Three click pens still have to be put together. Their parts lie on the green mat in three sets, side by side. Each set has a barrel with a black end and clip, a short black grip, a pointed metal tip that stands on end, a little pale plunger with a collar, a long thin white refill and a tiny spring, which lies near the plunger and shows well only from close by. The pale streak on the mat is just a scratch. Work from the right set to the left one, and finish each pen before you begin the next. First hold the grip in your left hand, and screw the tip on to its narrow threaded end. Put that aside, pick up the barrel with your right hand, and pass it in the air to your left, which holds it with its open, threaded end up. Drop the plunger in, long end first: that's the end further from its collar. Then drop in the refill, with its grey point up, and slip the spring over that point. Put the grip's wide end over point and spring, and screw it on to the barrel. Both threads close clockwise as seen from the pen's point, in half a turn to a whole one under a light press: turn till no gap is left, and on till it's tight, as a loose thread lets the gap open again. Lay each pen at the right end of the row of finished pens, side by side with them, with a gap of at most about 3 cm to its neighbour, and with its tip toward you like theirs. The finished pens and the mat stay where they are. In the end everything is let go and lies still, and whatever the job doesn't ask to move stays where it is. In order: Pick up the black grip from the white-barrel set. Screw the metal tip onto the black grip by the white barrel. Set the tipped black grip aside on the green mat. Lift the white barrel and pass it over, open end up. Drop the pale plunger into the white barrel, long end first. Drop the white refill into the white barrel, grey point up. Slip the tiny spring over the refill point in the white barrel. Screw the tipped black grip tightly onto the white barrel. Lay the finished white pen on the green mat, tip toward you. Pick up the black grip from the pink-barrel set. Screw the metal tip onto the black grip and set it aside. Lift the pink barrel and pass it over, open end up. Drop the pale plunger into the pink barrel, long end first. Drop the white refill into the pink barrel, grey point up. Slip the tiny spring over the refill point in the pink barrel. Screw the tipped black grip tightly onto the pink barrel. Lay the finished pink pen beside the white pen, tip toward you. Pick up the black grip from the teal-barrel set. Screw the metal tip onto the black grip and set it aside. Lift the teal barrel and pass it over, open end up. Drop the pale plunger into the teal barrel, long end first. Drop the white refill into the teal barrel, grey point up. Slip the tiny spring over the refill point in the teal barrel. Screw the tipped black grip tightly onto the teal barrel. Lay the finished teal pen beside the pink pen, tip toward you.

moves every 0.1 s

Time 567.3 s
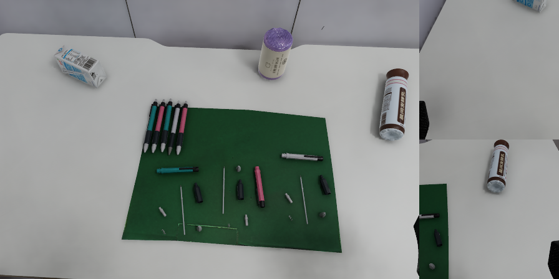C563 R578612282507553584599503490100 L413616287484559579598502519100

L508502502500507498460
L516504504499513496460
L534509507494526492460
L549513510488536489460
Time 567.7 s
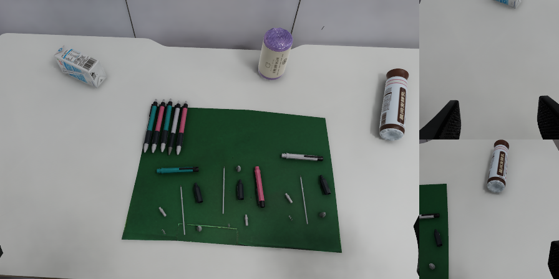C563 R578612282507553584599503490100 L419618288501562579600499500045

L560517511478538491470
L563518511471534496486
L550514509472524499500
L540506508481516501500
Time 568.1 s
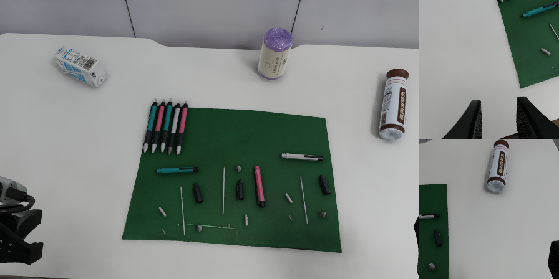C563 R578612282507553584599503490100 L437625289527582550593490466024

L530501508490508502500
L541504511486508506500
L553508517482505509500
L565512518479505511500
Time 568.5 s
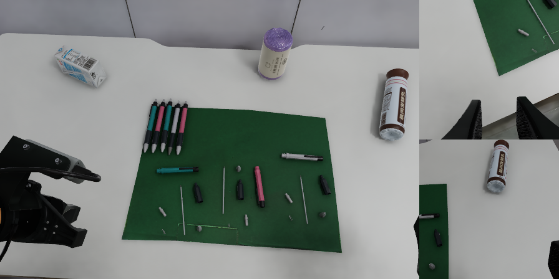C563 R578612282507553584599503490100 L450628292523593530590491458024

L567513516483502509500
L567514514486499507500
L567515514489495504500
L568516514491493503500
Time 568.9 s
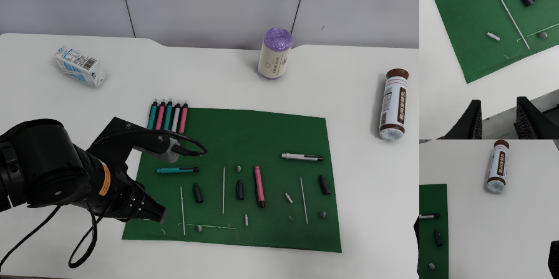C563 R578612282507553584599503490100 L471633296511598514591495460024

L570516514493490500500
L571516514494489499500
L571516514496488497500
L571516514497487496500
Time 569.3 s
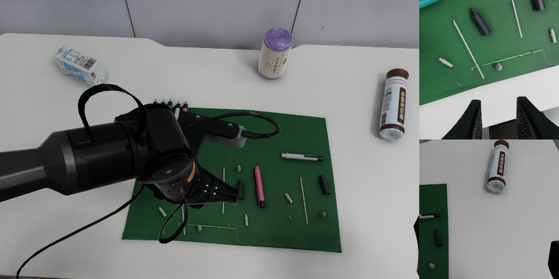C563 R578612282507553584599503490100 L494639301509599510595494471024

L571517514498486494500
L571517514498486493500
L569516513498486492500
L567515512498486492500
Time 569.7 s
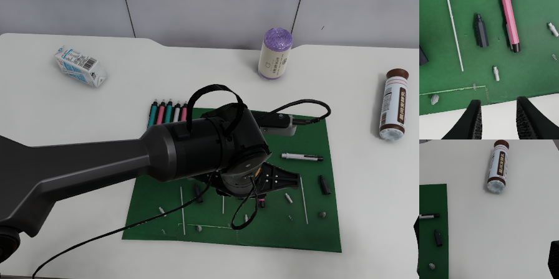C563 R578612282507553584599503490100 L516646306513599510598488486024

L567515512499485490500
L568516512499485489500
L570516512499484487500
L571516512499484486500
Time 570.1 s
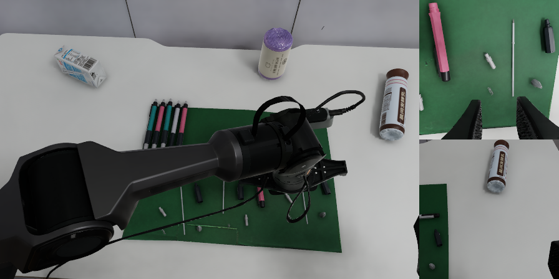C563 R578612282507553584599503490100 L539652311522597513597477503024

L566516511498485485500
L560516510498487486500
L543520509499491489500
L530524507499493492500
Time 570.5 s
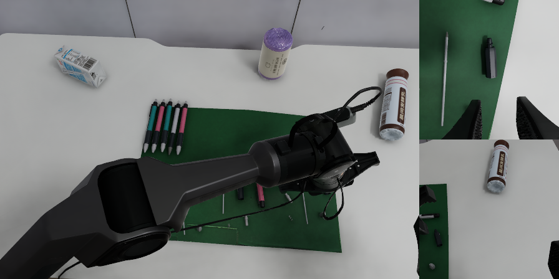C563 R578612282507553584599503490100 L556660315532593516592465516024

L517521504499497495500
L509517503500498496500
L505507502
L503502502
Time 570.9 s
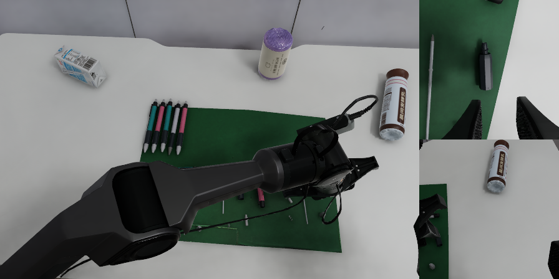C563 R578612282507553584599503490100 L558665315535592516591462518024

L502499501
hold
hold
hold
L502501501
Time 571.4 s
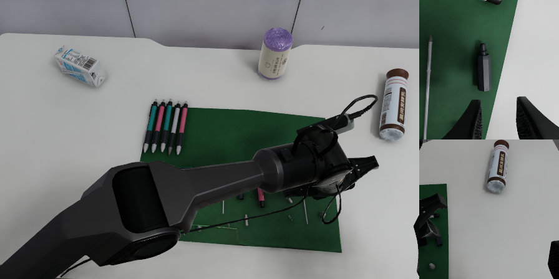C563 R578612282507553584599503490100 L559665316536592517591462518024

L502503502
L502506502
L503508503
L503507502
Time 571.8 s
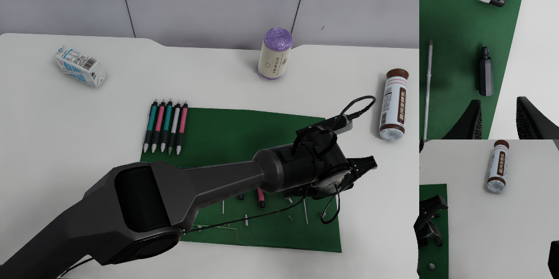C563 R578612282507553584599503490100 L559667316535592517591462519024

L503507503
L504506503
L504506503
L504507503
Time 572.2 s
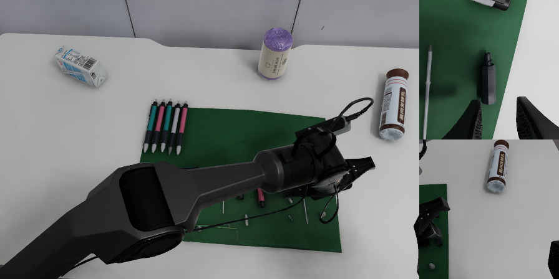C563 R578612282507553584599503490100 L559670317535592517590462519024

L504507503
L504505502
L503506501
L503507500
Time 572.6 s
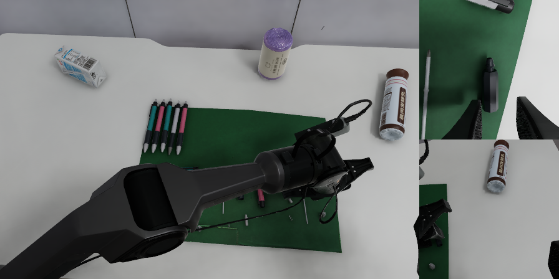C563 R578612282507553584599503490100 L559671317535592517590462520024

L502506500
L501507500
L500509500
L500510499
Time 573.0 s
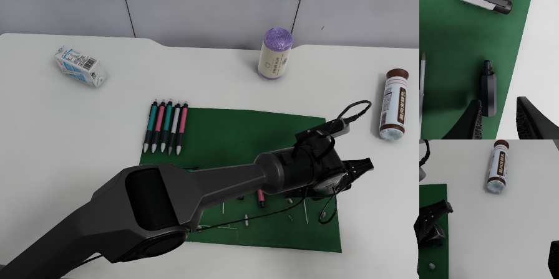C563 R578612282507553584599503490100 L560673318536592517590461519024

L500510499
L500510499
L500510499
L499510499
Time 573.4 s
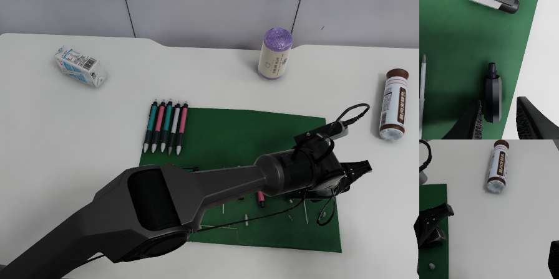C563 R578612282507553584599503490100 L560675318536592517590461519024

L499510499
L499510500
L500510500
L500510500
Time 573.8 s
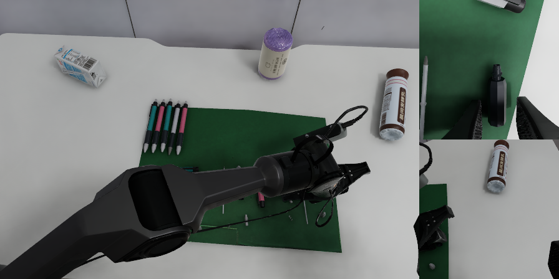C563 R578612282507553584599503490100 L560676317536592517590461519024

L500500500
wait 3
L500502500500500500476
L500503500500500500476
L500503500500500500488
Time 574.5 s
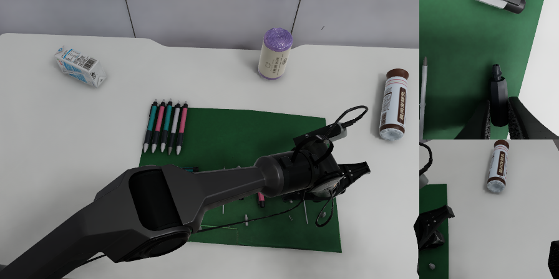C563 R578612282507553584599503490100 L560676318537592517590461519012

L500503500500500500489
L500503500500500500489
L500503500
L500503499
L500503500
L500503500
L500502499
L500502499
L499502500
L499502499
L500502499
L500499499
L500497499
L498488500502502501490
L496479501503504501490
R496508503497497499460 L485473506513514503490
R493515506494493498460 L476466512522523505490
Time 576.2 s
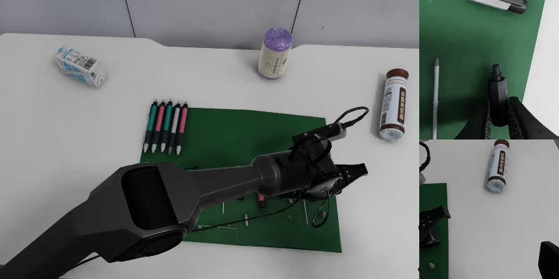C563 R578613282506555584600503491076 L557674318535592519592462510012

R485533513484486496460 L469464519531534505490
R479546520476480494460 L466466524536540504490
R475556524465477491469 L463468526538544504490
R473559524460477489486 L463469527539546503490
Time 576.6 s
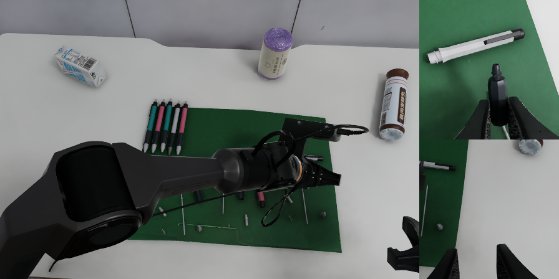C563 R571629288493578562599499513024 L544668324543584532586472457012

R472561525457477486500 L461467527540548502490
R472564525456478486500 L459465527541550501490
R474560526464480487500 L457465526541549500490
R475557527471482489500 L457465525541547499490
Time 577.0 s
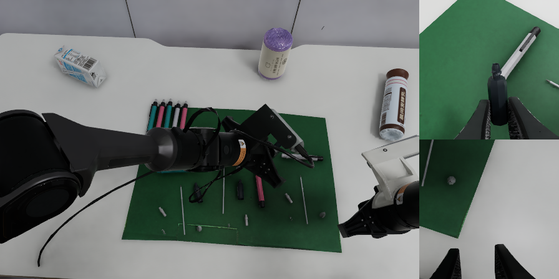C563 R563650295497599513593498537023 L529661333563570534548499412012

R480550523482488493500 L456465524541545497490
R485544519490492496500 L456465523541544496490
R491531513496495499500 L456467521541543495490
R495522509499497499500 L456468519541542494490
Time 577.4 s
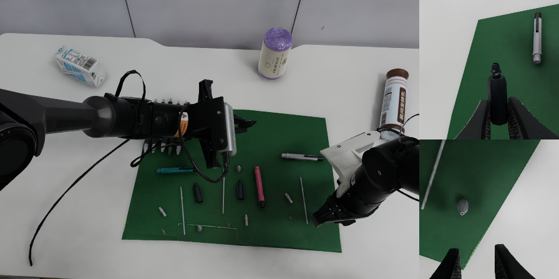C563 R559664300500600499590501544023 L514653342582552523503537407012

R498511506 L466474514534533495490
R499505503 L476480510526525496490
R501502501 L489488505515514497490
R501502501 L497491502508507498490
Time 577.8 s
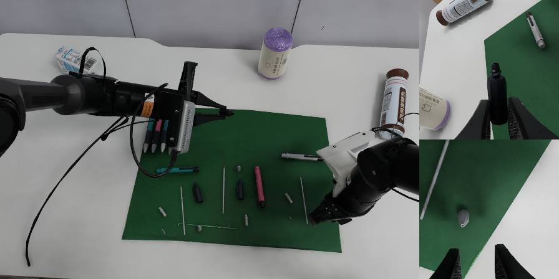C563 R558666301500600499589500545023 L506648345590542512483558420012

R501502501 L501494502504502499490
R501502501 L502494503
L501495503
L501495503
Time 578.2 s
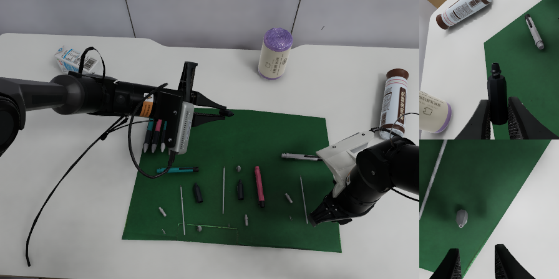C563 R558666301501600499589500546023 L506648345590542511483559421012

L501495503
L501496503
L501496502
L501498501
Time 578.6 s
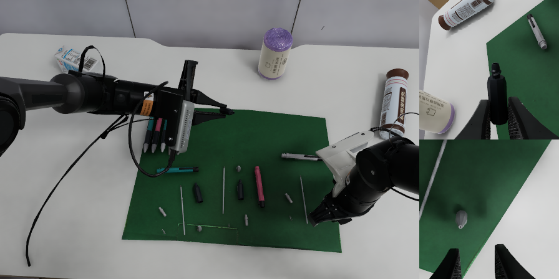C563 R558666302501600499589500546023 L506647346590541512483560422012

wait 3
R498501500
R497503500
R496505501
R495506502
R496505502
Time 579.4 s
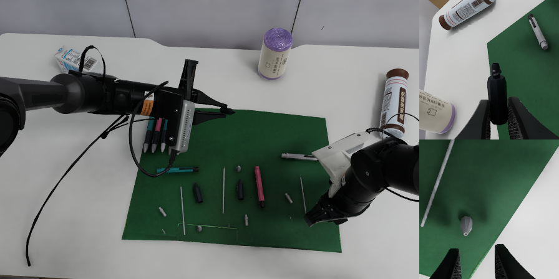C563 R557668302501600499589500546023 L506647346590541512483560422012

R495505502
R495505502
R496505501
R497506501
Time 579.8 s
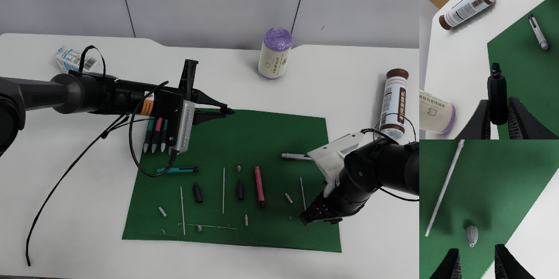C563 R555670303501600499589500546023 L507647346590541512483560422012

R497507501
R497506501
R498506500
R500507500
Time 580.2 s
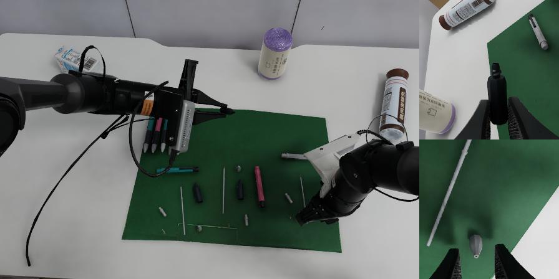C563 R554672303501600499589500546023 L507647346590541512483560422012

R500506500
R501506499
R502506497
R502507497
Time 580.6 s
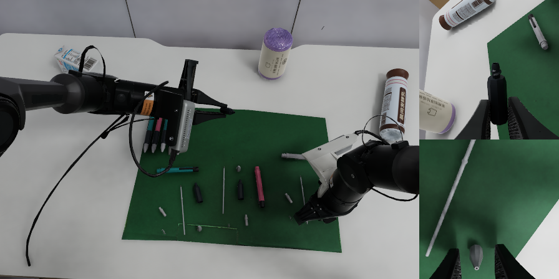C563 R554673304500600500589500546023 L507647346590541512483560422012

R502507496
R503508495
R503508495
R503508495
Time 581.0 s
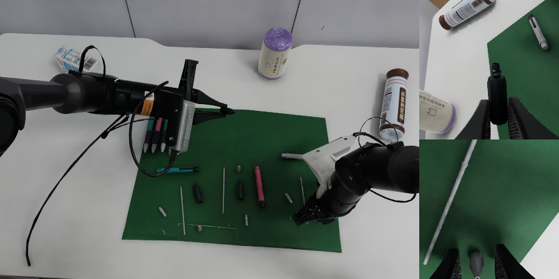C563 R554675304500600500589500546023 L507647346590541512483560422012

R503508495
R503508495
R503508495
R500500500500500500500
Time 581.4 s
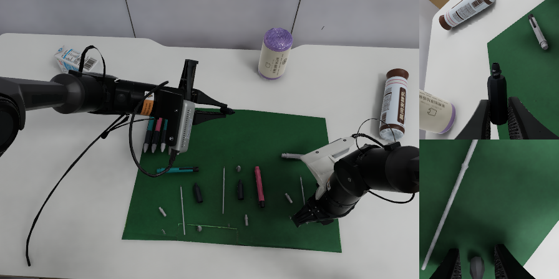C563 R554676304500600500589500546023 L507647346590541512483560422012

hold
R501500499
R501499499
R501498498
R501497498
R501498498
R501496498
R501495498
R502495497
R502496495
R502497495
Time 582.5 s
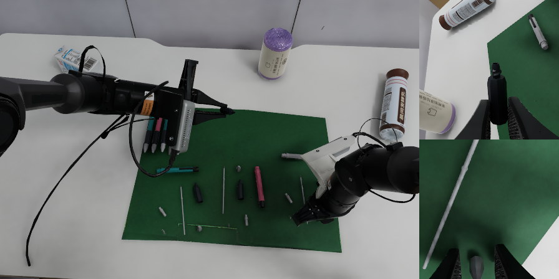C563 R554675305500600502589499546023 L507647346590541512483560422012

R503498494
R503499494
R503499494
R503499494499500499478
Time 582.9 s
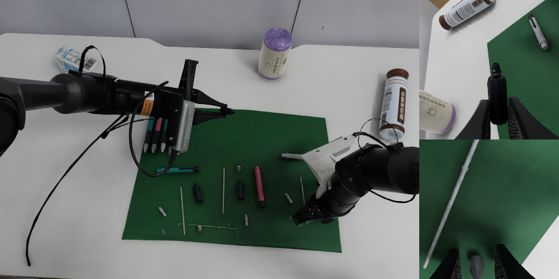C563 R554675304500600502589499546016 L507647346590541512483560422012

R503499494499500499478
R502499495499500500492
R502499497499500500493
R501500498499500500493
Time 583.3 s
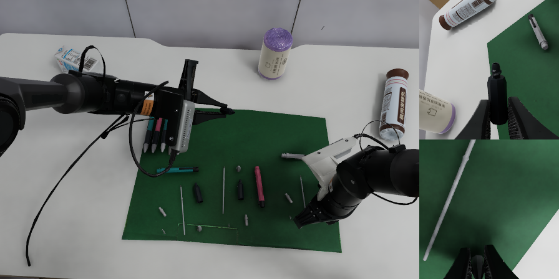C563 R554675303500600501589499546008 L507647346590541512483560422012

R501500499500500500493
hold
hold
hold
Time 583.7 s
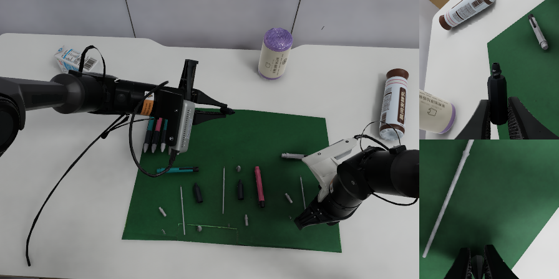C563 R555675303500600501589499546008 L507647346590541512483560422012

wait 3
R499497500
R499495500
R498485502501499501493
R496475504503499502493
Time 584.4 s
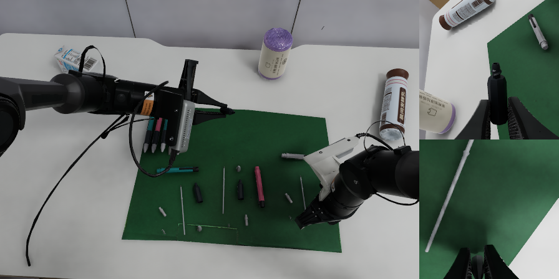C563 R554673303500600501589499546008 L507647346590541512483560422012

R486463513512494506493
R476456521521490510493
R465451529528486514493
R459450533532485516493
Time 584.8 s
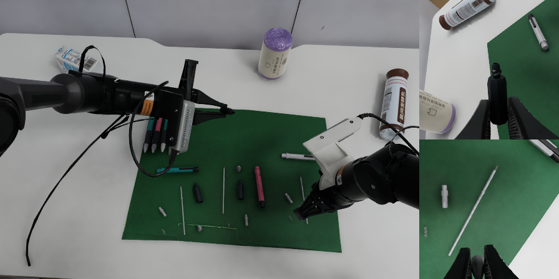C563 R547658309488596524584497555008 L507647346590541512483560422012

R457449534533485517493
R456448535532485516493
R457448535530486514493
R458449534528487513493
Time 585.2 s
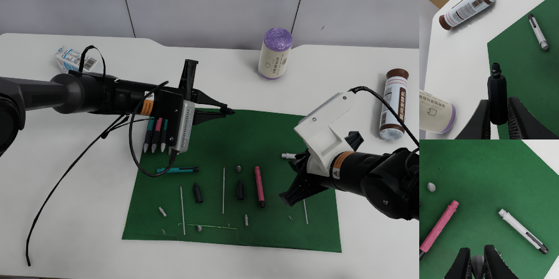C563 R535644320468581550576490565008 L507647346590541512483560422012

R458450534526488512493
R457451534525488512493
R460467528517490508493
R463485523510492504493
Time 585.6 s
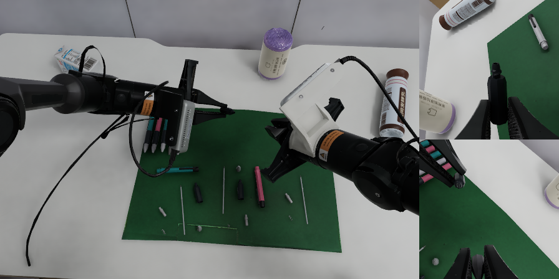C563 R523632330455564562570482569008 L507647346590541512483560422012

R470499516504494501493
R476504512501495499493
R484502508501497500493
R490499506
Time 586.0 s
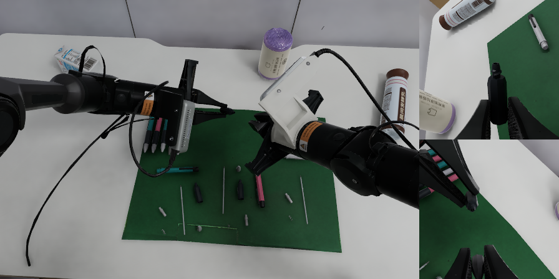C563 R518634333453565560566480572008 L507647346590541512483560422012

R493497504
R494496504
R494495504
R494495504
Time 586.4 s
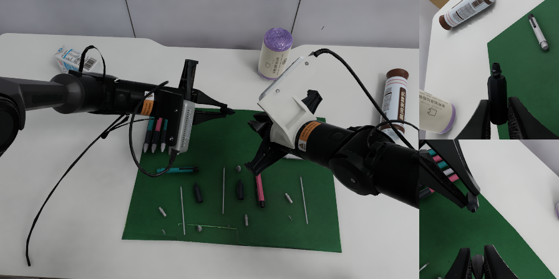C563 R517634333453564560566480572008 L507647346590541512483560422012

R495496504
R497498502
hold
hold
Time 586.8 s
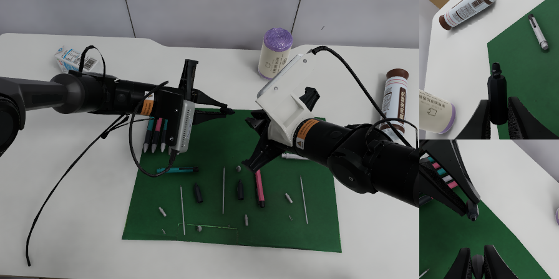C563 R516633334452563561566480573008 L507647346590541512483560422012

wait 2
R499501500506493493493
R498501500511486486493
R497501500519476476493
R496501501525469470493
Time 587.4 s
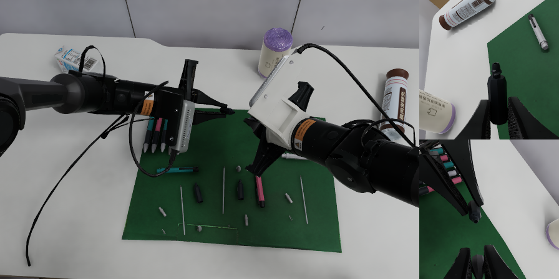C563 R515633334452563561548462579008 L507647346590541512483560422012

R496503500529464465493
R496503500530461463493
R495502500532460462493
R495502501532460462493
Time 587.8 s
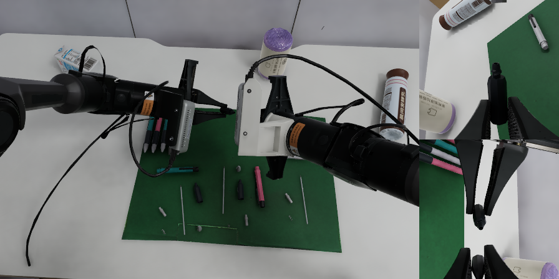C563 R514634334452564560491429569008 L507647346590541512483560422012

R496502501531461463493
R497502501531462464493
R499503502531462464493
R501504503532462463493
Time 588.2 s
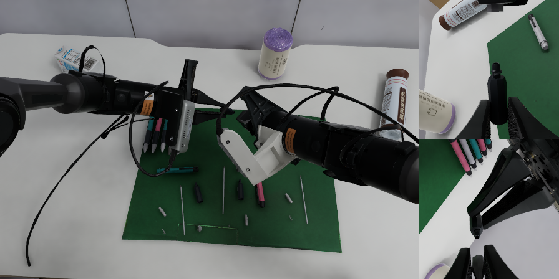C563 R513635335452564559437427528008 L507647346590541512483560422012

R503504505532461462493
R505504506533461461493
R506504506531462463493
R507504506530464464493
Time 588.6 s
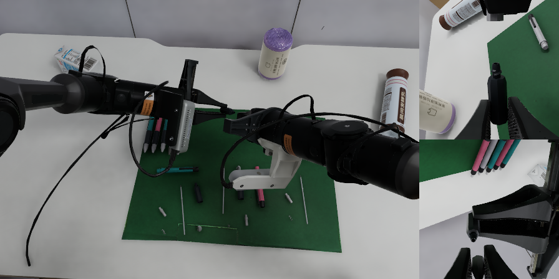C563 R513636335452565559413461471008 L507647346590541512483560422012

R504504506523473473493
R502504505516481480493
R500504505508490489493
R500504504504495494493
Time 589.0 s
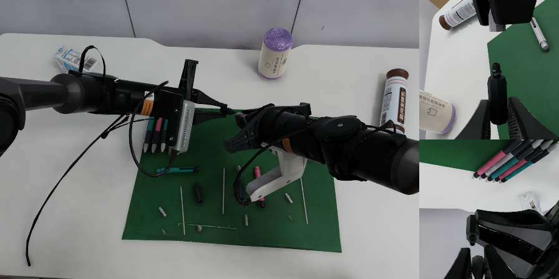C563 R512637336452565558416485447008 L507647346590541512483560422012

R501502503502499497493
R503501503
R504501503
R504501503
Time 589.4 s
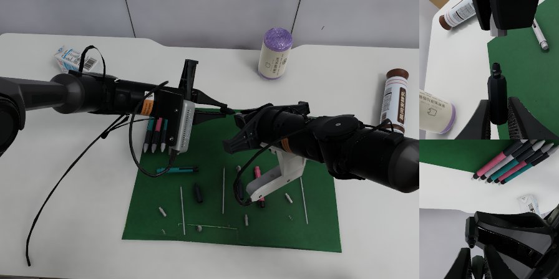C563 R512637337451566558417486446008 L507647346590541512483560422012

R504501503
R504500503
R503500502
R502501502
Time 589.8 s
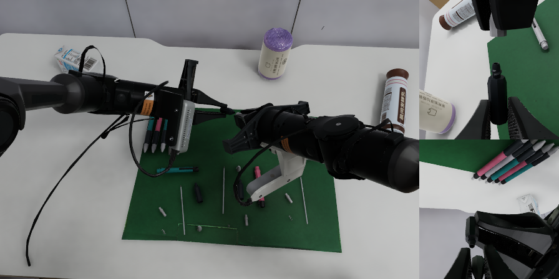C563 R512637337452566558417486446008 L507647346590541512483560422012

R502500501
hold
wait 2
R499501501
R499503503
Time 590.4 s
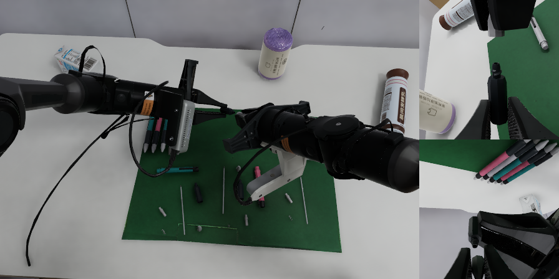C563 R513638337452566558416487447008 L507647346590541512483560422012

R498504505
R497504506499500500493
R497504506
R497503505
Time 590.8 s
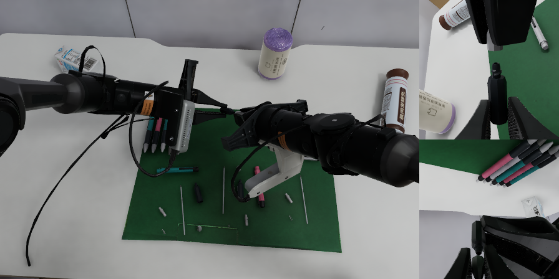C563 R512639339453567558416487447008 L507647346590541512483560422012

R497502504
R498501502
hold
hold
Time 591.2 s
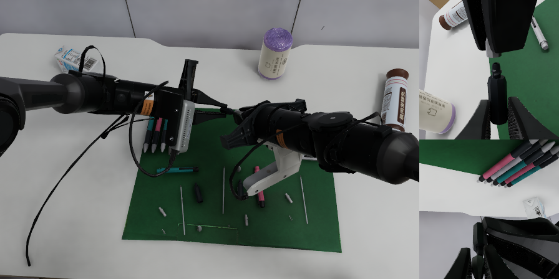C563 R512640339453567558416487447008 L507647346590541512483560422012

hold
hold
hold
hold
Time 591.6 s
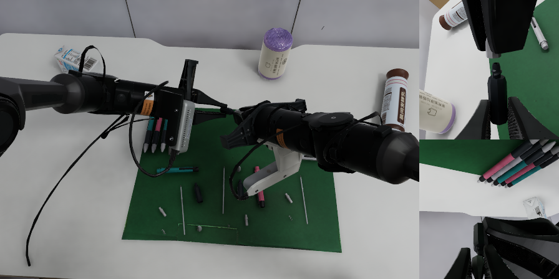C563 R512640340453567558416487447008 L507647346590541512483560422012

hold
R498499500
R497499500
R497500500
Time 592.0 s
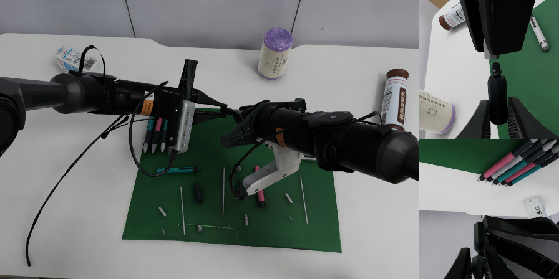C563 R512640340453566558416487447008 L507647346590541512483560422012

R498500499
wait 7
R499501500
R499502501500499499493
R498503502501498498493
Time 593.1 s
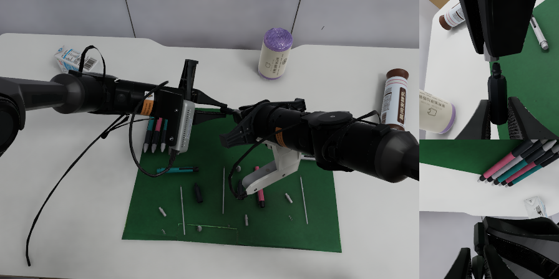C563 R512640340453567558416487448008 L507647346590541512483560422012

R498503503501497497493
R498502503504493495493
R498502503507490492493
R498502503510486488493
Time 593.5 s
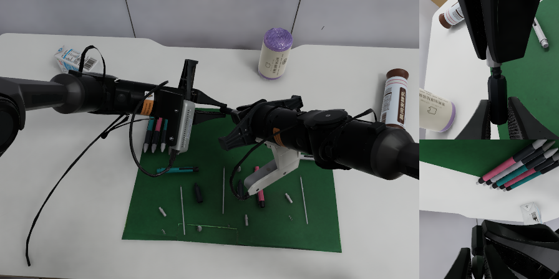C563 R511641341453567557419493441008 L506647346590542513483560422012

R498502503513483485493
R499501504513483485493
R500501504513484486493
R501500504509489491493
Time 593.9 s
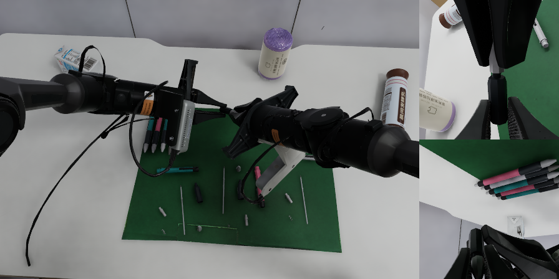C563 R510641341453567557431512429008 L506647346590542513483560422012

R501500504505494495493
R501500503502498498493
hold
hold
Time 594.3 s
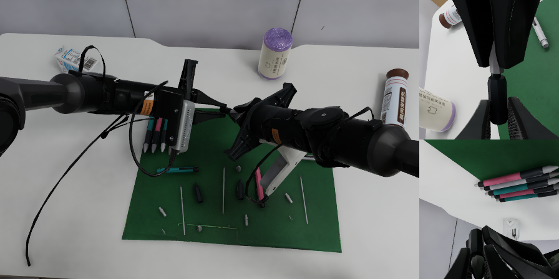C563 R510641341453567557434516426008 L506647346590542513483560422012

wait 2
R499500501492511510493
R498500500483523519493
R497500499476532527493
R498500499473536530493
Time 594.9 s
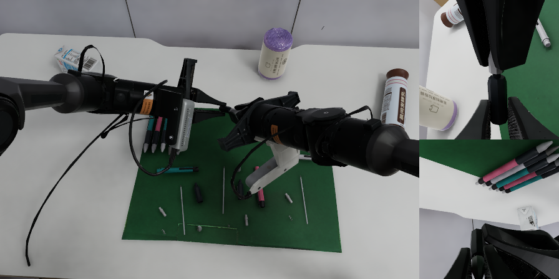C563 R510641342453567557418491443008 L506647347590541513484561422012

R498501499472536530493 L501500498
R498500499472536530493 L501500498
R498500500472536530493 L501500497
R499500500472537530493 L501500498
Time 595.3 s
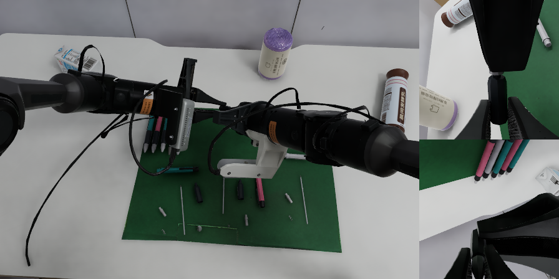C563 R509641341453567557414451487008 L506647347590541513484561422012

R499500500472537530493 L501500498
R499499501472537530493 L500500498
R499499501472536530493 L500500498
R500499501472536530493
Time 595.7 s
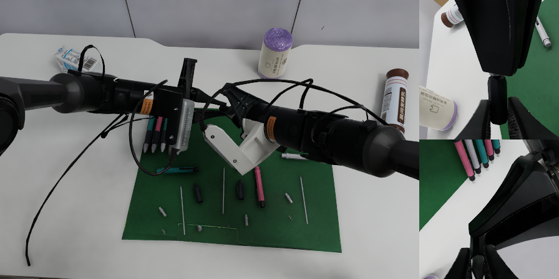C563 R508641341453567557440428535008 L506647347590541513484561422012

R500499502472537531493
R500500502472537531493
R500500502472537531493
R500500502472536531493
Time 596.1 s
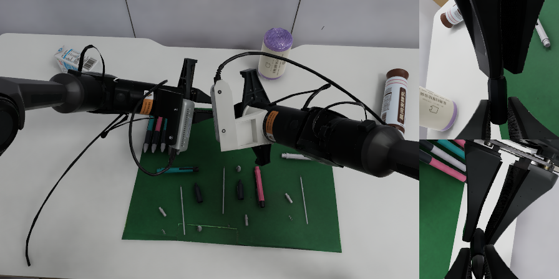C563 R507640341452567557488431571008 L506647347590541513483561422012

R500500502472536531493
R501500502472536532493
R501500502472536532493
R501500502472536532493
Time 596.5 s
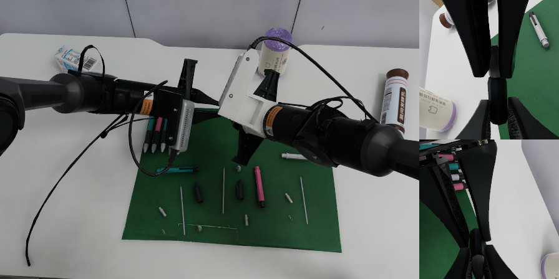C563 R507640342452566558540458581008 L506647346590542513483561422012

R501500503472536532493
R502500503472536532493
R502500503472536532493
R503501503473536532493
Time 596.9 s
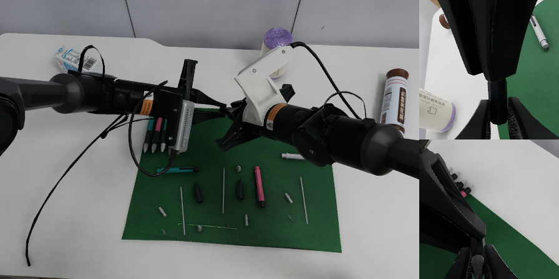C563 R508640343452566558578502562008 L506647346590541512483560422012

R503501503473536532493
R503501502473536532493
R503502502473536532493
R503502501473536533493
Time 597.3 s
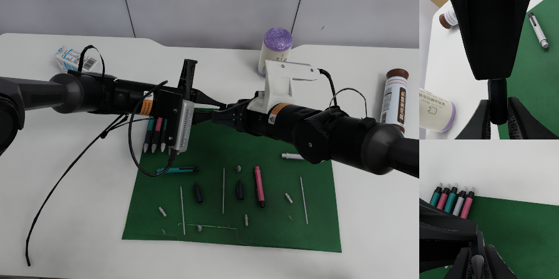C563 R508640343453566559587544521008 L506647346590541512483560422012

R502503501474536532493
R503503501474536532493
R503503500474536532493
R503504499474536532493
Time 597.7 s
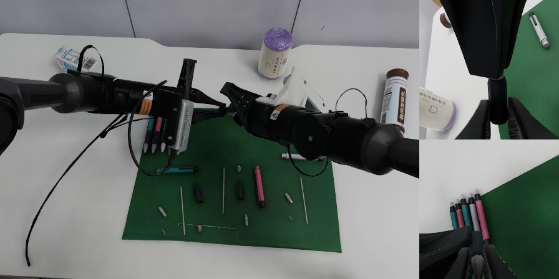C563 R509640344454565560564572471008 L506647347590541513483561422012

R502504499474536532493
R502503498474536531493
R502504498475536531493
R502504498474537532493
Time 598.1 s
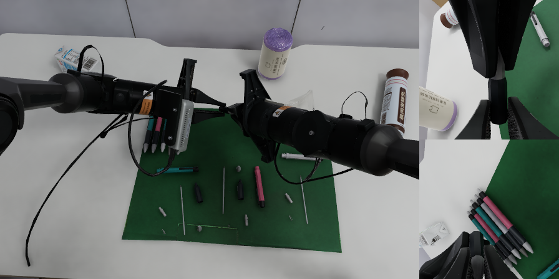C563 R510641344455566560521573435008 L506647347590541513483561422012

R502503498474538533493
R501503498473539533493
R500502498473539534494
R499502497473539534494
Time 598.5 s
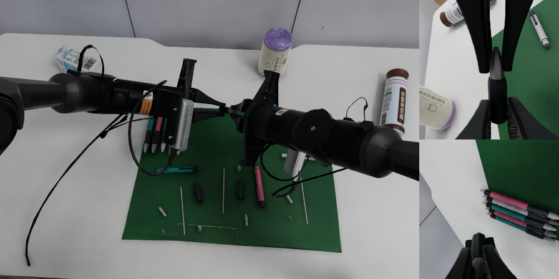C563 R510642343457567561468552421006 L506647347590542513484560421011

R499501497473540534494
R497501497474538533500 L502500499
R494500495475536532500 L502501498
R494499495476535532500 L501502499
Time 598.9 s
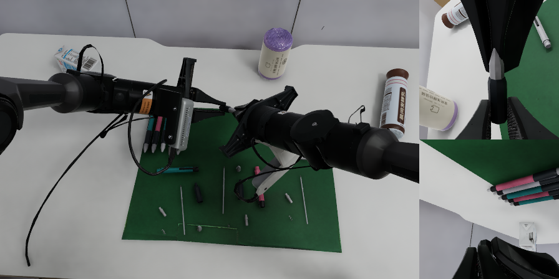C563 R511643343460568561423511437000 L506646347590541513484560422011

R494497496476535532500 L501502499
R494496497476535533500
R494495499484524523500
R495494500492513513500 L499502500
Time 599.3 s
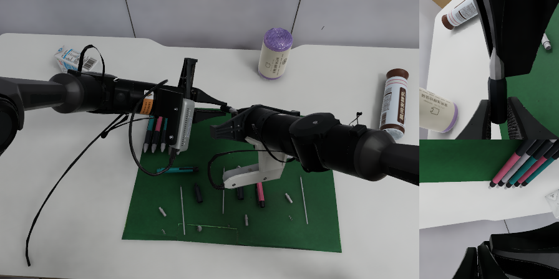C563 R510644341461570560408475469000 L506646346590541513484561422011

R496494501498505506500 L499502500
R496494501500501503500 L499502500
R496494501 L499502500
R497494502 L499502500
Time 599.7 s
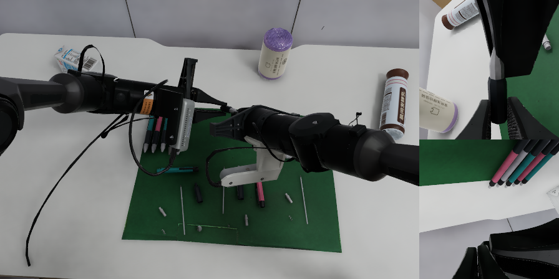C563 R510644341461570560408472472000 L506646346590541513484561422011

R497494502 L499502500
R497495502
R498495502
R498495501
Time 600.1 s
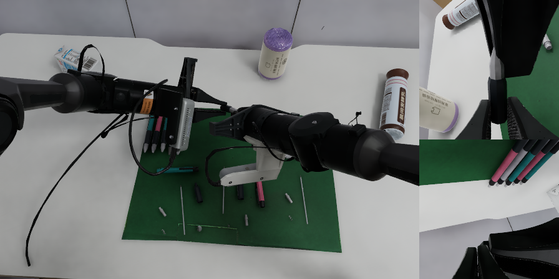C563 R510644341461570560408472472000 L506646347590541513484561422011

R498496501
R499496501
R499497500501500500521
R500498499500500500521 L499502499
R500499499500500500514 L500502499
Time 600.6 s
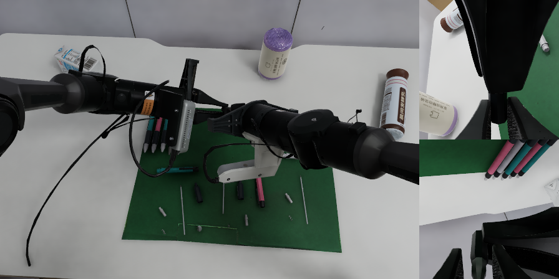C563 R509641343459568562409472471020 L507646345591541511482561423011

R503504496 L498502502
R506511493500496494500 L494500508499497500490
R506512492503491490500 L494500509499496500490
R506510494511481481500 L495500508499497500490
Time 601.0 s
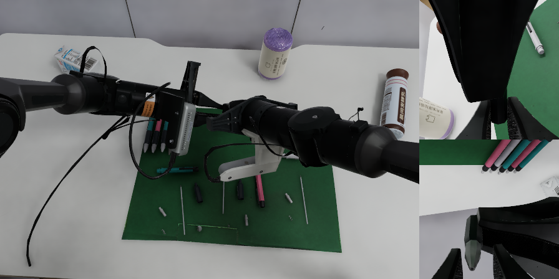C563 R508640343459566562409478464021 L507646344591541510481561423011

R506509496518472473500 L496500507
R505509497523466467500 L498499505
R505509497525464465500 L499499504
R506510496525462464500 L500499503
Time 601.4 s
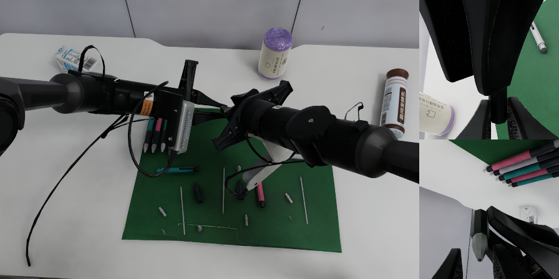C563 R507638344457564563429519432021 L506646346590541511482560422011

R506511495526461463500 L500499502
R506512494526460461500
R506513493526460461500
R508513494526462462500
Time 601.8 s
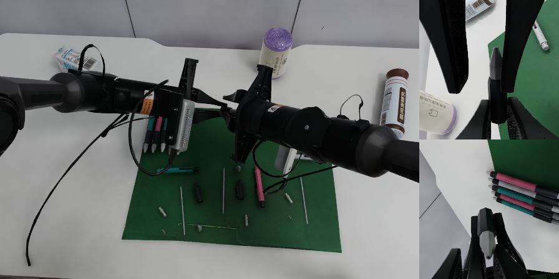C563 R506638344453563562480561423021 L507646346590541512483561422011

R510513495525464463500
R511513496526464463500
R512513498527463462500
R513513499529463461500 L500501498
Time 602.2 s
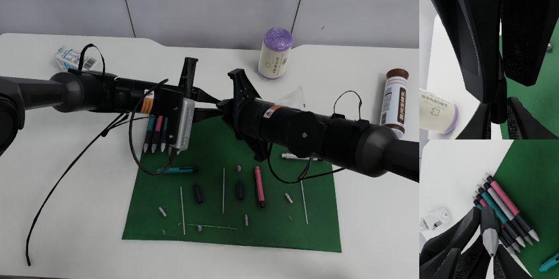C563 R504638342451564559538577448021 L507646347590541513483561422011

R514512500530463461500 L500501498
R514511502530463462500 L500501497
R514510503531463462500 L500502497
R514509504530465464500 L500502496
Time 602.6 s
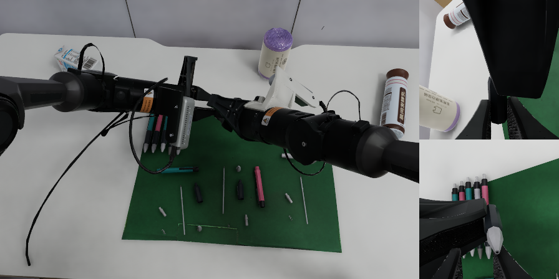C563 R504640340450566556580561499021 L506646347590541513484561422011

R514507506529466466500 L501502496
R513505507520478477500 L501502496
R512503508512489488500 L501501496
R511502508506498496500 L502501496
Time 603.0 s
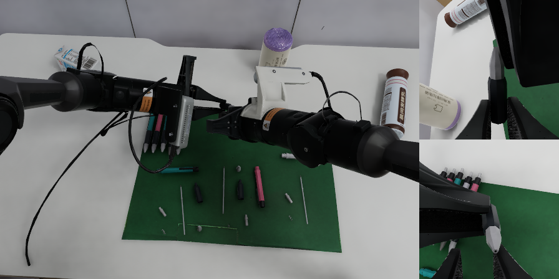C563 R506641340452568555588537531021 L506646348590541514485561422011

R509501508504501499500 L502501495
R509501508503502500500 L502501496
R509501507503503501500 L502501496
R507500507503502501500 L502501496
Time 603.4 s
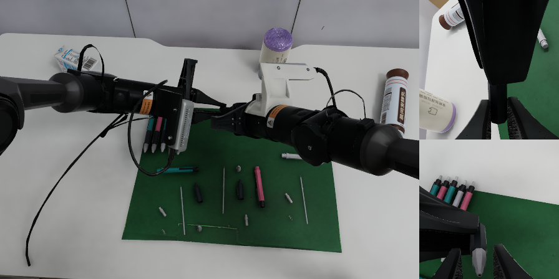C563 R508640343453566559588536531021 L506647345590542511481561423011

R502503500
R500509492497499498500 L499495509500496499490
R500510490496499498500 L498494510500496499490
R499508492497499498500 L498495510500496499490
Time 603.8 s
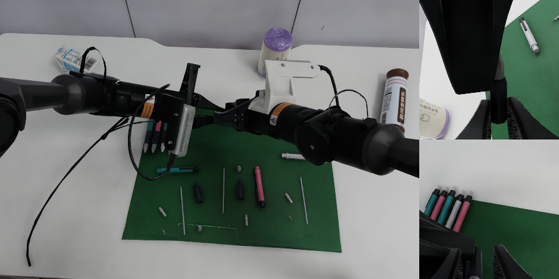C563 R509640344453565560588536531021 L507647344590542509480560423011

R499506493497499498500 L498496509500497499490
R499504496 L498497507
R500502498 L498498505
L499500502
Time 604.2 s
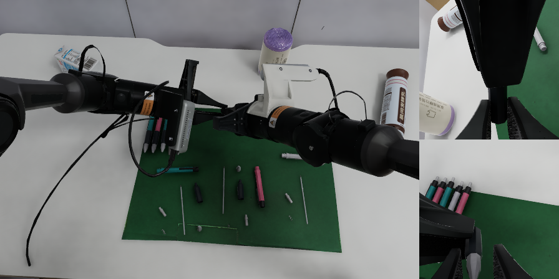C563 R509641342453567558588535531021 L507647346590541511482560422011

hold
hold
hold
R499499500501500501479
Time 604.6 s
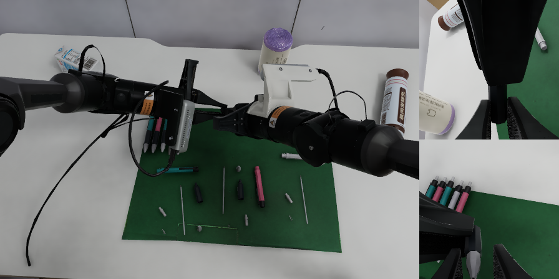C563 R509641342453567558588535531015 L507647346590542511482560422011

R499499500500500501479
R499500500500500500492
R500500500500500500493
R500500500500500500493
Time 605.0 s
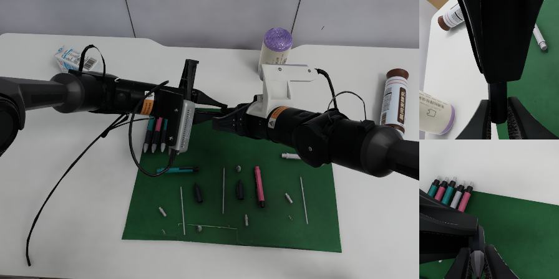C563 R508641342453567558588535531008 L507647346590542511482560422011

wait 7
R500500500492512511493
R499500500483524521493
R499500501476533529493
R500500501472538534493
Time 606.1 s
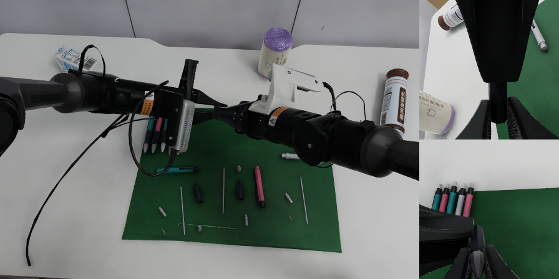C563 R508641342453566558585553508009 L506647346590542511482560422011

R499500501470541536493
R499500500470542538493
R498499500471540537493 L501500500500500500494
R496500498473536534493
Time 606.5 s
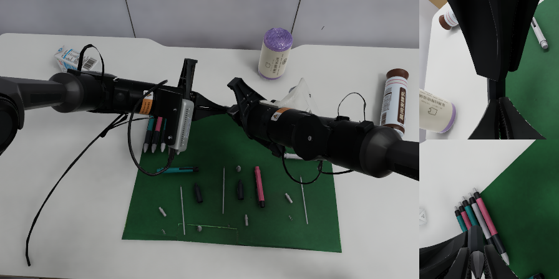C563 R509641343454566560547575454009 L506646346590541512483560422000

R497499499474535533493
R497499498474536532493 L501500499
R497500498474536532493 L501501498
R497500498474536532493 L501501498
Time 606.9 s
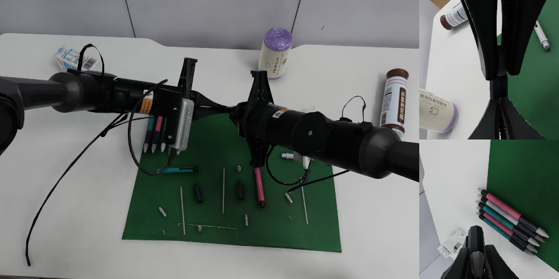C563 R509641343456566561494566425009 L506646347590541512483561422000

R496499499474536532493 L501501498
R497499499475536532493 L501501498
R497498500475536533493
R497498501475537533493
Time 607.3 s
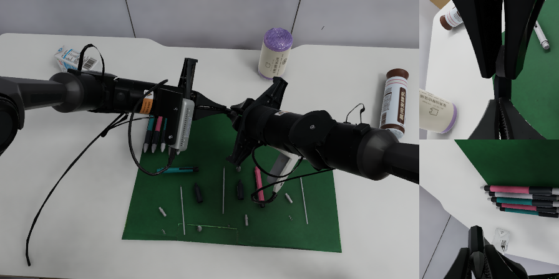C563 R510642342458567561444533424009 L506646346590541512483561422000

R497498501475537533493
R497497501475537533493
R497497501483525523493
R497498501491513512493
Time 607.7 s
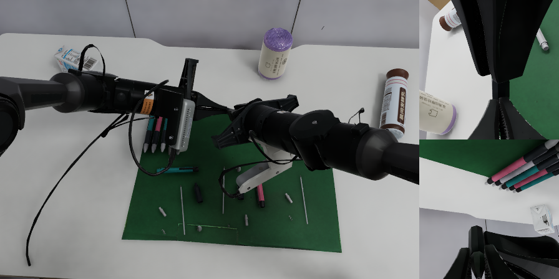C563 R510642342459568561415496448009 L507646346590541512482560422000

R497498501498504504493
R497498501
R497498501
R497498501
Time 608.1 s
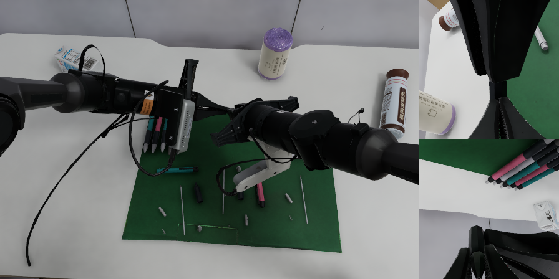C563 R510642343459568562414494450009 L507646346590541512482560422000

R497499500
R497499500
R497499500
R498499500
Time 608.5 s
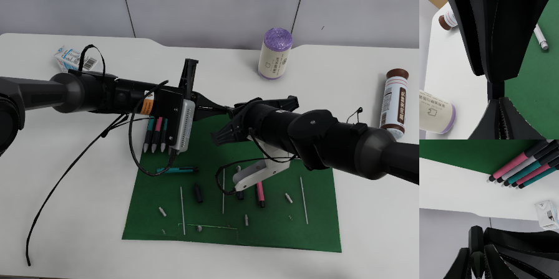C563 R510642343460567562413494450009 L506646346590541512482560422000

R498499499
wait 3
L500500500500500500525
L500500500500500500525
R500500499501498499493 L500500500500500500517
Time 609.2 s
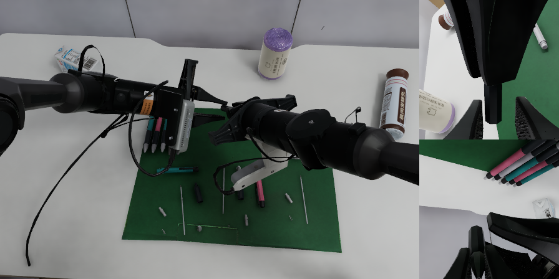C563 R508641343459567562414494449009 L506647346590542512482560422023

R502502500502496497493
R504502501510485486493 L500499500
R504502501519474476493
R505502501526465467493 L501500501
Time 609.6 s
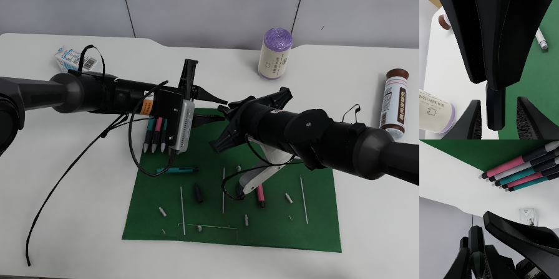C563 R507640343457566562426513434009 L506647346590542512482560422024

R505502501528461464493 L503500501
R506503501528462464493 L505501502
R507504500527463465493 L507502503
R507504501528463464493 L508502504
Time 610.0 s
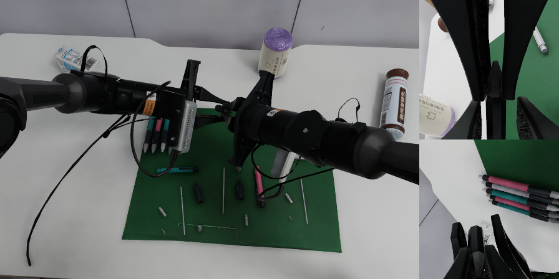C563 R506640342454565561474556421009 L508646345590541511482560422024

R507504501529462463493 L507504505
R507504501530461463493 L505504505
R508504501530461462493 L503503504
R508504502529463464493 L501502504
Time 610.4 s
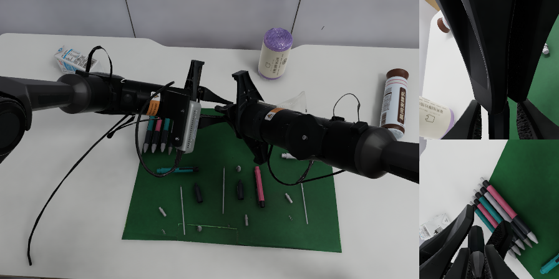C563 R506640342452564560533576444009 L509647346590541511482560422024

R508503502528463465493 L501502504
R507503502529463465493 L501502504
R507503502530462464493 L501502504
R506502502529464466493 L501501503
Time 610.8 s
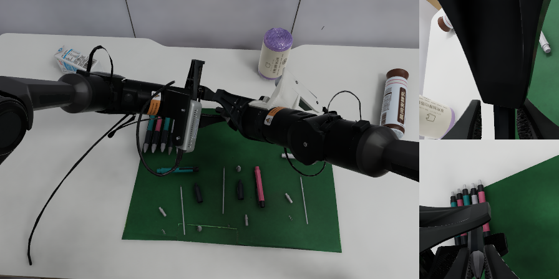C563 R506640342451566558576564491009 L509647346590542512482560422024

R506501503527466468493
R506501503518479479493
R506501503510489489493
R505500503505497496493
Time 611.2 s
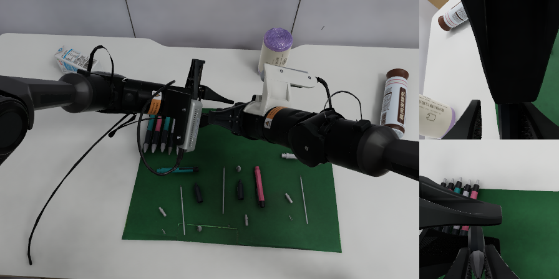C563 R506641342452567557587545521009 L509647347590542512482560422024

R505500503
R505500503
R505500503
R504500503
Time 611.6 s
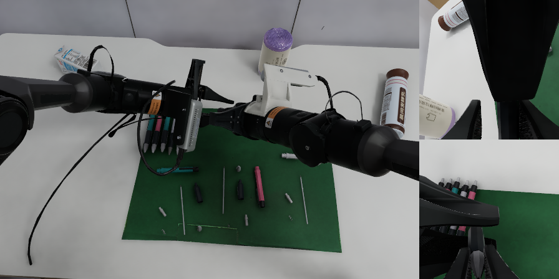C563 R507641342452567557587543523009 L509647347590542512482560422024

R502499502
R501499502
hold
hold
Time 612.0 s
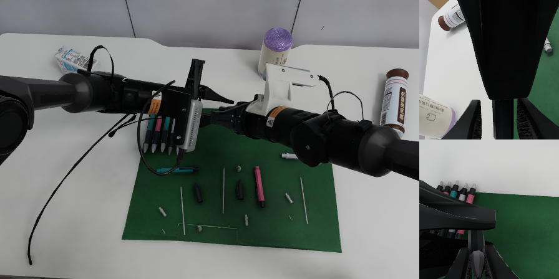C563 R508641342452566558587543522009 L509647347590542512482560422024

hold
hold
L499501499500500500476
L499501499500500500476
L499501499500500500488
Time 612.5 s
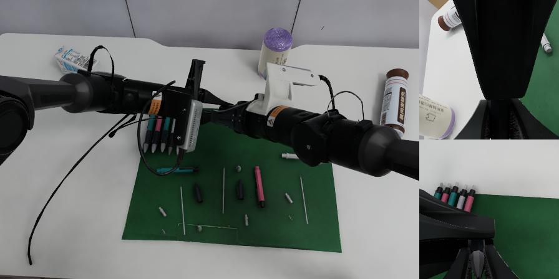C563 R508641343452566559587543522009 L510648347590542512482560422012

L499501498500500500489
L499501498501500500489
L499502498
L499501498
L499501498
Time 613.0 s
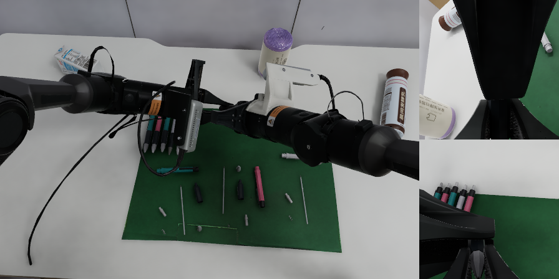C563 R508641343452566559587543523009 L510648347590541512483560422012

L499501498
L499501498
L499501498
hold
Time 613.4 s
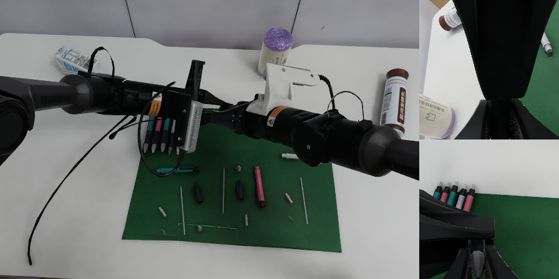C563 R508641343453566558587543523009 L510648346590541512483560422012

R500500500490512511493
R500500500482524521493
R500500501475534530493
R500499501471539535493
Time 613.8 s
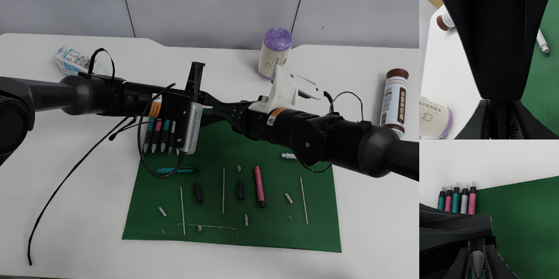C563 R508641342453566558580560497009 L510648346590542512483560422012

R500499502470542537493 L499499502
R500499502470542537493
R501499502470543538492 L500498502
R501499503470543538492 L500498502
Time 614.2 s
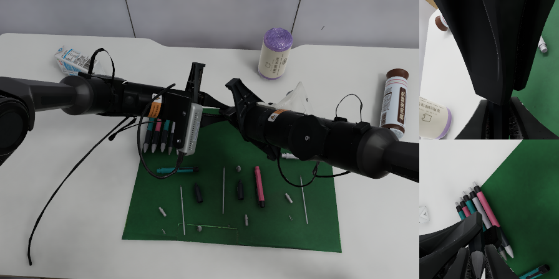C563 R508641342454566559542575449009 L509649346590542511482560422012

R501499503470543538492 L500498502
R501499503471543537492 L500498502
R501499502471542536492 L500499502
R501499502471542536492 L500499502
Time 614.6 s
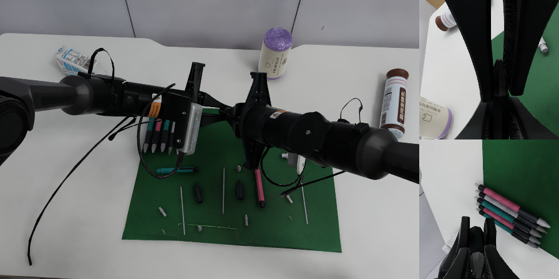C563 R508642342455566560487562422009 L509648346590542512482560422012

R500499502471543537492 L500499502
R500498502470544538492
R500498503480531527492
R500498503489518515492
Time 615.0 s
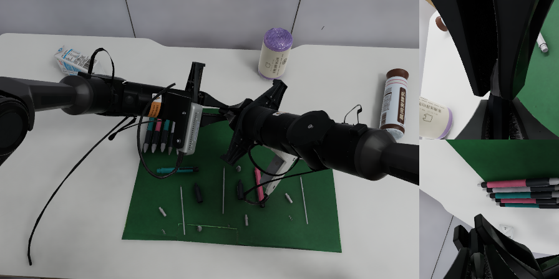C563 R508642342457567561442530425009 L509648346590542512482561423012

R500498503495509507492
R500498503497506505492
R500498502497505504493
R500499502498504504493
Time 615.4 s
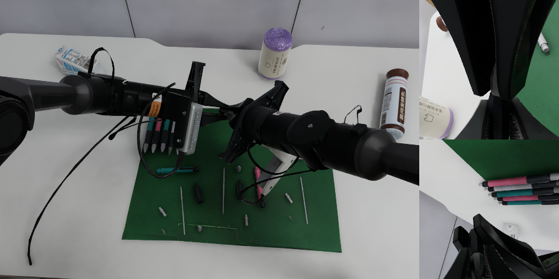C563 R508642342457567561438528426009 L509648346590542512482561423012

R500499502498504503493
R500499502499503503493
R500499502
hold
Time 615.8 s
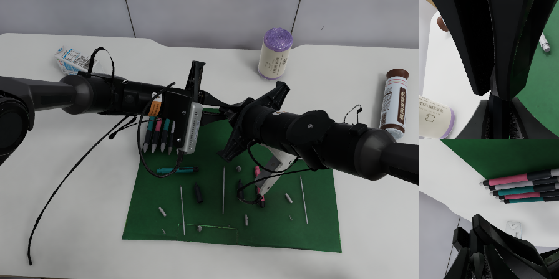C563 R508641342457567561436525428009 L510648346590542512482561423012

hold
hold
hold
hold
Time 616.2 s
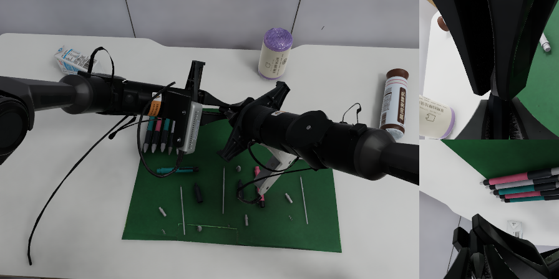C563 R508641342457566561435524428009 L509648346590542512482561423012

hold
hold
hold
hold
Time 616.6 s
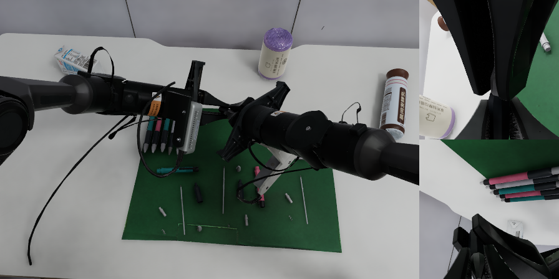C563 R508641342457566561435524428009 L509648346590542512482561423012

hold
L500500499499500500517
L500500499499500500517
L500500499499500500512
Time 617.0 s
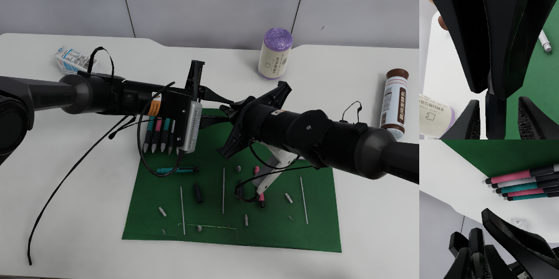C563 R509641343457566562432522430009 L509648346590541512483560422026

R499501498501497498493
R499501498501497498493
R499501498501497498493
R499501498
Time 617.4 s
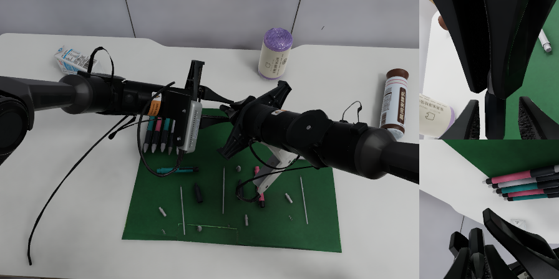C563 R509641343457566562434523429009 L509648346590541512483560422027

R499501498
R499501498 L493498498
L488495497
L487494496
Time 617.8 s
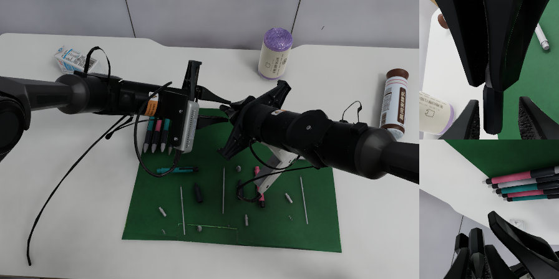C563 R509641343457566562434524429009 L507648346590542513483560422027

L488493496
L490494495
L491494495
L492494495
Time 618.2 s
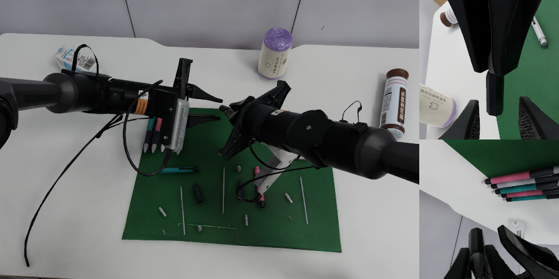C563 R508641343457566561434524428009 L504646346590542513483560422027

L492495496
L492495496
L494496496
L497497497
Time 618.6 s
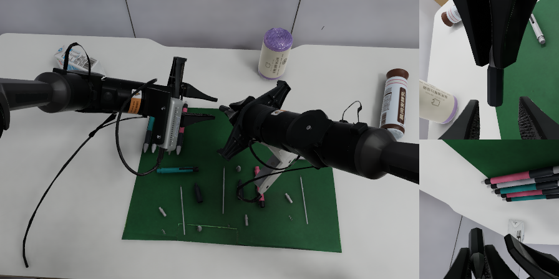C563 R508641343457566561434524428009 L501645346590542513483560422027

L499498497
L500498497
L500498497
L500498497
L500499498
hold
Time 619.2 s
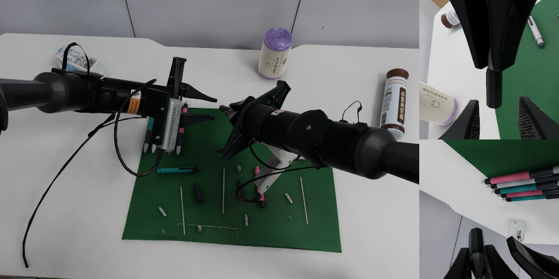C563 R508641343457566561434524428009 L501644345590541512483560422027

hold
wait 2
R502498498 L499499500494497499506
R503496497 L499498500488494498506
R506495495503495497493 L499497500474486495500
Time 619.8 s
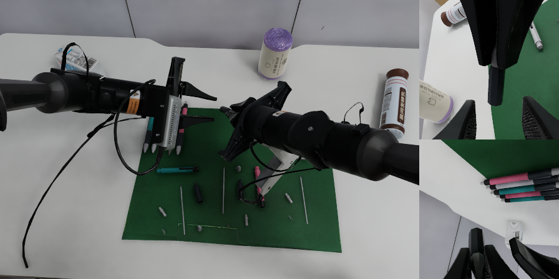C563 R509641342457566561436525428009 L501644345590541512487554417032

R509494495505490494493 L499496501464480492500
R513500499509476485493 L498495502455475490500
R515506503513464476493 L498495503452473489500
R516510507516454469493 L499495503450472488500
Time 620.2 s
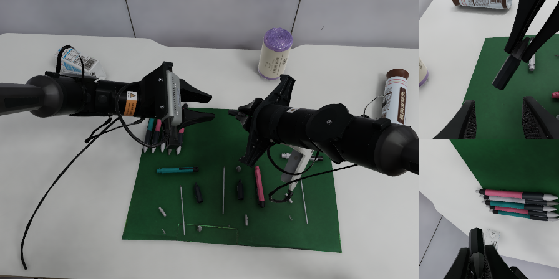C563 R514642341453569554463540416009 L500642344590541516514508401032

R514511509518448467493 L500495502450472487500
R515514510517445466493 L500495502451473487500
R516516509517443466493 L500494502451473486500
R517516509515442468493 L500494502451473485500
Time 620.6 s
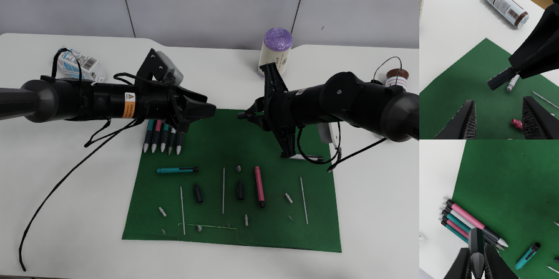C563 R518646344452579537533556424009 L500639345589540521540452422032

R517516509514442469493 L500495502452473485500
R517515509513441470493 L500496502460477487500
R518515509512441471493 L500497502468481489500
R518515509510440471493 L500498502482489494500
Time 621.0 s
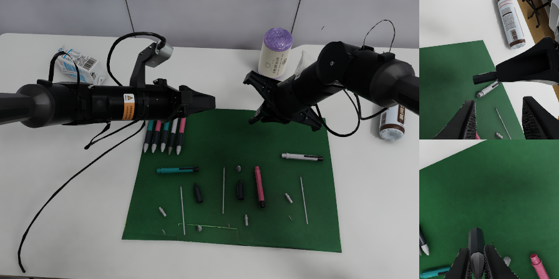C563 R523650346462591518587542473009 L499637345588540526547420463032

R518515509508440472493 L501499502491494497500
R519515509505439472493 L501500502497498500500
R519514509503439472493 L501500501
R515515507501446475493 L501500501
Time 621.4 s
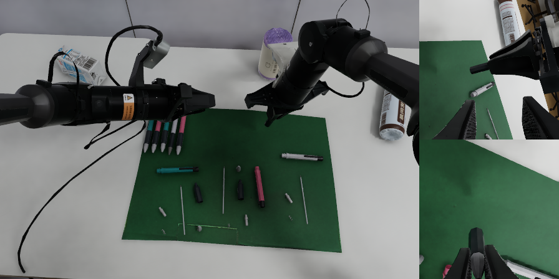C563 R530655349484599503592514537009 L499637345588540527547417470032

R512517506499454478493 L502500501
R507521504499470486493 L502501501
R503523503499483492493
R500520502500493497493
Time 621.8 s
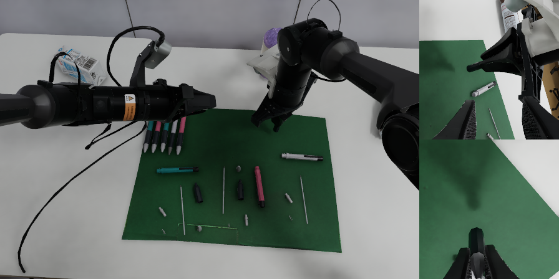C563 R534662349500600497576502566009 L500637345587541527548418470032

R498516502501497499493
R496509502
R496505502
R496503502
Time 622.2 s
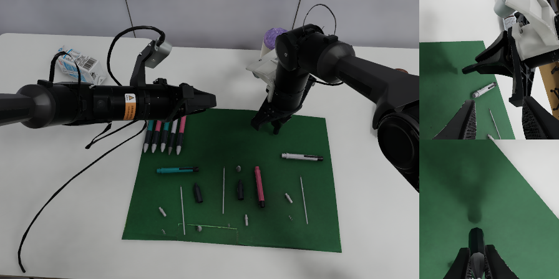C563 R534664350500600498575501566009 L500637345587541527548418469032

R497503502
R497503501
R497503501
R497503501
R498502500
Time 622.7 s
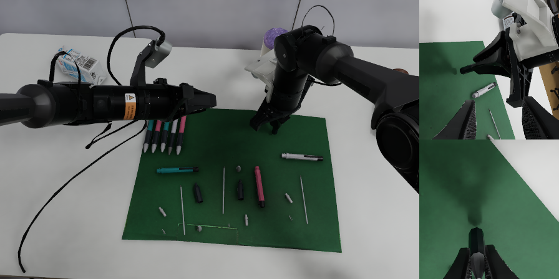C563 R533665350500600498574501567009 L500637346587541527548418469032

hold
hold
R500502500
R500503500
R500505500
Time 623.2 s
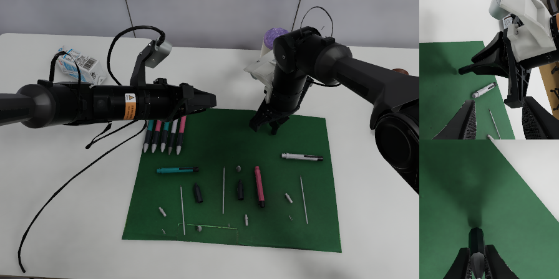C563 R533666350500600499574501567009 L500637346587541527548418469032

R500505500
R500506500
R500506500
R500506500
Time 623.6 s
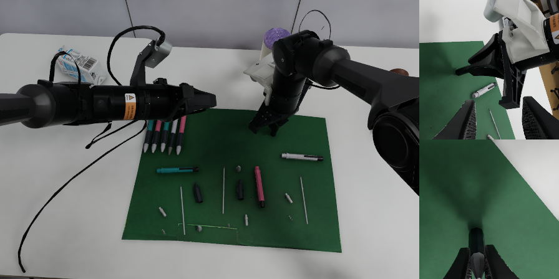C563 R533667350500600498574501567009 L500637346587541527548418469032

R501506500
R501506500
R500500500
hold
R500500500
hold
R500500500500500500517
R500500500500500500517
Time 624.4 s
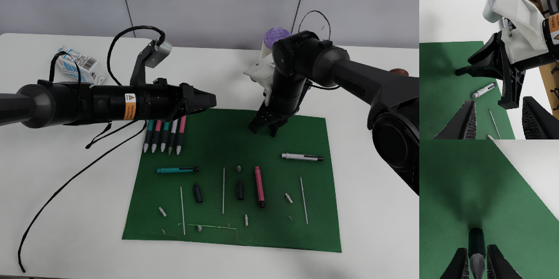C563 R533668350500600498574501567018 L500637346587541527548418469032

R500500500500500500512
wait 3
R500497500
R500495500
R500488500
R500481500
R502473499500498500500
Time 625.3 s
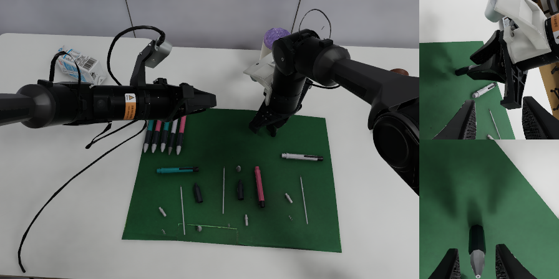C563 R533666350500600498574501567024 L500637346587541527548418469032

R503466499501496500500
R514472492500486500500
R525480485500477500500
R539492476499465500500
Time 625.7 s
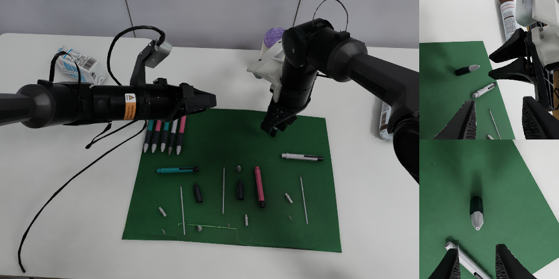C563 R538659346501600497560501580024 L500637346587541527548418469032

R548501471499459500500
R547507473500458501500
R543510474502459502500
R526514484502471503500
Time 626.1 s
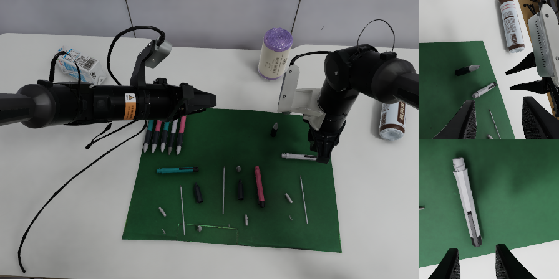C563 R553662335502600496517504598024 L500637346587541527548418469032

R513518491502482502500
R502515499502494502500
R498512501
R498508501
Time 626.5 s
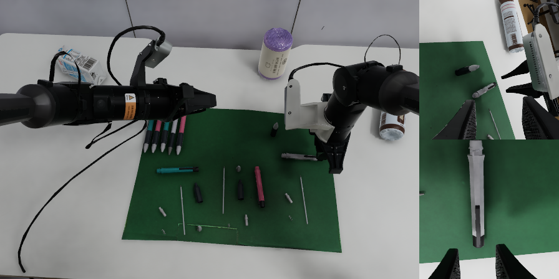C563 R555666334501600498506501600024 L500637346587541527548418469032

R498505500
R499502499
R499501498
hold
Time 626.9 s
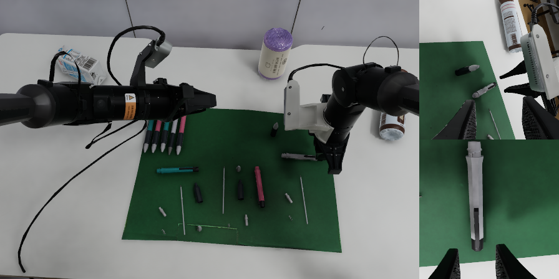C563 R555667334501600499507501600024 L500637346587541527548418469032

hold
hold
hold
hold
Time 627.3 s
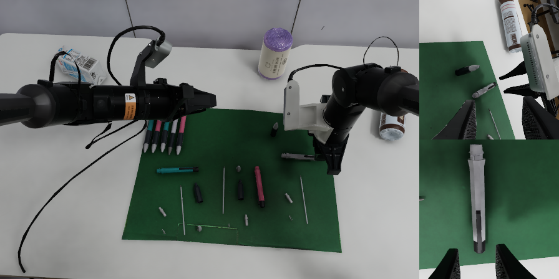C563 R555667334500600498507502600024 L500637346587541527548418469032

hold
R497506501
R494512501
R495511501
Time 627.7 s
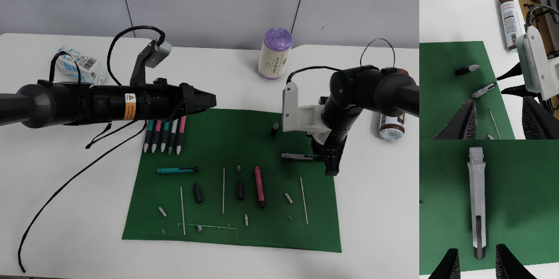C563 R554669334500600498507502600024 L500637346587541527548418469032

R494511501
R495510501
R495510501
R495509501
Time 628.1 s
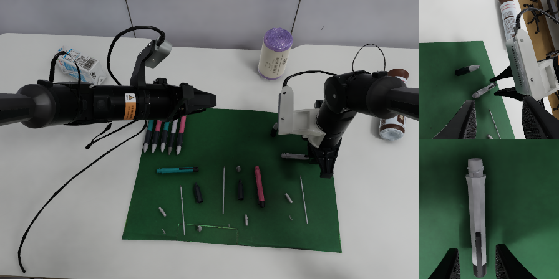C563 R553673334500600498508502600024 L500637346587541527548418469032

R496507501
R497507501
R498508500
R499508500
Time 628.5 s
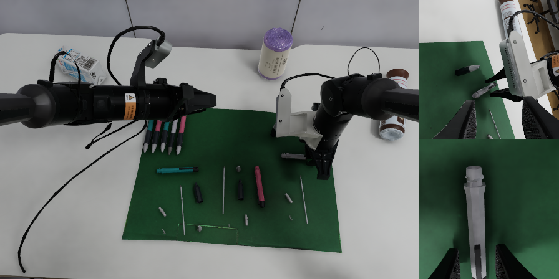C563 R552675334500600498508502600024 L500637346587541527548418469032

R499505500
R499503500
R499501501500499500483
R499500500500499500483
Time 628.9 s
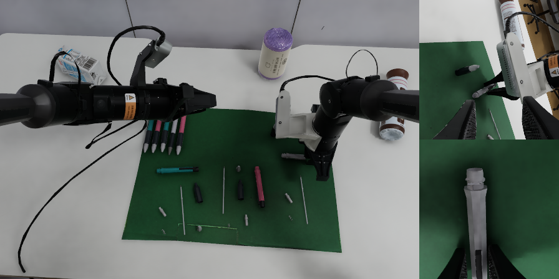C563 R552676334500600498508502600012 L500637346587541527548418469032

R499500500500499500493
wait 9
R500497501 L504500496500501500500
R500495501 L509500492500503500500
R497485500500502501500 L512500489500504500500
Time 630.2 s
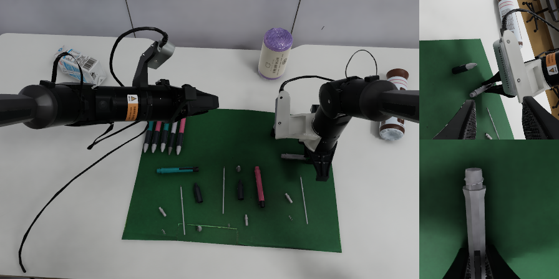C563 R552676334500600498507502600010 L501637344588540525547418468032

R495476501501503503500 L513500488500504500500
R485469500500511510500 L509501492
R476466501499519517500 L505501496
R465467499496528525500 L501501498
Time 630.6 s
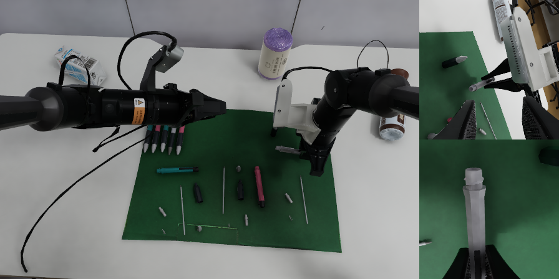C563 R546668334488599498519505598010 L504637341589540523546418466032

R459467499494534530500
R454467499491537533500
R452467498489538535500
R451467496486537535500
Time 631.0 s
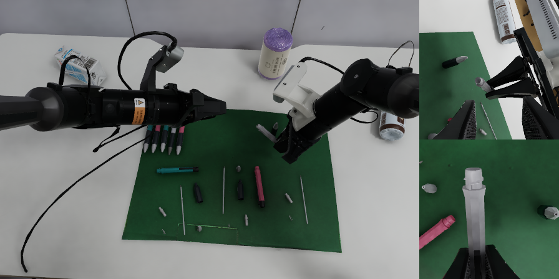C563 R533660334458591501548521585010 L504637342589540523546418466032

R449466497485537535500
R449464499484536534500
R449463501483535534500
R458469501485528527500
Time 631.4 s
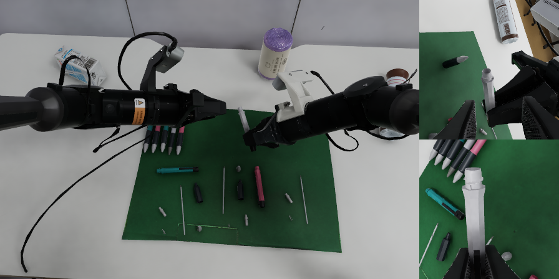C563 R514649334427567513563559551010 L504637341589540523546418466032

R467474501488521522500
R481483502494512513500
R491489501497507507500
R497492501500503503500
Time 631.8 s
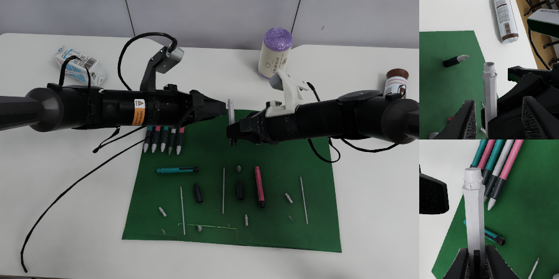C563 R508645334420557519560572536010 L504637341589540523546418466032

R500495500
R500495500
R500495499
R500495499
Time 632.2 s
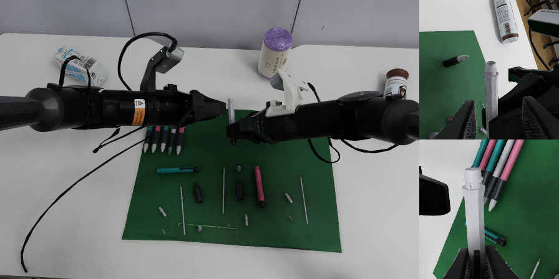C563 R508645334420557520560572536010 L504637341589540523546418466032

R500496499
R500497500
hold
hold
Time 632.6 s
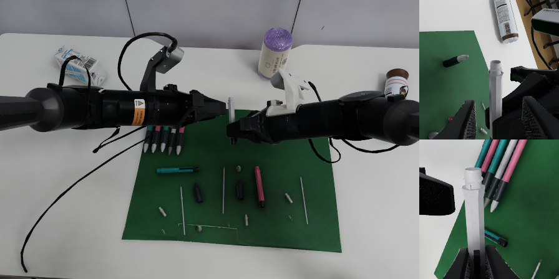C563 R508644334420556520560572536010 L504637341589540523546418466032

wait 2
L505502502
L509504504
L513506506
L514507508
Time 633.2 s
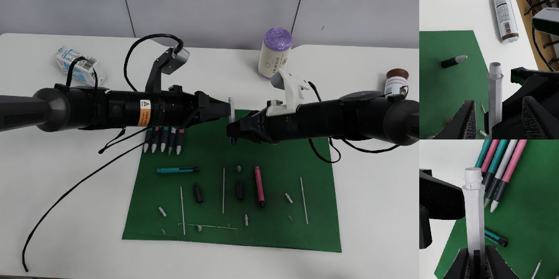C563 R508644334420556521560572536010 L507638342589541522546418467032

L512506508
L510505507
L509504506
L509503505
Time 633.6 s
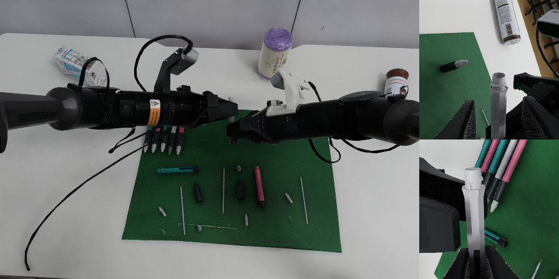C563 R508644334420556521560572536010 L510640343588541523546418467032

L508503505
L507502505
L506503504
L505502504
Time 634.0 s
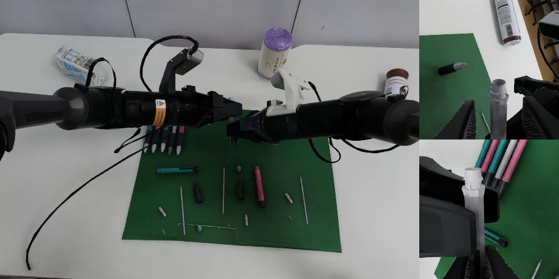C563 R508644334420556521560572536010 L512641343588541523546418467032

L503501503
L502500503501500500468
L501500503501500500468
L501500503501500500482
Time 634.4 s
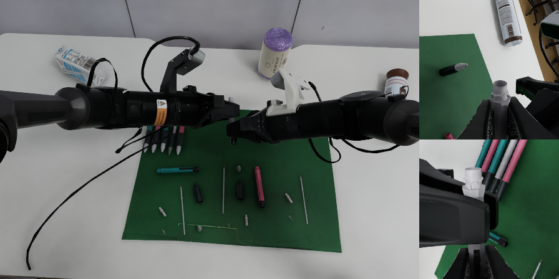C563 R508644334420556521560572536010 L512641343588541523547418466010

L502500502500500499490
L502500502500500499490
L501500502500500499490
hold
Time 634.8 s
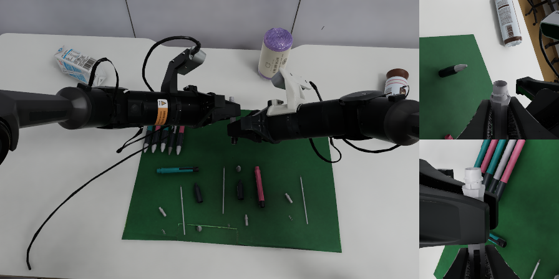C563 R508644335420556521560572536010 L512641344588541523546418466010

hold
R498500499
R498500499
hold
R498500499
R499500499
R499500499
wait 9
R499500499500499500519
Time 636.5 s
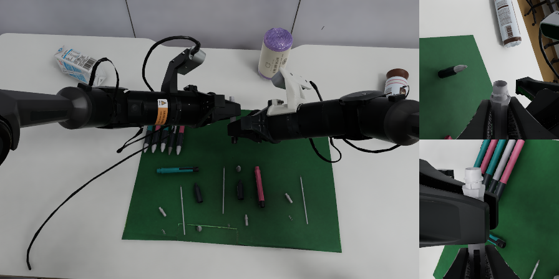C563 R508644335420556521560571536010 L513641344589540523546418466010

R499499499500499500519
R500500500500500499511
R505502505
R505502505
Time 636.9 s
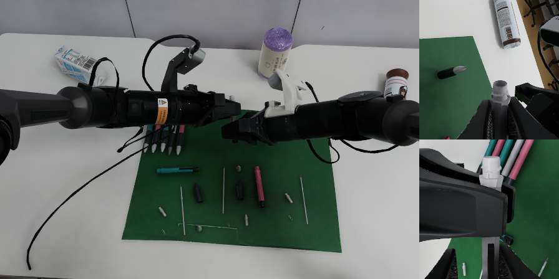C563 R506643333419555519558572538027 L513641344589540523546418467010

R504502505
R504501505
R503501504
R502500503
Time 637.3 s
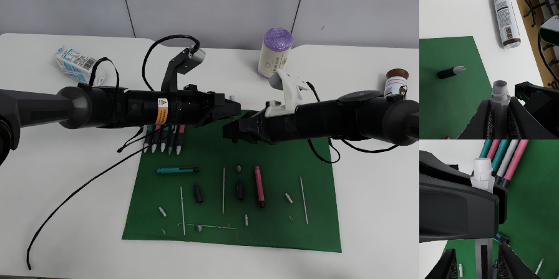C563 R507644334420557520560572537027 L513641344589540523546418467010

R501500502
R501499501
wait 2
R504497499
R508494498
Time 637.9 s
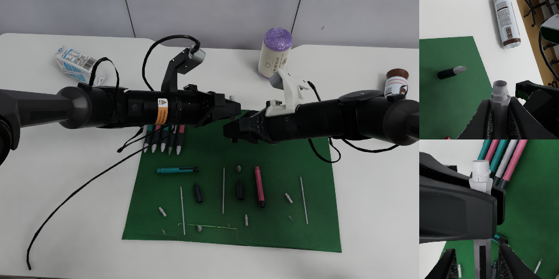C563 R508644334420557520560571537027 L513641344589540523546418466010

R518492494498499498500
R526492489496498496500
R532506479492496485489 L500500500501501501491
R535520472489494476489 L499499501502501500491
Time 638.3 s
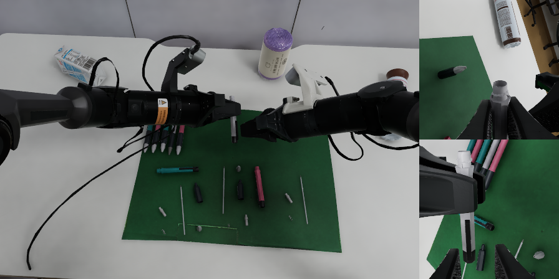C563 R516642331426565517566567536020 L513641344589540523546418466010

R541536466488492463494 L494495507513501500491
R545544465490491455500 L490490513523502499491
R547547466496490450500 L484485519536502499491
R548547468502489449500 L481481523544501499491
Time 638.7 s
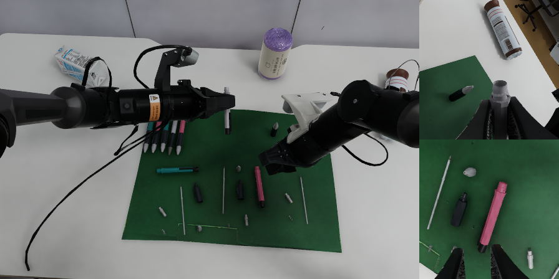C563 R529656318464593499586533539017 L509638349590532530544430443010

R539543477506490458500 L480481524547499502491
R530541484506491468500 L480482524547496503491
R516537493503495482500 L481483523546494506491
R507533498502497491500 L480483523546492507491
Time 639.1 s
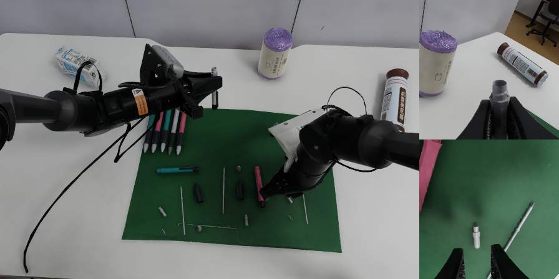C563 R538667314497600502588501548017 L503632357589514544546471416010

R502522499500499497500 L484487518537492507491
R500514498 L488490514527493505491
R501508497 L493495507514495502491
R501506496 L496498503506497500491
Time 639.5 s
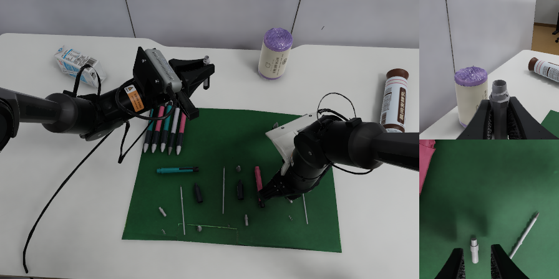C563 R538671314498600503588500548017 L500629361585504552552500415010

R502506496 L498500501
R502505496
R501505496
R501503498
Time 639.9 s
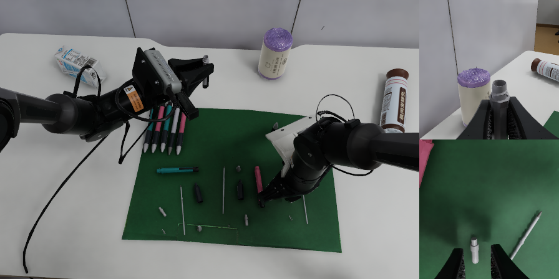C563 R538672313499600502588500548017 L500629361585503553553501415010

hold
hold
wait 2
R499502500500499500500
R498503500
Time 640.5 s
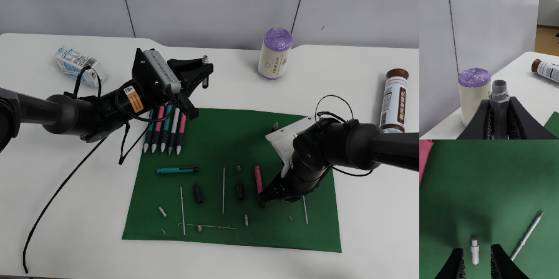C563 R538672313499600502587500549017 L500629361585503553553500415010

R498505500
R499507500
R500508500500499500500
R500507500
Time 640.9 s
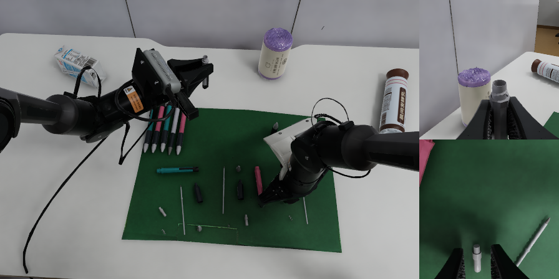C563 R538674313499600501587500549017 L500629361585503553553500415010

R500506501
R500505501
R500504501
R500502500
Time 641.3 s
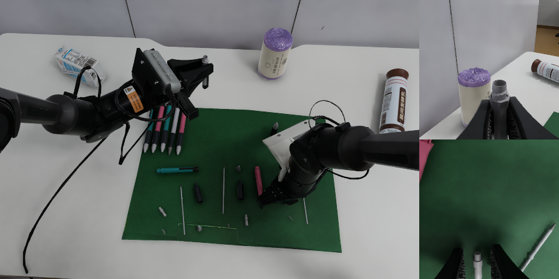C563 R538676313499600501587500550017 L500629361585503553553500415010

hold
hold
hold
R500501500
R500502500
R500502500
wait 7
R500501500500500500489
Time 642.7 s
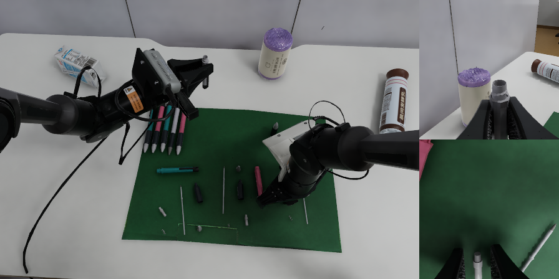C563 R537676313499600502587500550014 L500629361585503553553500415010

R500501500500500500489
hold
R503500502
R503500502
R503500502
R503500502500501500506
R503500502
R503500502
R503500502
R503500502
R503500502
R503500502
R503500502
R503498502
R503495502
R502486503502500500500
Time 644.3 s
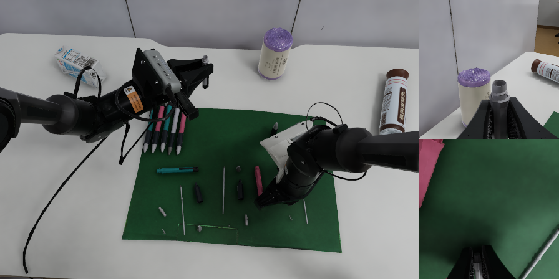C563 R537676313499600502586500551006 L500629361585503553553500415010

R501477504503500501500
R492464513514497508500
R485455520523494514500
R476451529532492521500
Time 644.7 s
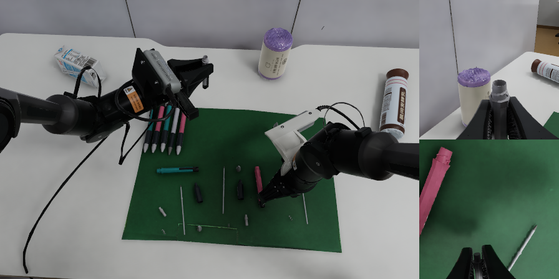C563 R535667317490598518585499553006 L500629361585503553553500415010

R469449535537491526500
R463446539538491530500
R461442541538491533500
R461439543535490535500
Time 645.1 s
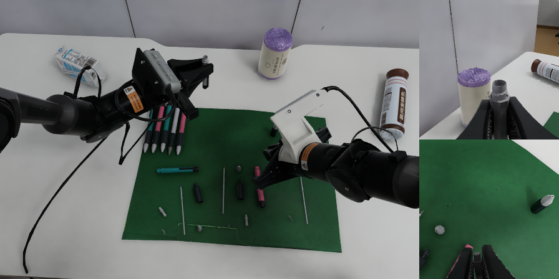C563 R525652330460575552579500561006 L500629361585503553553500415010

R461437542532489536500
R462439538528487535500
R464443536525487534500
R465445535522486533500
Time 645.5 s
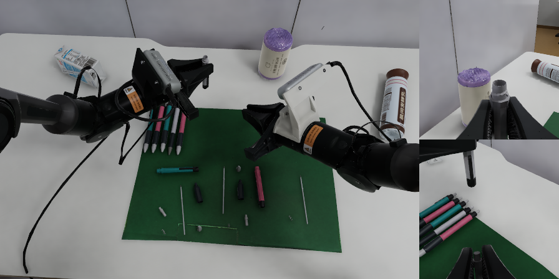C563 R513637343431536562569508572006 L500629361585503553553500415010

R465445535521484532500
R468458529517487524500
R472471523513490516500
R480483516508494508500
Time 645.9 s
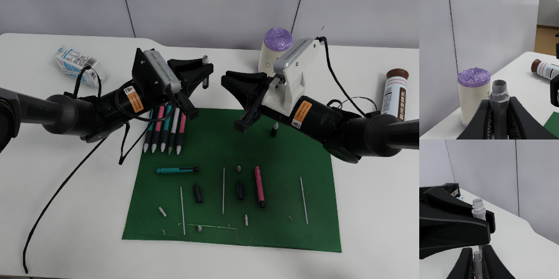C563 R504627352417508556556511582006 L500629361585503553553500415010

R485489511506496504500
R490490506504498502500
R494490503503499502500
R496490502503500501500
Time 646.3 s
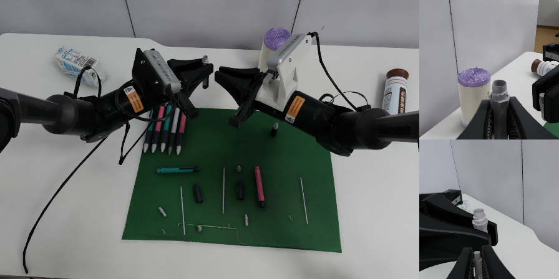C563 R502627354416506554554511584006 L500629361585503553553500415010

R497490502503500501500
R497490503
R498490503
R498492502
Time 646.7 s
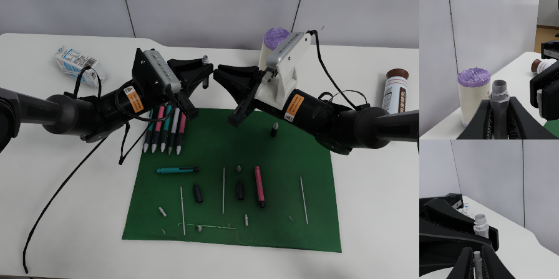C563 R501626354416505553553510584006 L500629361585503553553500415010

R499494501
R500495501
R500496501
R501497501
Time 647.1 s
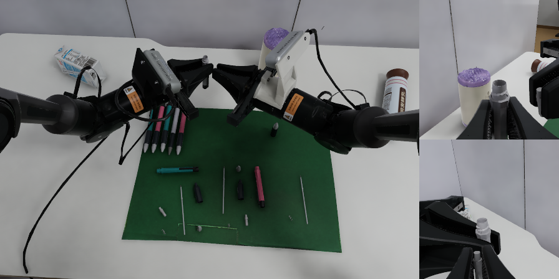C563 R501626354415504553553509584006 L500629361585503553553500415010

R501498501
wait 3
R500495502501500501500
R499490503503500501500
R498482506505500502500
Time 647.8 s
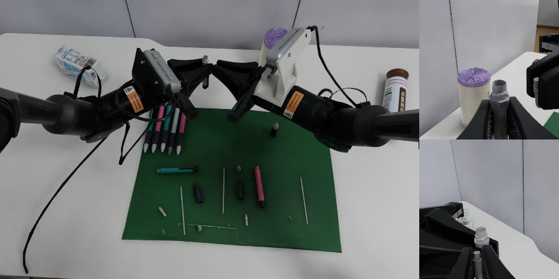C563 R500623355416502553553508584006 L500629361585503553553500415010

R497477507506500503500
R495479507506500503500
R493484507505499502500
R492491505503499501500
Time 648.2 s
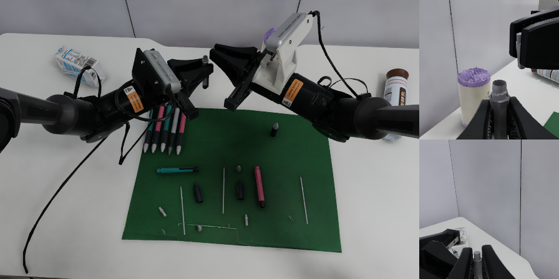C563 R499616358416496553553503585006 L500629361585503553553500415010

R491497504502498501500
R491503503
R492506503
R493508502
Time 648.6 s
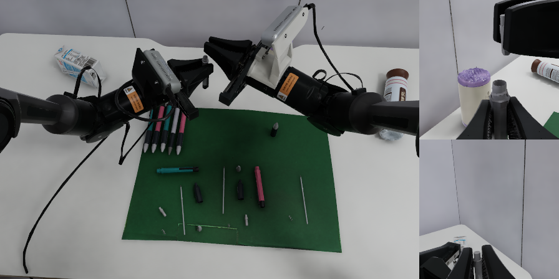C563 R497614359415493552552502585006 L500629361585503553553500415010

R495508502
R497509502
R498509502
R499509501
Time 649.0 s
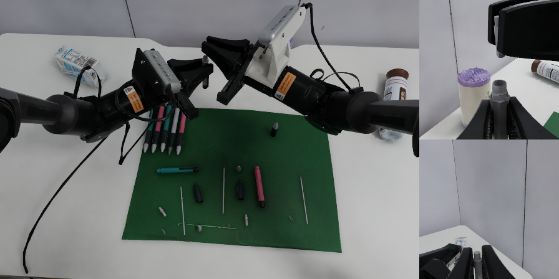C563 R496614360415493552552502586006 L500629361585503553553500415010

R499508501
R499508501
R499507501
R499505500
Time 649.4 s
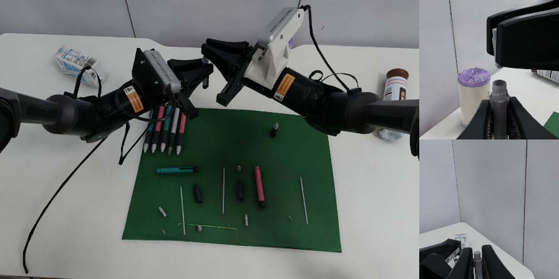C563 R496616360415494552552502585006 L500629361585503553553500415010

R500502500
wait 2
R500501500
R501502499
R501504499
R501505498499499500500
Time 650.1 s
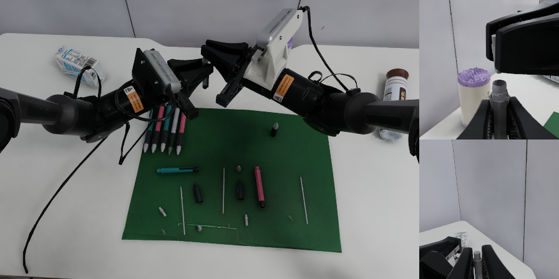C563 R496617360415495552552503585006 L500629361585503553553500415010

R501506498
R501506498499499499500
R501505498
R501503498
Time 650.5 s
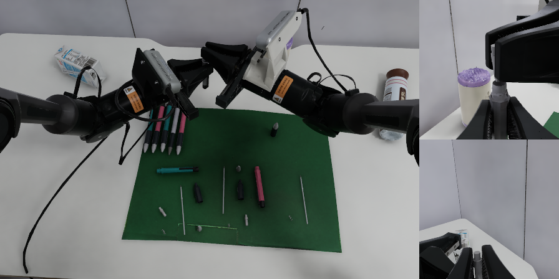C563 R495618360415496552552503586006 L500629361585503553553500415010

R501503498
R501503498
R501502498
R501502498
R500501498
hold
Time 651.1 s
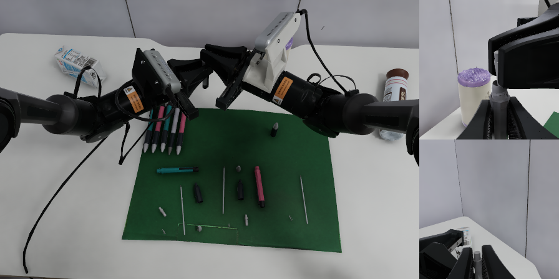C563 R495619359414497551551503586006 L500629361585503553553500415010

hold
hold
R500500499500500501514
R501500499500500501509
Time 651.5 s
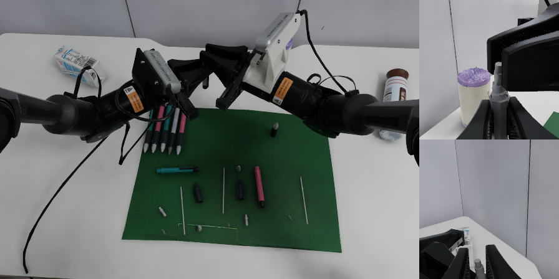C563 R495619359414496551551503586013 L500629361585503553553500415010

hold
hold
hold
hold
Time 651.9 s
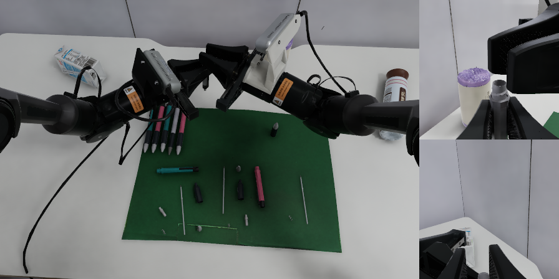C563 R495619359414496551550503586015 L500629361585503553553500415010

hold
R504500499
R508500497
R516502492498502499500
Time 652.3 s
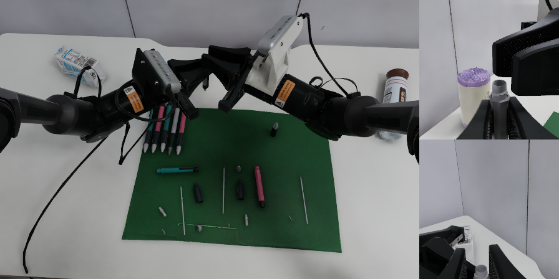C563 R497620358414497551551505586015 L500629361585503553553500415010

R521503486497503497500
R528511476490507491500
R533519470484512485500
R538531464477517480500
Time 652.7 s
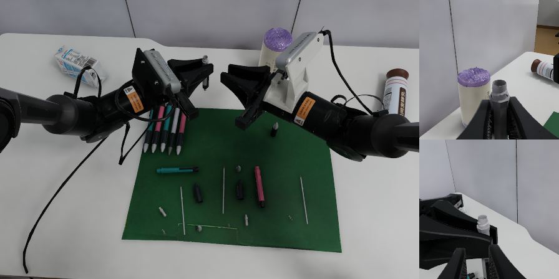C563 R506624350420513558559510580015 L500629361585503553553500415010

R542539463473520477500
R540541461472520478500
R540540461472519479500
R541541459471519480500
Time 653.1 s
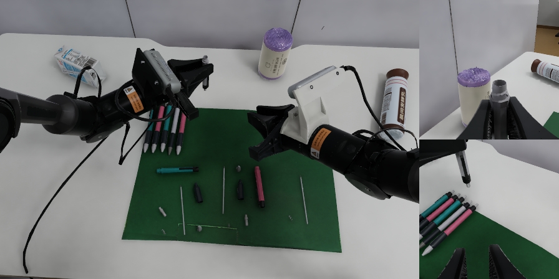C563 R519637336441549564578515561015 L500629361585503553553500415010

R542542457469519480500
R542542456468519480500
R541541456467519481500
R542540455464520480500
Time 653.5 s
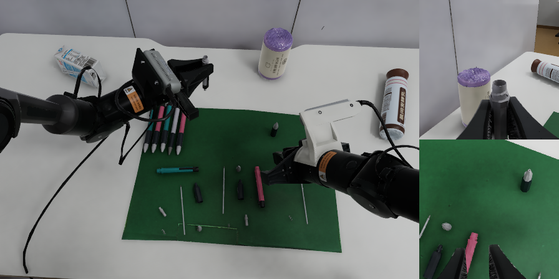C563 R532651322467580550592516536015 L500629361585503553553500415010

R542540453461521478500
R538537457461521478500
R534537460461520479500
R524534473471515484500
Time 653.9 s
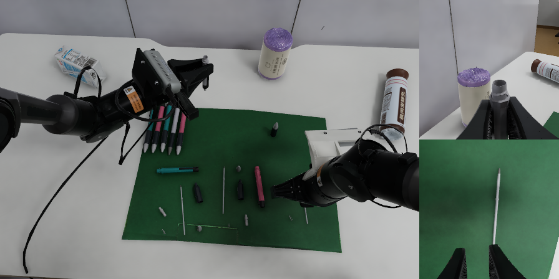C563 R543663308494599515599504510015 L500629361585503553553500415010

R516531484481510489500
R508524495491505495500
R503517501496502498500
R500509503
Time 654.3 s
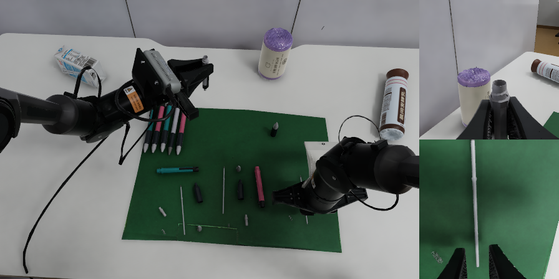C563 R546671305501600503600499503015 L500629361585503553553500415010

R500503503
hold
hold
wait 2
R500501501
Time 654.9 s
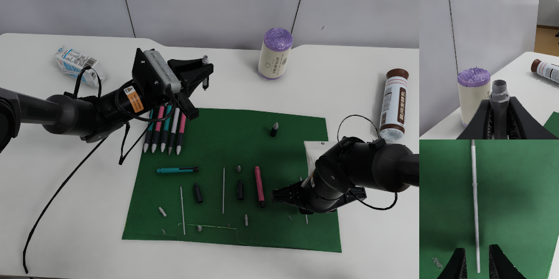C563 R546672306500600503600500503015 L500629361585503553553500415010

R501502502
R501505502
R501507502
R500506502
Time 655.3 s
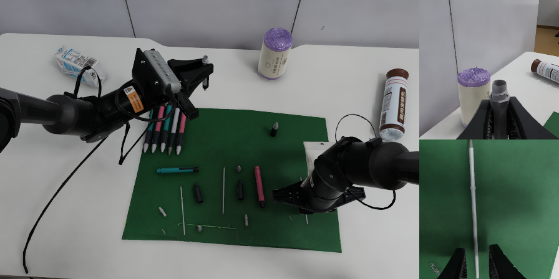C563 R546673306501600502600499503015 L500629361585503553553500415010

R500507502
R501507501
R501507500
R502506500
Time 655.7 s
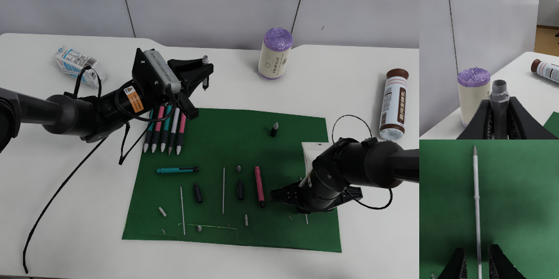C563 R546675307500600503600500503015 L500629361585503553553500415010

R502504499
R503502498
R503501497
R503501497
R503501497
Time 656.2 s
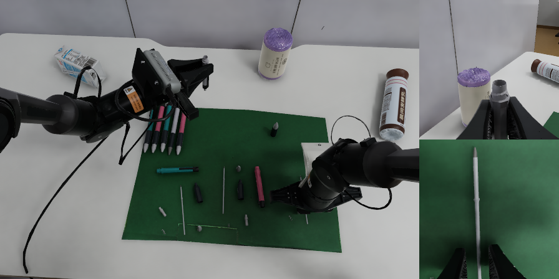C563 R546676307500600503600500504015 L500629361585503553553500415010

R502501498
hold
hold
R500501500
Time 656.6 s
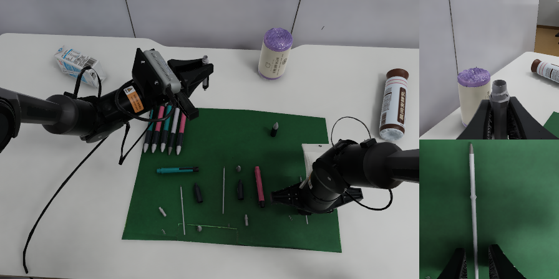C563 R546676307501600502600499504015 L500629361585503553553500415010

R500502500
hold
hold
hold
hold
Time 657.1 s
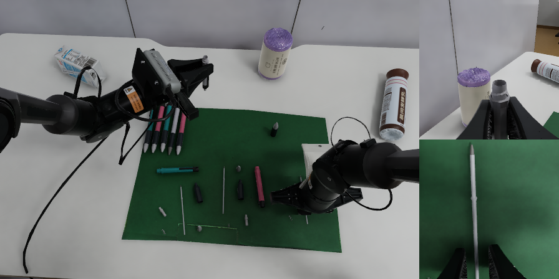C563 R546676307501600503600499504015 L500629361585503553553500415010

R500501499500500499486
R500501499500500500486
hold
R502501499
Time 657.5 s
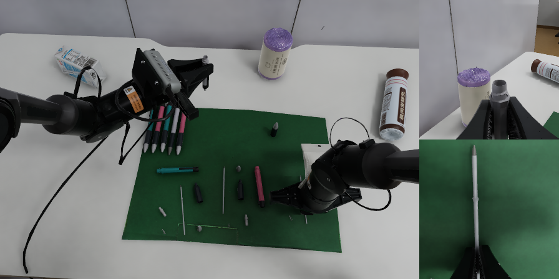C563 R546676307500600503600500503002 L500629361585503553553500415010

R502501499
R502501499
R502501499
R502501499
R502501499
R502501499
R502501499
R502501499
R502501499
R502501499
R502499499
R502496499
R501487500501499500499
R499478502502498501499
R490465511513493507499
R481456520522489512499
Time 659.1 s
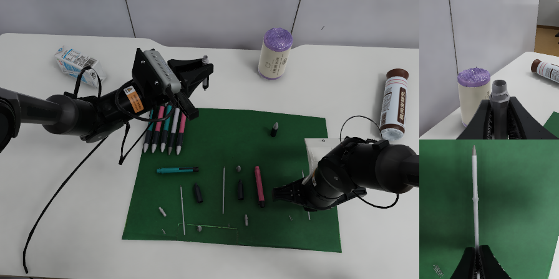C563 R546670309497599510600502506002 L500629361585503553553500415010

R470450531532484518499
R463447538539480521499
R460447541539480522499
R460447540537481521499
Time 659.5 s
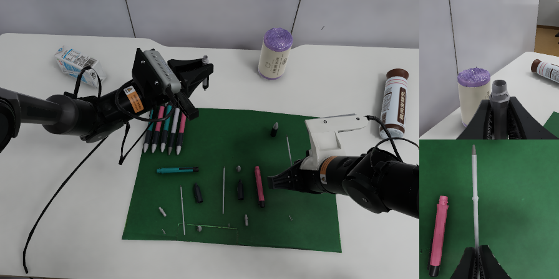C563 R535655320472585544595516528002 L500629361585503553553500415010

R460444541536482520499
R460442541535482520499
R459440541534482520499
R458440540533482521499
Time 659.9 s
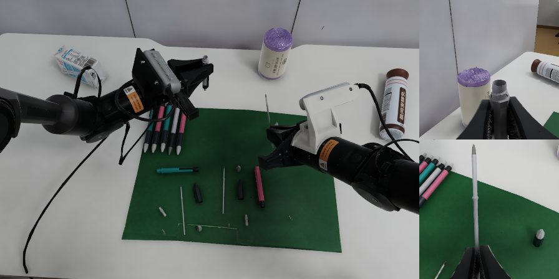C563 R524640334447557563583519552002 L500629361585503553553500415010

R459441540531482521499
R460441539531482520499
R461441537531481520499
R461441536531481520499
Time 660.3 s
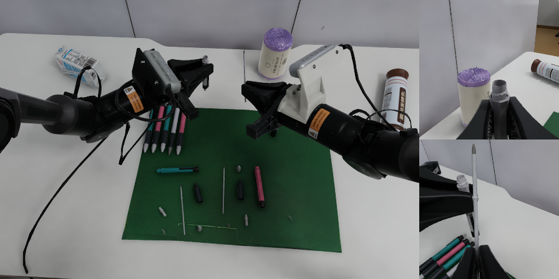C563 R512624347426522563567516573002 L500629361585503553553500415010

R463449531527483517499
R465458526522486513499
R471471519516490508499
R476480514511494505499
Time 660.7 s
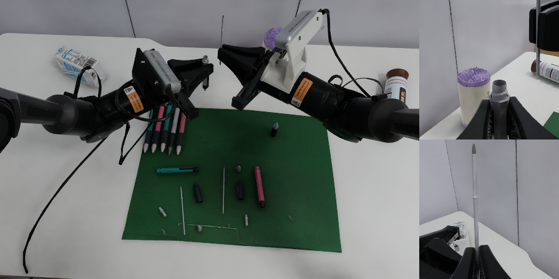C563 R502615357416500554554507584002 L500629361585503553553500415010

R481486509508496503499
R482489506506497502499
R486490504505498502499
R489490503504498502499
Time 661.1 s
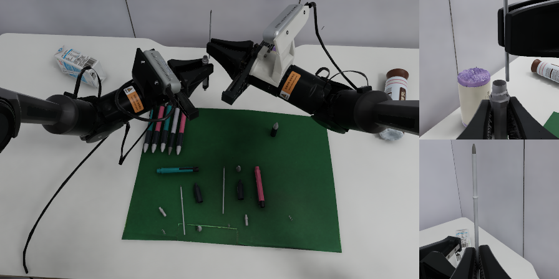C563 R498615359415498552552505585002 L500629361585503553553500415010

R493489501504499502499
R495489501504499502499
R496489500504499502499
R496488500504499502499
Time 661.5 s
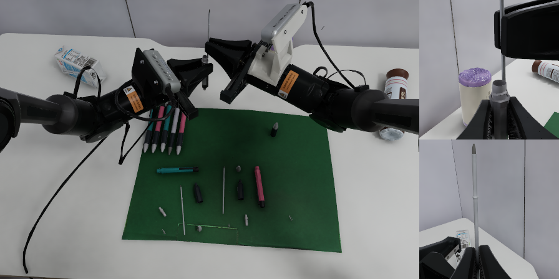C563 R497615360414497552551505586002 L499629362585503553553500415010

R496488499504499502499
R496489499503499501499
R496490499503499501499
R497491499
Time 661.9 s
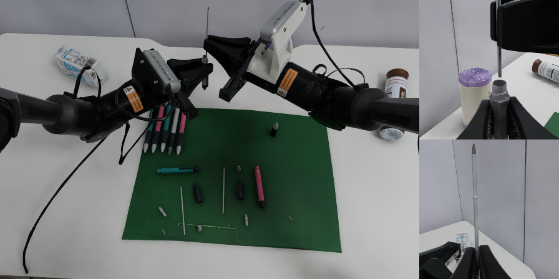C563 R496614360414496551551504586002 L499629362585503553553500415010

R498494498
R501498500
hold
hold
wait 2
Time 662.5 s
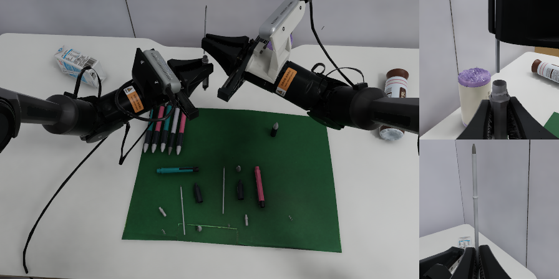C563 R496612360414495550550503586002 L500629361585503553553500415010

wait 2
R501502501
R501503501
R501505500499501500499
R501506500
R501509500497501499499
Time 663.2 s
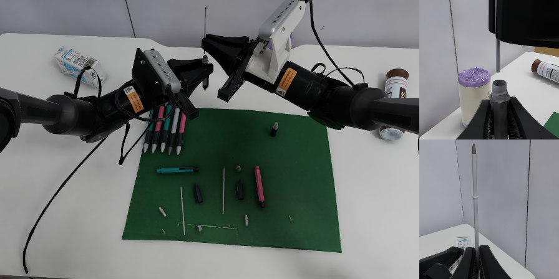C563 R496613360414495550550502586002 L500629361585503553553500415010

R502512501496501499499
R501512501496501500499
R501514502496501499499
R501516502495501499499
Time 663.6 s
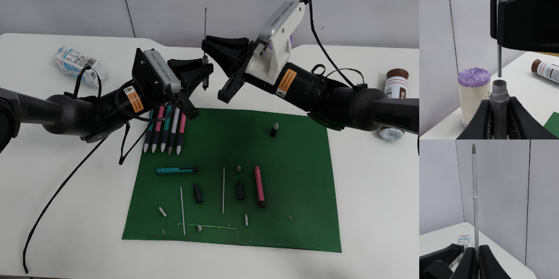C563 R496614359414495550550503586002 L500629361585503553553500415010

R501515502496501499499
R501513502496501499499
R501511501496501500499
R501510501497501500499
R501510501497501500499
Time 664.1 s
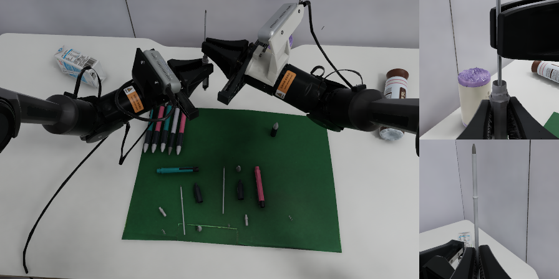C563 R496615359414496550550504586002 L500629361585503553553500415010

R501510502497501500499
R501508501
R500504501
hold
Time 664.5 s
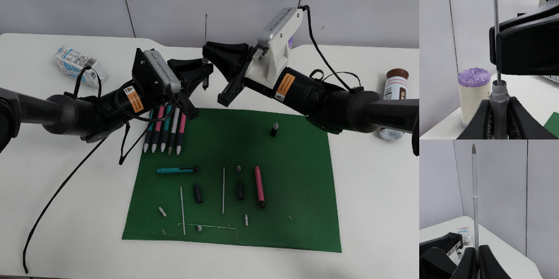C563 R496617360414498551551506586002 L500629361585503553553500415010

hold
R500500500500500500514
R500500500500500500513
R500499500500500500509
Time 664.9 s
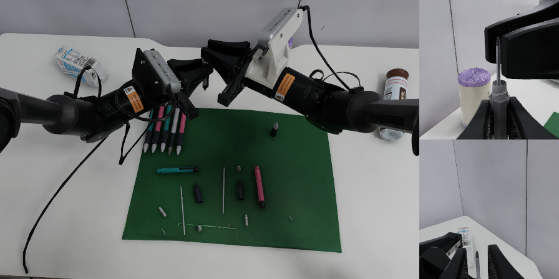C563 R496617360414498551551506586014 L500629361585503553553500415010

hold
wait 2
R504500498
R508500495
R515502489499500498500
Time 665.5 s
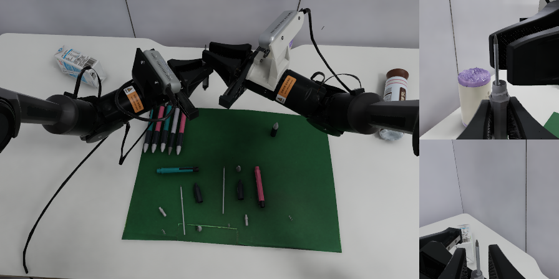C563 R497619359414499552552507585014 L500629361585503553553500415010

R521501485498501497500
R526510475494506491500
R529520466489511484500
R533532460483515477500
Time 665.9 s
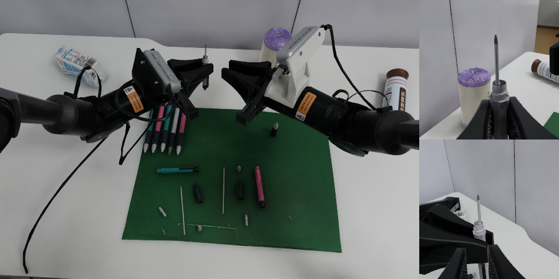C563 R506623350420514558559509580014 L500629361585503553553500415010

R534539457481516473500
R534541456480515473500
R533542456480513474500
R534542455478511474500
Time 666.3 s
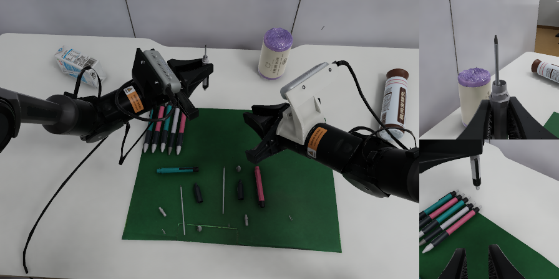C563 R517636335439549562574507567014 L500629361585503553553500415010

R535543454477510474500
R535542454475509475500
R534542453473509475500
R535542452469509474500
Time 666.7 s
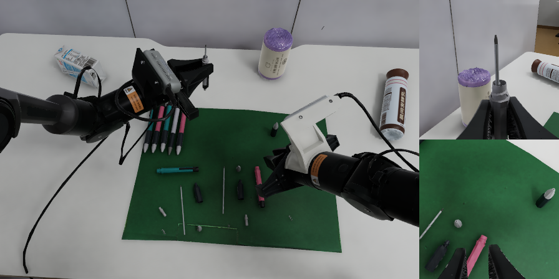C563 R527650320463580548582503557014 L500629361585503553553500415010

R536542449466508473500
R533540452465508473500
R530540456464507473500
R521536470473505480500
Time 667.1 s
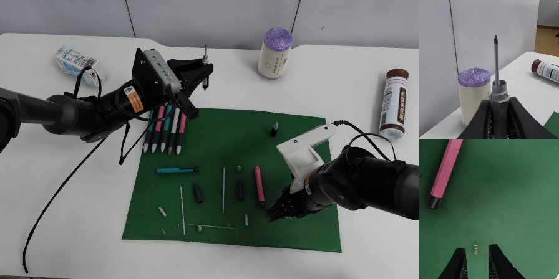C563 R537663305492599514588501547014 L500629361585503553553500415010

R512533482482503487500
R504525494491501494500
R500518501497500497500
R498509503
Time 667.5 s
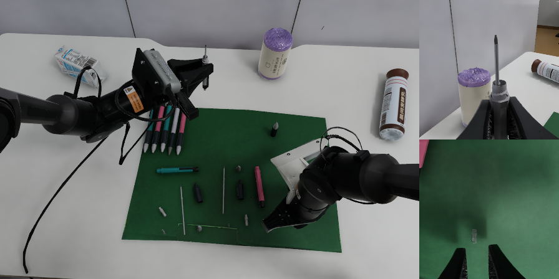C563 R539671301500600502589500546014 L500629361585503553553500415010

R498504504
R499501503
R500500503
R500500502
R500500502
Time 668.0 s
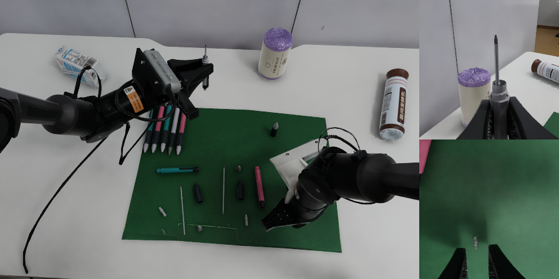C563 R539672301499600502589500546014 L500629361585503553553500415010

R500500502
hold
hold
hold
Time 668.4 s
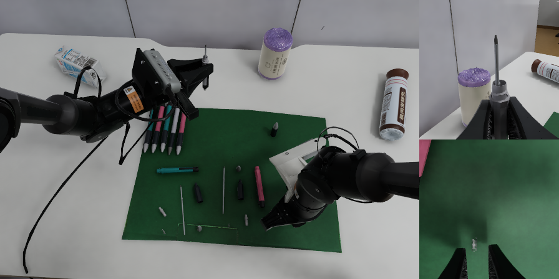C563 R539672302500600502589499546014 L500629361585503553553500415010

hold
R499502500
R499504500
R499506500
R499507501
R500507500
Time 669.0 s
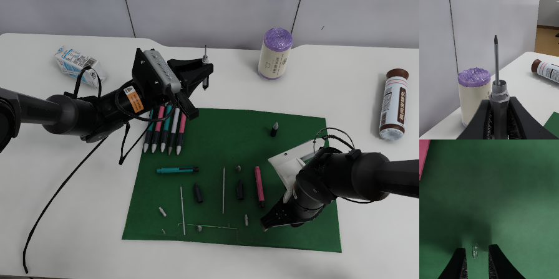C563 R538674302500600502589499546014 L500629361585503553553500415010

R500507499
R501507499
R502506498
R502506497
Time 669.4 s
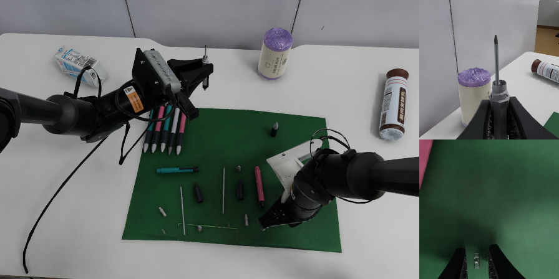C563 R538675303499600503589499546014 L500629361585503553553500415010

R502504496
R503503496
R503502496
R503502496
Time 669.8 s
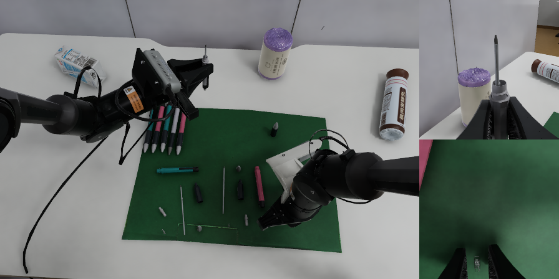C563 R538676303499600503589499546014 L500629361585503553553500415010

R503502496
R502502497
R501501498
hold
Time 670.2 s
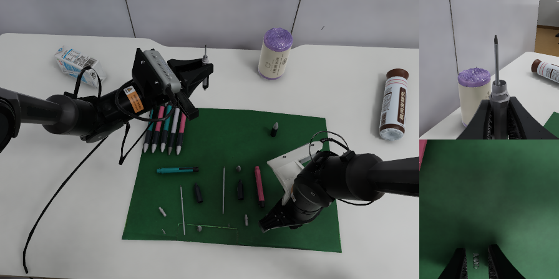C563 R538676302500600503589499546014 L500629361585503553553500415010

R500501500
R501502500
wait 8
R500501499500499500491
R500501499500499500491
R501501500
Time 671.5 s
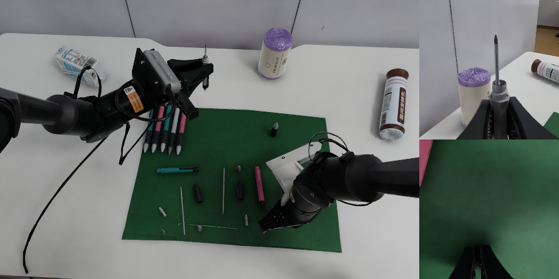C563 R538676302499600503589499546004 L500629361585503553553500415010

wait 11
R502498500
R502495500
R501486502501500501500
R499477503502500502500
R491464514512497509500
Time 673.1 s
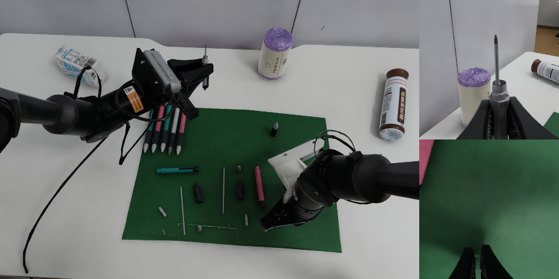C563 R538672303498600505588499547004 L500629361585503553553500415010

R484456523521495516500
R475450535530494524500
R469447543536492528500
R467447546535492528500
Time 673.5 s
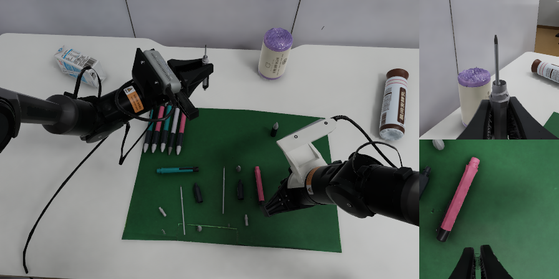C563 R532659313474590535585504553004 L500629361585503553553500415010

R467446546533492527500
R467445546530493527500
R467442546529492528500
R466442544527491528500
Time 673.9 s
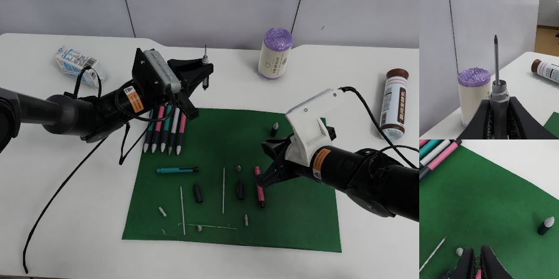C563 R523643328449563558579508561004 L500629361585503553553500415010

R467444543525490526500
R466443544524488526500
R466440545525486528500
R466442542523485527500
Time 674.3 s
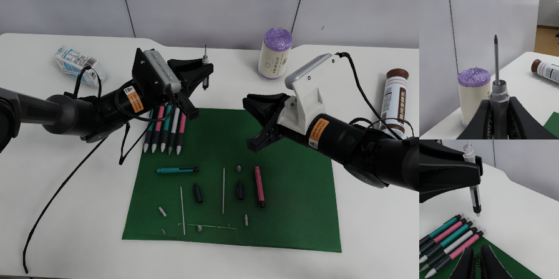C563 R513629343428530563568511573004 L500629361585503553553500415010

R467445539522484526500
R470459531517487518500
R473472524513490513500
R480483515508494507500
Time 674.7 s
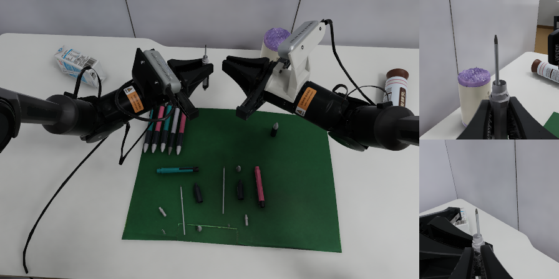C563 R504619354417506555555510583004 L500629361585503553553500415010

R485488510505497504500
R490490505504498502500
R493490503503499502500
R495490502503499502500
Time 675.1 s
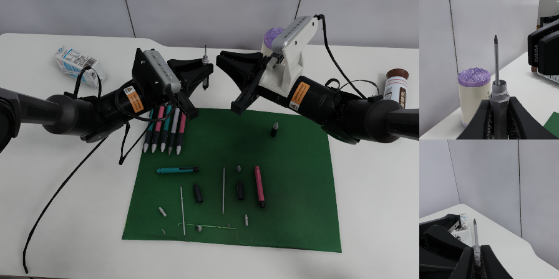C563 R502619356416504554554510584004 L500629361585503553553500415010

R496490501503499502500
R496490501503499502500
R496490501503500502500
R497491500
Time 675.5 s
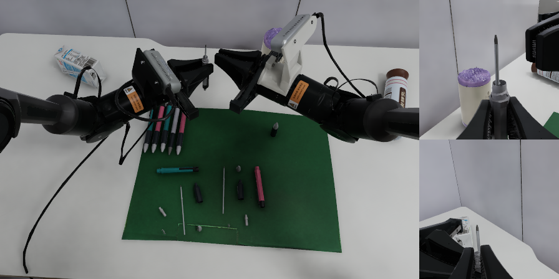C563 R501618356415502553553509584004 L500629361585503553553500415010

R499494500
R500496501
R501496502
R501497501
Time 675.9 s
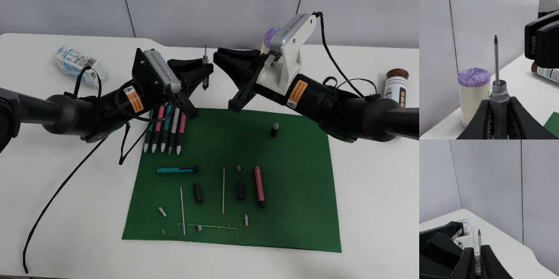C563 R501617356415501553553509584004 L500629361585503553553500415010

R501498500
hold
hold
R499495501501499500500
R497491503502499501500
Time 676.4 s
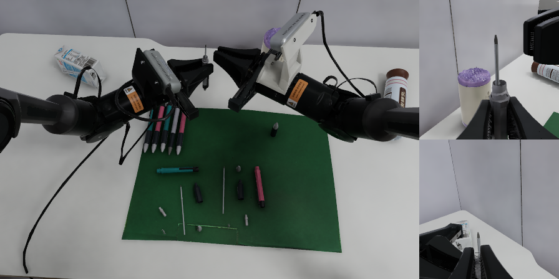C563 R501616357416500554553508584004 L500629361585503553553500415010

R495487506504499501500
R493485506505499501500
R492490505503498501500
R491496504
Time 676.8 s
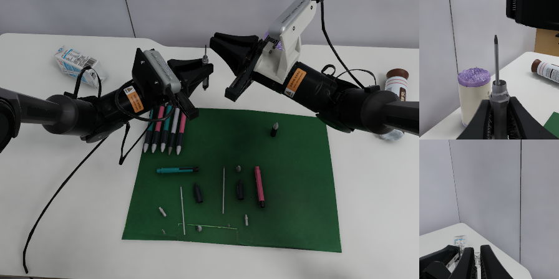C563 R499610359415495553553504585004 L500629361585503553553500415010

R492502503500498500500
R492507502
R493510502
R495509501
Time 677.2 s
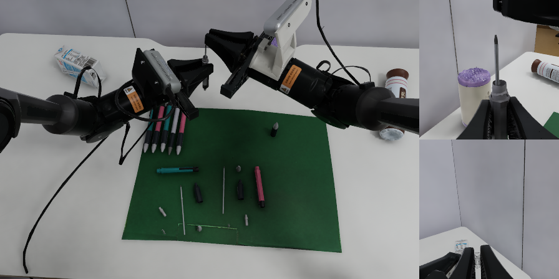C563 R497610360415494552552503586004 L500629361585503553553500415010

R497508501
R498507501
R498507501
R499506501
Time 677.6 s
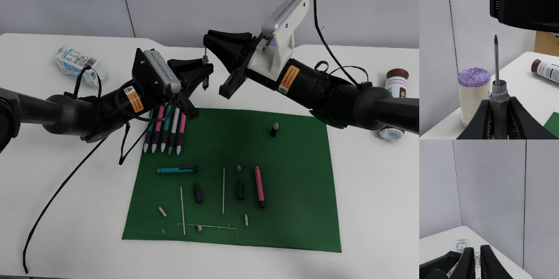C563 R497611360414495552551503586004 L500629361585503553553500415010

R499505501
R500503501
hold
hold
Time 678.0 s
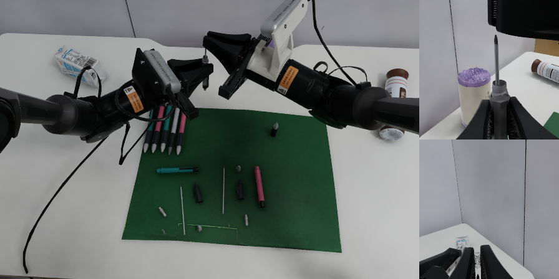C563 R496612360414496552551504586004 L500629361585503553553500415010

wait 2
R500501500
R499502500
R499503500
R499504499
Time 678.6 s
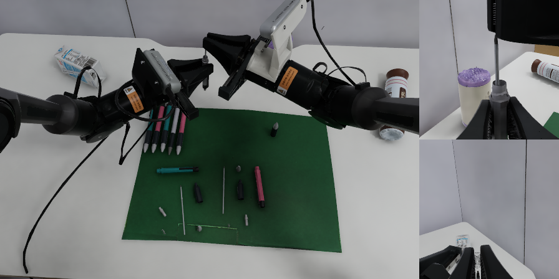C563 R496613360414496551551504586004 L500629361585503553553500415010

R499502499
hold
hold
hold
hold
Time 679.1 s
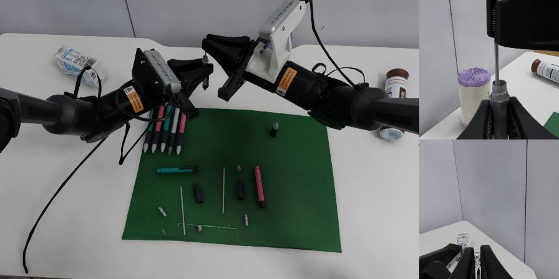C563 R496613360414497551551504586004 L500629361585503553553500415010

hold
hold
hold
hold
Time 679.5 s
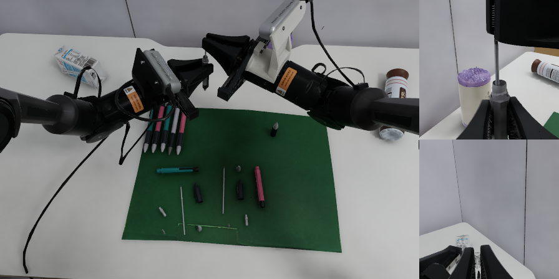C563 R496613360414496551551504586004 L500629361585503553553500415010

hold
R500502499499499500500
R499502499
R499503499
R500504499499499499500
R500505499
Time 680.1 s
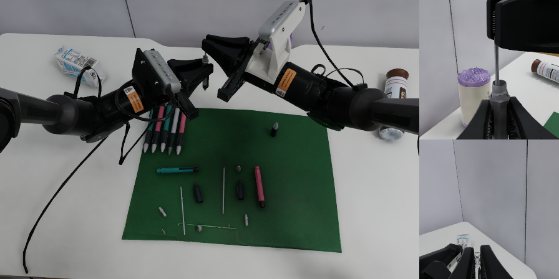C563 R496614360414496551551504586004 L500629361585503553553500415010

R500505499498499499500
R500506499
R500507499
R500505500
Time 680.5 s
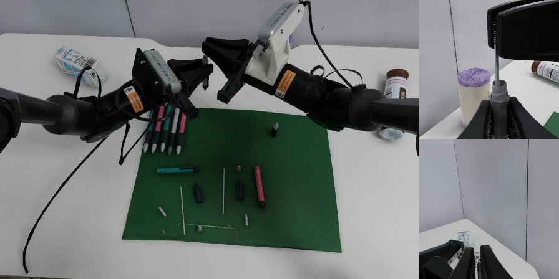C563 R496615360414497551551505586004 L500629361585503553553500415010

R500503500
hold
hold
hold
R501501500499500499511
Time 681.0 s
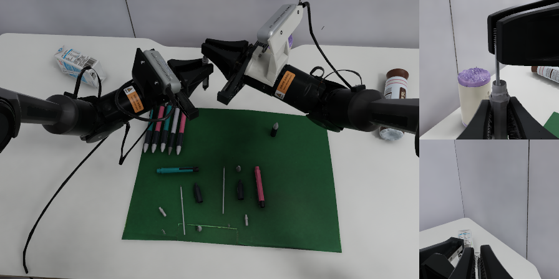C563 R496616360414497551550505586005 L500629361585503553553500415010

R501501500499500500511
R501500500499500500507
hold
hold
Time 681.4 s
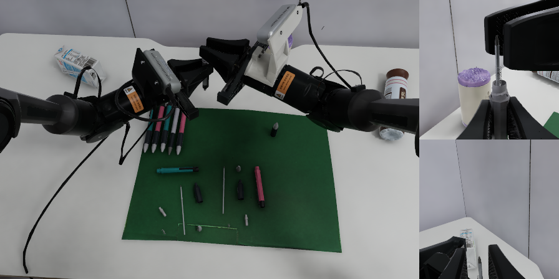C563 R495616359414498550550506586014 L500629361585503553553500415010

hold
hold
R504500498
R508500496
R516503492500502497500
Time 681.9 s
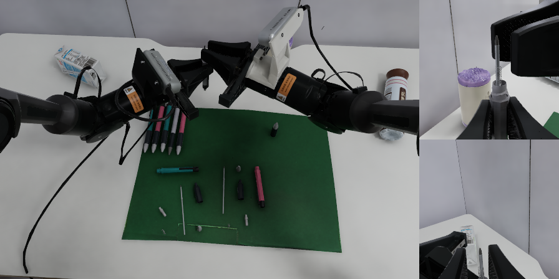C563 R497617358414499550550507586014 L500629361585503553553500415010

R523503490500504495500
R529512490498512483510
R532523493496518472510
R536535496491522460505
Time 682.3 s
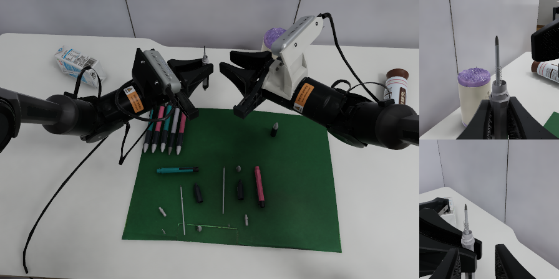C563 R506622355423519561562499579023 L500629361585503553553500415010

R538543497487523455500
R540548495480520453500
R542550493475517453500
R542546494468515457500
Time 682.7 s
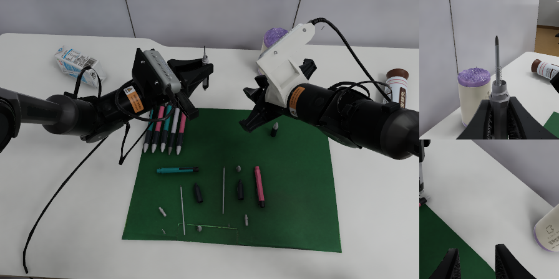C563 R520637353461566564573479566023 L500629361585503553553500415010

R540544491462510460500
R534546485454506469500
R533547483450506474500
R527543486456504482500
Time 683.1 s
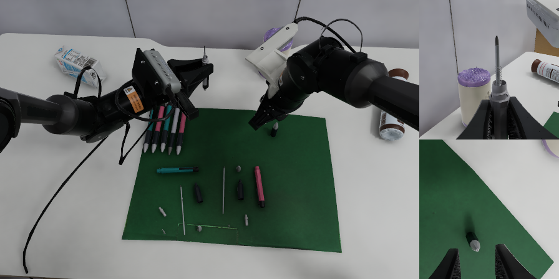C563 R531651350494597525573488568023 L500629361585503553553500415010

R522540489463503488500
R510529493477501494500
R502521497488500498500
R499510499495500500500
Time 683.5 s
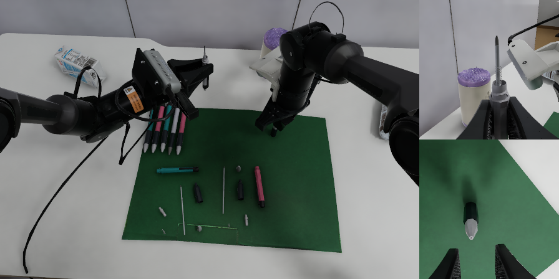C563 R536661348502600499574499567023 L500629361585503553553500415010

R497504500
R497500500
R498500501
R498500501
R498500501
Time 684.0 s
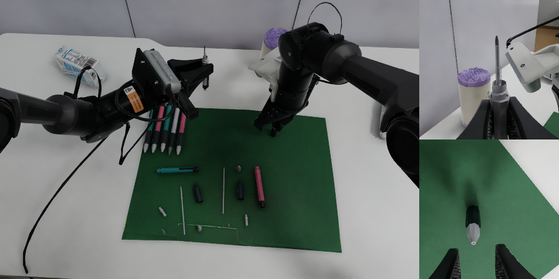C563 R535661348501600499574500567023 L500629361585503553553500415010

hold
hold
hold
hold
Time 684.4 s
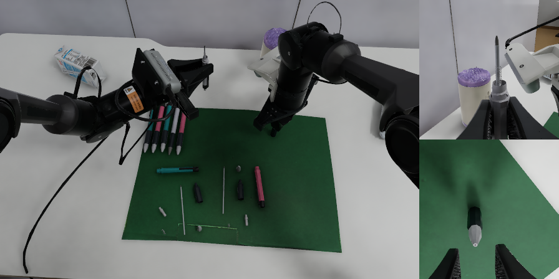C563 R535662348501600498574501567023 L500629361585503553553500415010

R498505501
R496510502
R497516502
R498518502
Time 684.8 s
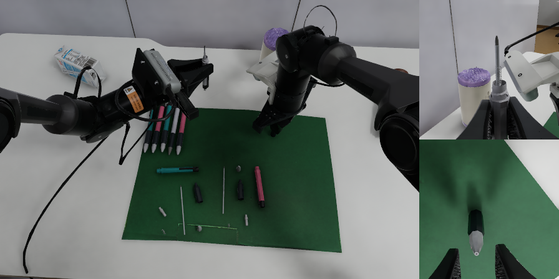C563 R534665348501600497574501568023 L500629361585503553553500415010

R498517502
R499515501
R499514500
R500512500
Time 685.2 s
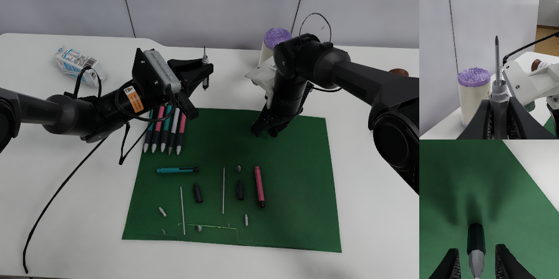C563 R534669349501600497574501568023 L500629361585503553553500415010

R500511500
R500509500
R500509500
R500509500
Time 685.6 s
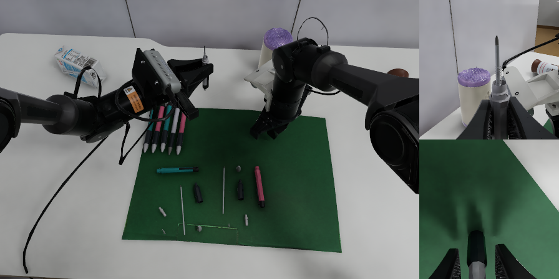C563 R534671349501600497574501568023 L500629361585503553553500415010

R501507499
R501505499
R501503499501501500477
R501503500501501500477
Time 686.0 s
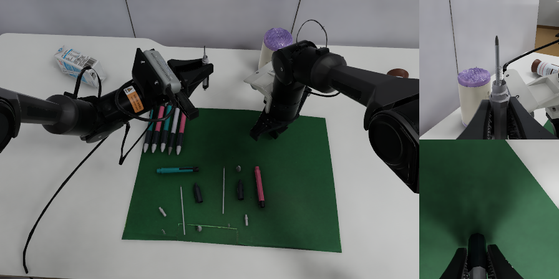C563 R534672349501600497573501568012 L500629361585503553553500415010

R501503500501501500489
R500503500501501500489
R500502500501501500489
R500502500
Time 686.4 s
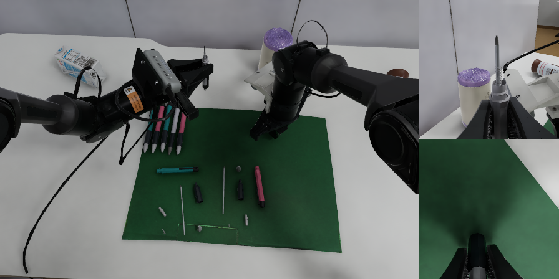C563 R534672349500600498574501567012 L500629361585503553553500415010

R500502500
R500502500
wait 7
R500499500
R500497500
R500488499501497499490
R499479498502496499490
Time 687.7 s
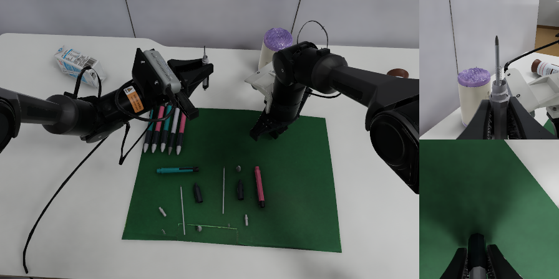C563 R534672349500600499574501567012 L500629361585503553553500415010

R497465492510484498490 L502502498502502504491
R495453487517473497490 L505505495504504507491
R492447481526459497490 L511512489510508517491
R489446481532451497490 L517517485516512525491
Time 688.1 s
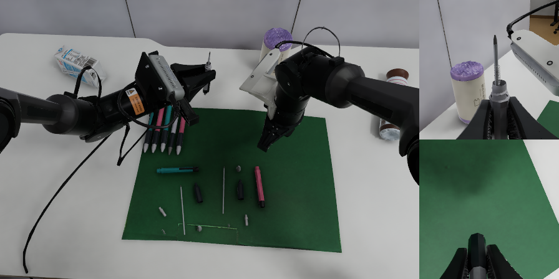C563 R533661344502599512557489581012 L501632359587507550549505413010

R488448481535449497490 L521519482521515530491
R487449482535451498490 L522517480524517531491
R486447481537451499490 L522516480526519531491
R486444478539450499490 L521517480527520531491
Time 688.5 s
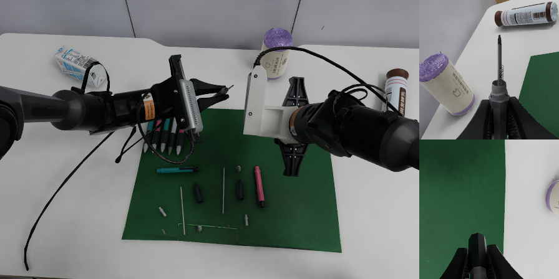C563 R530644335484586549501450587012 L508641351590528534520543412010

R485443477542451498490 L518515483525518527491
R484443476544452497490 L515512486523516523491
R484455483539455490490 L510506492516510514491
R485466489536458482490 L505500497510506508491
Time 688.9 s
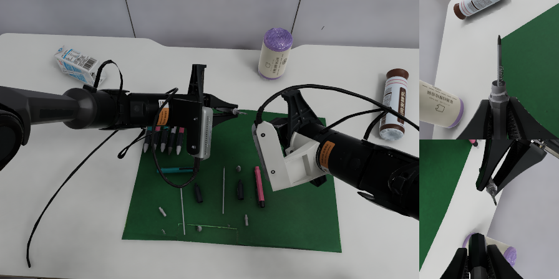C563 R525630328457562565458422546012 L512647346588541525493563423010

R489482501534461471490 L502496501505502503491
R492494508533463463490 L501495503503500501491
R493500512530466462490 L501494503
R492503514528469464490 L501494503
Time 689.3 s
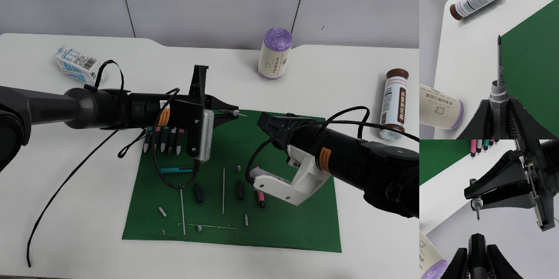C563 R522629329452559564421439496012 L512647345587542525490564424010

R490502514521477473490 L501494503
R488502513515483481490 L501494503
R489500511508490489490 L500496502
R490499509504495495490 L500498501
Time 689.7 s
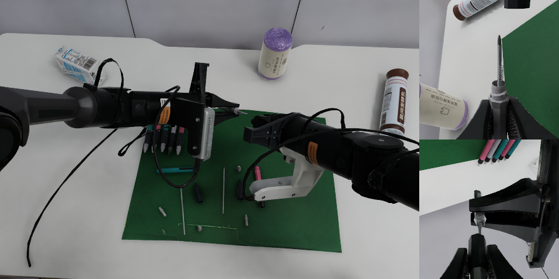C563 R520632332452561563413459474012 L512646346587542526491566425010

R493497507502498498490
R496495506
R497493505
R497493505
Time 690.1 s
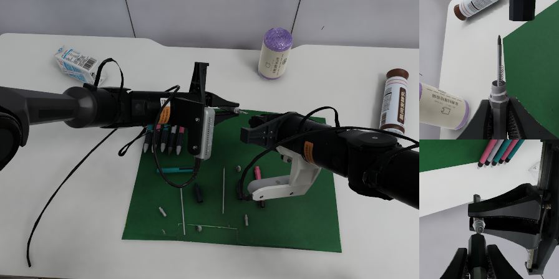C563 R519633332452562562413460472012 L512645346587542526491566425010

R498493505
R498493505
R499494504
R500497503
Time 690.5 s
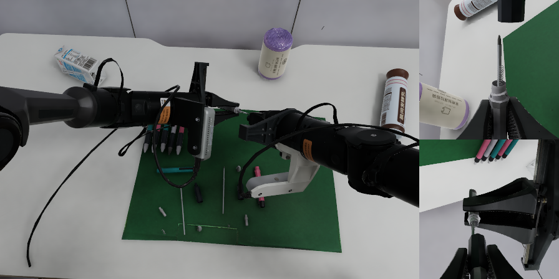C563 R518631333451561562413460471012 L512645346587542526491566425010

R501499502
hold
hold
hold
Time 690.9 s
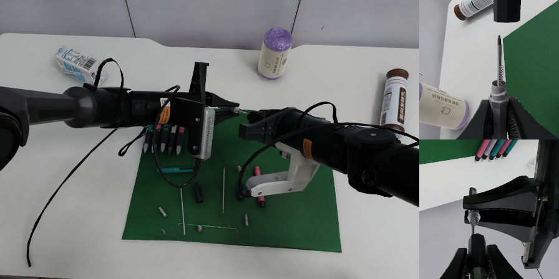C563 R518631333452561563413460472012 L512645346587542526491566425010

hold
hold
R500499501
R500499502501501500490
R501499503
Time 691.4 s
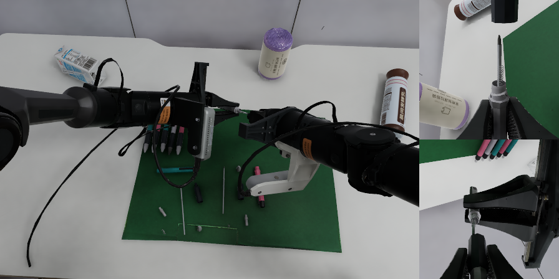C563 R518631334452561563413460472012 L512645346587542526491566425010

R501499504
R501499503
hold
hold
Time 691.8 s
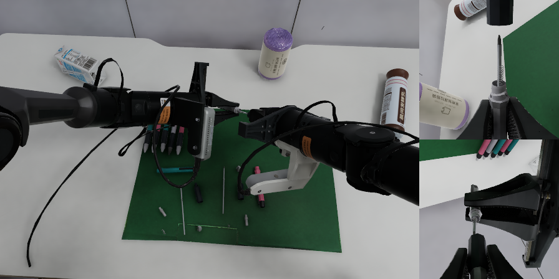C563 R518631334452561564412461471012 L512645346587542526491566425010

hold
hold
hold
hold
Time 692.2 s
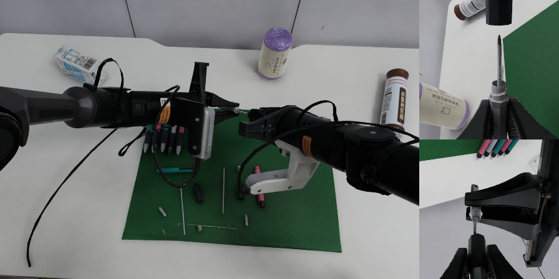C563 R518631334452561564412461472012 L512645346587542526491566425010

hold
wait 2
R498500500
R498500501
R497501502
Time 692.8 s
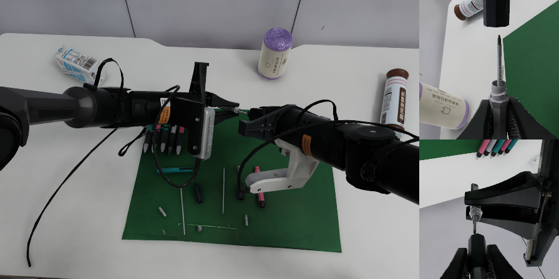C563 R518631335452561564412461472012 L512645346587542526491566425010

R497502502
R496503503499500500490
R496504503
R495505504498500499490
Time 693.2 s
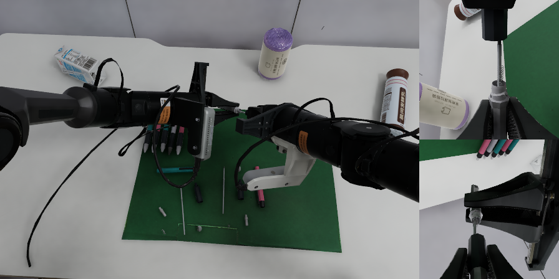C563 R517632336453561563412461472012 L512645346587542526491566425010

R494506504
R495506503
R496506504
R496506503499499499490
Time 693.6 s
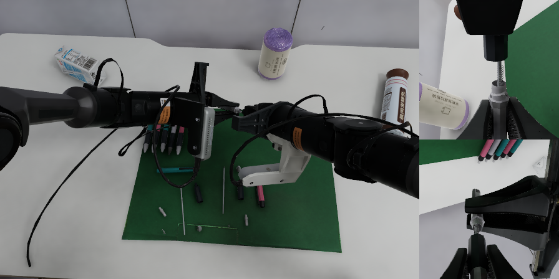C563 R516634338453563562412461473012 L512645346587542526491566425010

R497504502
R497503502
R497502502
R497502501
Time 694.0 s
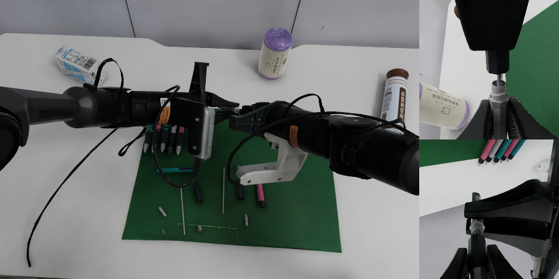C563 R515635339453563562412461473012 L512645346587542526491566425010

R498501500
hold
hold
hold
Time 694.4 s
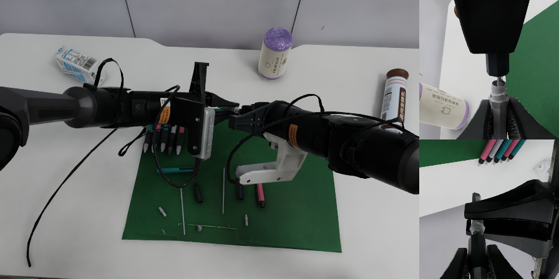C563 R515635339453563562412461473012 L512645346587542526491566425010

hold
hold
hold
R499502501499500499490
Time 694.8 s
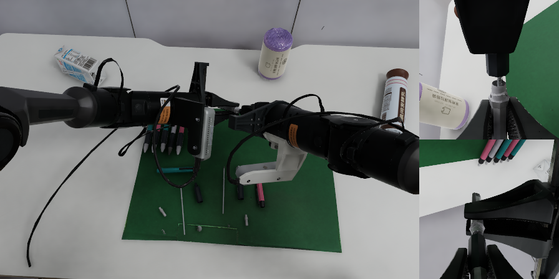C563 R515635339453563562412461473012 L512645346587542526491566425010

R498503502
R498504502500499498490
R498504502501498497490
R498503502505493493490
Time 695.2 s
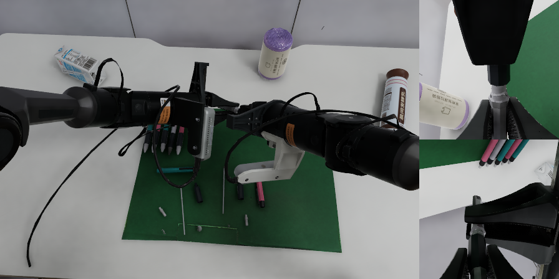C563 R515636340453564561412462472012 L512645346587542526491566425010

R498502502508490489490
R498501502512485486490
R499500501513483484490
R499500501514482483490
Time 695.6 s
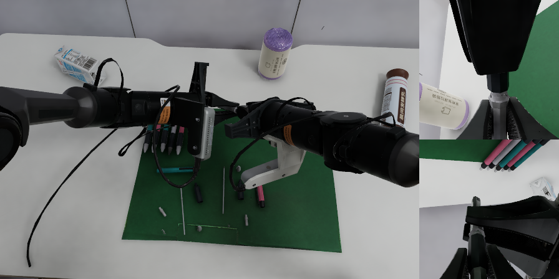C563 R514636340453564561413479455012 L512645346587542526491566425010

R499499502515482483490
R499499502514483484490
R499498502514483484490
R499499502512485486490
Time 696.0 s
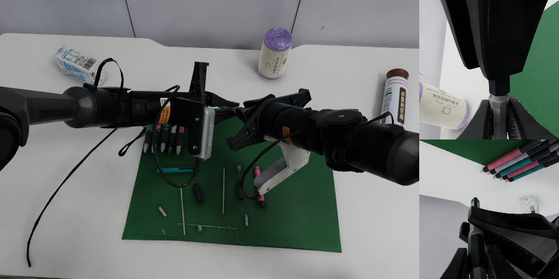C563 R513636340452564560422500438012 L512645346587542526491566425010

R500500501511487488490
R500500501507492492490
R500499501504496496490
hold
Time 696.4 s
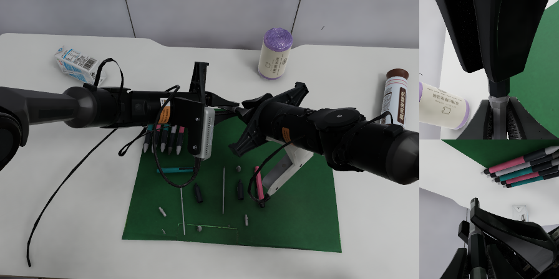C563 R513636341452564560428511431012 L512645346587542526491566425010

hold
hold
R501499501492511509490
R501500501483522520490
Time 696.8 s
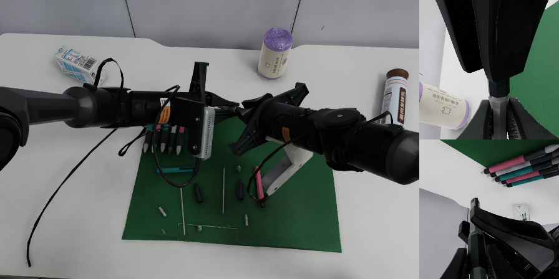C563 R513636341452564560425505435012 L512645346587542526491566425010

R501500502476531528490
R500500502474534531490
R500500501473535531490
R501500500473535531490
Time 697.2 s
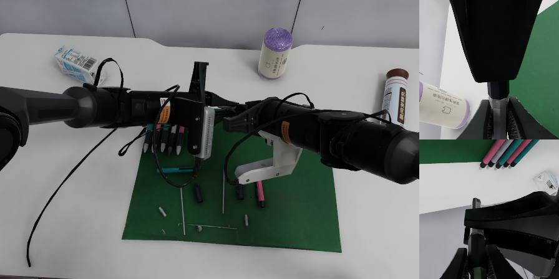C563 R513637341453564561412464470012 L512645346587542526491566425010

R501500500473535531490
R500500500473535532490
R500500500473535532490
R500500499473534532490
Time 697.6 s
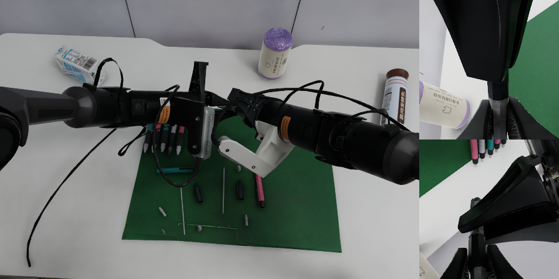C563 R513637341455565561428433518012 L512645347587542526491566425010

R500500499473534532490
R500500499473534532490
R500500499473534533490
R499500499473534533490
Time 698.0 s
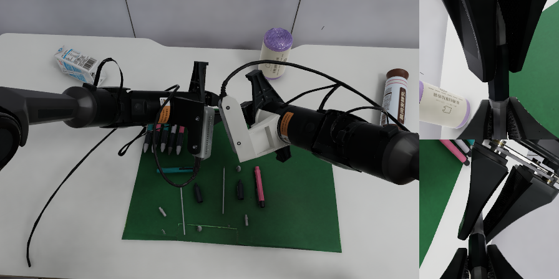C563 R513638341455566560469425559012 L512645347587542527491566425010

R499500499473535533490
R499499499473535533490
R499499498473534533490
R499499499473534533490
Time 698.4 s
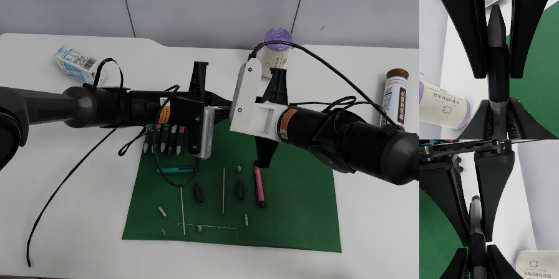C563 R513638341455566560522444580012 L512645347587542527491566425010

R499499499474534533490
R499499499474534533490
R499498499474534533490
R499498499474534534490
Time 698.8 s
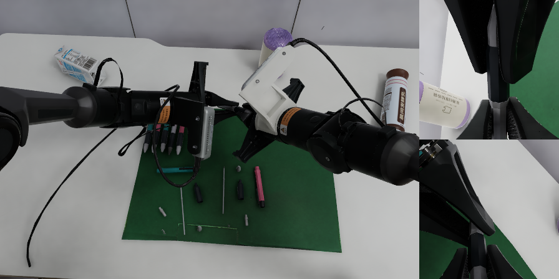C563 R513638340454566559567482572012 L512645347587542527491566425010

R498498500474535534490
R499498500474534534490
R499498500475534533490
R499498500475534533490
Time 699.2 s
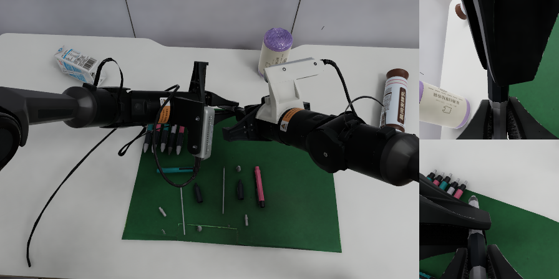C563 R512638340453566559588526540012 L512645347587542526491566425010

R499498501475534533490
R499498501474536534490
R499498501473537536490
R499498502473539537490
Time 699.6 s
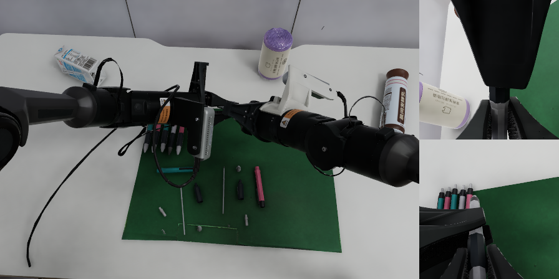C563 R512638340453565560580560498012 L512645346587542526491566426010

R500497502472539537490
R500498502474538535490
R501498502473539536490
R501498503472541538490
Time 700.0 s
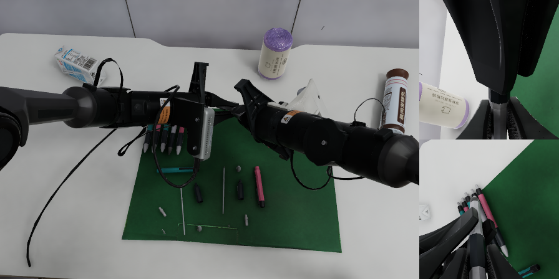C563 R511638340453564561547576455012 L512646346587542526490566426011

R501498503472541538490
R501498503472541537490
R502498503473540536490
R502498503474538535490
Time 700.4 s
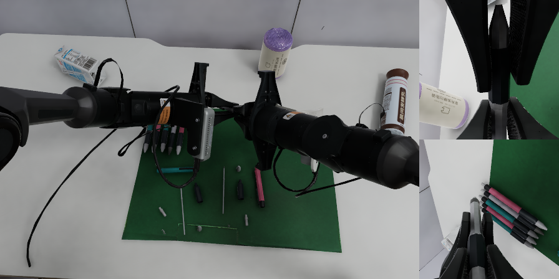C563 R512637340454564562501570429012 L512646346587542526490566426010

R502498503473539536490
R501498503472541537490
R501498503472541538490
R501498503472541538490
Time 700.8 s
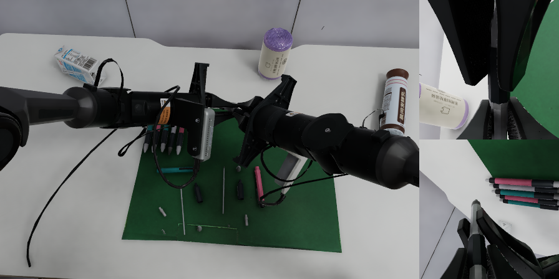C563 R512637340457564563445536425012 L512646346587542526490566426010

R501498502473539536490
R501498502472540537490
R501498502472541537490
R501498502473540536490
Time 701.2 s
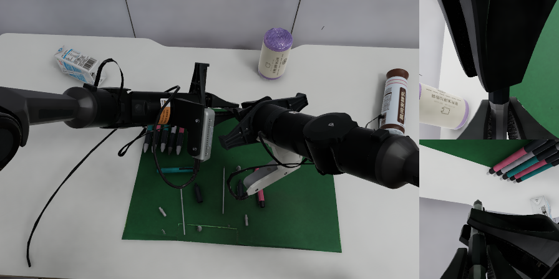C563 R512637341458565563413493451012 L512646346587542526490566426010

R501498502481528525490
R501498502488518516490
R500498502493511510490
R500498502495508507490
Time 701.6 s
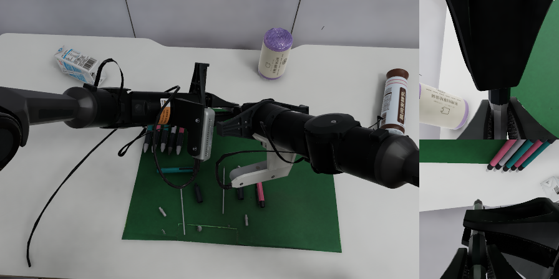C563 R512637341459566563409476466012 L512646346587542526490566426010

R500499502497506506490
R500498502497505505490
R500499501498504504490
R500499501499503503490
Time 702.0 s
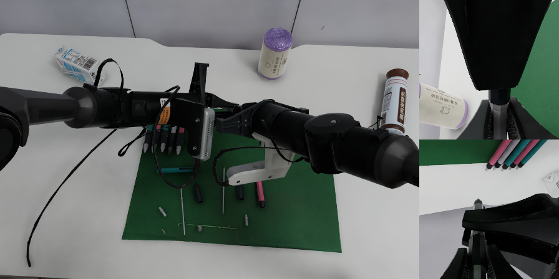C563 R512637341459566563409472470012 L512646346587542526490566425010

hold
hold
hold
hold
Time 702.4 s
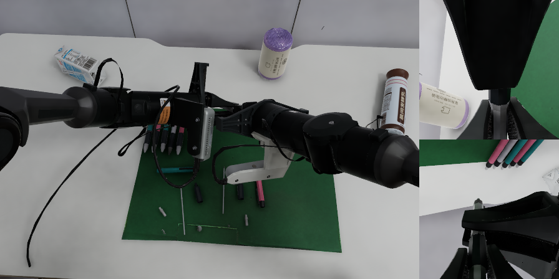C563 R512637341459566563409470472012 L512646346587542526490566425010

hold
hold
hold
hold
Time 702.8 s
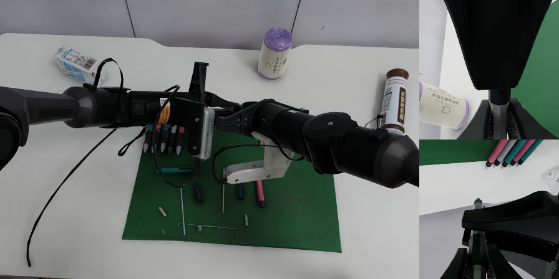C563 R512637341459566563409470472012 L512646346587542526491566425010

hold
hold
R500500500500499499515
R500500499500499499515
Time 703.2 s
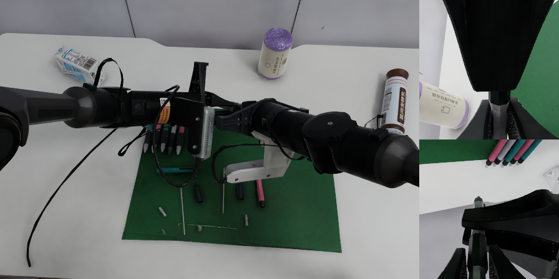C563 R512637341459565564409470473020 L512645346587541526492564424010

R500500499500499499511
R500502497500498498500 L498502500503502503491
R500502498501497498500 L498503501504501503491
R500502498 L498503501503501503491
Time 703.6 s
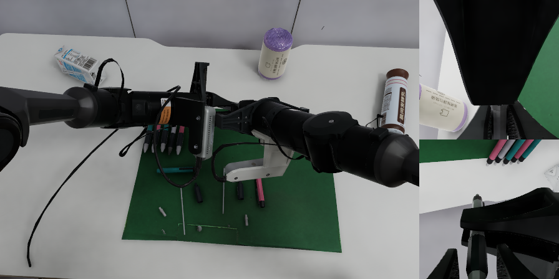C563 R512637341460565564409470473025 L513645346588541526492564424010

R500501498 L498502501503501503491
R500501498 L498502502
R505496493 L498501501
R509490487501500502500
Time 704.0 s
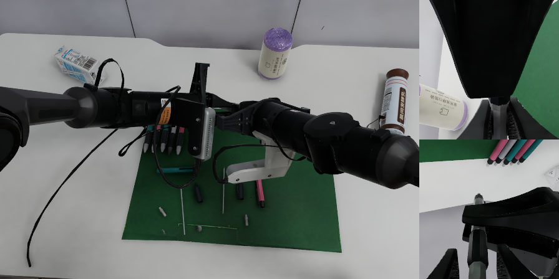C563 R513636340460565564409471472025 L512646346587542525490565425010

R513484482502500503500
R514481480503500504500
R509487486502500503500
R504494493
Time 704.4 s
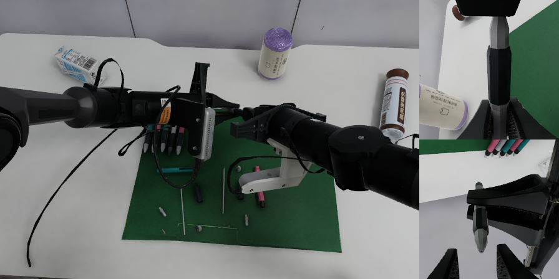C563 R517631336458562567409469471025 L512645346587542526490566425010

R501498497
hold
hold
hold
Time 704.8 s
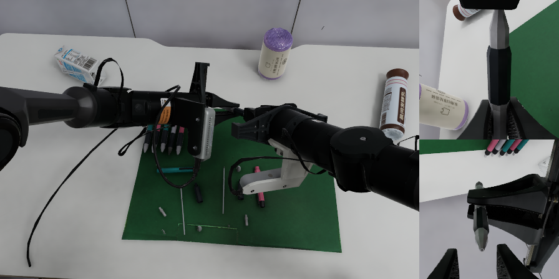C563 R518631335458562567409469471025 L512645346587542526490566425010

hold
hold
R502500498503495496496
R504500496506491492500
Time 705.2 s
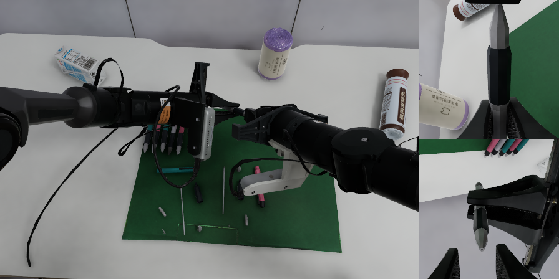C563 R518631335457561566410470469023 L512645346587542526490566425010

R510499492515480481500
R516498489522470472500
R520498488527464465500 L499501501503500502491
R521498486529461462500 L498503501506500505491
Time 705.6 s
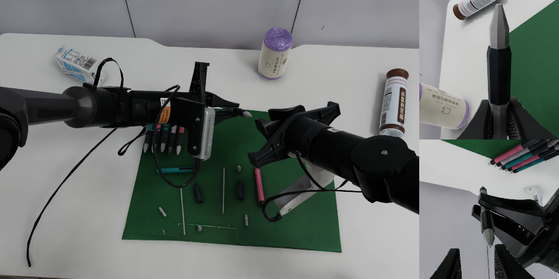C563 R523630331454560566421506439022 L512645346587543526489567426010

R520498486529461462500 L494506502515500515491
R521499486529462461500 L491510502521500523491
R522499485530461459500 L488515501527502532491
R523500485531460457500 L486518501529504538491
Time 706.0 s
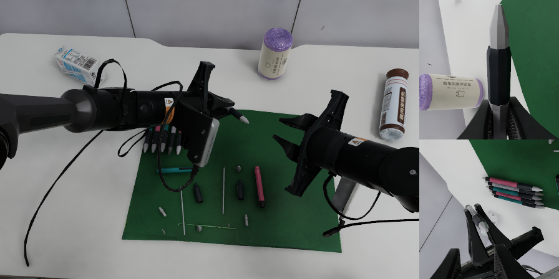C563 R529628325452561563466554423022 L509647349575554538469579447010

R524499486530460457500 L484520501527507542491
R523500486529462457500 L483520501524509543491
R523500486529461456500 L482519502520512545491
R524500486529460455500 L483514504518512542491
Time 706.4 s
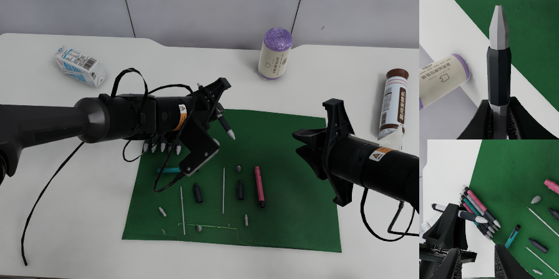C563 R536628320453564561530576443022 L502653350550571550430567475010

R517501492520472468500 L488511502511511533491
R517501492519474469500 L487513500506513535491
R518500491520472466500 L486518499503515540491
R522499489523466459500 L484523497500516543491
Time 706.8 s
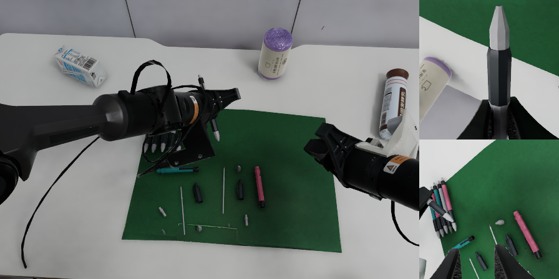C563 R541627316458568560571566476022 L498654353528580553407536494010

R523499489524464456500 L483525497497517544491
R524500490523464455500 L486528497495514534506
R523499490523464455500 L489530495494511526500
R518499493518471465500 L493527495496506515500
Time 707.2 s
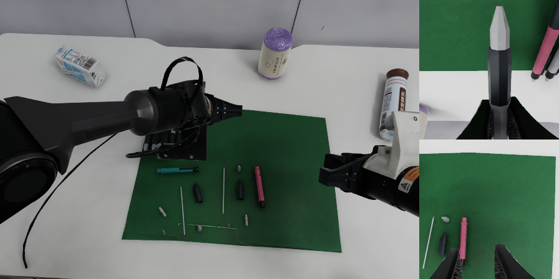C563 R548627311467572561594525521022 L493661354506587549400503508010

R513499495513478474500 L497522494497504508500
R507499498507488486500 L499514495498502504500
R503499500504494493500 L500510496499502503500
R501499502502498497500 L500508496499501503500
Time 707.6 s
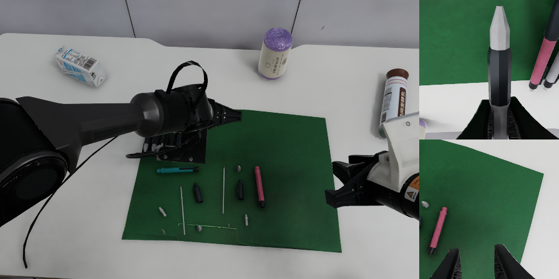C563 R550627310470573561593508536022 L493663354504587549400500510010

R501499502 L500508496499501503500
R501499502 L500508495499501502500
R500499502 L500508496
R500499502 L500507496
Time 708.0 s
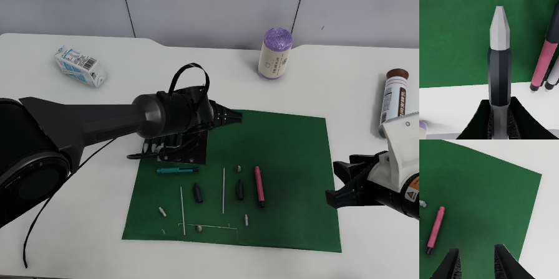C563 R550627310471573562593507536022 L493664353504587549401499510010

R500499502 L499505497
R499499502 L499504497
R499499502 L499502498
R499499502
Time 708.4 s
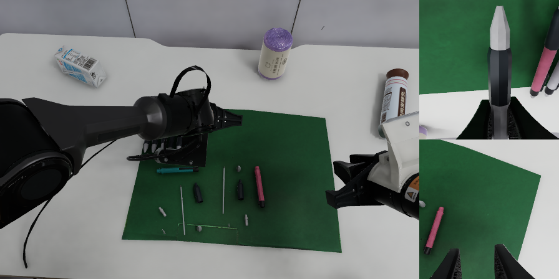C563 R550627310471573562593506536022 L493665352503588548401498511010

R499498501
hold
L498502500
L497504501
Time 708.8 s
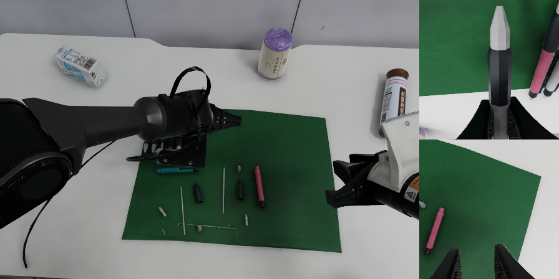C563 R550627310471573562593506537022 L492665352503588548401498510010

L495505501
L494506502
L494505502
L494505503
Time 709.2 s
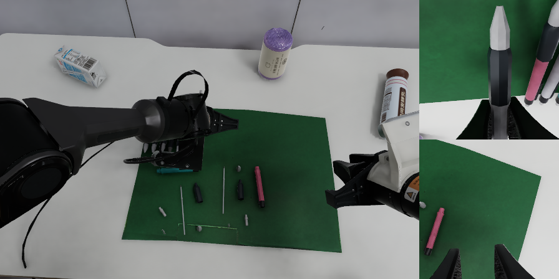C563 R550627310471573562593506536022 L491667352503588548401497511010

L494505503
L494505503
L494506503
L494507503
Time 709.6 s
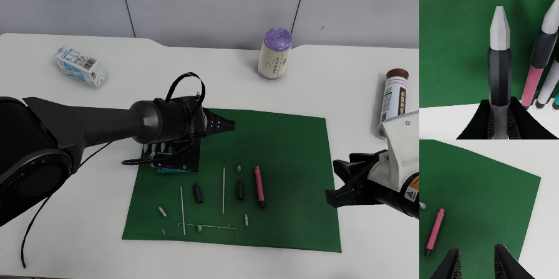C563 R550627310470572562593506537022 L490669352503588548401497511010

L495506503
L497506504
L498507504
L499507504
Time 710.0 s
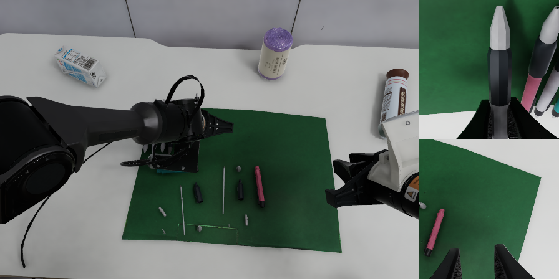C563 R550627310470572562593506536022 L489671352503588548401497511010

L499507505
L498507506
L498506507
L499506507
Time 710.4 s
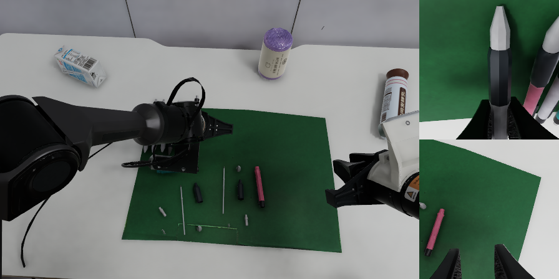C563 R550627310470572562593506536022 L489673352503588548401497511010

L499508508
L500508508
L500509507
L500510507
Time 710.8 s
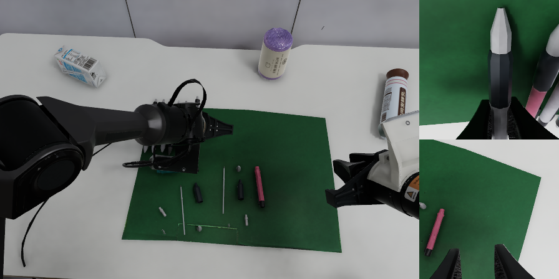C563 R550627310470572562593506536022 L489674353502588548401497511010

L500510506
L500510506
L499509505
L499509504
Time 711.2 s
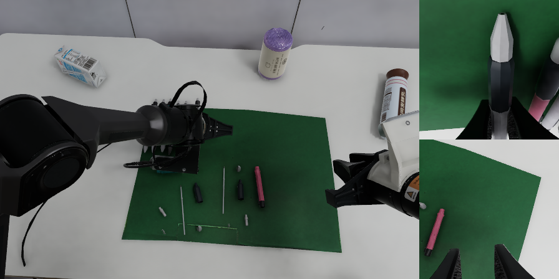C563 R550627310470572562593506536022 L489676354503587548401497511011

L499507504
L499506504
L499505504
L499505503
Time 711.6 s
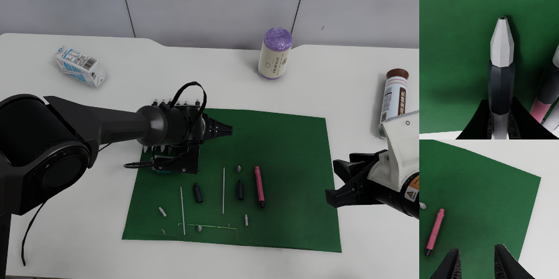C563 R550627310470572562593506536022 L489677354503587548401497511011

L499504503
L499504503
L499504503
L500504502
L500504502499500499514
L500503502499500499509
L499503502
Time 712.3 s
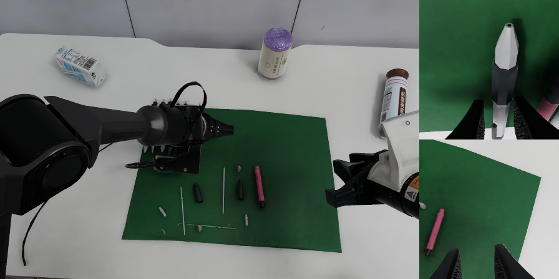C563 R550627310470572562593506536022 L490677354504587548401499512020

L497503502
L496503502
L496503502
L496503502
L496503502
L496503502
L496503502
L496501501
L496498501
L496491500
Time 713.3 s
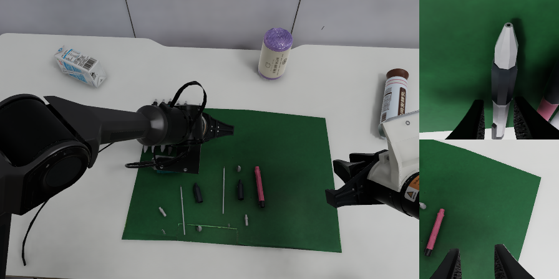C563 R550627310470572562593506536022 L490677354505588548401499512020

L496483499
L497471496500498501510
L497459495500497500510
L504456489499487494505
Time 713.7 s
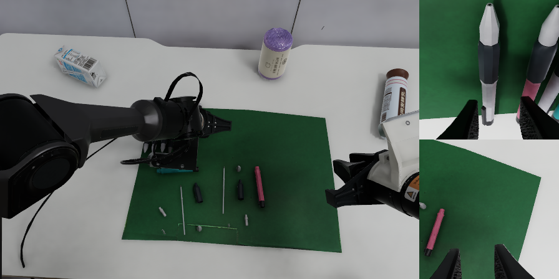C563 R550627310470572562593506536022 L488671353502588547400498509028

L510460484498478488500
L516472478496464481500
L518482474494455477500
L519487473494449475500
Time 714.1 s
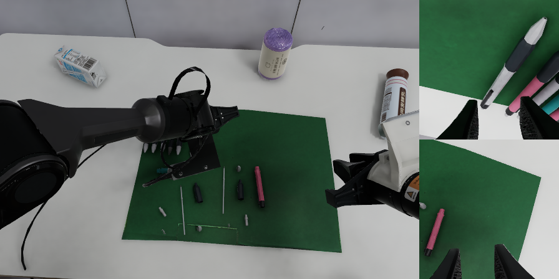C563 R550627310470572562593506536022 L492665347500590543406515470029

L519489473494447475500
L519489473494446476500
L520490473493446476500
L520491472493446477500
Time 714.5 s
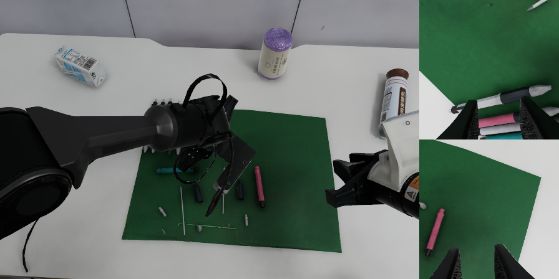C563 R550627310470572562593506536022 L498664339499593537446531422029

L519493471492445479500
L519494471492445480500
L519495470492445481500
L519494470492445483500
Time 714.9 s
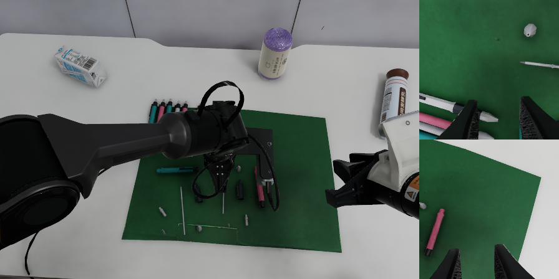C563 R550627310470572562593506536022 L503664330498596529508529405029

L520494470492444484500
L520494470492444485500
L519494470492443486500
L520494469492441487500
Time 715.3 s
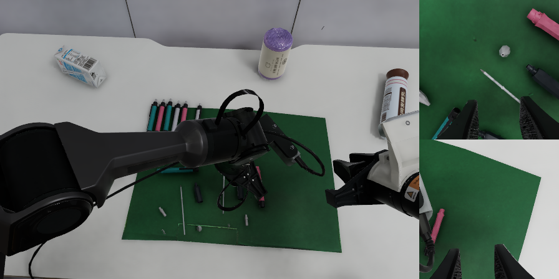C563 R550627310470572562593506536022 L509664322497598520567517428029

L520493468491439488500
L520495469491442490500
L518497471492447491500
L514505480494461494494
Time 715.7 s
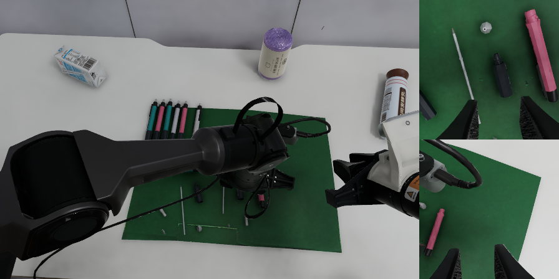C563 R550627310470572562593506536022 L514665314497599511598505482028

L510512487495474496494
L506513494497487498500
L505510497499495498500
L505503499
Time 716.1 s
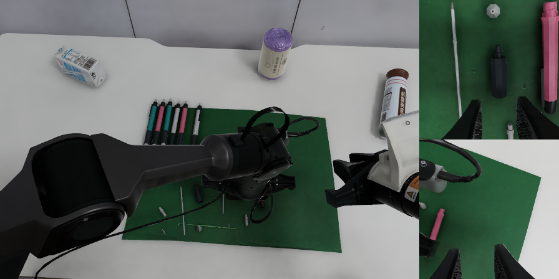C563 R550627310470572562593506536022 L515670312495600508600505498024

L504498499
L502496498
L501496498
L501496498
L501496498
L501496498
L501496498
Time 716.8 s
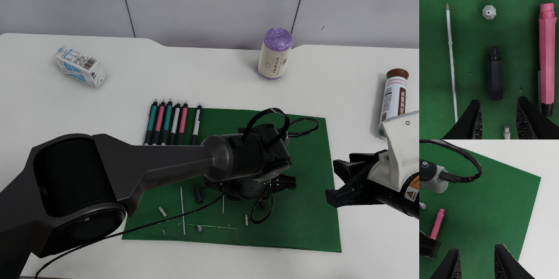C563 R550627310470572562593506536022 L515671312496600508600504499024

L501496499
L501496499
L501496500
L501498500
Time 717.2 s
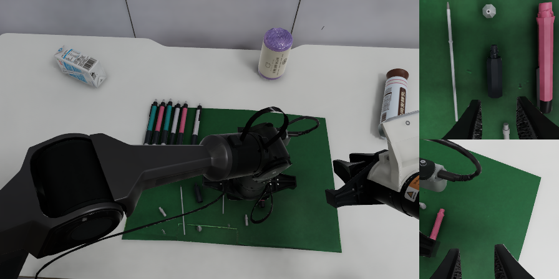C563 R550627310470572562593506536022 L516670312496600508600504499024

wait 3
L500501501
L499503502
L499505504
L498507506
L497507506500499500500
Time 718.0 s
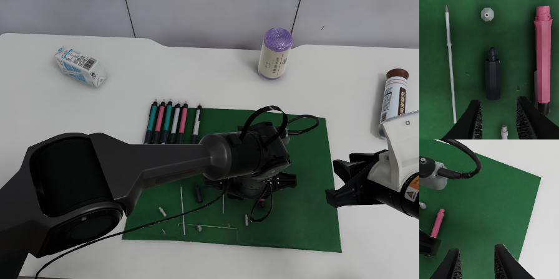C563 R550627310471572562593506536022 L516670313498600508600503499024

L497510505
L497513504
L497513503
L497514502
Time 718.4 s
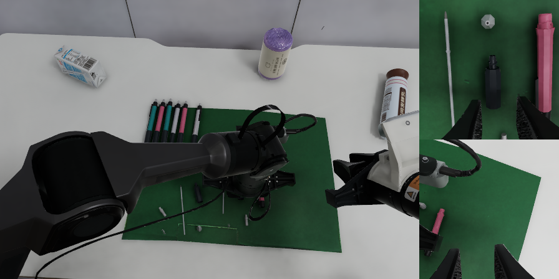C563 R550627310470572562593506536022 L516672314498600508600502500024

L497514501
L497513501
L497513501
L497513502
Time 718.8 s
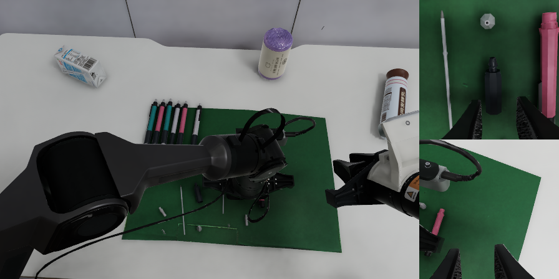C563 R550627310470572562593506536022 L516674314498600508600502500024

L497513502
L497513502
L497513501
L496513501
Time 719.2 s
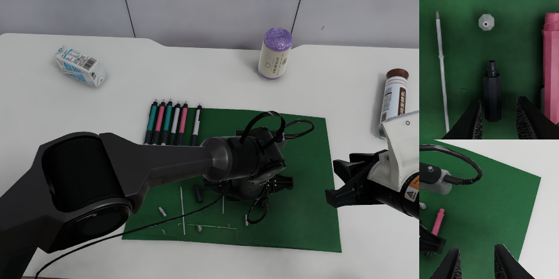C563 R550627310471572562593506536022 L516676314498600508600502499024

L496513501
L497513502
L497512502
L497511502
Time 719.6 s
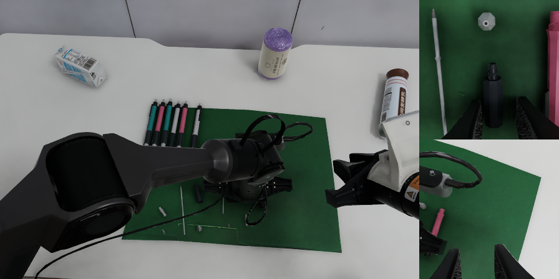C563 R550627310471572562593506536022 L516678314498600507600502499024

L500500500500500500500
hold
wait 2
L499502501500500500476
L500502501500500500476
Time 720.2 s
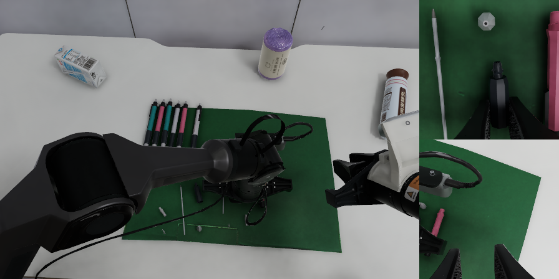C563 R550627310471572562593506537022 L516678314498600507600502499012

L500502500500500500488
L499502500500500500489
L499501500500500500489
L499501500
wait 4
L500499500
L500496500
L498487502501502500490
L497477504503504500490
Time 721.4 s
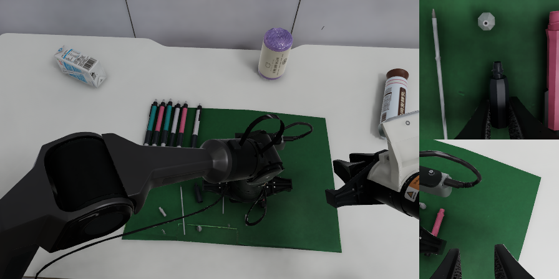C563 R550627310471572562593506536022 L516677314499600508600501499012

L491471514510514498490
L485469523516523496490
L477472535524535494490
L475474545529542492490
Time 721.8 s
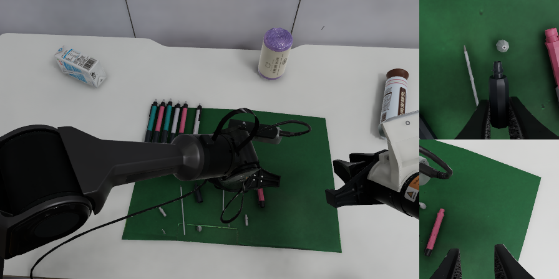C563 R550627310471572562593506537022 L510669320508597523596498473012

R495505502497498497500 L473474550532547492490
R490510504493495495500 L473473551534549492490
R477523509484489489500 L472470553535549493490
R466535512476484483500 L472468552536548493490
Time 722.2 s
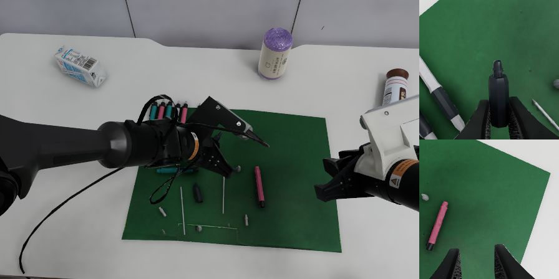C563 R545631313472581552590505542022 L499663338535584542570506429012

R457543514472481479500 L471467553538547494490
R454547515472480478500 L470466552539547494490
R454548516476481479500 L470467550540545494490
R454548516479481479500 L471470546540545494490
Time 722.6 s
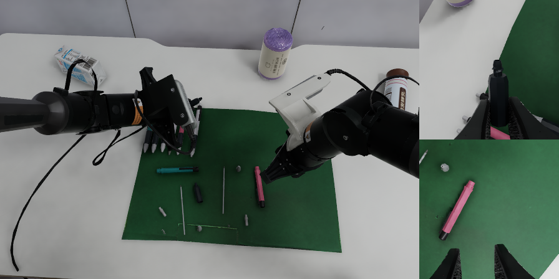C563 R529646320485597518580502560022 L488654356566560545530534411012

R458546514483483482500 L477476537535538495490
R463543512486485484500 L483479529530531496490
R473541510490489489500 L492486516519520497490
R481539508493493492500 L498491508511512498490
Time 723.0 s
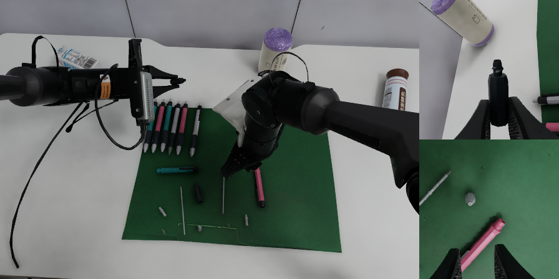C563 R517661325498600501570501571022 L482649365582544537505558419012

R491530504496496495500 L501495503505506499490
R496522502498498498500 L502496503503503499490
R499511500 L501497504
R499505500 L501497504
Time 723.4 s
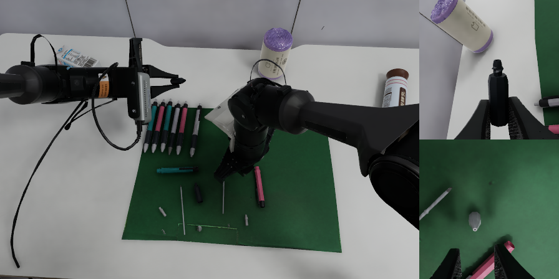C563 R516668326501600498569501573022 L483648365584542535503560420012

R500502500 L500497504
R500502500 L500498503
R500502500 L500499502
R500502500
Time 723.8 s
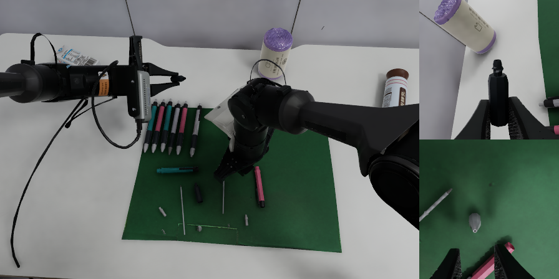C563 R515668326501600498569501573022 L483648366584541535503561421012

hold
hold
hold
R500502500
R499503501
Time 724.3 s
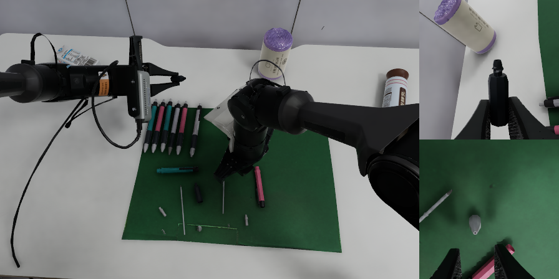C563 R515668326501600498568501573022 L483648366584541535503561421012

R497505502
R495505503
R495503504
R495504504
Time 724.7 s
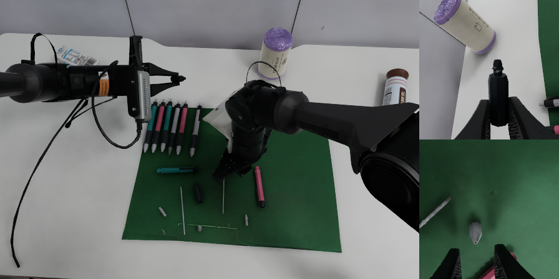C563 R515670326501600498568501573022 L483648366584541535503561421012

R495505503
R495505503
R496505502
R497506502
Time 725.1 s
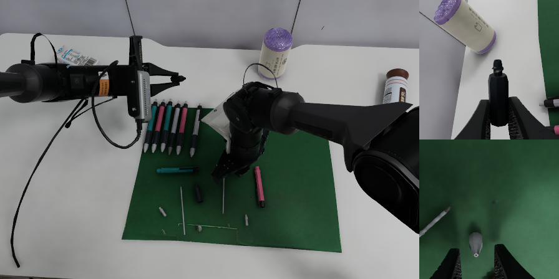C563 R514673327501600498568501573022 L483648366584541535503561421012

R497505501
R498506500
R499507500
R499507500
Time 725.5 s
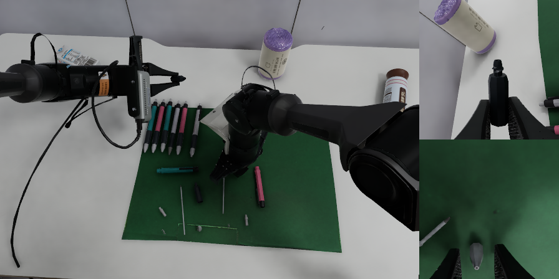C563 R513674328500600498568501573022 L483648366584541535503561421012

R500507499
R501507498
R501507498
R501507498
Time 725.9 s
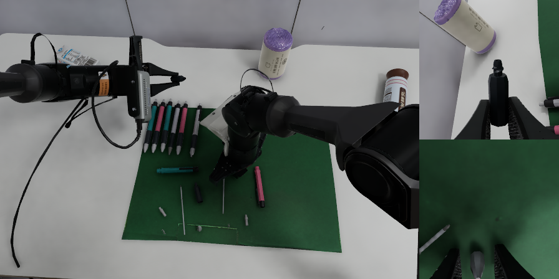C563 R513676328500600499568501573022 L483648366584541535503561421012

R501507498
R501508498
R500500500
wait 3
R500500500
R500498500
hold
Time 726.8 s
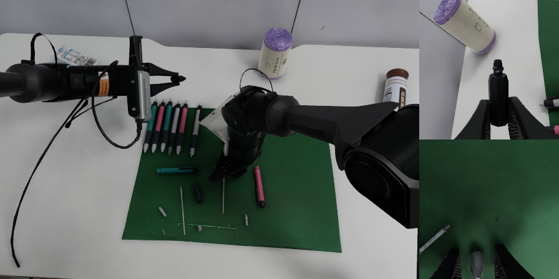C563 R513676328500600498568501573022 L483648366584541535503561421012

hold
hold
hold
R500499500501500501478
R500499500500500501478
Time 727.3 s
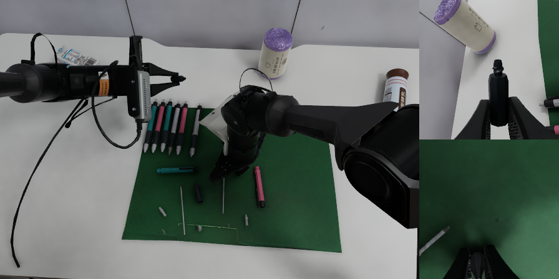C563 R513676328500600498568501573009 L483648366584541535503561421012

R500499499500500500492
R501499499500500500493
R501499499500500500493
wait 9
R500498500
R500495500
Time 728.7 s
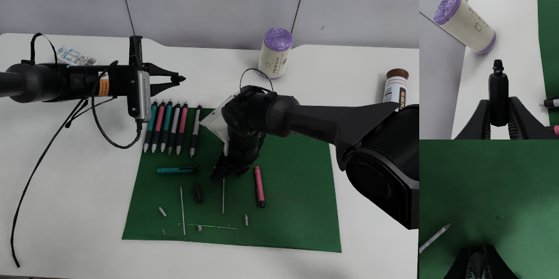C563 R513676328500600499568501573008 L483648366584541535503561421012

R501486501501500501493
R501477501502500502493
R505463502509499507493 L505500497500501500490
R508454502515498512493 L510500493500502500490
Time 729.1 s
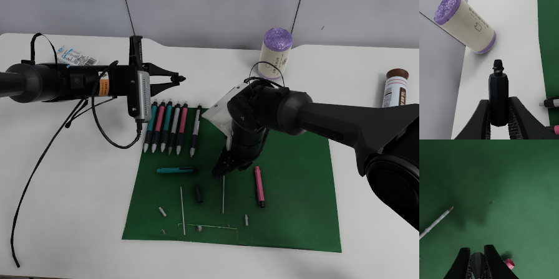C563 R514667327496600504568500573008 L483648366584541535503561421012

R511444505526497520493 L526500482499507500490
R511437510534496526493 L541500471499511500490
R512432512539497529493 L553501462499514500490
R512430514541497529493 L558501458499516501490
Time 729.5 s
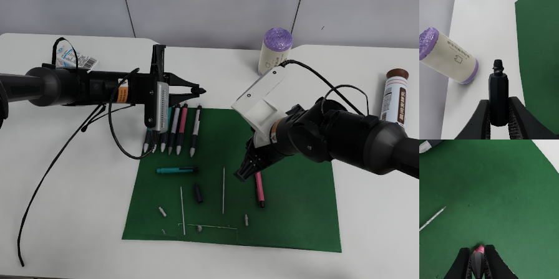C563 R518646328470587539567490574008 L496648357588541524493561421012

R507440514536497525493 L550500463500514501490
R503449513530498521493 L541501470500511501490
R493471513518497513493 L524501482500507501490
R486489512510497506493 L513502491500503501490
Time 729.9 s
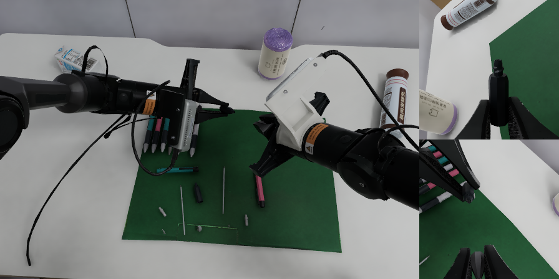C563 R519632332453564561568481571008 L508647347591541512483561423012

R485501511504497502493 L505502497
R486507510501498500493 L502502499
R489503508 L502502500
R492500506 L502502500
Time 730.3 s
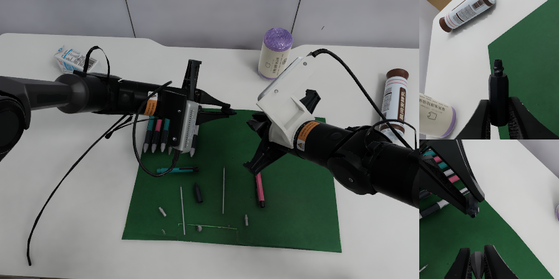C563 R517635333453564560566480573008 L508647346591541512483561423012

R494498505 L501502500
R495497505 L501502500
R495497505
R495497504
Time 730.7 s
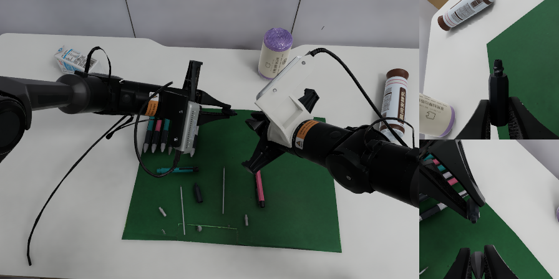C563 R516634334452564561566480573008 L508648346590541512482561423012

R496498503
R498499502
hold
hold
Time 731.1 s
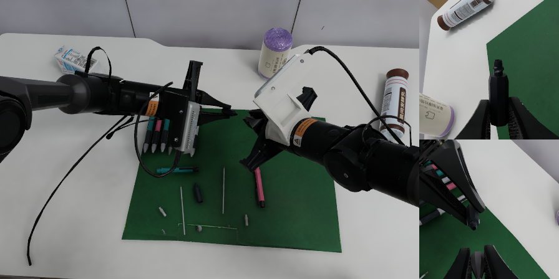C563 R515634335452563561566480572008 L508648346590542512482561423012

hold
hold
R500501500505493492493
R499501500511486485493
R499502500519476476493
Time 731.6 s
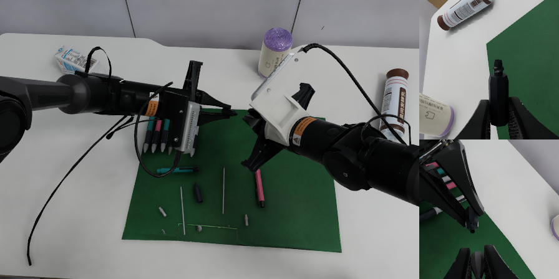C563 R515634335452563561561474575008 L508648346590542512482561423012

R500503499524469468493
R500504499529464463493
R500503500531461461493
R500504500531462461493
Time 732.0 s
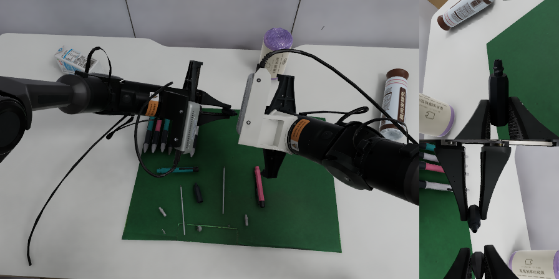C563 R515635335452563561505433574008 L508648346590542512482561423012

R500503500530463463493
R501503501530463463493
R501503501531462462493
R502503503532461460493
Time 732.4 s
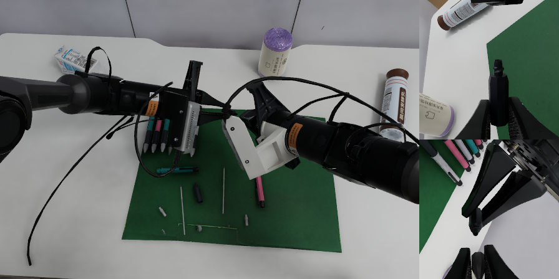C563 R514635335452564560448424539008 L508648346590542512482561423012

R503503504533460460493
R504504505532462461493
R505504505530463462493
R505504505530464463493
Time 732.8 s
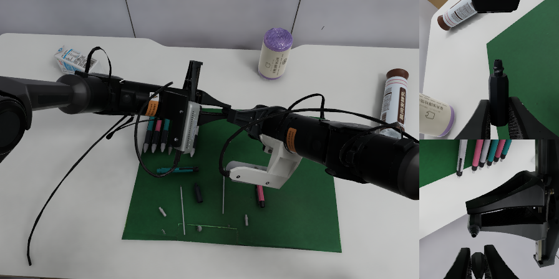C563 R514636336452564560414451484008 L508648346590542512482561423012

R505504506530464463493
R503504505523472472493
R501504504515481481493
R500504503507491490493
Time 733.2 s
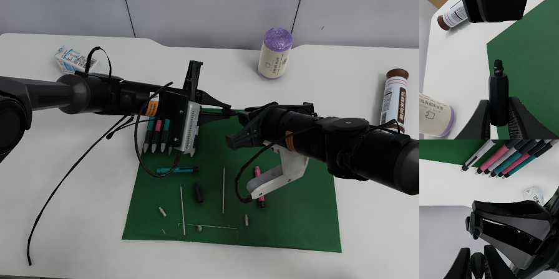C563 R513636337452564559415483449008 L508648346590542512482561423012

R500504503503497495493
R501503502501499497493
R503503502
R503502502
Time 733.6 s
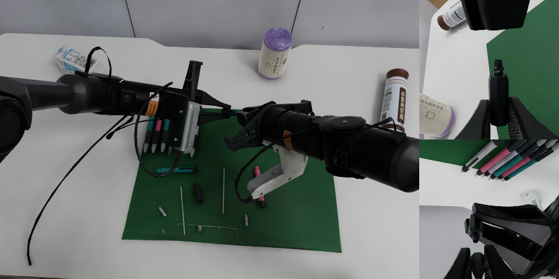C563 R513637338452565559416486447008 L508648346590542512482561423012

R503501502
R503501502
R503501502
R503501502
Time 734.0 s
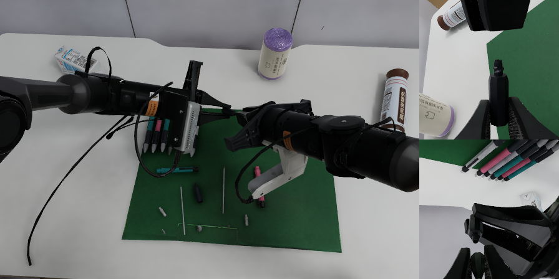C563 R513637338452565559417486447008 L508648346590542512482561423012

R503501502
R503501502
R502500501
hold
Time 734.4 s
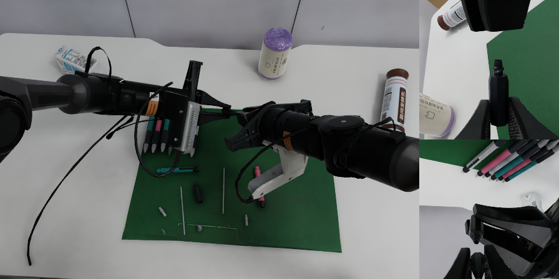C563 R513637338452565559416487447008 L508648346590542512482561423012

hold
hold
R500501501
R499503503
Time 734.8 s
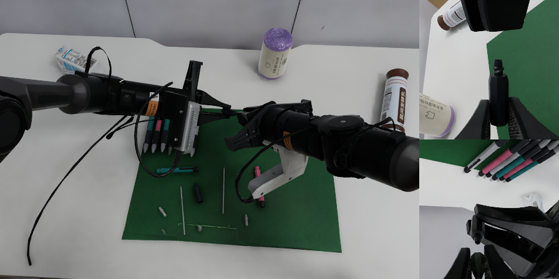C563 R513637338452565559416487447009 L508648346590542512482561423012

R497504504
R496504505
R497504505499500500493
R497504505
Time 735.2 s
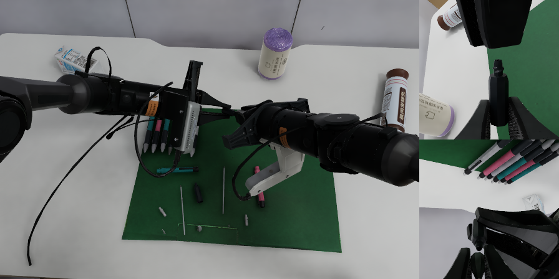C563 R512639340453566559416487447009 L508648346590542512482561423012

R498503503
R499501502
hold
hold
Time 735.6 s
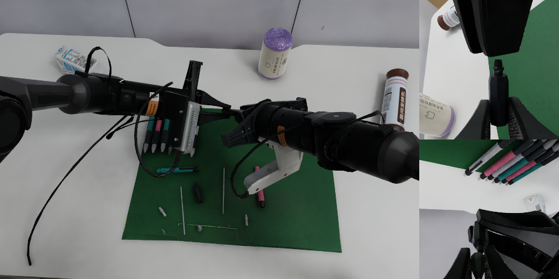C563 R512639340453566559416487447009 L508648346590542512482561423012

hold
hold
hold
hold
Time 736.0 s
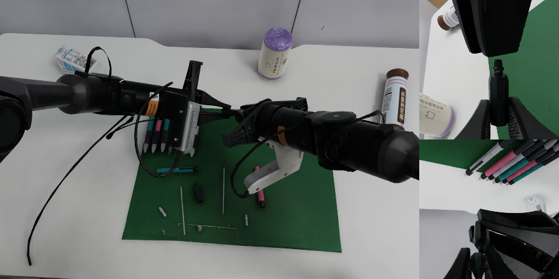C563 R512639340453566559416487448009 L508648346590542512482561423012

R499500499
R498500499
R498500499
R497500499
R498500499
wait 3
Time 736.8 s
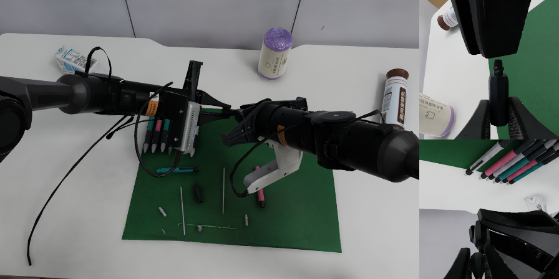C563 R512639341453566559416487448009 L508648346590542512482561423012

hold
hold
hold
hold
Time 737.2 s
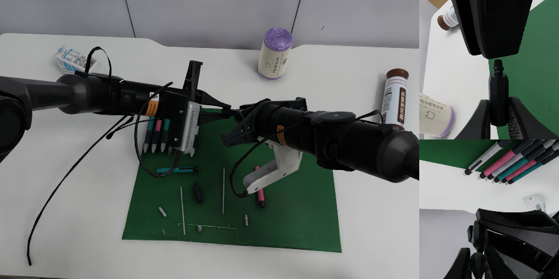C563 R512639340453566559416487448009 L508648346590542512482561423012

hold
R500501501
R499502502500499499493
R499503502501498498493
R498503503501498497493
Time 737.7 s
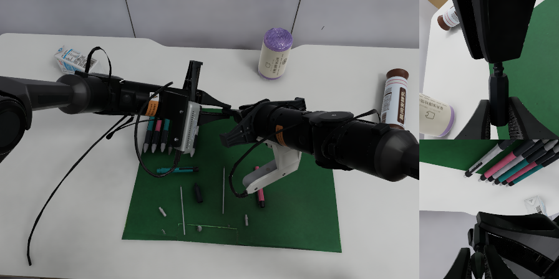C563 R512640341453566558416487447009 L508648346590542512482561423012

R498502503504494494493
R498502503507491492493
R498501503510487489493
R498501503512484486493
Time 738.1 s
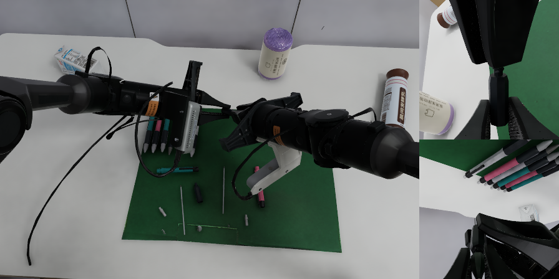C563 R511641341453567558421498438009 L508648347590542513482561422012

R499501503513483486493 L501498499
R499501503512483486493 L501498499
R500500502509488491493 L501498499
R500500502505494495493
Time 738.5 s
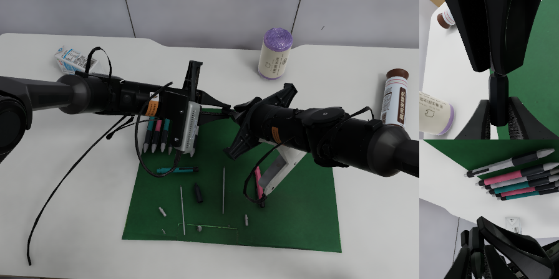C563 R510641342453567557433515427009 L508648347590542512483560422012

R500500502502498498493
R501500502
R500499502
hold
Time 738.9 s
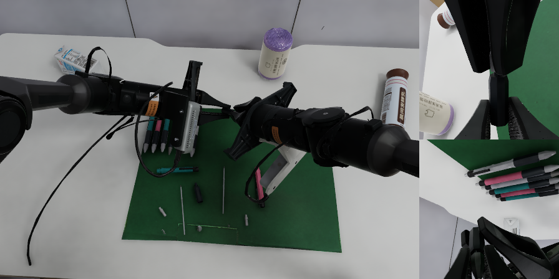C563 R510641342453567557434517426009 L508648347590542512483560422012

hold
R500500501491511510493
R500500501483523520493
R499500501476532527493
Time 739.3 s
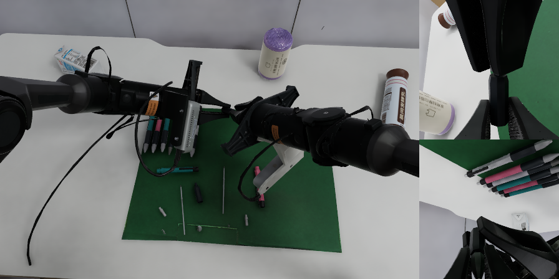C563 R510641342453567558424502435009 L508648347590542513483561422012

R499501500473535530493
R499501500473536530493 L500500498
R500501500473536530493 L500500498
R500501500473537531493 L500501498
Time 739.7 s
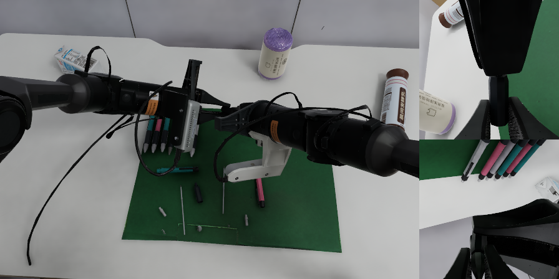C563 R510641342454567558412461475009 L508648347590542513483561422012

R501501501472537531493 L501500498
R501501500472537531493 L501500498
R501501500472537531493 L501500498
R500501500472537531493
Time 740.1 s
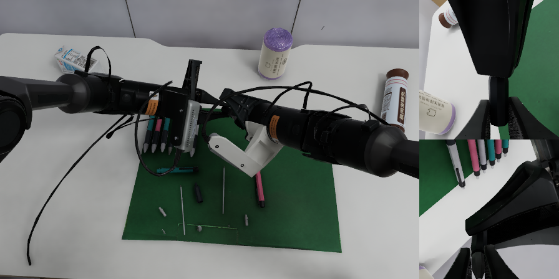C563 R510641342454567558431432524009 L508648347590542513483561422012

R501502500472536531493
R501501500472537531493
R500501500472536531493
R500502500472536531493
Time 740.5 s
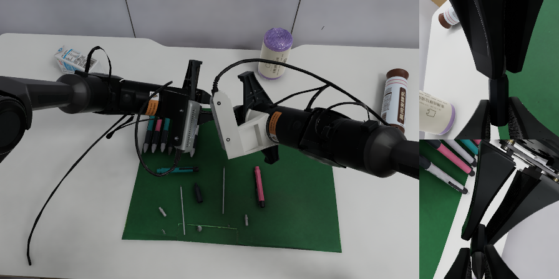C563 R510641342454568558474428564009 L508648347590542513483561422012

R501501501472537531493
R500501501472537532493
R500501501473537532493
R500501500473536532493
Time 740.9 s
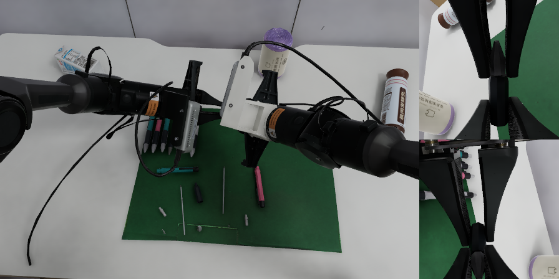C563 R509642342454568557528450582009 L508648347590542512483560422012

R500501500473536532493
R500501500473536532493
R500501501473536532493
R500501501473536532493
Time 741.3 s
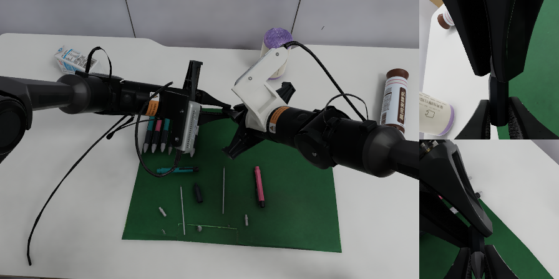C563 R509641342454568557571490570009 L508648346590542512483560422012

R500501501473536532493
R500501501474536532493
R500501501474536532493
R500501501474536532493
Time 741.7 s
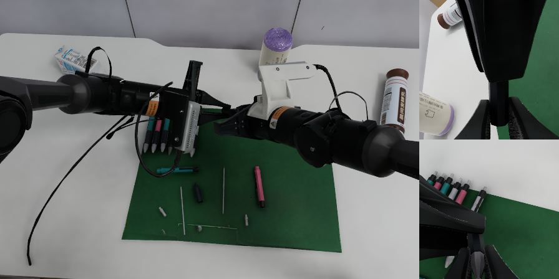C563 R509641342453567558588534532009 L508648347590542512483560422012

R500501501474536532493
R500501501475537532493
R500501501475537532493
R501501501475536532493
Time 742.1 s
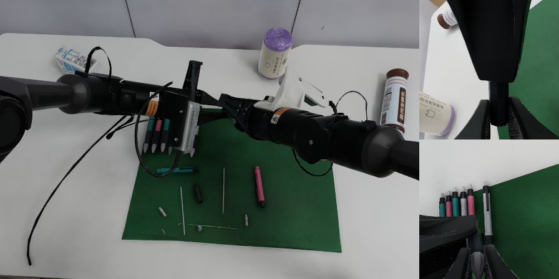C563 R509641342454567559575565485008 L508648347590542512482561423012

R501501501474538533493
R501501501474538533493
R501501501473539534493
R502501502474539533493
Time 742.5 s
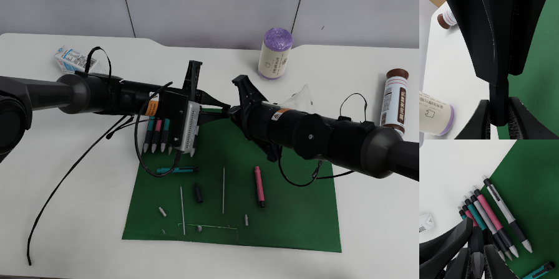C563 R509641342454566559536575444009 L508648347590542512483560422012

R502502502473540534493
R502501502473541534493
R502501502472542536492
R503501502472543536492
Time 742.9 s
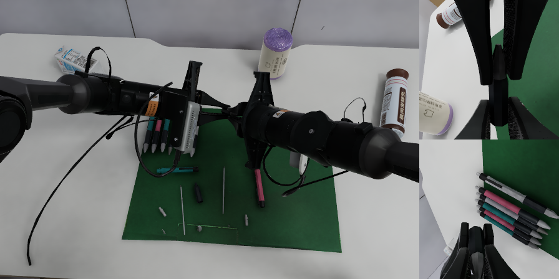C563 R509642342455566560486561422009 L508648346590542512482560422012

R503501502472544536492
R503501502472543536492
R503500502473542534492
R502500502473541534492
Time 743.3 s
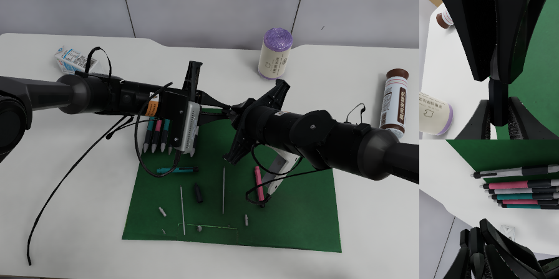C563 R509642342457567561438526427009 L508648346590542512482560422012

R502500502473542535492
R502500503472544536492
R502500503472544536492
R503500503481531525492
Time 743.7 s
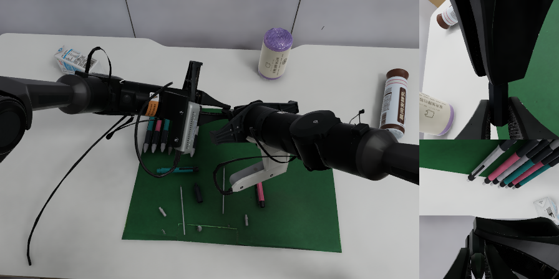C563 R509642342459568560411483458009 L508648346590542512482561423012

R503500503489518514492
R503500503495510507492
R502500503497507505493
R501500502497507504493
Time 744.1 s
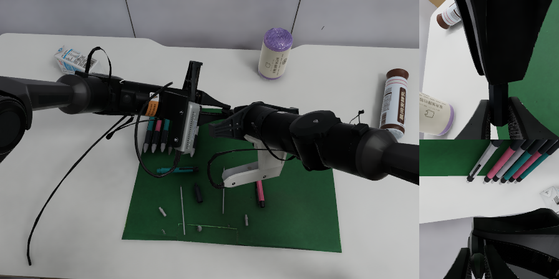C563 R509642342459568560409476466009 L508648346590542512482561423012

R502500502497506504493
R502500502498505503493
R501500502498504502493
R501500502499503501493
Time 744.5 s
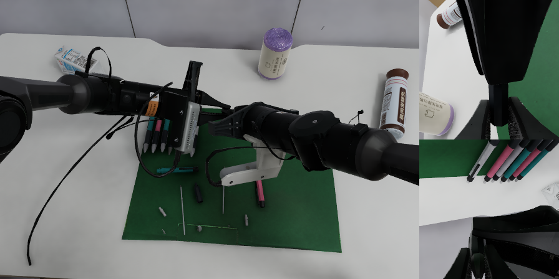C563 R509642342459568560409473469009 L508648346590542512482561423012

R501500502
R501500502
R502499502
R502499501
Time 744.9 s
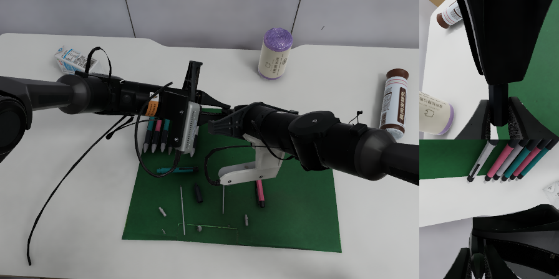C563 R509642342459569560409472470009 L508648346590542512482561423012

R501500501
R501499501
R501499501
hold
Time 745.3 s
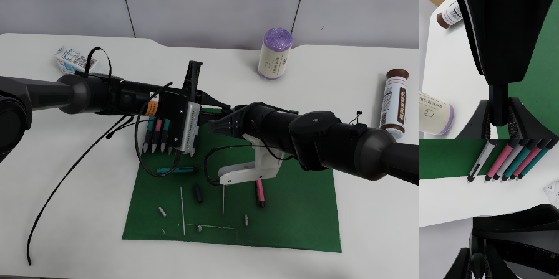C563 R509642342460569560409472471009 L508648347590542512482561422012

hold
hold
hold
L500500500500500500517
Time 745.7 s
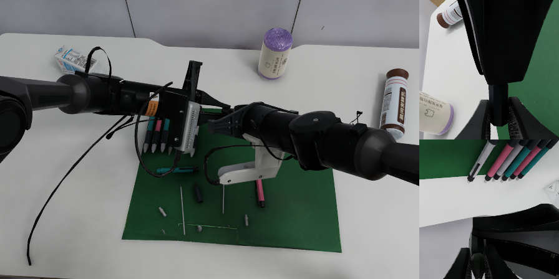C563 R509642342460569561409472471009 L508648347590542512482560422013

L500500500500500500517
L499501500500501500513
R499501497501496498493 L494505505502499503500
R498501496501495499493 L493507507502498503500
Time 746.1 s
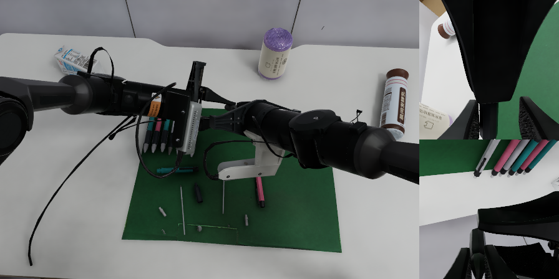C563 R511642343462568562407472475009 L510646345591539510483560422027

R498501496501496499493 L493507506502498503500
R497501496500497500493 L494506505502498503500
R498501497 L495505504
R499501497 L497503502
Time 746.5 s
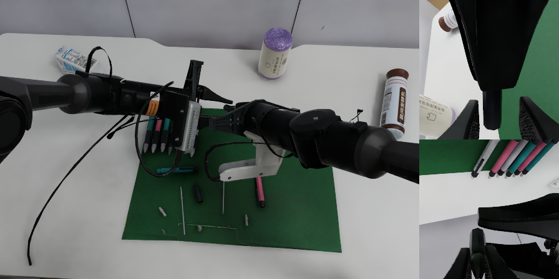C563 R510642343461568562408472472009 L509647346590541512483561423027

R500501498 L494500499
L490497497
L491497497
L492496496
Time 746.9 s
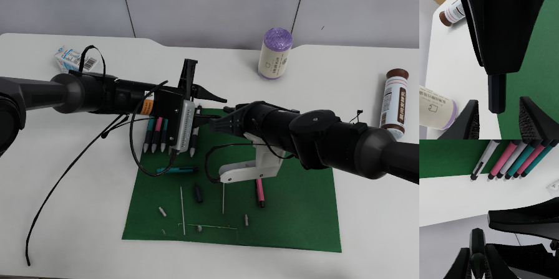C563 R510642342460569561408472472009 L506647347590542513483561423027

L493495495
L493494494
L493494494
L494494494
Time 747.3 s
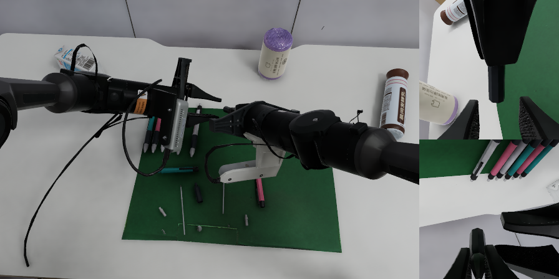C563 R510642342460569561408472472009 L503646347590542514483562423027

L494494494
L496495495
L498497495
L500498495
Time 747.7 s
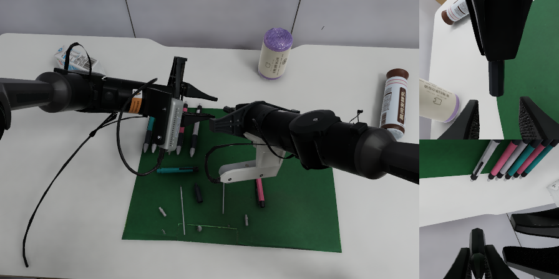C563 R510642342460569561408472472009 L501645346590542514483562423027

L501498495
L501498496
L502497496
L501498497
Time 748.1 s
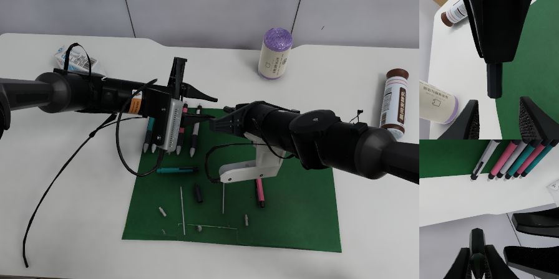C563 R510642342460569561408472472009 L502645346590542513483561423027

L501499498
hold
hold
hold
R501499498 L499499500494497499505
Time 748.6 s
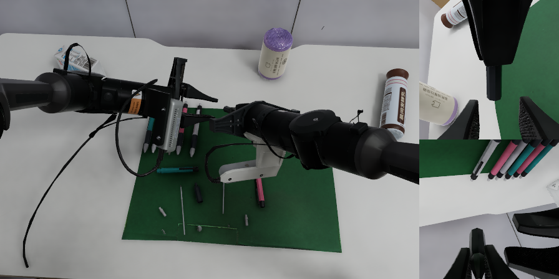C563 R510642342460569561408472472009 L502645345590541512483560422028

R503497497 L498499500488494498505
R506496496503495497493 L496497502476487495500
R508496496506490494493 L495496503467481493500
R510501499512475485493 L493495505459476491500
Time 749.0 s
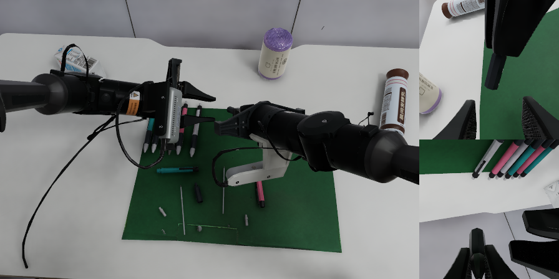C563 R512641341459568561409476465009 L501644345590541513497537407032

R511505502517463477493 L491494507454472489500
R511509505521453470493 L490494508452471488500
R511512505523448468493 L490494509451470487500
R511513506523445467493 L490495509452470486500
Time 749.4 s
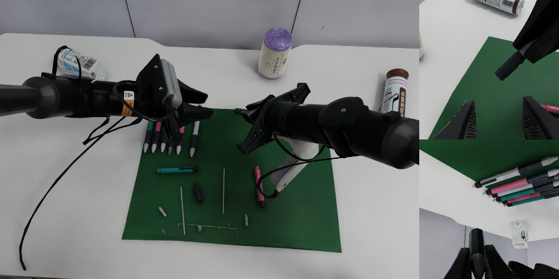C563 R517643343451570552436512424009 L499641346589541519528483405032

R511514507524443468493 L490495508452470485500
R510513508522444470493 L490495508454471485500
R510513507521445472493 L491495508456472485500
R510513507520445472493 L491495508460475486500
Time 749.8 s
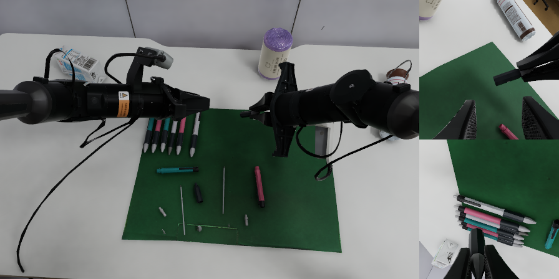C563 R520646345448577536500543410009 L497639347588540526547435440032

R512514507521442472493 L491496508464477487500
R512514507520441473493 L493497507476484491500
R513514507519440473493 L495499506486489495500
R512514507516441474493 L497500505495494498500
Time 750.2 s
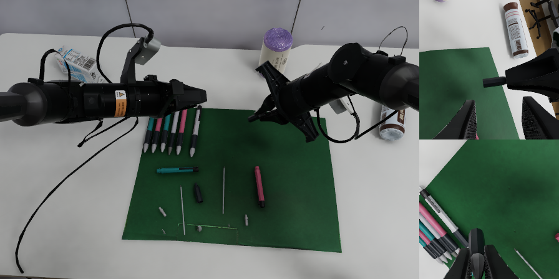C563 R524650347454586519566548442009 L495637348587540530548418469032

R513513508515443475493 L497501505499497500500
R513513508513442475493 L498501504
R513514508512440474493 L498501504
R512513507509438474493 L498501504
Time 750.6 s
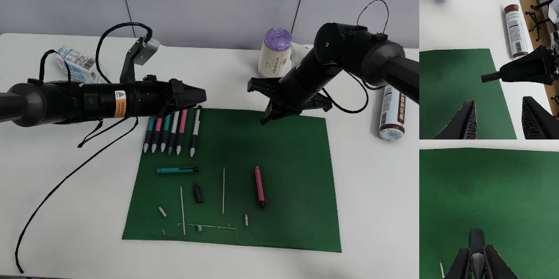C563 R529654349471596506596529502009 L495637348586540530548418471032

R512513507507437473493 L498500504
R510515506504444476493 L499500503
R509517506502452478493 L499500502
R505521504501468486493
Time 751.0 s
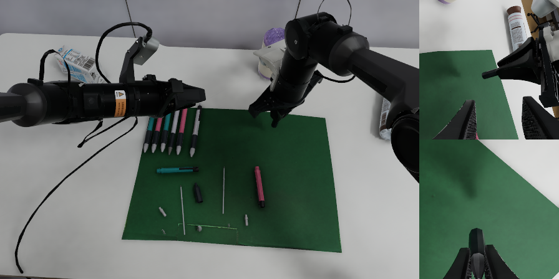C563 R533658350496600499582504558009 L495638349586541531549418471032

R502524503500481492493
R499521503500491497493
R497518502501496499493
R495512502501497500493
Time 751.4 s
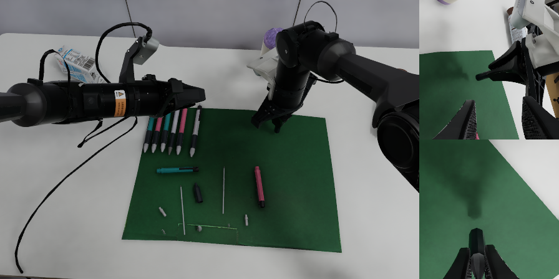C563 R534664350501600497576501565009 L495638349586541531549418471032

R495508502
R495505502
R495504502
R495504502
R495504502
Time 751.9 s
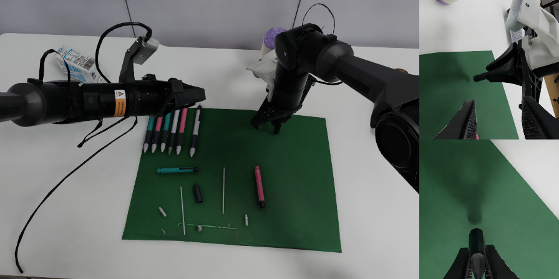C563 R534665350501600497575501566009 L495638349586540531549418470032

R496503502
R497501502
R498500502
hold
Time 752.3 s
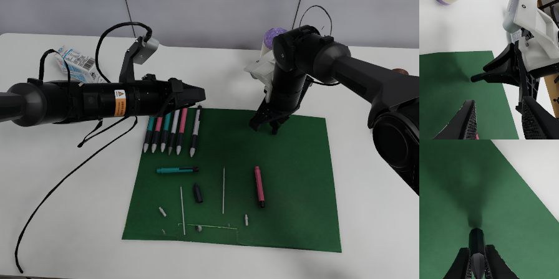C563 R533666350501600497574501567009 L495638349586540531549418470032

R500501501
R500503501
R500504501
R500506500
R501506499
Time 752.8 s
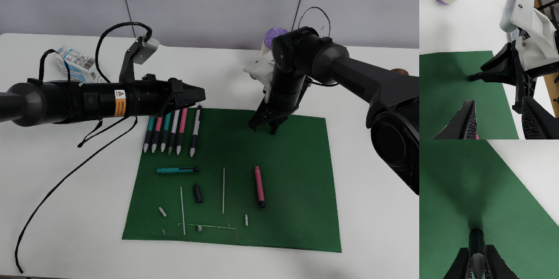C563 R533667351500600498574501567009 L495638349586540531549418470032

R501506499
R501507498
R502508497
R502508497
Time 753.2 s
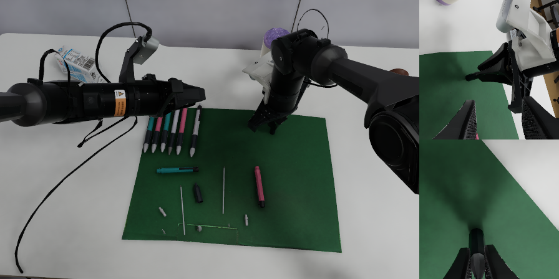C563 R533668351500600499574501567009 L495638349586540531549418470032

R500500500500500500493
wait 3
R500501500500500500517
R500500500500500500517
R500500499500500500512
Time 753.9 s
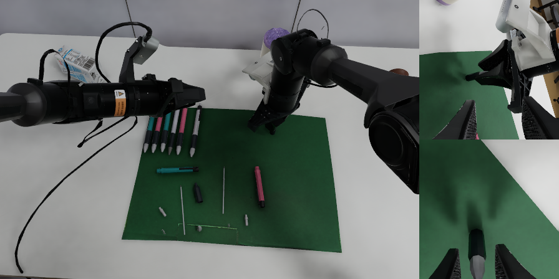C563 R533668351500600499574501567024 L495638349586540531549418470032

R500500499
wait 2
R501498499
R501495499
R501487499
R501479499
R500472497500502500500
R499468494500504500500
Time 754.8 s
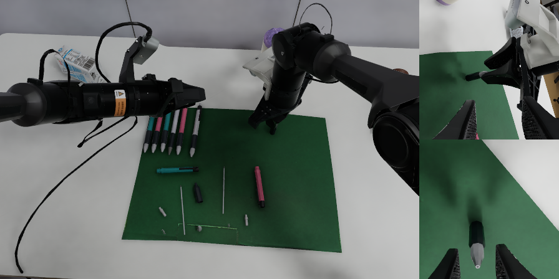C563 R532663351500600499574501567024 L495638349586540531549418470032

R496474479499511500500
R494482466498518499500
R492493448498526499500
R491501436498532498500
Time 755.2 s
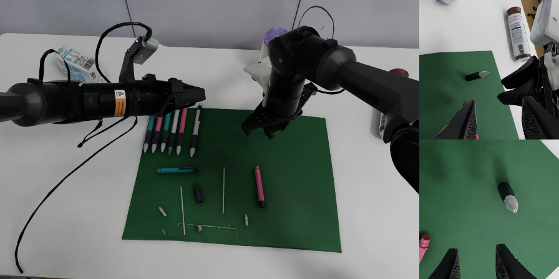C563 R530658339502600496586500552024 L495638349586540531549418470032

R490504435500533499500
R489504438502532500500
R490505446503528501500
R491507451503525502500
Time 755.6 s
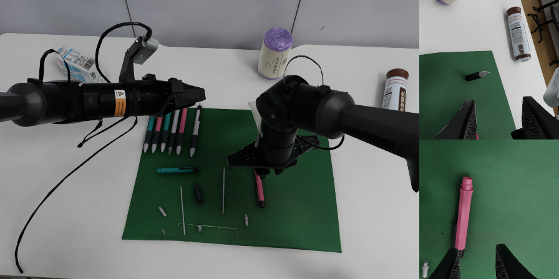C563 R526660318503600497598498522024 L495638349586540531549418470032

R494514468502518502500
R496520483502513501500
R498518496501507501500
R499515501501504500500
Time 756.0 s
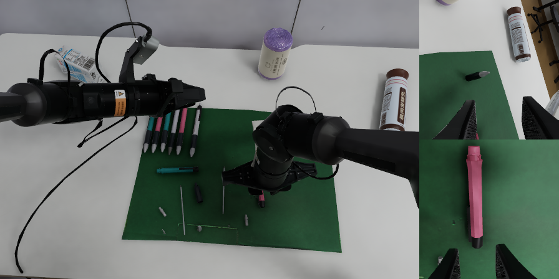C563 R524665312501600499600499509024 L495638349586540531549418470032

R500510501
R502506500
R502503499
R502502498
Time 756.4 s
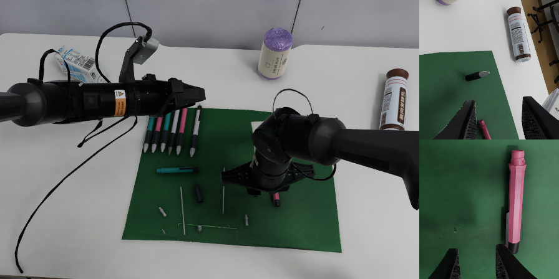C563 R523667313501600500600499508024 L495638349586540531549418470032

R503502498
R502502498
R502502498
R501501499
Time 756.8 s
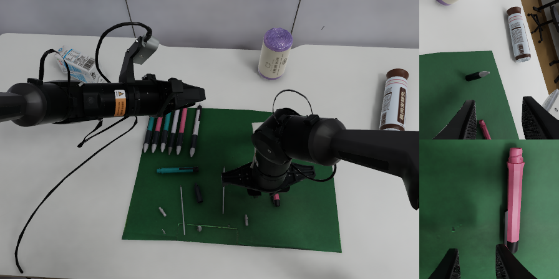C563 R524667312501600499600499507024 L495638349586540531549418470032

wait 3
R504501501
R508502502
R512503503
R512502504500499501500
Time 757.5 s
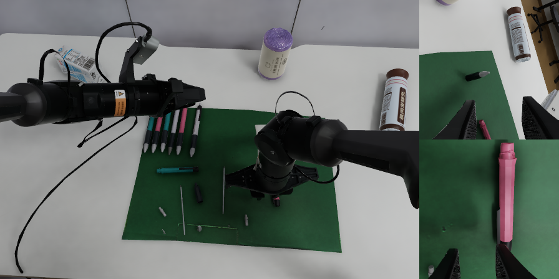C563 R526668312502600498600498507024 L495638349586540531549418470032

R511501505
R509499505
R506498504
R506497504
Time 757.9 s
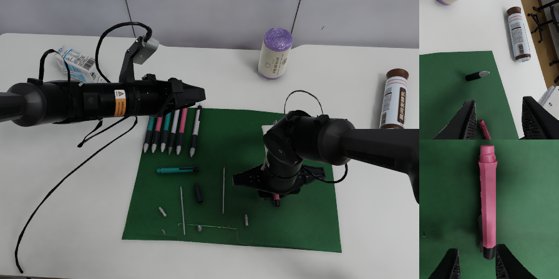C563 R529670312503600498600498508024 L495638349586540531549418470032

R506498505501499501500
R506498505
R504497504
R502497503
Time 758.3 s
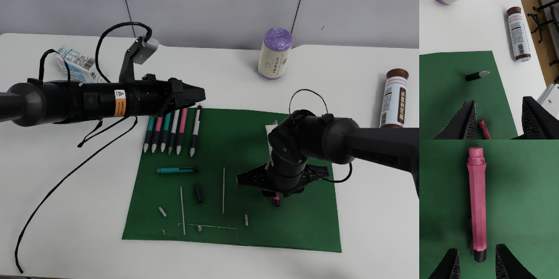C563 R531670312503600497600497509024 L495638349586540531549418470032

R500496503
R500496504
R500496503
R500497503
R500498502
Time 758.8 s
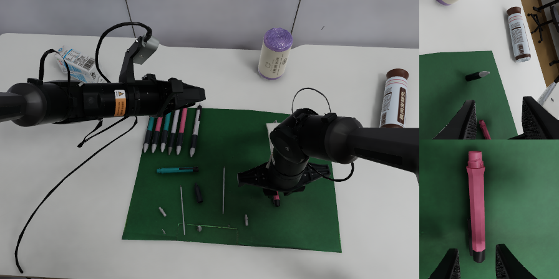C563 R531669313502600498600498509024 L495638349586540531549418470032

hold
hold
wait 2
R500506502
R500510504
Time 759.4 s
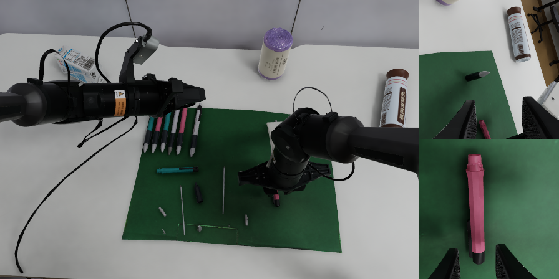C563 R531669314501600499600499509024 L495638349586540531549418470032

R501511504
R501513502499499500500
R501513501
R501513500
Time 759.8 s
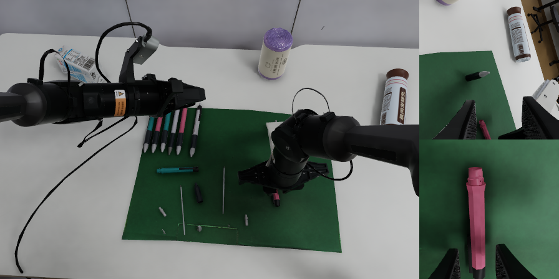C563 R531672315500600500600500510024 L495638349586540531549418470032

R502513499
R502512499
R501512498
R501510498
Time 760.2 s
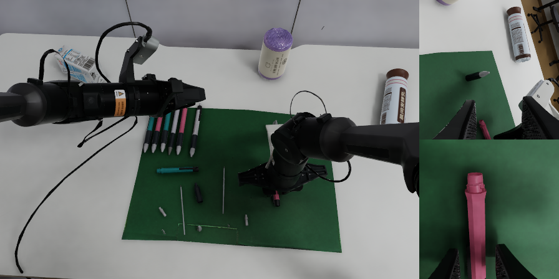C563 R531675316500600499600500510024 L495638349586540531549418470032

R501507498
R502505498499500499483
R502504498499500499483
R502504498499500499493
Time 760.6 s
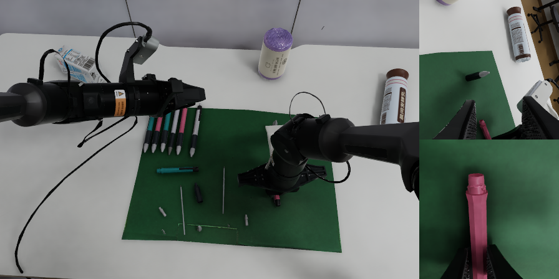C563 R531675316500600499600500510012 L495638349586540531549418470032

R501504498
R501504498
R501504498
R501503498
R501503499
R501503499
R501503499
R501503499
R501503499
R501503498
R501503499
R501503498
R501503499
R501501499 L505500496500501500500
R501499498 L510500492500503500500
R500491499 L521500484500506500500
R499482500499500501490 L529500477500509500500
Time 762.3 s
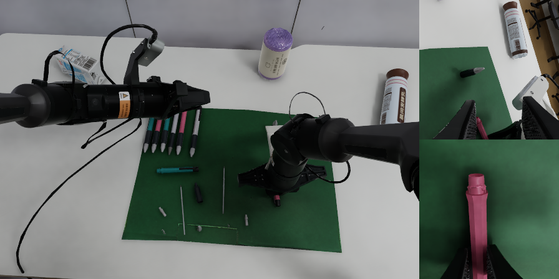C563 R531675315500600499600500510012 L497637348587540530548418469032

R491470506497499512490 L525501479500508500500
R480458513496499523490 L518501484499506500500
R469453521499497535490 L509502492
R462453524501496542490 L505502495
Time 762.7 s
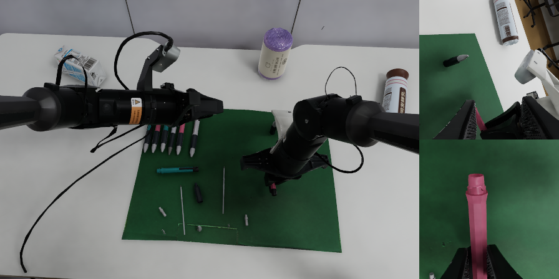C563 R527665319476597495597524510012 L503637342589540524546418466032

R459452526508494544490 L503502496
R457451528514494545490 L503503496
R458450529521495542490 L503503497
R460452528525496538490 L503503497
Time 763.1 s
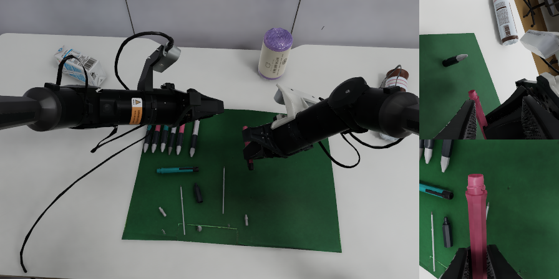C563 R515653328436576506576562521012 L503637342589540523546418466032

R468458523524497529490 L502502497
R475464518521499522490 L501502498
R484474510513499514490 L501502499
R491482505507499508490
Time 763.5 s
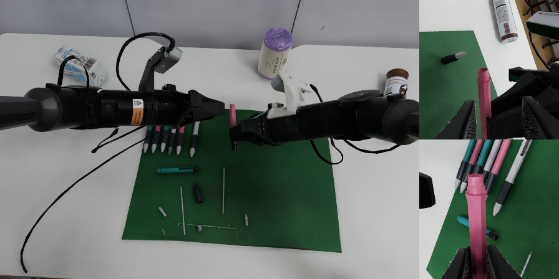C563 R509646334422560519562570534012 L504637341589540522546418466032

R494486502504499505490
R496489500502499503490
R496489500502499503490
R496489500502499503490
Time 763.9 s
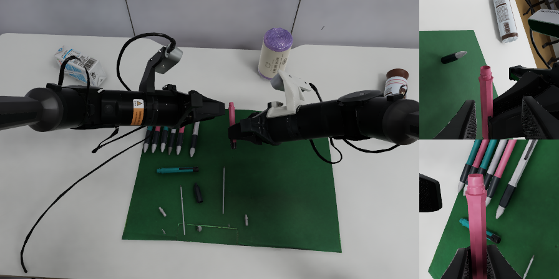C563 R508646334421559520561571535012 L504637341589540522546418466032

R496490500502499503490
R497492500
R498495500
R499497501
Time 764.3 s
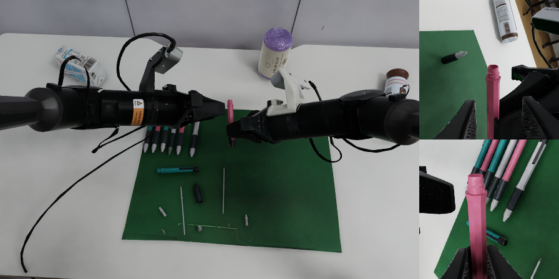C563 R508644334420557520560571537012 L504637341589540522546418466032

hold
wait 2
L504503501
L509506502
L512508503
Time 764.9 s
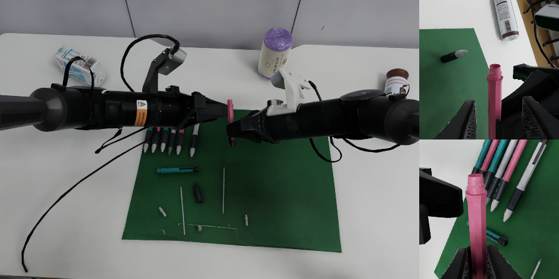C563 R508644334420557520560571537012 L506639341589541521546418466032

L512507504
L511505504
L509504505
L508503505
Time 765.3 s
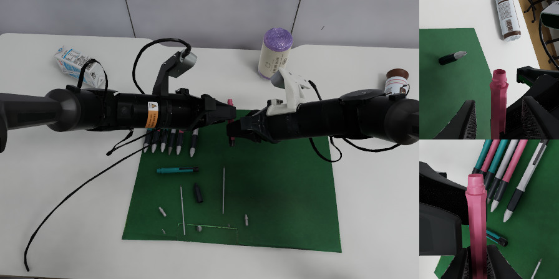C563 R508643334420556520560571537012 L509641342589541521546418466032

L508503505
L506502504
L505501503
L504501503
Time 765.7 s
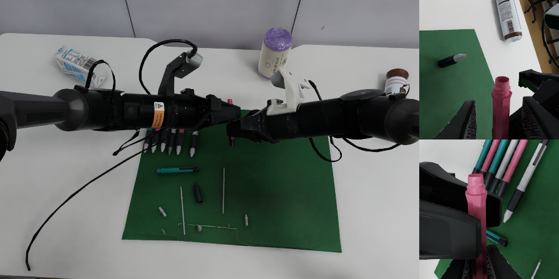C563 R508643334420556520560571537012 L511642342589541521546418466032

L503500503
L502499502
L500499502501499500468
L500499502501499500468
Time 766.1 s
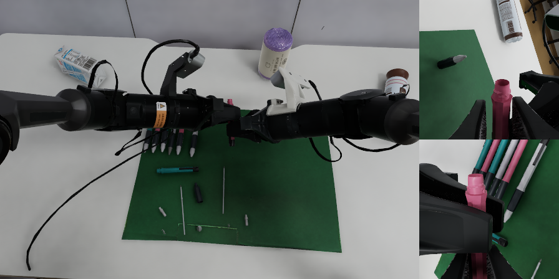C563 R508643334420556520560571537012 L512642342589541521546418466014

L500499502501499500483
L500499502501499500491
L499499501501499500491
L499499501500499500491
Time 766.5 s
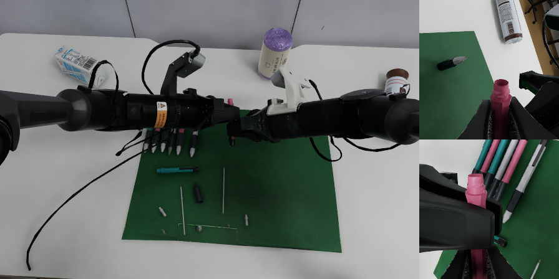C563 R508643335420556520560571537012 L512642343589541522546418466010

hold
hold
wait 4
R501500499499500500518
R501500499499500500518
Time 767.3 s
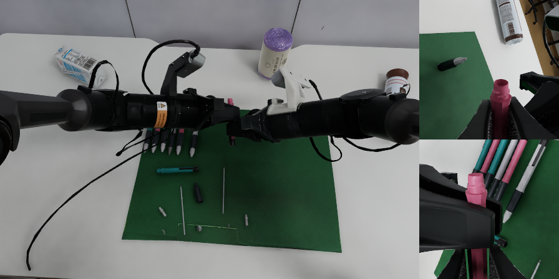C563 R508643335420556520560572536021 L512643343588541523547418466010

R500500499500500500513
hold
hold
hold
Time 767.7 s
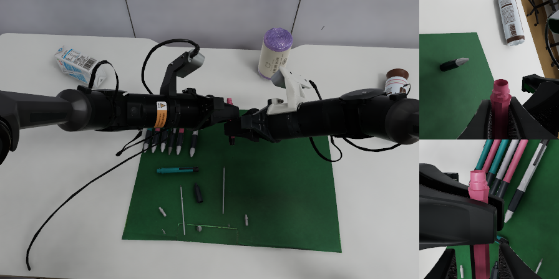C563 R508643335420556520559572536028 L512643343588541523547418467010

hold
R505499499
R509496498
R515494493497500498500
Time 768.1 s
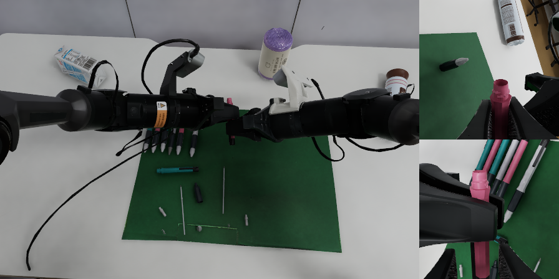C563 R509642334420556521560571537028 L512642343588541523547418467010

R521493488493500496500
R519505476483500488488 L500499501502501500491
R514517467474500481488 L499499502503501500491
R509532457470504469494 L495492513513501500491
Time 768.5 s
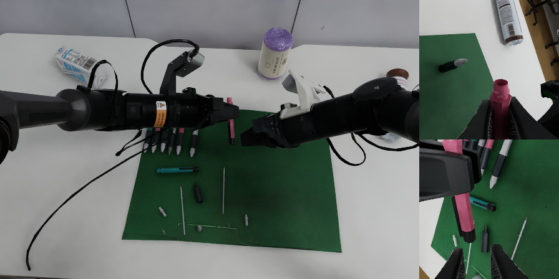C563 R515644327429569508569568524017 L512642343589540523546419464010

R506539451471506460500 L491485524523501500491
R506543449482510452500 L486476539536500501491
R508544453493511449500 L483469549545499501491
R507533471500509463500 L488478537533499501491
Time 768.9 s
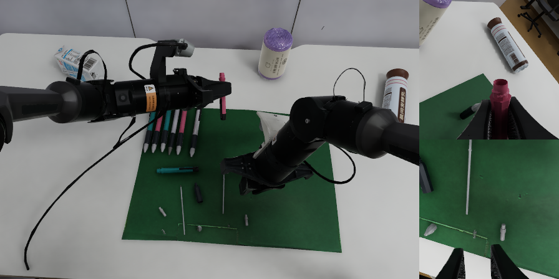C563 R515656308471595491595530508017 L507634355589529535545439435010

R505531481507508471500 L488481535532498503491
R503533482511505474500 L487480537534497504491
R501536488510503480500 L484476544542496506491
R501538496508503487500 L482473548545494507491
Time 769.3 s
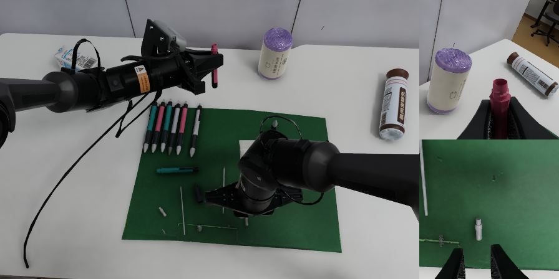C563 R516666302498600500600502505017 L504627367588515545548471417010

R501528502504501495500 L486478539536494506491
R500519503 L490484529527495505491
R499511501 L495493517514497502491
R499508501 L498498509506498500491
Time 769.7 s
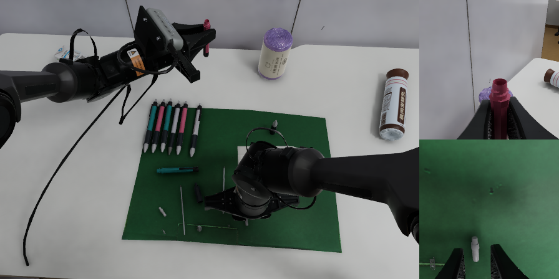C563 R516671302501600502600499504017 L501622375586504552552500414010

R500506500 L500501505
R500506500 L500502504
R500505500 L500503503
R500505500 L501503503
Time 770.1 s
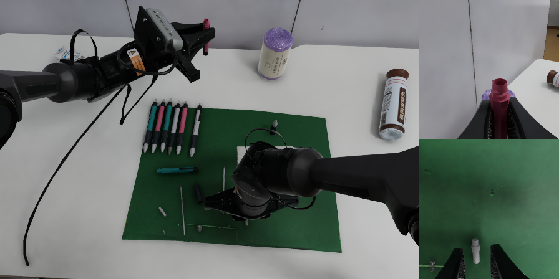C563 R516671303501600502600499504017 L500622376585504552552500415010

R500504500 L501502503
R500503499 L500500502
hold
hold
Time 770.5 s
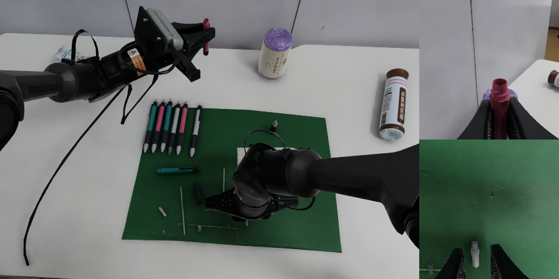C563 R516672303501600502600499504017 L500622377585504553553500415010

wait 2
R500501499
R500503499500498500500
R499505499
R499507499
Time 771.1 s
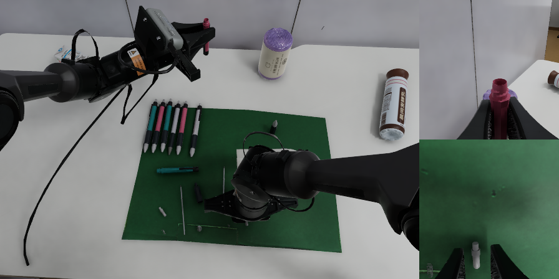C563 R516673302501600502600499505017 L500622377585503553553499415010

R500508500
R500507500
R500506500
R500505501
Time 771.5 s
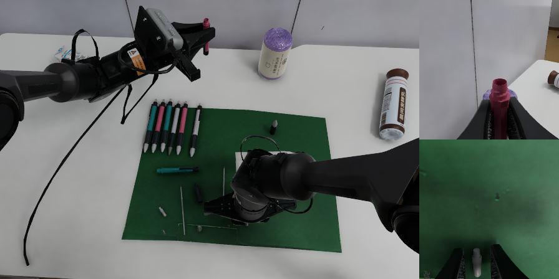C563 R516676302501600502600499506017 L500622377585503553553499415010

R500505501
R500503501
hold
hold
hold
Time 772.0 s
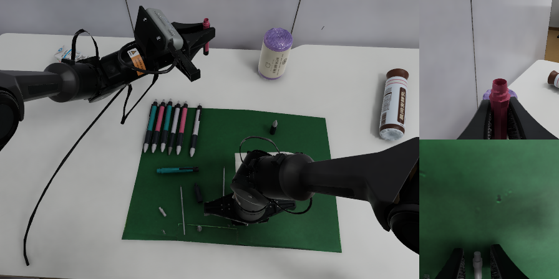C563 R516676302501600502600499506017 L500622377585503553553499415010

R500501500500500500489
R500501501500500500489
R502501500
R502501500
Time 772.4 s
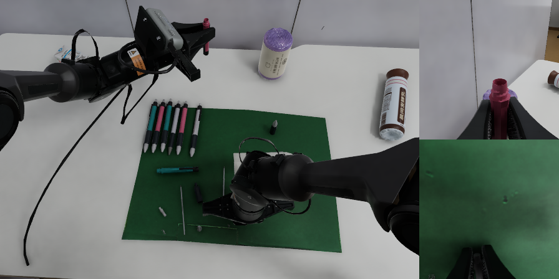C563 R515676302500600503600500506006 L500622377585503553553499415010

R502501500
R502500500
R502500500500500499506
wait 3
R501498500
R501495500
R501485502502499501500
R500474505503499503500
R494461520512496512500
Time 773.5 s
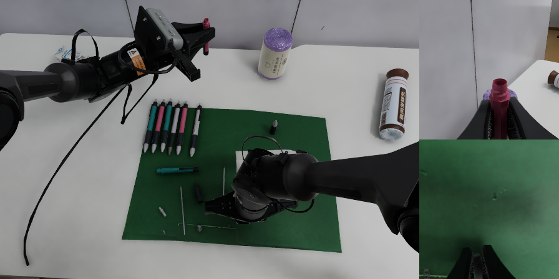C563 R516673303500600505600499507006 L500622377585503553553499415010

R491452532520492520500
R489448545528489526500
R485446554532487529500
R483444557534486529500
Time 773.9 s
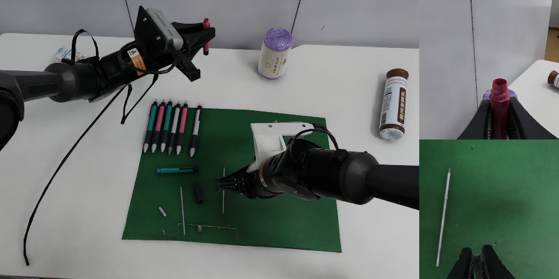C563 R516659317476592531596519519006 L500622377585503553553499415010

R482442558535486527500
R482438559536485526500
R482435560537485525500
R483434558537484523500
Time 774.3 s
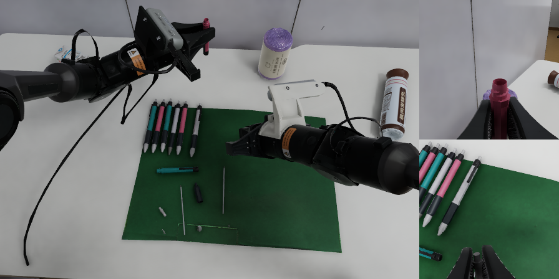C563 R513644336450566555586530542006 L500622377585503553553499415010

R484434556536484521500
R484435555536483520500
R484434554536482519500
R484437551536481518500
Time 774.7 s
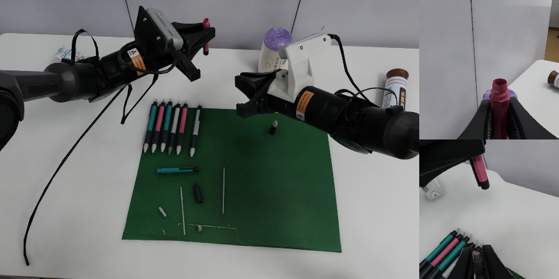C563 R511628356430534563571525566006 L500622377585503553553499415010

R484440546535481517500
R480453535528484513500
R477464526521488510500
R479475516514492507500
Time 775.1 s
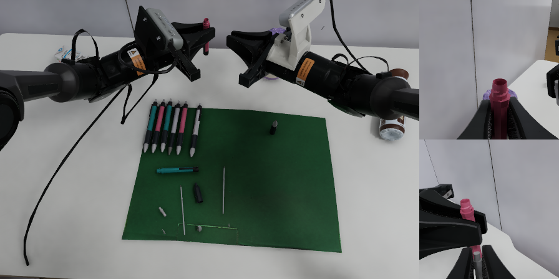C563 R506620369418510557558514581006 L500622377585503553553499415010

R483481509509495505500
R488482503506497504500
R491482499506497503500
R494482498505498503500
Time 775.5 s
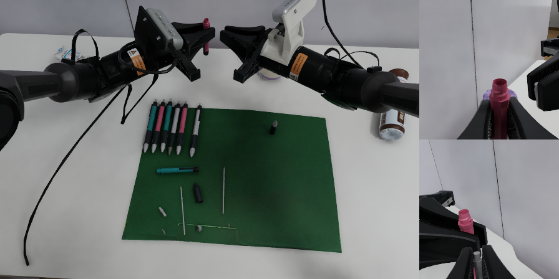C563 R504620371417508555556512582006 L500622377585503553553499415010

R495482498505498503500
R495482498505499504500
R495482499505499504500
R496484499504499503500
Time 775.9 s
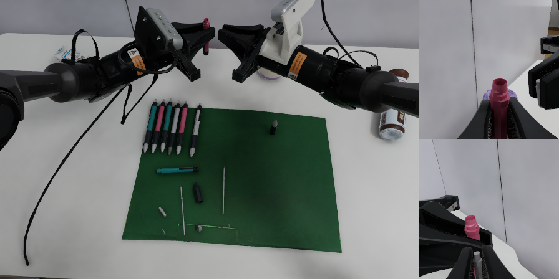C563 R503618370416506554554511583006 L500622377585503553553499415010

R498488500503500502500
R500492500
R500494500
R500496500
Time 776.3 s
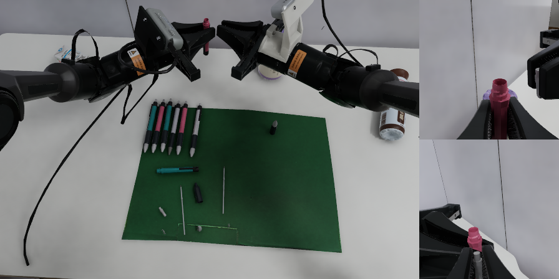C563 R502616371416504554554510583006 L500622377585503553553499415010

hold
hold
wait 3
R498495501501499501500
R495489503503499501500
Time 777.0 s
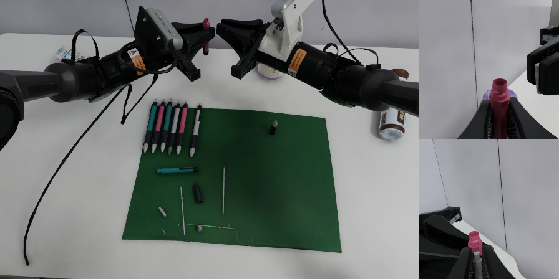C563 R502614371416502554554509584006 L500622377585503553553499415010

R491483505505498502500
R488481506506498502500
R489488506504498502500
R490498505
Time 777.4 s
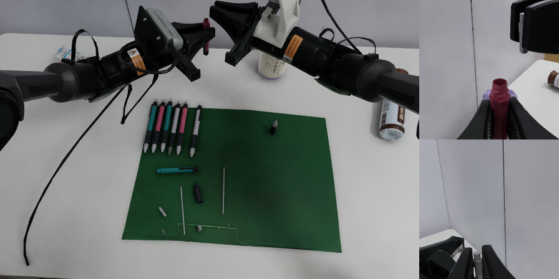C563 R499607373415496552552504585006 L500622377585503553553499415010

R491505505500498500500
R493508505
R494508505
R493509504499499500500
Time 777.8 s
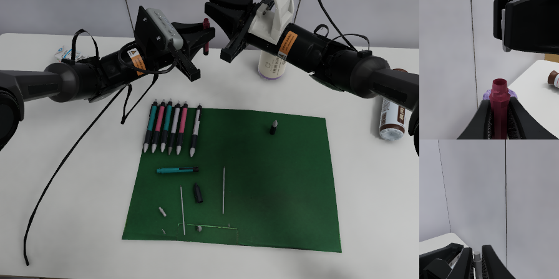C563 R497606374414495551551502586006 L500622377585503553553499415010

R494510503
R496510502
R498508501
R499506501
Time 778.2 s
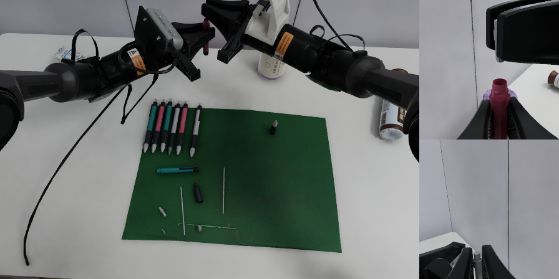C563 R496608374414495551551503586006 L500622377585503553553499415010

R500506502
R500505501
R500504501
hold
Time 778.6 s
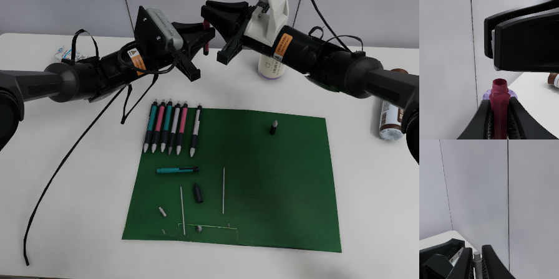C563 R496609375414496551551503586006 L500622377585503553553499415010

hold
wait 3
R501501500
R501502499
R502503499499500499500
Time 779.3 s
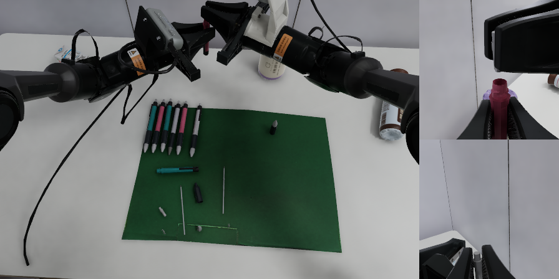C563 R496609375414495551550503586006 L500622377585503553553499415010

R503505499
R503507500497500499500
R502509499497500499500
R501509499
R501508499
R502507499
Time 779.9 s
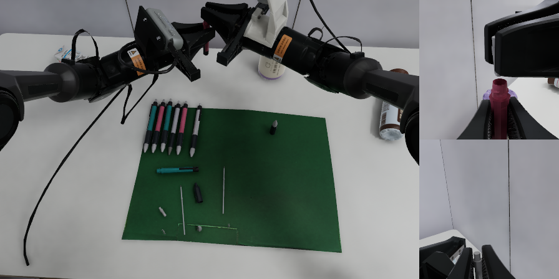C563 R495610375414496551550504586006 L500622377585503553553499415010

R502506499
R502506499
R501506499
R501505499
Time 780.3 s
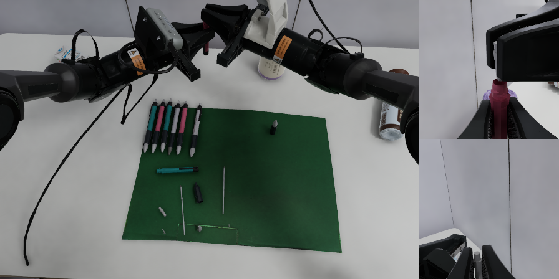C563 R496610374414496550550505586006 L500622377585503553553499415010

R501503499
R500502500
hold
hold
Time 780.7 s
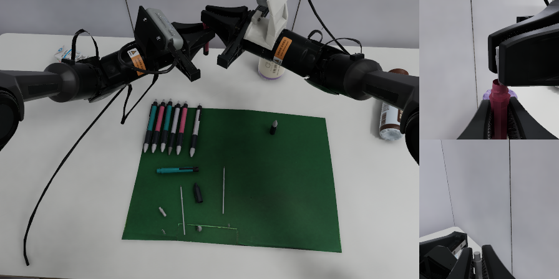C563 R496611374414497550550505586006 L500622377585503553553499415010

R500501500500500500514
R501500500500500500509
hold
hold
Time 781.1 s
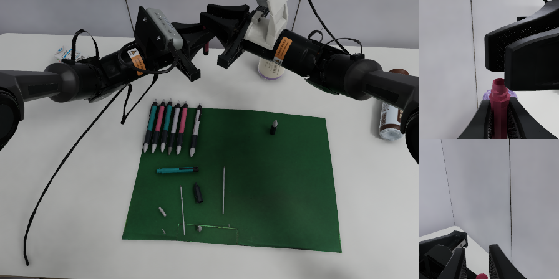C563 R496611374414497550550505586015 L500622377585503553553499415010

hold
hold
hold
R504500498
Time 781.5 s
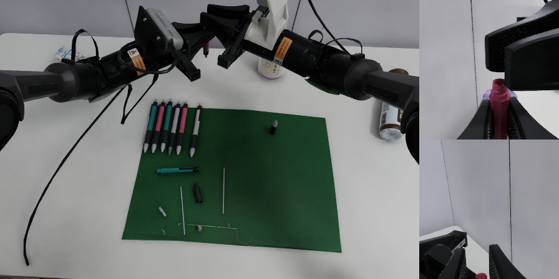C563 R496611374414497550550505586015 L500622377585503553553499415010

R507500496
R513502490498501499500
R518501485497502499500
R516509473488507495500
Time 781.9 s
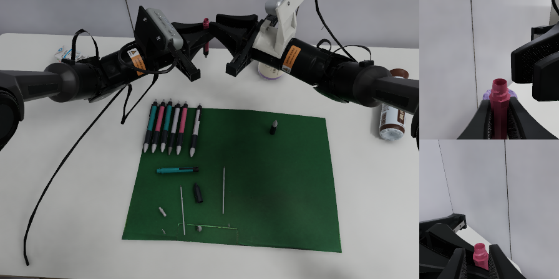C563 R500615370415502552552509585015 L500622377585503553553499415010

R512519464480512491500
R508532456471517486500
R504540452466520484500
R504543451466519484500
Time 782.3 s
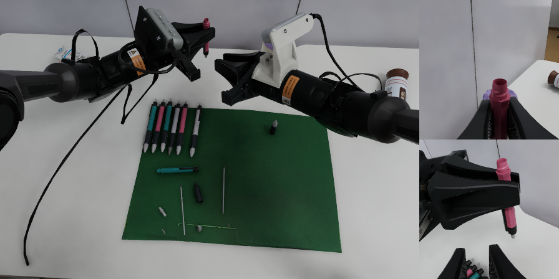C563 R503625355427532561568524569015 L500622377585503553553499415010

R505543452467519484500
R506544451467518483500
R505545448466518481500
R506545447466517480500
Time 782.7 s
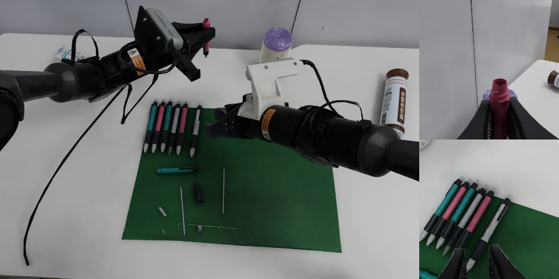C563 R503641338449567554585530542015 L500622377585503553553499415010

R506543448467517480500
R504541448467517478500
R503544446465518475500
R504546447465518473500
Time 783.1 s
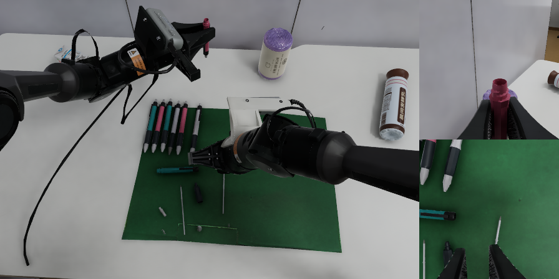C563 R504653324473590534596522518015 L500622377585503553553499415010

R505546449466517473500
R505541464475513479500
R503536478483508486500
R501525491492504493500
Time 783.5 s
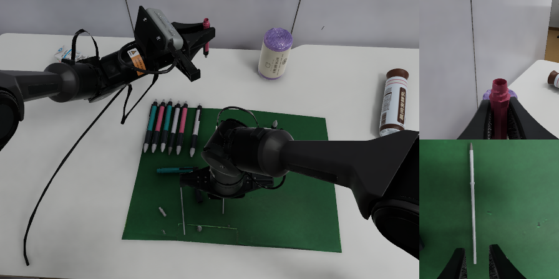C563 R505669311501600505600499498015 L500622377585503553553499415010

R499517497497502497500
R498508500
R497503501
R497501501
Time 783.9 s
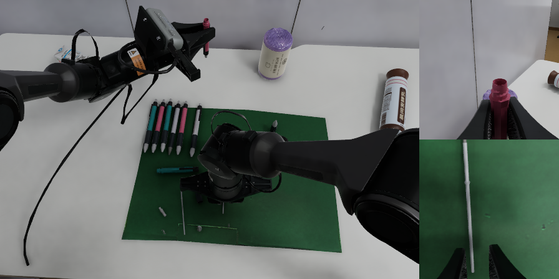C563 R506672311503600502600497497015 L500622377585503553553499415010

R497500501
R498499501
R498499501
hold
hold
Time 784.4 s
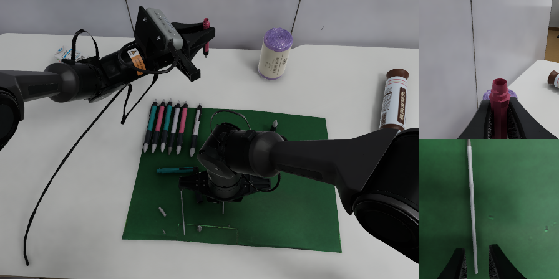C563 R505672311502600503600498497015 L500622377585503553553499415010

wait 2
R500501500
R499502502499499500500
R499505502
R499507502
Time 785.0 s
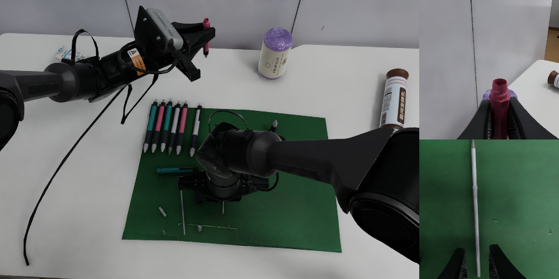C563 R505673311503600502600497497015 L500622377585503553553499415010

R500507501
R500508501
R500508501
R501507501
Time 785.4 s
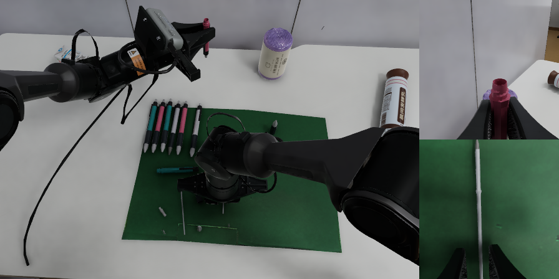C563 R504675311503600502600498498015 L500622377585503553553499415010

R501506500
R502504500
R503503500
R503502500
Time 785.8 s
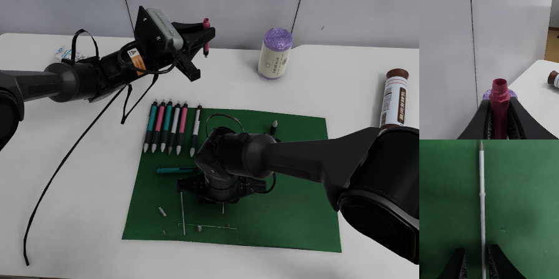C563 R504676311502600502600498498015 L500622377585503553553499415010

R503502499
R503501499
R503501499
R502501499
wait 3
R501500500500500500486
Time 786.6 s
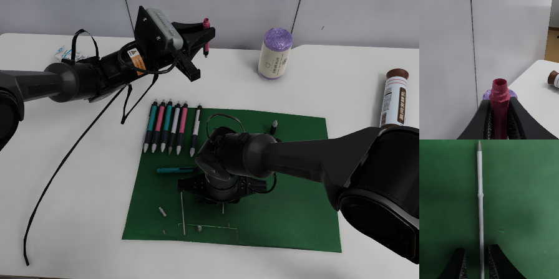C563 R504676312502600503600498498009 L500622377585503553553499415010

R501501500500500500486
R502501499
R503500499
R503500499
R502501499
R502500499
R502500499
R502500499
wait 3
R501498500
R501495500
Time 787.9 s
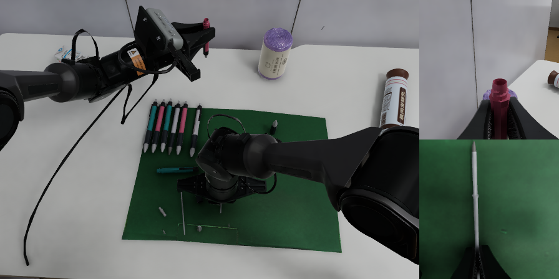C563 R504676312501600503600499498002 L500622377585503553553499415010

R501485502502499501499
R499474506504498503499
R495460518512494511499
R492452530519491517499
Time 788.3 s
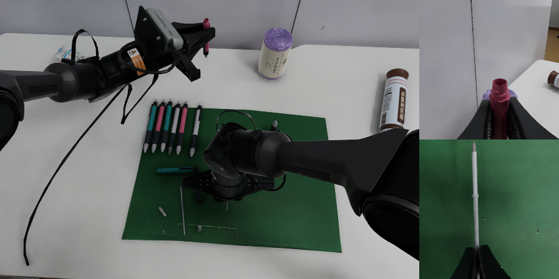C563 R507669312500600507600500500002 L500622377585503553553499415010

R491446542528487524499
R487442552534484529499
R486438555537483530499
R486435557538482529499
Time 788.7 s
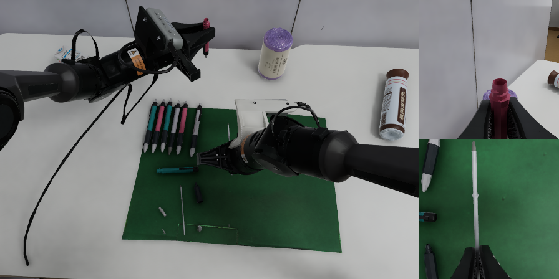C563 R508654327472589537596522519002 L500622377585503553553499415010

R486433555538482527499
R487431554538483525499
R487429553538483524499
R488427551538482522499
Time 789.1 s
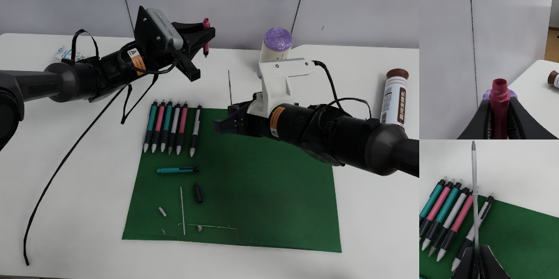C563 R508637345447560559584530544002 L500622377585503553553499415010

R488428548538481520499
R488430545537481519499
R488431545538480518499
R489430544539479518499
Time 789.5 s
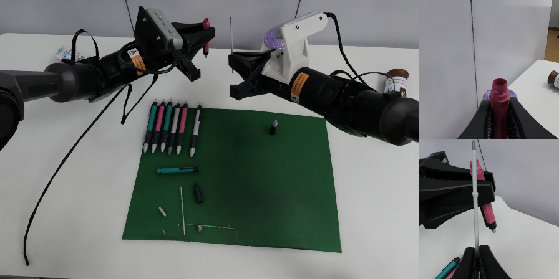C563 R508620361428526564569522569002 L500622377585503553553499415010

R484438537534481515499
R479447529529483512499
R475461520521488509499
R473472513515491507499
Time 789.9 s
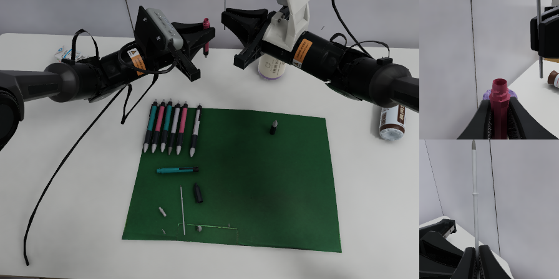C563 R503609372418503557557508582002 L500622377585503553553499415010

R476479508510493505499
R478482504508494505499
R483483501506495504499
R486483499505496504499
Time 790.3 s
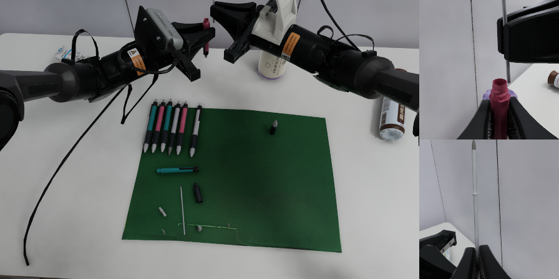C563 R499609375416501554554505584002 L500622377585503553553499415010

R489482498505496504499
R491483497505497504499
R492484497504497504499
R493484497504497504499
R493483497504497504499
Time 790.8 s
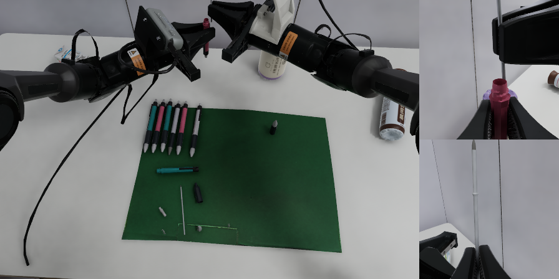C563 R498609375415500553553504585002 L500622377585503553553499415010

R493483497504497504499
R494485497503498504499
R496491498502498503499
R499495499
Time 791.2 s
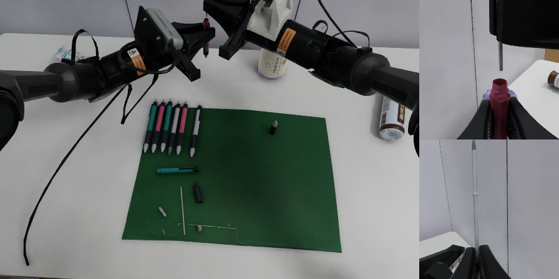C563 R496605375414496551551503586002 L500622377585503553553499415010

R501497501
hold
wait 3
R501502501
R501503501
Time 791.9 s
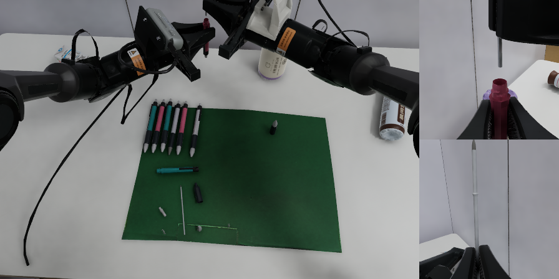C563 R496605375414495550550503586002 L500622377585503553553499415010

R501505501499501499499
R501507501
R501509501498501499499
R501512501
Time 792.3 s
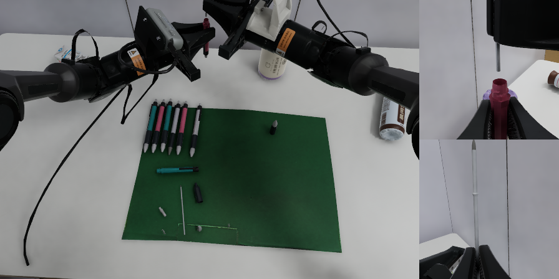C563 R496606375414495551551504586002 L500622377585503553553499415010

R500513501497500498499
R501514500497500498499
R501514500497500498499
R500512499
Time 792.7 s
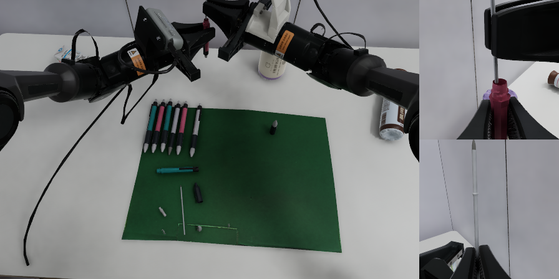C563 R496608375414496551551505586002 L500622377585503553553499415010

R500511499
R500510499
R501509499
R501509499
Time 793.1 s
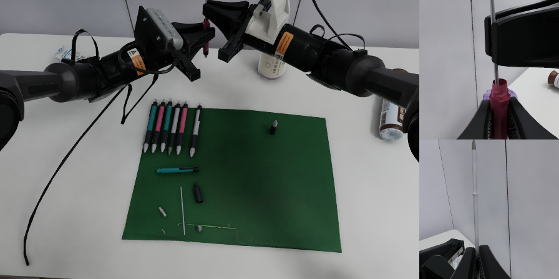C563 R496609375414497551551506586002 L500622377585503553553499415010

R500508499
R500504500
hold
hold
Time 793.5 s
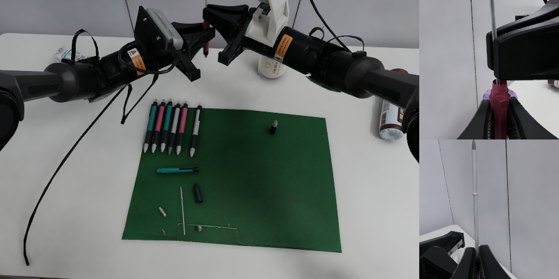C563 R496611375414499551551507586002 L500622377585503553553499415010

hold
hold
R500499500500500500514
R500499500500500500513
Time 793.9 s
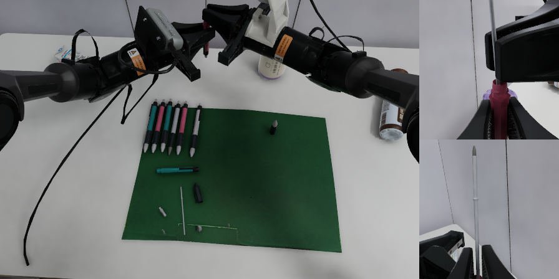C563 R496611375414499551551507586009 L500622377585503553553499415010

R501499500500500500509
hold
hold
hold
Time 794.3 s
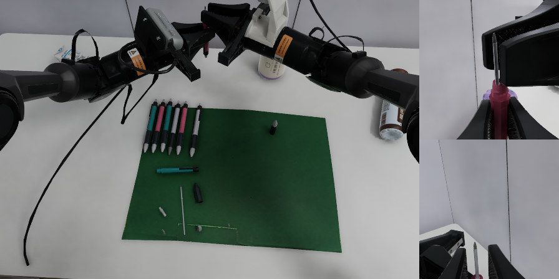C563 R496611375414499551551506586014 L500622377585503553553499415010

hold
R503499497
R507499495
R514501489498501500500
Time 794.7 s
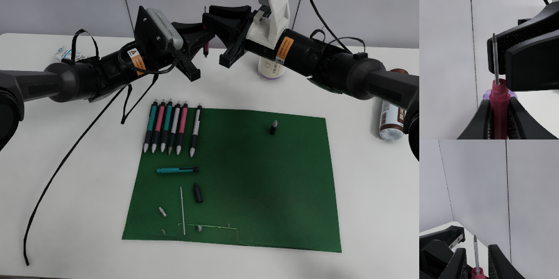C563 R497612374414500551551508586014 L500622377585503553553499415010

R519501485497502500500
R517510472489506497500
R514519461480510494500
R510529455473514491500
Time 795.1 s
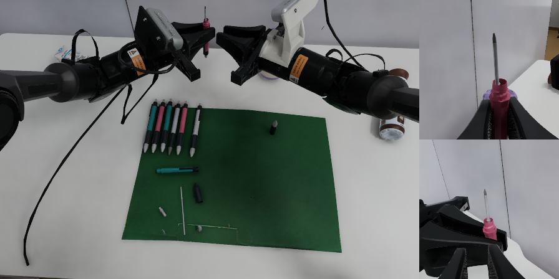C563 R503617364419513557558517580014 L500622377585503553553499415010

R505534451469516490500
R505539448468517489500
R506542446467517488500
R506543444467516487500
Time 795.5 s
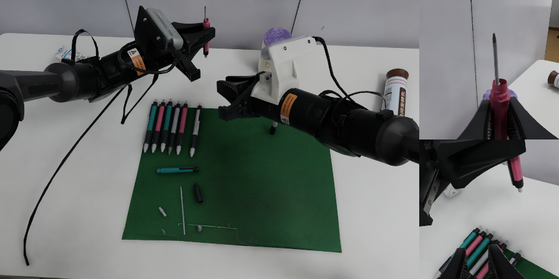C563 R504629346433544560574533559014 L500622377585503553553499415010

R507544443467515486500
R507543444469515485500
R507541445470514485500
R507542444470514482500
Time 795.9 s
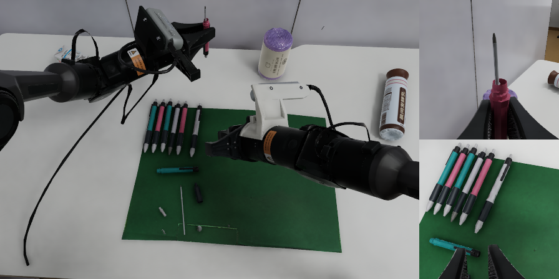C563 R505643327452573548587536533014 L500622377585503553553499415010

R507543441469514480500
R506541442469514477500
R506541444470515475500
R506541446472514474500
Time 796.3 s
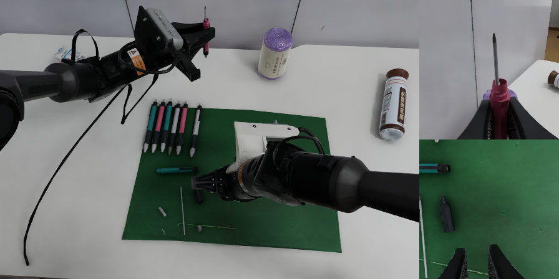C563 R506656309478594525598520509014 L500622377585503553553499415010

R507542448473514473500
R506539463480510480500
R504536477487507486500
R502527491493504493500
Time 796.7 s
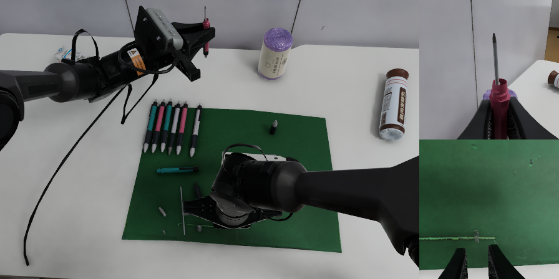C563 R507668298500600505600500497014 L500622377585503553553499415010

R499520498497502497500
R498511500
R497506501
R498503501
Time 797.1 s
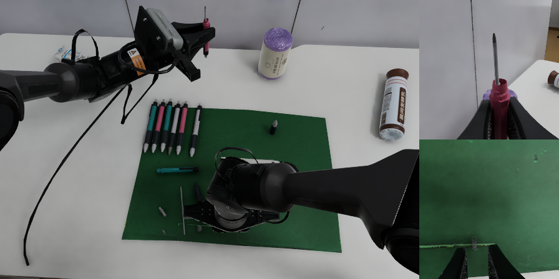C563 R508671297502600503600498496014 L500622377585503553553499415010

R498502500
R498502500
R499502500
R499502501
hold
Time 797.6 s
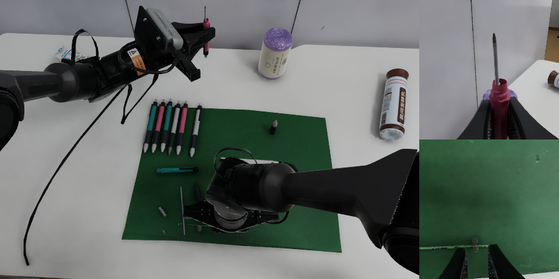C563 R507672297502600503600498496014 L500622377585503553553499415010

hold
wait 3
R500501500500499500500
R501503500500497500500
R501505500500497500500
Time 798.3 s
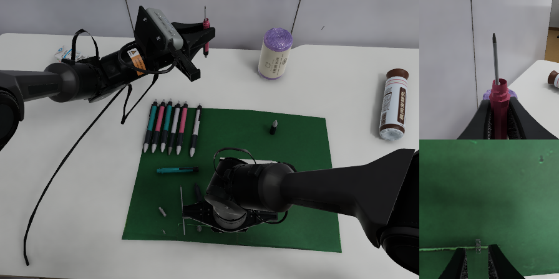C563 R507672298502600503600498496014 L500622377585503553553499415010

R501508500
R503509500
R504509499
R504508499
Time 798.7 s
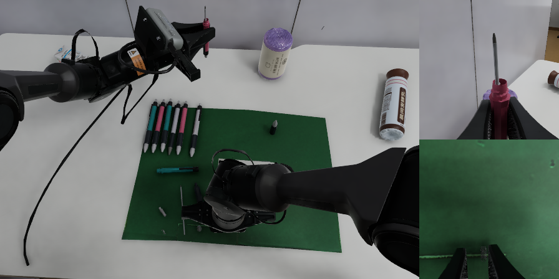C563 R506674298501600503600499497014 L500622377585503553553499415010

R505507499
R505506499
R505505499
R505503499
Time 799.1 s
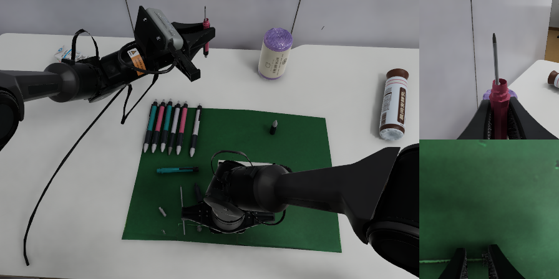C563 R506676298501600503600499497014 L500622377585503553553499415010

R505503499
R505503499
R505502499
R504502499
R503501500
R502501500
R502500500
R502500500
R502501500
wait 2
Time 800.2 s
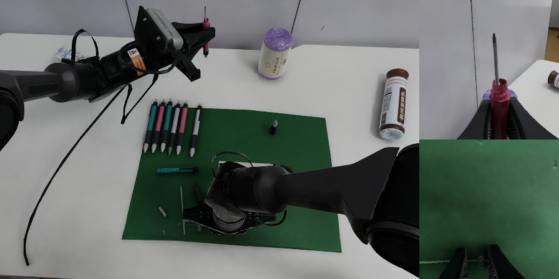C563 R507676298501600503600499497014 L500622377585503553553499415010

R502500500500499499492
R502500500500499499492
R502500500
R502500499
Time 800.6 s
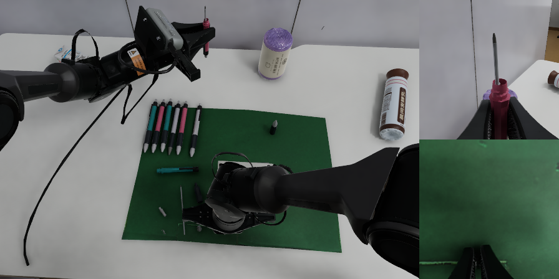C563 R506676298501600504600500498004 L500622377585503553553499415010

R502500499
R502500499
R502500499
hold
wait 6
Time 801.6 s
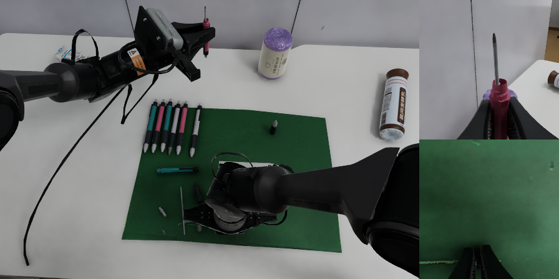C563 R507676298502600503600498499004 L500622377585503553553499415010

R498500500
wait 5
R499497500
R499495500
R499484503501500502500
R498473506503499504500
R497462518509496511500
R495456528515494518500
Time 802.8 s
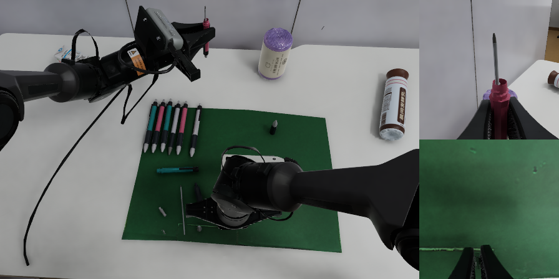C563 R508669300498600507600502501004 L500622377585503553553499415010

R494452543522491524500
R491449553528488529500
R489445558532486529500
R489443559533486528500
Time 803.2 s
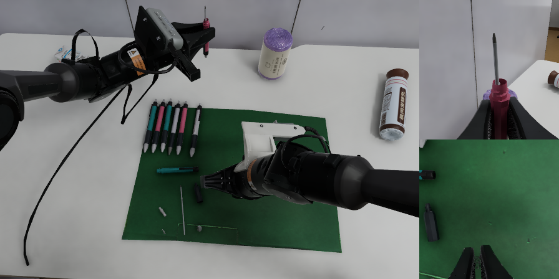C563 R509655316470590533595526516004 L500622377585503553553499415010

R489443557533487525500
R489443555532487522500
R490442554532487520500
R490440554534486519500
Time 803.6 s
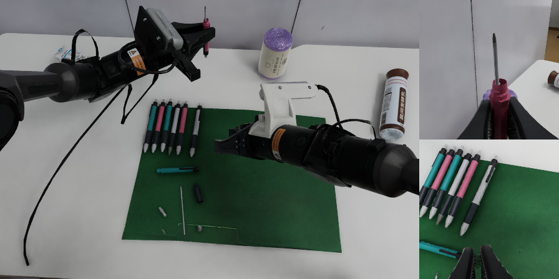C563 R509641334448567554585536538004 L500622377585503553553499415010

R491438554535485518500
R491437554535484517500
R491437554536483516500
R491436553537482515500
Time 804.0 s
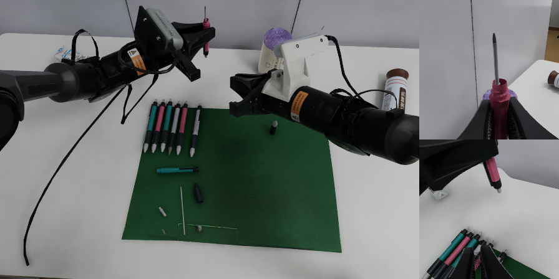C563 R508626353431536563572530562004 L500622377585503553553499415010

R489439548536482514500
R488443544534482513500
R484457532526486510500
R480469522519489507500
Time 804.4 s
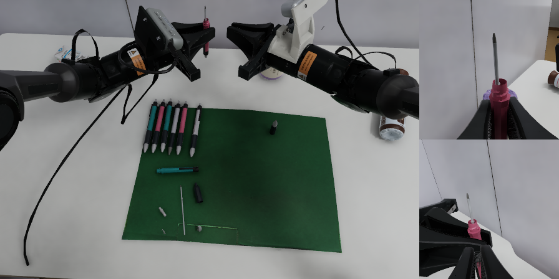C563 R506614368419509558559514580004 L500622377585503553553499415010

R481479513512492505500
R483484507508494504500
R488485502506496503500
R491485498505497503500
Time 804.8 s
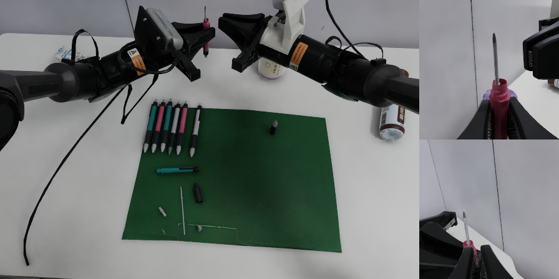C563 R503613372417505555556511582004 L500622377585503553553499415010

R493485497504497503500
R494485497504497503500
R495485497504498503500
R495485497504498503500
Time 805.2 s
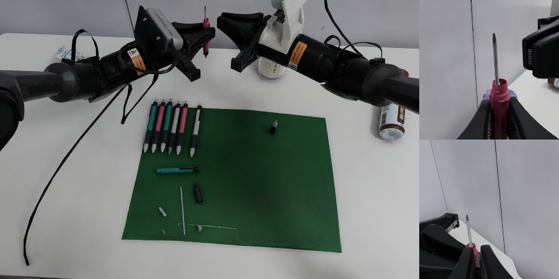C563 R502612372416504554555510583004 L500622377585503553553499415010

R496487498503498502500
R497490499502499502500
R499493500
R500497499
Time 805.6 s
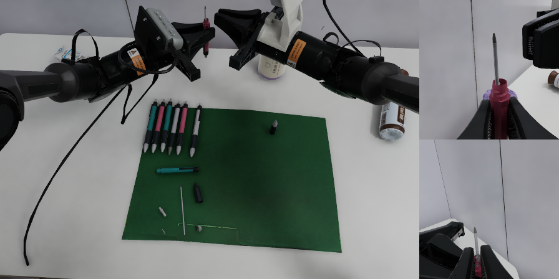C563 R501610372415502553553509584004 L500622377585503553553499415010

R500498500
R501498500
R501498500
hold
hold
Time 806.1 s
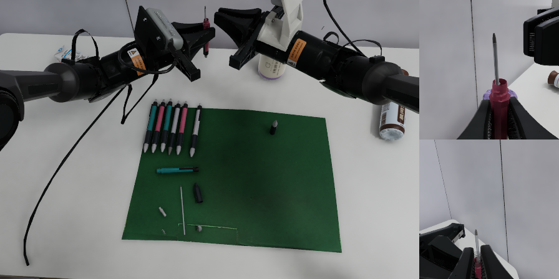C563 R501610371415502553553509584004 L500622377585503553553499415010

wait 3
R498496502501500500500
R496492503503500501500
R494487506505499501500
R492485507505499501500
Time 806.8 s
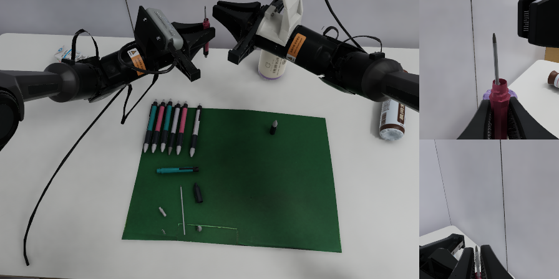C563 R500605373415498553553506585004 L500622377585503553553499415010

R491491507504499501500
R490500505
R491507504500498500500
R492509504
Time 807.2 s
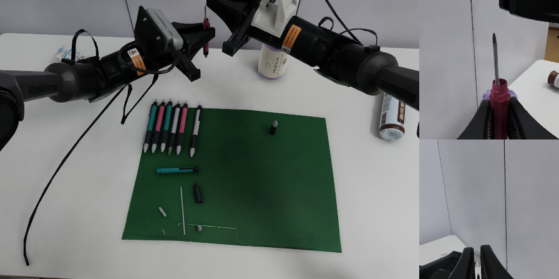C563 R498603374415495552552504586004 L500622377585503553553499415010

R494508504
R495507502
R496506501
R498506502
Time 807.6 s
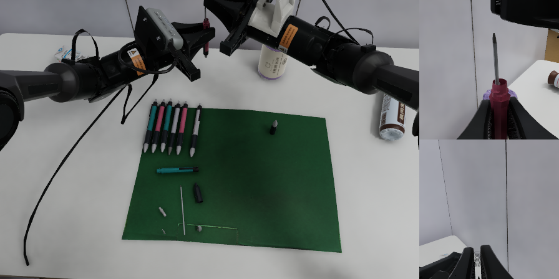C563 R497603374414495551551503586004 L500622377585503553553499415010

R498507502
R498507502
R499506501
R499503501
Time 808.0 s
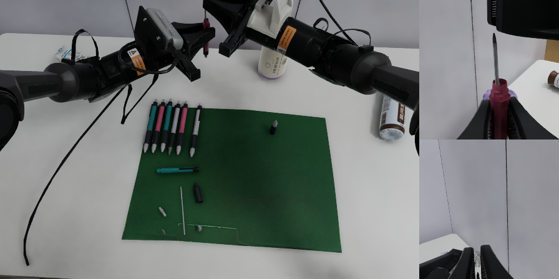C563 R496604375414496551551504586004 L500622377585503553553499415010

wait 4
R500502500
R500503500
R499503500
R499503500
R499503500
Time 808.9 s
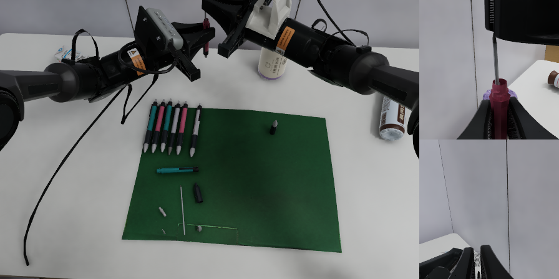C563 R496605375414496551551505586004 L500622377585503553553499415010

hold
hold
hold
hold
hold
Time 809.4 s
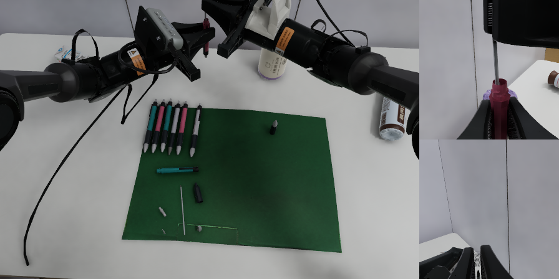C563 R496605375414496551551504586004 L500622377585503553553499415010

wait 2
R501501499
hold
R500501498499499499500
hold
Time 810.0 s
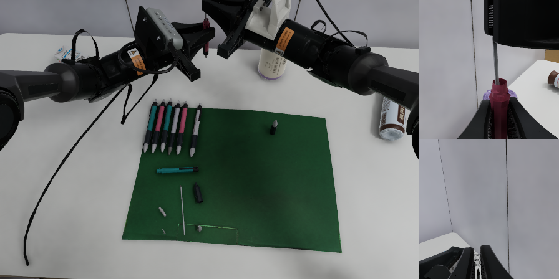C563 R496606375414496551551504586004 L500622377585503553553499415010

hold
hold
hold
hold
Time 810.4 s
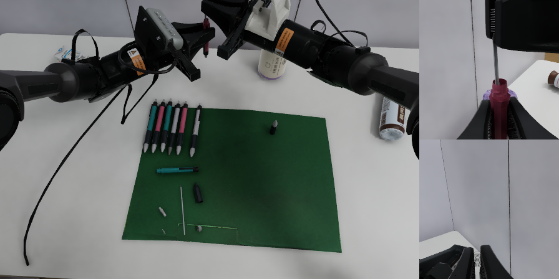C563 R496606375414497550550505586004 L500622377585503553553499415010

hold
R502499500
R502499501
R501499500
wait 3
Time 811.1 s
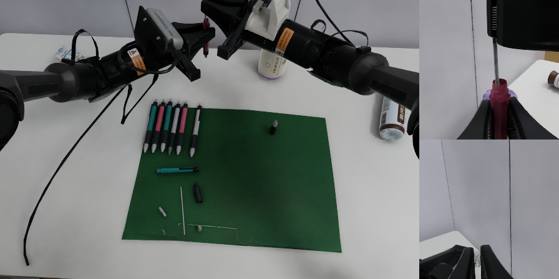C563 R496606374414497550550504586004 L500622377585503553553499415010

R500501500
R500503500
R500504500
R500505500499500500500
R500505500
R500505500
R500505500
R500505500
R500505500
R500504500
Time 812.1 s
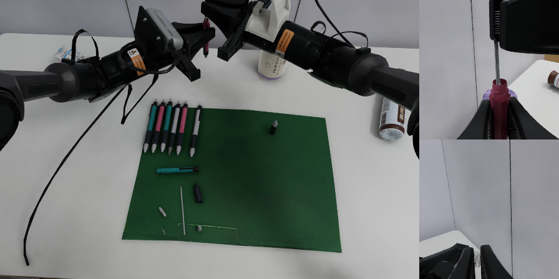C563 R496606374414497550550505587004 L500622377585503553553499415010

R500504501
R500503501
R500503501
R499503501
R499503501
R500502501
hold
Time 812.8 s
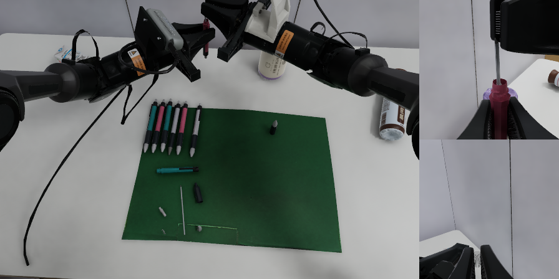C563 R496607374414497550550505586004 L500623377585504553553499415010

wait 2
R500498500
R500495500
R500494500501500500500
R500492501
R499492501
R499492501502500501500
R499492500
R500492500
R500492500
R500492501
R500492501
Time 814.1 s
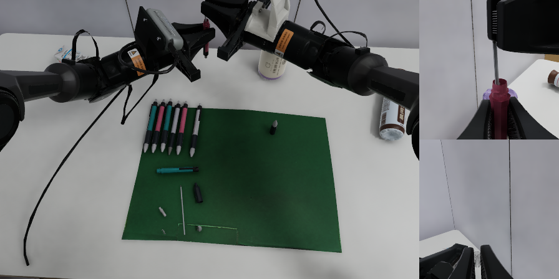C563 R495606374414497550550505586004 L500623377585504553553499415010

R500493500
R500494500
R500494500
R500495500
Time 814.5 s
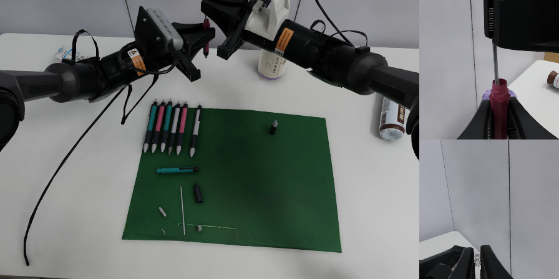C563 R495606375414496550550504586004 L501622377585503552552499415010

R500496500
R501497499
R500497499
R500498499
R500498499
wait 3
R501499500
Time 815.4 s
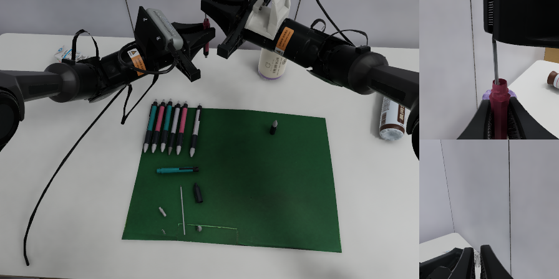C563 R495605375414496550550504586004 L501622376585503552552499415010

R502499500
hold
hold
hold
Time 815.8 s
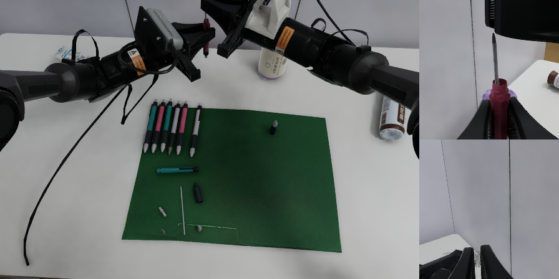C563 R496605374414495550550504587004 L500623377585503552553499415010

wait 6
R500502499499501499500
R501502499
R501503500
R501504502
R501504502
R500504501
R500504501
R500504501
R500504502
R501503502
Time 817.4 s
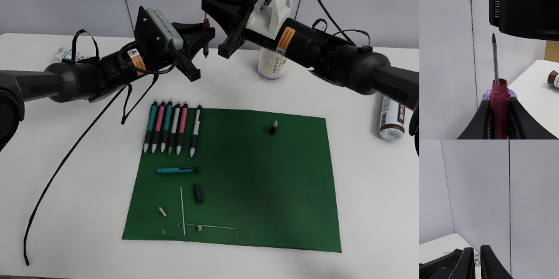C563 R496605374414496550550504586004 L500623377585503553553499415010

R500502501
R500502501
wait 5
R500501501
R500501502
hold
hold
hold
hold
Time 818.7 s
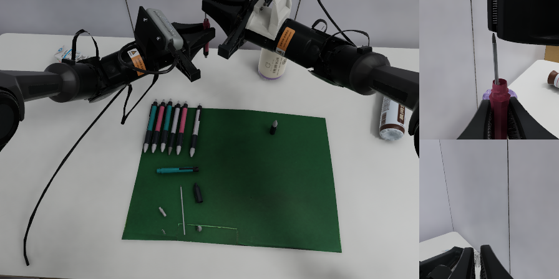C563 R496605375414497551551504586004 L500623377585503553553499415010

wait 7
R500501499
R499502499
R499503499
R499504499
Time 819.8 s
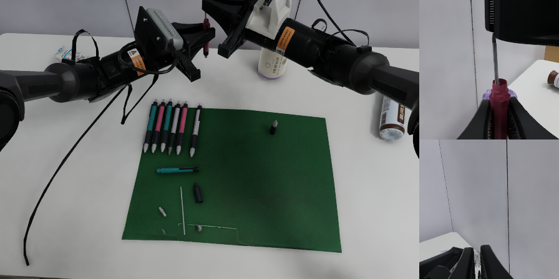C563 R496605375414496551551504586004 L500623377585503553553499415010

R500504499
R500504499499500500500
R500504498
R500505498
R500506498498500500500
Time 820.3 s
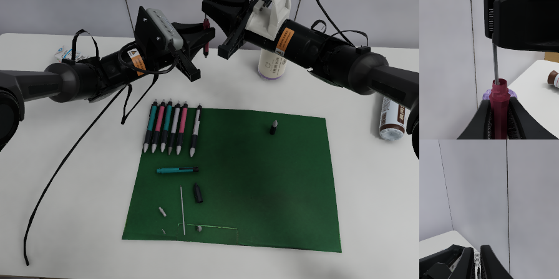C563 R496606375414497551551505586004 L500623377585503553553499415010

R499507498
R499506498
R500505499
R500503499
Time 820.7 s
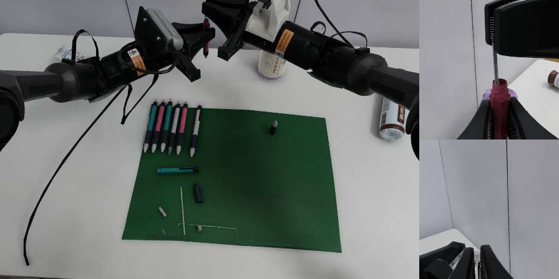C563 R496607375414498551551505586004 L500623377585504553553499415010

R500503499
R500503498
R500503499
R500502499
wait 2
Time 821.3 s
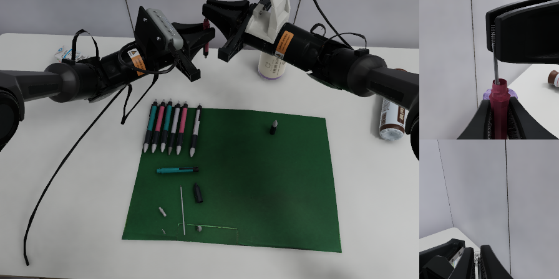C563 R496608375414498551551506586004 L500623377585504553553499415010

hold
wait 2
R500499499500499500511
R500499499500499500511
R500499499500500500506
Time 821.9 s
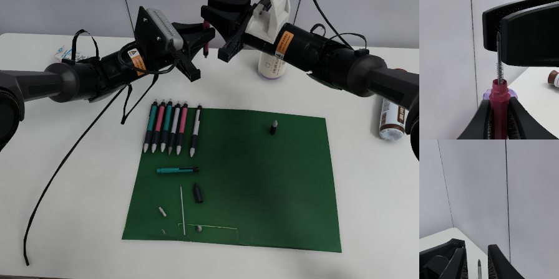C563 R496608375414498551551506586014 L500623377585504553553499415010

hold
hold
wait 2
R504499498
R508499496
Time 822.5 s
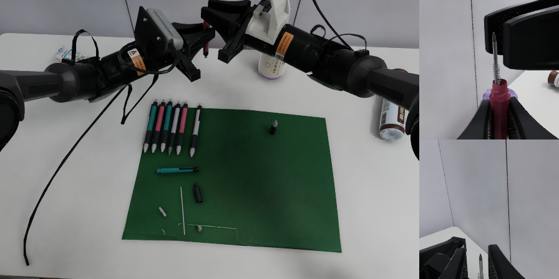C563 R496609374414498551551507586014 L500623377585504553553499415010

R516502491500502497500
R523504488499504495500
R528516485497513485511
R531529484494521475511
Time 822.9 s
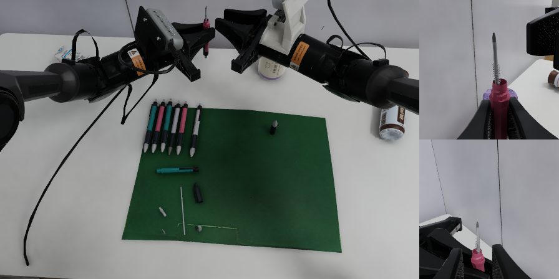C563 R504612370419508558558505581021 L500623377585504553553499415010

R535544484489526463505
R536551483485527457500
R540558480478523452500
R541552485478520457500
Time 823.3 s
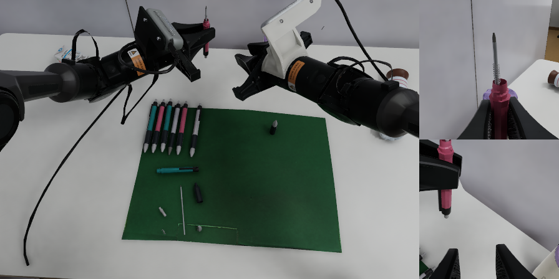C563 R515628363451552570576486564024 L500623377585504553553499415010

R533543484478513467500
R531540482472507469500
R529546476463504469500
R529553471454502471500
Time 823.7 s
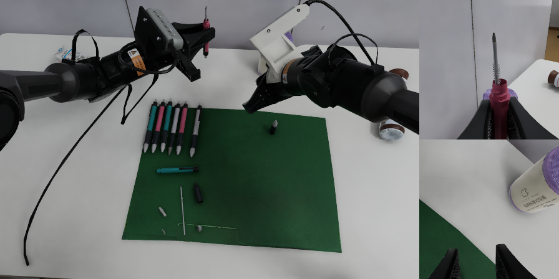C563 R526641358482584551576479561024 L500623377585504553553499415010

R531555469449501474500
R526550474454500482500
R521545479462499488500
R511533487477499494500
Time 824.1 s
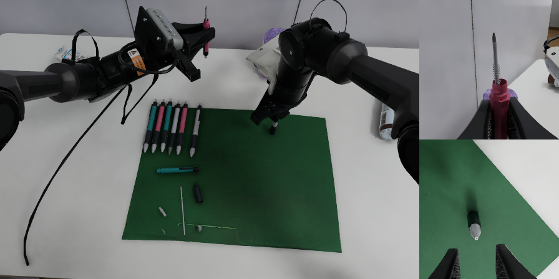C563 R533657350499600506574497567024 L500623377585504553553499415010

R504523493487499497500
R501511497495500499500
R499504499
hold
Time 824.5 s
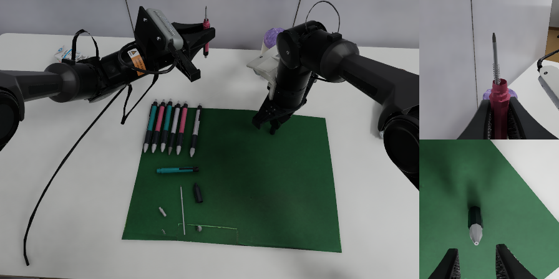C563 R534661350501600500574500567024 L500623377585504553553499415010

hold
R498506501
R496510504
R497516503
R498519501
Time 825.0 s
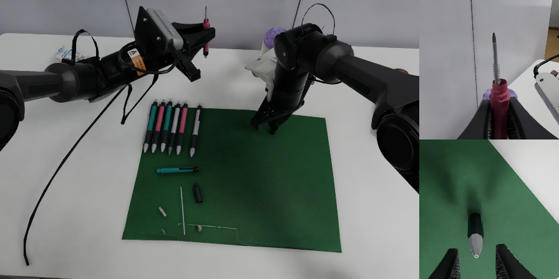C563 R534665350501600499574500567024 L500623377585504553553499415010

R498518501
R499516500
R500515498
R500513498
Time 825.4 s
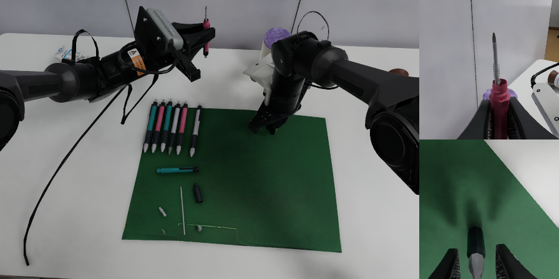C563 R533669351501600499574500567024 L500623377585504553553499415010

R501512498
R501510498
R501510498
R501510498
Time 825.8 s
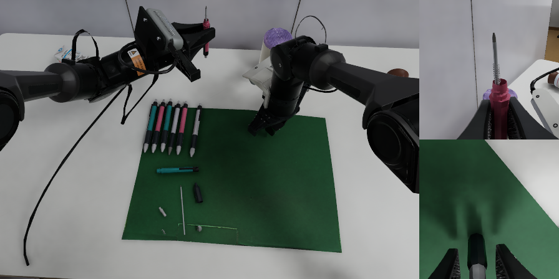C563 R533671351501600499574500567024 L500623377585504553553499415010

R501508498
R501506498
R501504497499500500476
R501504497499500500476
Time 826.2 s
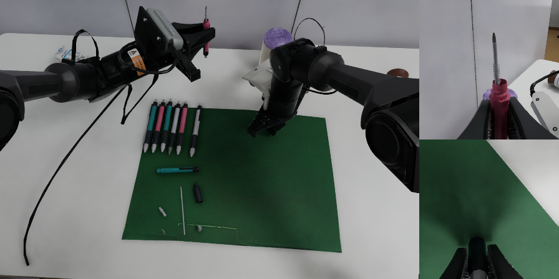C563 R533672351501600499574500567013 L500623377585504553553499415010

R500503498499500500489
R500503498499500500489
R500503498499500500489
R500503498
R500502498
R500502498
R500502498
R500502498
R500502499
R501502499
R501502499
R500502499
R500502498
R500500498
R500497499
R500488498500498499490
R500479497501496499490
R498465491509485498490 L503505495502501504491
R496452486518473497490 L505509490504503508491
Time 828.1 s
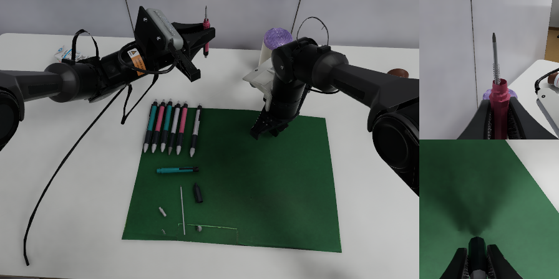C563 R534668347502600501569498572012 L501622376585504552552500415010

R492445482527460497490 L511520477510507518491
R488442483534451498490 L516533465515510527491
R488444483537450498490 L519540458519513532491
R487445483537450499490 L519543456521515534491
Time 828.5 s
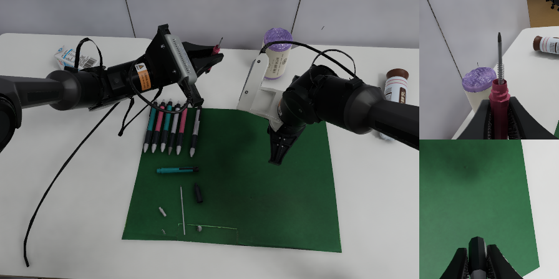C563 R531653339496594533525469592012 L505630365588517543538528412010

R486444481539451499490 L519543455523518533491
R484441479541450500490 L518543455524520533491
R483440478543450499490 L516539460522520528491
R482439477544451499490 L513535465520518524491
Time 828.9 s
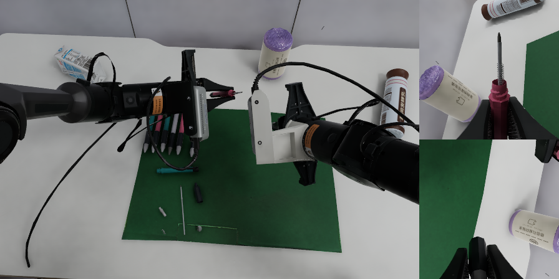C563 R528637331471574560477434571012 L511642351589534530504559419010

R483451483541454491490 L507524477513512516491
R484462489538458484490 L502517487507507510491
R487479500535460472490 L499510494502502505491
R489490507534462464490 L498507497500501503491
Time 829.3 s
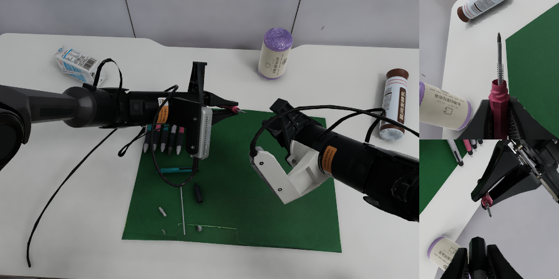C563 R524629327453559565437426522012 L512646347588539526492567426010

R491496511531465463490 L498507497499500503491
R491499514528468465490 L498507498
R488498514521476475490 L498506498
R485498513515482482490 L499505498
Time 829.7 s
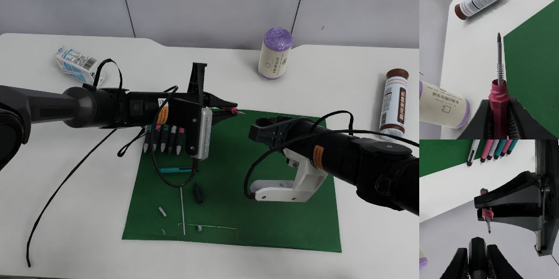C563 R522632330453561563413454481012 L511647347587541526491566426010

R486497511509489491490 L499504498
R488496509505494496490 L500502499
R491493506504497499490
R493491505503499501490
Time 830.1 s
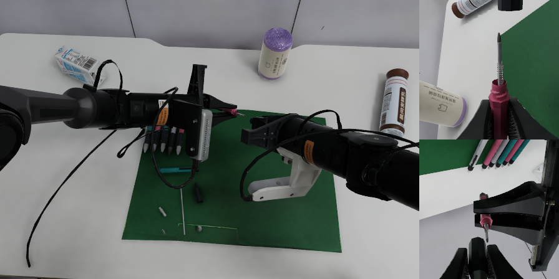C563 R520634332453563562412460474012 L511647346587542526490566425010

R495490505503499501490
R495490505503499501490
R495490504503499501490
R495489504
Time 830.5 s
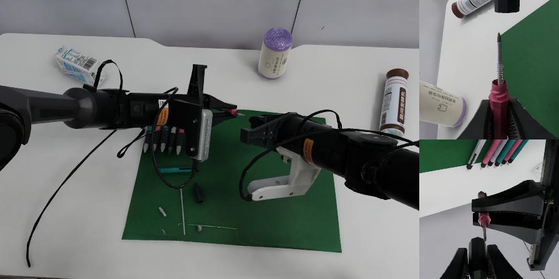C563 R519633332453562562412461473012 L511647346587542526491566425010

R496491503
R498494502
R500497501
hold
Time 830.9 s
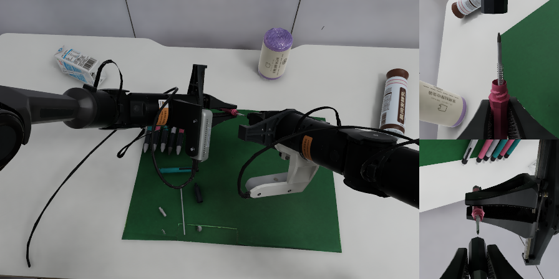C563 R518632333452561563413460472012 L511647346587542526491566425010

hold
R500499500
R499500500
R498501500
R498502501
R499502501499500500490
R499503501
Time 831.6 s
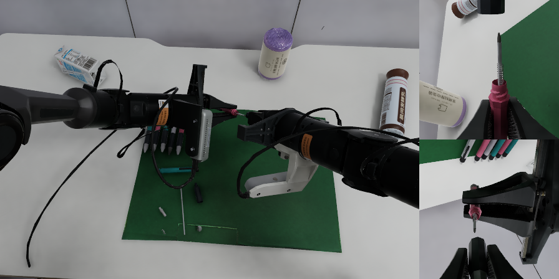C563 R518631333452561563413461471012 L511647346587542526491566425010

R499503501
R499503500
R500504500
R500504500
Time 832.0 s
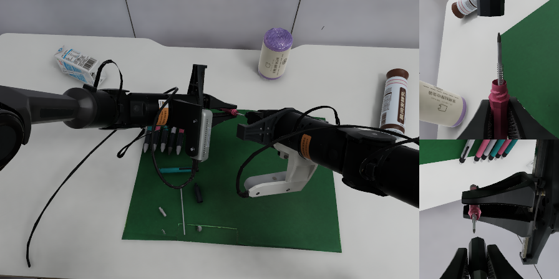C563 R518631333452561563413460472012 L511647346587542526491566425010

R500503500
hold
hold
hold
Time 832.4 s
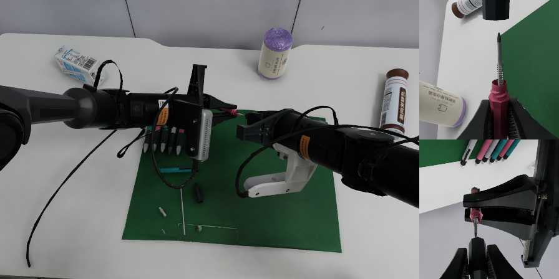C563 R518632333452561563413460472012 L511647346587542526491566425010

hold
R499501501
R498502502
R497503503500500499490
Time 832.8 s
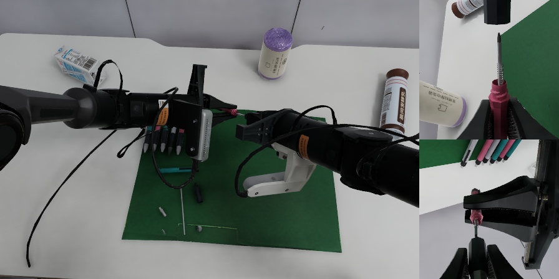C563 R517633334452562562413460472012 L511647346587542526491566425010

R497503503
R496505504499500499490
R495506505
R496505504
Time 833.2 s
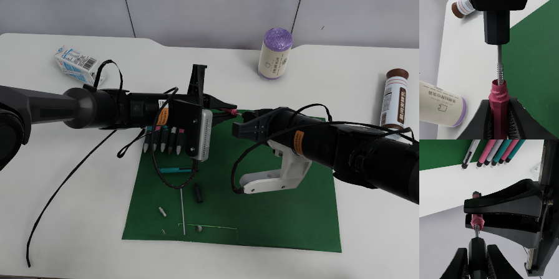C563 R516634335452563562412461472012 L511647346587542526491566425010

R497504503499500499490
R496504503
R495505504499500499490
R497504503
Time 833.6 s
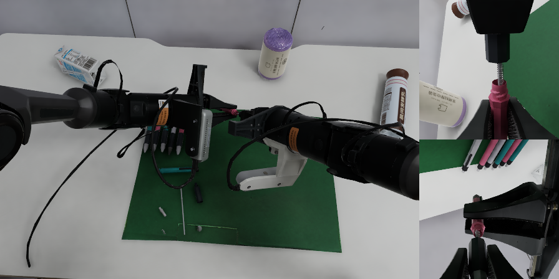C563 R515636337453564561412461473012 L511647346587542526491566425010

R497504503
R497504503499500499490
R498503502
hold
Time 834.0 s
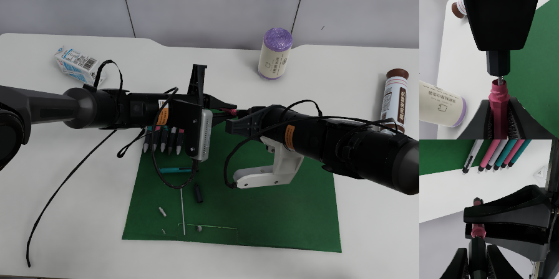C563 R514637338453565560412461473012 L511647346587542526491566425010

hold
hold
hold
hold
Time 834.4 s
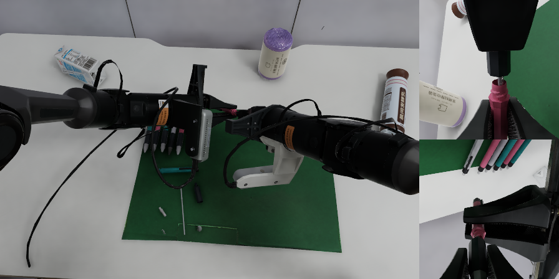C563 R514637338453565560412461473012 L511647346587542526491566425010

hold
hold
hold
hold
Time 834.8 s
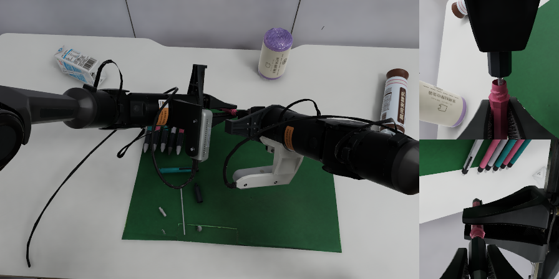C563 R514637338453565560412461473012 L511647346587542526491566425010

R500502502
R499503503
R498503503500498498490
R498503503501497497490
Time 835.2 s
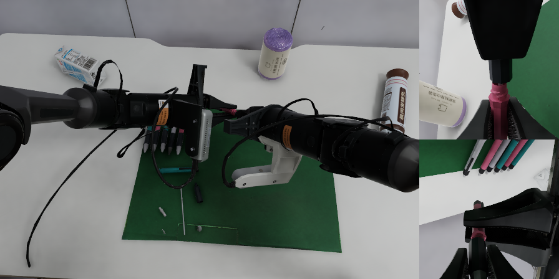C563 R514638338453565560412463472012 L511647346587542526491566425010

R499502503504493494490
R499502503507490491490
R499501502510486488490
R499501502512484486490
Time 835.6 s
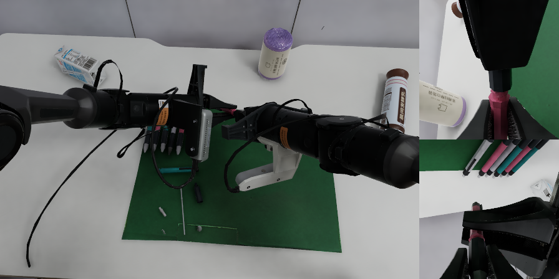C563 R513638339453566559412474460012 L511647346587542526490566425010

R499500502514482484490
R499499503515482484490
R500499503515482484490
R500498503514483485490
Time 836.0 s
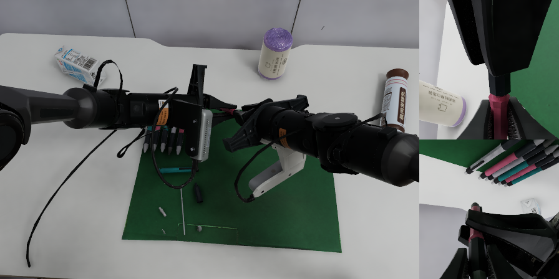C563 R512638339453566559419496441012 L511647346587542526490566425010

R500499502512485487490
R500499502510487489490
R501499502506492493490
R501499501504495497490
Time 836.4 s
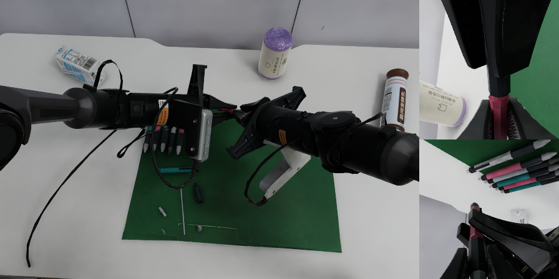C563 R512638340453566559428510431012 L511647346587542526490566425010

hold
hold
hold
hold
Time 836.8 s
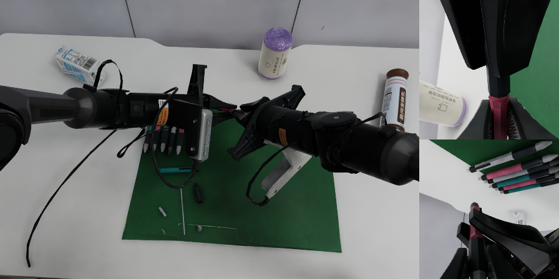C563 R512638340453565559429512430012 L511647346587542526491566425010

hold
R499500500491511510490
R499500500482523520490
R499500500476531527490
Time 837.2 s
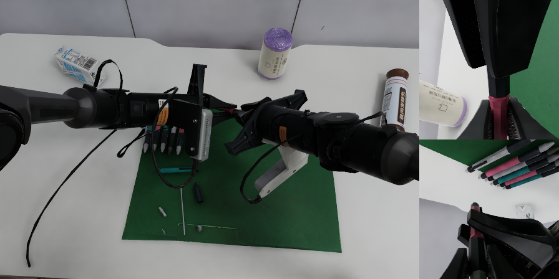C563 R512638340453565559420496440012 L511647346587542526491566425010

R499501501473534530490
R500501501473535530490
R500500501473535531490
R500501500473535531490
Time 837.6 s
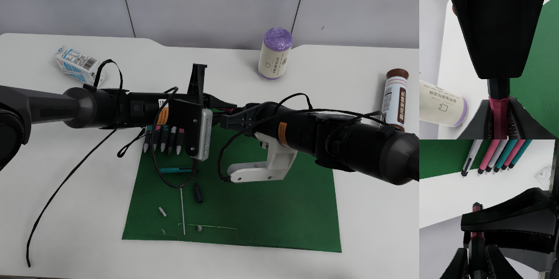C563 R512639340453566559413455481012 L511647347587542526491566425010

R500501500472536531490
R500501500472535531490
R500501500472535531490
R500501500472535531490
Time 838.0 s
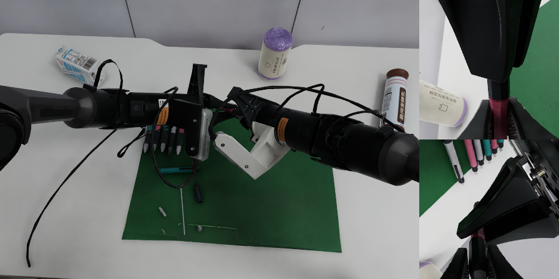C563 R512639340454566559435429528012 L511647346587542526491566425010

R500501500472535531490
R500501500472535531490
R500501500472535531490
R500501500472535531490
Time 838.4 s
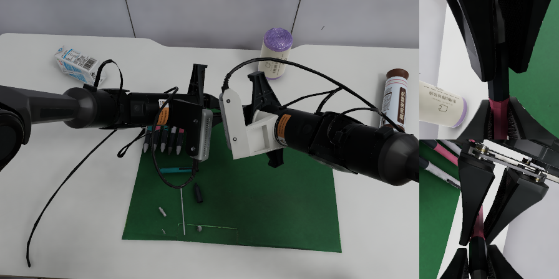C563 R512639340453566559481428566012 L511647346587542526491566425010

R500501500472535531490
R500501501472536531490
R500501500472535532490
R500501500473535531490
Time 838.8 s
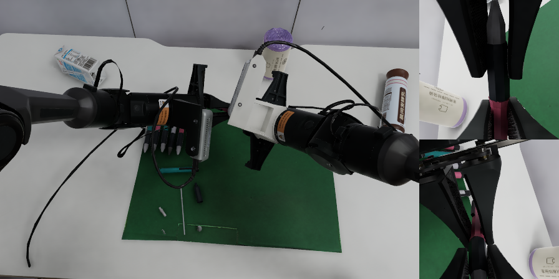C563 R512639340453566559533452581012 L511647346587542526491566425010

R500501500473535532490
R500501500473535532490
R500501500473535532490
R500501500472536533490
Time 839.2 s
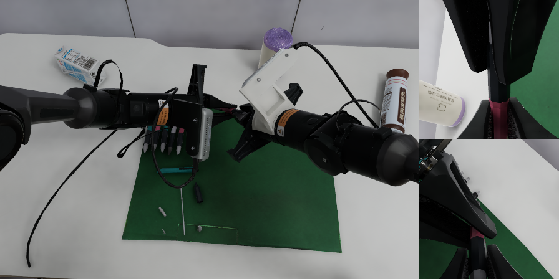C563 R511639340453566559571489569012 L511647346587542526491565424010

R500501500471537534490
R500501500469539536490
R499501500469540537490
R499501500471539536490
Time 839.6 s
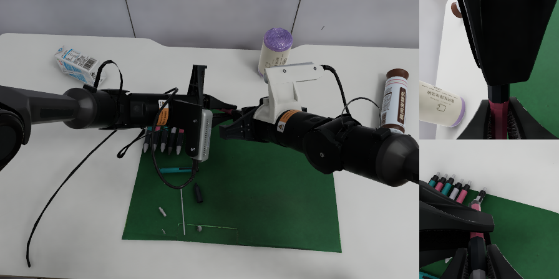C563 R511639340453565559588533534012 L511647346587542526491565425010

R499501500471538536490
R500501501471539536490
R500501501470540537490
R501501501470540537490
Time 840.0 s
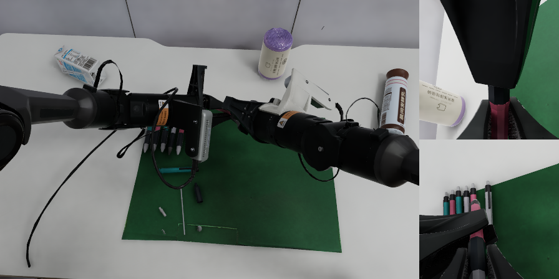C563 R511639340453565560574566486012 L511648346587542526490566425010

R500501500471539535490
R500501500472538535490
R500501500472538535490
R501501500471540536490
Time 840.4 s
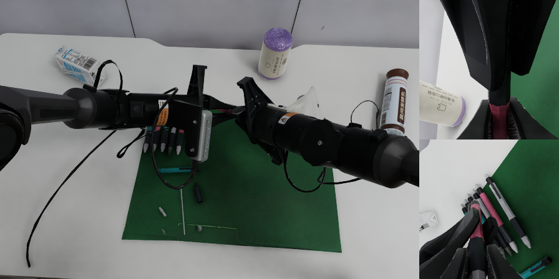C563 R511639340454564561535576446012 L511648346587542526490566426010

R501501501471540537490
R501501501472540536490
R501501500472538535490
R501501500472538535490
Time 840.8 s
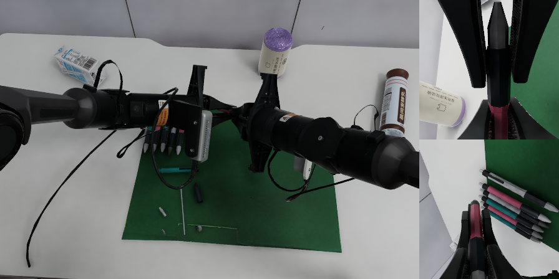C563 R511639340455564562490565425013 L511648346587542526490566426009

R501501501471540536490
R500501501471541537490
R500500501472540536490
R500500501472540536490
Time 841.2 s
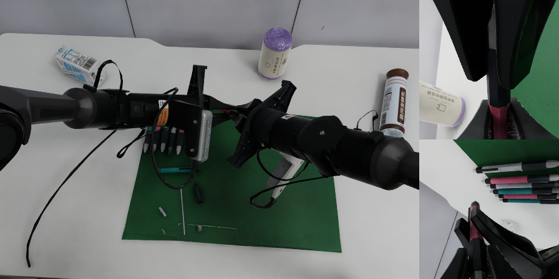C563 R511639340457565562437527428012 L511648346587542526490566425010

R500500501471541537490
R501500501471541537490
R501500501472540536490
R501501501480528525490
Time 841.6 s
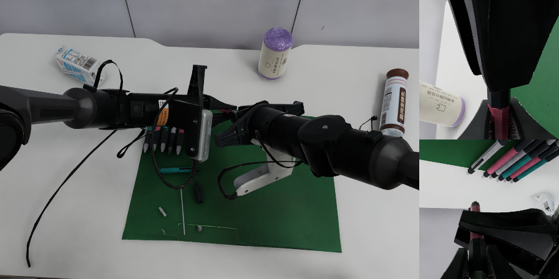C563 R511639339458566562411485457012 L511647346587542526490565425009

R501501502488518515490
R501501502493511509490
R502501502495508507490
R502501502495507506490
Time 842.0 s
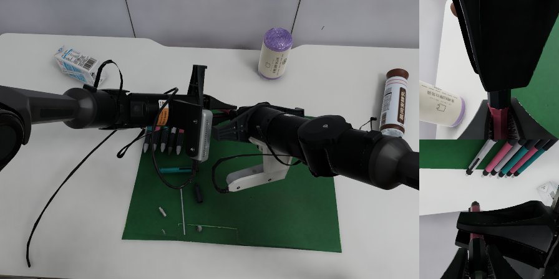C563 R511639339458567562410477464012 L511647346587542526490565425009

R502501502496507505490
R502501502497505504490
R501501502497504503490
R501501501498503502490
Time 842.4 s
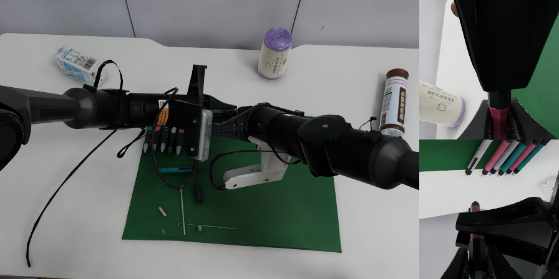C563 R511639340458567562409472469012 L511647346587542526490565425009

R501501501
hold
hold
hold
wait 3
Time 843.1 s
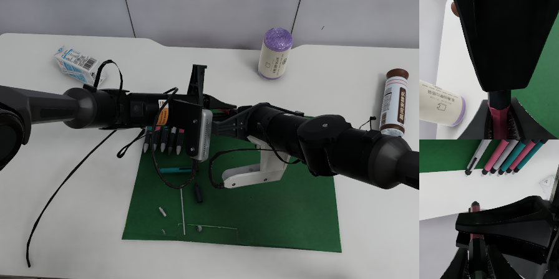C563 R510639340458567562409471470012 L511647346587542526491565425009

hold
R501500501501499499516
R501500501501499499516
R501500500501499499511
R497499497502496497500
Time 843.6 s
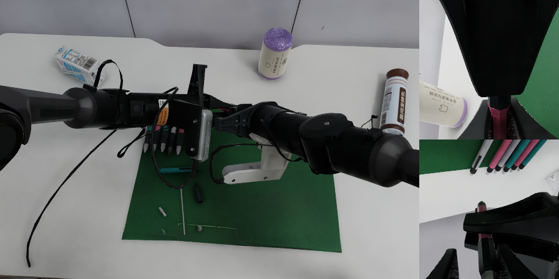C563 R512639341460567562409468475026 L511647346587542526490566426009

R497499497502495497500
R497499497502496497500
R497499497502497498500
R498499497
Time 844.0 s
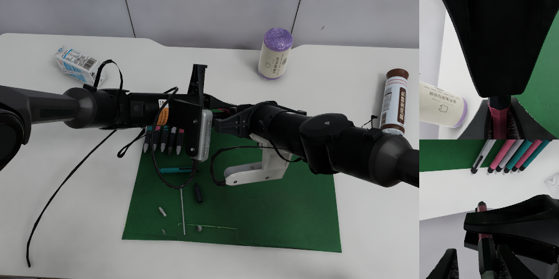C563 R512639341460567562408472472026 L511647346587542526490566426009

R503494492501499501500
R507488487501499503500
R511482482502500504500
R513480480503500504500 L498501501
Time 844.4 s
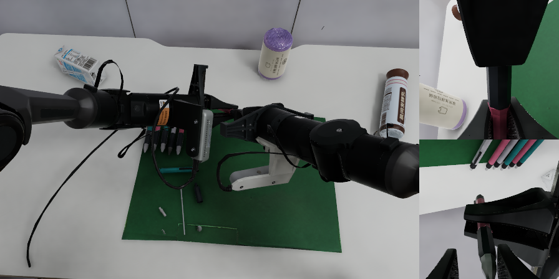C563 R514635337459565564409471471026 L512647346588541525491566425009

R509486485502500503500 L498501501
R503493491 L498501501
R499497495 L498501501
R499498496 L498501501
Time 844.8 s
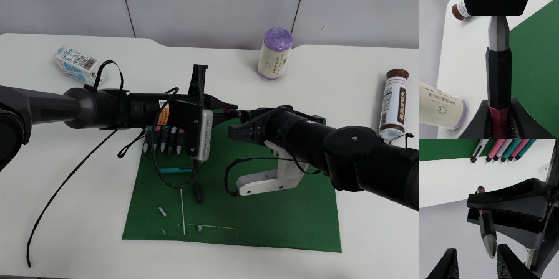C563 R516633335459563565409470472026 L512647346587541525491566425009

R499498496
R498499496
R498499496
R498500497
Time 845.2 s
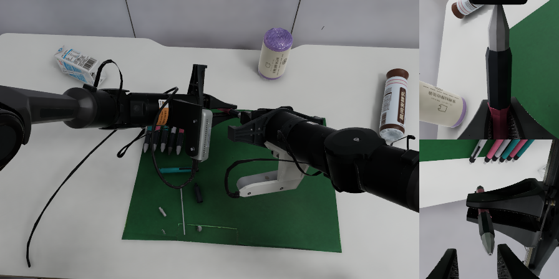C563 R516633335458563565409470471026 L511647346587542526490566425009

hold
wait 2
R502499498503495497495
R504499496506491493495
R511498493515479482500
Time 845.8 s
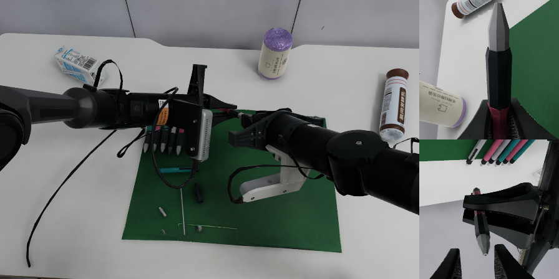C563 R516632333456563565410474464022 L511647346587542526490566425009

R518498490523470473500
R522497489528464466500 L500501500503500503491
R523498488529462464500 L499502501506500506491
R523498488530461463500 L497505502515501515491
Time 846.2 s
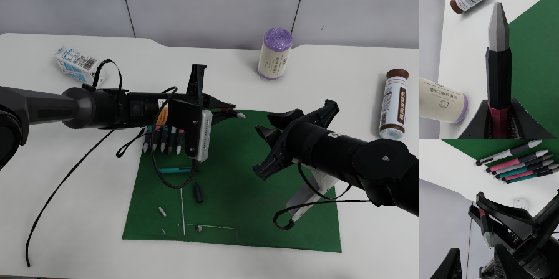C563 R523631329453561564430518431022 L510648347585545528488568428009

R523498487530461462500 L497508502522502523491
R524498486531460460500 L495510503529504532491
R525498486532460458500 L493512504531506538491
R525499487531461458500 L492513504529508541491
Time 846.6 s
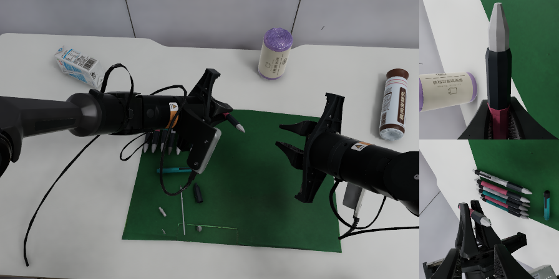C563 R530629323451562561483563424022 L508651348569561540458578454009

R525499488530462458500 L491513504526510542491
R526499488529462457500 L491511506523512544491
R527499487529461455500 L492507509521512541491
R519500492520473468500 L494505506513511532491
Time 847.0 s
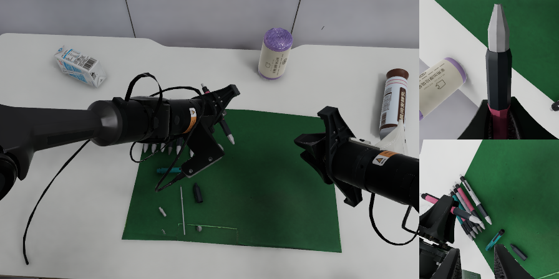C563 R537628318454566560544575452022 L504654350544573552422560481009

R518500493519474469500 L494509504508513534491
R520499493521472466500 L493515502504515539491
R523498491524467460500 L492518501501517542491
R525499490525465457500 L491519501499518543491
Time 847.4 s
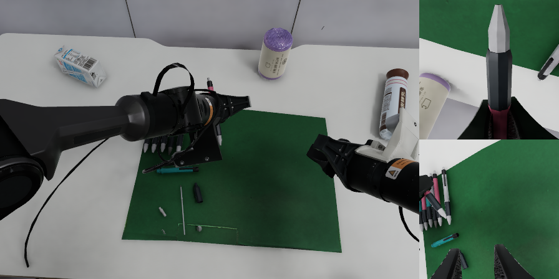C563 R541628315458568560576562482022 L501656353524582553405530497009

R525499490524464456500 L493522499497514534507
R525498491523464455500 L495525498496511526500
R520498494518472464500 L498522497497507515500
R515499496513480474500 L500517498498504508500
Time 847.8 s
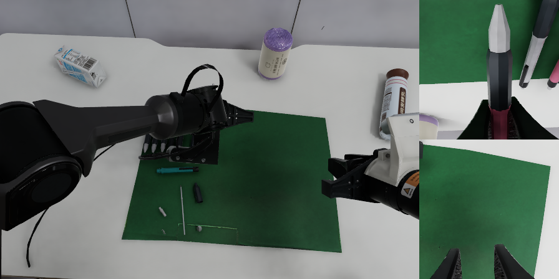C563 R548627311468572561594520526022 L498663353505587549400500509010

R508499499507489486500 L502510498499502503500
R503499501504495493500 L503506499
R501499502502498497500 L503504499
R501498503 L503503499
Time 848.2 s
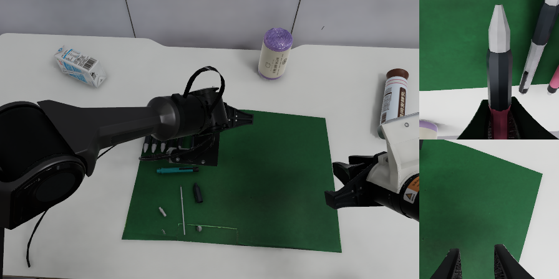C563 R550628310470573562593507536022 L498664353504587548400499510010

R501498503 L503503499
R500498503 L503503499
R500498502 L503503499
R500498502 L501502500
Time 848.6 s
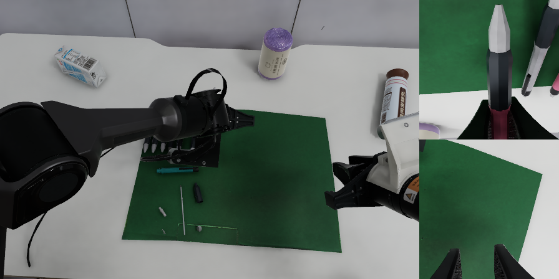C563 R550628310471573562593507536022 L499665352504588548401498511010

R500498502
R499498502
R500498502
R500499502
R499498502
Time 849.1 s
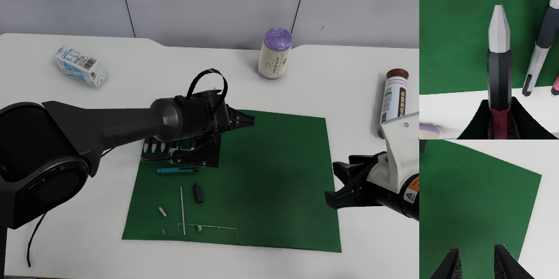C563 R550628310471573562593506537022 L499665352504587548401498511010

R499499501
hold
L499502500
L497505500
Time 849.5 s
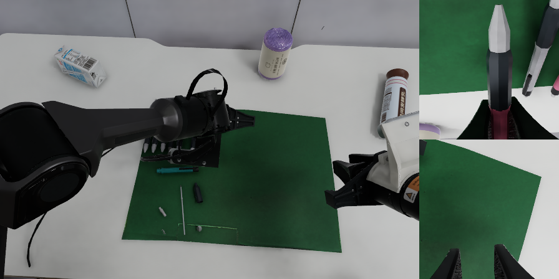C563 R550627310471572562593506537022 L499665352503587548401498511010

L496507500
L495509500
L494510499
L495511500
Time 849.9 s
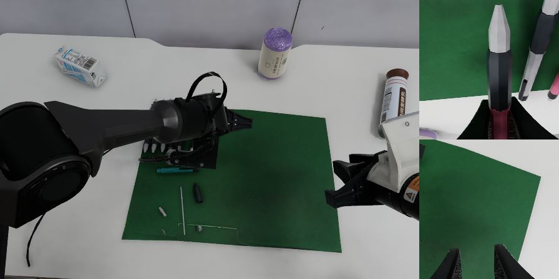C563 R550627310471572562593506536022 L498667352502587549401496512010

L495511500
L496510500
L497510500
L497511501
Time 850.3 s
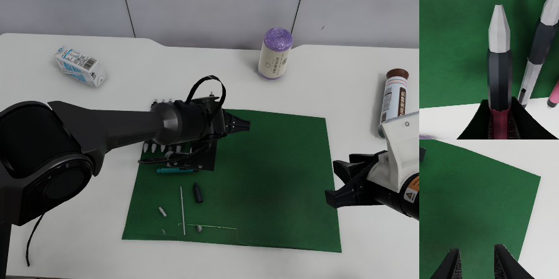C563 R550627310471572562593506536022 L497669353502587549401496512010

L498510501
L498510502
L498510502
L498509502
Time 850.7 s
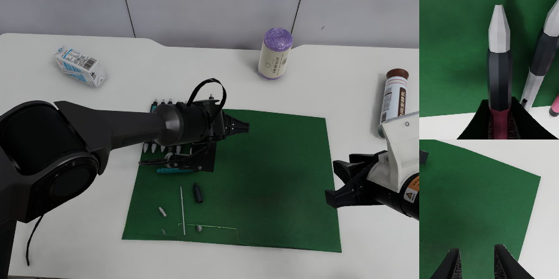C563 R550627310471572562593506536022 L497672353502587548401496512010

L499508503
L499509504
L499508504
L500508504
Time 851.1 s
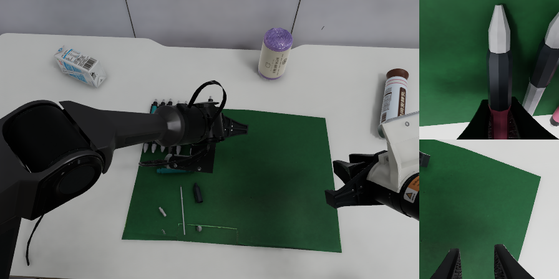C563 R550627310471572562593506536022 L496674353502588548401496512010

L500508504
L500509504
L500509503
L500509503
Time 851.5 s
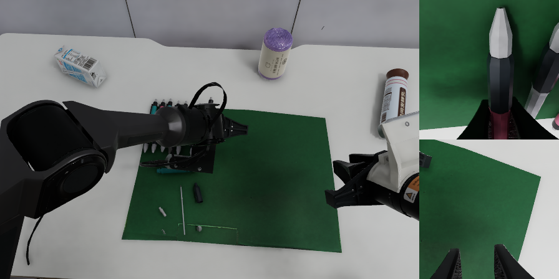C563 R550627310471572562593506536022 L496676354502587549401496512010

L500509502
L500508502
L500507501
L500506501
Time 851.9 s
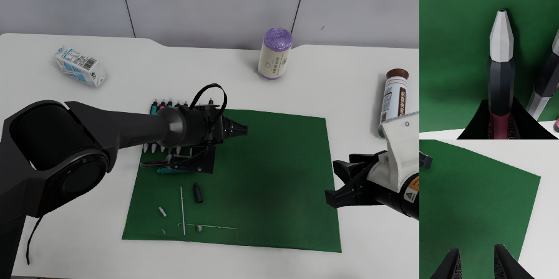C563 R550627310471572562593506536022 L496676354502587549401496512010

L500506501
L500506501
L500506501
L500505501
L500504500
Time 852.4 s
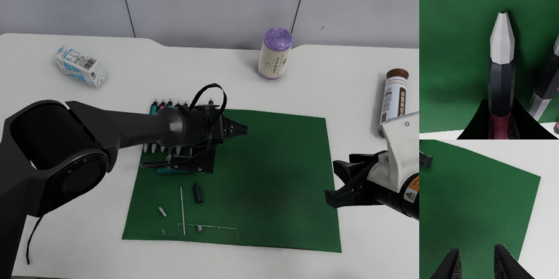C563 R550627310471572562593506536022 L496677354502587549401496511010

L500504500499500499514
L501504500499500499510
L499504500
L497504500
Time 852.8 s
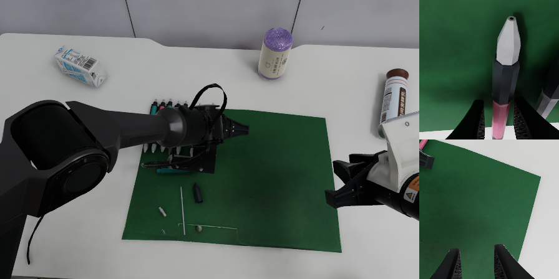C563 R550627310471572562593506536022 L498677354504587549401498512020

L497504499
L497504499
L497503500
L497503500
L497503500
L497503500
L497501499
L497498499
L497491498
L497483496
L498471494499499500510
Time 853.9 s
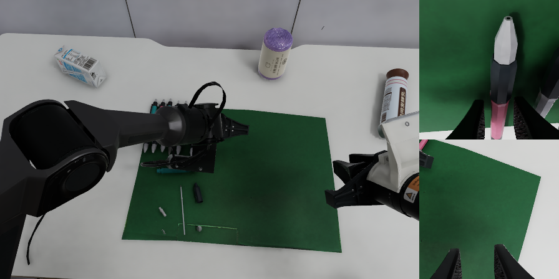C563 R550627310471572562593506536022 L497676354504588548401498512022

L498459493500498500510
L499458488499489495505
L501462484498480490500
L502473479496467482500
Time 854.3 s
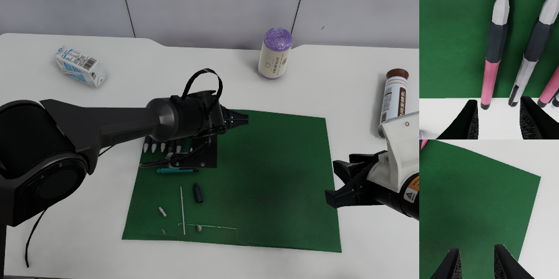C563 R550627310471572562593506536022 L496666351502589546400503498029

L502482475494457477500
L502488472493450475500
L501492470493448476500
L500493470493447477500
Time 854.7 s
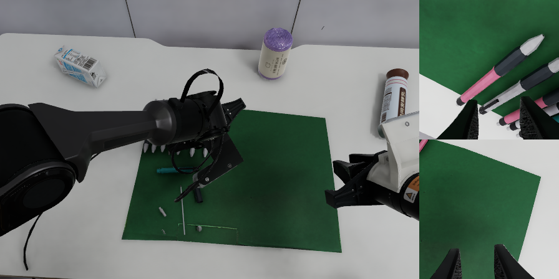C563 R550627310471572562593506536022 L496665344500591541419524446029

L500493470493446477500
L500492470493446478500
L500492470493445479500
L500492471493447481500
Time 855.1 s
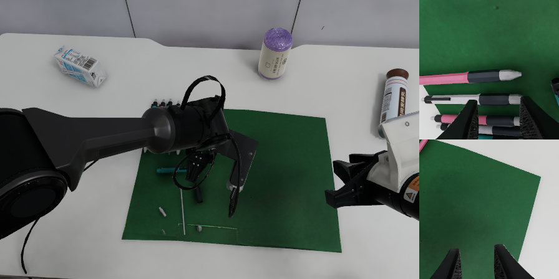C563 R550627310471572562593506536022 L496665336498594534472532409029

L500492472494448482500
L500492471494447483500
L500492470494446483500
L500492469493445484500
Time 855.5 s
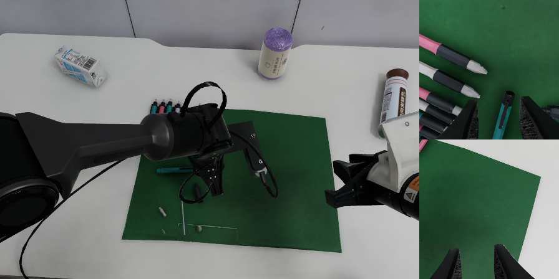C563 R550627310471572562593506536022 L496664328497596526534526409029

L500493469493444485500
L500493470494443487500
L500493470494443488500
L500492469494443489500
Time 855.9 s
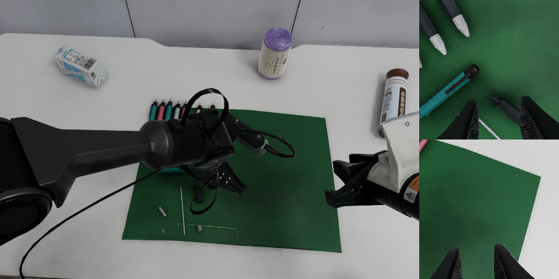C563 R550627310471572562593506536022 L496664320496598518584513448029

L500492469494443490500
L500494471494445491500
L500496472494447493500
L499504480496461495494
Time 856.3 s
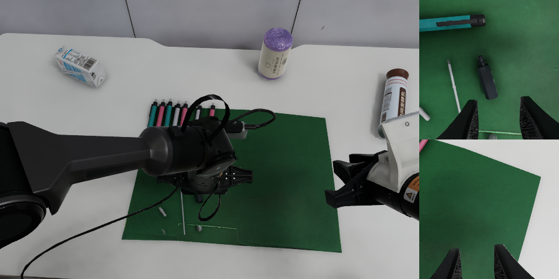C563 R550627310471572562593506536022 L496665313495599510600504506028

L498512487497474497494
L498513493498487498500
L499513497499495499500
L500507498
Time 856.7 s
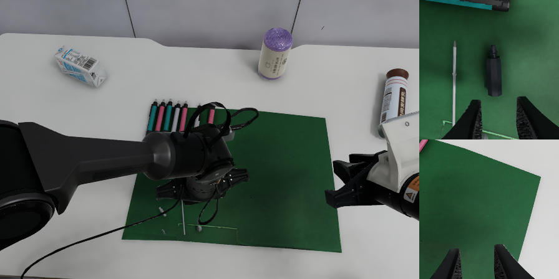C563 R550627310471572562593506536022 L495669311494600508598504521024

L500502498
L500499497
L499498497
L499498497
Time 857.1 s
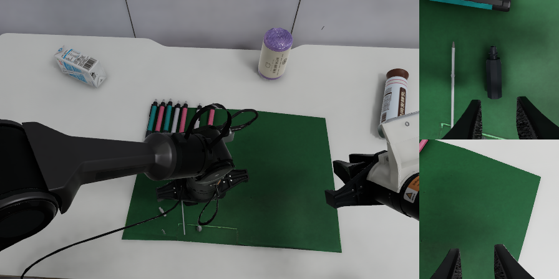C563 R550627310471572562593506536022 L494670311494600507598504522024

L500498498
L501497499
L501497499
L501497499
L501498499
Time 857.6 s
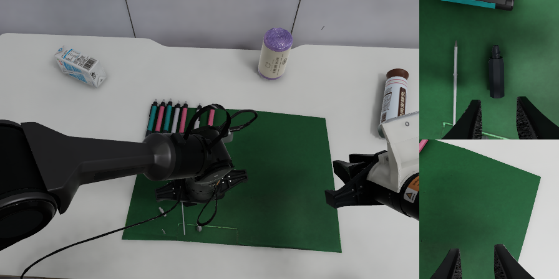C563 R550627310471572562593506536022 L494670311494600507597504522024

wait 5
L499501502
L498503503
L497505505
L496507506500499500500
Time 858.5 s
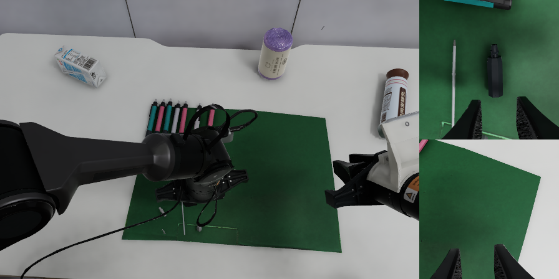C563 R550627310471572562593506536022 L494670311495600508597503522024

L496507507
L496509506
L496512505
L496512503
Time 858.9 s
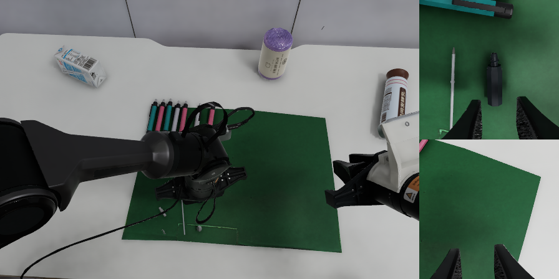C563 R550627310471572562593506536022 L494671312496600508597502523024

L496513503
L497513502
L497513502
L497513502
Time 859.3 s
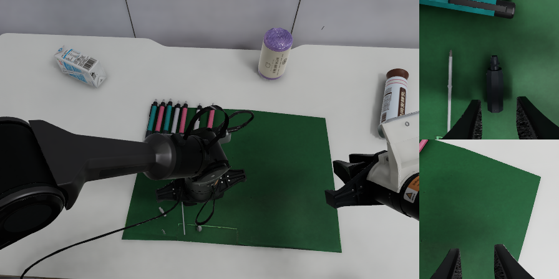C563 R550627310471572562593506536022 L494674312496600507597502523024

L496513502
L496513503
L496513503
L496512503
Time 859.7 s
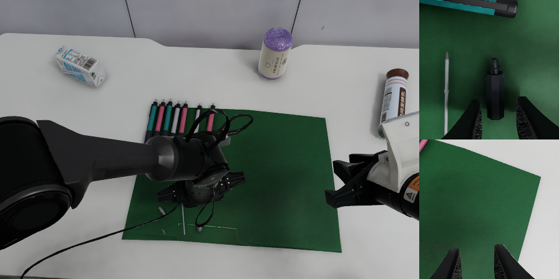C563 R550627310471572562593506536022 L494676312496600507597502523024

L496512503
L496511503
L496510503
L496508503
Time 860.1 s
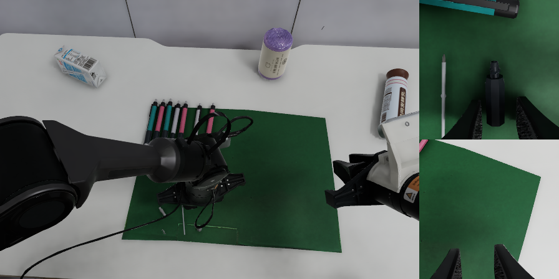C563 R550627310471572562593506536022 L494678312496600507597502523024

L496506503
L500500500500500500500
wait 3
L500501500500500500476
L500501500500500500476
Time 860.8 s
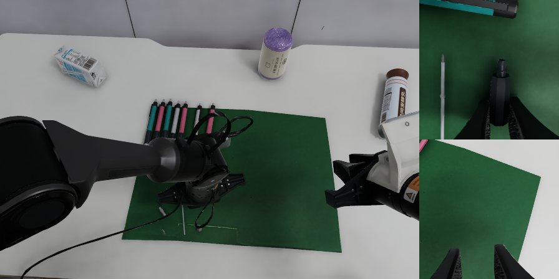C563 R550627310471572562593506536022 L494678312496600507597502523012

L499501500500500500488
L499501500500500500489
L499501500500500500489
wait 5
L500498500
L500495500
L499486502501502500490
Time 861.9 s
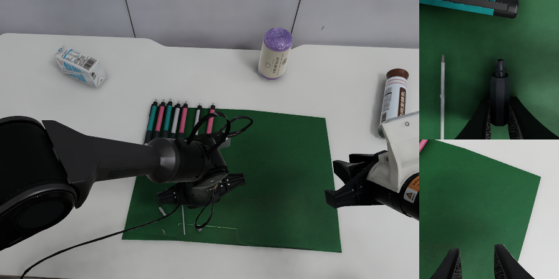C563 R550627310471572562593506536022 L494678312497600507597501523012

L500477504502505499490
L500471513509517496490
L498470521516528494490
L498472531523539493490
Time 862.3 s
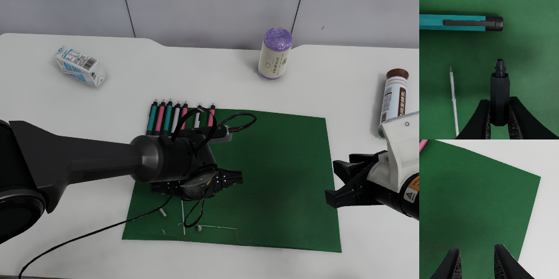C563 R550627310471572562593506536022 L493671315503599516600496505012

L500474539528545491490
R493504498497496498500 L502474543530549491490
R486509495494492496500 L503473544532550492490
R470518489488484491500 L503472544533550494490
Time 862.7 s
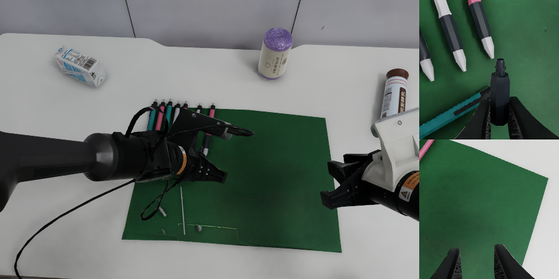C563 R547628310468574559591506542022 L492665328528589536587493451012

R457529483481477486500 L503470544535550494490
R448536479478473481500 L503468545537551495490
R443539477477471478500 L503467547540552495490
R443540477480472477500 L503467546541550495490
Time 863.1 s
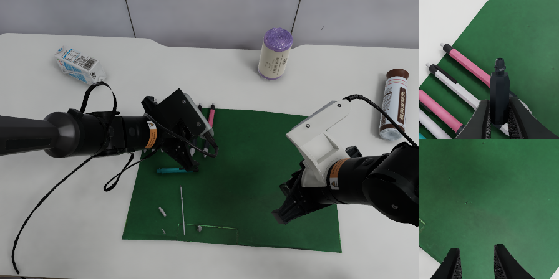C563 R528640304471592528575503566022 L492658343557570542548513413012

R445539477482473477500 L503471542541548496490
R447538477486475478500 L503472539540544495490
R449537477488476479500 L502473536540542495490
R452537479491479481500 L502478526531532496490
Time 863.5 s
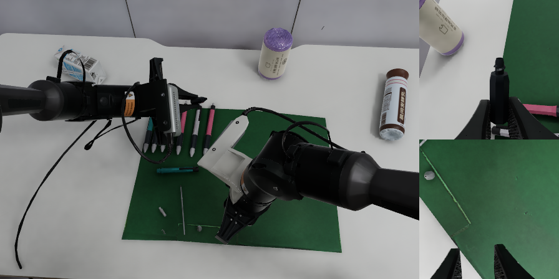C563 R508652298487599506553502584022 L492651356581549532506548412012

R454537481493481483500 L502483518523523497490
R466536486496486487500 L503489509513512498490
R477535491497491491500 L503492506507506498490
R491528496498495494500 L502494505504502499490
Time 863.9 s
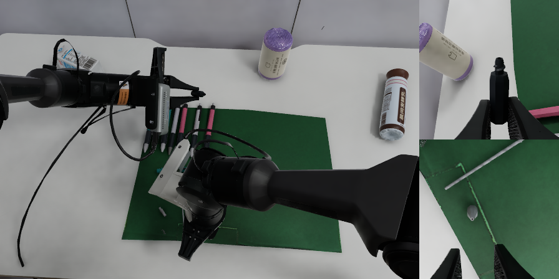C563 R496664295499600500541500591022 L493649358587543525495559419012

R497521499499498496500 L502494505503501499490
R500511500 L501494505
R500505500 L501494505
L501495505
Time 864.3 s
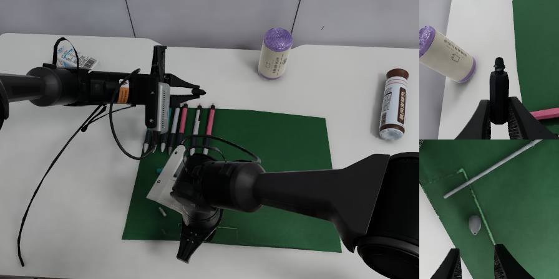C563 R495668295501600499539500592022 L493648359587542526494560420012

L501497503
L500499501
hold
hold
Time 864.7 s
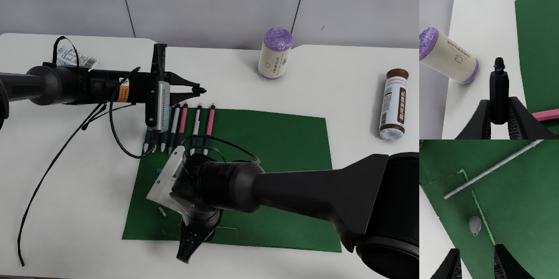C563 R495668295501600499539500592022 L493648359587542526494561421012

R500502500
R498503501
R497505501
R496506501
R496505501
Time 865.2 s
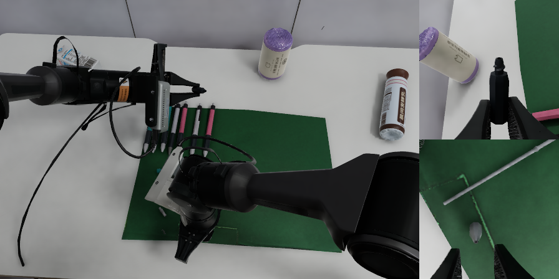C563 R494670295502600499539500592022 L493648359587542526494561421012

R496506501
R496507501
R497506501
R498506501
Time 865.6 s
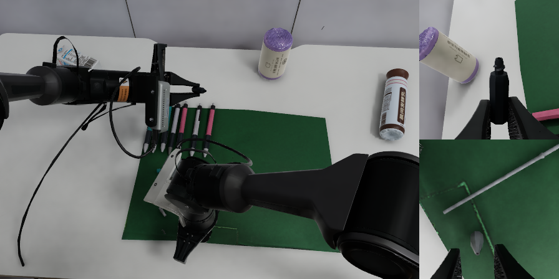C563 R494672295503600499539500592022 L493648359587542526494561421012

R498507501
R498507501
R499508501
R500508501
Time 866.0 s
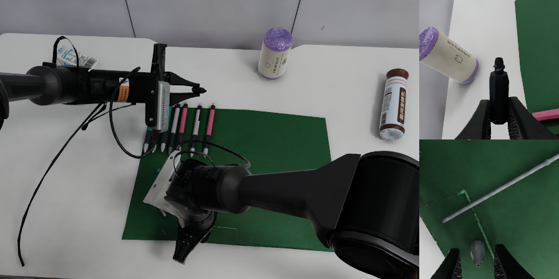C563 R493674295502600499538500592022 L493648359587542526494561421012

R500508500
R501508500
R502508500
R503508499
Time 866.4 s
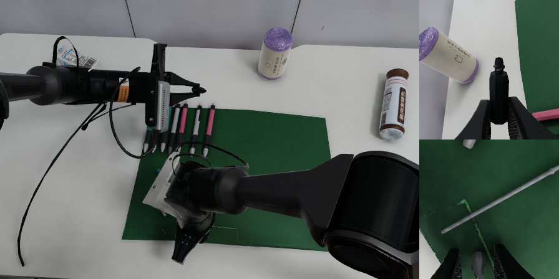C563 R492676296501600500538500592022 L493648359587542526494561421012

R503508499
R504507499
R500500500500500500500
hold
R501500500
hold
R501499500
R501497500
R501498500
R501498500
R500498500
R500498500
R500498500500500500479
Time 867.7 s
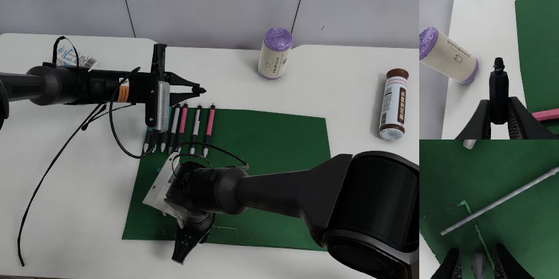C563 R492676296501600500538500592015 L493648359587542526494561421012

R500498500500500500479
R500498500500500500492
R500498500500500500493
R500498500500500500493
hold
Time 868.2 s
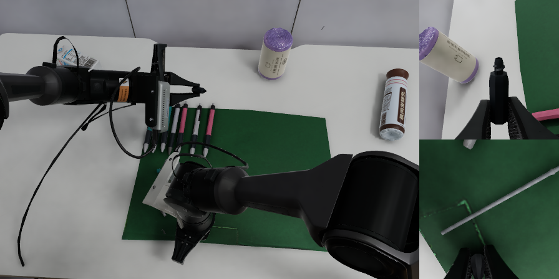C563 R492676296502600499538500592009 L493648359587542526494561421012

hold
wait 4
R500498500
R500495500
R502485502501501502493
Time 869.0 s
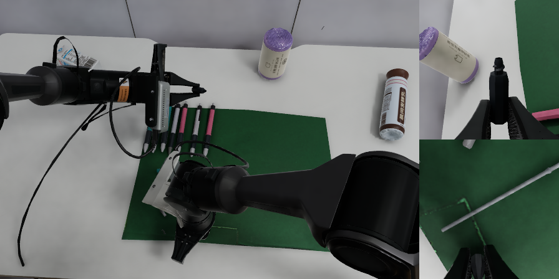C563 R492674296501600500538500592009 L493648359587542526494561421012

R503476504501501503493
R513464515505503510493
R524458526509506516493
R532456536513508522493
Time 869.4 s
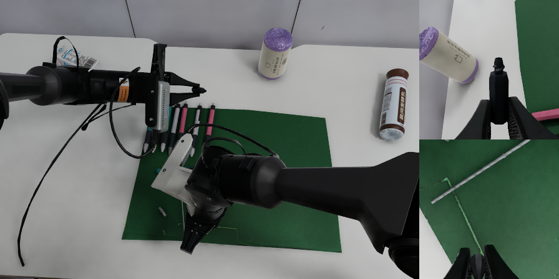C563 R497661300489599507542498591009 L493648359587542526494561421012

R531457543517509525493 L501499500
R531457545520509526493 L509500494500502500490
R531456546523509526493 L516500488500504500490
R531455546525509524493 L532499477500509500490
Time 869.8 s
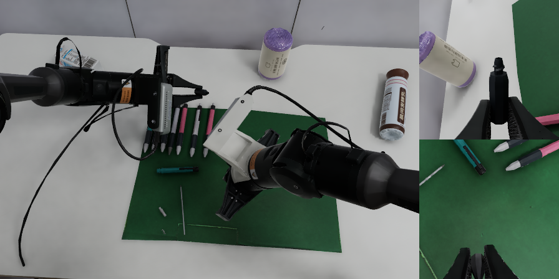C563 R508646314465588531554492584009 L496648357588542524493561421012

R531454546526509523493 L543499468500512500490
R529457544526509520493 L540499470500511500490
R527460542525509517493 L531500476500509500490
R512475534517506512493 L517501487500505501490
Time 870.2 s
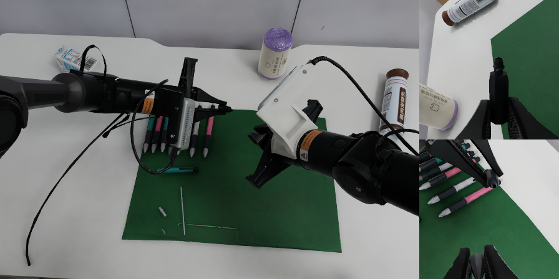C563 R518633328453567558565482574009 L507648347590541513484560422012

R500489527511503507493 L508501495
R491502518504499502493 L503501499
R486510513 L502501500
R489508509 L502500500
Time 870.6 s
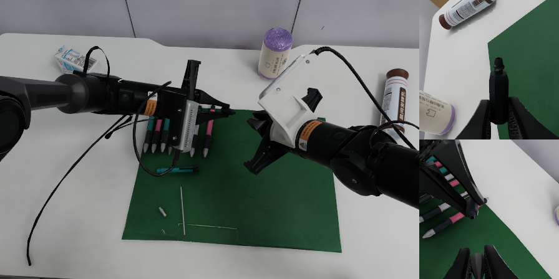C563 R516633333452563561566480573009 L508648347590541512483560422012

R494504506500499500493 L502500500
R496501504
R497501503
R498502502
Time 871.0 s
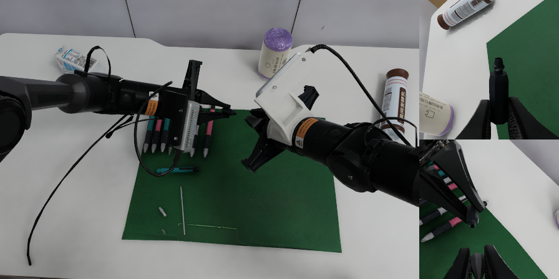C563 R516633334452563561565480573009 L508648346590542512482560422012

R498503502
R498502502
R499500502
R499499502
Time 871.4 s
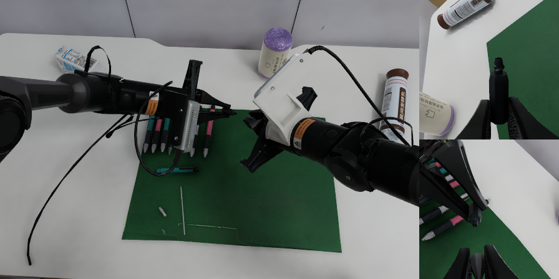C563 R515634334452563560565480573009 L508648347590542512482560422012

R500498501
hold
hold
hold
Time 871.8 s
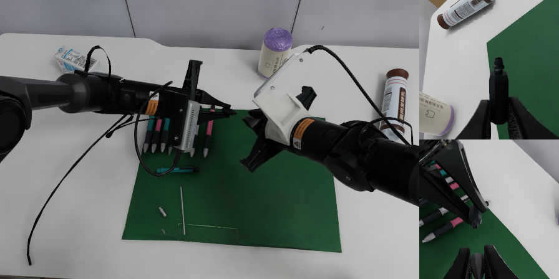C563 R515633334451563560565480573009 L508648347590542512482560422011

R500500500506493493493
R499501500512486486493
R499501501520476476493
R498502501525470469493
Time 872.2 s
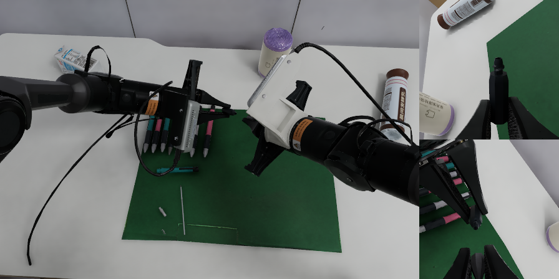C563 R515634334451563560547461579009 L508648347590542512482560422011

R498503501529464464493
R498503500532462462493
R499503500531462462493
R499503500531463463493
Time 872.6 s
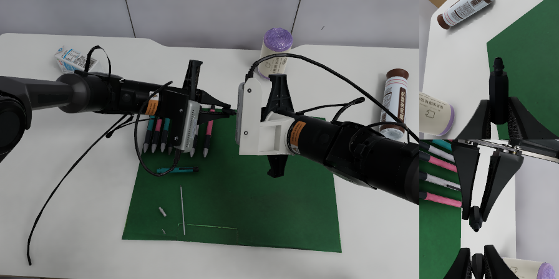C563 R515634335452564560490428568009 L508648347590542512482560422011

R499503500531462463493
R499504500532461462493
R500504502533460461493
R501504503533460461493
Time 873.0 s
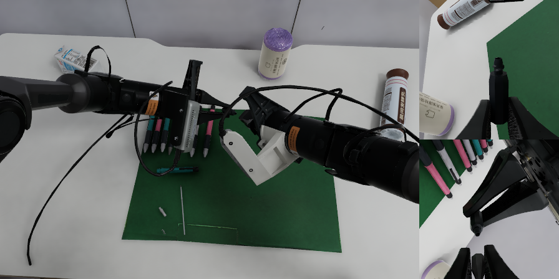C563 R514635335452564560435428525009 L508648347590542512482560422011

R502504504532462462493
R503504505531464463493
R503504505530464463493
R504504505530464463493
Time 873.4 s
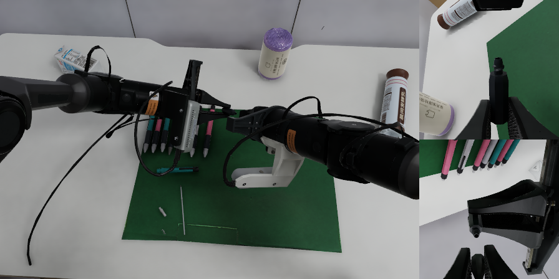C563 R514635336452564560413461471009 L508648347590542512482560422011

R503505505523472472493
R501505504515481480493
R499505503507491490493
R498504502503496495493
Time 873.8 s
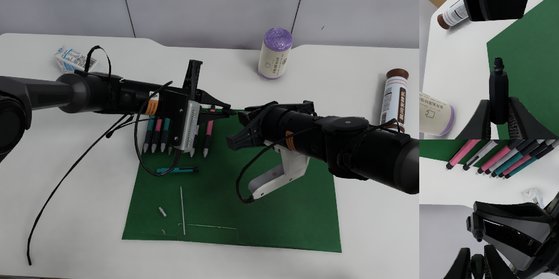C563 R514636338452564560416485448009 L508648347590542512482560422012

R499504501501499497493
R501503501
R501502501
R502502501
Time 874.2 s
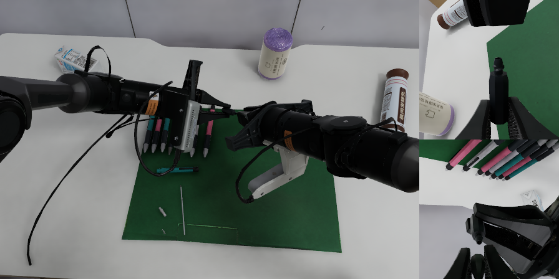C563 R513637338452565559416486447009 L508648347590542512482560422012

R502502501
R502502501
R502502500
R502501500
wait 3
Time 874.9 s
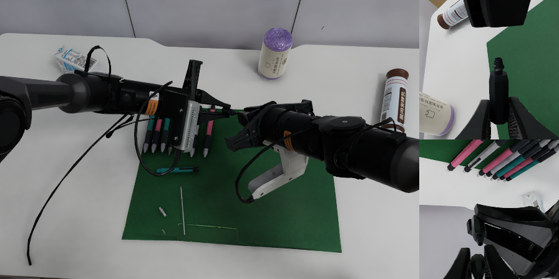C563 R514637338453565560416487447009 L508648347590542512482560422012

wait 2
R499501501
R497503502
R496504503
R495504505499499500493
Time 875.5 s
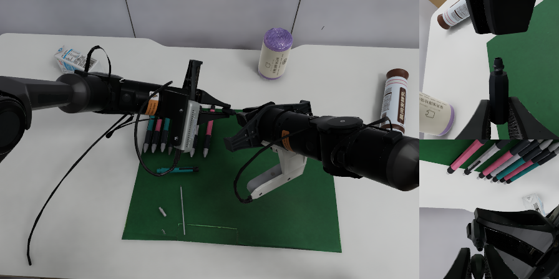C563 R513638338453566559416487447009 L508648347590542512482560422012

R495503505
R495502505
R497501504
R498500502
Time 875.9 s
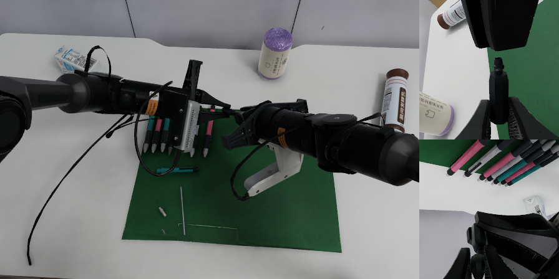C563 R512639339453566559416487447009 L508648347590542512482560422012

R499499502
R499499501
R499499501
R499499501
R499499501
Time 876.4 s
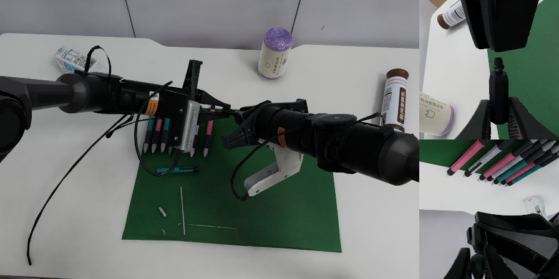C563 R512639339453566559416487447009 L508648347590542512482560422012

hold
R499499501
R498499501
R498499500
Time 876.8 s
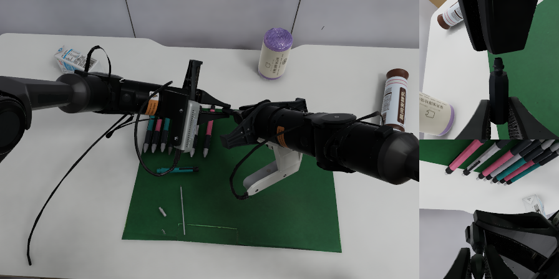C563 R512639340453566559416487447009 L508648347590542512482560422012

R498499500
hold
hold
hold
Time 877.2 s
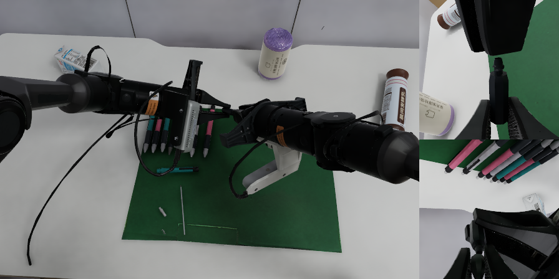C563 R511639340453566559416487447009 L508648347590542512482560422012

hold
hold
hold
hold
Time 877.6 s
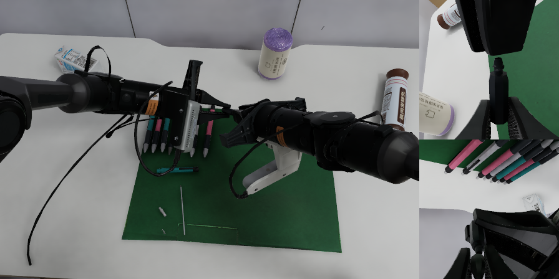C563 R511639340453566559416487447009 L508648347590542512482560422012

hold
hold
R500501500
R500502500
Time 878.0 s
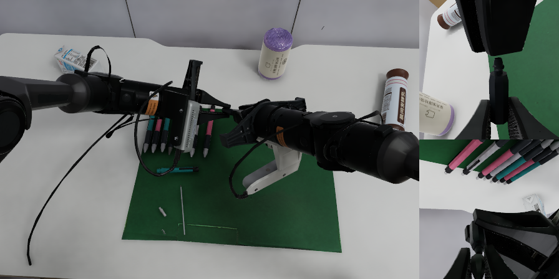C563 R511639340453566558416487447009 L508648347590542512482560422012

R499502501500499499493
R499502502501498498493
R498503502501498497493
R498503502504494494493
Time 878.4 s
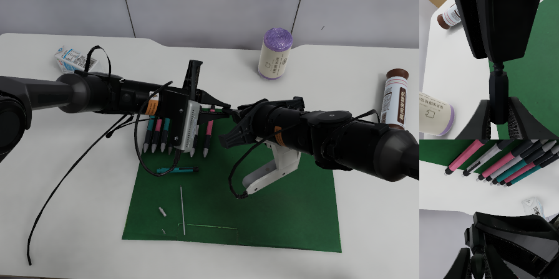C563 R511640340453566558417489445009 L508648347590542512482560422012

R499503503507491492493
R500502503510487488493
R500502503513483485493
R501502503513483485493
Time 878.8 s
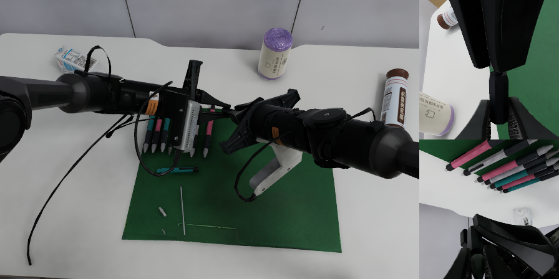C563 R510640341452567557426504433009 L508648347590542512482560422012

R501502503512485486493
R501501502508490491493
R502501502504495495493
R501501501502498498493
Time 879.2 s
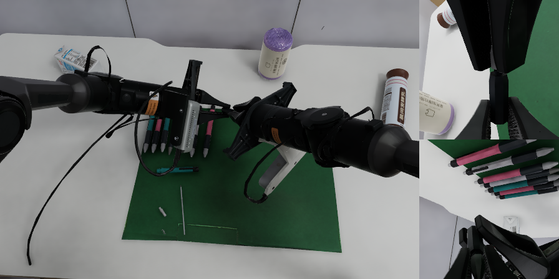C563 R510641341452567557434516427009 L508648347590542512482560422012

R502501501
R502500502
R502501502
hold
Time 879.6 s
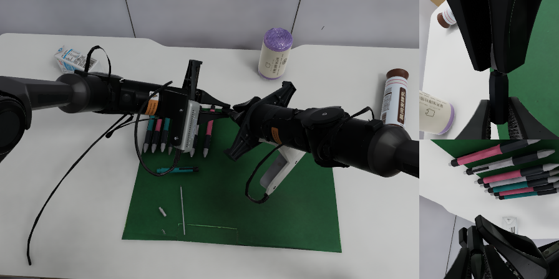C563 R510641341452567557435518426009 L508648347590542512482560422012

hold
hold
R500501500491512510493
R499501500483523519493
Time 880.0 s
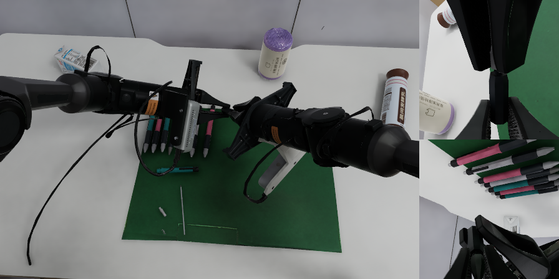C563 R510641342453567557431512429009 L508648347590542512482560422012

R499501499476531526493
R499501499473535529493
R499501499472536530493
R499501499472536531493
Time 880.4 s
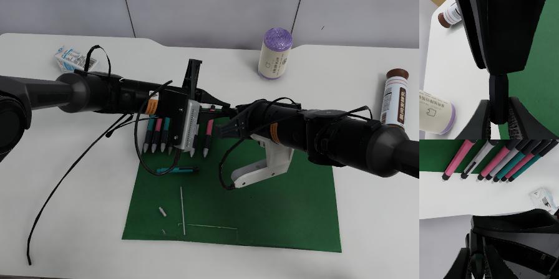C563 R510641342453567558413476457009 L508648347590542513482561422012

R499501499472536531493
R499500499472536531493
R499500499472536531493
R499500499472536531493
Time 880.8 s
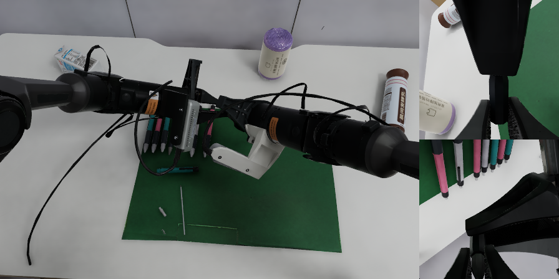C563 R509641341453567558423437511009 L508648347590542513482561422012

R499500500472536531493
R499500500472536531493
R499500500472536531493
R499500500472536531493
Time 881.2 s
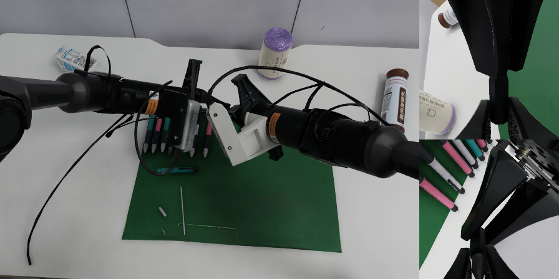C563 R509641341453567558456426550009 L508648347590542512482561422012

R499500500472536531493
R499500500472536531493
R499500500472536532493
R499500500472536532493
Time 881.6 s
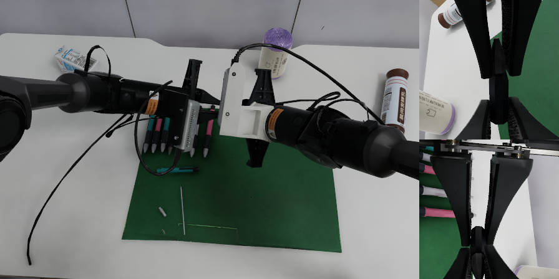C563 R509641342453567558514442580009 L508648347590542512482560422012

R499500500473536532493
R499500501473536532493
R500500501473536532493
R500499501473536532493
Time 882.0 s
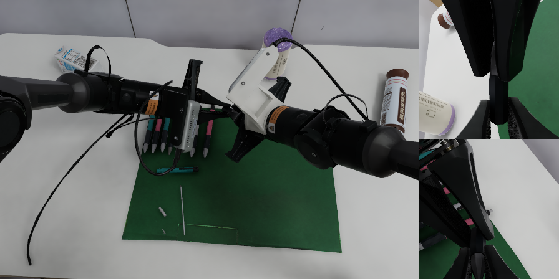C563 R509641342453567558562478575009 L508648347590542512482560422012

R500500501473536532493
R500500501473536532493
R500500501473536532493
R500500501473536533493
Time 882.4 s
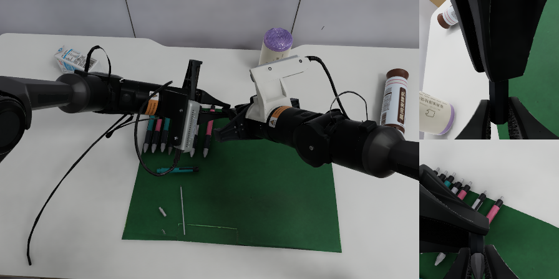C563 R509641342453567558587523543009 L508648347590542512482560422012

R500500501474536532493
R500501501474536532493
R501501501474535532493
R501501501474536532493
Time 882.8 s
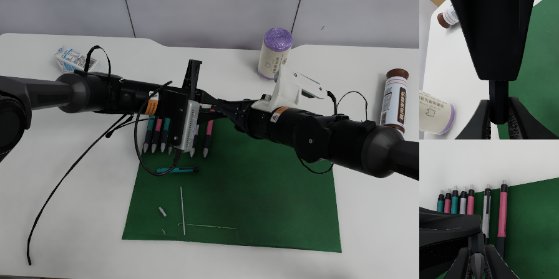C563 R509641342454566559580560496009 L508648347590542512482560422012

R501501501475536532493
R501501500475536532493
R501501500474536532493
R501501500474538533493
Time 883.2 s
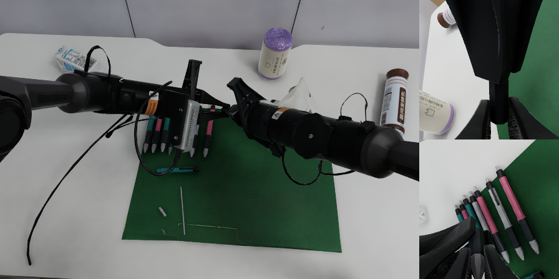C563 R509641343454566560548575454009 L508648347590542512483560422012

R501501500473539535493
R501501500472540535493
R501501500472541536492
R501501500471542537492
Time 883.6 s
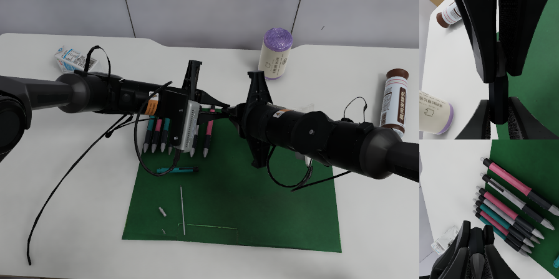C563 R509641342455566560500567426009 L508648347590543512482560422012

R501501500471543537492
R501501500471543536492
R501501499472542535492
R501500500473540534492
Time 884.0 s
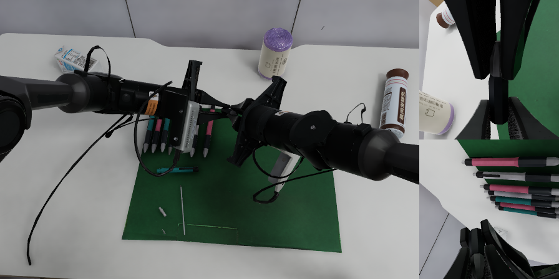C563 R509641342457567561447536423009 L508648347590543512482561423012

R500500500473540534492
R500500500472542536492
R500499500472543537492
R499499500472542537492
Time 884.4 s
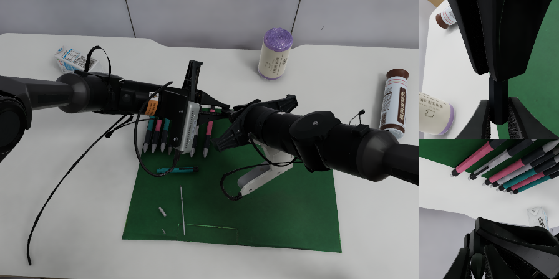C563 R509642342459568561414493449009 L508648347590543512481561423012

R499499501481530525492
R500499501489517514492
R500499501494509508492
R500499501496507506492
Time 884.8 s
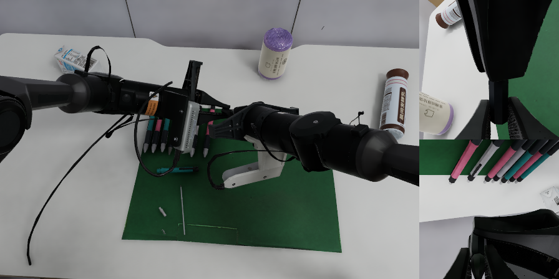C563 R509642341459568561409477465009 L508648347590543512481561423012

R499499501497506505492
R500499501497505505492
R500499501498504504492
R500500501498503502493
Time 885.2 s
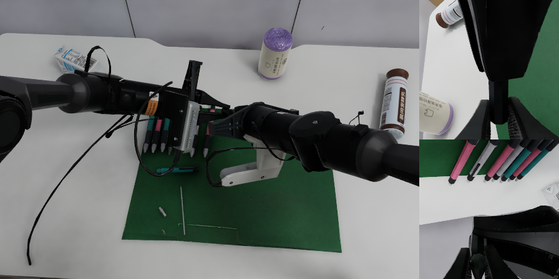C563 R509642341459568561409474469009 L508648347590543512482560422012

R499499500
hold
hold
hold
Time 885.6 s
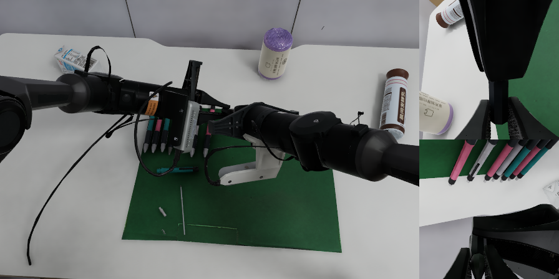C563 R509642341459568561409472470009 L508648347590543512482560422012

hold
hold
hold
hold
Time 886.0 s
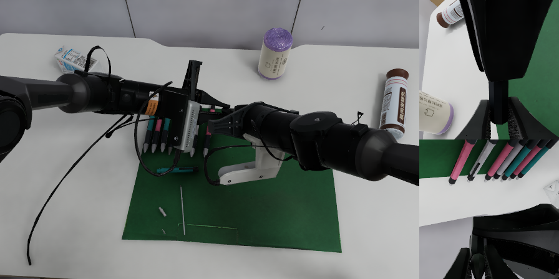C563 R509642342460569561408472471009 L508648347590542512482560422012

hold
hold
hold
hold
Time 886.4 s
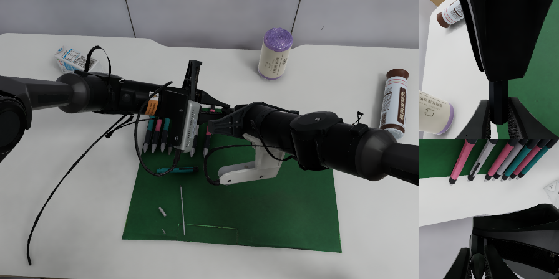C563 R509642342460569561408472471009 L508648347590542512482560422012

L500500500500500500517
L500500500500500500517
L500500500501500500513
L497503503
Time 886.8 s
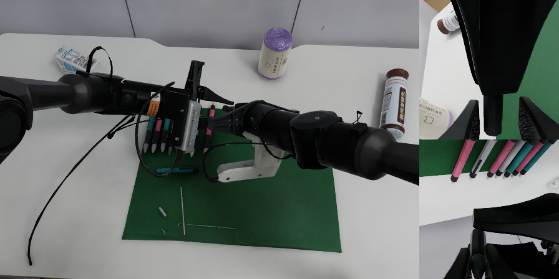C563 R510641342461568561408472473009 L509647345591540511483560422027

R500501498 L495504504502499502500
R500501498 L496504504
R500501498 L496504503
R500501498 L496504503
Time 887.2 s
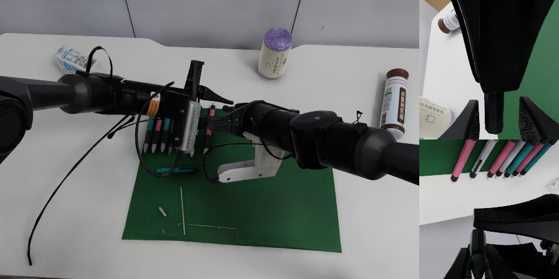C563 R510641342461568561408472472009 L509647346591541511482560422027

R500501498 L497503502
R500501498 L493500500
L489497498
L491497498
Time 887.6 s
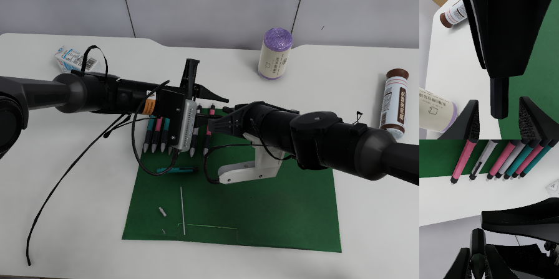C563 R510642342461569561408472472009 L506647347590542513483561423027

L492497496
L494496494
L493496494
L493495494
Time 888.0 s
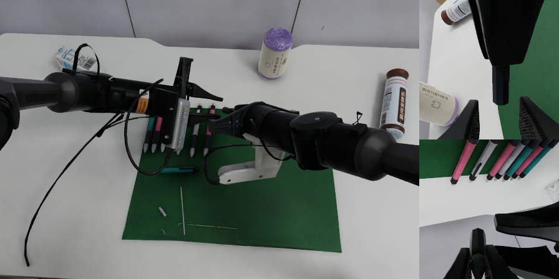C563 R510642342460569561408472472009 L504646347590542514483561423027

L493495494
L493495494
L496497494
L499498495
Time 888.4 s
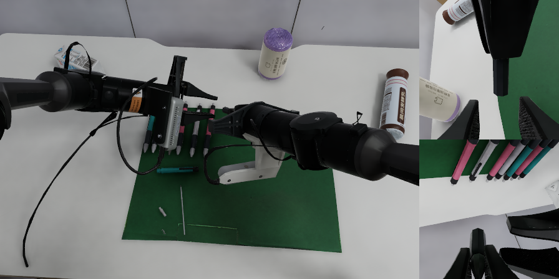C563 R510642342460569561408472472009 L501645347590542514483562423027

L501499495
L501499495
L501499495
L501499495
L501499496
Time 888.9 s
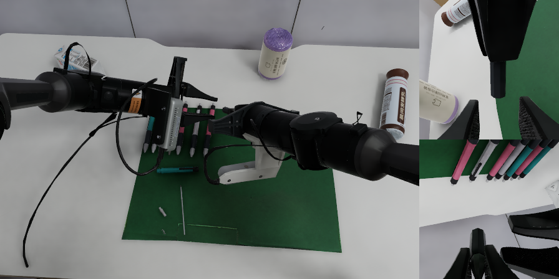C563 R510642342460569561408472472009 L502645346590542513483561423027

L501499498
hold
hold
hold
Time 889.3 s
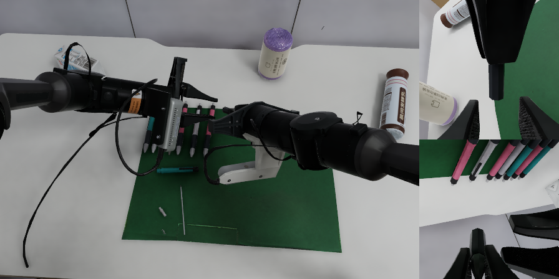C563 R510642342460569561408472472009 L502645346590541512483560422027

R501498498 L492499503505499501506
R502496497 L484498507510499503506
R506496496504494496492 L465497515521497507500
R508496495507488493492 L450495523530496509500
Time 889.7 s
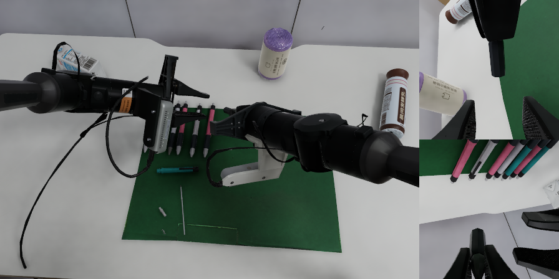C563 R510641341459568561409474468009 L495644348589542518481570431032

R510500498512475485492 L441495527536495513500
R511505503517464478492 L439495529538494516500
R511509506521455472492 L437495530538494519500
R512511506523449469493 L435495530539495522500
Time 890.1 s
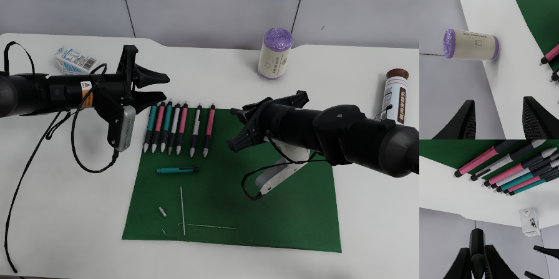C563 R514641341452568555426503433009 L475641358582542540471589465032

R511514507524446468492 L433495531538495525500
R511514509524444469493 L433495530538495527500
R511514509524443470493 L443496525531496524500
R512514509523443471493 L454497520524497521500
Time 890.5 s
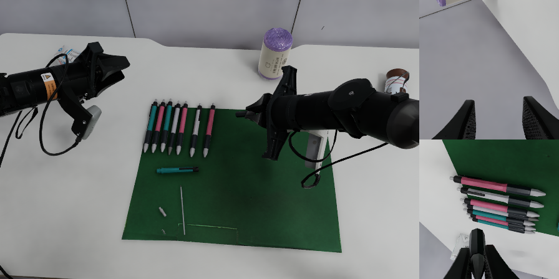C563 R518645344446574540486539409009 L455639368570540559450587500032

R512514508521444472493 L472499513514498513500
R512514507520445473493 L485500508507498507500
R513514507519444474493 L493500505503498503500
R513514508519443474493 L496500504
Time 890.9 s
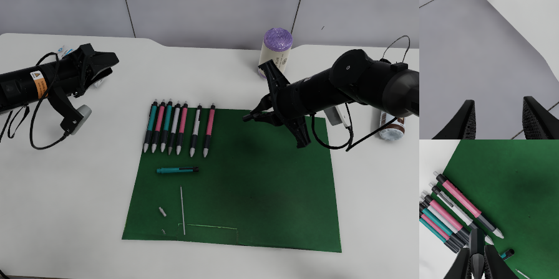C563 R521648346449583523553551432009 L451639370567540563444583507032

R514515508517441474493 L496501504
R515515508516440473493 L497501503
R516515508514440473493 L497501503
R516514509513440473493 L498501502
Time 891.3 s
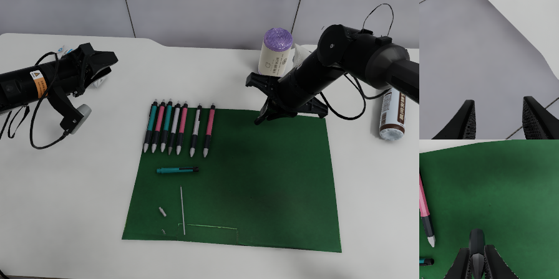C563 R526652348465593507593536490009 L450639370566540564443582507032

R514514508510439472493
R514513508508439471493
R512515508505448475493
R511516507503457479493
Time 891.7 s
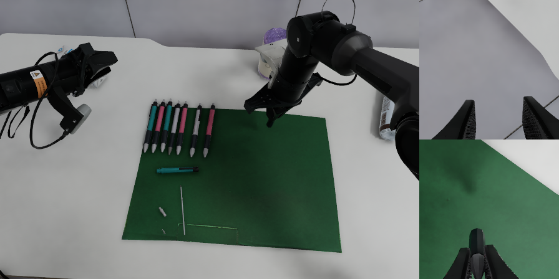C563 R530656350491600499585509551009 L450639370565540564443582507032

R506521505501473486493
R503524504501484492493
R501521504501493496493
R499518503501497498493
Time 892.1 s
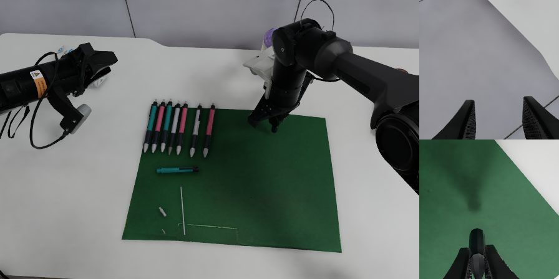C563 R532662350501600497575502566009 L450639370565540564443582507032

R498512503
R497508503
R497505503
R497505503
R497505503
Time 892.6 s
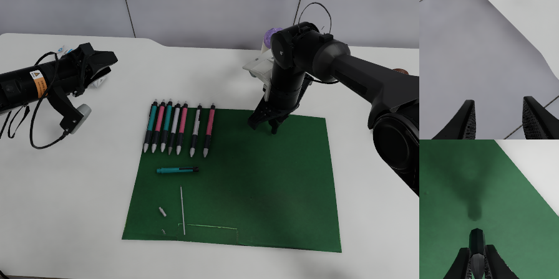C563 R532664350501600497575501566009 L450639370565540564443582507032

R497504503
R498503502
R498502502
hold
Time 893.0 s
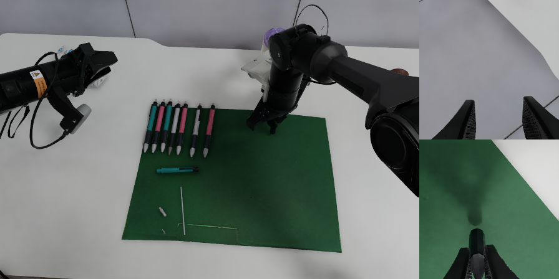C563 R532665350501600497574501567009 L450639370565540564443582507032

hold
hold
R500501501
R500502501
R500504500
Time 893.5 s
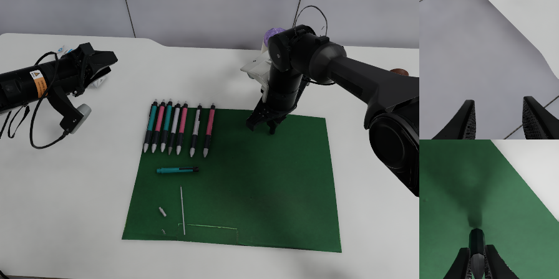C563 R532665350501600498574501567009 L450639370565540564443582507032

R500505500
R501506499
R501507498
R502508498
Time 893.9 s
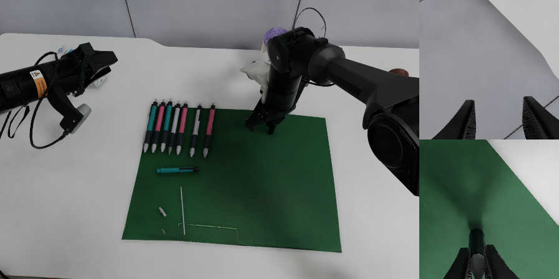C563 R532667351501600498574500567009 L450639371565540564443582507032

R502508498
R502508498
R502507498
R500500500
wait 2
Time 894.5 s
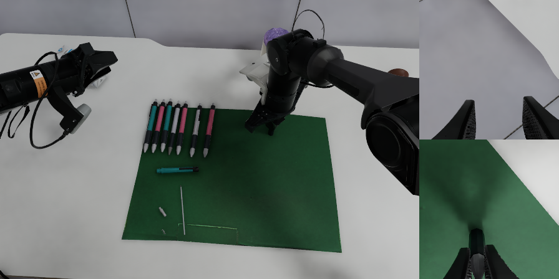C563 R531668351501600498574500567009 L450639371565540564443582507032

hold
R500501500500500500517
R500500500500500500517
R500500500500500500512
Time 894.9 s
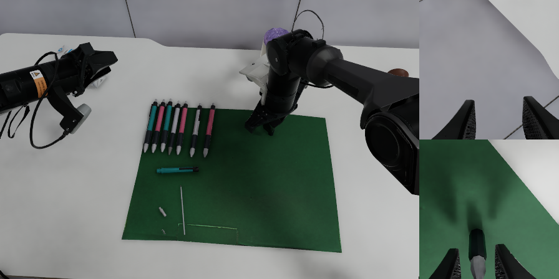C563 R532668351501600498574500567024 L450639371565540564443582507032

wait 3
R500496500
R500493500
R500485500
R500477500
R498471498500502500500
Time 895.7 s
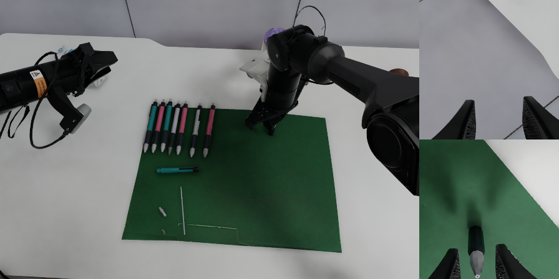C563 R531665351501600498574500567024 L450639371565540564443582507032

R496469497500505500500
R486476491498519500500
R476483485497532500500
R466490479496546500500
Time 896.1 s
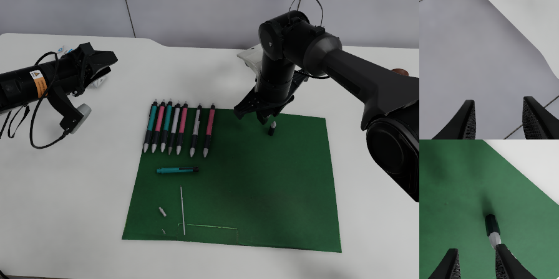C563 R526658350501600498587500549024 L450639371565540564443582507032

R460496475495553499500
R460502473497556501500
R474503481497538500500
R487502489498520500500
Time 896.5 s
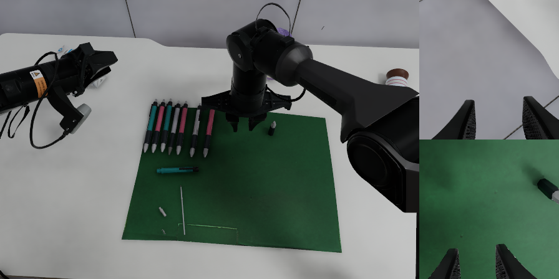C563 R514657344500600496600500500024 L450639371565540564443582507032

R497501495498507500500
R501501498498503500500
R501501498
R501500498
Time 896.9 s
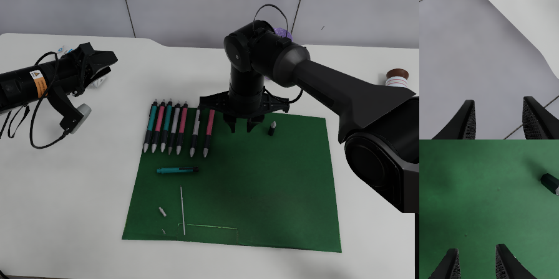C563 R514658343500600496600500497024 L450639371565540564443582507032

R502500498
hold
hold
hold
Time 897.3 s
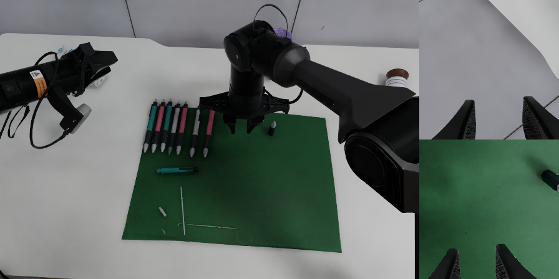C563 R513658343500600495600500497024 L450639371565540564443582507032

hold
R497501498500493500500 L500500500496498495500
R493501495500486501500 L501500500491495490500
R485502491501472502500 L502500499481489480500
R478504486501460503500 L503500499474484472500
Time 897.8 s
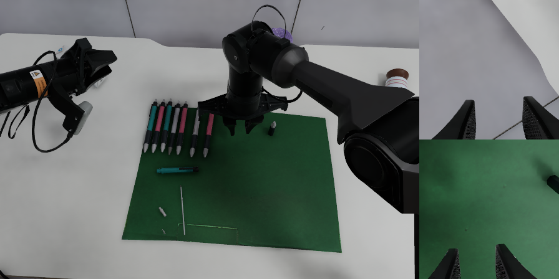C563 R512658341500600494599501513024 L450639371565540564453588492032

R471505482502450504500 L504500499467480464500
R468506480503444505500 L505501498463478460500
R467507480504442506500 L506501497461477458500
R466507480504441506500 L506502496460477458500
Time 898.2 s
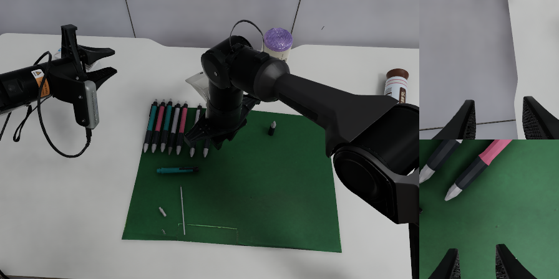C563 R502659335497600495574506567024 L451639371565539565498586450032

R466507480505441506500 L506503496460477458500
R466507480506441506500 L506502496460477457500
R469509482506447505500 L506501496462478459500
R471511483506452505500 L506501495463479460500
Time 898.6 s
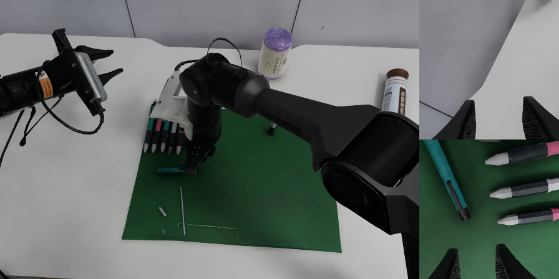C563 R493661329493600496521505598024 L453639370565540564546547425032

R477516488505466503500 L506501495462479460500
R482520492504477503500 L506501496461478459500
R489516495502488502500 L506500496461478458500
R493511497501494501500 L505500496461477457500
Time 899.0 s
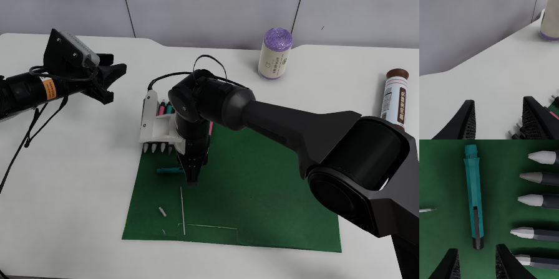C563 R488666327492600497497503600024 L455639370566540564573488433032

R495506498501497501500 L506500496461477457500
R496503499 L506499496461478457500
R496502499 L506499496463479460500
R496502499 L505499496465480463500
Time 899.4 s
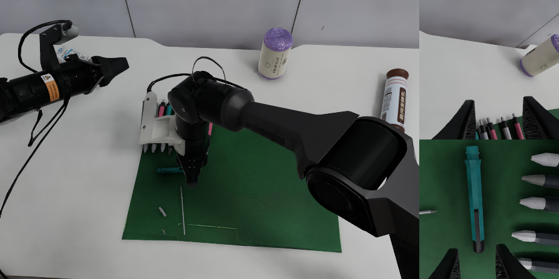C563 R488666327492600497496503600024 L456639370566539564568432471032

R496502499 L505499496473485471500
R496502499 L504498496480489478500
R497502499 L503498496489494487500
R499501499 L503498496495497494500
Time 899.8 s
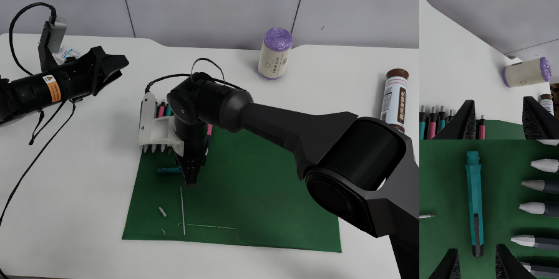C563 R487666327491600498495502600024 L456639370566539564553415497032

R500501499 L503497496
L503497497
L503497497
L503497497
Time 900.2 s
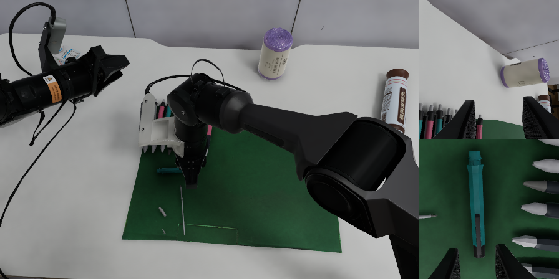C563 R487667327491600498495502600024 L456639369566539564552415498032

L502498497
L501499498
hold
hold
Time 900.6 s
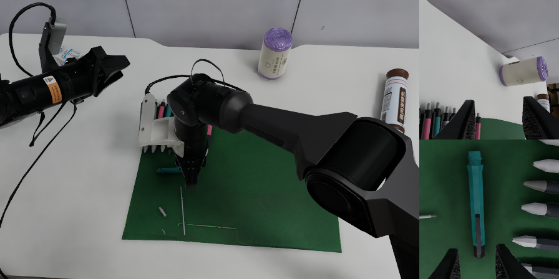C563 R487667327491600498495502600024 L457638369566539564552415498032

hold
R497506500
R495512500
R495511500
R495512501500499500500
R495510502
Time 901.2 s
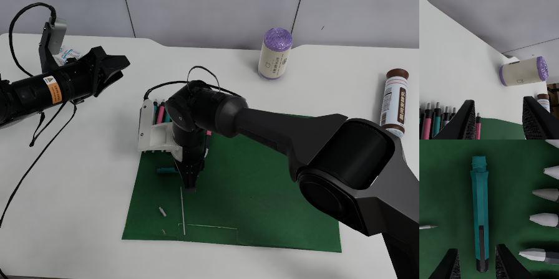C563 R486671326492600497494503600024 L457638369566539564552415498033

R495509502
R495508502
R495506503
R496506503
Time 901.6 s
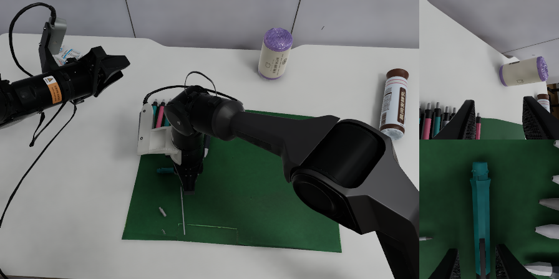C563 R486674326492600497493503600024 L457638369566539564552415498033

R497506503
R497505502
R498503502
R498502502
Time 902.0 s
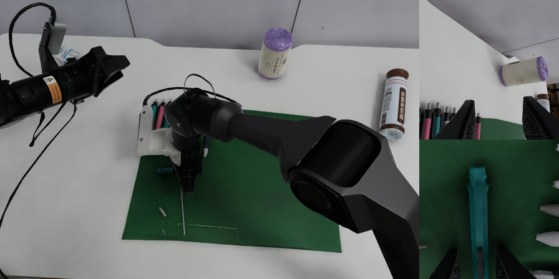C563 R485676326492600497493502600024 L457638369566539564552415498033

R499501501500500500483
R499501501500500500483
R499501501500500500493
R499501502
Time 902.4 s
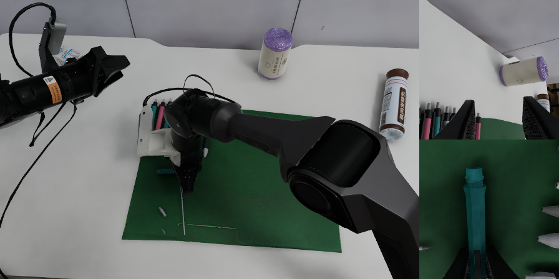C563 R485676326492600497493502600010 L457638369566539564552415498033

R499500502
R499500502
hold
hold
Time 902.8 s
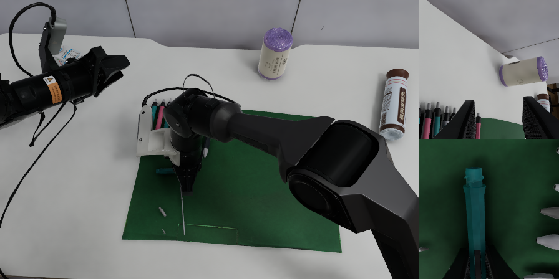C563 R485676326492600497493502600010 L457638369566539564552415498033

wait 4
R500498501
R500495501
R502486501499502502500
R504476500498503503500
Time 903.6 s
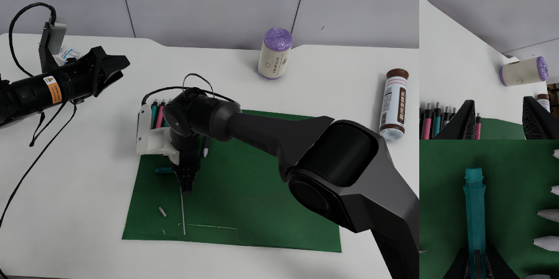C563 R484675327490600497494502600010 L457638369566539564552415498033

R510468501491511509500
R517463502485519515500
R524465503479527521500
R527468503477532524500
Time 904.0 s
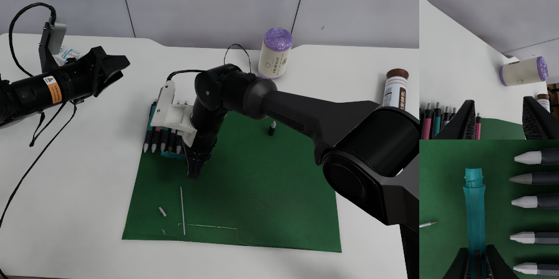C563 R489665328472595487515518597010 L457638369566539564552415498033

R526469503477535526500 L508500496500502500500
R523468505479538527500 L516500492499504500500
R523467507482539527500 L533500482499509500500
R522465507483541527500 L547500475499513500500
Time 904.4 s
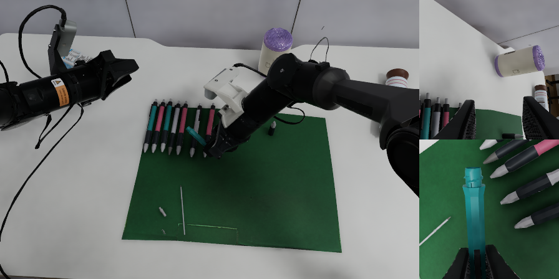C563 R498656331439579488545546576010 L463638365570539560552415495033

R523465508486541525500 L557501469499516500500
R524464509487542524500 L561501466499517500500
R521469508491536520500 L561501465500518500500
R518474507494529516500 L561500465500518500500
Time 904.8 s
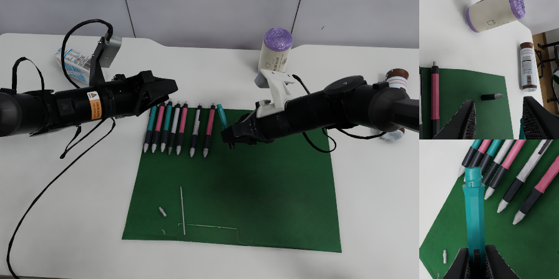C563 R506647334422562512560567544010 L484638352581539544550414485033

R510482504497518510500 L559500467501518500500
R505488501499508506500 L557501469501517500500
R501492499500503503500 L543501478501513500500
R500494497 L530502486501509500500
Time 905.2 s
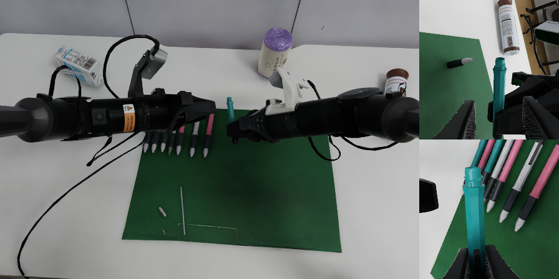C563 R508645335421558520561571536010 L501637341588538530546414475033

R500494496 L515503495500505501500
R500494496 L507504500
R499496497 L502504502
R499497498 L501504502
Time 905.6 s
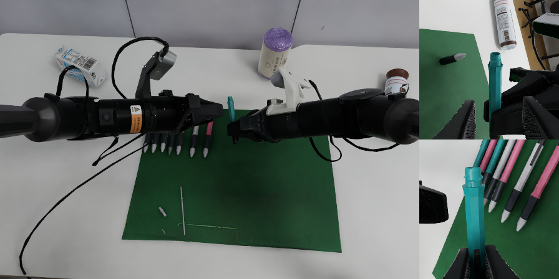C563 R508644335421557521561571536010 L503637340588538528545415474033

R499498498 L501504501
R499498498 L501504502
L501503501
hold
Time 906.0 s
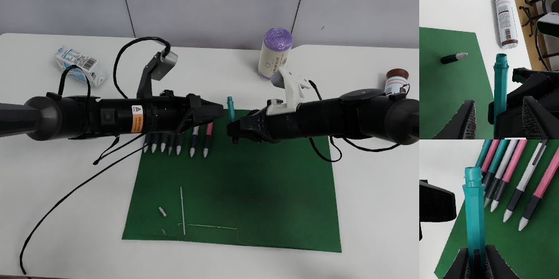C563 R508643334420557520560571536010 L503638340588539527546415474033

hold
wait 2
L505500503
L510501505
L514502507
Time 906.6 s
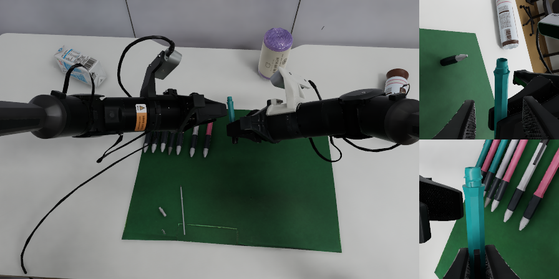C563 R508643334420557520560571536010 L505639341588539526546415473033

L515502507
L513502507
L508500505
L507501504
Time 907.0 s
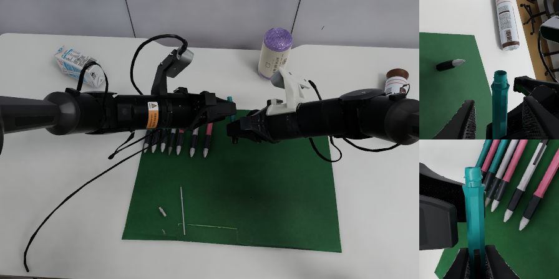C563 R508643334420557520560571536010 L509640343588540526546415473033

L507501503
L508502503
L507501503
L506501504
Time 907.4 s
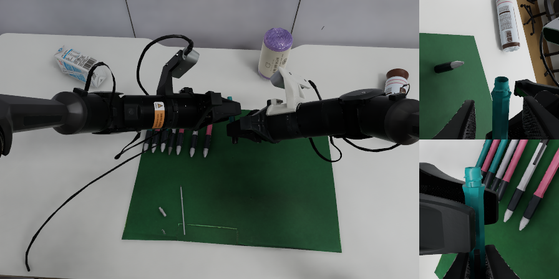C563 R508643334420557520560571536010 L511641343588540526546415474033

L506501504
L504500503
L502499502
L501499501501499499467
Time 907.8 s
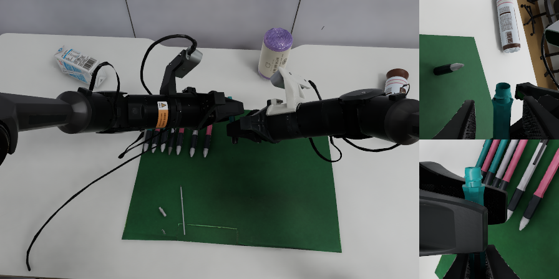C563 R508643334420557520560571536010 L512641344588540526546415474033

L501499501501499499467
L501499501501499499482
L500499500500499500491
L500499500500499500491
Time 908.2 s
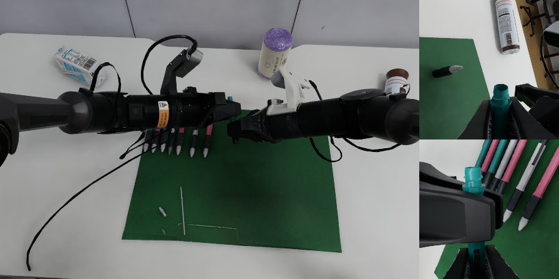C563 R508643334420557520560571536010 L513641344588539527546415473010

L500500500499499499491
hold
hold
hold
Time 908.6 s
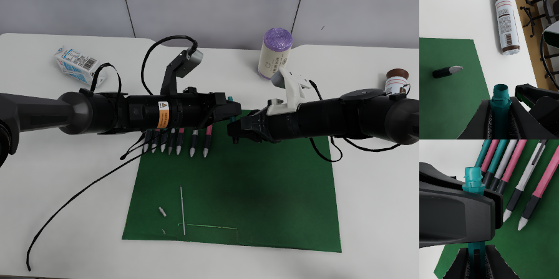C563 R508643334420557520560571536010 L513641344588539527546415473010

hold
hold
hold
R500500500500500500519
R500500500500500500519
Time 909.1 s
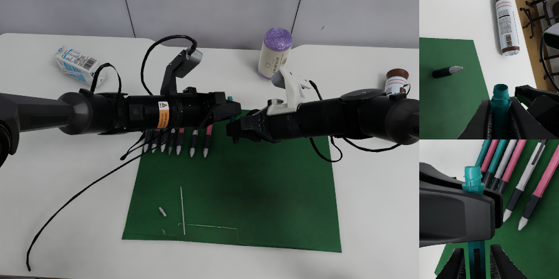C563 R508643334420557520560572536022 L513641344588539528546415475010

R500500500500500500512
hold
hold
hold
R505497499 L497496505508502501491
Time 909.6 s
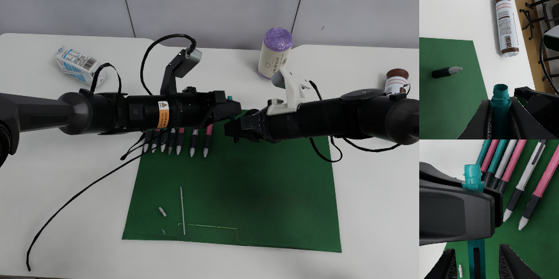C563 R508643334420557520560572536028 L513641345588539528545415475010

R509495499 L494492511514503502491
R513492493498498499500 L488484525527503503491
R517493488496496497500 L484476538538502504491
R506504473488489489488 L482470547547501505491
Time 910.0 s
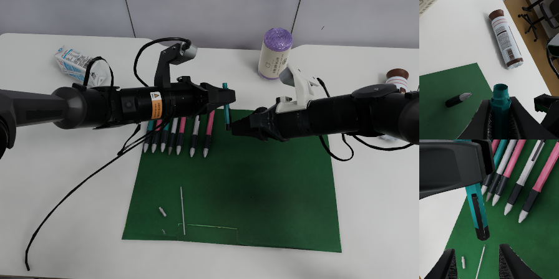C563 R511640332420558517560572536026 L509637352588532534546427449010

R495515462481483482488 L480467550550500506491
R482526454479479472494 L480468549551499508491
R474534449480476465500 L480468548551498510491
R466537455489477461500 L482471543546496510491
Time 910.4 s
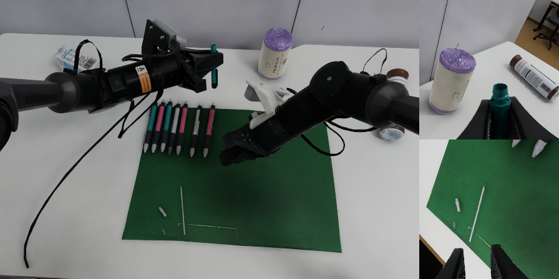C563 R504647318440578484570562537017 L504628368587515547549469419010

R461537462497479460500 L483474538541495509491
R454534473508484464500 L489482525527496505491
R449532479515487467500 L493488515516498503491
R448531484521492472500 L497493508507499501491
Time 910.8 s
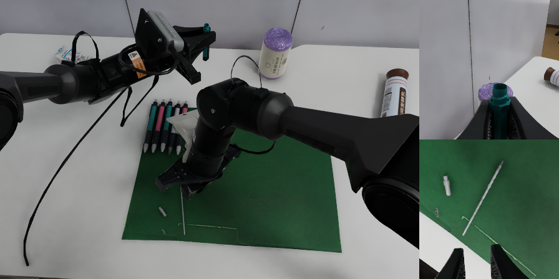C563 R487657307479596480578529555017 L501624375585505552552498415010

R449531487525496476500 L498494505503499500491
R462532494521499484500 L499496504
R473534501516500490500 L499496503
R485528505509500495500 L499496503
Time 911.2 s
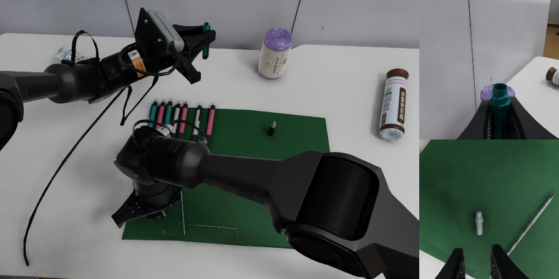C563 R474667303499600498579502561017 L501623376585505552552499415010

R492523509506500498500 L499496503
R495513508504500500500 L499497503
R494506506 L499498502
R494503505
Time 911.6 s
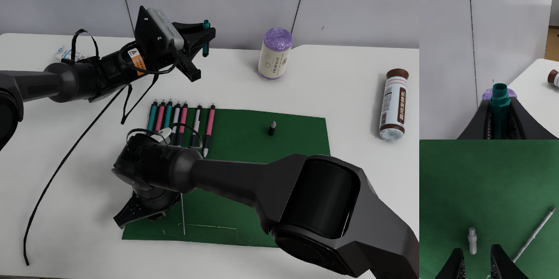C563 R475671304502600500579499561017 L501622376585504553553500415010

R494502504
R495503504
R495503504
R495502503
R497502501
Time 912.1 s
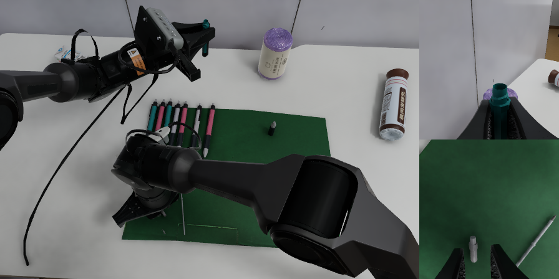C563 R474672306500600502579499561017 L500622376585504553553500415010

hold
hold
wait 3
R500501500
R499502501499499500500
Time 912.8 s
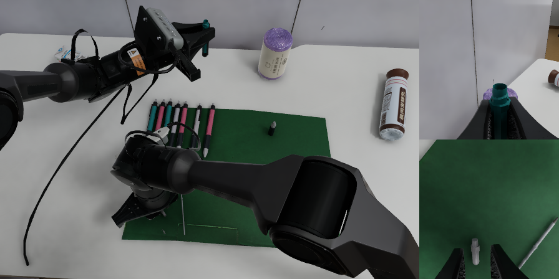C563 R473672306500600502579499561017 L500622377585504553553499415010

R498505501
R498507501
R499507501
R499507500
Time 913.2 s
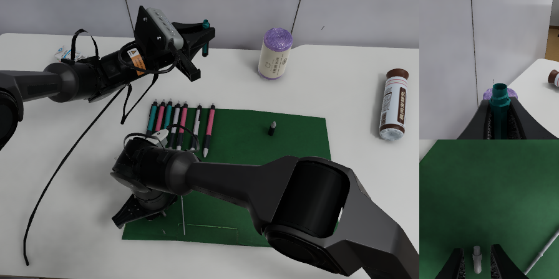C563 R473674306500600502579499561017 L500622377585504553553499415010

R500506501
R501506500
R501505500
R502504500
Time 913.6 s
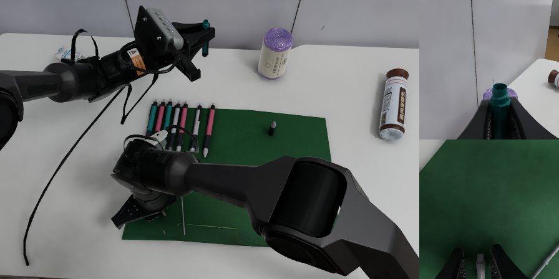C563 R472676306499600502579499562017 L500622377585504553553499415010

R503503500
R503502500
R503502500
R503502500
R502501500
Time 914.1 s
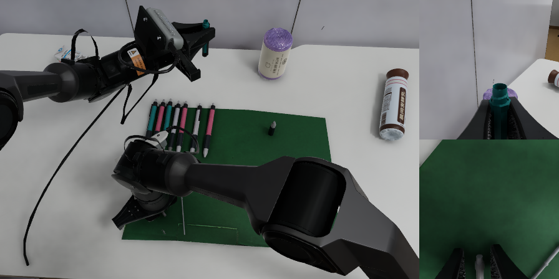C563 R472676306500600502579499562017 L500622376585504553553499415010

hold
hold
R501501500500500499489
R501501499500500499489
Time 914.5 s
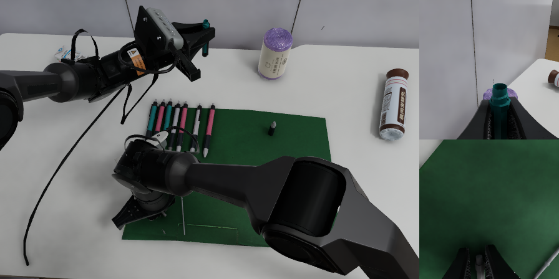C563 R472676306499600501579500562008 L500622376585504553553499415010

hold
R502501501
R502501501
hold
R501500501501499500506
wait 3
R501498500
R501495500
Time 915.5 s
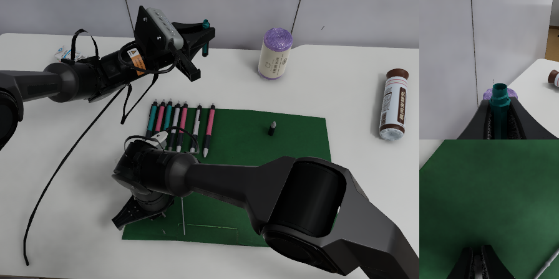C563 R472676306499600502578499562006 L500622376585504553553499415010

R502486501
R503477503501500501500
R511465513507500507500
R517455522512500514500
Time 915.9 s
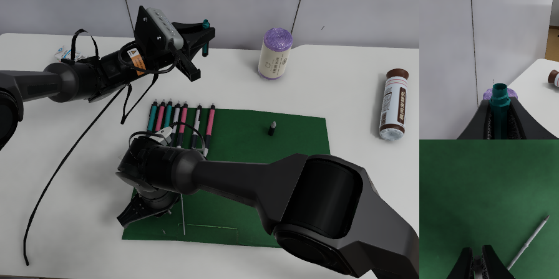C563 R477671307499600505578497563006 L500622376585504553553499415010

R524450533518499521500
R527450542522499527500
R527451544523500529500
R526452542523500530500
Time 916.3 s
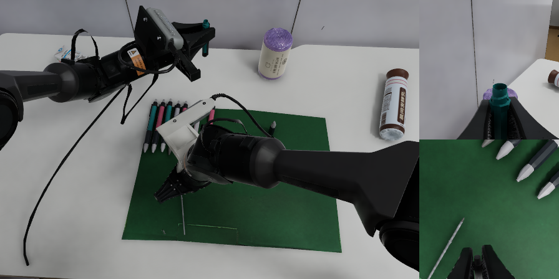C563 R489657319476593527577501564006 L500622376585504553553499415010

R525450543523500531500
R525447544523500532500
R519445549523499532500
R514443552524498532500
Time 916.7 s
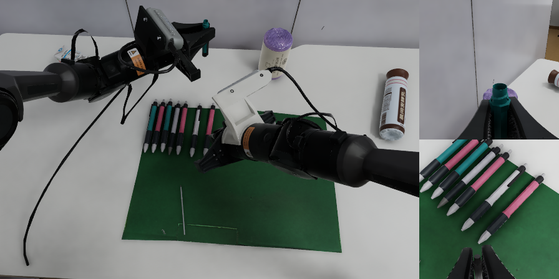C563 R501644333451572549576508564006 L500622376585504553553499415010

R508443553523497531500
R505444551522495530500
R505443552523493530500
R505444553523491530500
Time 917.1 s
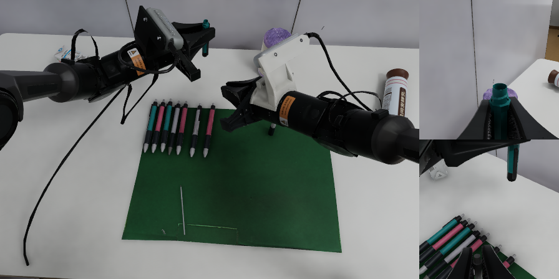C563 R506630351432541560570514570006 L500622377585504553553499415010

R502447551523489528500
R500448548523487526500
R492460537518489519500
R485471527513490513500
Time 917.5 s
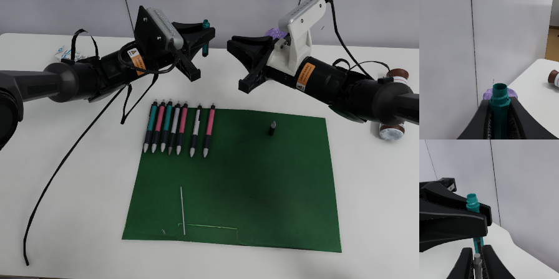C563 R507620367419511558559512580006 L500622377585504553553499415010

R484481517508494508500
R485486510506496506500
R490487505504498504500
R492487503503498504500
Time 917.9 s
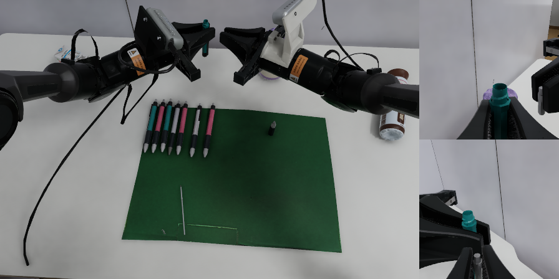C563 R504620370416507555555511583006 L500622377585504553553499415010

R494486502503499504500
R495486501503499504500
R495487501503499503500
R495486501502499503500
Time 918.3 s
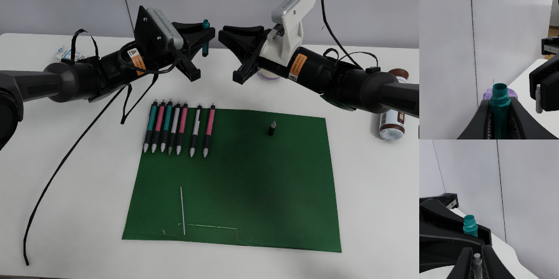C563 R503618370416506554554511583006 L500622377585504553553499415010

R496488501502500503500
R498492500
R500495500
R501497501
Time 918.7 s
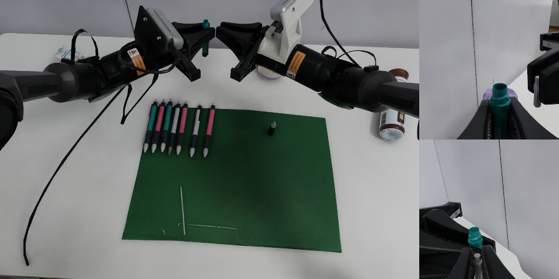C563 R502617370416503554554511584006 L500622377585504553553499415010

R501498501
hold
R499494501502500501500
R497489502503499501500
R494483504505499501500
R492479504506499502500
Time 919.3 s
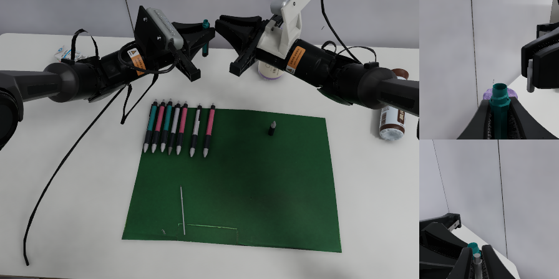C563 R501613372416500554554509584006 L500622377585504553553499415010

R491484504505498501500
R491490504504498501500
R492495504503499501500
R494501502
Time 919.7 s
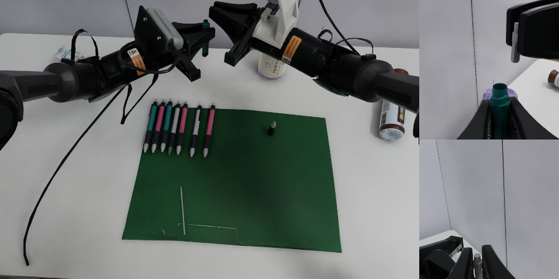C563 R499608373415496552552505585006 L500622377585504553553499415010

R494504503
R493504504501499499500
R494504504
R494505503
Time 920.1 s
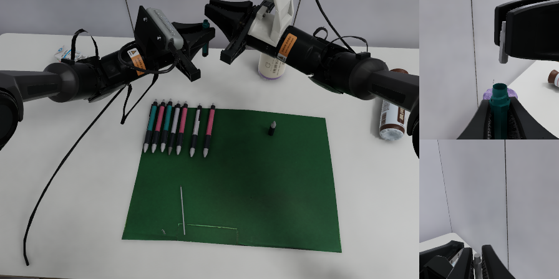C563 R497607374415494552551504586006 L500622377585504553553499415010

R495506503500499499500
R496507502
R498507502
R498507500
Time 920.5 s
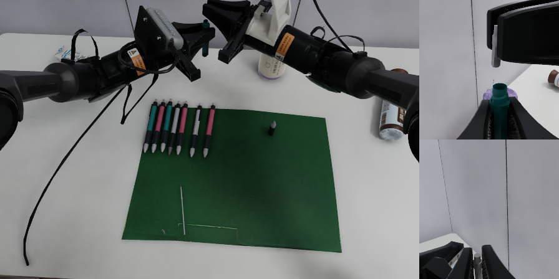C563 R496608375414494551551504586006 L500622377585504553553499415010

R498505500
R499505500
R499505500
R499505500
R499504500
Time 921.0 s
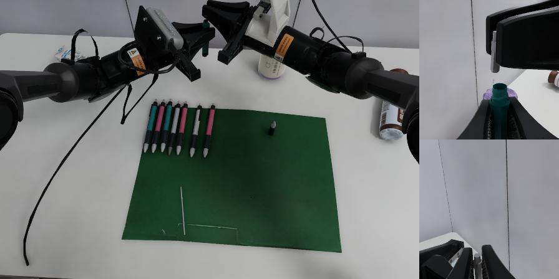C563 R496608375414495551551504586006 L500622377585504553553499415010

R499502500
hold
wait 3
R501502500
R502503500
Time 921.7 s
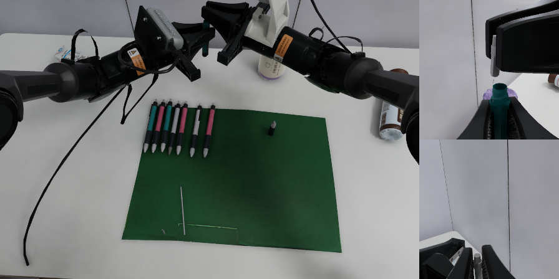C563 R496609375414495551551504586006 L500622377585504553553499415010

R503503500499500499500
R503504499
R503504500
R504504500
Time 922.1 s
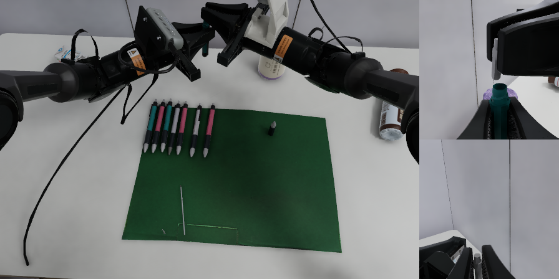C563 R496609374414495550550503587006 L500622377585504553553499415010

R504503500
R504503500
R503503500
R503503500
R503502500
R502501500
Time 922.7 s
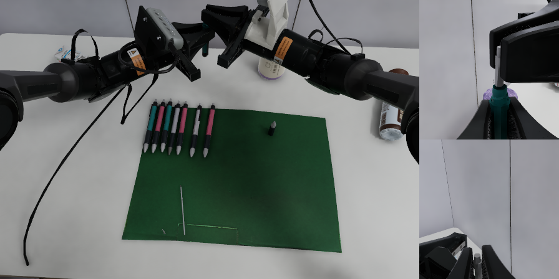C563 R496610374414496550550504586006 L500622377585504553553499415010

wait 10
R499499500
R499500500
R498500499499500500500
R498502499
R499504500
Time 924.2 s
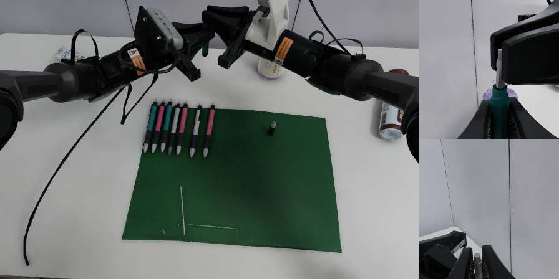C563 R496611374414497551550505586006 L500622377585504553553499415010

R500503501
R500502501
R499502501
R500502501
R500502501
R500502501
R500502501
R500502500
R500502500
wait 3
R500502500
R499502500
R499502500499500500500
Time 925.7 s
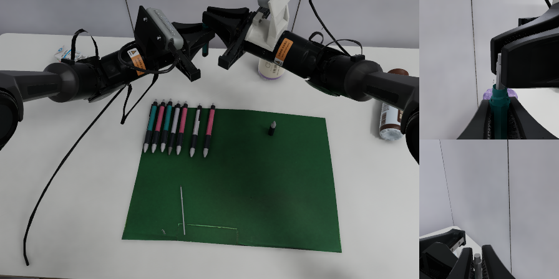C563 R496612374414497551551505586006 L500622377585504553553499415010

R499502500
hold
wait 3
R500501499499500500514
R500500499500500500509
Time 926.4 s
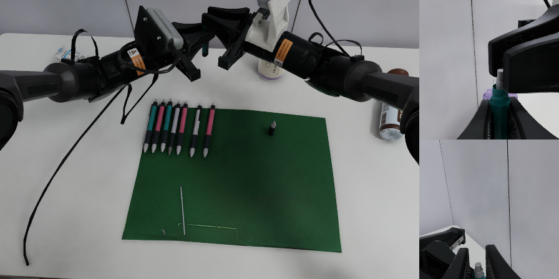C563 R496612374414497551551506586013 L500622377585504553553499415010

hold
hold
hold
hold
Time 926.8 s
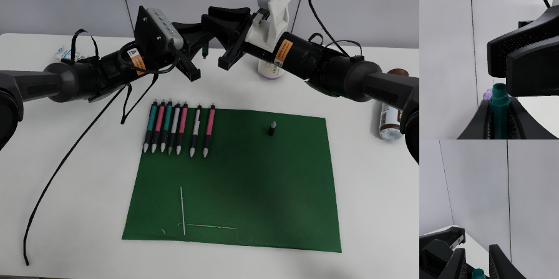C563 R496612374414497551551506586015 L500622377585504553553499415010

hold
R503500498
R507500496
R514501490498501499500
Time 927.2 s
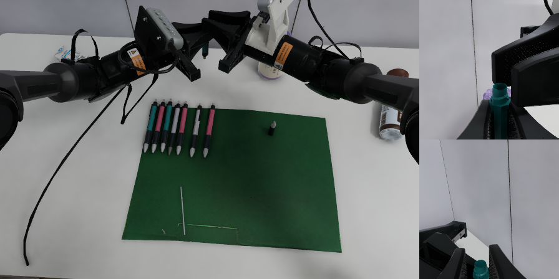C563 R497614373414499551551508586015 L500622377585504553553499415010

R519500485498502499500
R518507472490506495500
R515516462482510491500
R510526453475513487500
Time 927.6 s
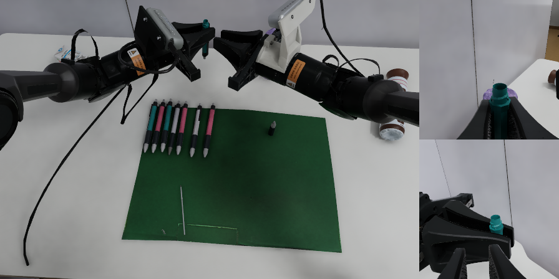C563 R502618363418512556558515580015 L500622377585504553553499415010

R505533448470515485500
R503536447470515484500
R504536448472514484500
R504537447472513484500
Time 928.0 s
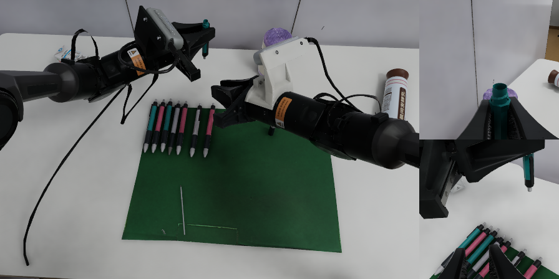C563 R501629344432545558572529563015 L500622377585504553553499415010

R504538445472512483500
R497540445471512481500
R491541446471511479500
R485539450472511478500
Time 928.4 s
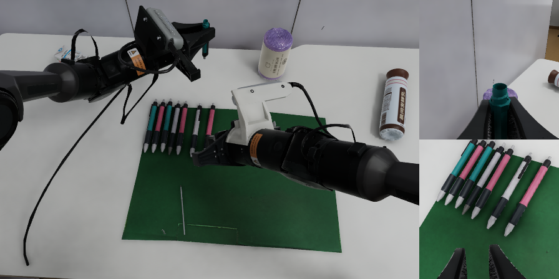C563 R498642325451574545585530543015 L500622377585504553553499415010

R481538454473510477500
R479540453472512475500
R478541450472513472500
R480541452474513472500
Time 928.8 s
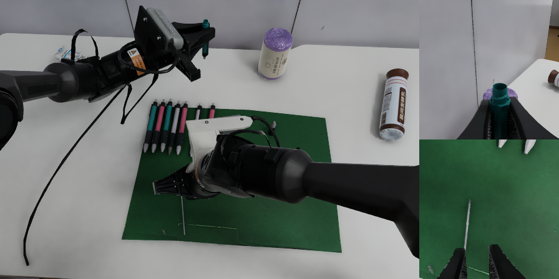C563 R489655309478595522596516524015 L500622377585504553553499415010

R482541455476513473500
R489538471483510480500
R494535484489506486500
R498525496495503493500
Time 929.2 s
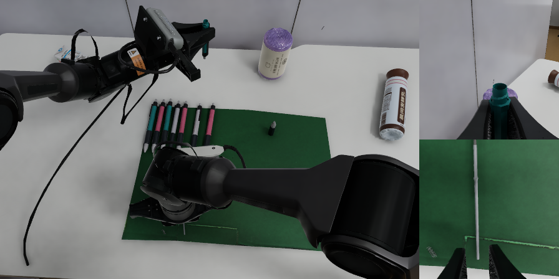C563 R484667300499600504599500514015 L500622377585504553553499415010

R500518502498502497500
R500509503
R500504504
R500501505
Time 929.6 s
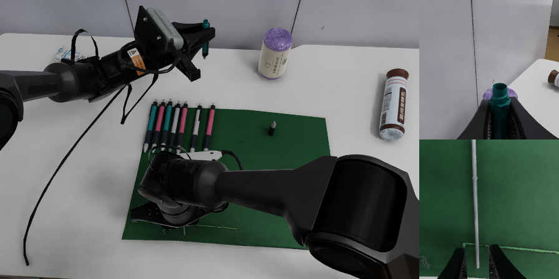C563 R485672299502600502599498513015 L500622377585504553553499415010

R500500505
R500500505
R500500505
R499500504
R499500503
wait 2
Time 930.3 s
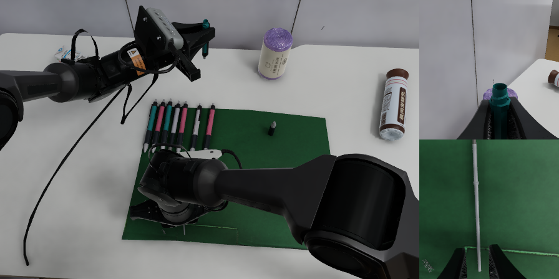C563 R484672300502600502599498512015 L500622377585504553553499415010

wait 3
R501501501
R501502502
R501503503
R501504503
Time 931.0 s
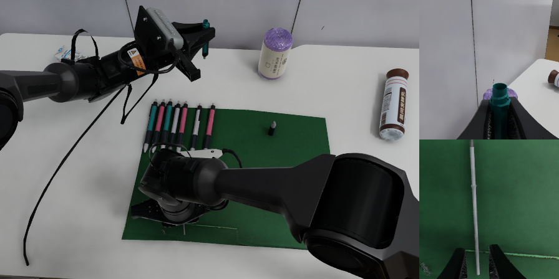C563 R485672300502600502599498512015 L500622377585504553553499415010

R500506502
R500508502
R500508501
R500507500
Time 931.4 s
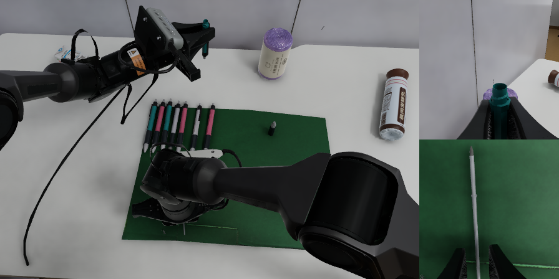C563 R484674301501600502599498511015 L500622377585504553553499415010

R501506500
R502505499
R502505499
R502504499
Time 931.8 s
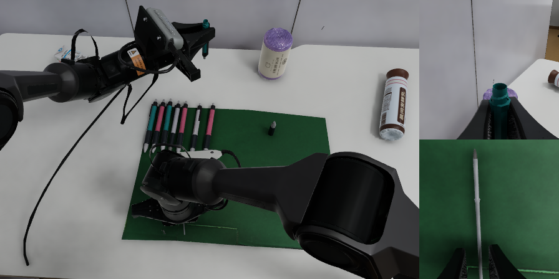C563 R484675302501600503599499511015 L500622377585504553553499415010

R503504498
R503503498
R503502498
R503502498
R503502498
R503502499
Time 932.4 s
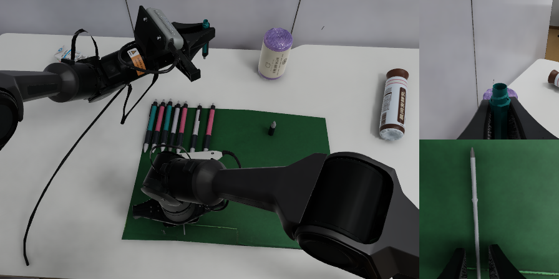C563 R484676301502600502599498511015 L500622377585504553553499415010

R502501499
hold
R500500500500500500486
R500500500500500500486
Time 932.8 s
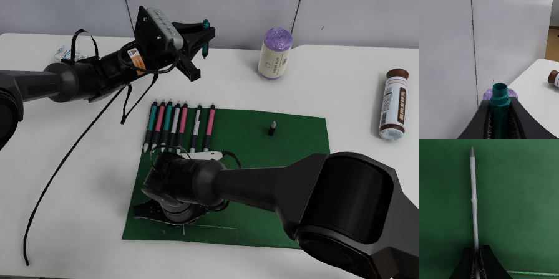C563 R484676301501600503599499511003 L500622377585504553553499415010

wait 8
R500498500
R500495500
R502484502501499501499
R503474504502499502499
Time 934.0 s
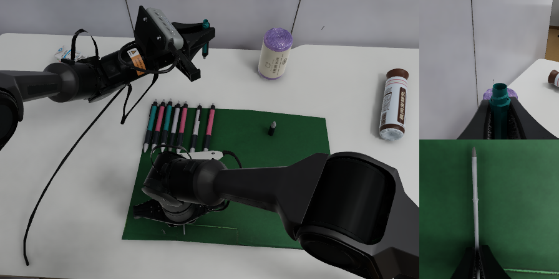C563 R485674301501600503599499512002 L500622377585504553553499415010

R509463514508496508499
R514457524513494513499
R519453535519491520499
R520450545524489525499
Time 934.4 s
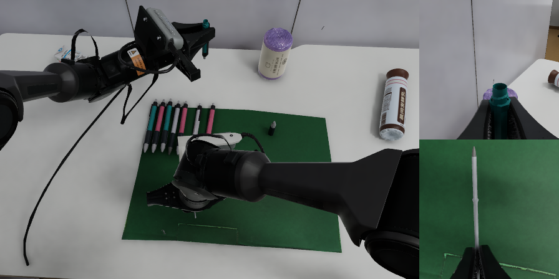C563 R491661308487598517598510519002 L500622377585504553553499415010

R522449548527489527499
R521448549529489527499
R520446549530489526499
R518445548530489525499
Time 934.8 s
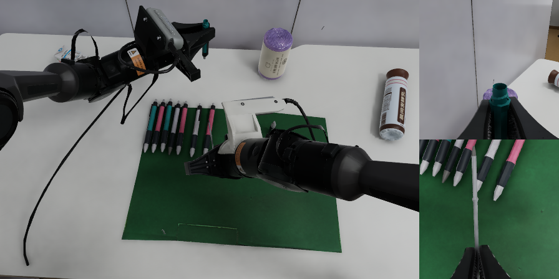C563 R501646324459581542590527534002 L500622377585504553553499415010

R512444550531489523499
R507444552531489521499
R501445552531489519499
R498447549530489517499
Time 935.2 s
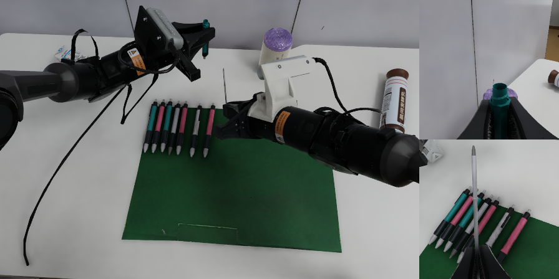C563 R506631341439553559579531553002 L500622377585504553553499415010

R497447550531487516499
R496447553532487515499
R496446553533485515499
R496446551534484515499
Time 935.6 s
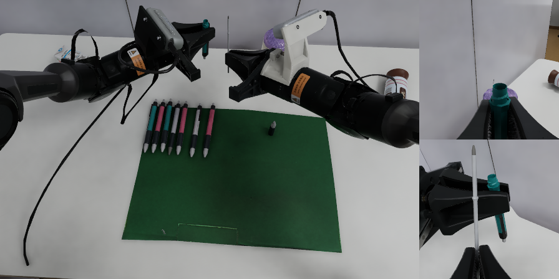C563 R506617359425522563566521572002 L500622377585504553553499415010

R490453543530485512499
R484461534525487510499
R480472524517490507499
R477480516512493505499
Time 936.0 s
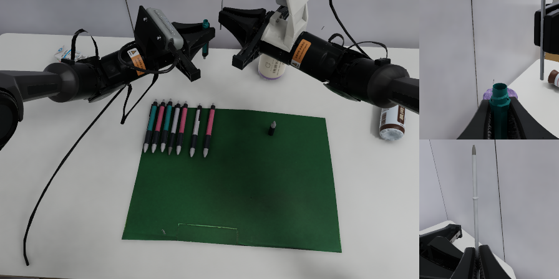C563 R502608371417501555555508583002 L500622377585504553553499415010

R481487511508495503499
R482491507506496502499
R487492503504497502499
R490492502503498502499
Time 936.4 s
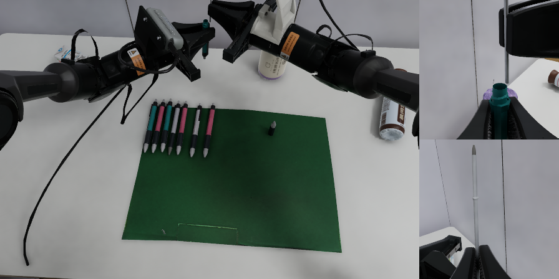C563 R498608374415498552552505585002 L500622377585504553553499415010

R493491500503499502499
R494491500503499502499
R496492500503499502499
R496491500502499502499
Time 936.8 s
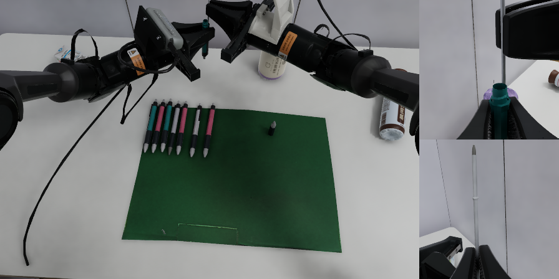C563 R497608374415498552552505585002 L500622377585504553553499415010

R496491500502499502499
R496491500502499502499
R497493499
R498495499
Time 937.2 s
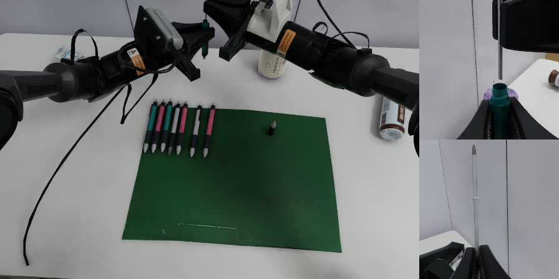C563 R496606374414496551551504586002 L500622377585504553553499415010

R500498500
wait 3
R501501501
R501502501
R501504501
R501506501499500500499
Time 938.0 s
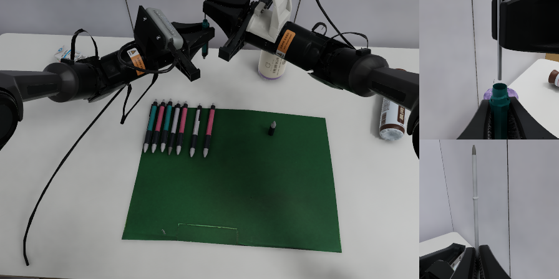C563 R496606374414496551551504586002 L500622377585504553553499415010

R501508501498500499499
R501510501
R501509501
R501509501498501499499
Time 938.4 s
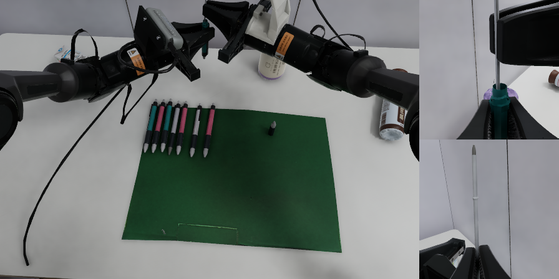C563 R496608375414497551551505586002 L500622377585504553553499415010

R501509501
R501507500
R501507499
R501507500
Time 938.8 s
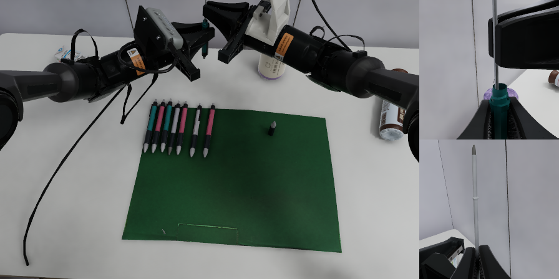C563 R496609375414496551551506586002 L500622377585504553553499415010

R501506500
R501506499
R501505499
R501505500
R501503500
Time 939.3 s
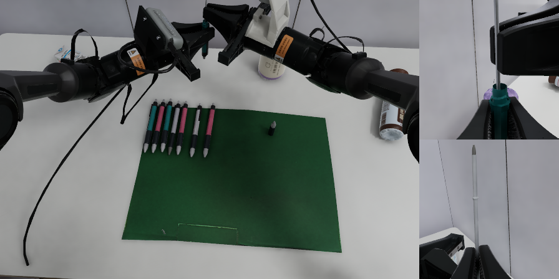C563 R496610375414497551551506586002 L500622377585504553553499415010

hold
hold
hold
hold
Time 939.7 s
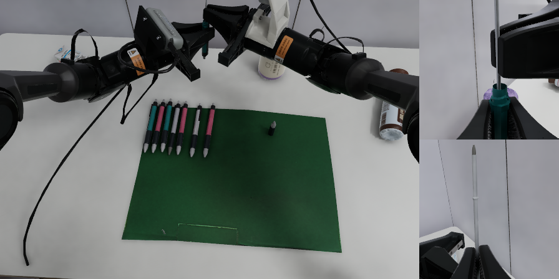C563 R496610375414497551551506586002 L500622377585504553553499415010

R501500500499500499514
R501500500500500499513
R501500500499500500509
hold
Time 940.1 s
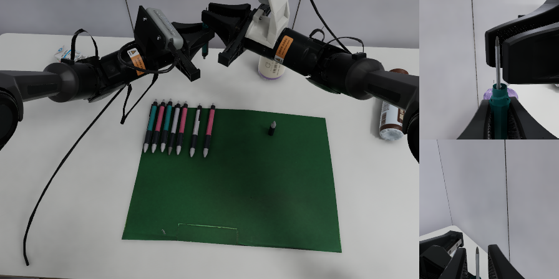C563 R496611375414498552551506586014 L500622377585504553553499415010

hold
hold
hold
R503499498
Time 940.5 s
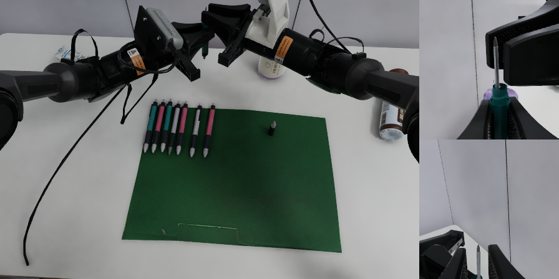C563 R496611374414498551551507586014 L500622377585504553553499415010

R507499496
R514501488499501499500
R520502482498502498500
R518509470492505494500
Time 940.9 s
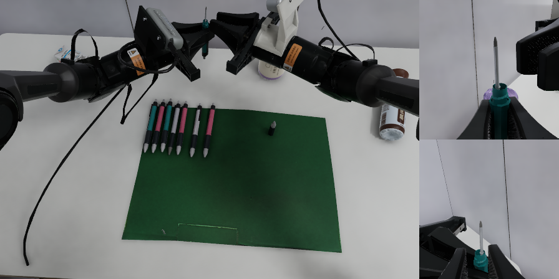C563 R501613370415503553553510584014 L500622377585504553553499415010

R514515461488508490500
R511524451483511485500
R508531445481513482500
R507535442480512481500
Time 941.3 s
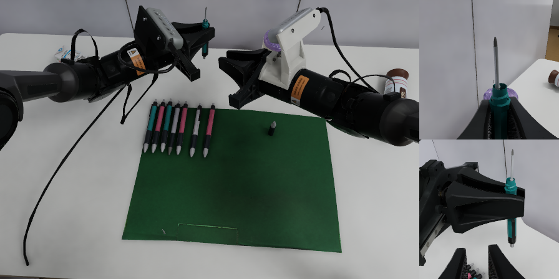C563 R504620353424527559564515575014 L500622377585504553553499415010

R508536441480511480500
R509536441480508480500
R509537440481506480500
R502536444481504480500
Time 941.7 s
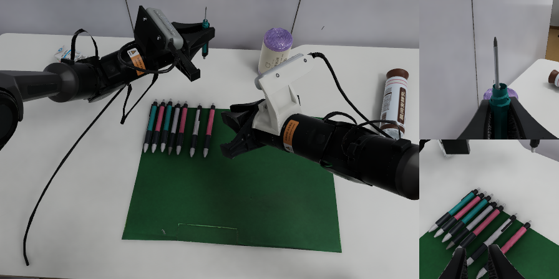C563 R506632332438556556574515566014 L500622377585504553553499415010

R496536447481503480500
R483536452481500478500
R472535455480499477500
R462536457479499475500
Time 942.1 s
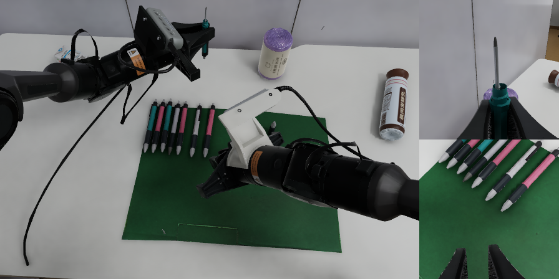C563 R499643316455580540577512562014 L500622377585504553553499415010

R459539456479498473500
R460540455479499472500
R461540454479500472500
R464538457480500475500
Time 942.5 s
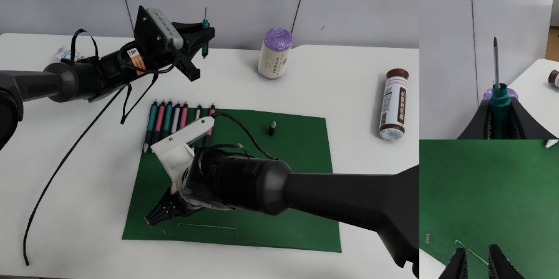C563 R484656303481596519579504561014 L500622377585504553553499415010

R468537461482500477500
R476536472486500483500
R483536481490500488500
R491529491495500494500
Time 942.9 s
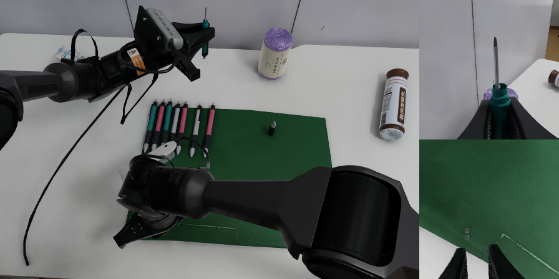C563 R476668296499600504580499560014 L500622377585504553553499415010

R495522496497499497500
R496512498
R496505498
R496502499
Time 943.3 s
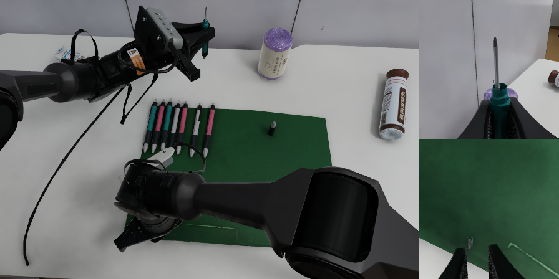C563 R476671295501600502580498560014 L500622377585504553553499415010

R496501499
R496501499
R497502499
R498502499
R499502499
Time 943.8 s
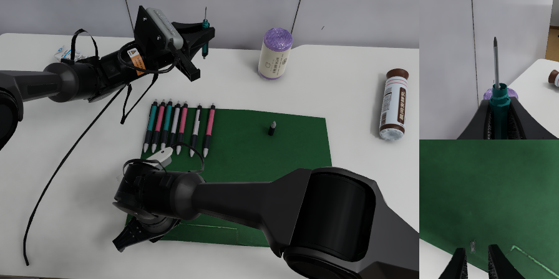C563 R475672295501600502580498560014 L500622377585504553553499415010

hold
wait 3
R500501499500505500500
R499503499500509500500
R499505499500509500500
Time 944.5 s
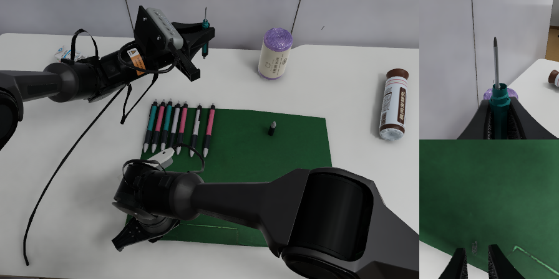C563 R475672295501600502582498557014 L500622377585504553553499415010

R499507499501506500500
R499508499501504500500
R499508500
R500508500
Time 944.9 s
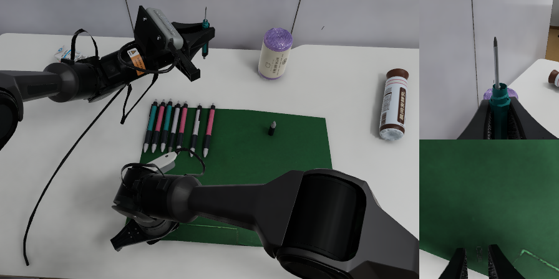C563 R474675295501600502585499553014 L500622377585504553553499415010

R501506501
R502506501
R502504501
R503503501
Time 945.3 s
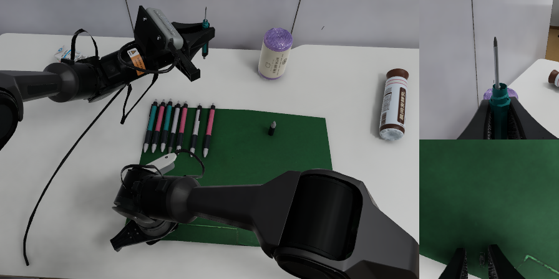C563 R474676295500600502585499553014 L500622377585504553553499415010

R503503500
R503503500
R503502500
R503502500
R503502500
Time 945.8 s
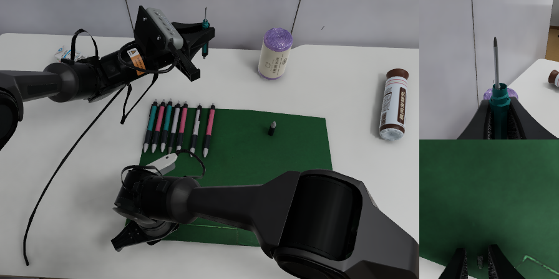C563 R475676295501600502585498553014 L500622377585504553553499415010

R502501500
hold
R501501500500500500492
R501501500500500500492
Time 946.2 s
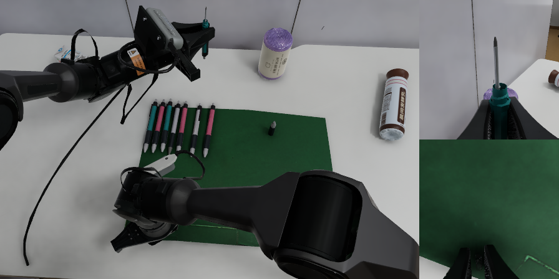C563 R474676294500600503585499553006 L500622377585504553553499415010

hold
R503500502
R503501501
R502500501
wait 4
R501498500
R501495500
R502486502500500501500
R503477503501500501500
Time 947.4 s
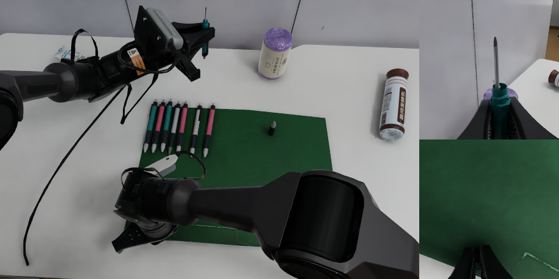C563 R475675294501600502585498553004 L500622377585504553553499415010

R508465514506499508500
R513456524511498514500
R518453535515497521500
R518454542518497525500
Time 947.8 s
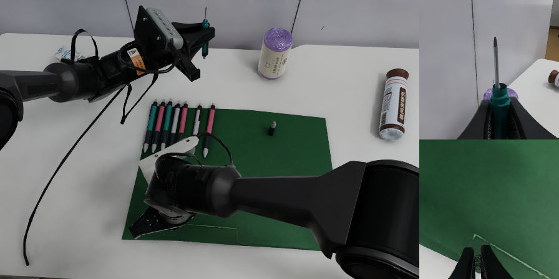C563 R483663301490599513585502553004 L500622377585504553553499415010

R520453546520497528500
R521451548522497529500
R521449549523498530500
R521447549523498530500
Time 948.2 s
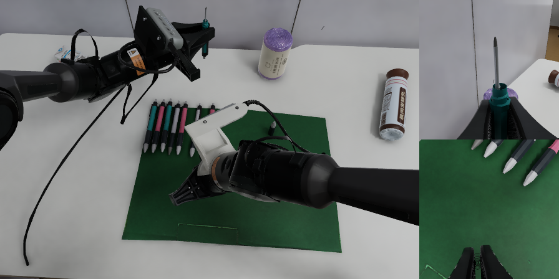C563 R495650316464586535582512556004 L500622377585504553553499415010

R516447549522498529500
R513448548522498527500
R507447552524496526500
R504445555525495525500
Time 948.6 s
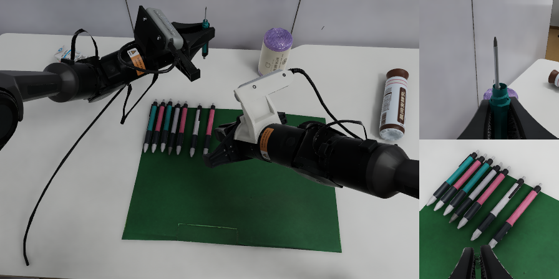C563 R502637333444564553578519560004 L500622377585504553553499415010

R501443556525494525500
R500442556525493524500
R500445555525491522500
R500445554525489521500
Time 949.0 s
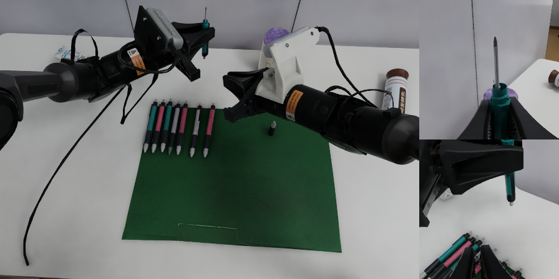C563 R506624352429534562570519569004 L500622377585504553553499415010

R498448550525487519500
R496451547524487518500
R489462536519488514500
R483472526514490511500
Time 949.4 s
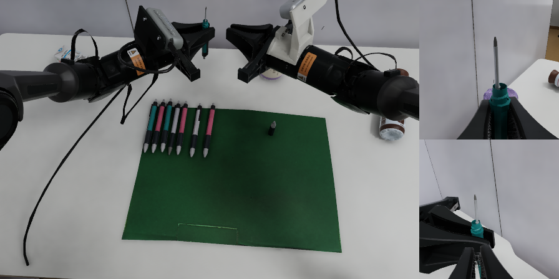C563 R506613367419509558558512580004 L500622377585504553553499415010

R482481516509493507500
R483485509507495505500
R488487504505497504500
R491487500504498503500
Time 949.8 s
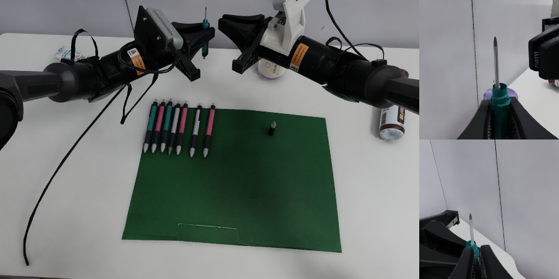C563 R503613371417505555555511583004 L500622377585504553553499415010

R493486499503498503500
R494486500503498503500
R495486500503498503500
R495487500503499503500
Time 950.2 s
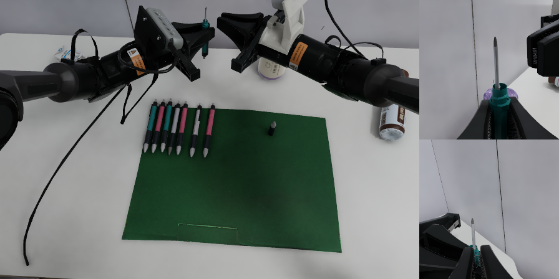C563 R502612371416504554554510583004 L500622377585504553553499415010

R495490499503499503500
R497493499
R499495500
R500498501
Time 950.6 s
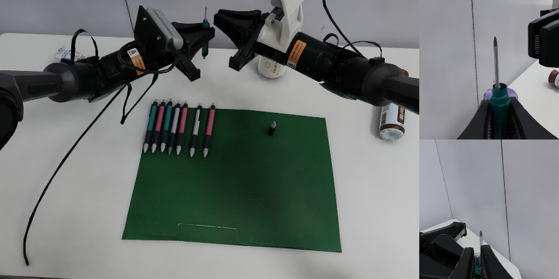C563 R501610371415501553553510584004 L500622377585504553553499415010

hold
hold
hold
hold
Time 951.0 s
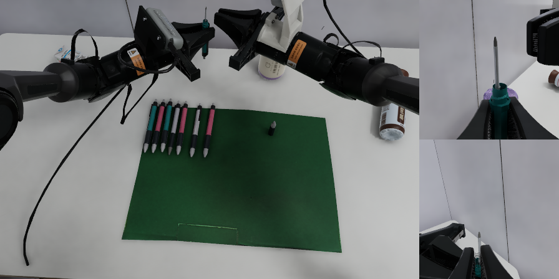C563 R501610371416501554554509584004 L500622377585504553553499415010

R498496503501500500500
R497492505502499501500
R495488507504499501500
R494487508504499501500
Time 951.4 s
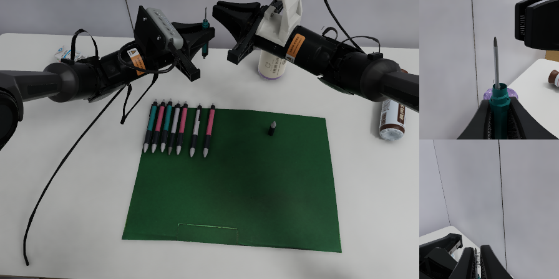C563 R500607373416498554553507584004 L500622377585504553553499415010

R492492506503499501500
R492497505
R493501503500499500500
R495502502
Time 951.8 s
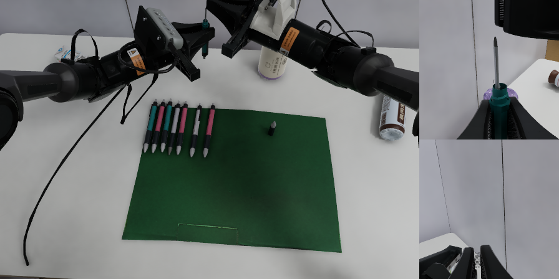C563 R498605375415496552552505585004 L500622377585504553553499415010

R496502502500499500500
R498502502
R499502501
hold
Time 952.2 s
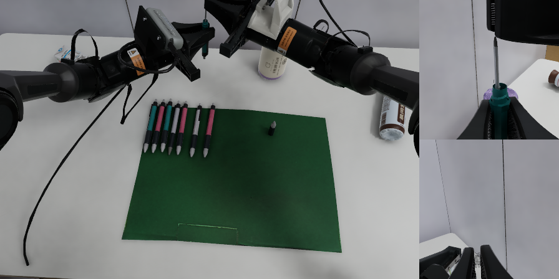C563 R497605375415496552552505585004 L500622377585504553553499415010

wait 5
R499501499
hold
R498501498
R498501498
R498501498
hold
hold
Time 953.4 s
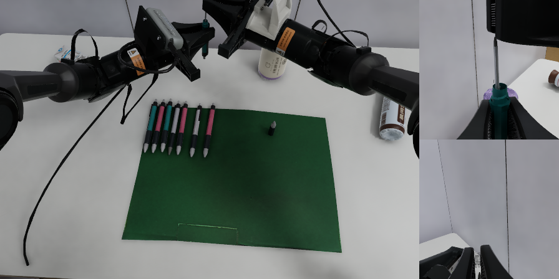C563 R496605375414496551551505586004 L500622377585504553553499415010

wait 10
R501500501
hold
hold
hold
hold
hold
hold
hold
hold
hold
R500501500
R499502500499499500500
R499503500
R500504500
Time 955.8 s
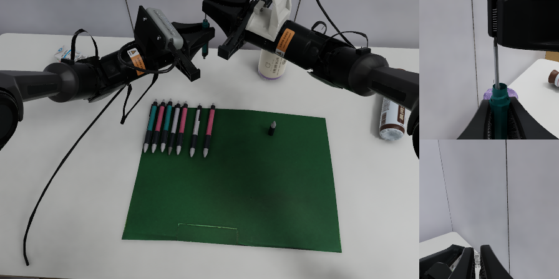C563 R496606375414496551551505586004 L500622377585504553553499415010

R499505500499500499500
R499505499
R499506499498499499500
R499508500
R499508500
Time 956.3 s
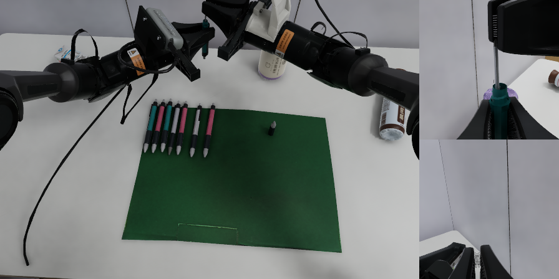C563 R496607375414497551551505586004 L500622377585504553553499415010

R499506500
R500506500
R500506500
R499506500
R499506500
R499505500
R499504500
R500504500
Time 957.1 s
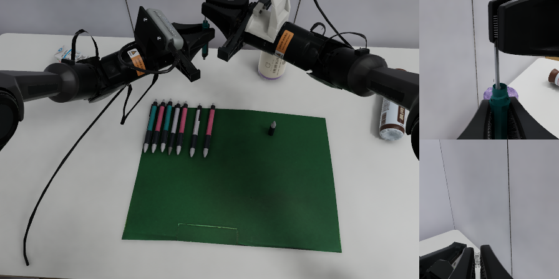C563 R496607374414497551550506586004 L500623377585505553553499415010

R500503500
R500503500 L500498500
R500502500
R500502500
R500502500 L500498500
R500502500
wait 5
R500499501
R500496501501501500500
R501494501
R501493501502501500500
R501493502
R500492502
R501492502
R501492502
R501492501
R501492501
R501492501
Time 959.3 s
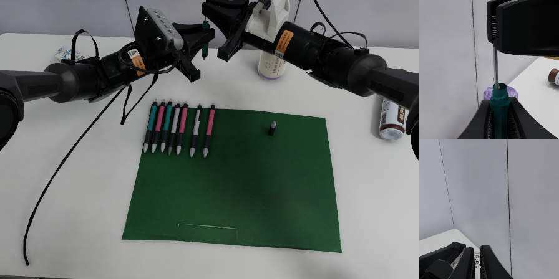C563 R496607375414497551551506586004 L500623377585505553553499415010

R501493501
R501493501
R500494500
R500494499
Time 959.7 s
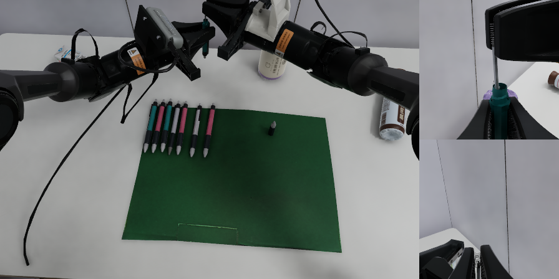C563 R496607375414498552551506586004 L500622377585504553553499415010

R500494499 L500503500
R500494499 L500503500
R500495499 L500503500
R500496499 L500503500
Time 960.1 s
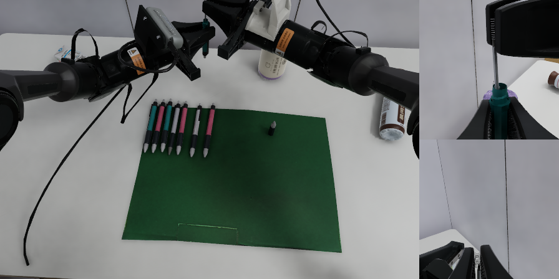C563 R496607375414498552551505586004 L500622377585503553553499415010

R500497500 L500502500
L500502500
L500502500
L500502500
L500502500
L500502500
hold
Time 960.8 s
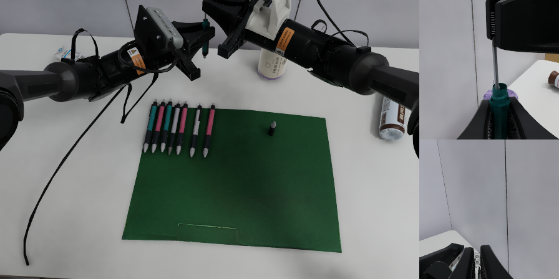C563 R496606375414497552551505586004 L500622377585504553553499415010

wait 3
R500502500
R500502500
R500503500
R500504500
R500506500499500500500
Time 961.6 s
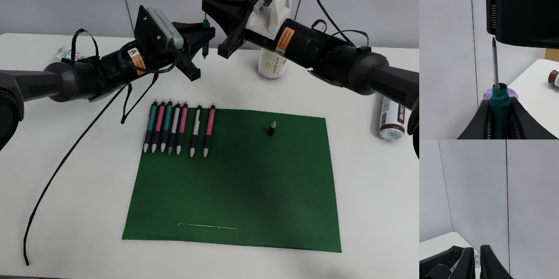C563 R496605375414496551551505586004 L500622377585504553553499415010

R500508500
R500509500
R500511500498500499500
R500512500
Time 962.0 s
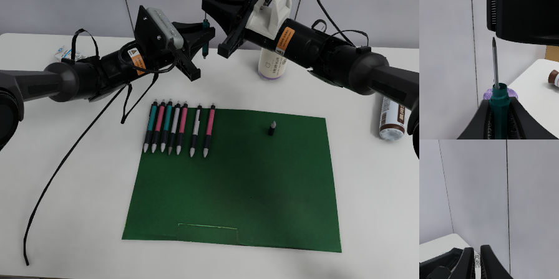C563 R496605375414496551551505586004 L500622377585504553553499415010

R500511500
R500511500
R500511500
R500511500
R499509500
R500506500
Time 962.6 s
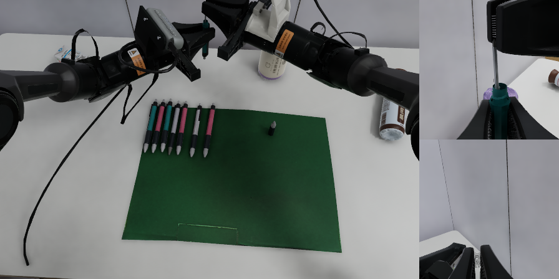C563 R496607375414497551551506586004 L500623377585504553553499415010

R500504500
R500503500
R500502500
R500502500
R500502500
hold
R500502500
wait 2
R500499501
R500496500501500500500
R500494500
R500493501
R500493501
R500492501502500500500
R499492501
R499492501
R500492501
R500492501
R500493501
R500493501
R500494500
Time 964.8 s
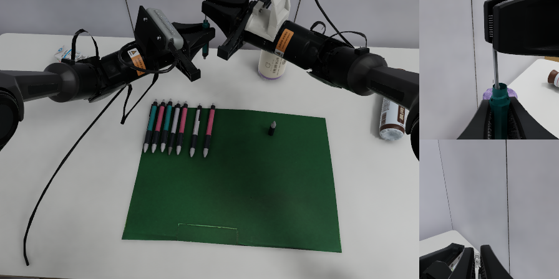C563 R496607375414497551551505586004 L500623377585504553553499415010

R500495500
R500495500
R500496500
R500496500
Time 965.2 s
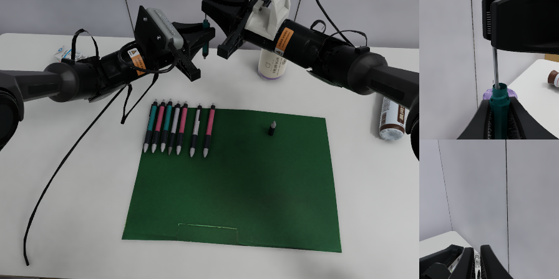C563 R496606375414497551551504586004 L500622377585504553553499415010

R500497499
hold
hold
hold
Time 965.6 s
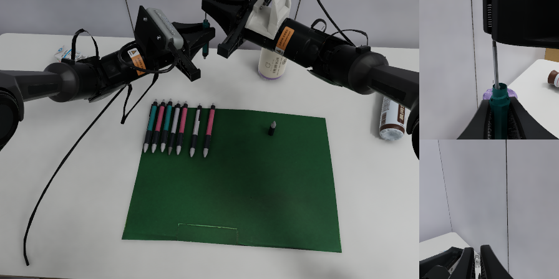C563 R496605375414496551551504586004 L500623377585504553553499415010

hold
hold
R500501500
R501501499
R501502499
R501502499
R501502499
R501502499
R500502498
R500501498
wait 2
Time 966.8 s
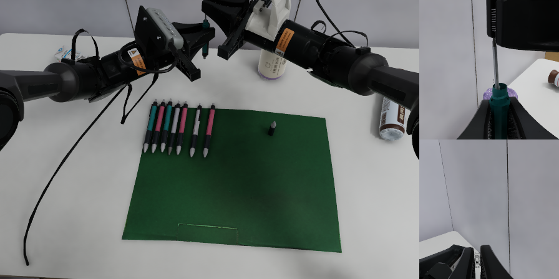C563 R496606375414496551551505586004 L500623377585504553553499415010

hold
hold
hold
hold
hold
R501500501
R501499501
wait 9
R500499501
R500498501
R501498502
R501498502
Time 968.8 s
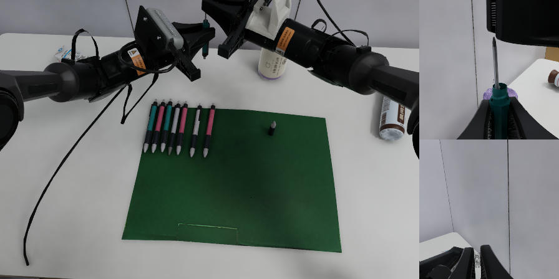C563 R496605375414496551550504586004 L500623377585504553553499415010

hold
hold
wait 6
R503501498499501500500
R507501496
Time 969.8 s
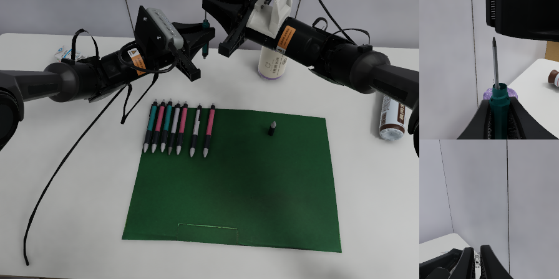C563 R496604375414496551551504586004 L500623377585504553553499415010

R510505494498502499500
R512508494496503499500
R509509494496502499500
R507510496497502499500
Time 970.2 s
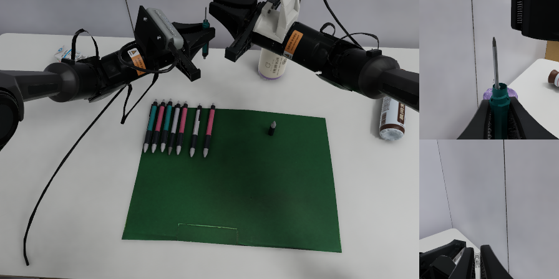C563 R499606373415498552552506585004 L500623377585504553553499415010

R505510498497502499500
R505511498497501499500
R505511498497501499500
R505511498497501500500
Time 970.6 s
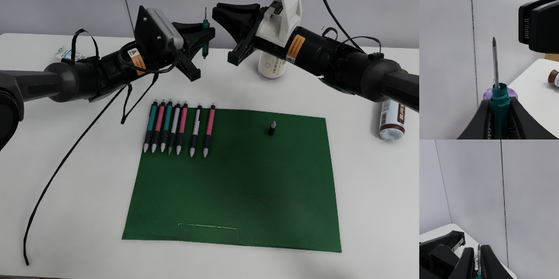C563 R501608372415500553553508584004 L500623377585504553553499415010

R503509497
R502506497
R501504498
R501502499
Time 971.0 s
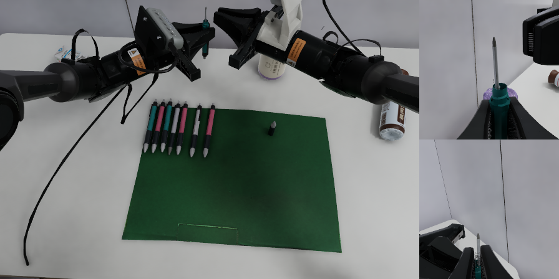C563 R501610372415502553553509584004 L500623377585504553553499415010

R501502499
R501501499
hold
hold
hold
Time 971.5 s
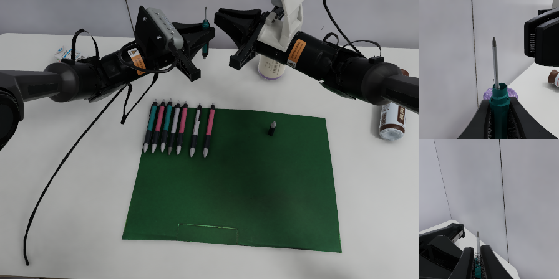C563 R501610371415501553553509584004 L500623377585504553553499415010

hold
R498497501
R496493503502500500500
R494487506504499501500
R493483509505499502500
R491488509504499501500
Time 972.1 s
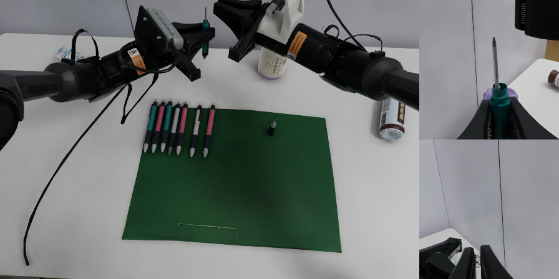C563 R501605374416497553553506584004 L500623377585504553553499415010

R490497507
R490502504501499500500
R490504503
R491505503500499500500
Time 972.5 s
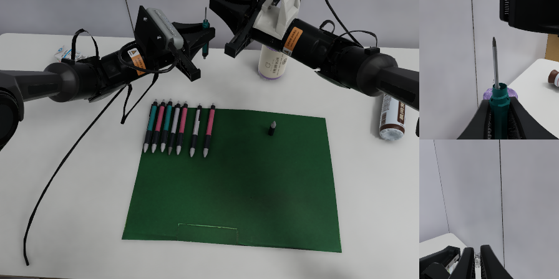C563 R499605375415496553553505585004 L500623377585504553553499415010

R492503502
R494503502
R495502501
R496502501
R496502501
R496502501
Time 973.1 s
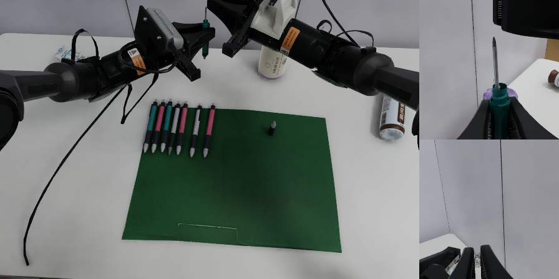C563 R498605375415495552552505585004 L500623377585504553553499415010

R496502501
R498502500
hold
hold
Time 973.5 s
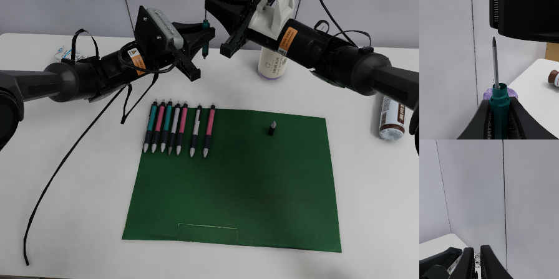C563 R497605375415495552552505585004 L500623377585504553553499415010

hold
R499502501
R499502500499499499500
R498503500
R498503500
R498502499
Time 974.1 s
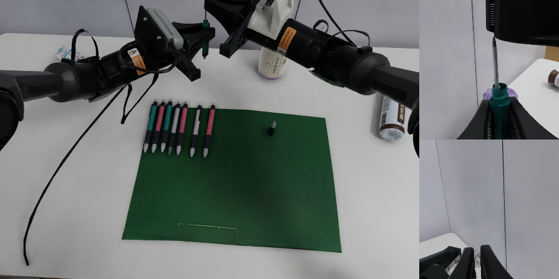C563 R497606376415496552552504585004 L500623377585504553553499415010

R498502499
R499501499
hold
hold
hold
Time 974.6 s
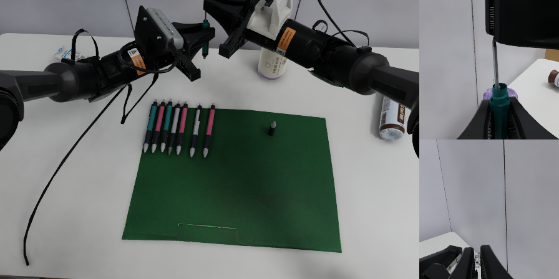C563 R497606375414496552551505586004 L500623377585504553553499415010

hold
hold
hold
R500500500
hold
R500500500
R500499499
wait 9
R500500499
R499499499
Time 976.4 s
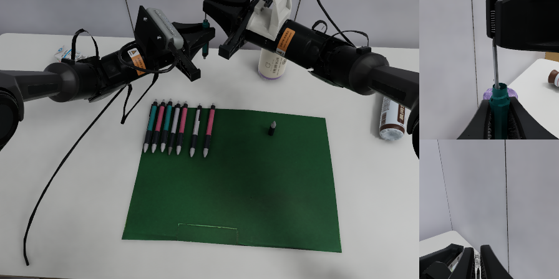C563 R496606375414497551551505586004 L500623377585504553553499415010

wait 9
R500501500
R500502499
R500503499
R500504499
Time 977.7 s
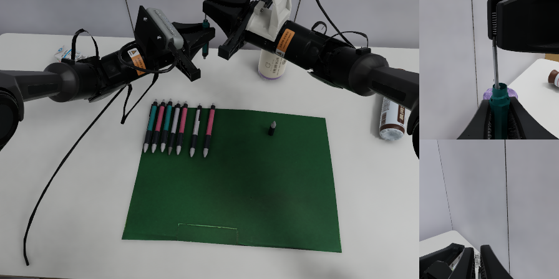C563 R496607375414497552551506586004 L500623377585504553553499415010

R499504500499499500500
R499504499
R499505499
R499507500
R499506499
R499506499
R499506500
R499505500
R499505500
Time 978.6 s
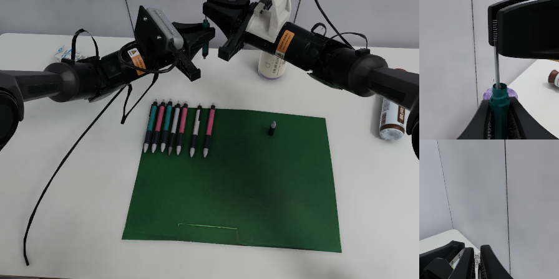C563 R496608375414497551551506586004 L500623377585504553553499415010

R499504500
R500502500
hold
hold
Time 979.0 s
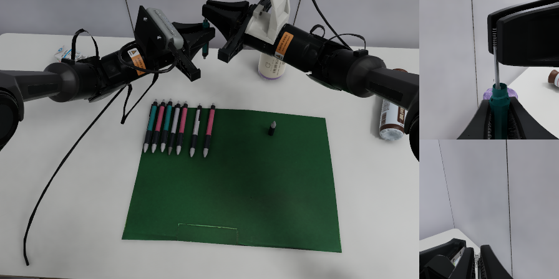C563 R496608375414497551551507586004 L500623377585504553553499415010

hold
R501500500500500499511
R500500500500500499511
R500500500500501499506
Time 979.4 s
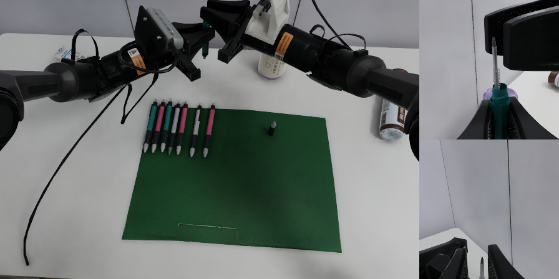C563 R496609374414497550550506586014 L500623377585504553553499415010

hold
hold
hold
hold
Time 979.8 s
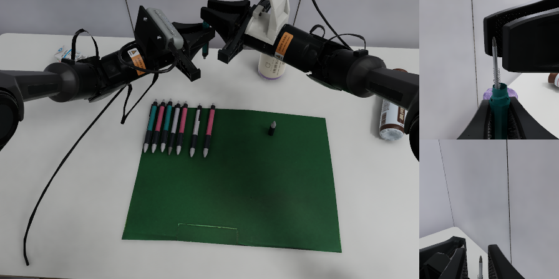C563 R496609375414498551551506586014 L500623377585504553553499415010

hold
R504498498
R508498495
R516502491499502498500
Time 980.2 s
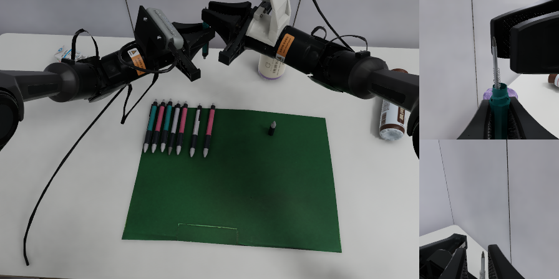C563 R497609373414499551551506586014 L500623377585504553553499415010

R523505487499504496500
R529517485496513486511
R531529485493521476511
R535543485488525464505
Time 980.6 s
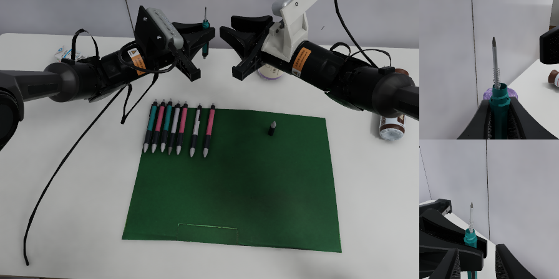C563 R506615368425517564565501576024 L500623377585504553553499415010

R535552482485526458500
R539559479478522453500
R540554483478519457500
R531543483478512467500
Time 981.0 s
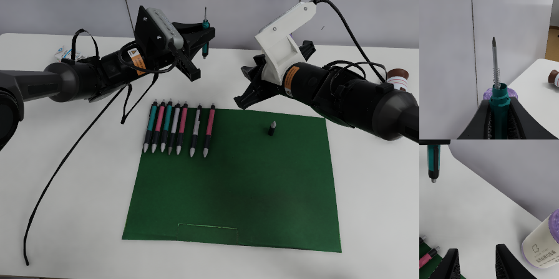C563 R518633361461562568577481561024 L500623377585504553553499415010

R529540482472507470500
R527544477464504470500
R529552473455503472500
R532555471450502474500
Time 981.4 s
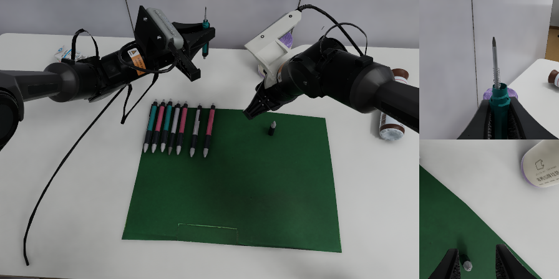C563 R527646354489592538575483564024 L500623377585504553553499415010

R526551476456501482500
R521546482463500488500
R512534491478500494500
R505524497489500498500
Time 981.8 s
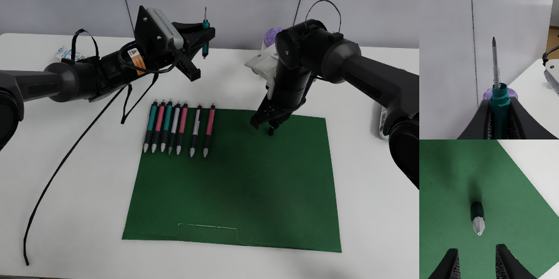C563 R533659348501600500574499567024 L500623377585504553553499415010

R501512500496500499500
R500506502
R500503503
R500502503
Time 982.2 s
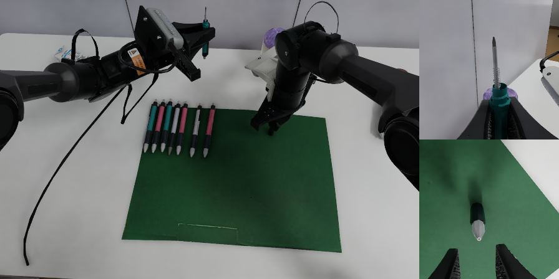C563 R533661348501600499574500567024 L500623377585504553553499415010

R500503502
R500503502
R501503501
hold
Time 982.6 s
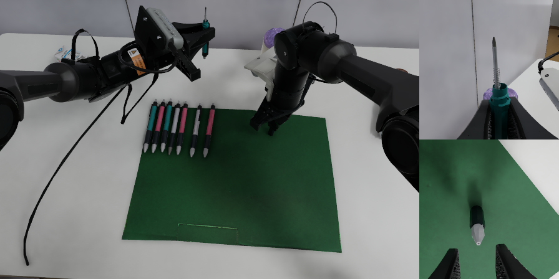C563 R533661349501600499574500567024 L500623377585504553553499415010

hold
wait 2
R498505502
R496510504
R497516504
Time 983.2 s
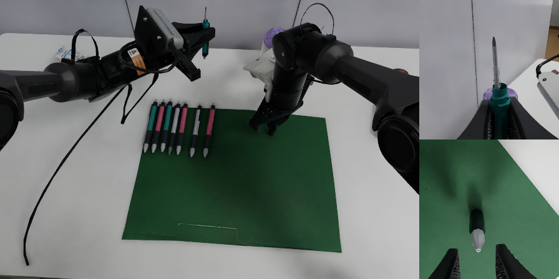C563 R533664349501600498574501567024 L500623377585504553553499415010

R498518503
R498517502
R499515502
R500513500
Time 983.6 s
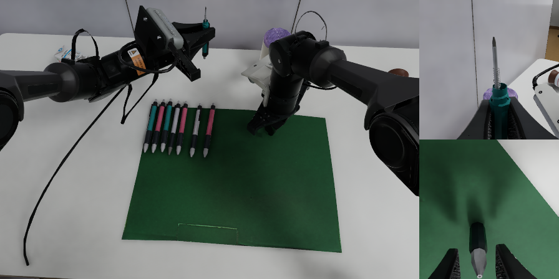C563 R532668350501600498574501567024 L500623377585504553553499415010

R500512500
R501512500
R501509500
R501509499
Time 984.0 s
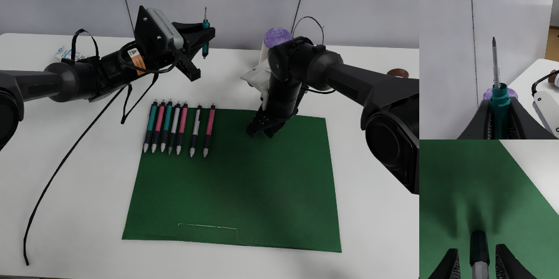C563 R532671349501600498574501568024 L500623377585504553553499415010

R501509499
R501507499
R501505500
R501503500500501500476
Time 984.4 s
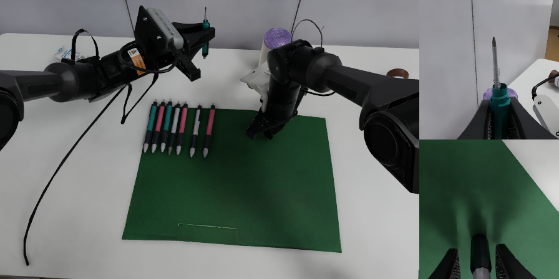C563 R532672349501600498574501568018 L500623377585504553553499415010

R500503500500501500476
R500502500501500500488
R500502500501500500489
R500501500501501501489
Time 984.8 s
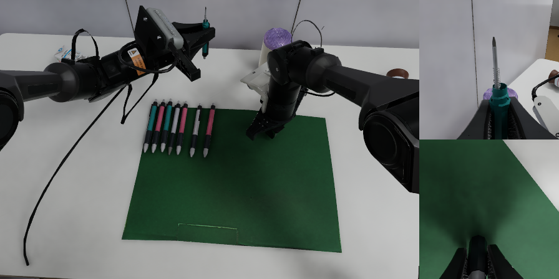C563 R532673349501600497574501568013 L500623377585504553553499415010

hold
hold
hold
hold
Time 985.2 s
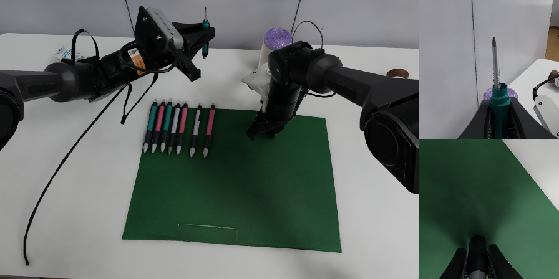C563 R532673349501600498574501567013 L500623377585504553553499415010

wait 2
R500498500
R500496500
R500487499501498499490
R500477498502496499490
R498464492509485498490 L502504495502502503491
R496454486517473497490 L504508490504503507491
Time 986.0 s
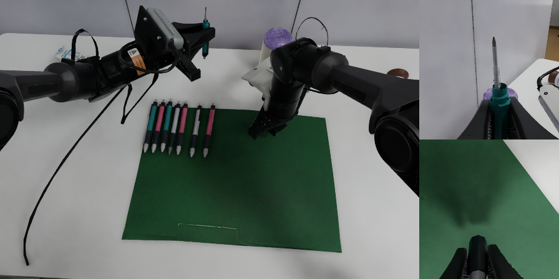C563 R532667348501600503570497572013 L501623376585504553553500415010

R493450479525459496490 L511519477511507517491
R490448479532451496490 L517530464515511526491
R489449480534449497490 L520538457519514531491
R489450480535450497490 L520540455521516533491
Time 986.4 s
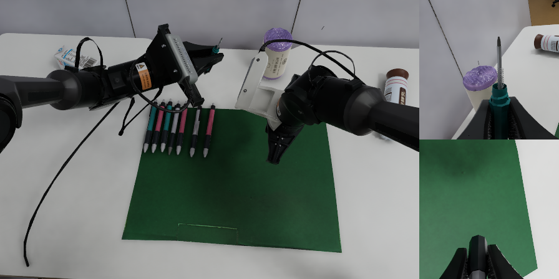C563 R530652339495594534526468591013 L505631366588518544538529412010

R488449479537450498490 L519540454523519532491
R487447477539450498490 L519540454524521532491
R485445476541450497490 L516536459522520527491
R484444475543451496490 L514532464519518523491
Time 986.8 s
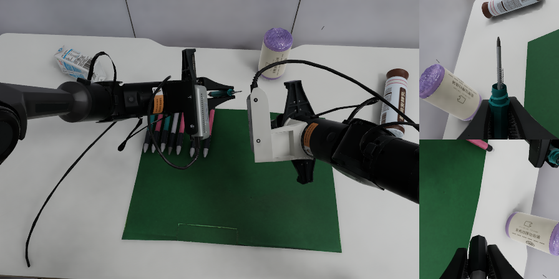C563 R527636331470574561478433570013 L511642352588535531504559420010

R485456482540454489490 L508521476512512515491
R486468489537458482490 L503513486506507509491
R490485500534461471490 L500507493502503504491
R492496507533463463490 L498505496
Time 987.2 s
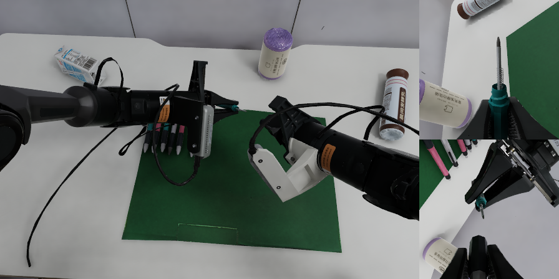C563 R523628328452558566438424521013 L512646348587541527492566426010

R493502511530466461490 L499504496
R492505513528469463490 L499504496
R490504513520476472490 L499504496
R489505512514482480490 L499504497
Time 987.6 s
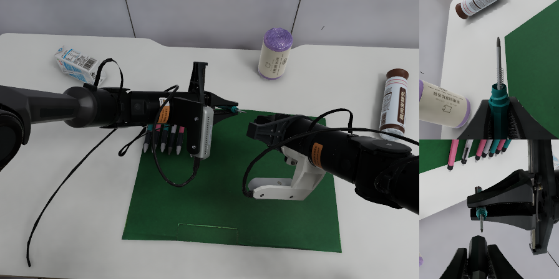C563 R520631331452560564414453480013 L512646347587541526492566425010

R489503510508490489490 L499503498
R491501509504495494490
R493498507503498497490
R495496505
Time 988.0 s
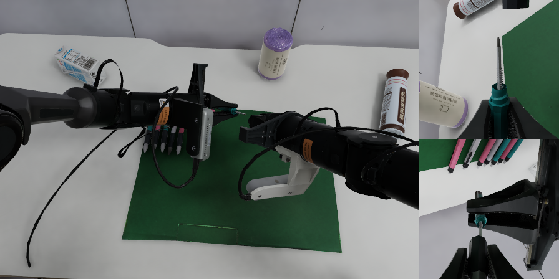C563 R518633332452562562413460473013 L512647347587542526491566425010

R497495505
R499496505
R499496505
R499496505
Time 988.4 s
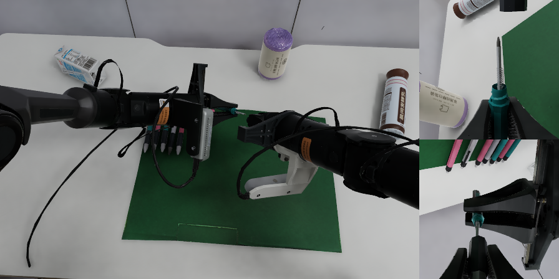C563 R518632333452561562413460472013 L512647347587542526491566425010

R500497504
R501498502
hold
hold
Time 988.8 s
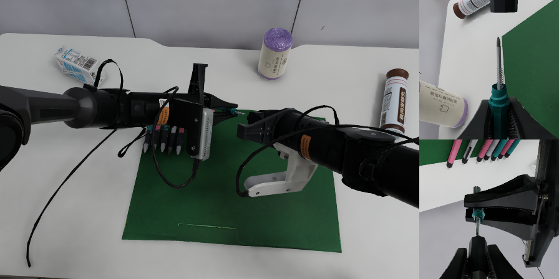C563 R518632333453561563412461473013 L512647347587542526491566425010

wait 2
R499499501
R499499502
R498500503
R498501504
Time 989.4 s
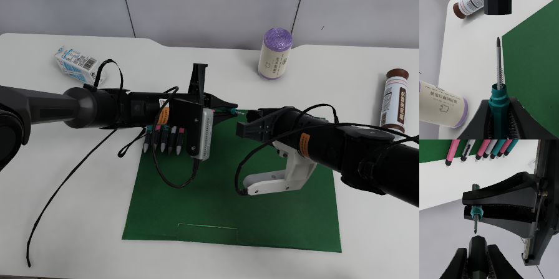C563 R518631334453561563412461472013 L512647346587542526491566425010

R498502504
R498503504
R498503503
R499502502
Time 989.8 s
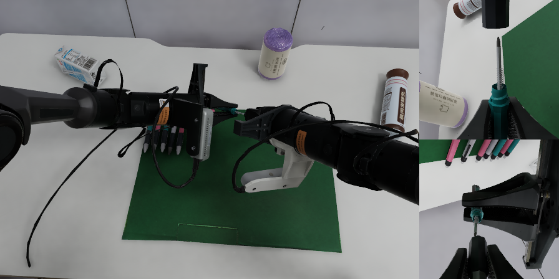C563 R517632335453561563412461472013 L512647346587542526491566425010

hold
hold
hold
hold
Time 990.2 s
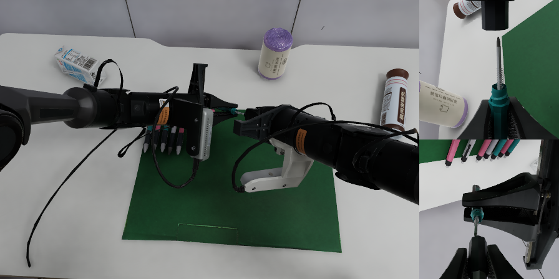C563 R517632335453561563412461472013 L512647346587542526491566425010

hold
hold
hold
R499501499
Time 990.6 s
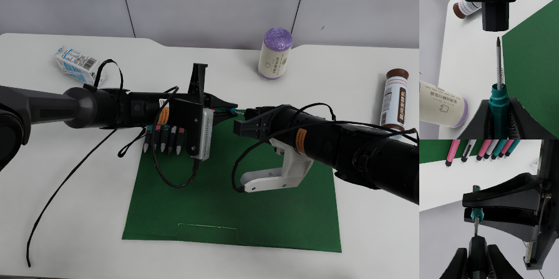C563 R517632335453561563412461472012 L512647346587542526491566425010

R499501500
R498502501499500500490
R498503502
R497503503
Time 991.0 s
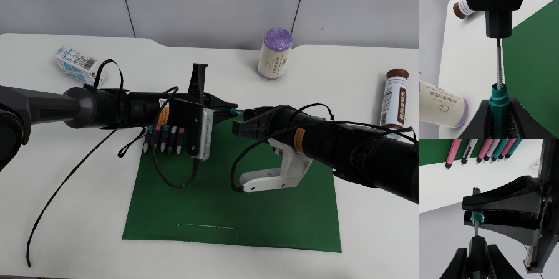C563 R516633336453562563412461472012 L512647346587542526491566425010

R497504504499500500490
R496505505499500499490
R495505505
R495504505499500499490
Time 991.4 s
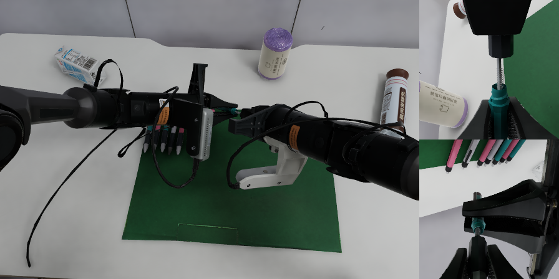C563 R515635337453563562412461473012 L512647346587542526491566425010

R496505505
R497505505499500499490
R498504504
R498502503
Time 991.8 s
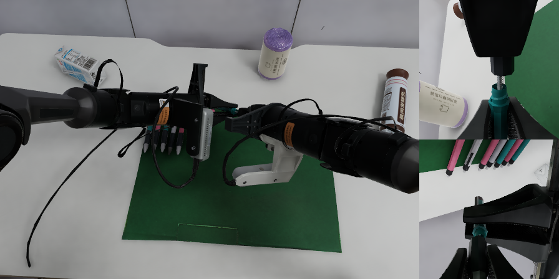C563 R514637339454564561412461474012 L512647346587542526491566425010

R498502503
R498501503
hold
hold
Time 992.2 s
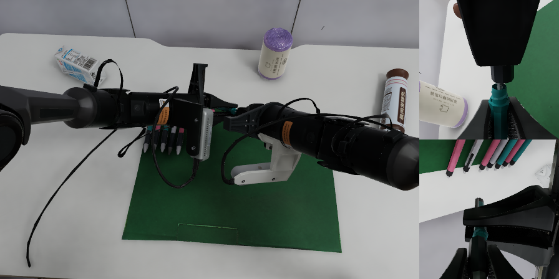C563 R514637339454565561412462473012 L512647346587542526491566425010

hold
hold
hold
hold
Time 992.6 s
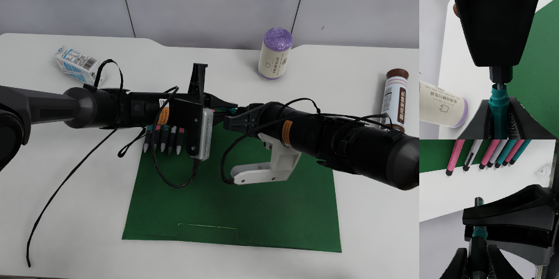C563 R514637339454564561412462473012 L512647346587542526491566425010

hold
R499501501
R498502502
R497503503501498498490
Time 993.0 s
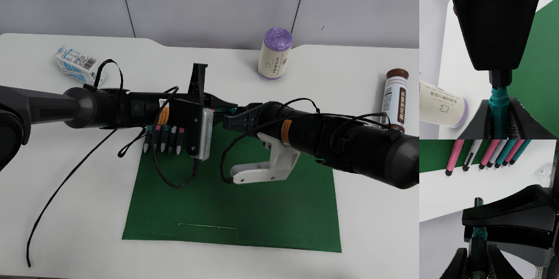C563 R513637340454565561412462473012 L512647346587542526491566425010

R497503503501497497490
R498502502505493494490
R498502502507490490490
R498502502511486487490 L501499499
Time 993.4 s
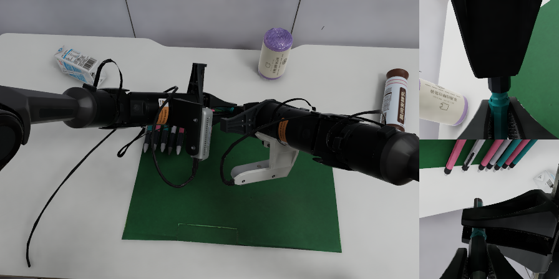C563 R512638341453565560412469465012 L511647347587542526491566425010

R499501502513483484490 L502499499
R500501502514482483490 L502499499
R499500501514482483490 L501499499
R499499501514482484490 L501499499
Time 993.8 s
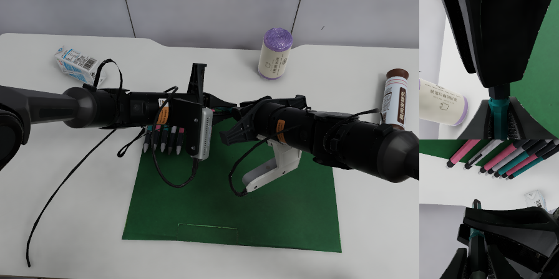C563 R511638341453565560417490445012 L511647347587542526491566425010

R499499502514483484490 L501499499
R500500501512485486490
R500500501510487488490
R501500501507492492490
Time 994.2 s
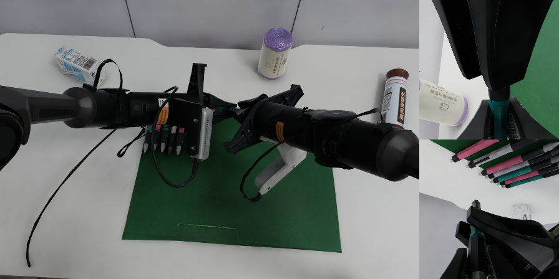C563 R511638341452565560427508433012 L511647347587542526491566425010

R500500501504496496490
R500500501502498498490
hold
hold
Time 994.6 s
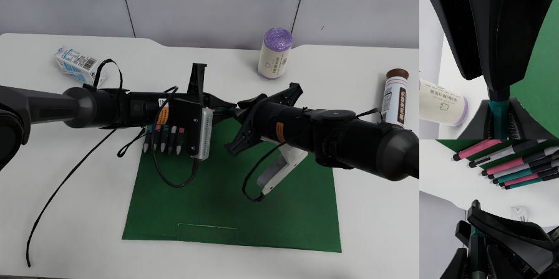C563 R511638341452565559428510431012 L511647347587542526491566425010

R500500501492511509490
R500500501483523520490
R500500502476532528490
R501501502473536531490
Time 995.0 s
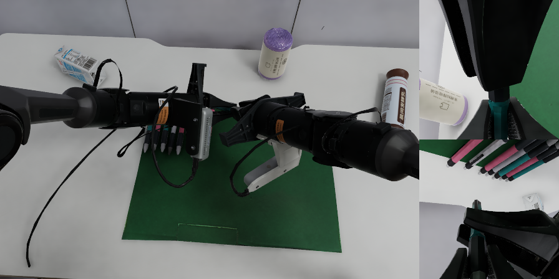C563 R511638342453565560415485449012 L511647347587542527491566425010

R501501502472536532490
R501501501472536532490
R501501501472536532490 L502499499
R501501501472536532490
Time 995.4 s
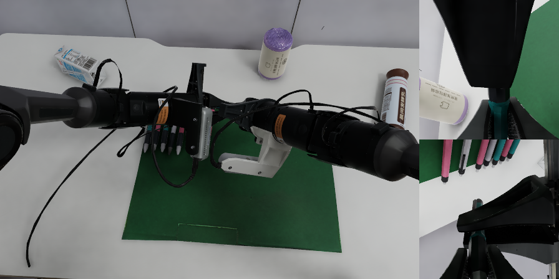C563 R511639342454565560414450488012 L511647347587542527491566425010

R501501500472535532490 L501499499
R501500500472536532490 L501499499
R501500500472535532490 L501499499
R500500500473535533490
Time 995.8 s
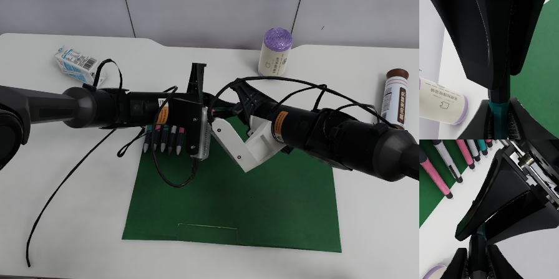C563 R512639341455566560446426540012 L511647347587542527491566425010

R500500500473535533490
R500500500472536533490
R499500500473536533490
R499500500473535534490
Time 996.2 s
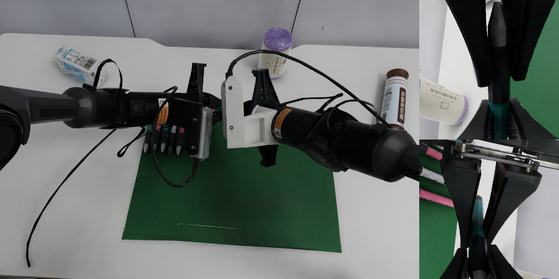C563 R511640341455567559495432573012 L511647347587542527491565425010

R499499500473535534490
R499499500473535534490
R499499500473535534490
R499499501473536534490
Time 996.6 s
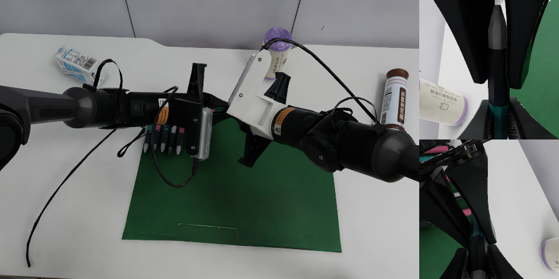C563 R511640341454567559546461580012 L511647347587542526491566425010

R499499501474535534490
R499499501474535534490
R499499501474535533490
R499499501474535534490
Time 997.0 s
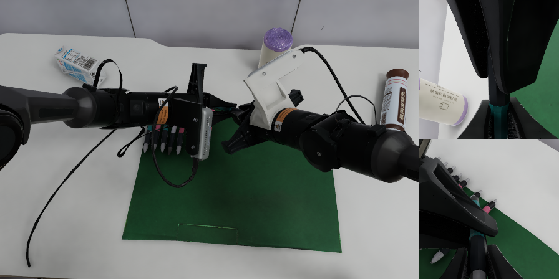C563 R511640341453566559580504559012 L511647347587542527491566425010

R499498501474536534490
R499498502474536534490
R500499502475536533490
R500499502475535533490
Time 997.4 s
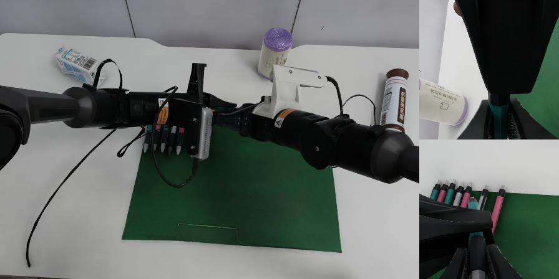C563 R510639341453566559587547517012 L511647347587542527491566425010

R500499502475535533490
R500499502475536533490
R500499502475536534490
R500499503475537534490
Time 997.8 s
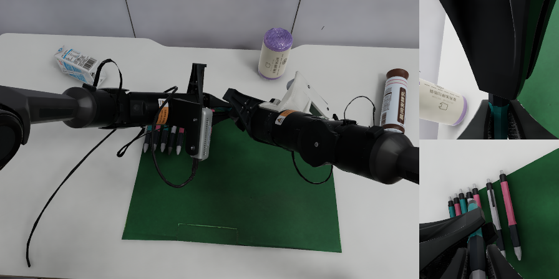C563 R510639341453565560565571474012 L511647347587542526491565425010

R500498503474538535490
R501498503473539536490
R501498504473540536490
R501498504472541537490
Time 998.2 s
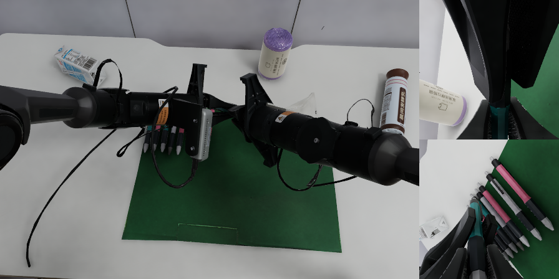C563 R510639341454565561522575437012 L511647347587542526490566425010

R502498504472541537490
R502499504473540536490
R502499504473540536490
R502499503472541537490
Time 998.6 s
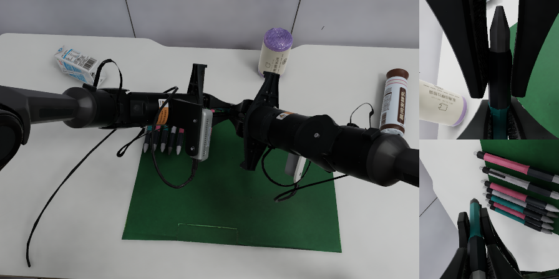C563 R510639341455564562470555422012 L511647347587542526490566425010

R501499503472541538490
R502500503472541537490
R502500503472540536490
R502500503473540536490
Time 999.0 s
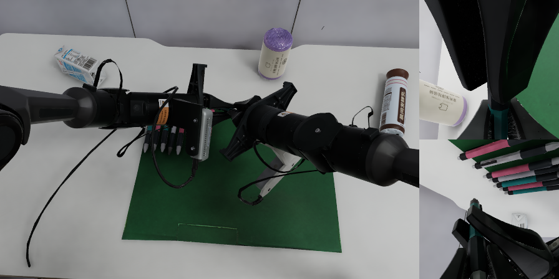C563 R510638341457565563428517433012 L511647347587542526490566425010

R502500502472541537490
R502501502471542538490
R502501502479530528490
R502501501488518516490
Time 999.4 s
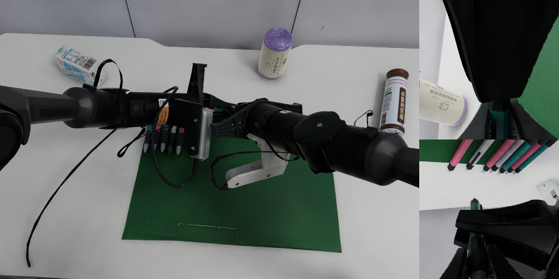C563 R510638341458566563410478463012 L511647347587542526491566425009

R501501501494509508490
R502501501496506505490
R501502501496506505490
R501502501496506505490
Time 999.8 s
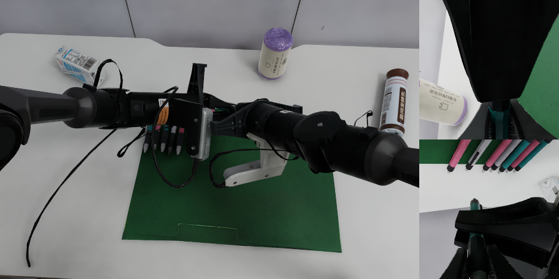C563 R510638341459566563409476466012 L511647347587542526491565425009

R501501501497505504490
R501501501497505504490
R501501501497504504490
R501501501497504503490
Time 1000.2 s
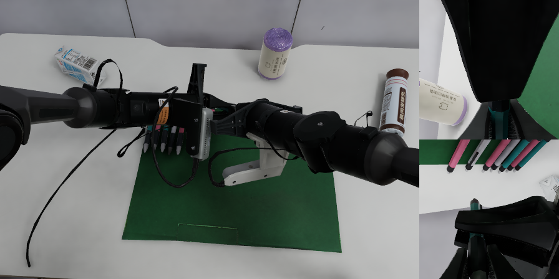C563 R510638341459566563409475467012 L511647347587542526491565425009

R501501501498504503490
R501501501498503503490
R501501501498503502490
R501501500498503502490
R501501500498503502490
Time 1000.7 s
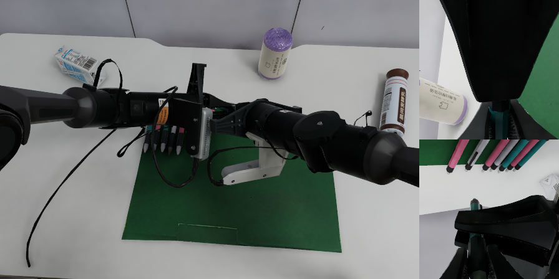C563 R510638342459566563409474468012 L511647347587542527491565425009

R501501500499502502490
R502501500499502502490
R501501500499502502515
R501500500499502502515
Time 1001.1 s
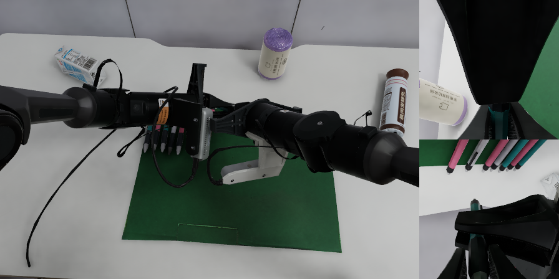C563 R510639342459566563409472470020 L512646346587541526491566425009

R501500500499502502511
R498498497 L496504504
R500493491502497500500 L494505506499497502492
R504487486503497501500 L495505505499498502492
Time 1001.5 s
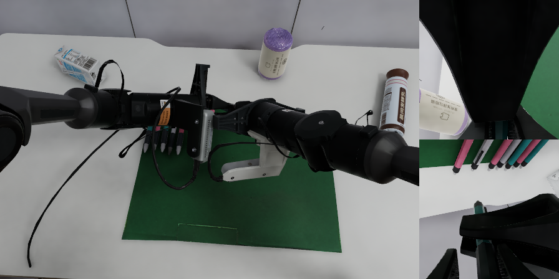C563 R512639342460566564408471473026 L513646345588540524491566426009

R509482482505497501500 L495505505499498502492
R511479478506496501500 L496504504
R508485483505497501500 L496503504
R504492490503497500500 L498502503
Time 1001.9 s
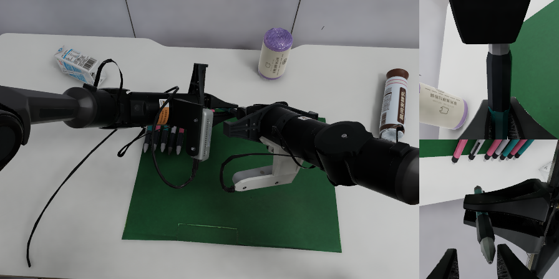C563 R515633337458563566409471471026 L512646346587542526491566425009

R500496495502498500500
R499498495
R499498496
R499498496
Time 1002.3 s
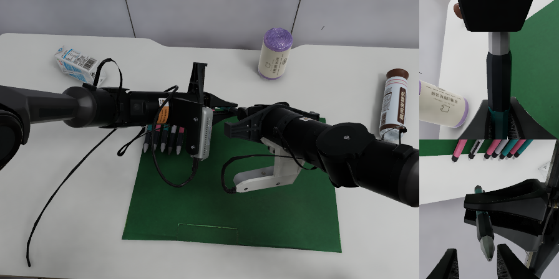C563 R515633337458562566409471470026 L512646347587542526491566425009

R499499497
R499499497
R499500498
hold
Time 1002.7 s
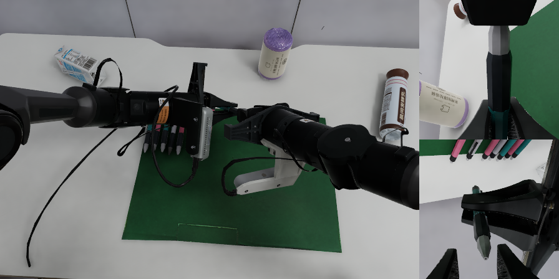C563 R515632336458562566409471469026 L512646347587541526491566425009

hold
hold
R503500498504495495495
R506499496507489490495
R513498491516477479500
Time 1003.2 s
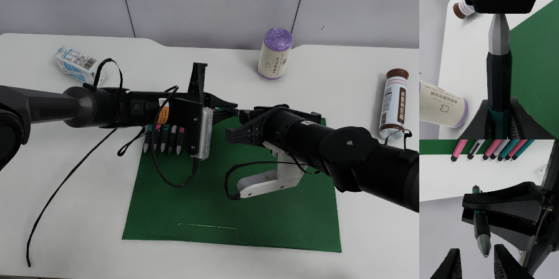C563 R516632335457562566410475465022 L512646347587542526491566425009

R519498488524466468500
R523498484534453454500 L500502500506500506492
R525498482540444446500 L500504500511500511492
R526498481542442443500 L498508502522501523492
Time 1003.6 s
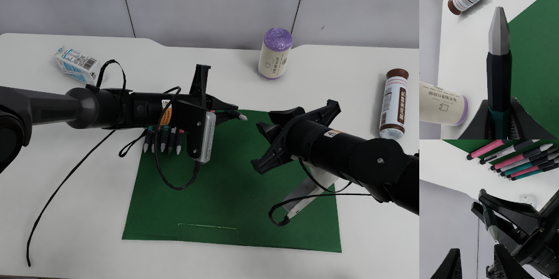C563 R523630330454561564427515433022 L512648347584546528485570430009

R525498481541443443500 L497509504529502531492
R525499482541445443500 L495510504532504539492
R526499483541445443500 L493512504531506543492
R526500483540445443500 L492512505528509545492
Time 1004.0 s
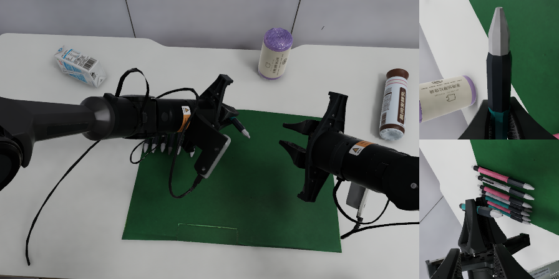C563 R531629324454563562484563424022 L511653348564565542449576460009

R526500483539445442500 L493510507525512547492
R526500483537445441500 L492506510520510541492
R518501489528459455500 L493508505511511535492
R519502489528459455500 L492513501506512538492
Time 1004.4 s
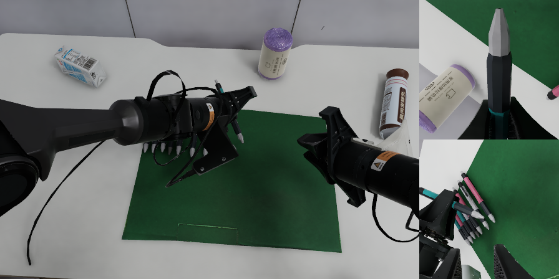C563 R538628318457566561543575449022 L509655351540576551417554485009

R522501488530454449500 L492518499501517545492
R527500485534445440500 L492520499498521551492
R528500485533444437500 L491523498495519543507
R527500485531446438500 L490525496493515533500
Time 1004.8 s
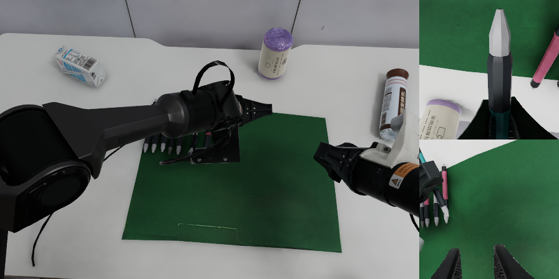C563 R545627313464570562586550494022 L508661352511587547401510505009

R521501488525455448500 L492523496494509520500
R516501492520462458500 L493518496496505511500
R509501496514472470500 L496510496498502505500
R505501498510479478500 L497504497
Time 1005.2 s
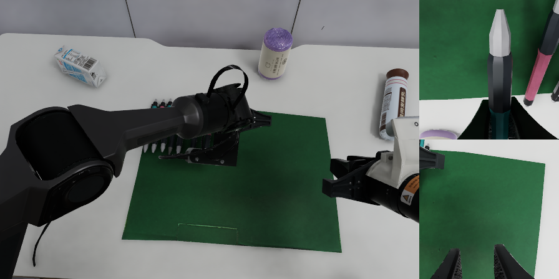C563 R549627310470572563595520522022 L507666352503590544401499510009

R502501500507484484500 L498502498
R501500500506485485500 L498501498
R501500500506485486500 L498501498
R501500501506485486500 L498500498
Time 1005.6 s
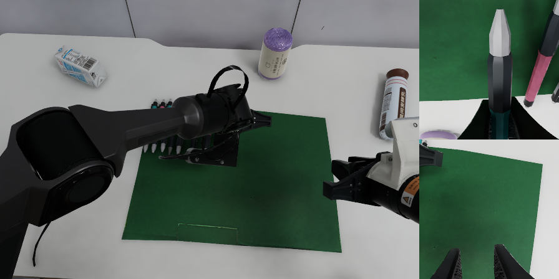C563 R550628310471572563595517524022 L507666352503590544401499510009

R501500501506486487500 L499500498
R500499501506487489500 L498500499
R500499501505489490500 L498500499
R500499501504491492500
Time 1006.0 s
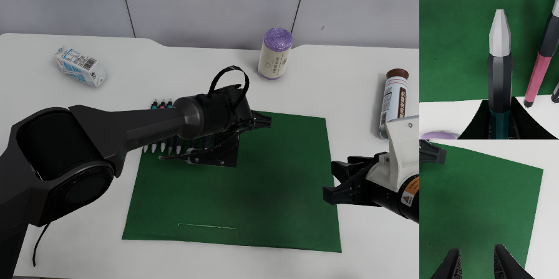C563 R550628310471572562595513530022 L507666351503590544401498511009

R500499501504492493500 L498502500
R500499501504493494500 L497504500
R500499501503495495500 L496506500
R500499501502497497500 L495508500
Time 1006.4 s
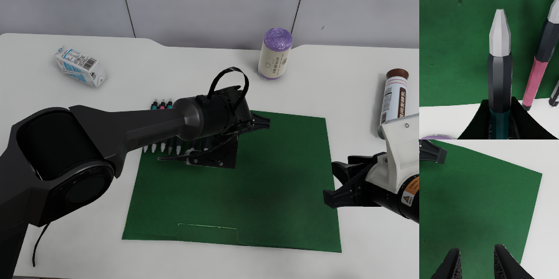C563 R550628310471572562594508534022 L506667351502590543401497511009

R500499501501498498500 L495508502
L495508503
L495508504
L495508504
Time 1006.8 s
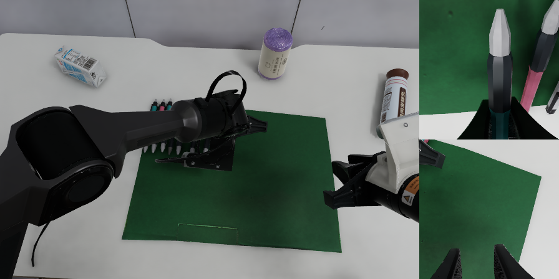C563 R550627310471572563593506536022 L505669350502590543401496511009

L496509504
L497510504
L497508503
L498509504
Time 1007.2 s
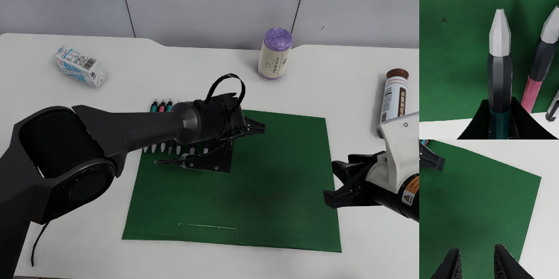C563 R550627310471572563593506536022 L504671351502590543401496511009

L498509506
L498509506
L499509507
L500508508
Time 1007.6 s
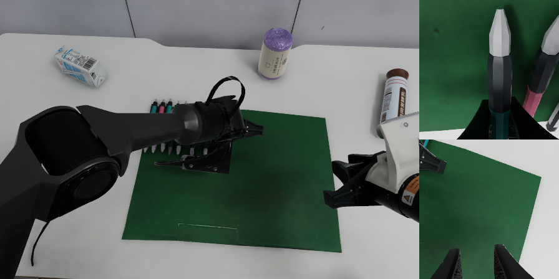C563 R550627310471572563593506536022 L504674351501591542401496511009

L500506508
L501505507
L501504507
L501506507
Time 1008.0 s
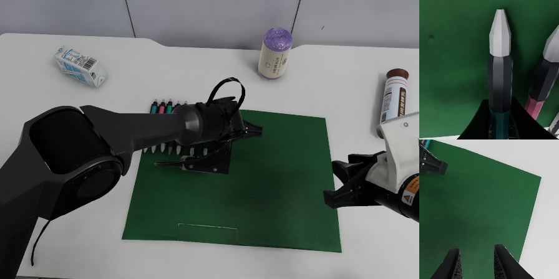C563 R550627310471572563593506536022 L503676351501591542401496511009

L501507506
L501508506
L501508506
L501507506
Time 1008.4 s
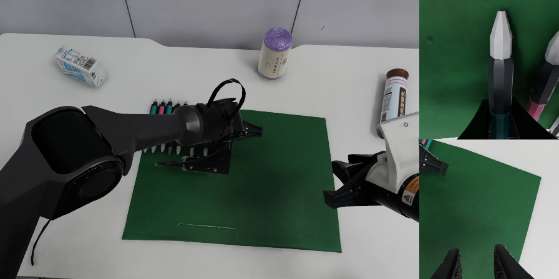C563 R550627310471572563593506536022 L503676352501590543401495511009

L501506506
L501506505
L501506505
L501506505
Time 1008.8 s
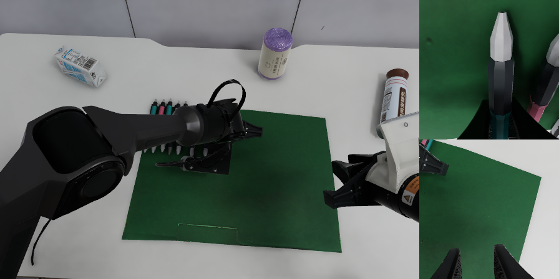C563 R550627310471572563593506536022 L503677352501590543401495511009

L501505505
L501504504
L501504504
L501504504500500498514
L501504504500500498510
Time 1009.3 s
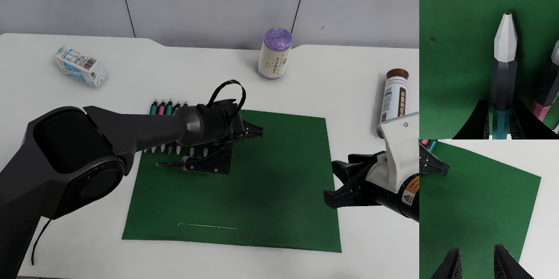C563 R550627310471572563593506536022 L504677352502590543401497512017

L500504503500500499505
L498504503
L498504503
L497504502
L497504502
L497504502
L497504502
L497504502
L497501502
L497499501
L497492500
L497486499
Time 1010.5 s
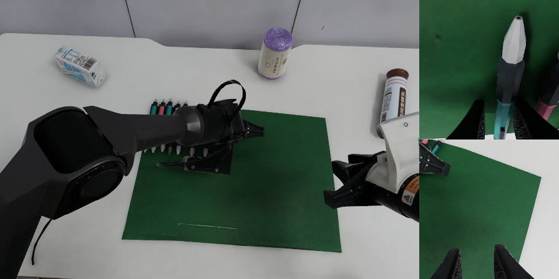C563 R550627310471572563593506536022 L505677352503590543401497512020

L497473497500499500511
L497461496500498500511
L491453492499492496506
L485452488498485492500
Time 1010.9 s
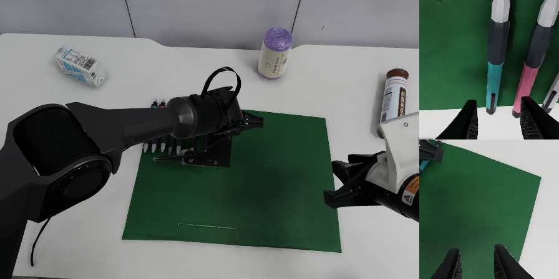C563 R550627310471572563593506536022 L503667352503590543400500508029

L472456482496472485500
L459462479493461479500
L453467478492454476500
L455469479493453475500
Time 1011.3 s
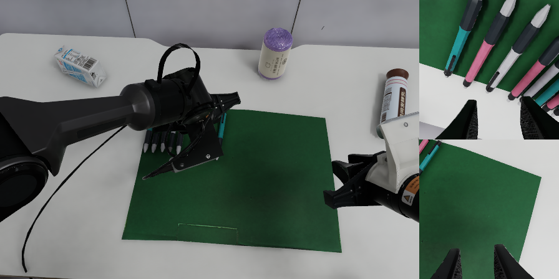C563 R550627310471572563593506536022 L490656347504592539408519466029

L456469479494451473500
L458468479495451472500
L457468479496449470500
L457468479496449470500
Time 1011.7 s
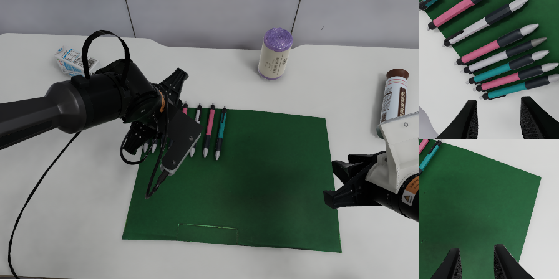C563 R550627310471572563593506536022 L475647341509592538449537422029

L460470480497451470500
L462471481498453471500
L463471482499453470500
L462471482499452469500
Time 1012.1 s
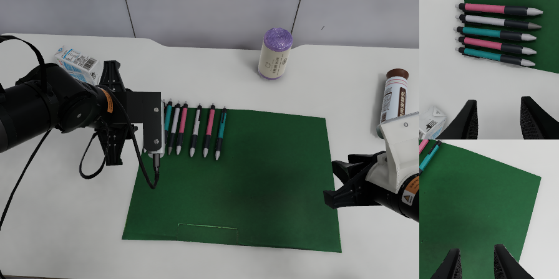C563 R550627310471572563593506536022 L462638336515589543509542410029

L463472482500453468500
L464473482501454468500
L464473483503454467500
L464473483504454466500
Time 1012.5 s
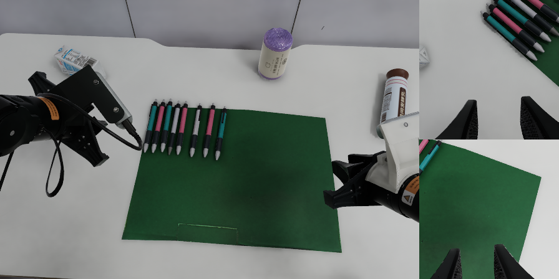C563 R550627310471572563593506536022 L449630332518583553566530431029

L466473484506456467500
L467475485506459468500
L475479488506468474500
L482484490505476480500
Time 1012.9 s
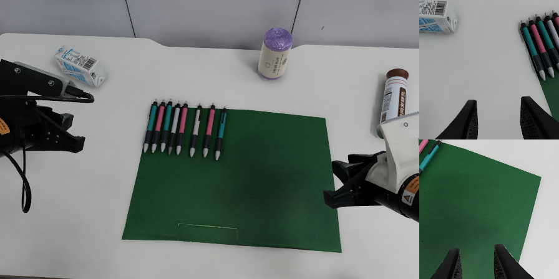C563 R550627310471572563593506536022 L438623329516574565595507469029

L492490493504487488500
L498493496502494493500
L501495498502498497500
L502496498
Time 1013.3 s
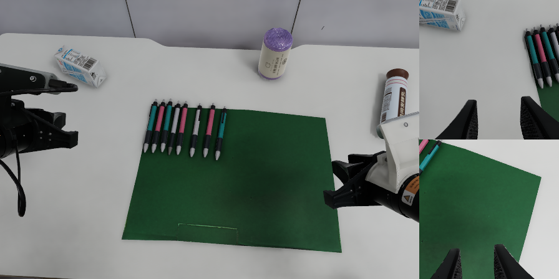C563 R550627310471572563593506536022 L436622328515573567597500477029

L502496498
L502496498
L502497498
L501498499
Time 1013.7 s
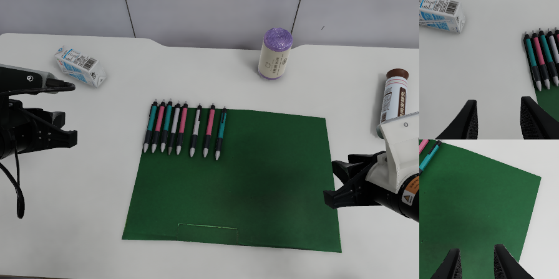C563 R550627310471572563593506536022 L437621328516572568598499478029

hold
hold
hold
hold
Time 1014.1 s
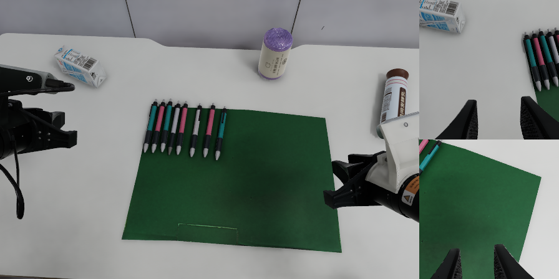C563 R550627310471572563593506536022 L437621328516571568598499478029

hold
hold
hold
hold
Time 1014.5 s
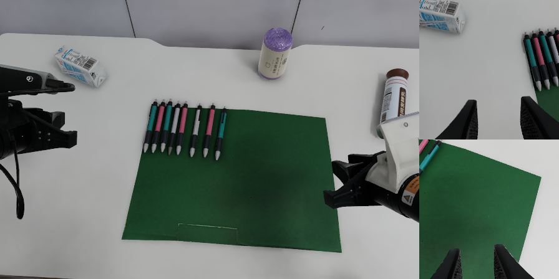C563 R550627310471572563593506536022 L437621328516571568597500478029

hold
hold
hold
hold
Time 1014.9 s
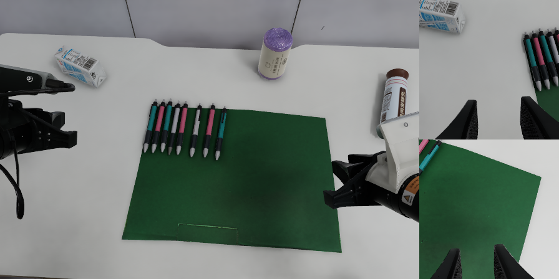C563 R550627310471572563593506536022 L437621328516571568597500478030

done
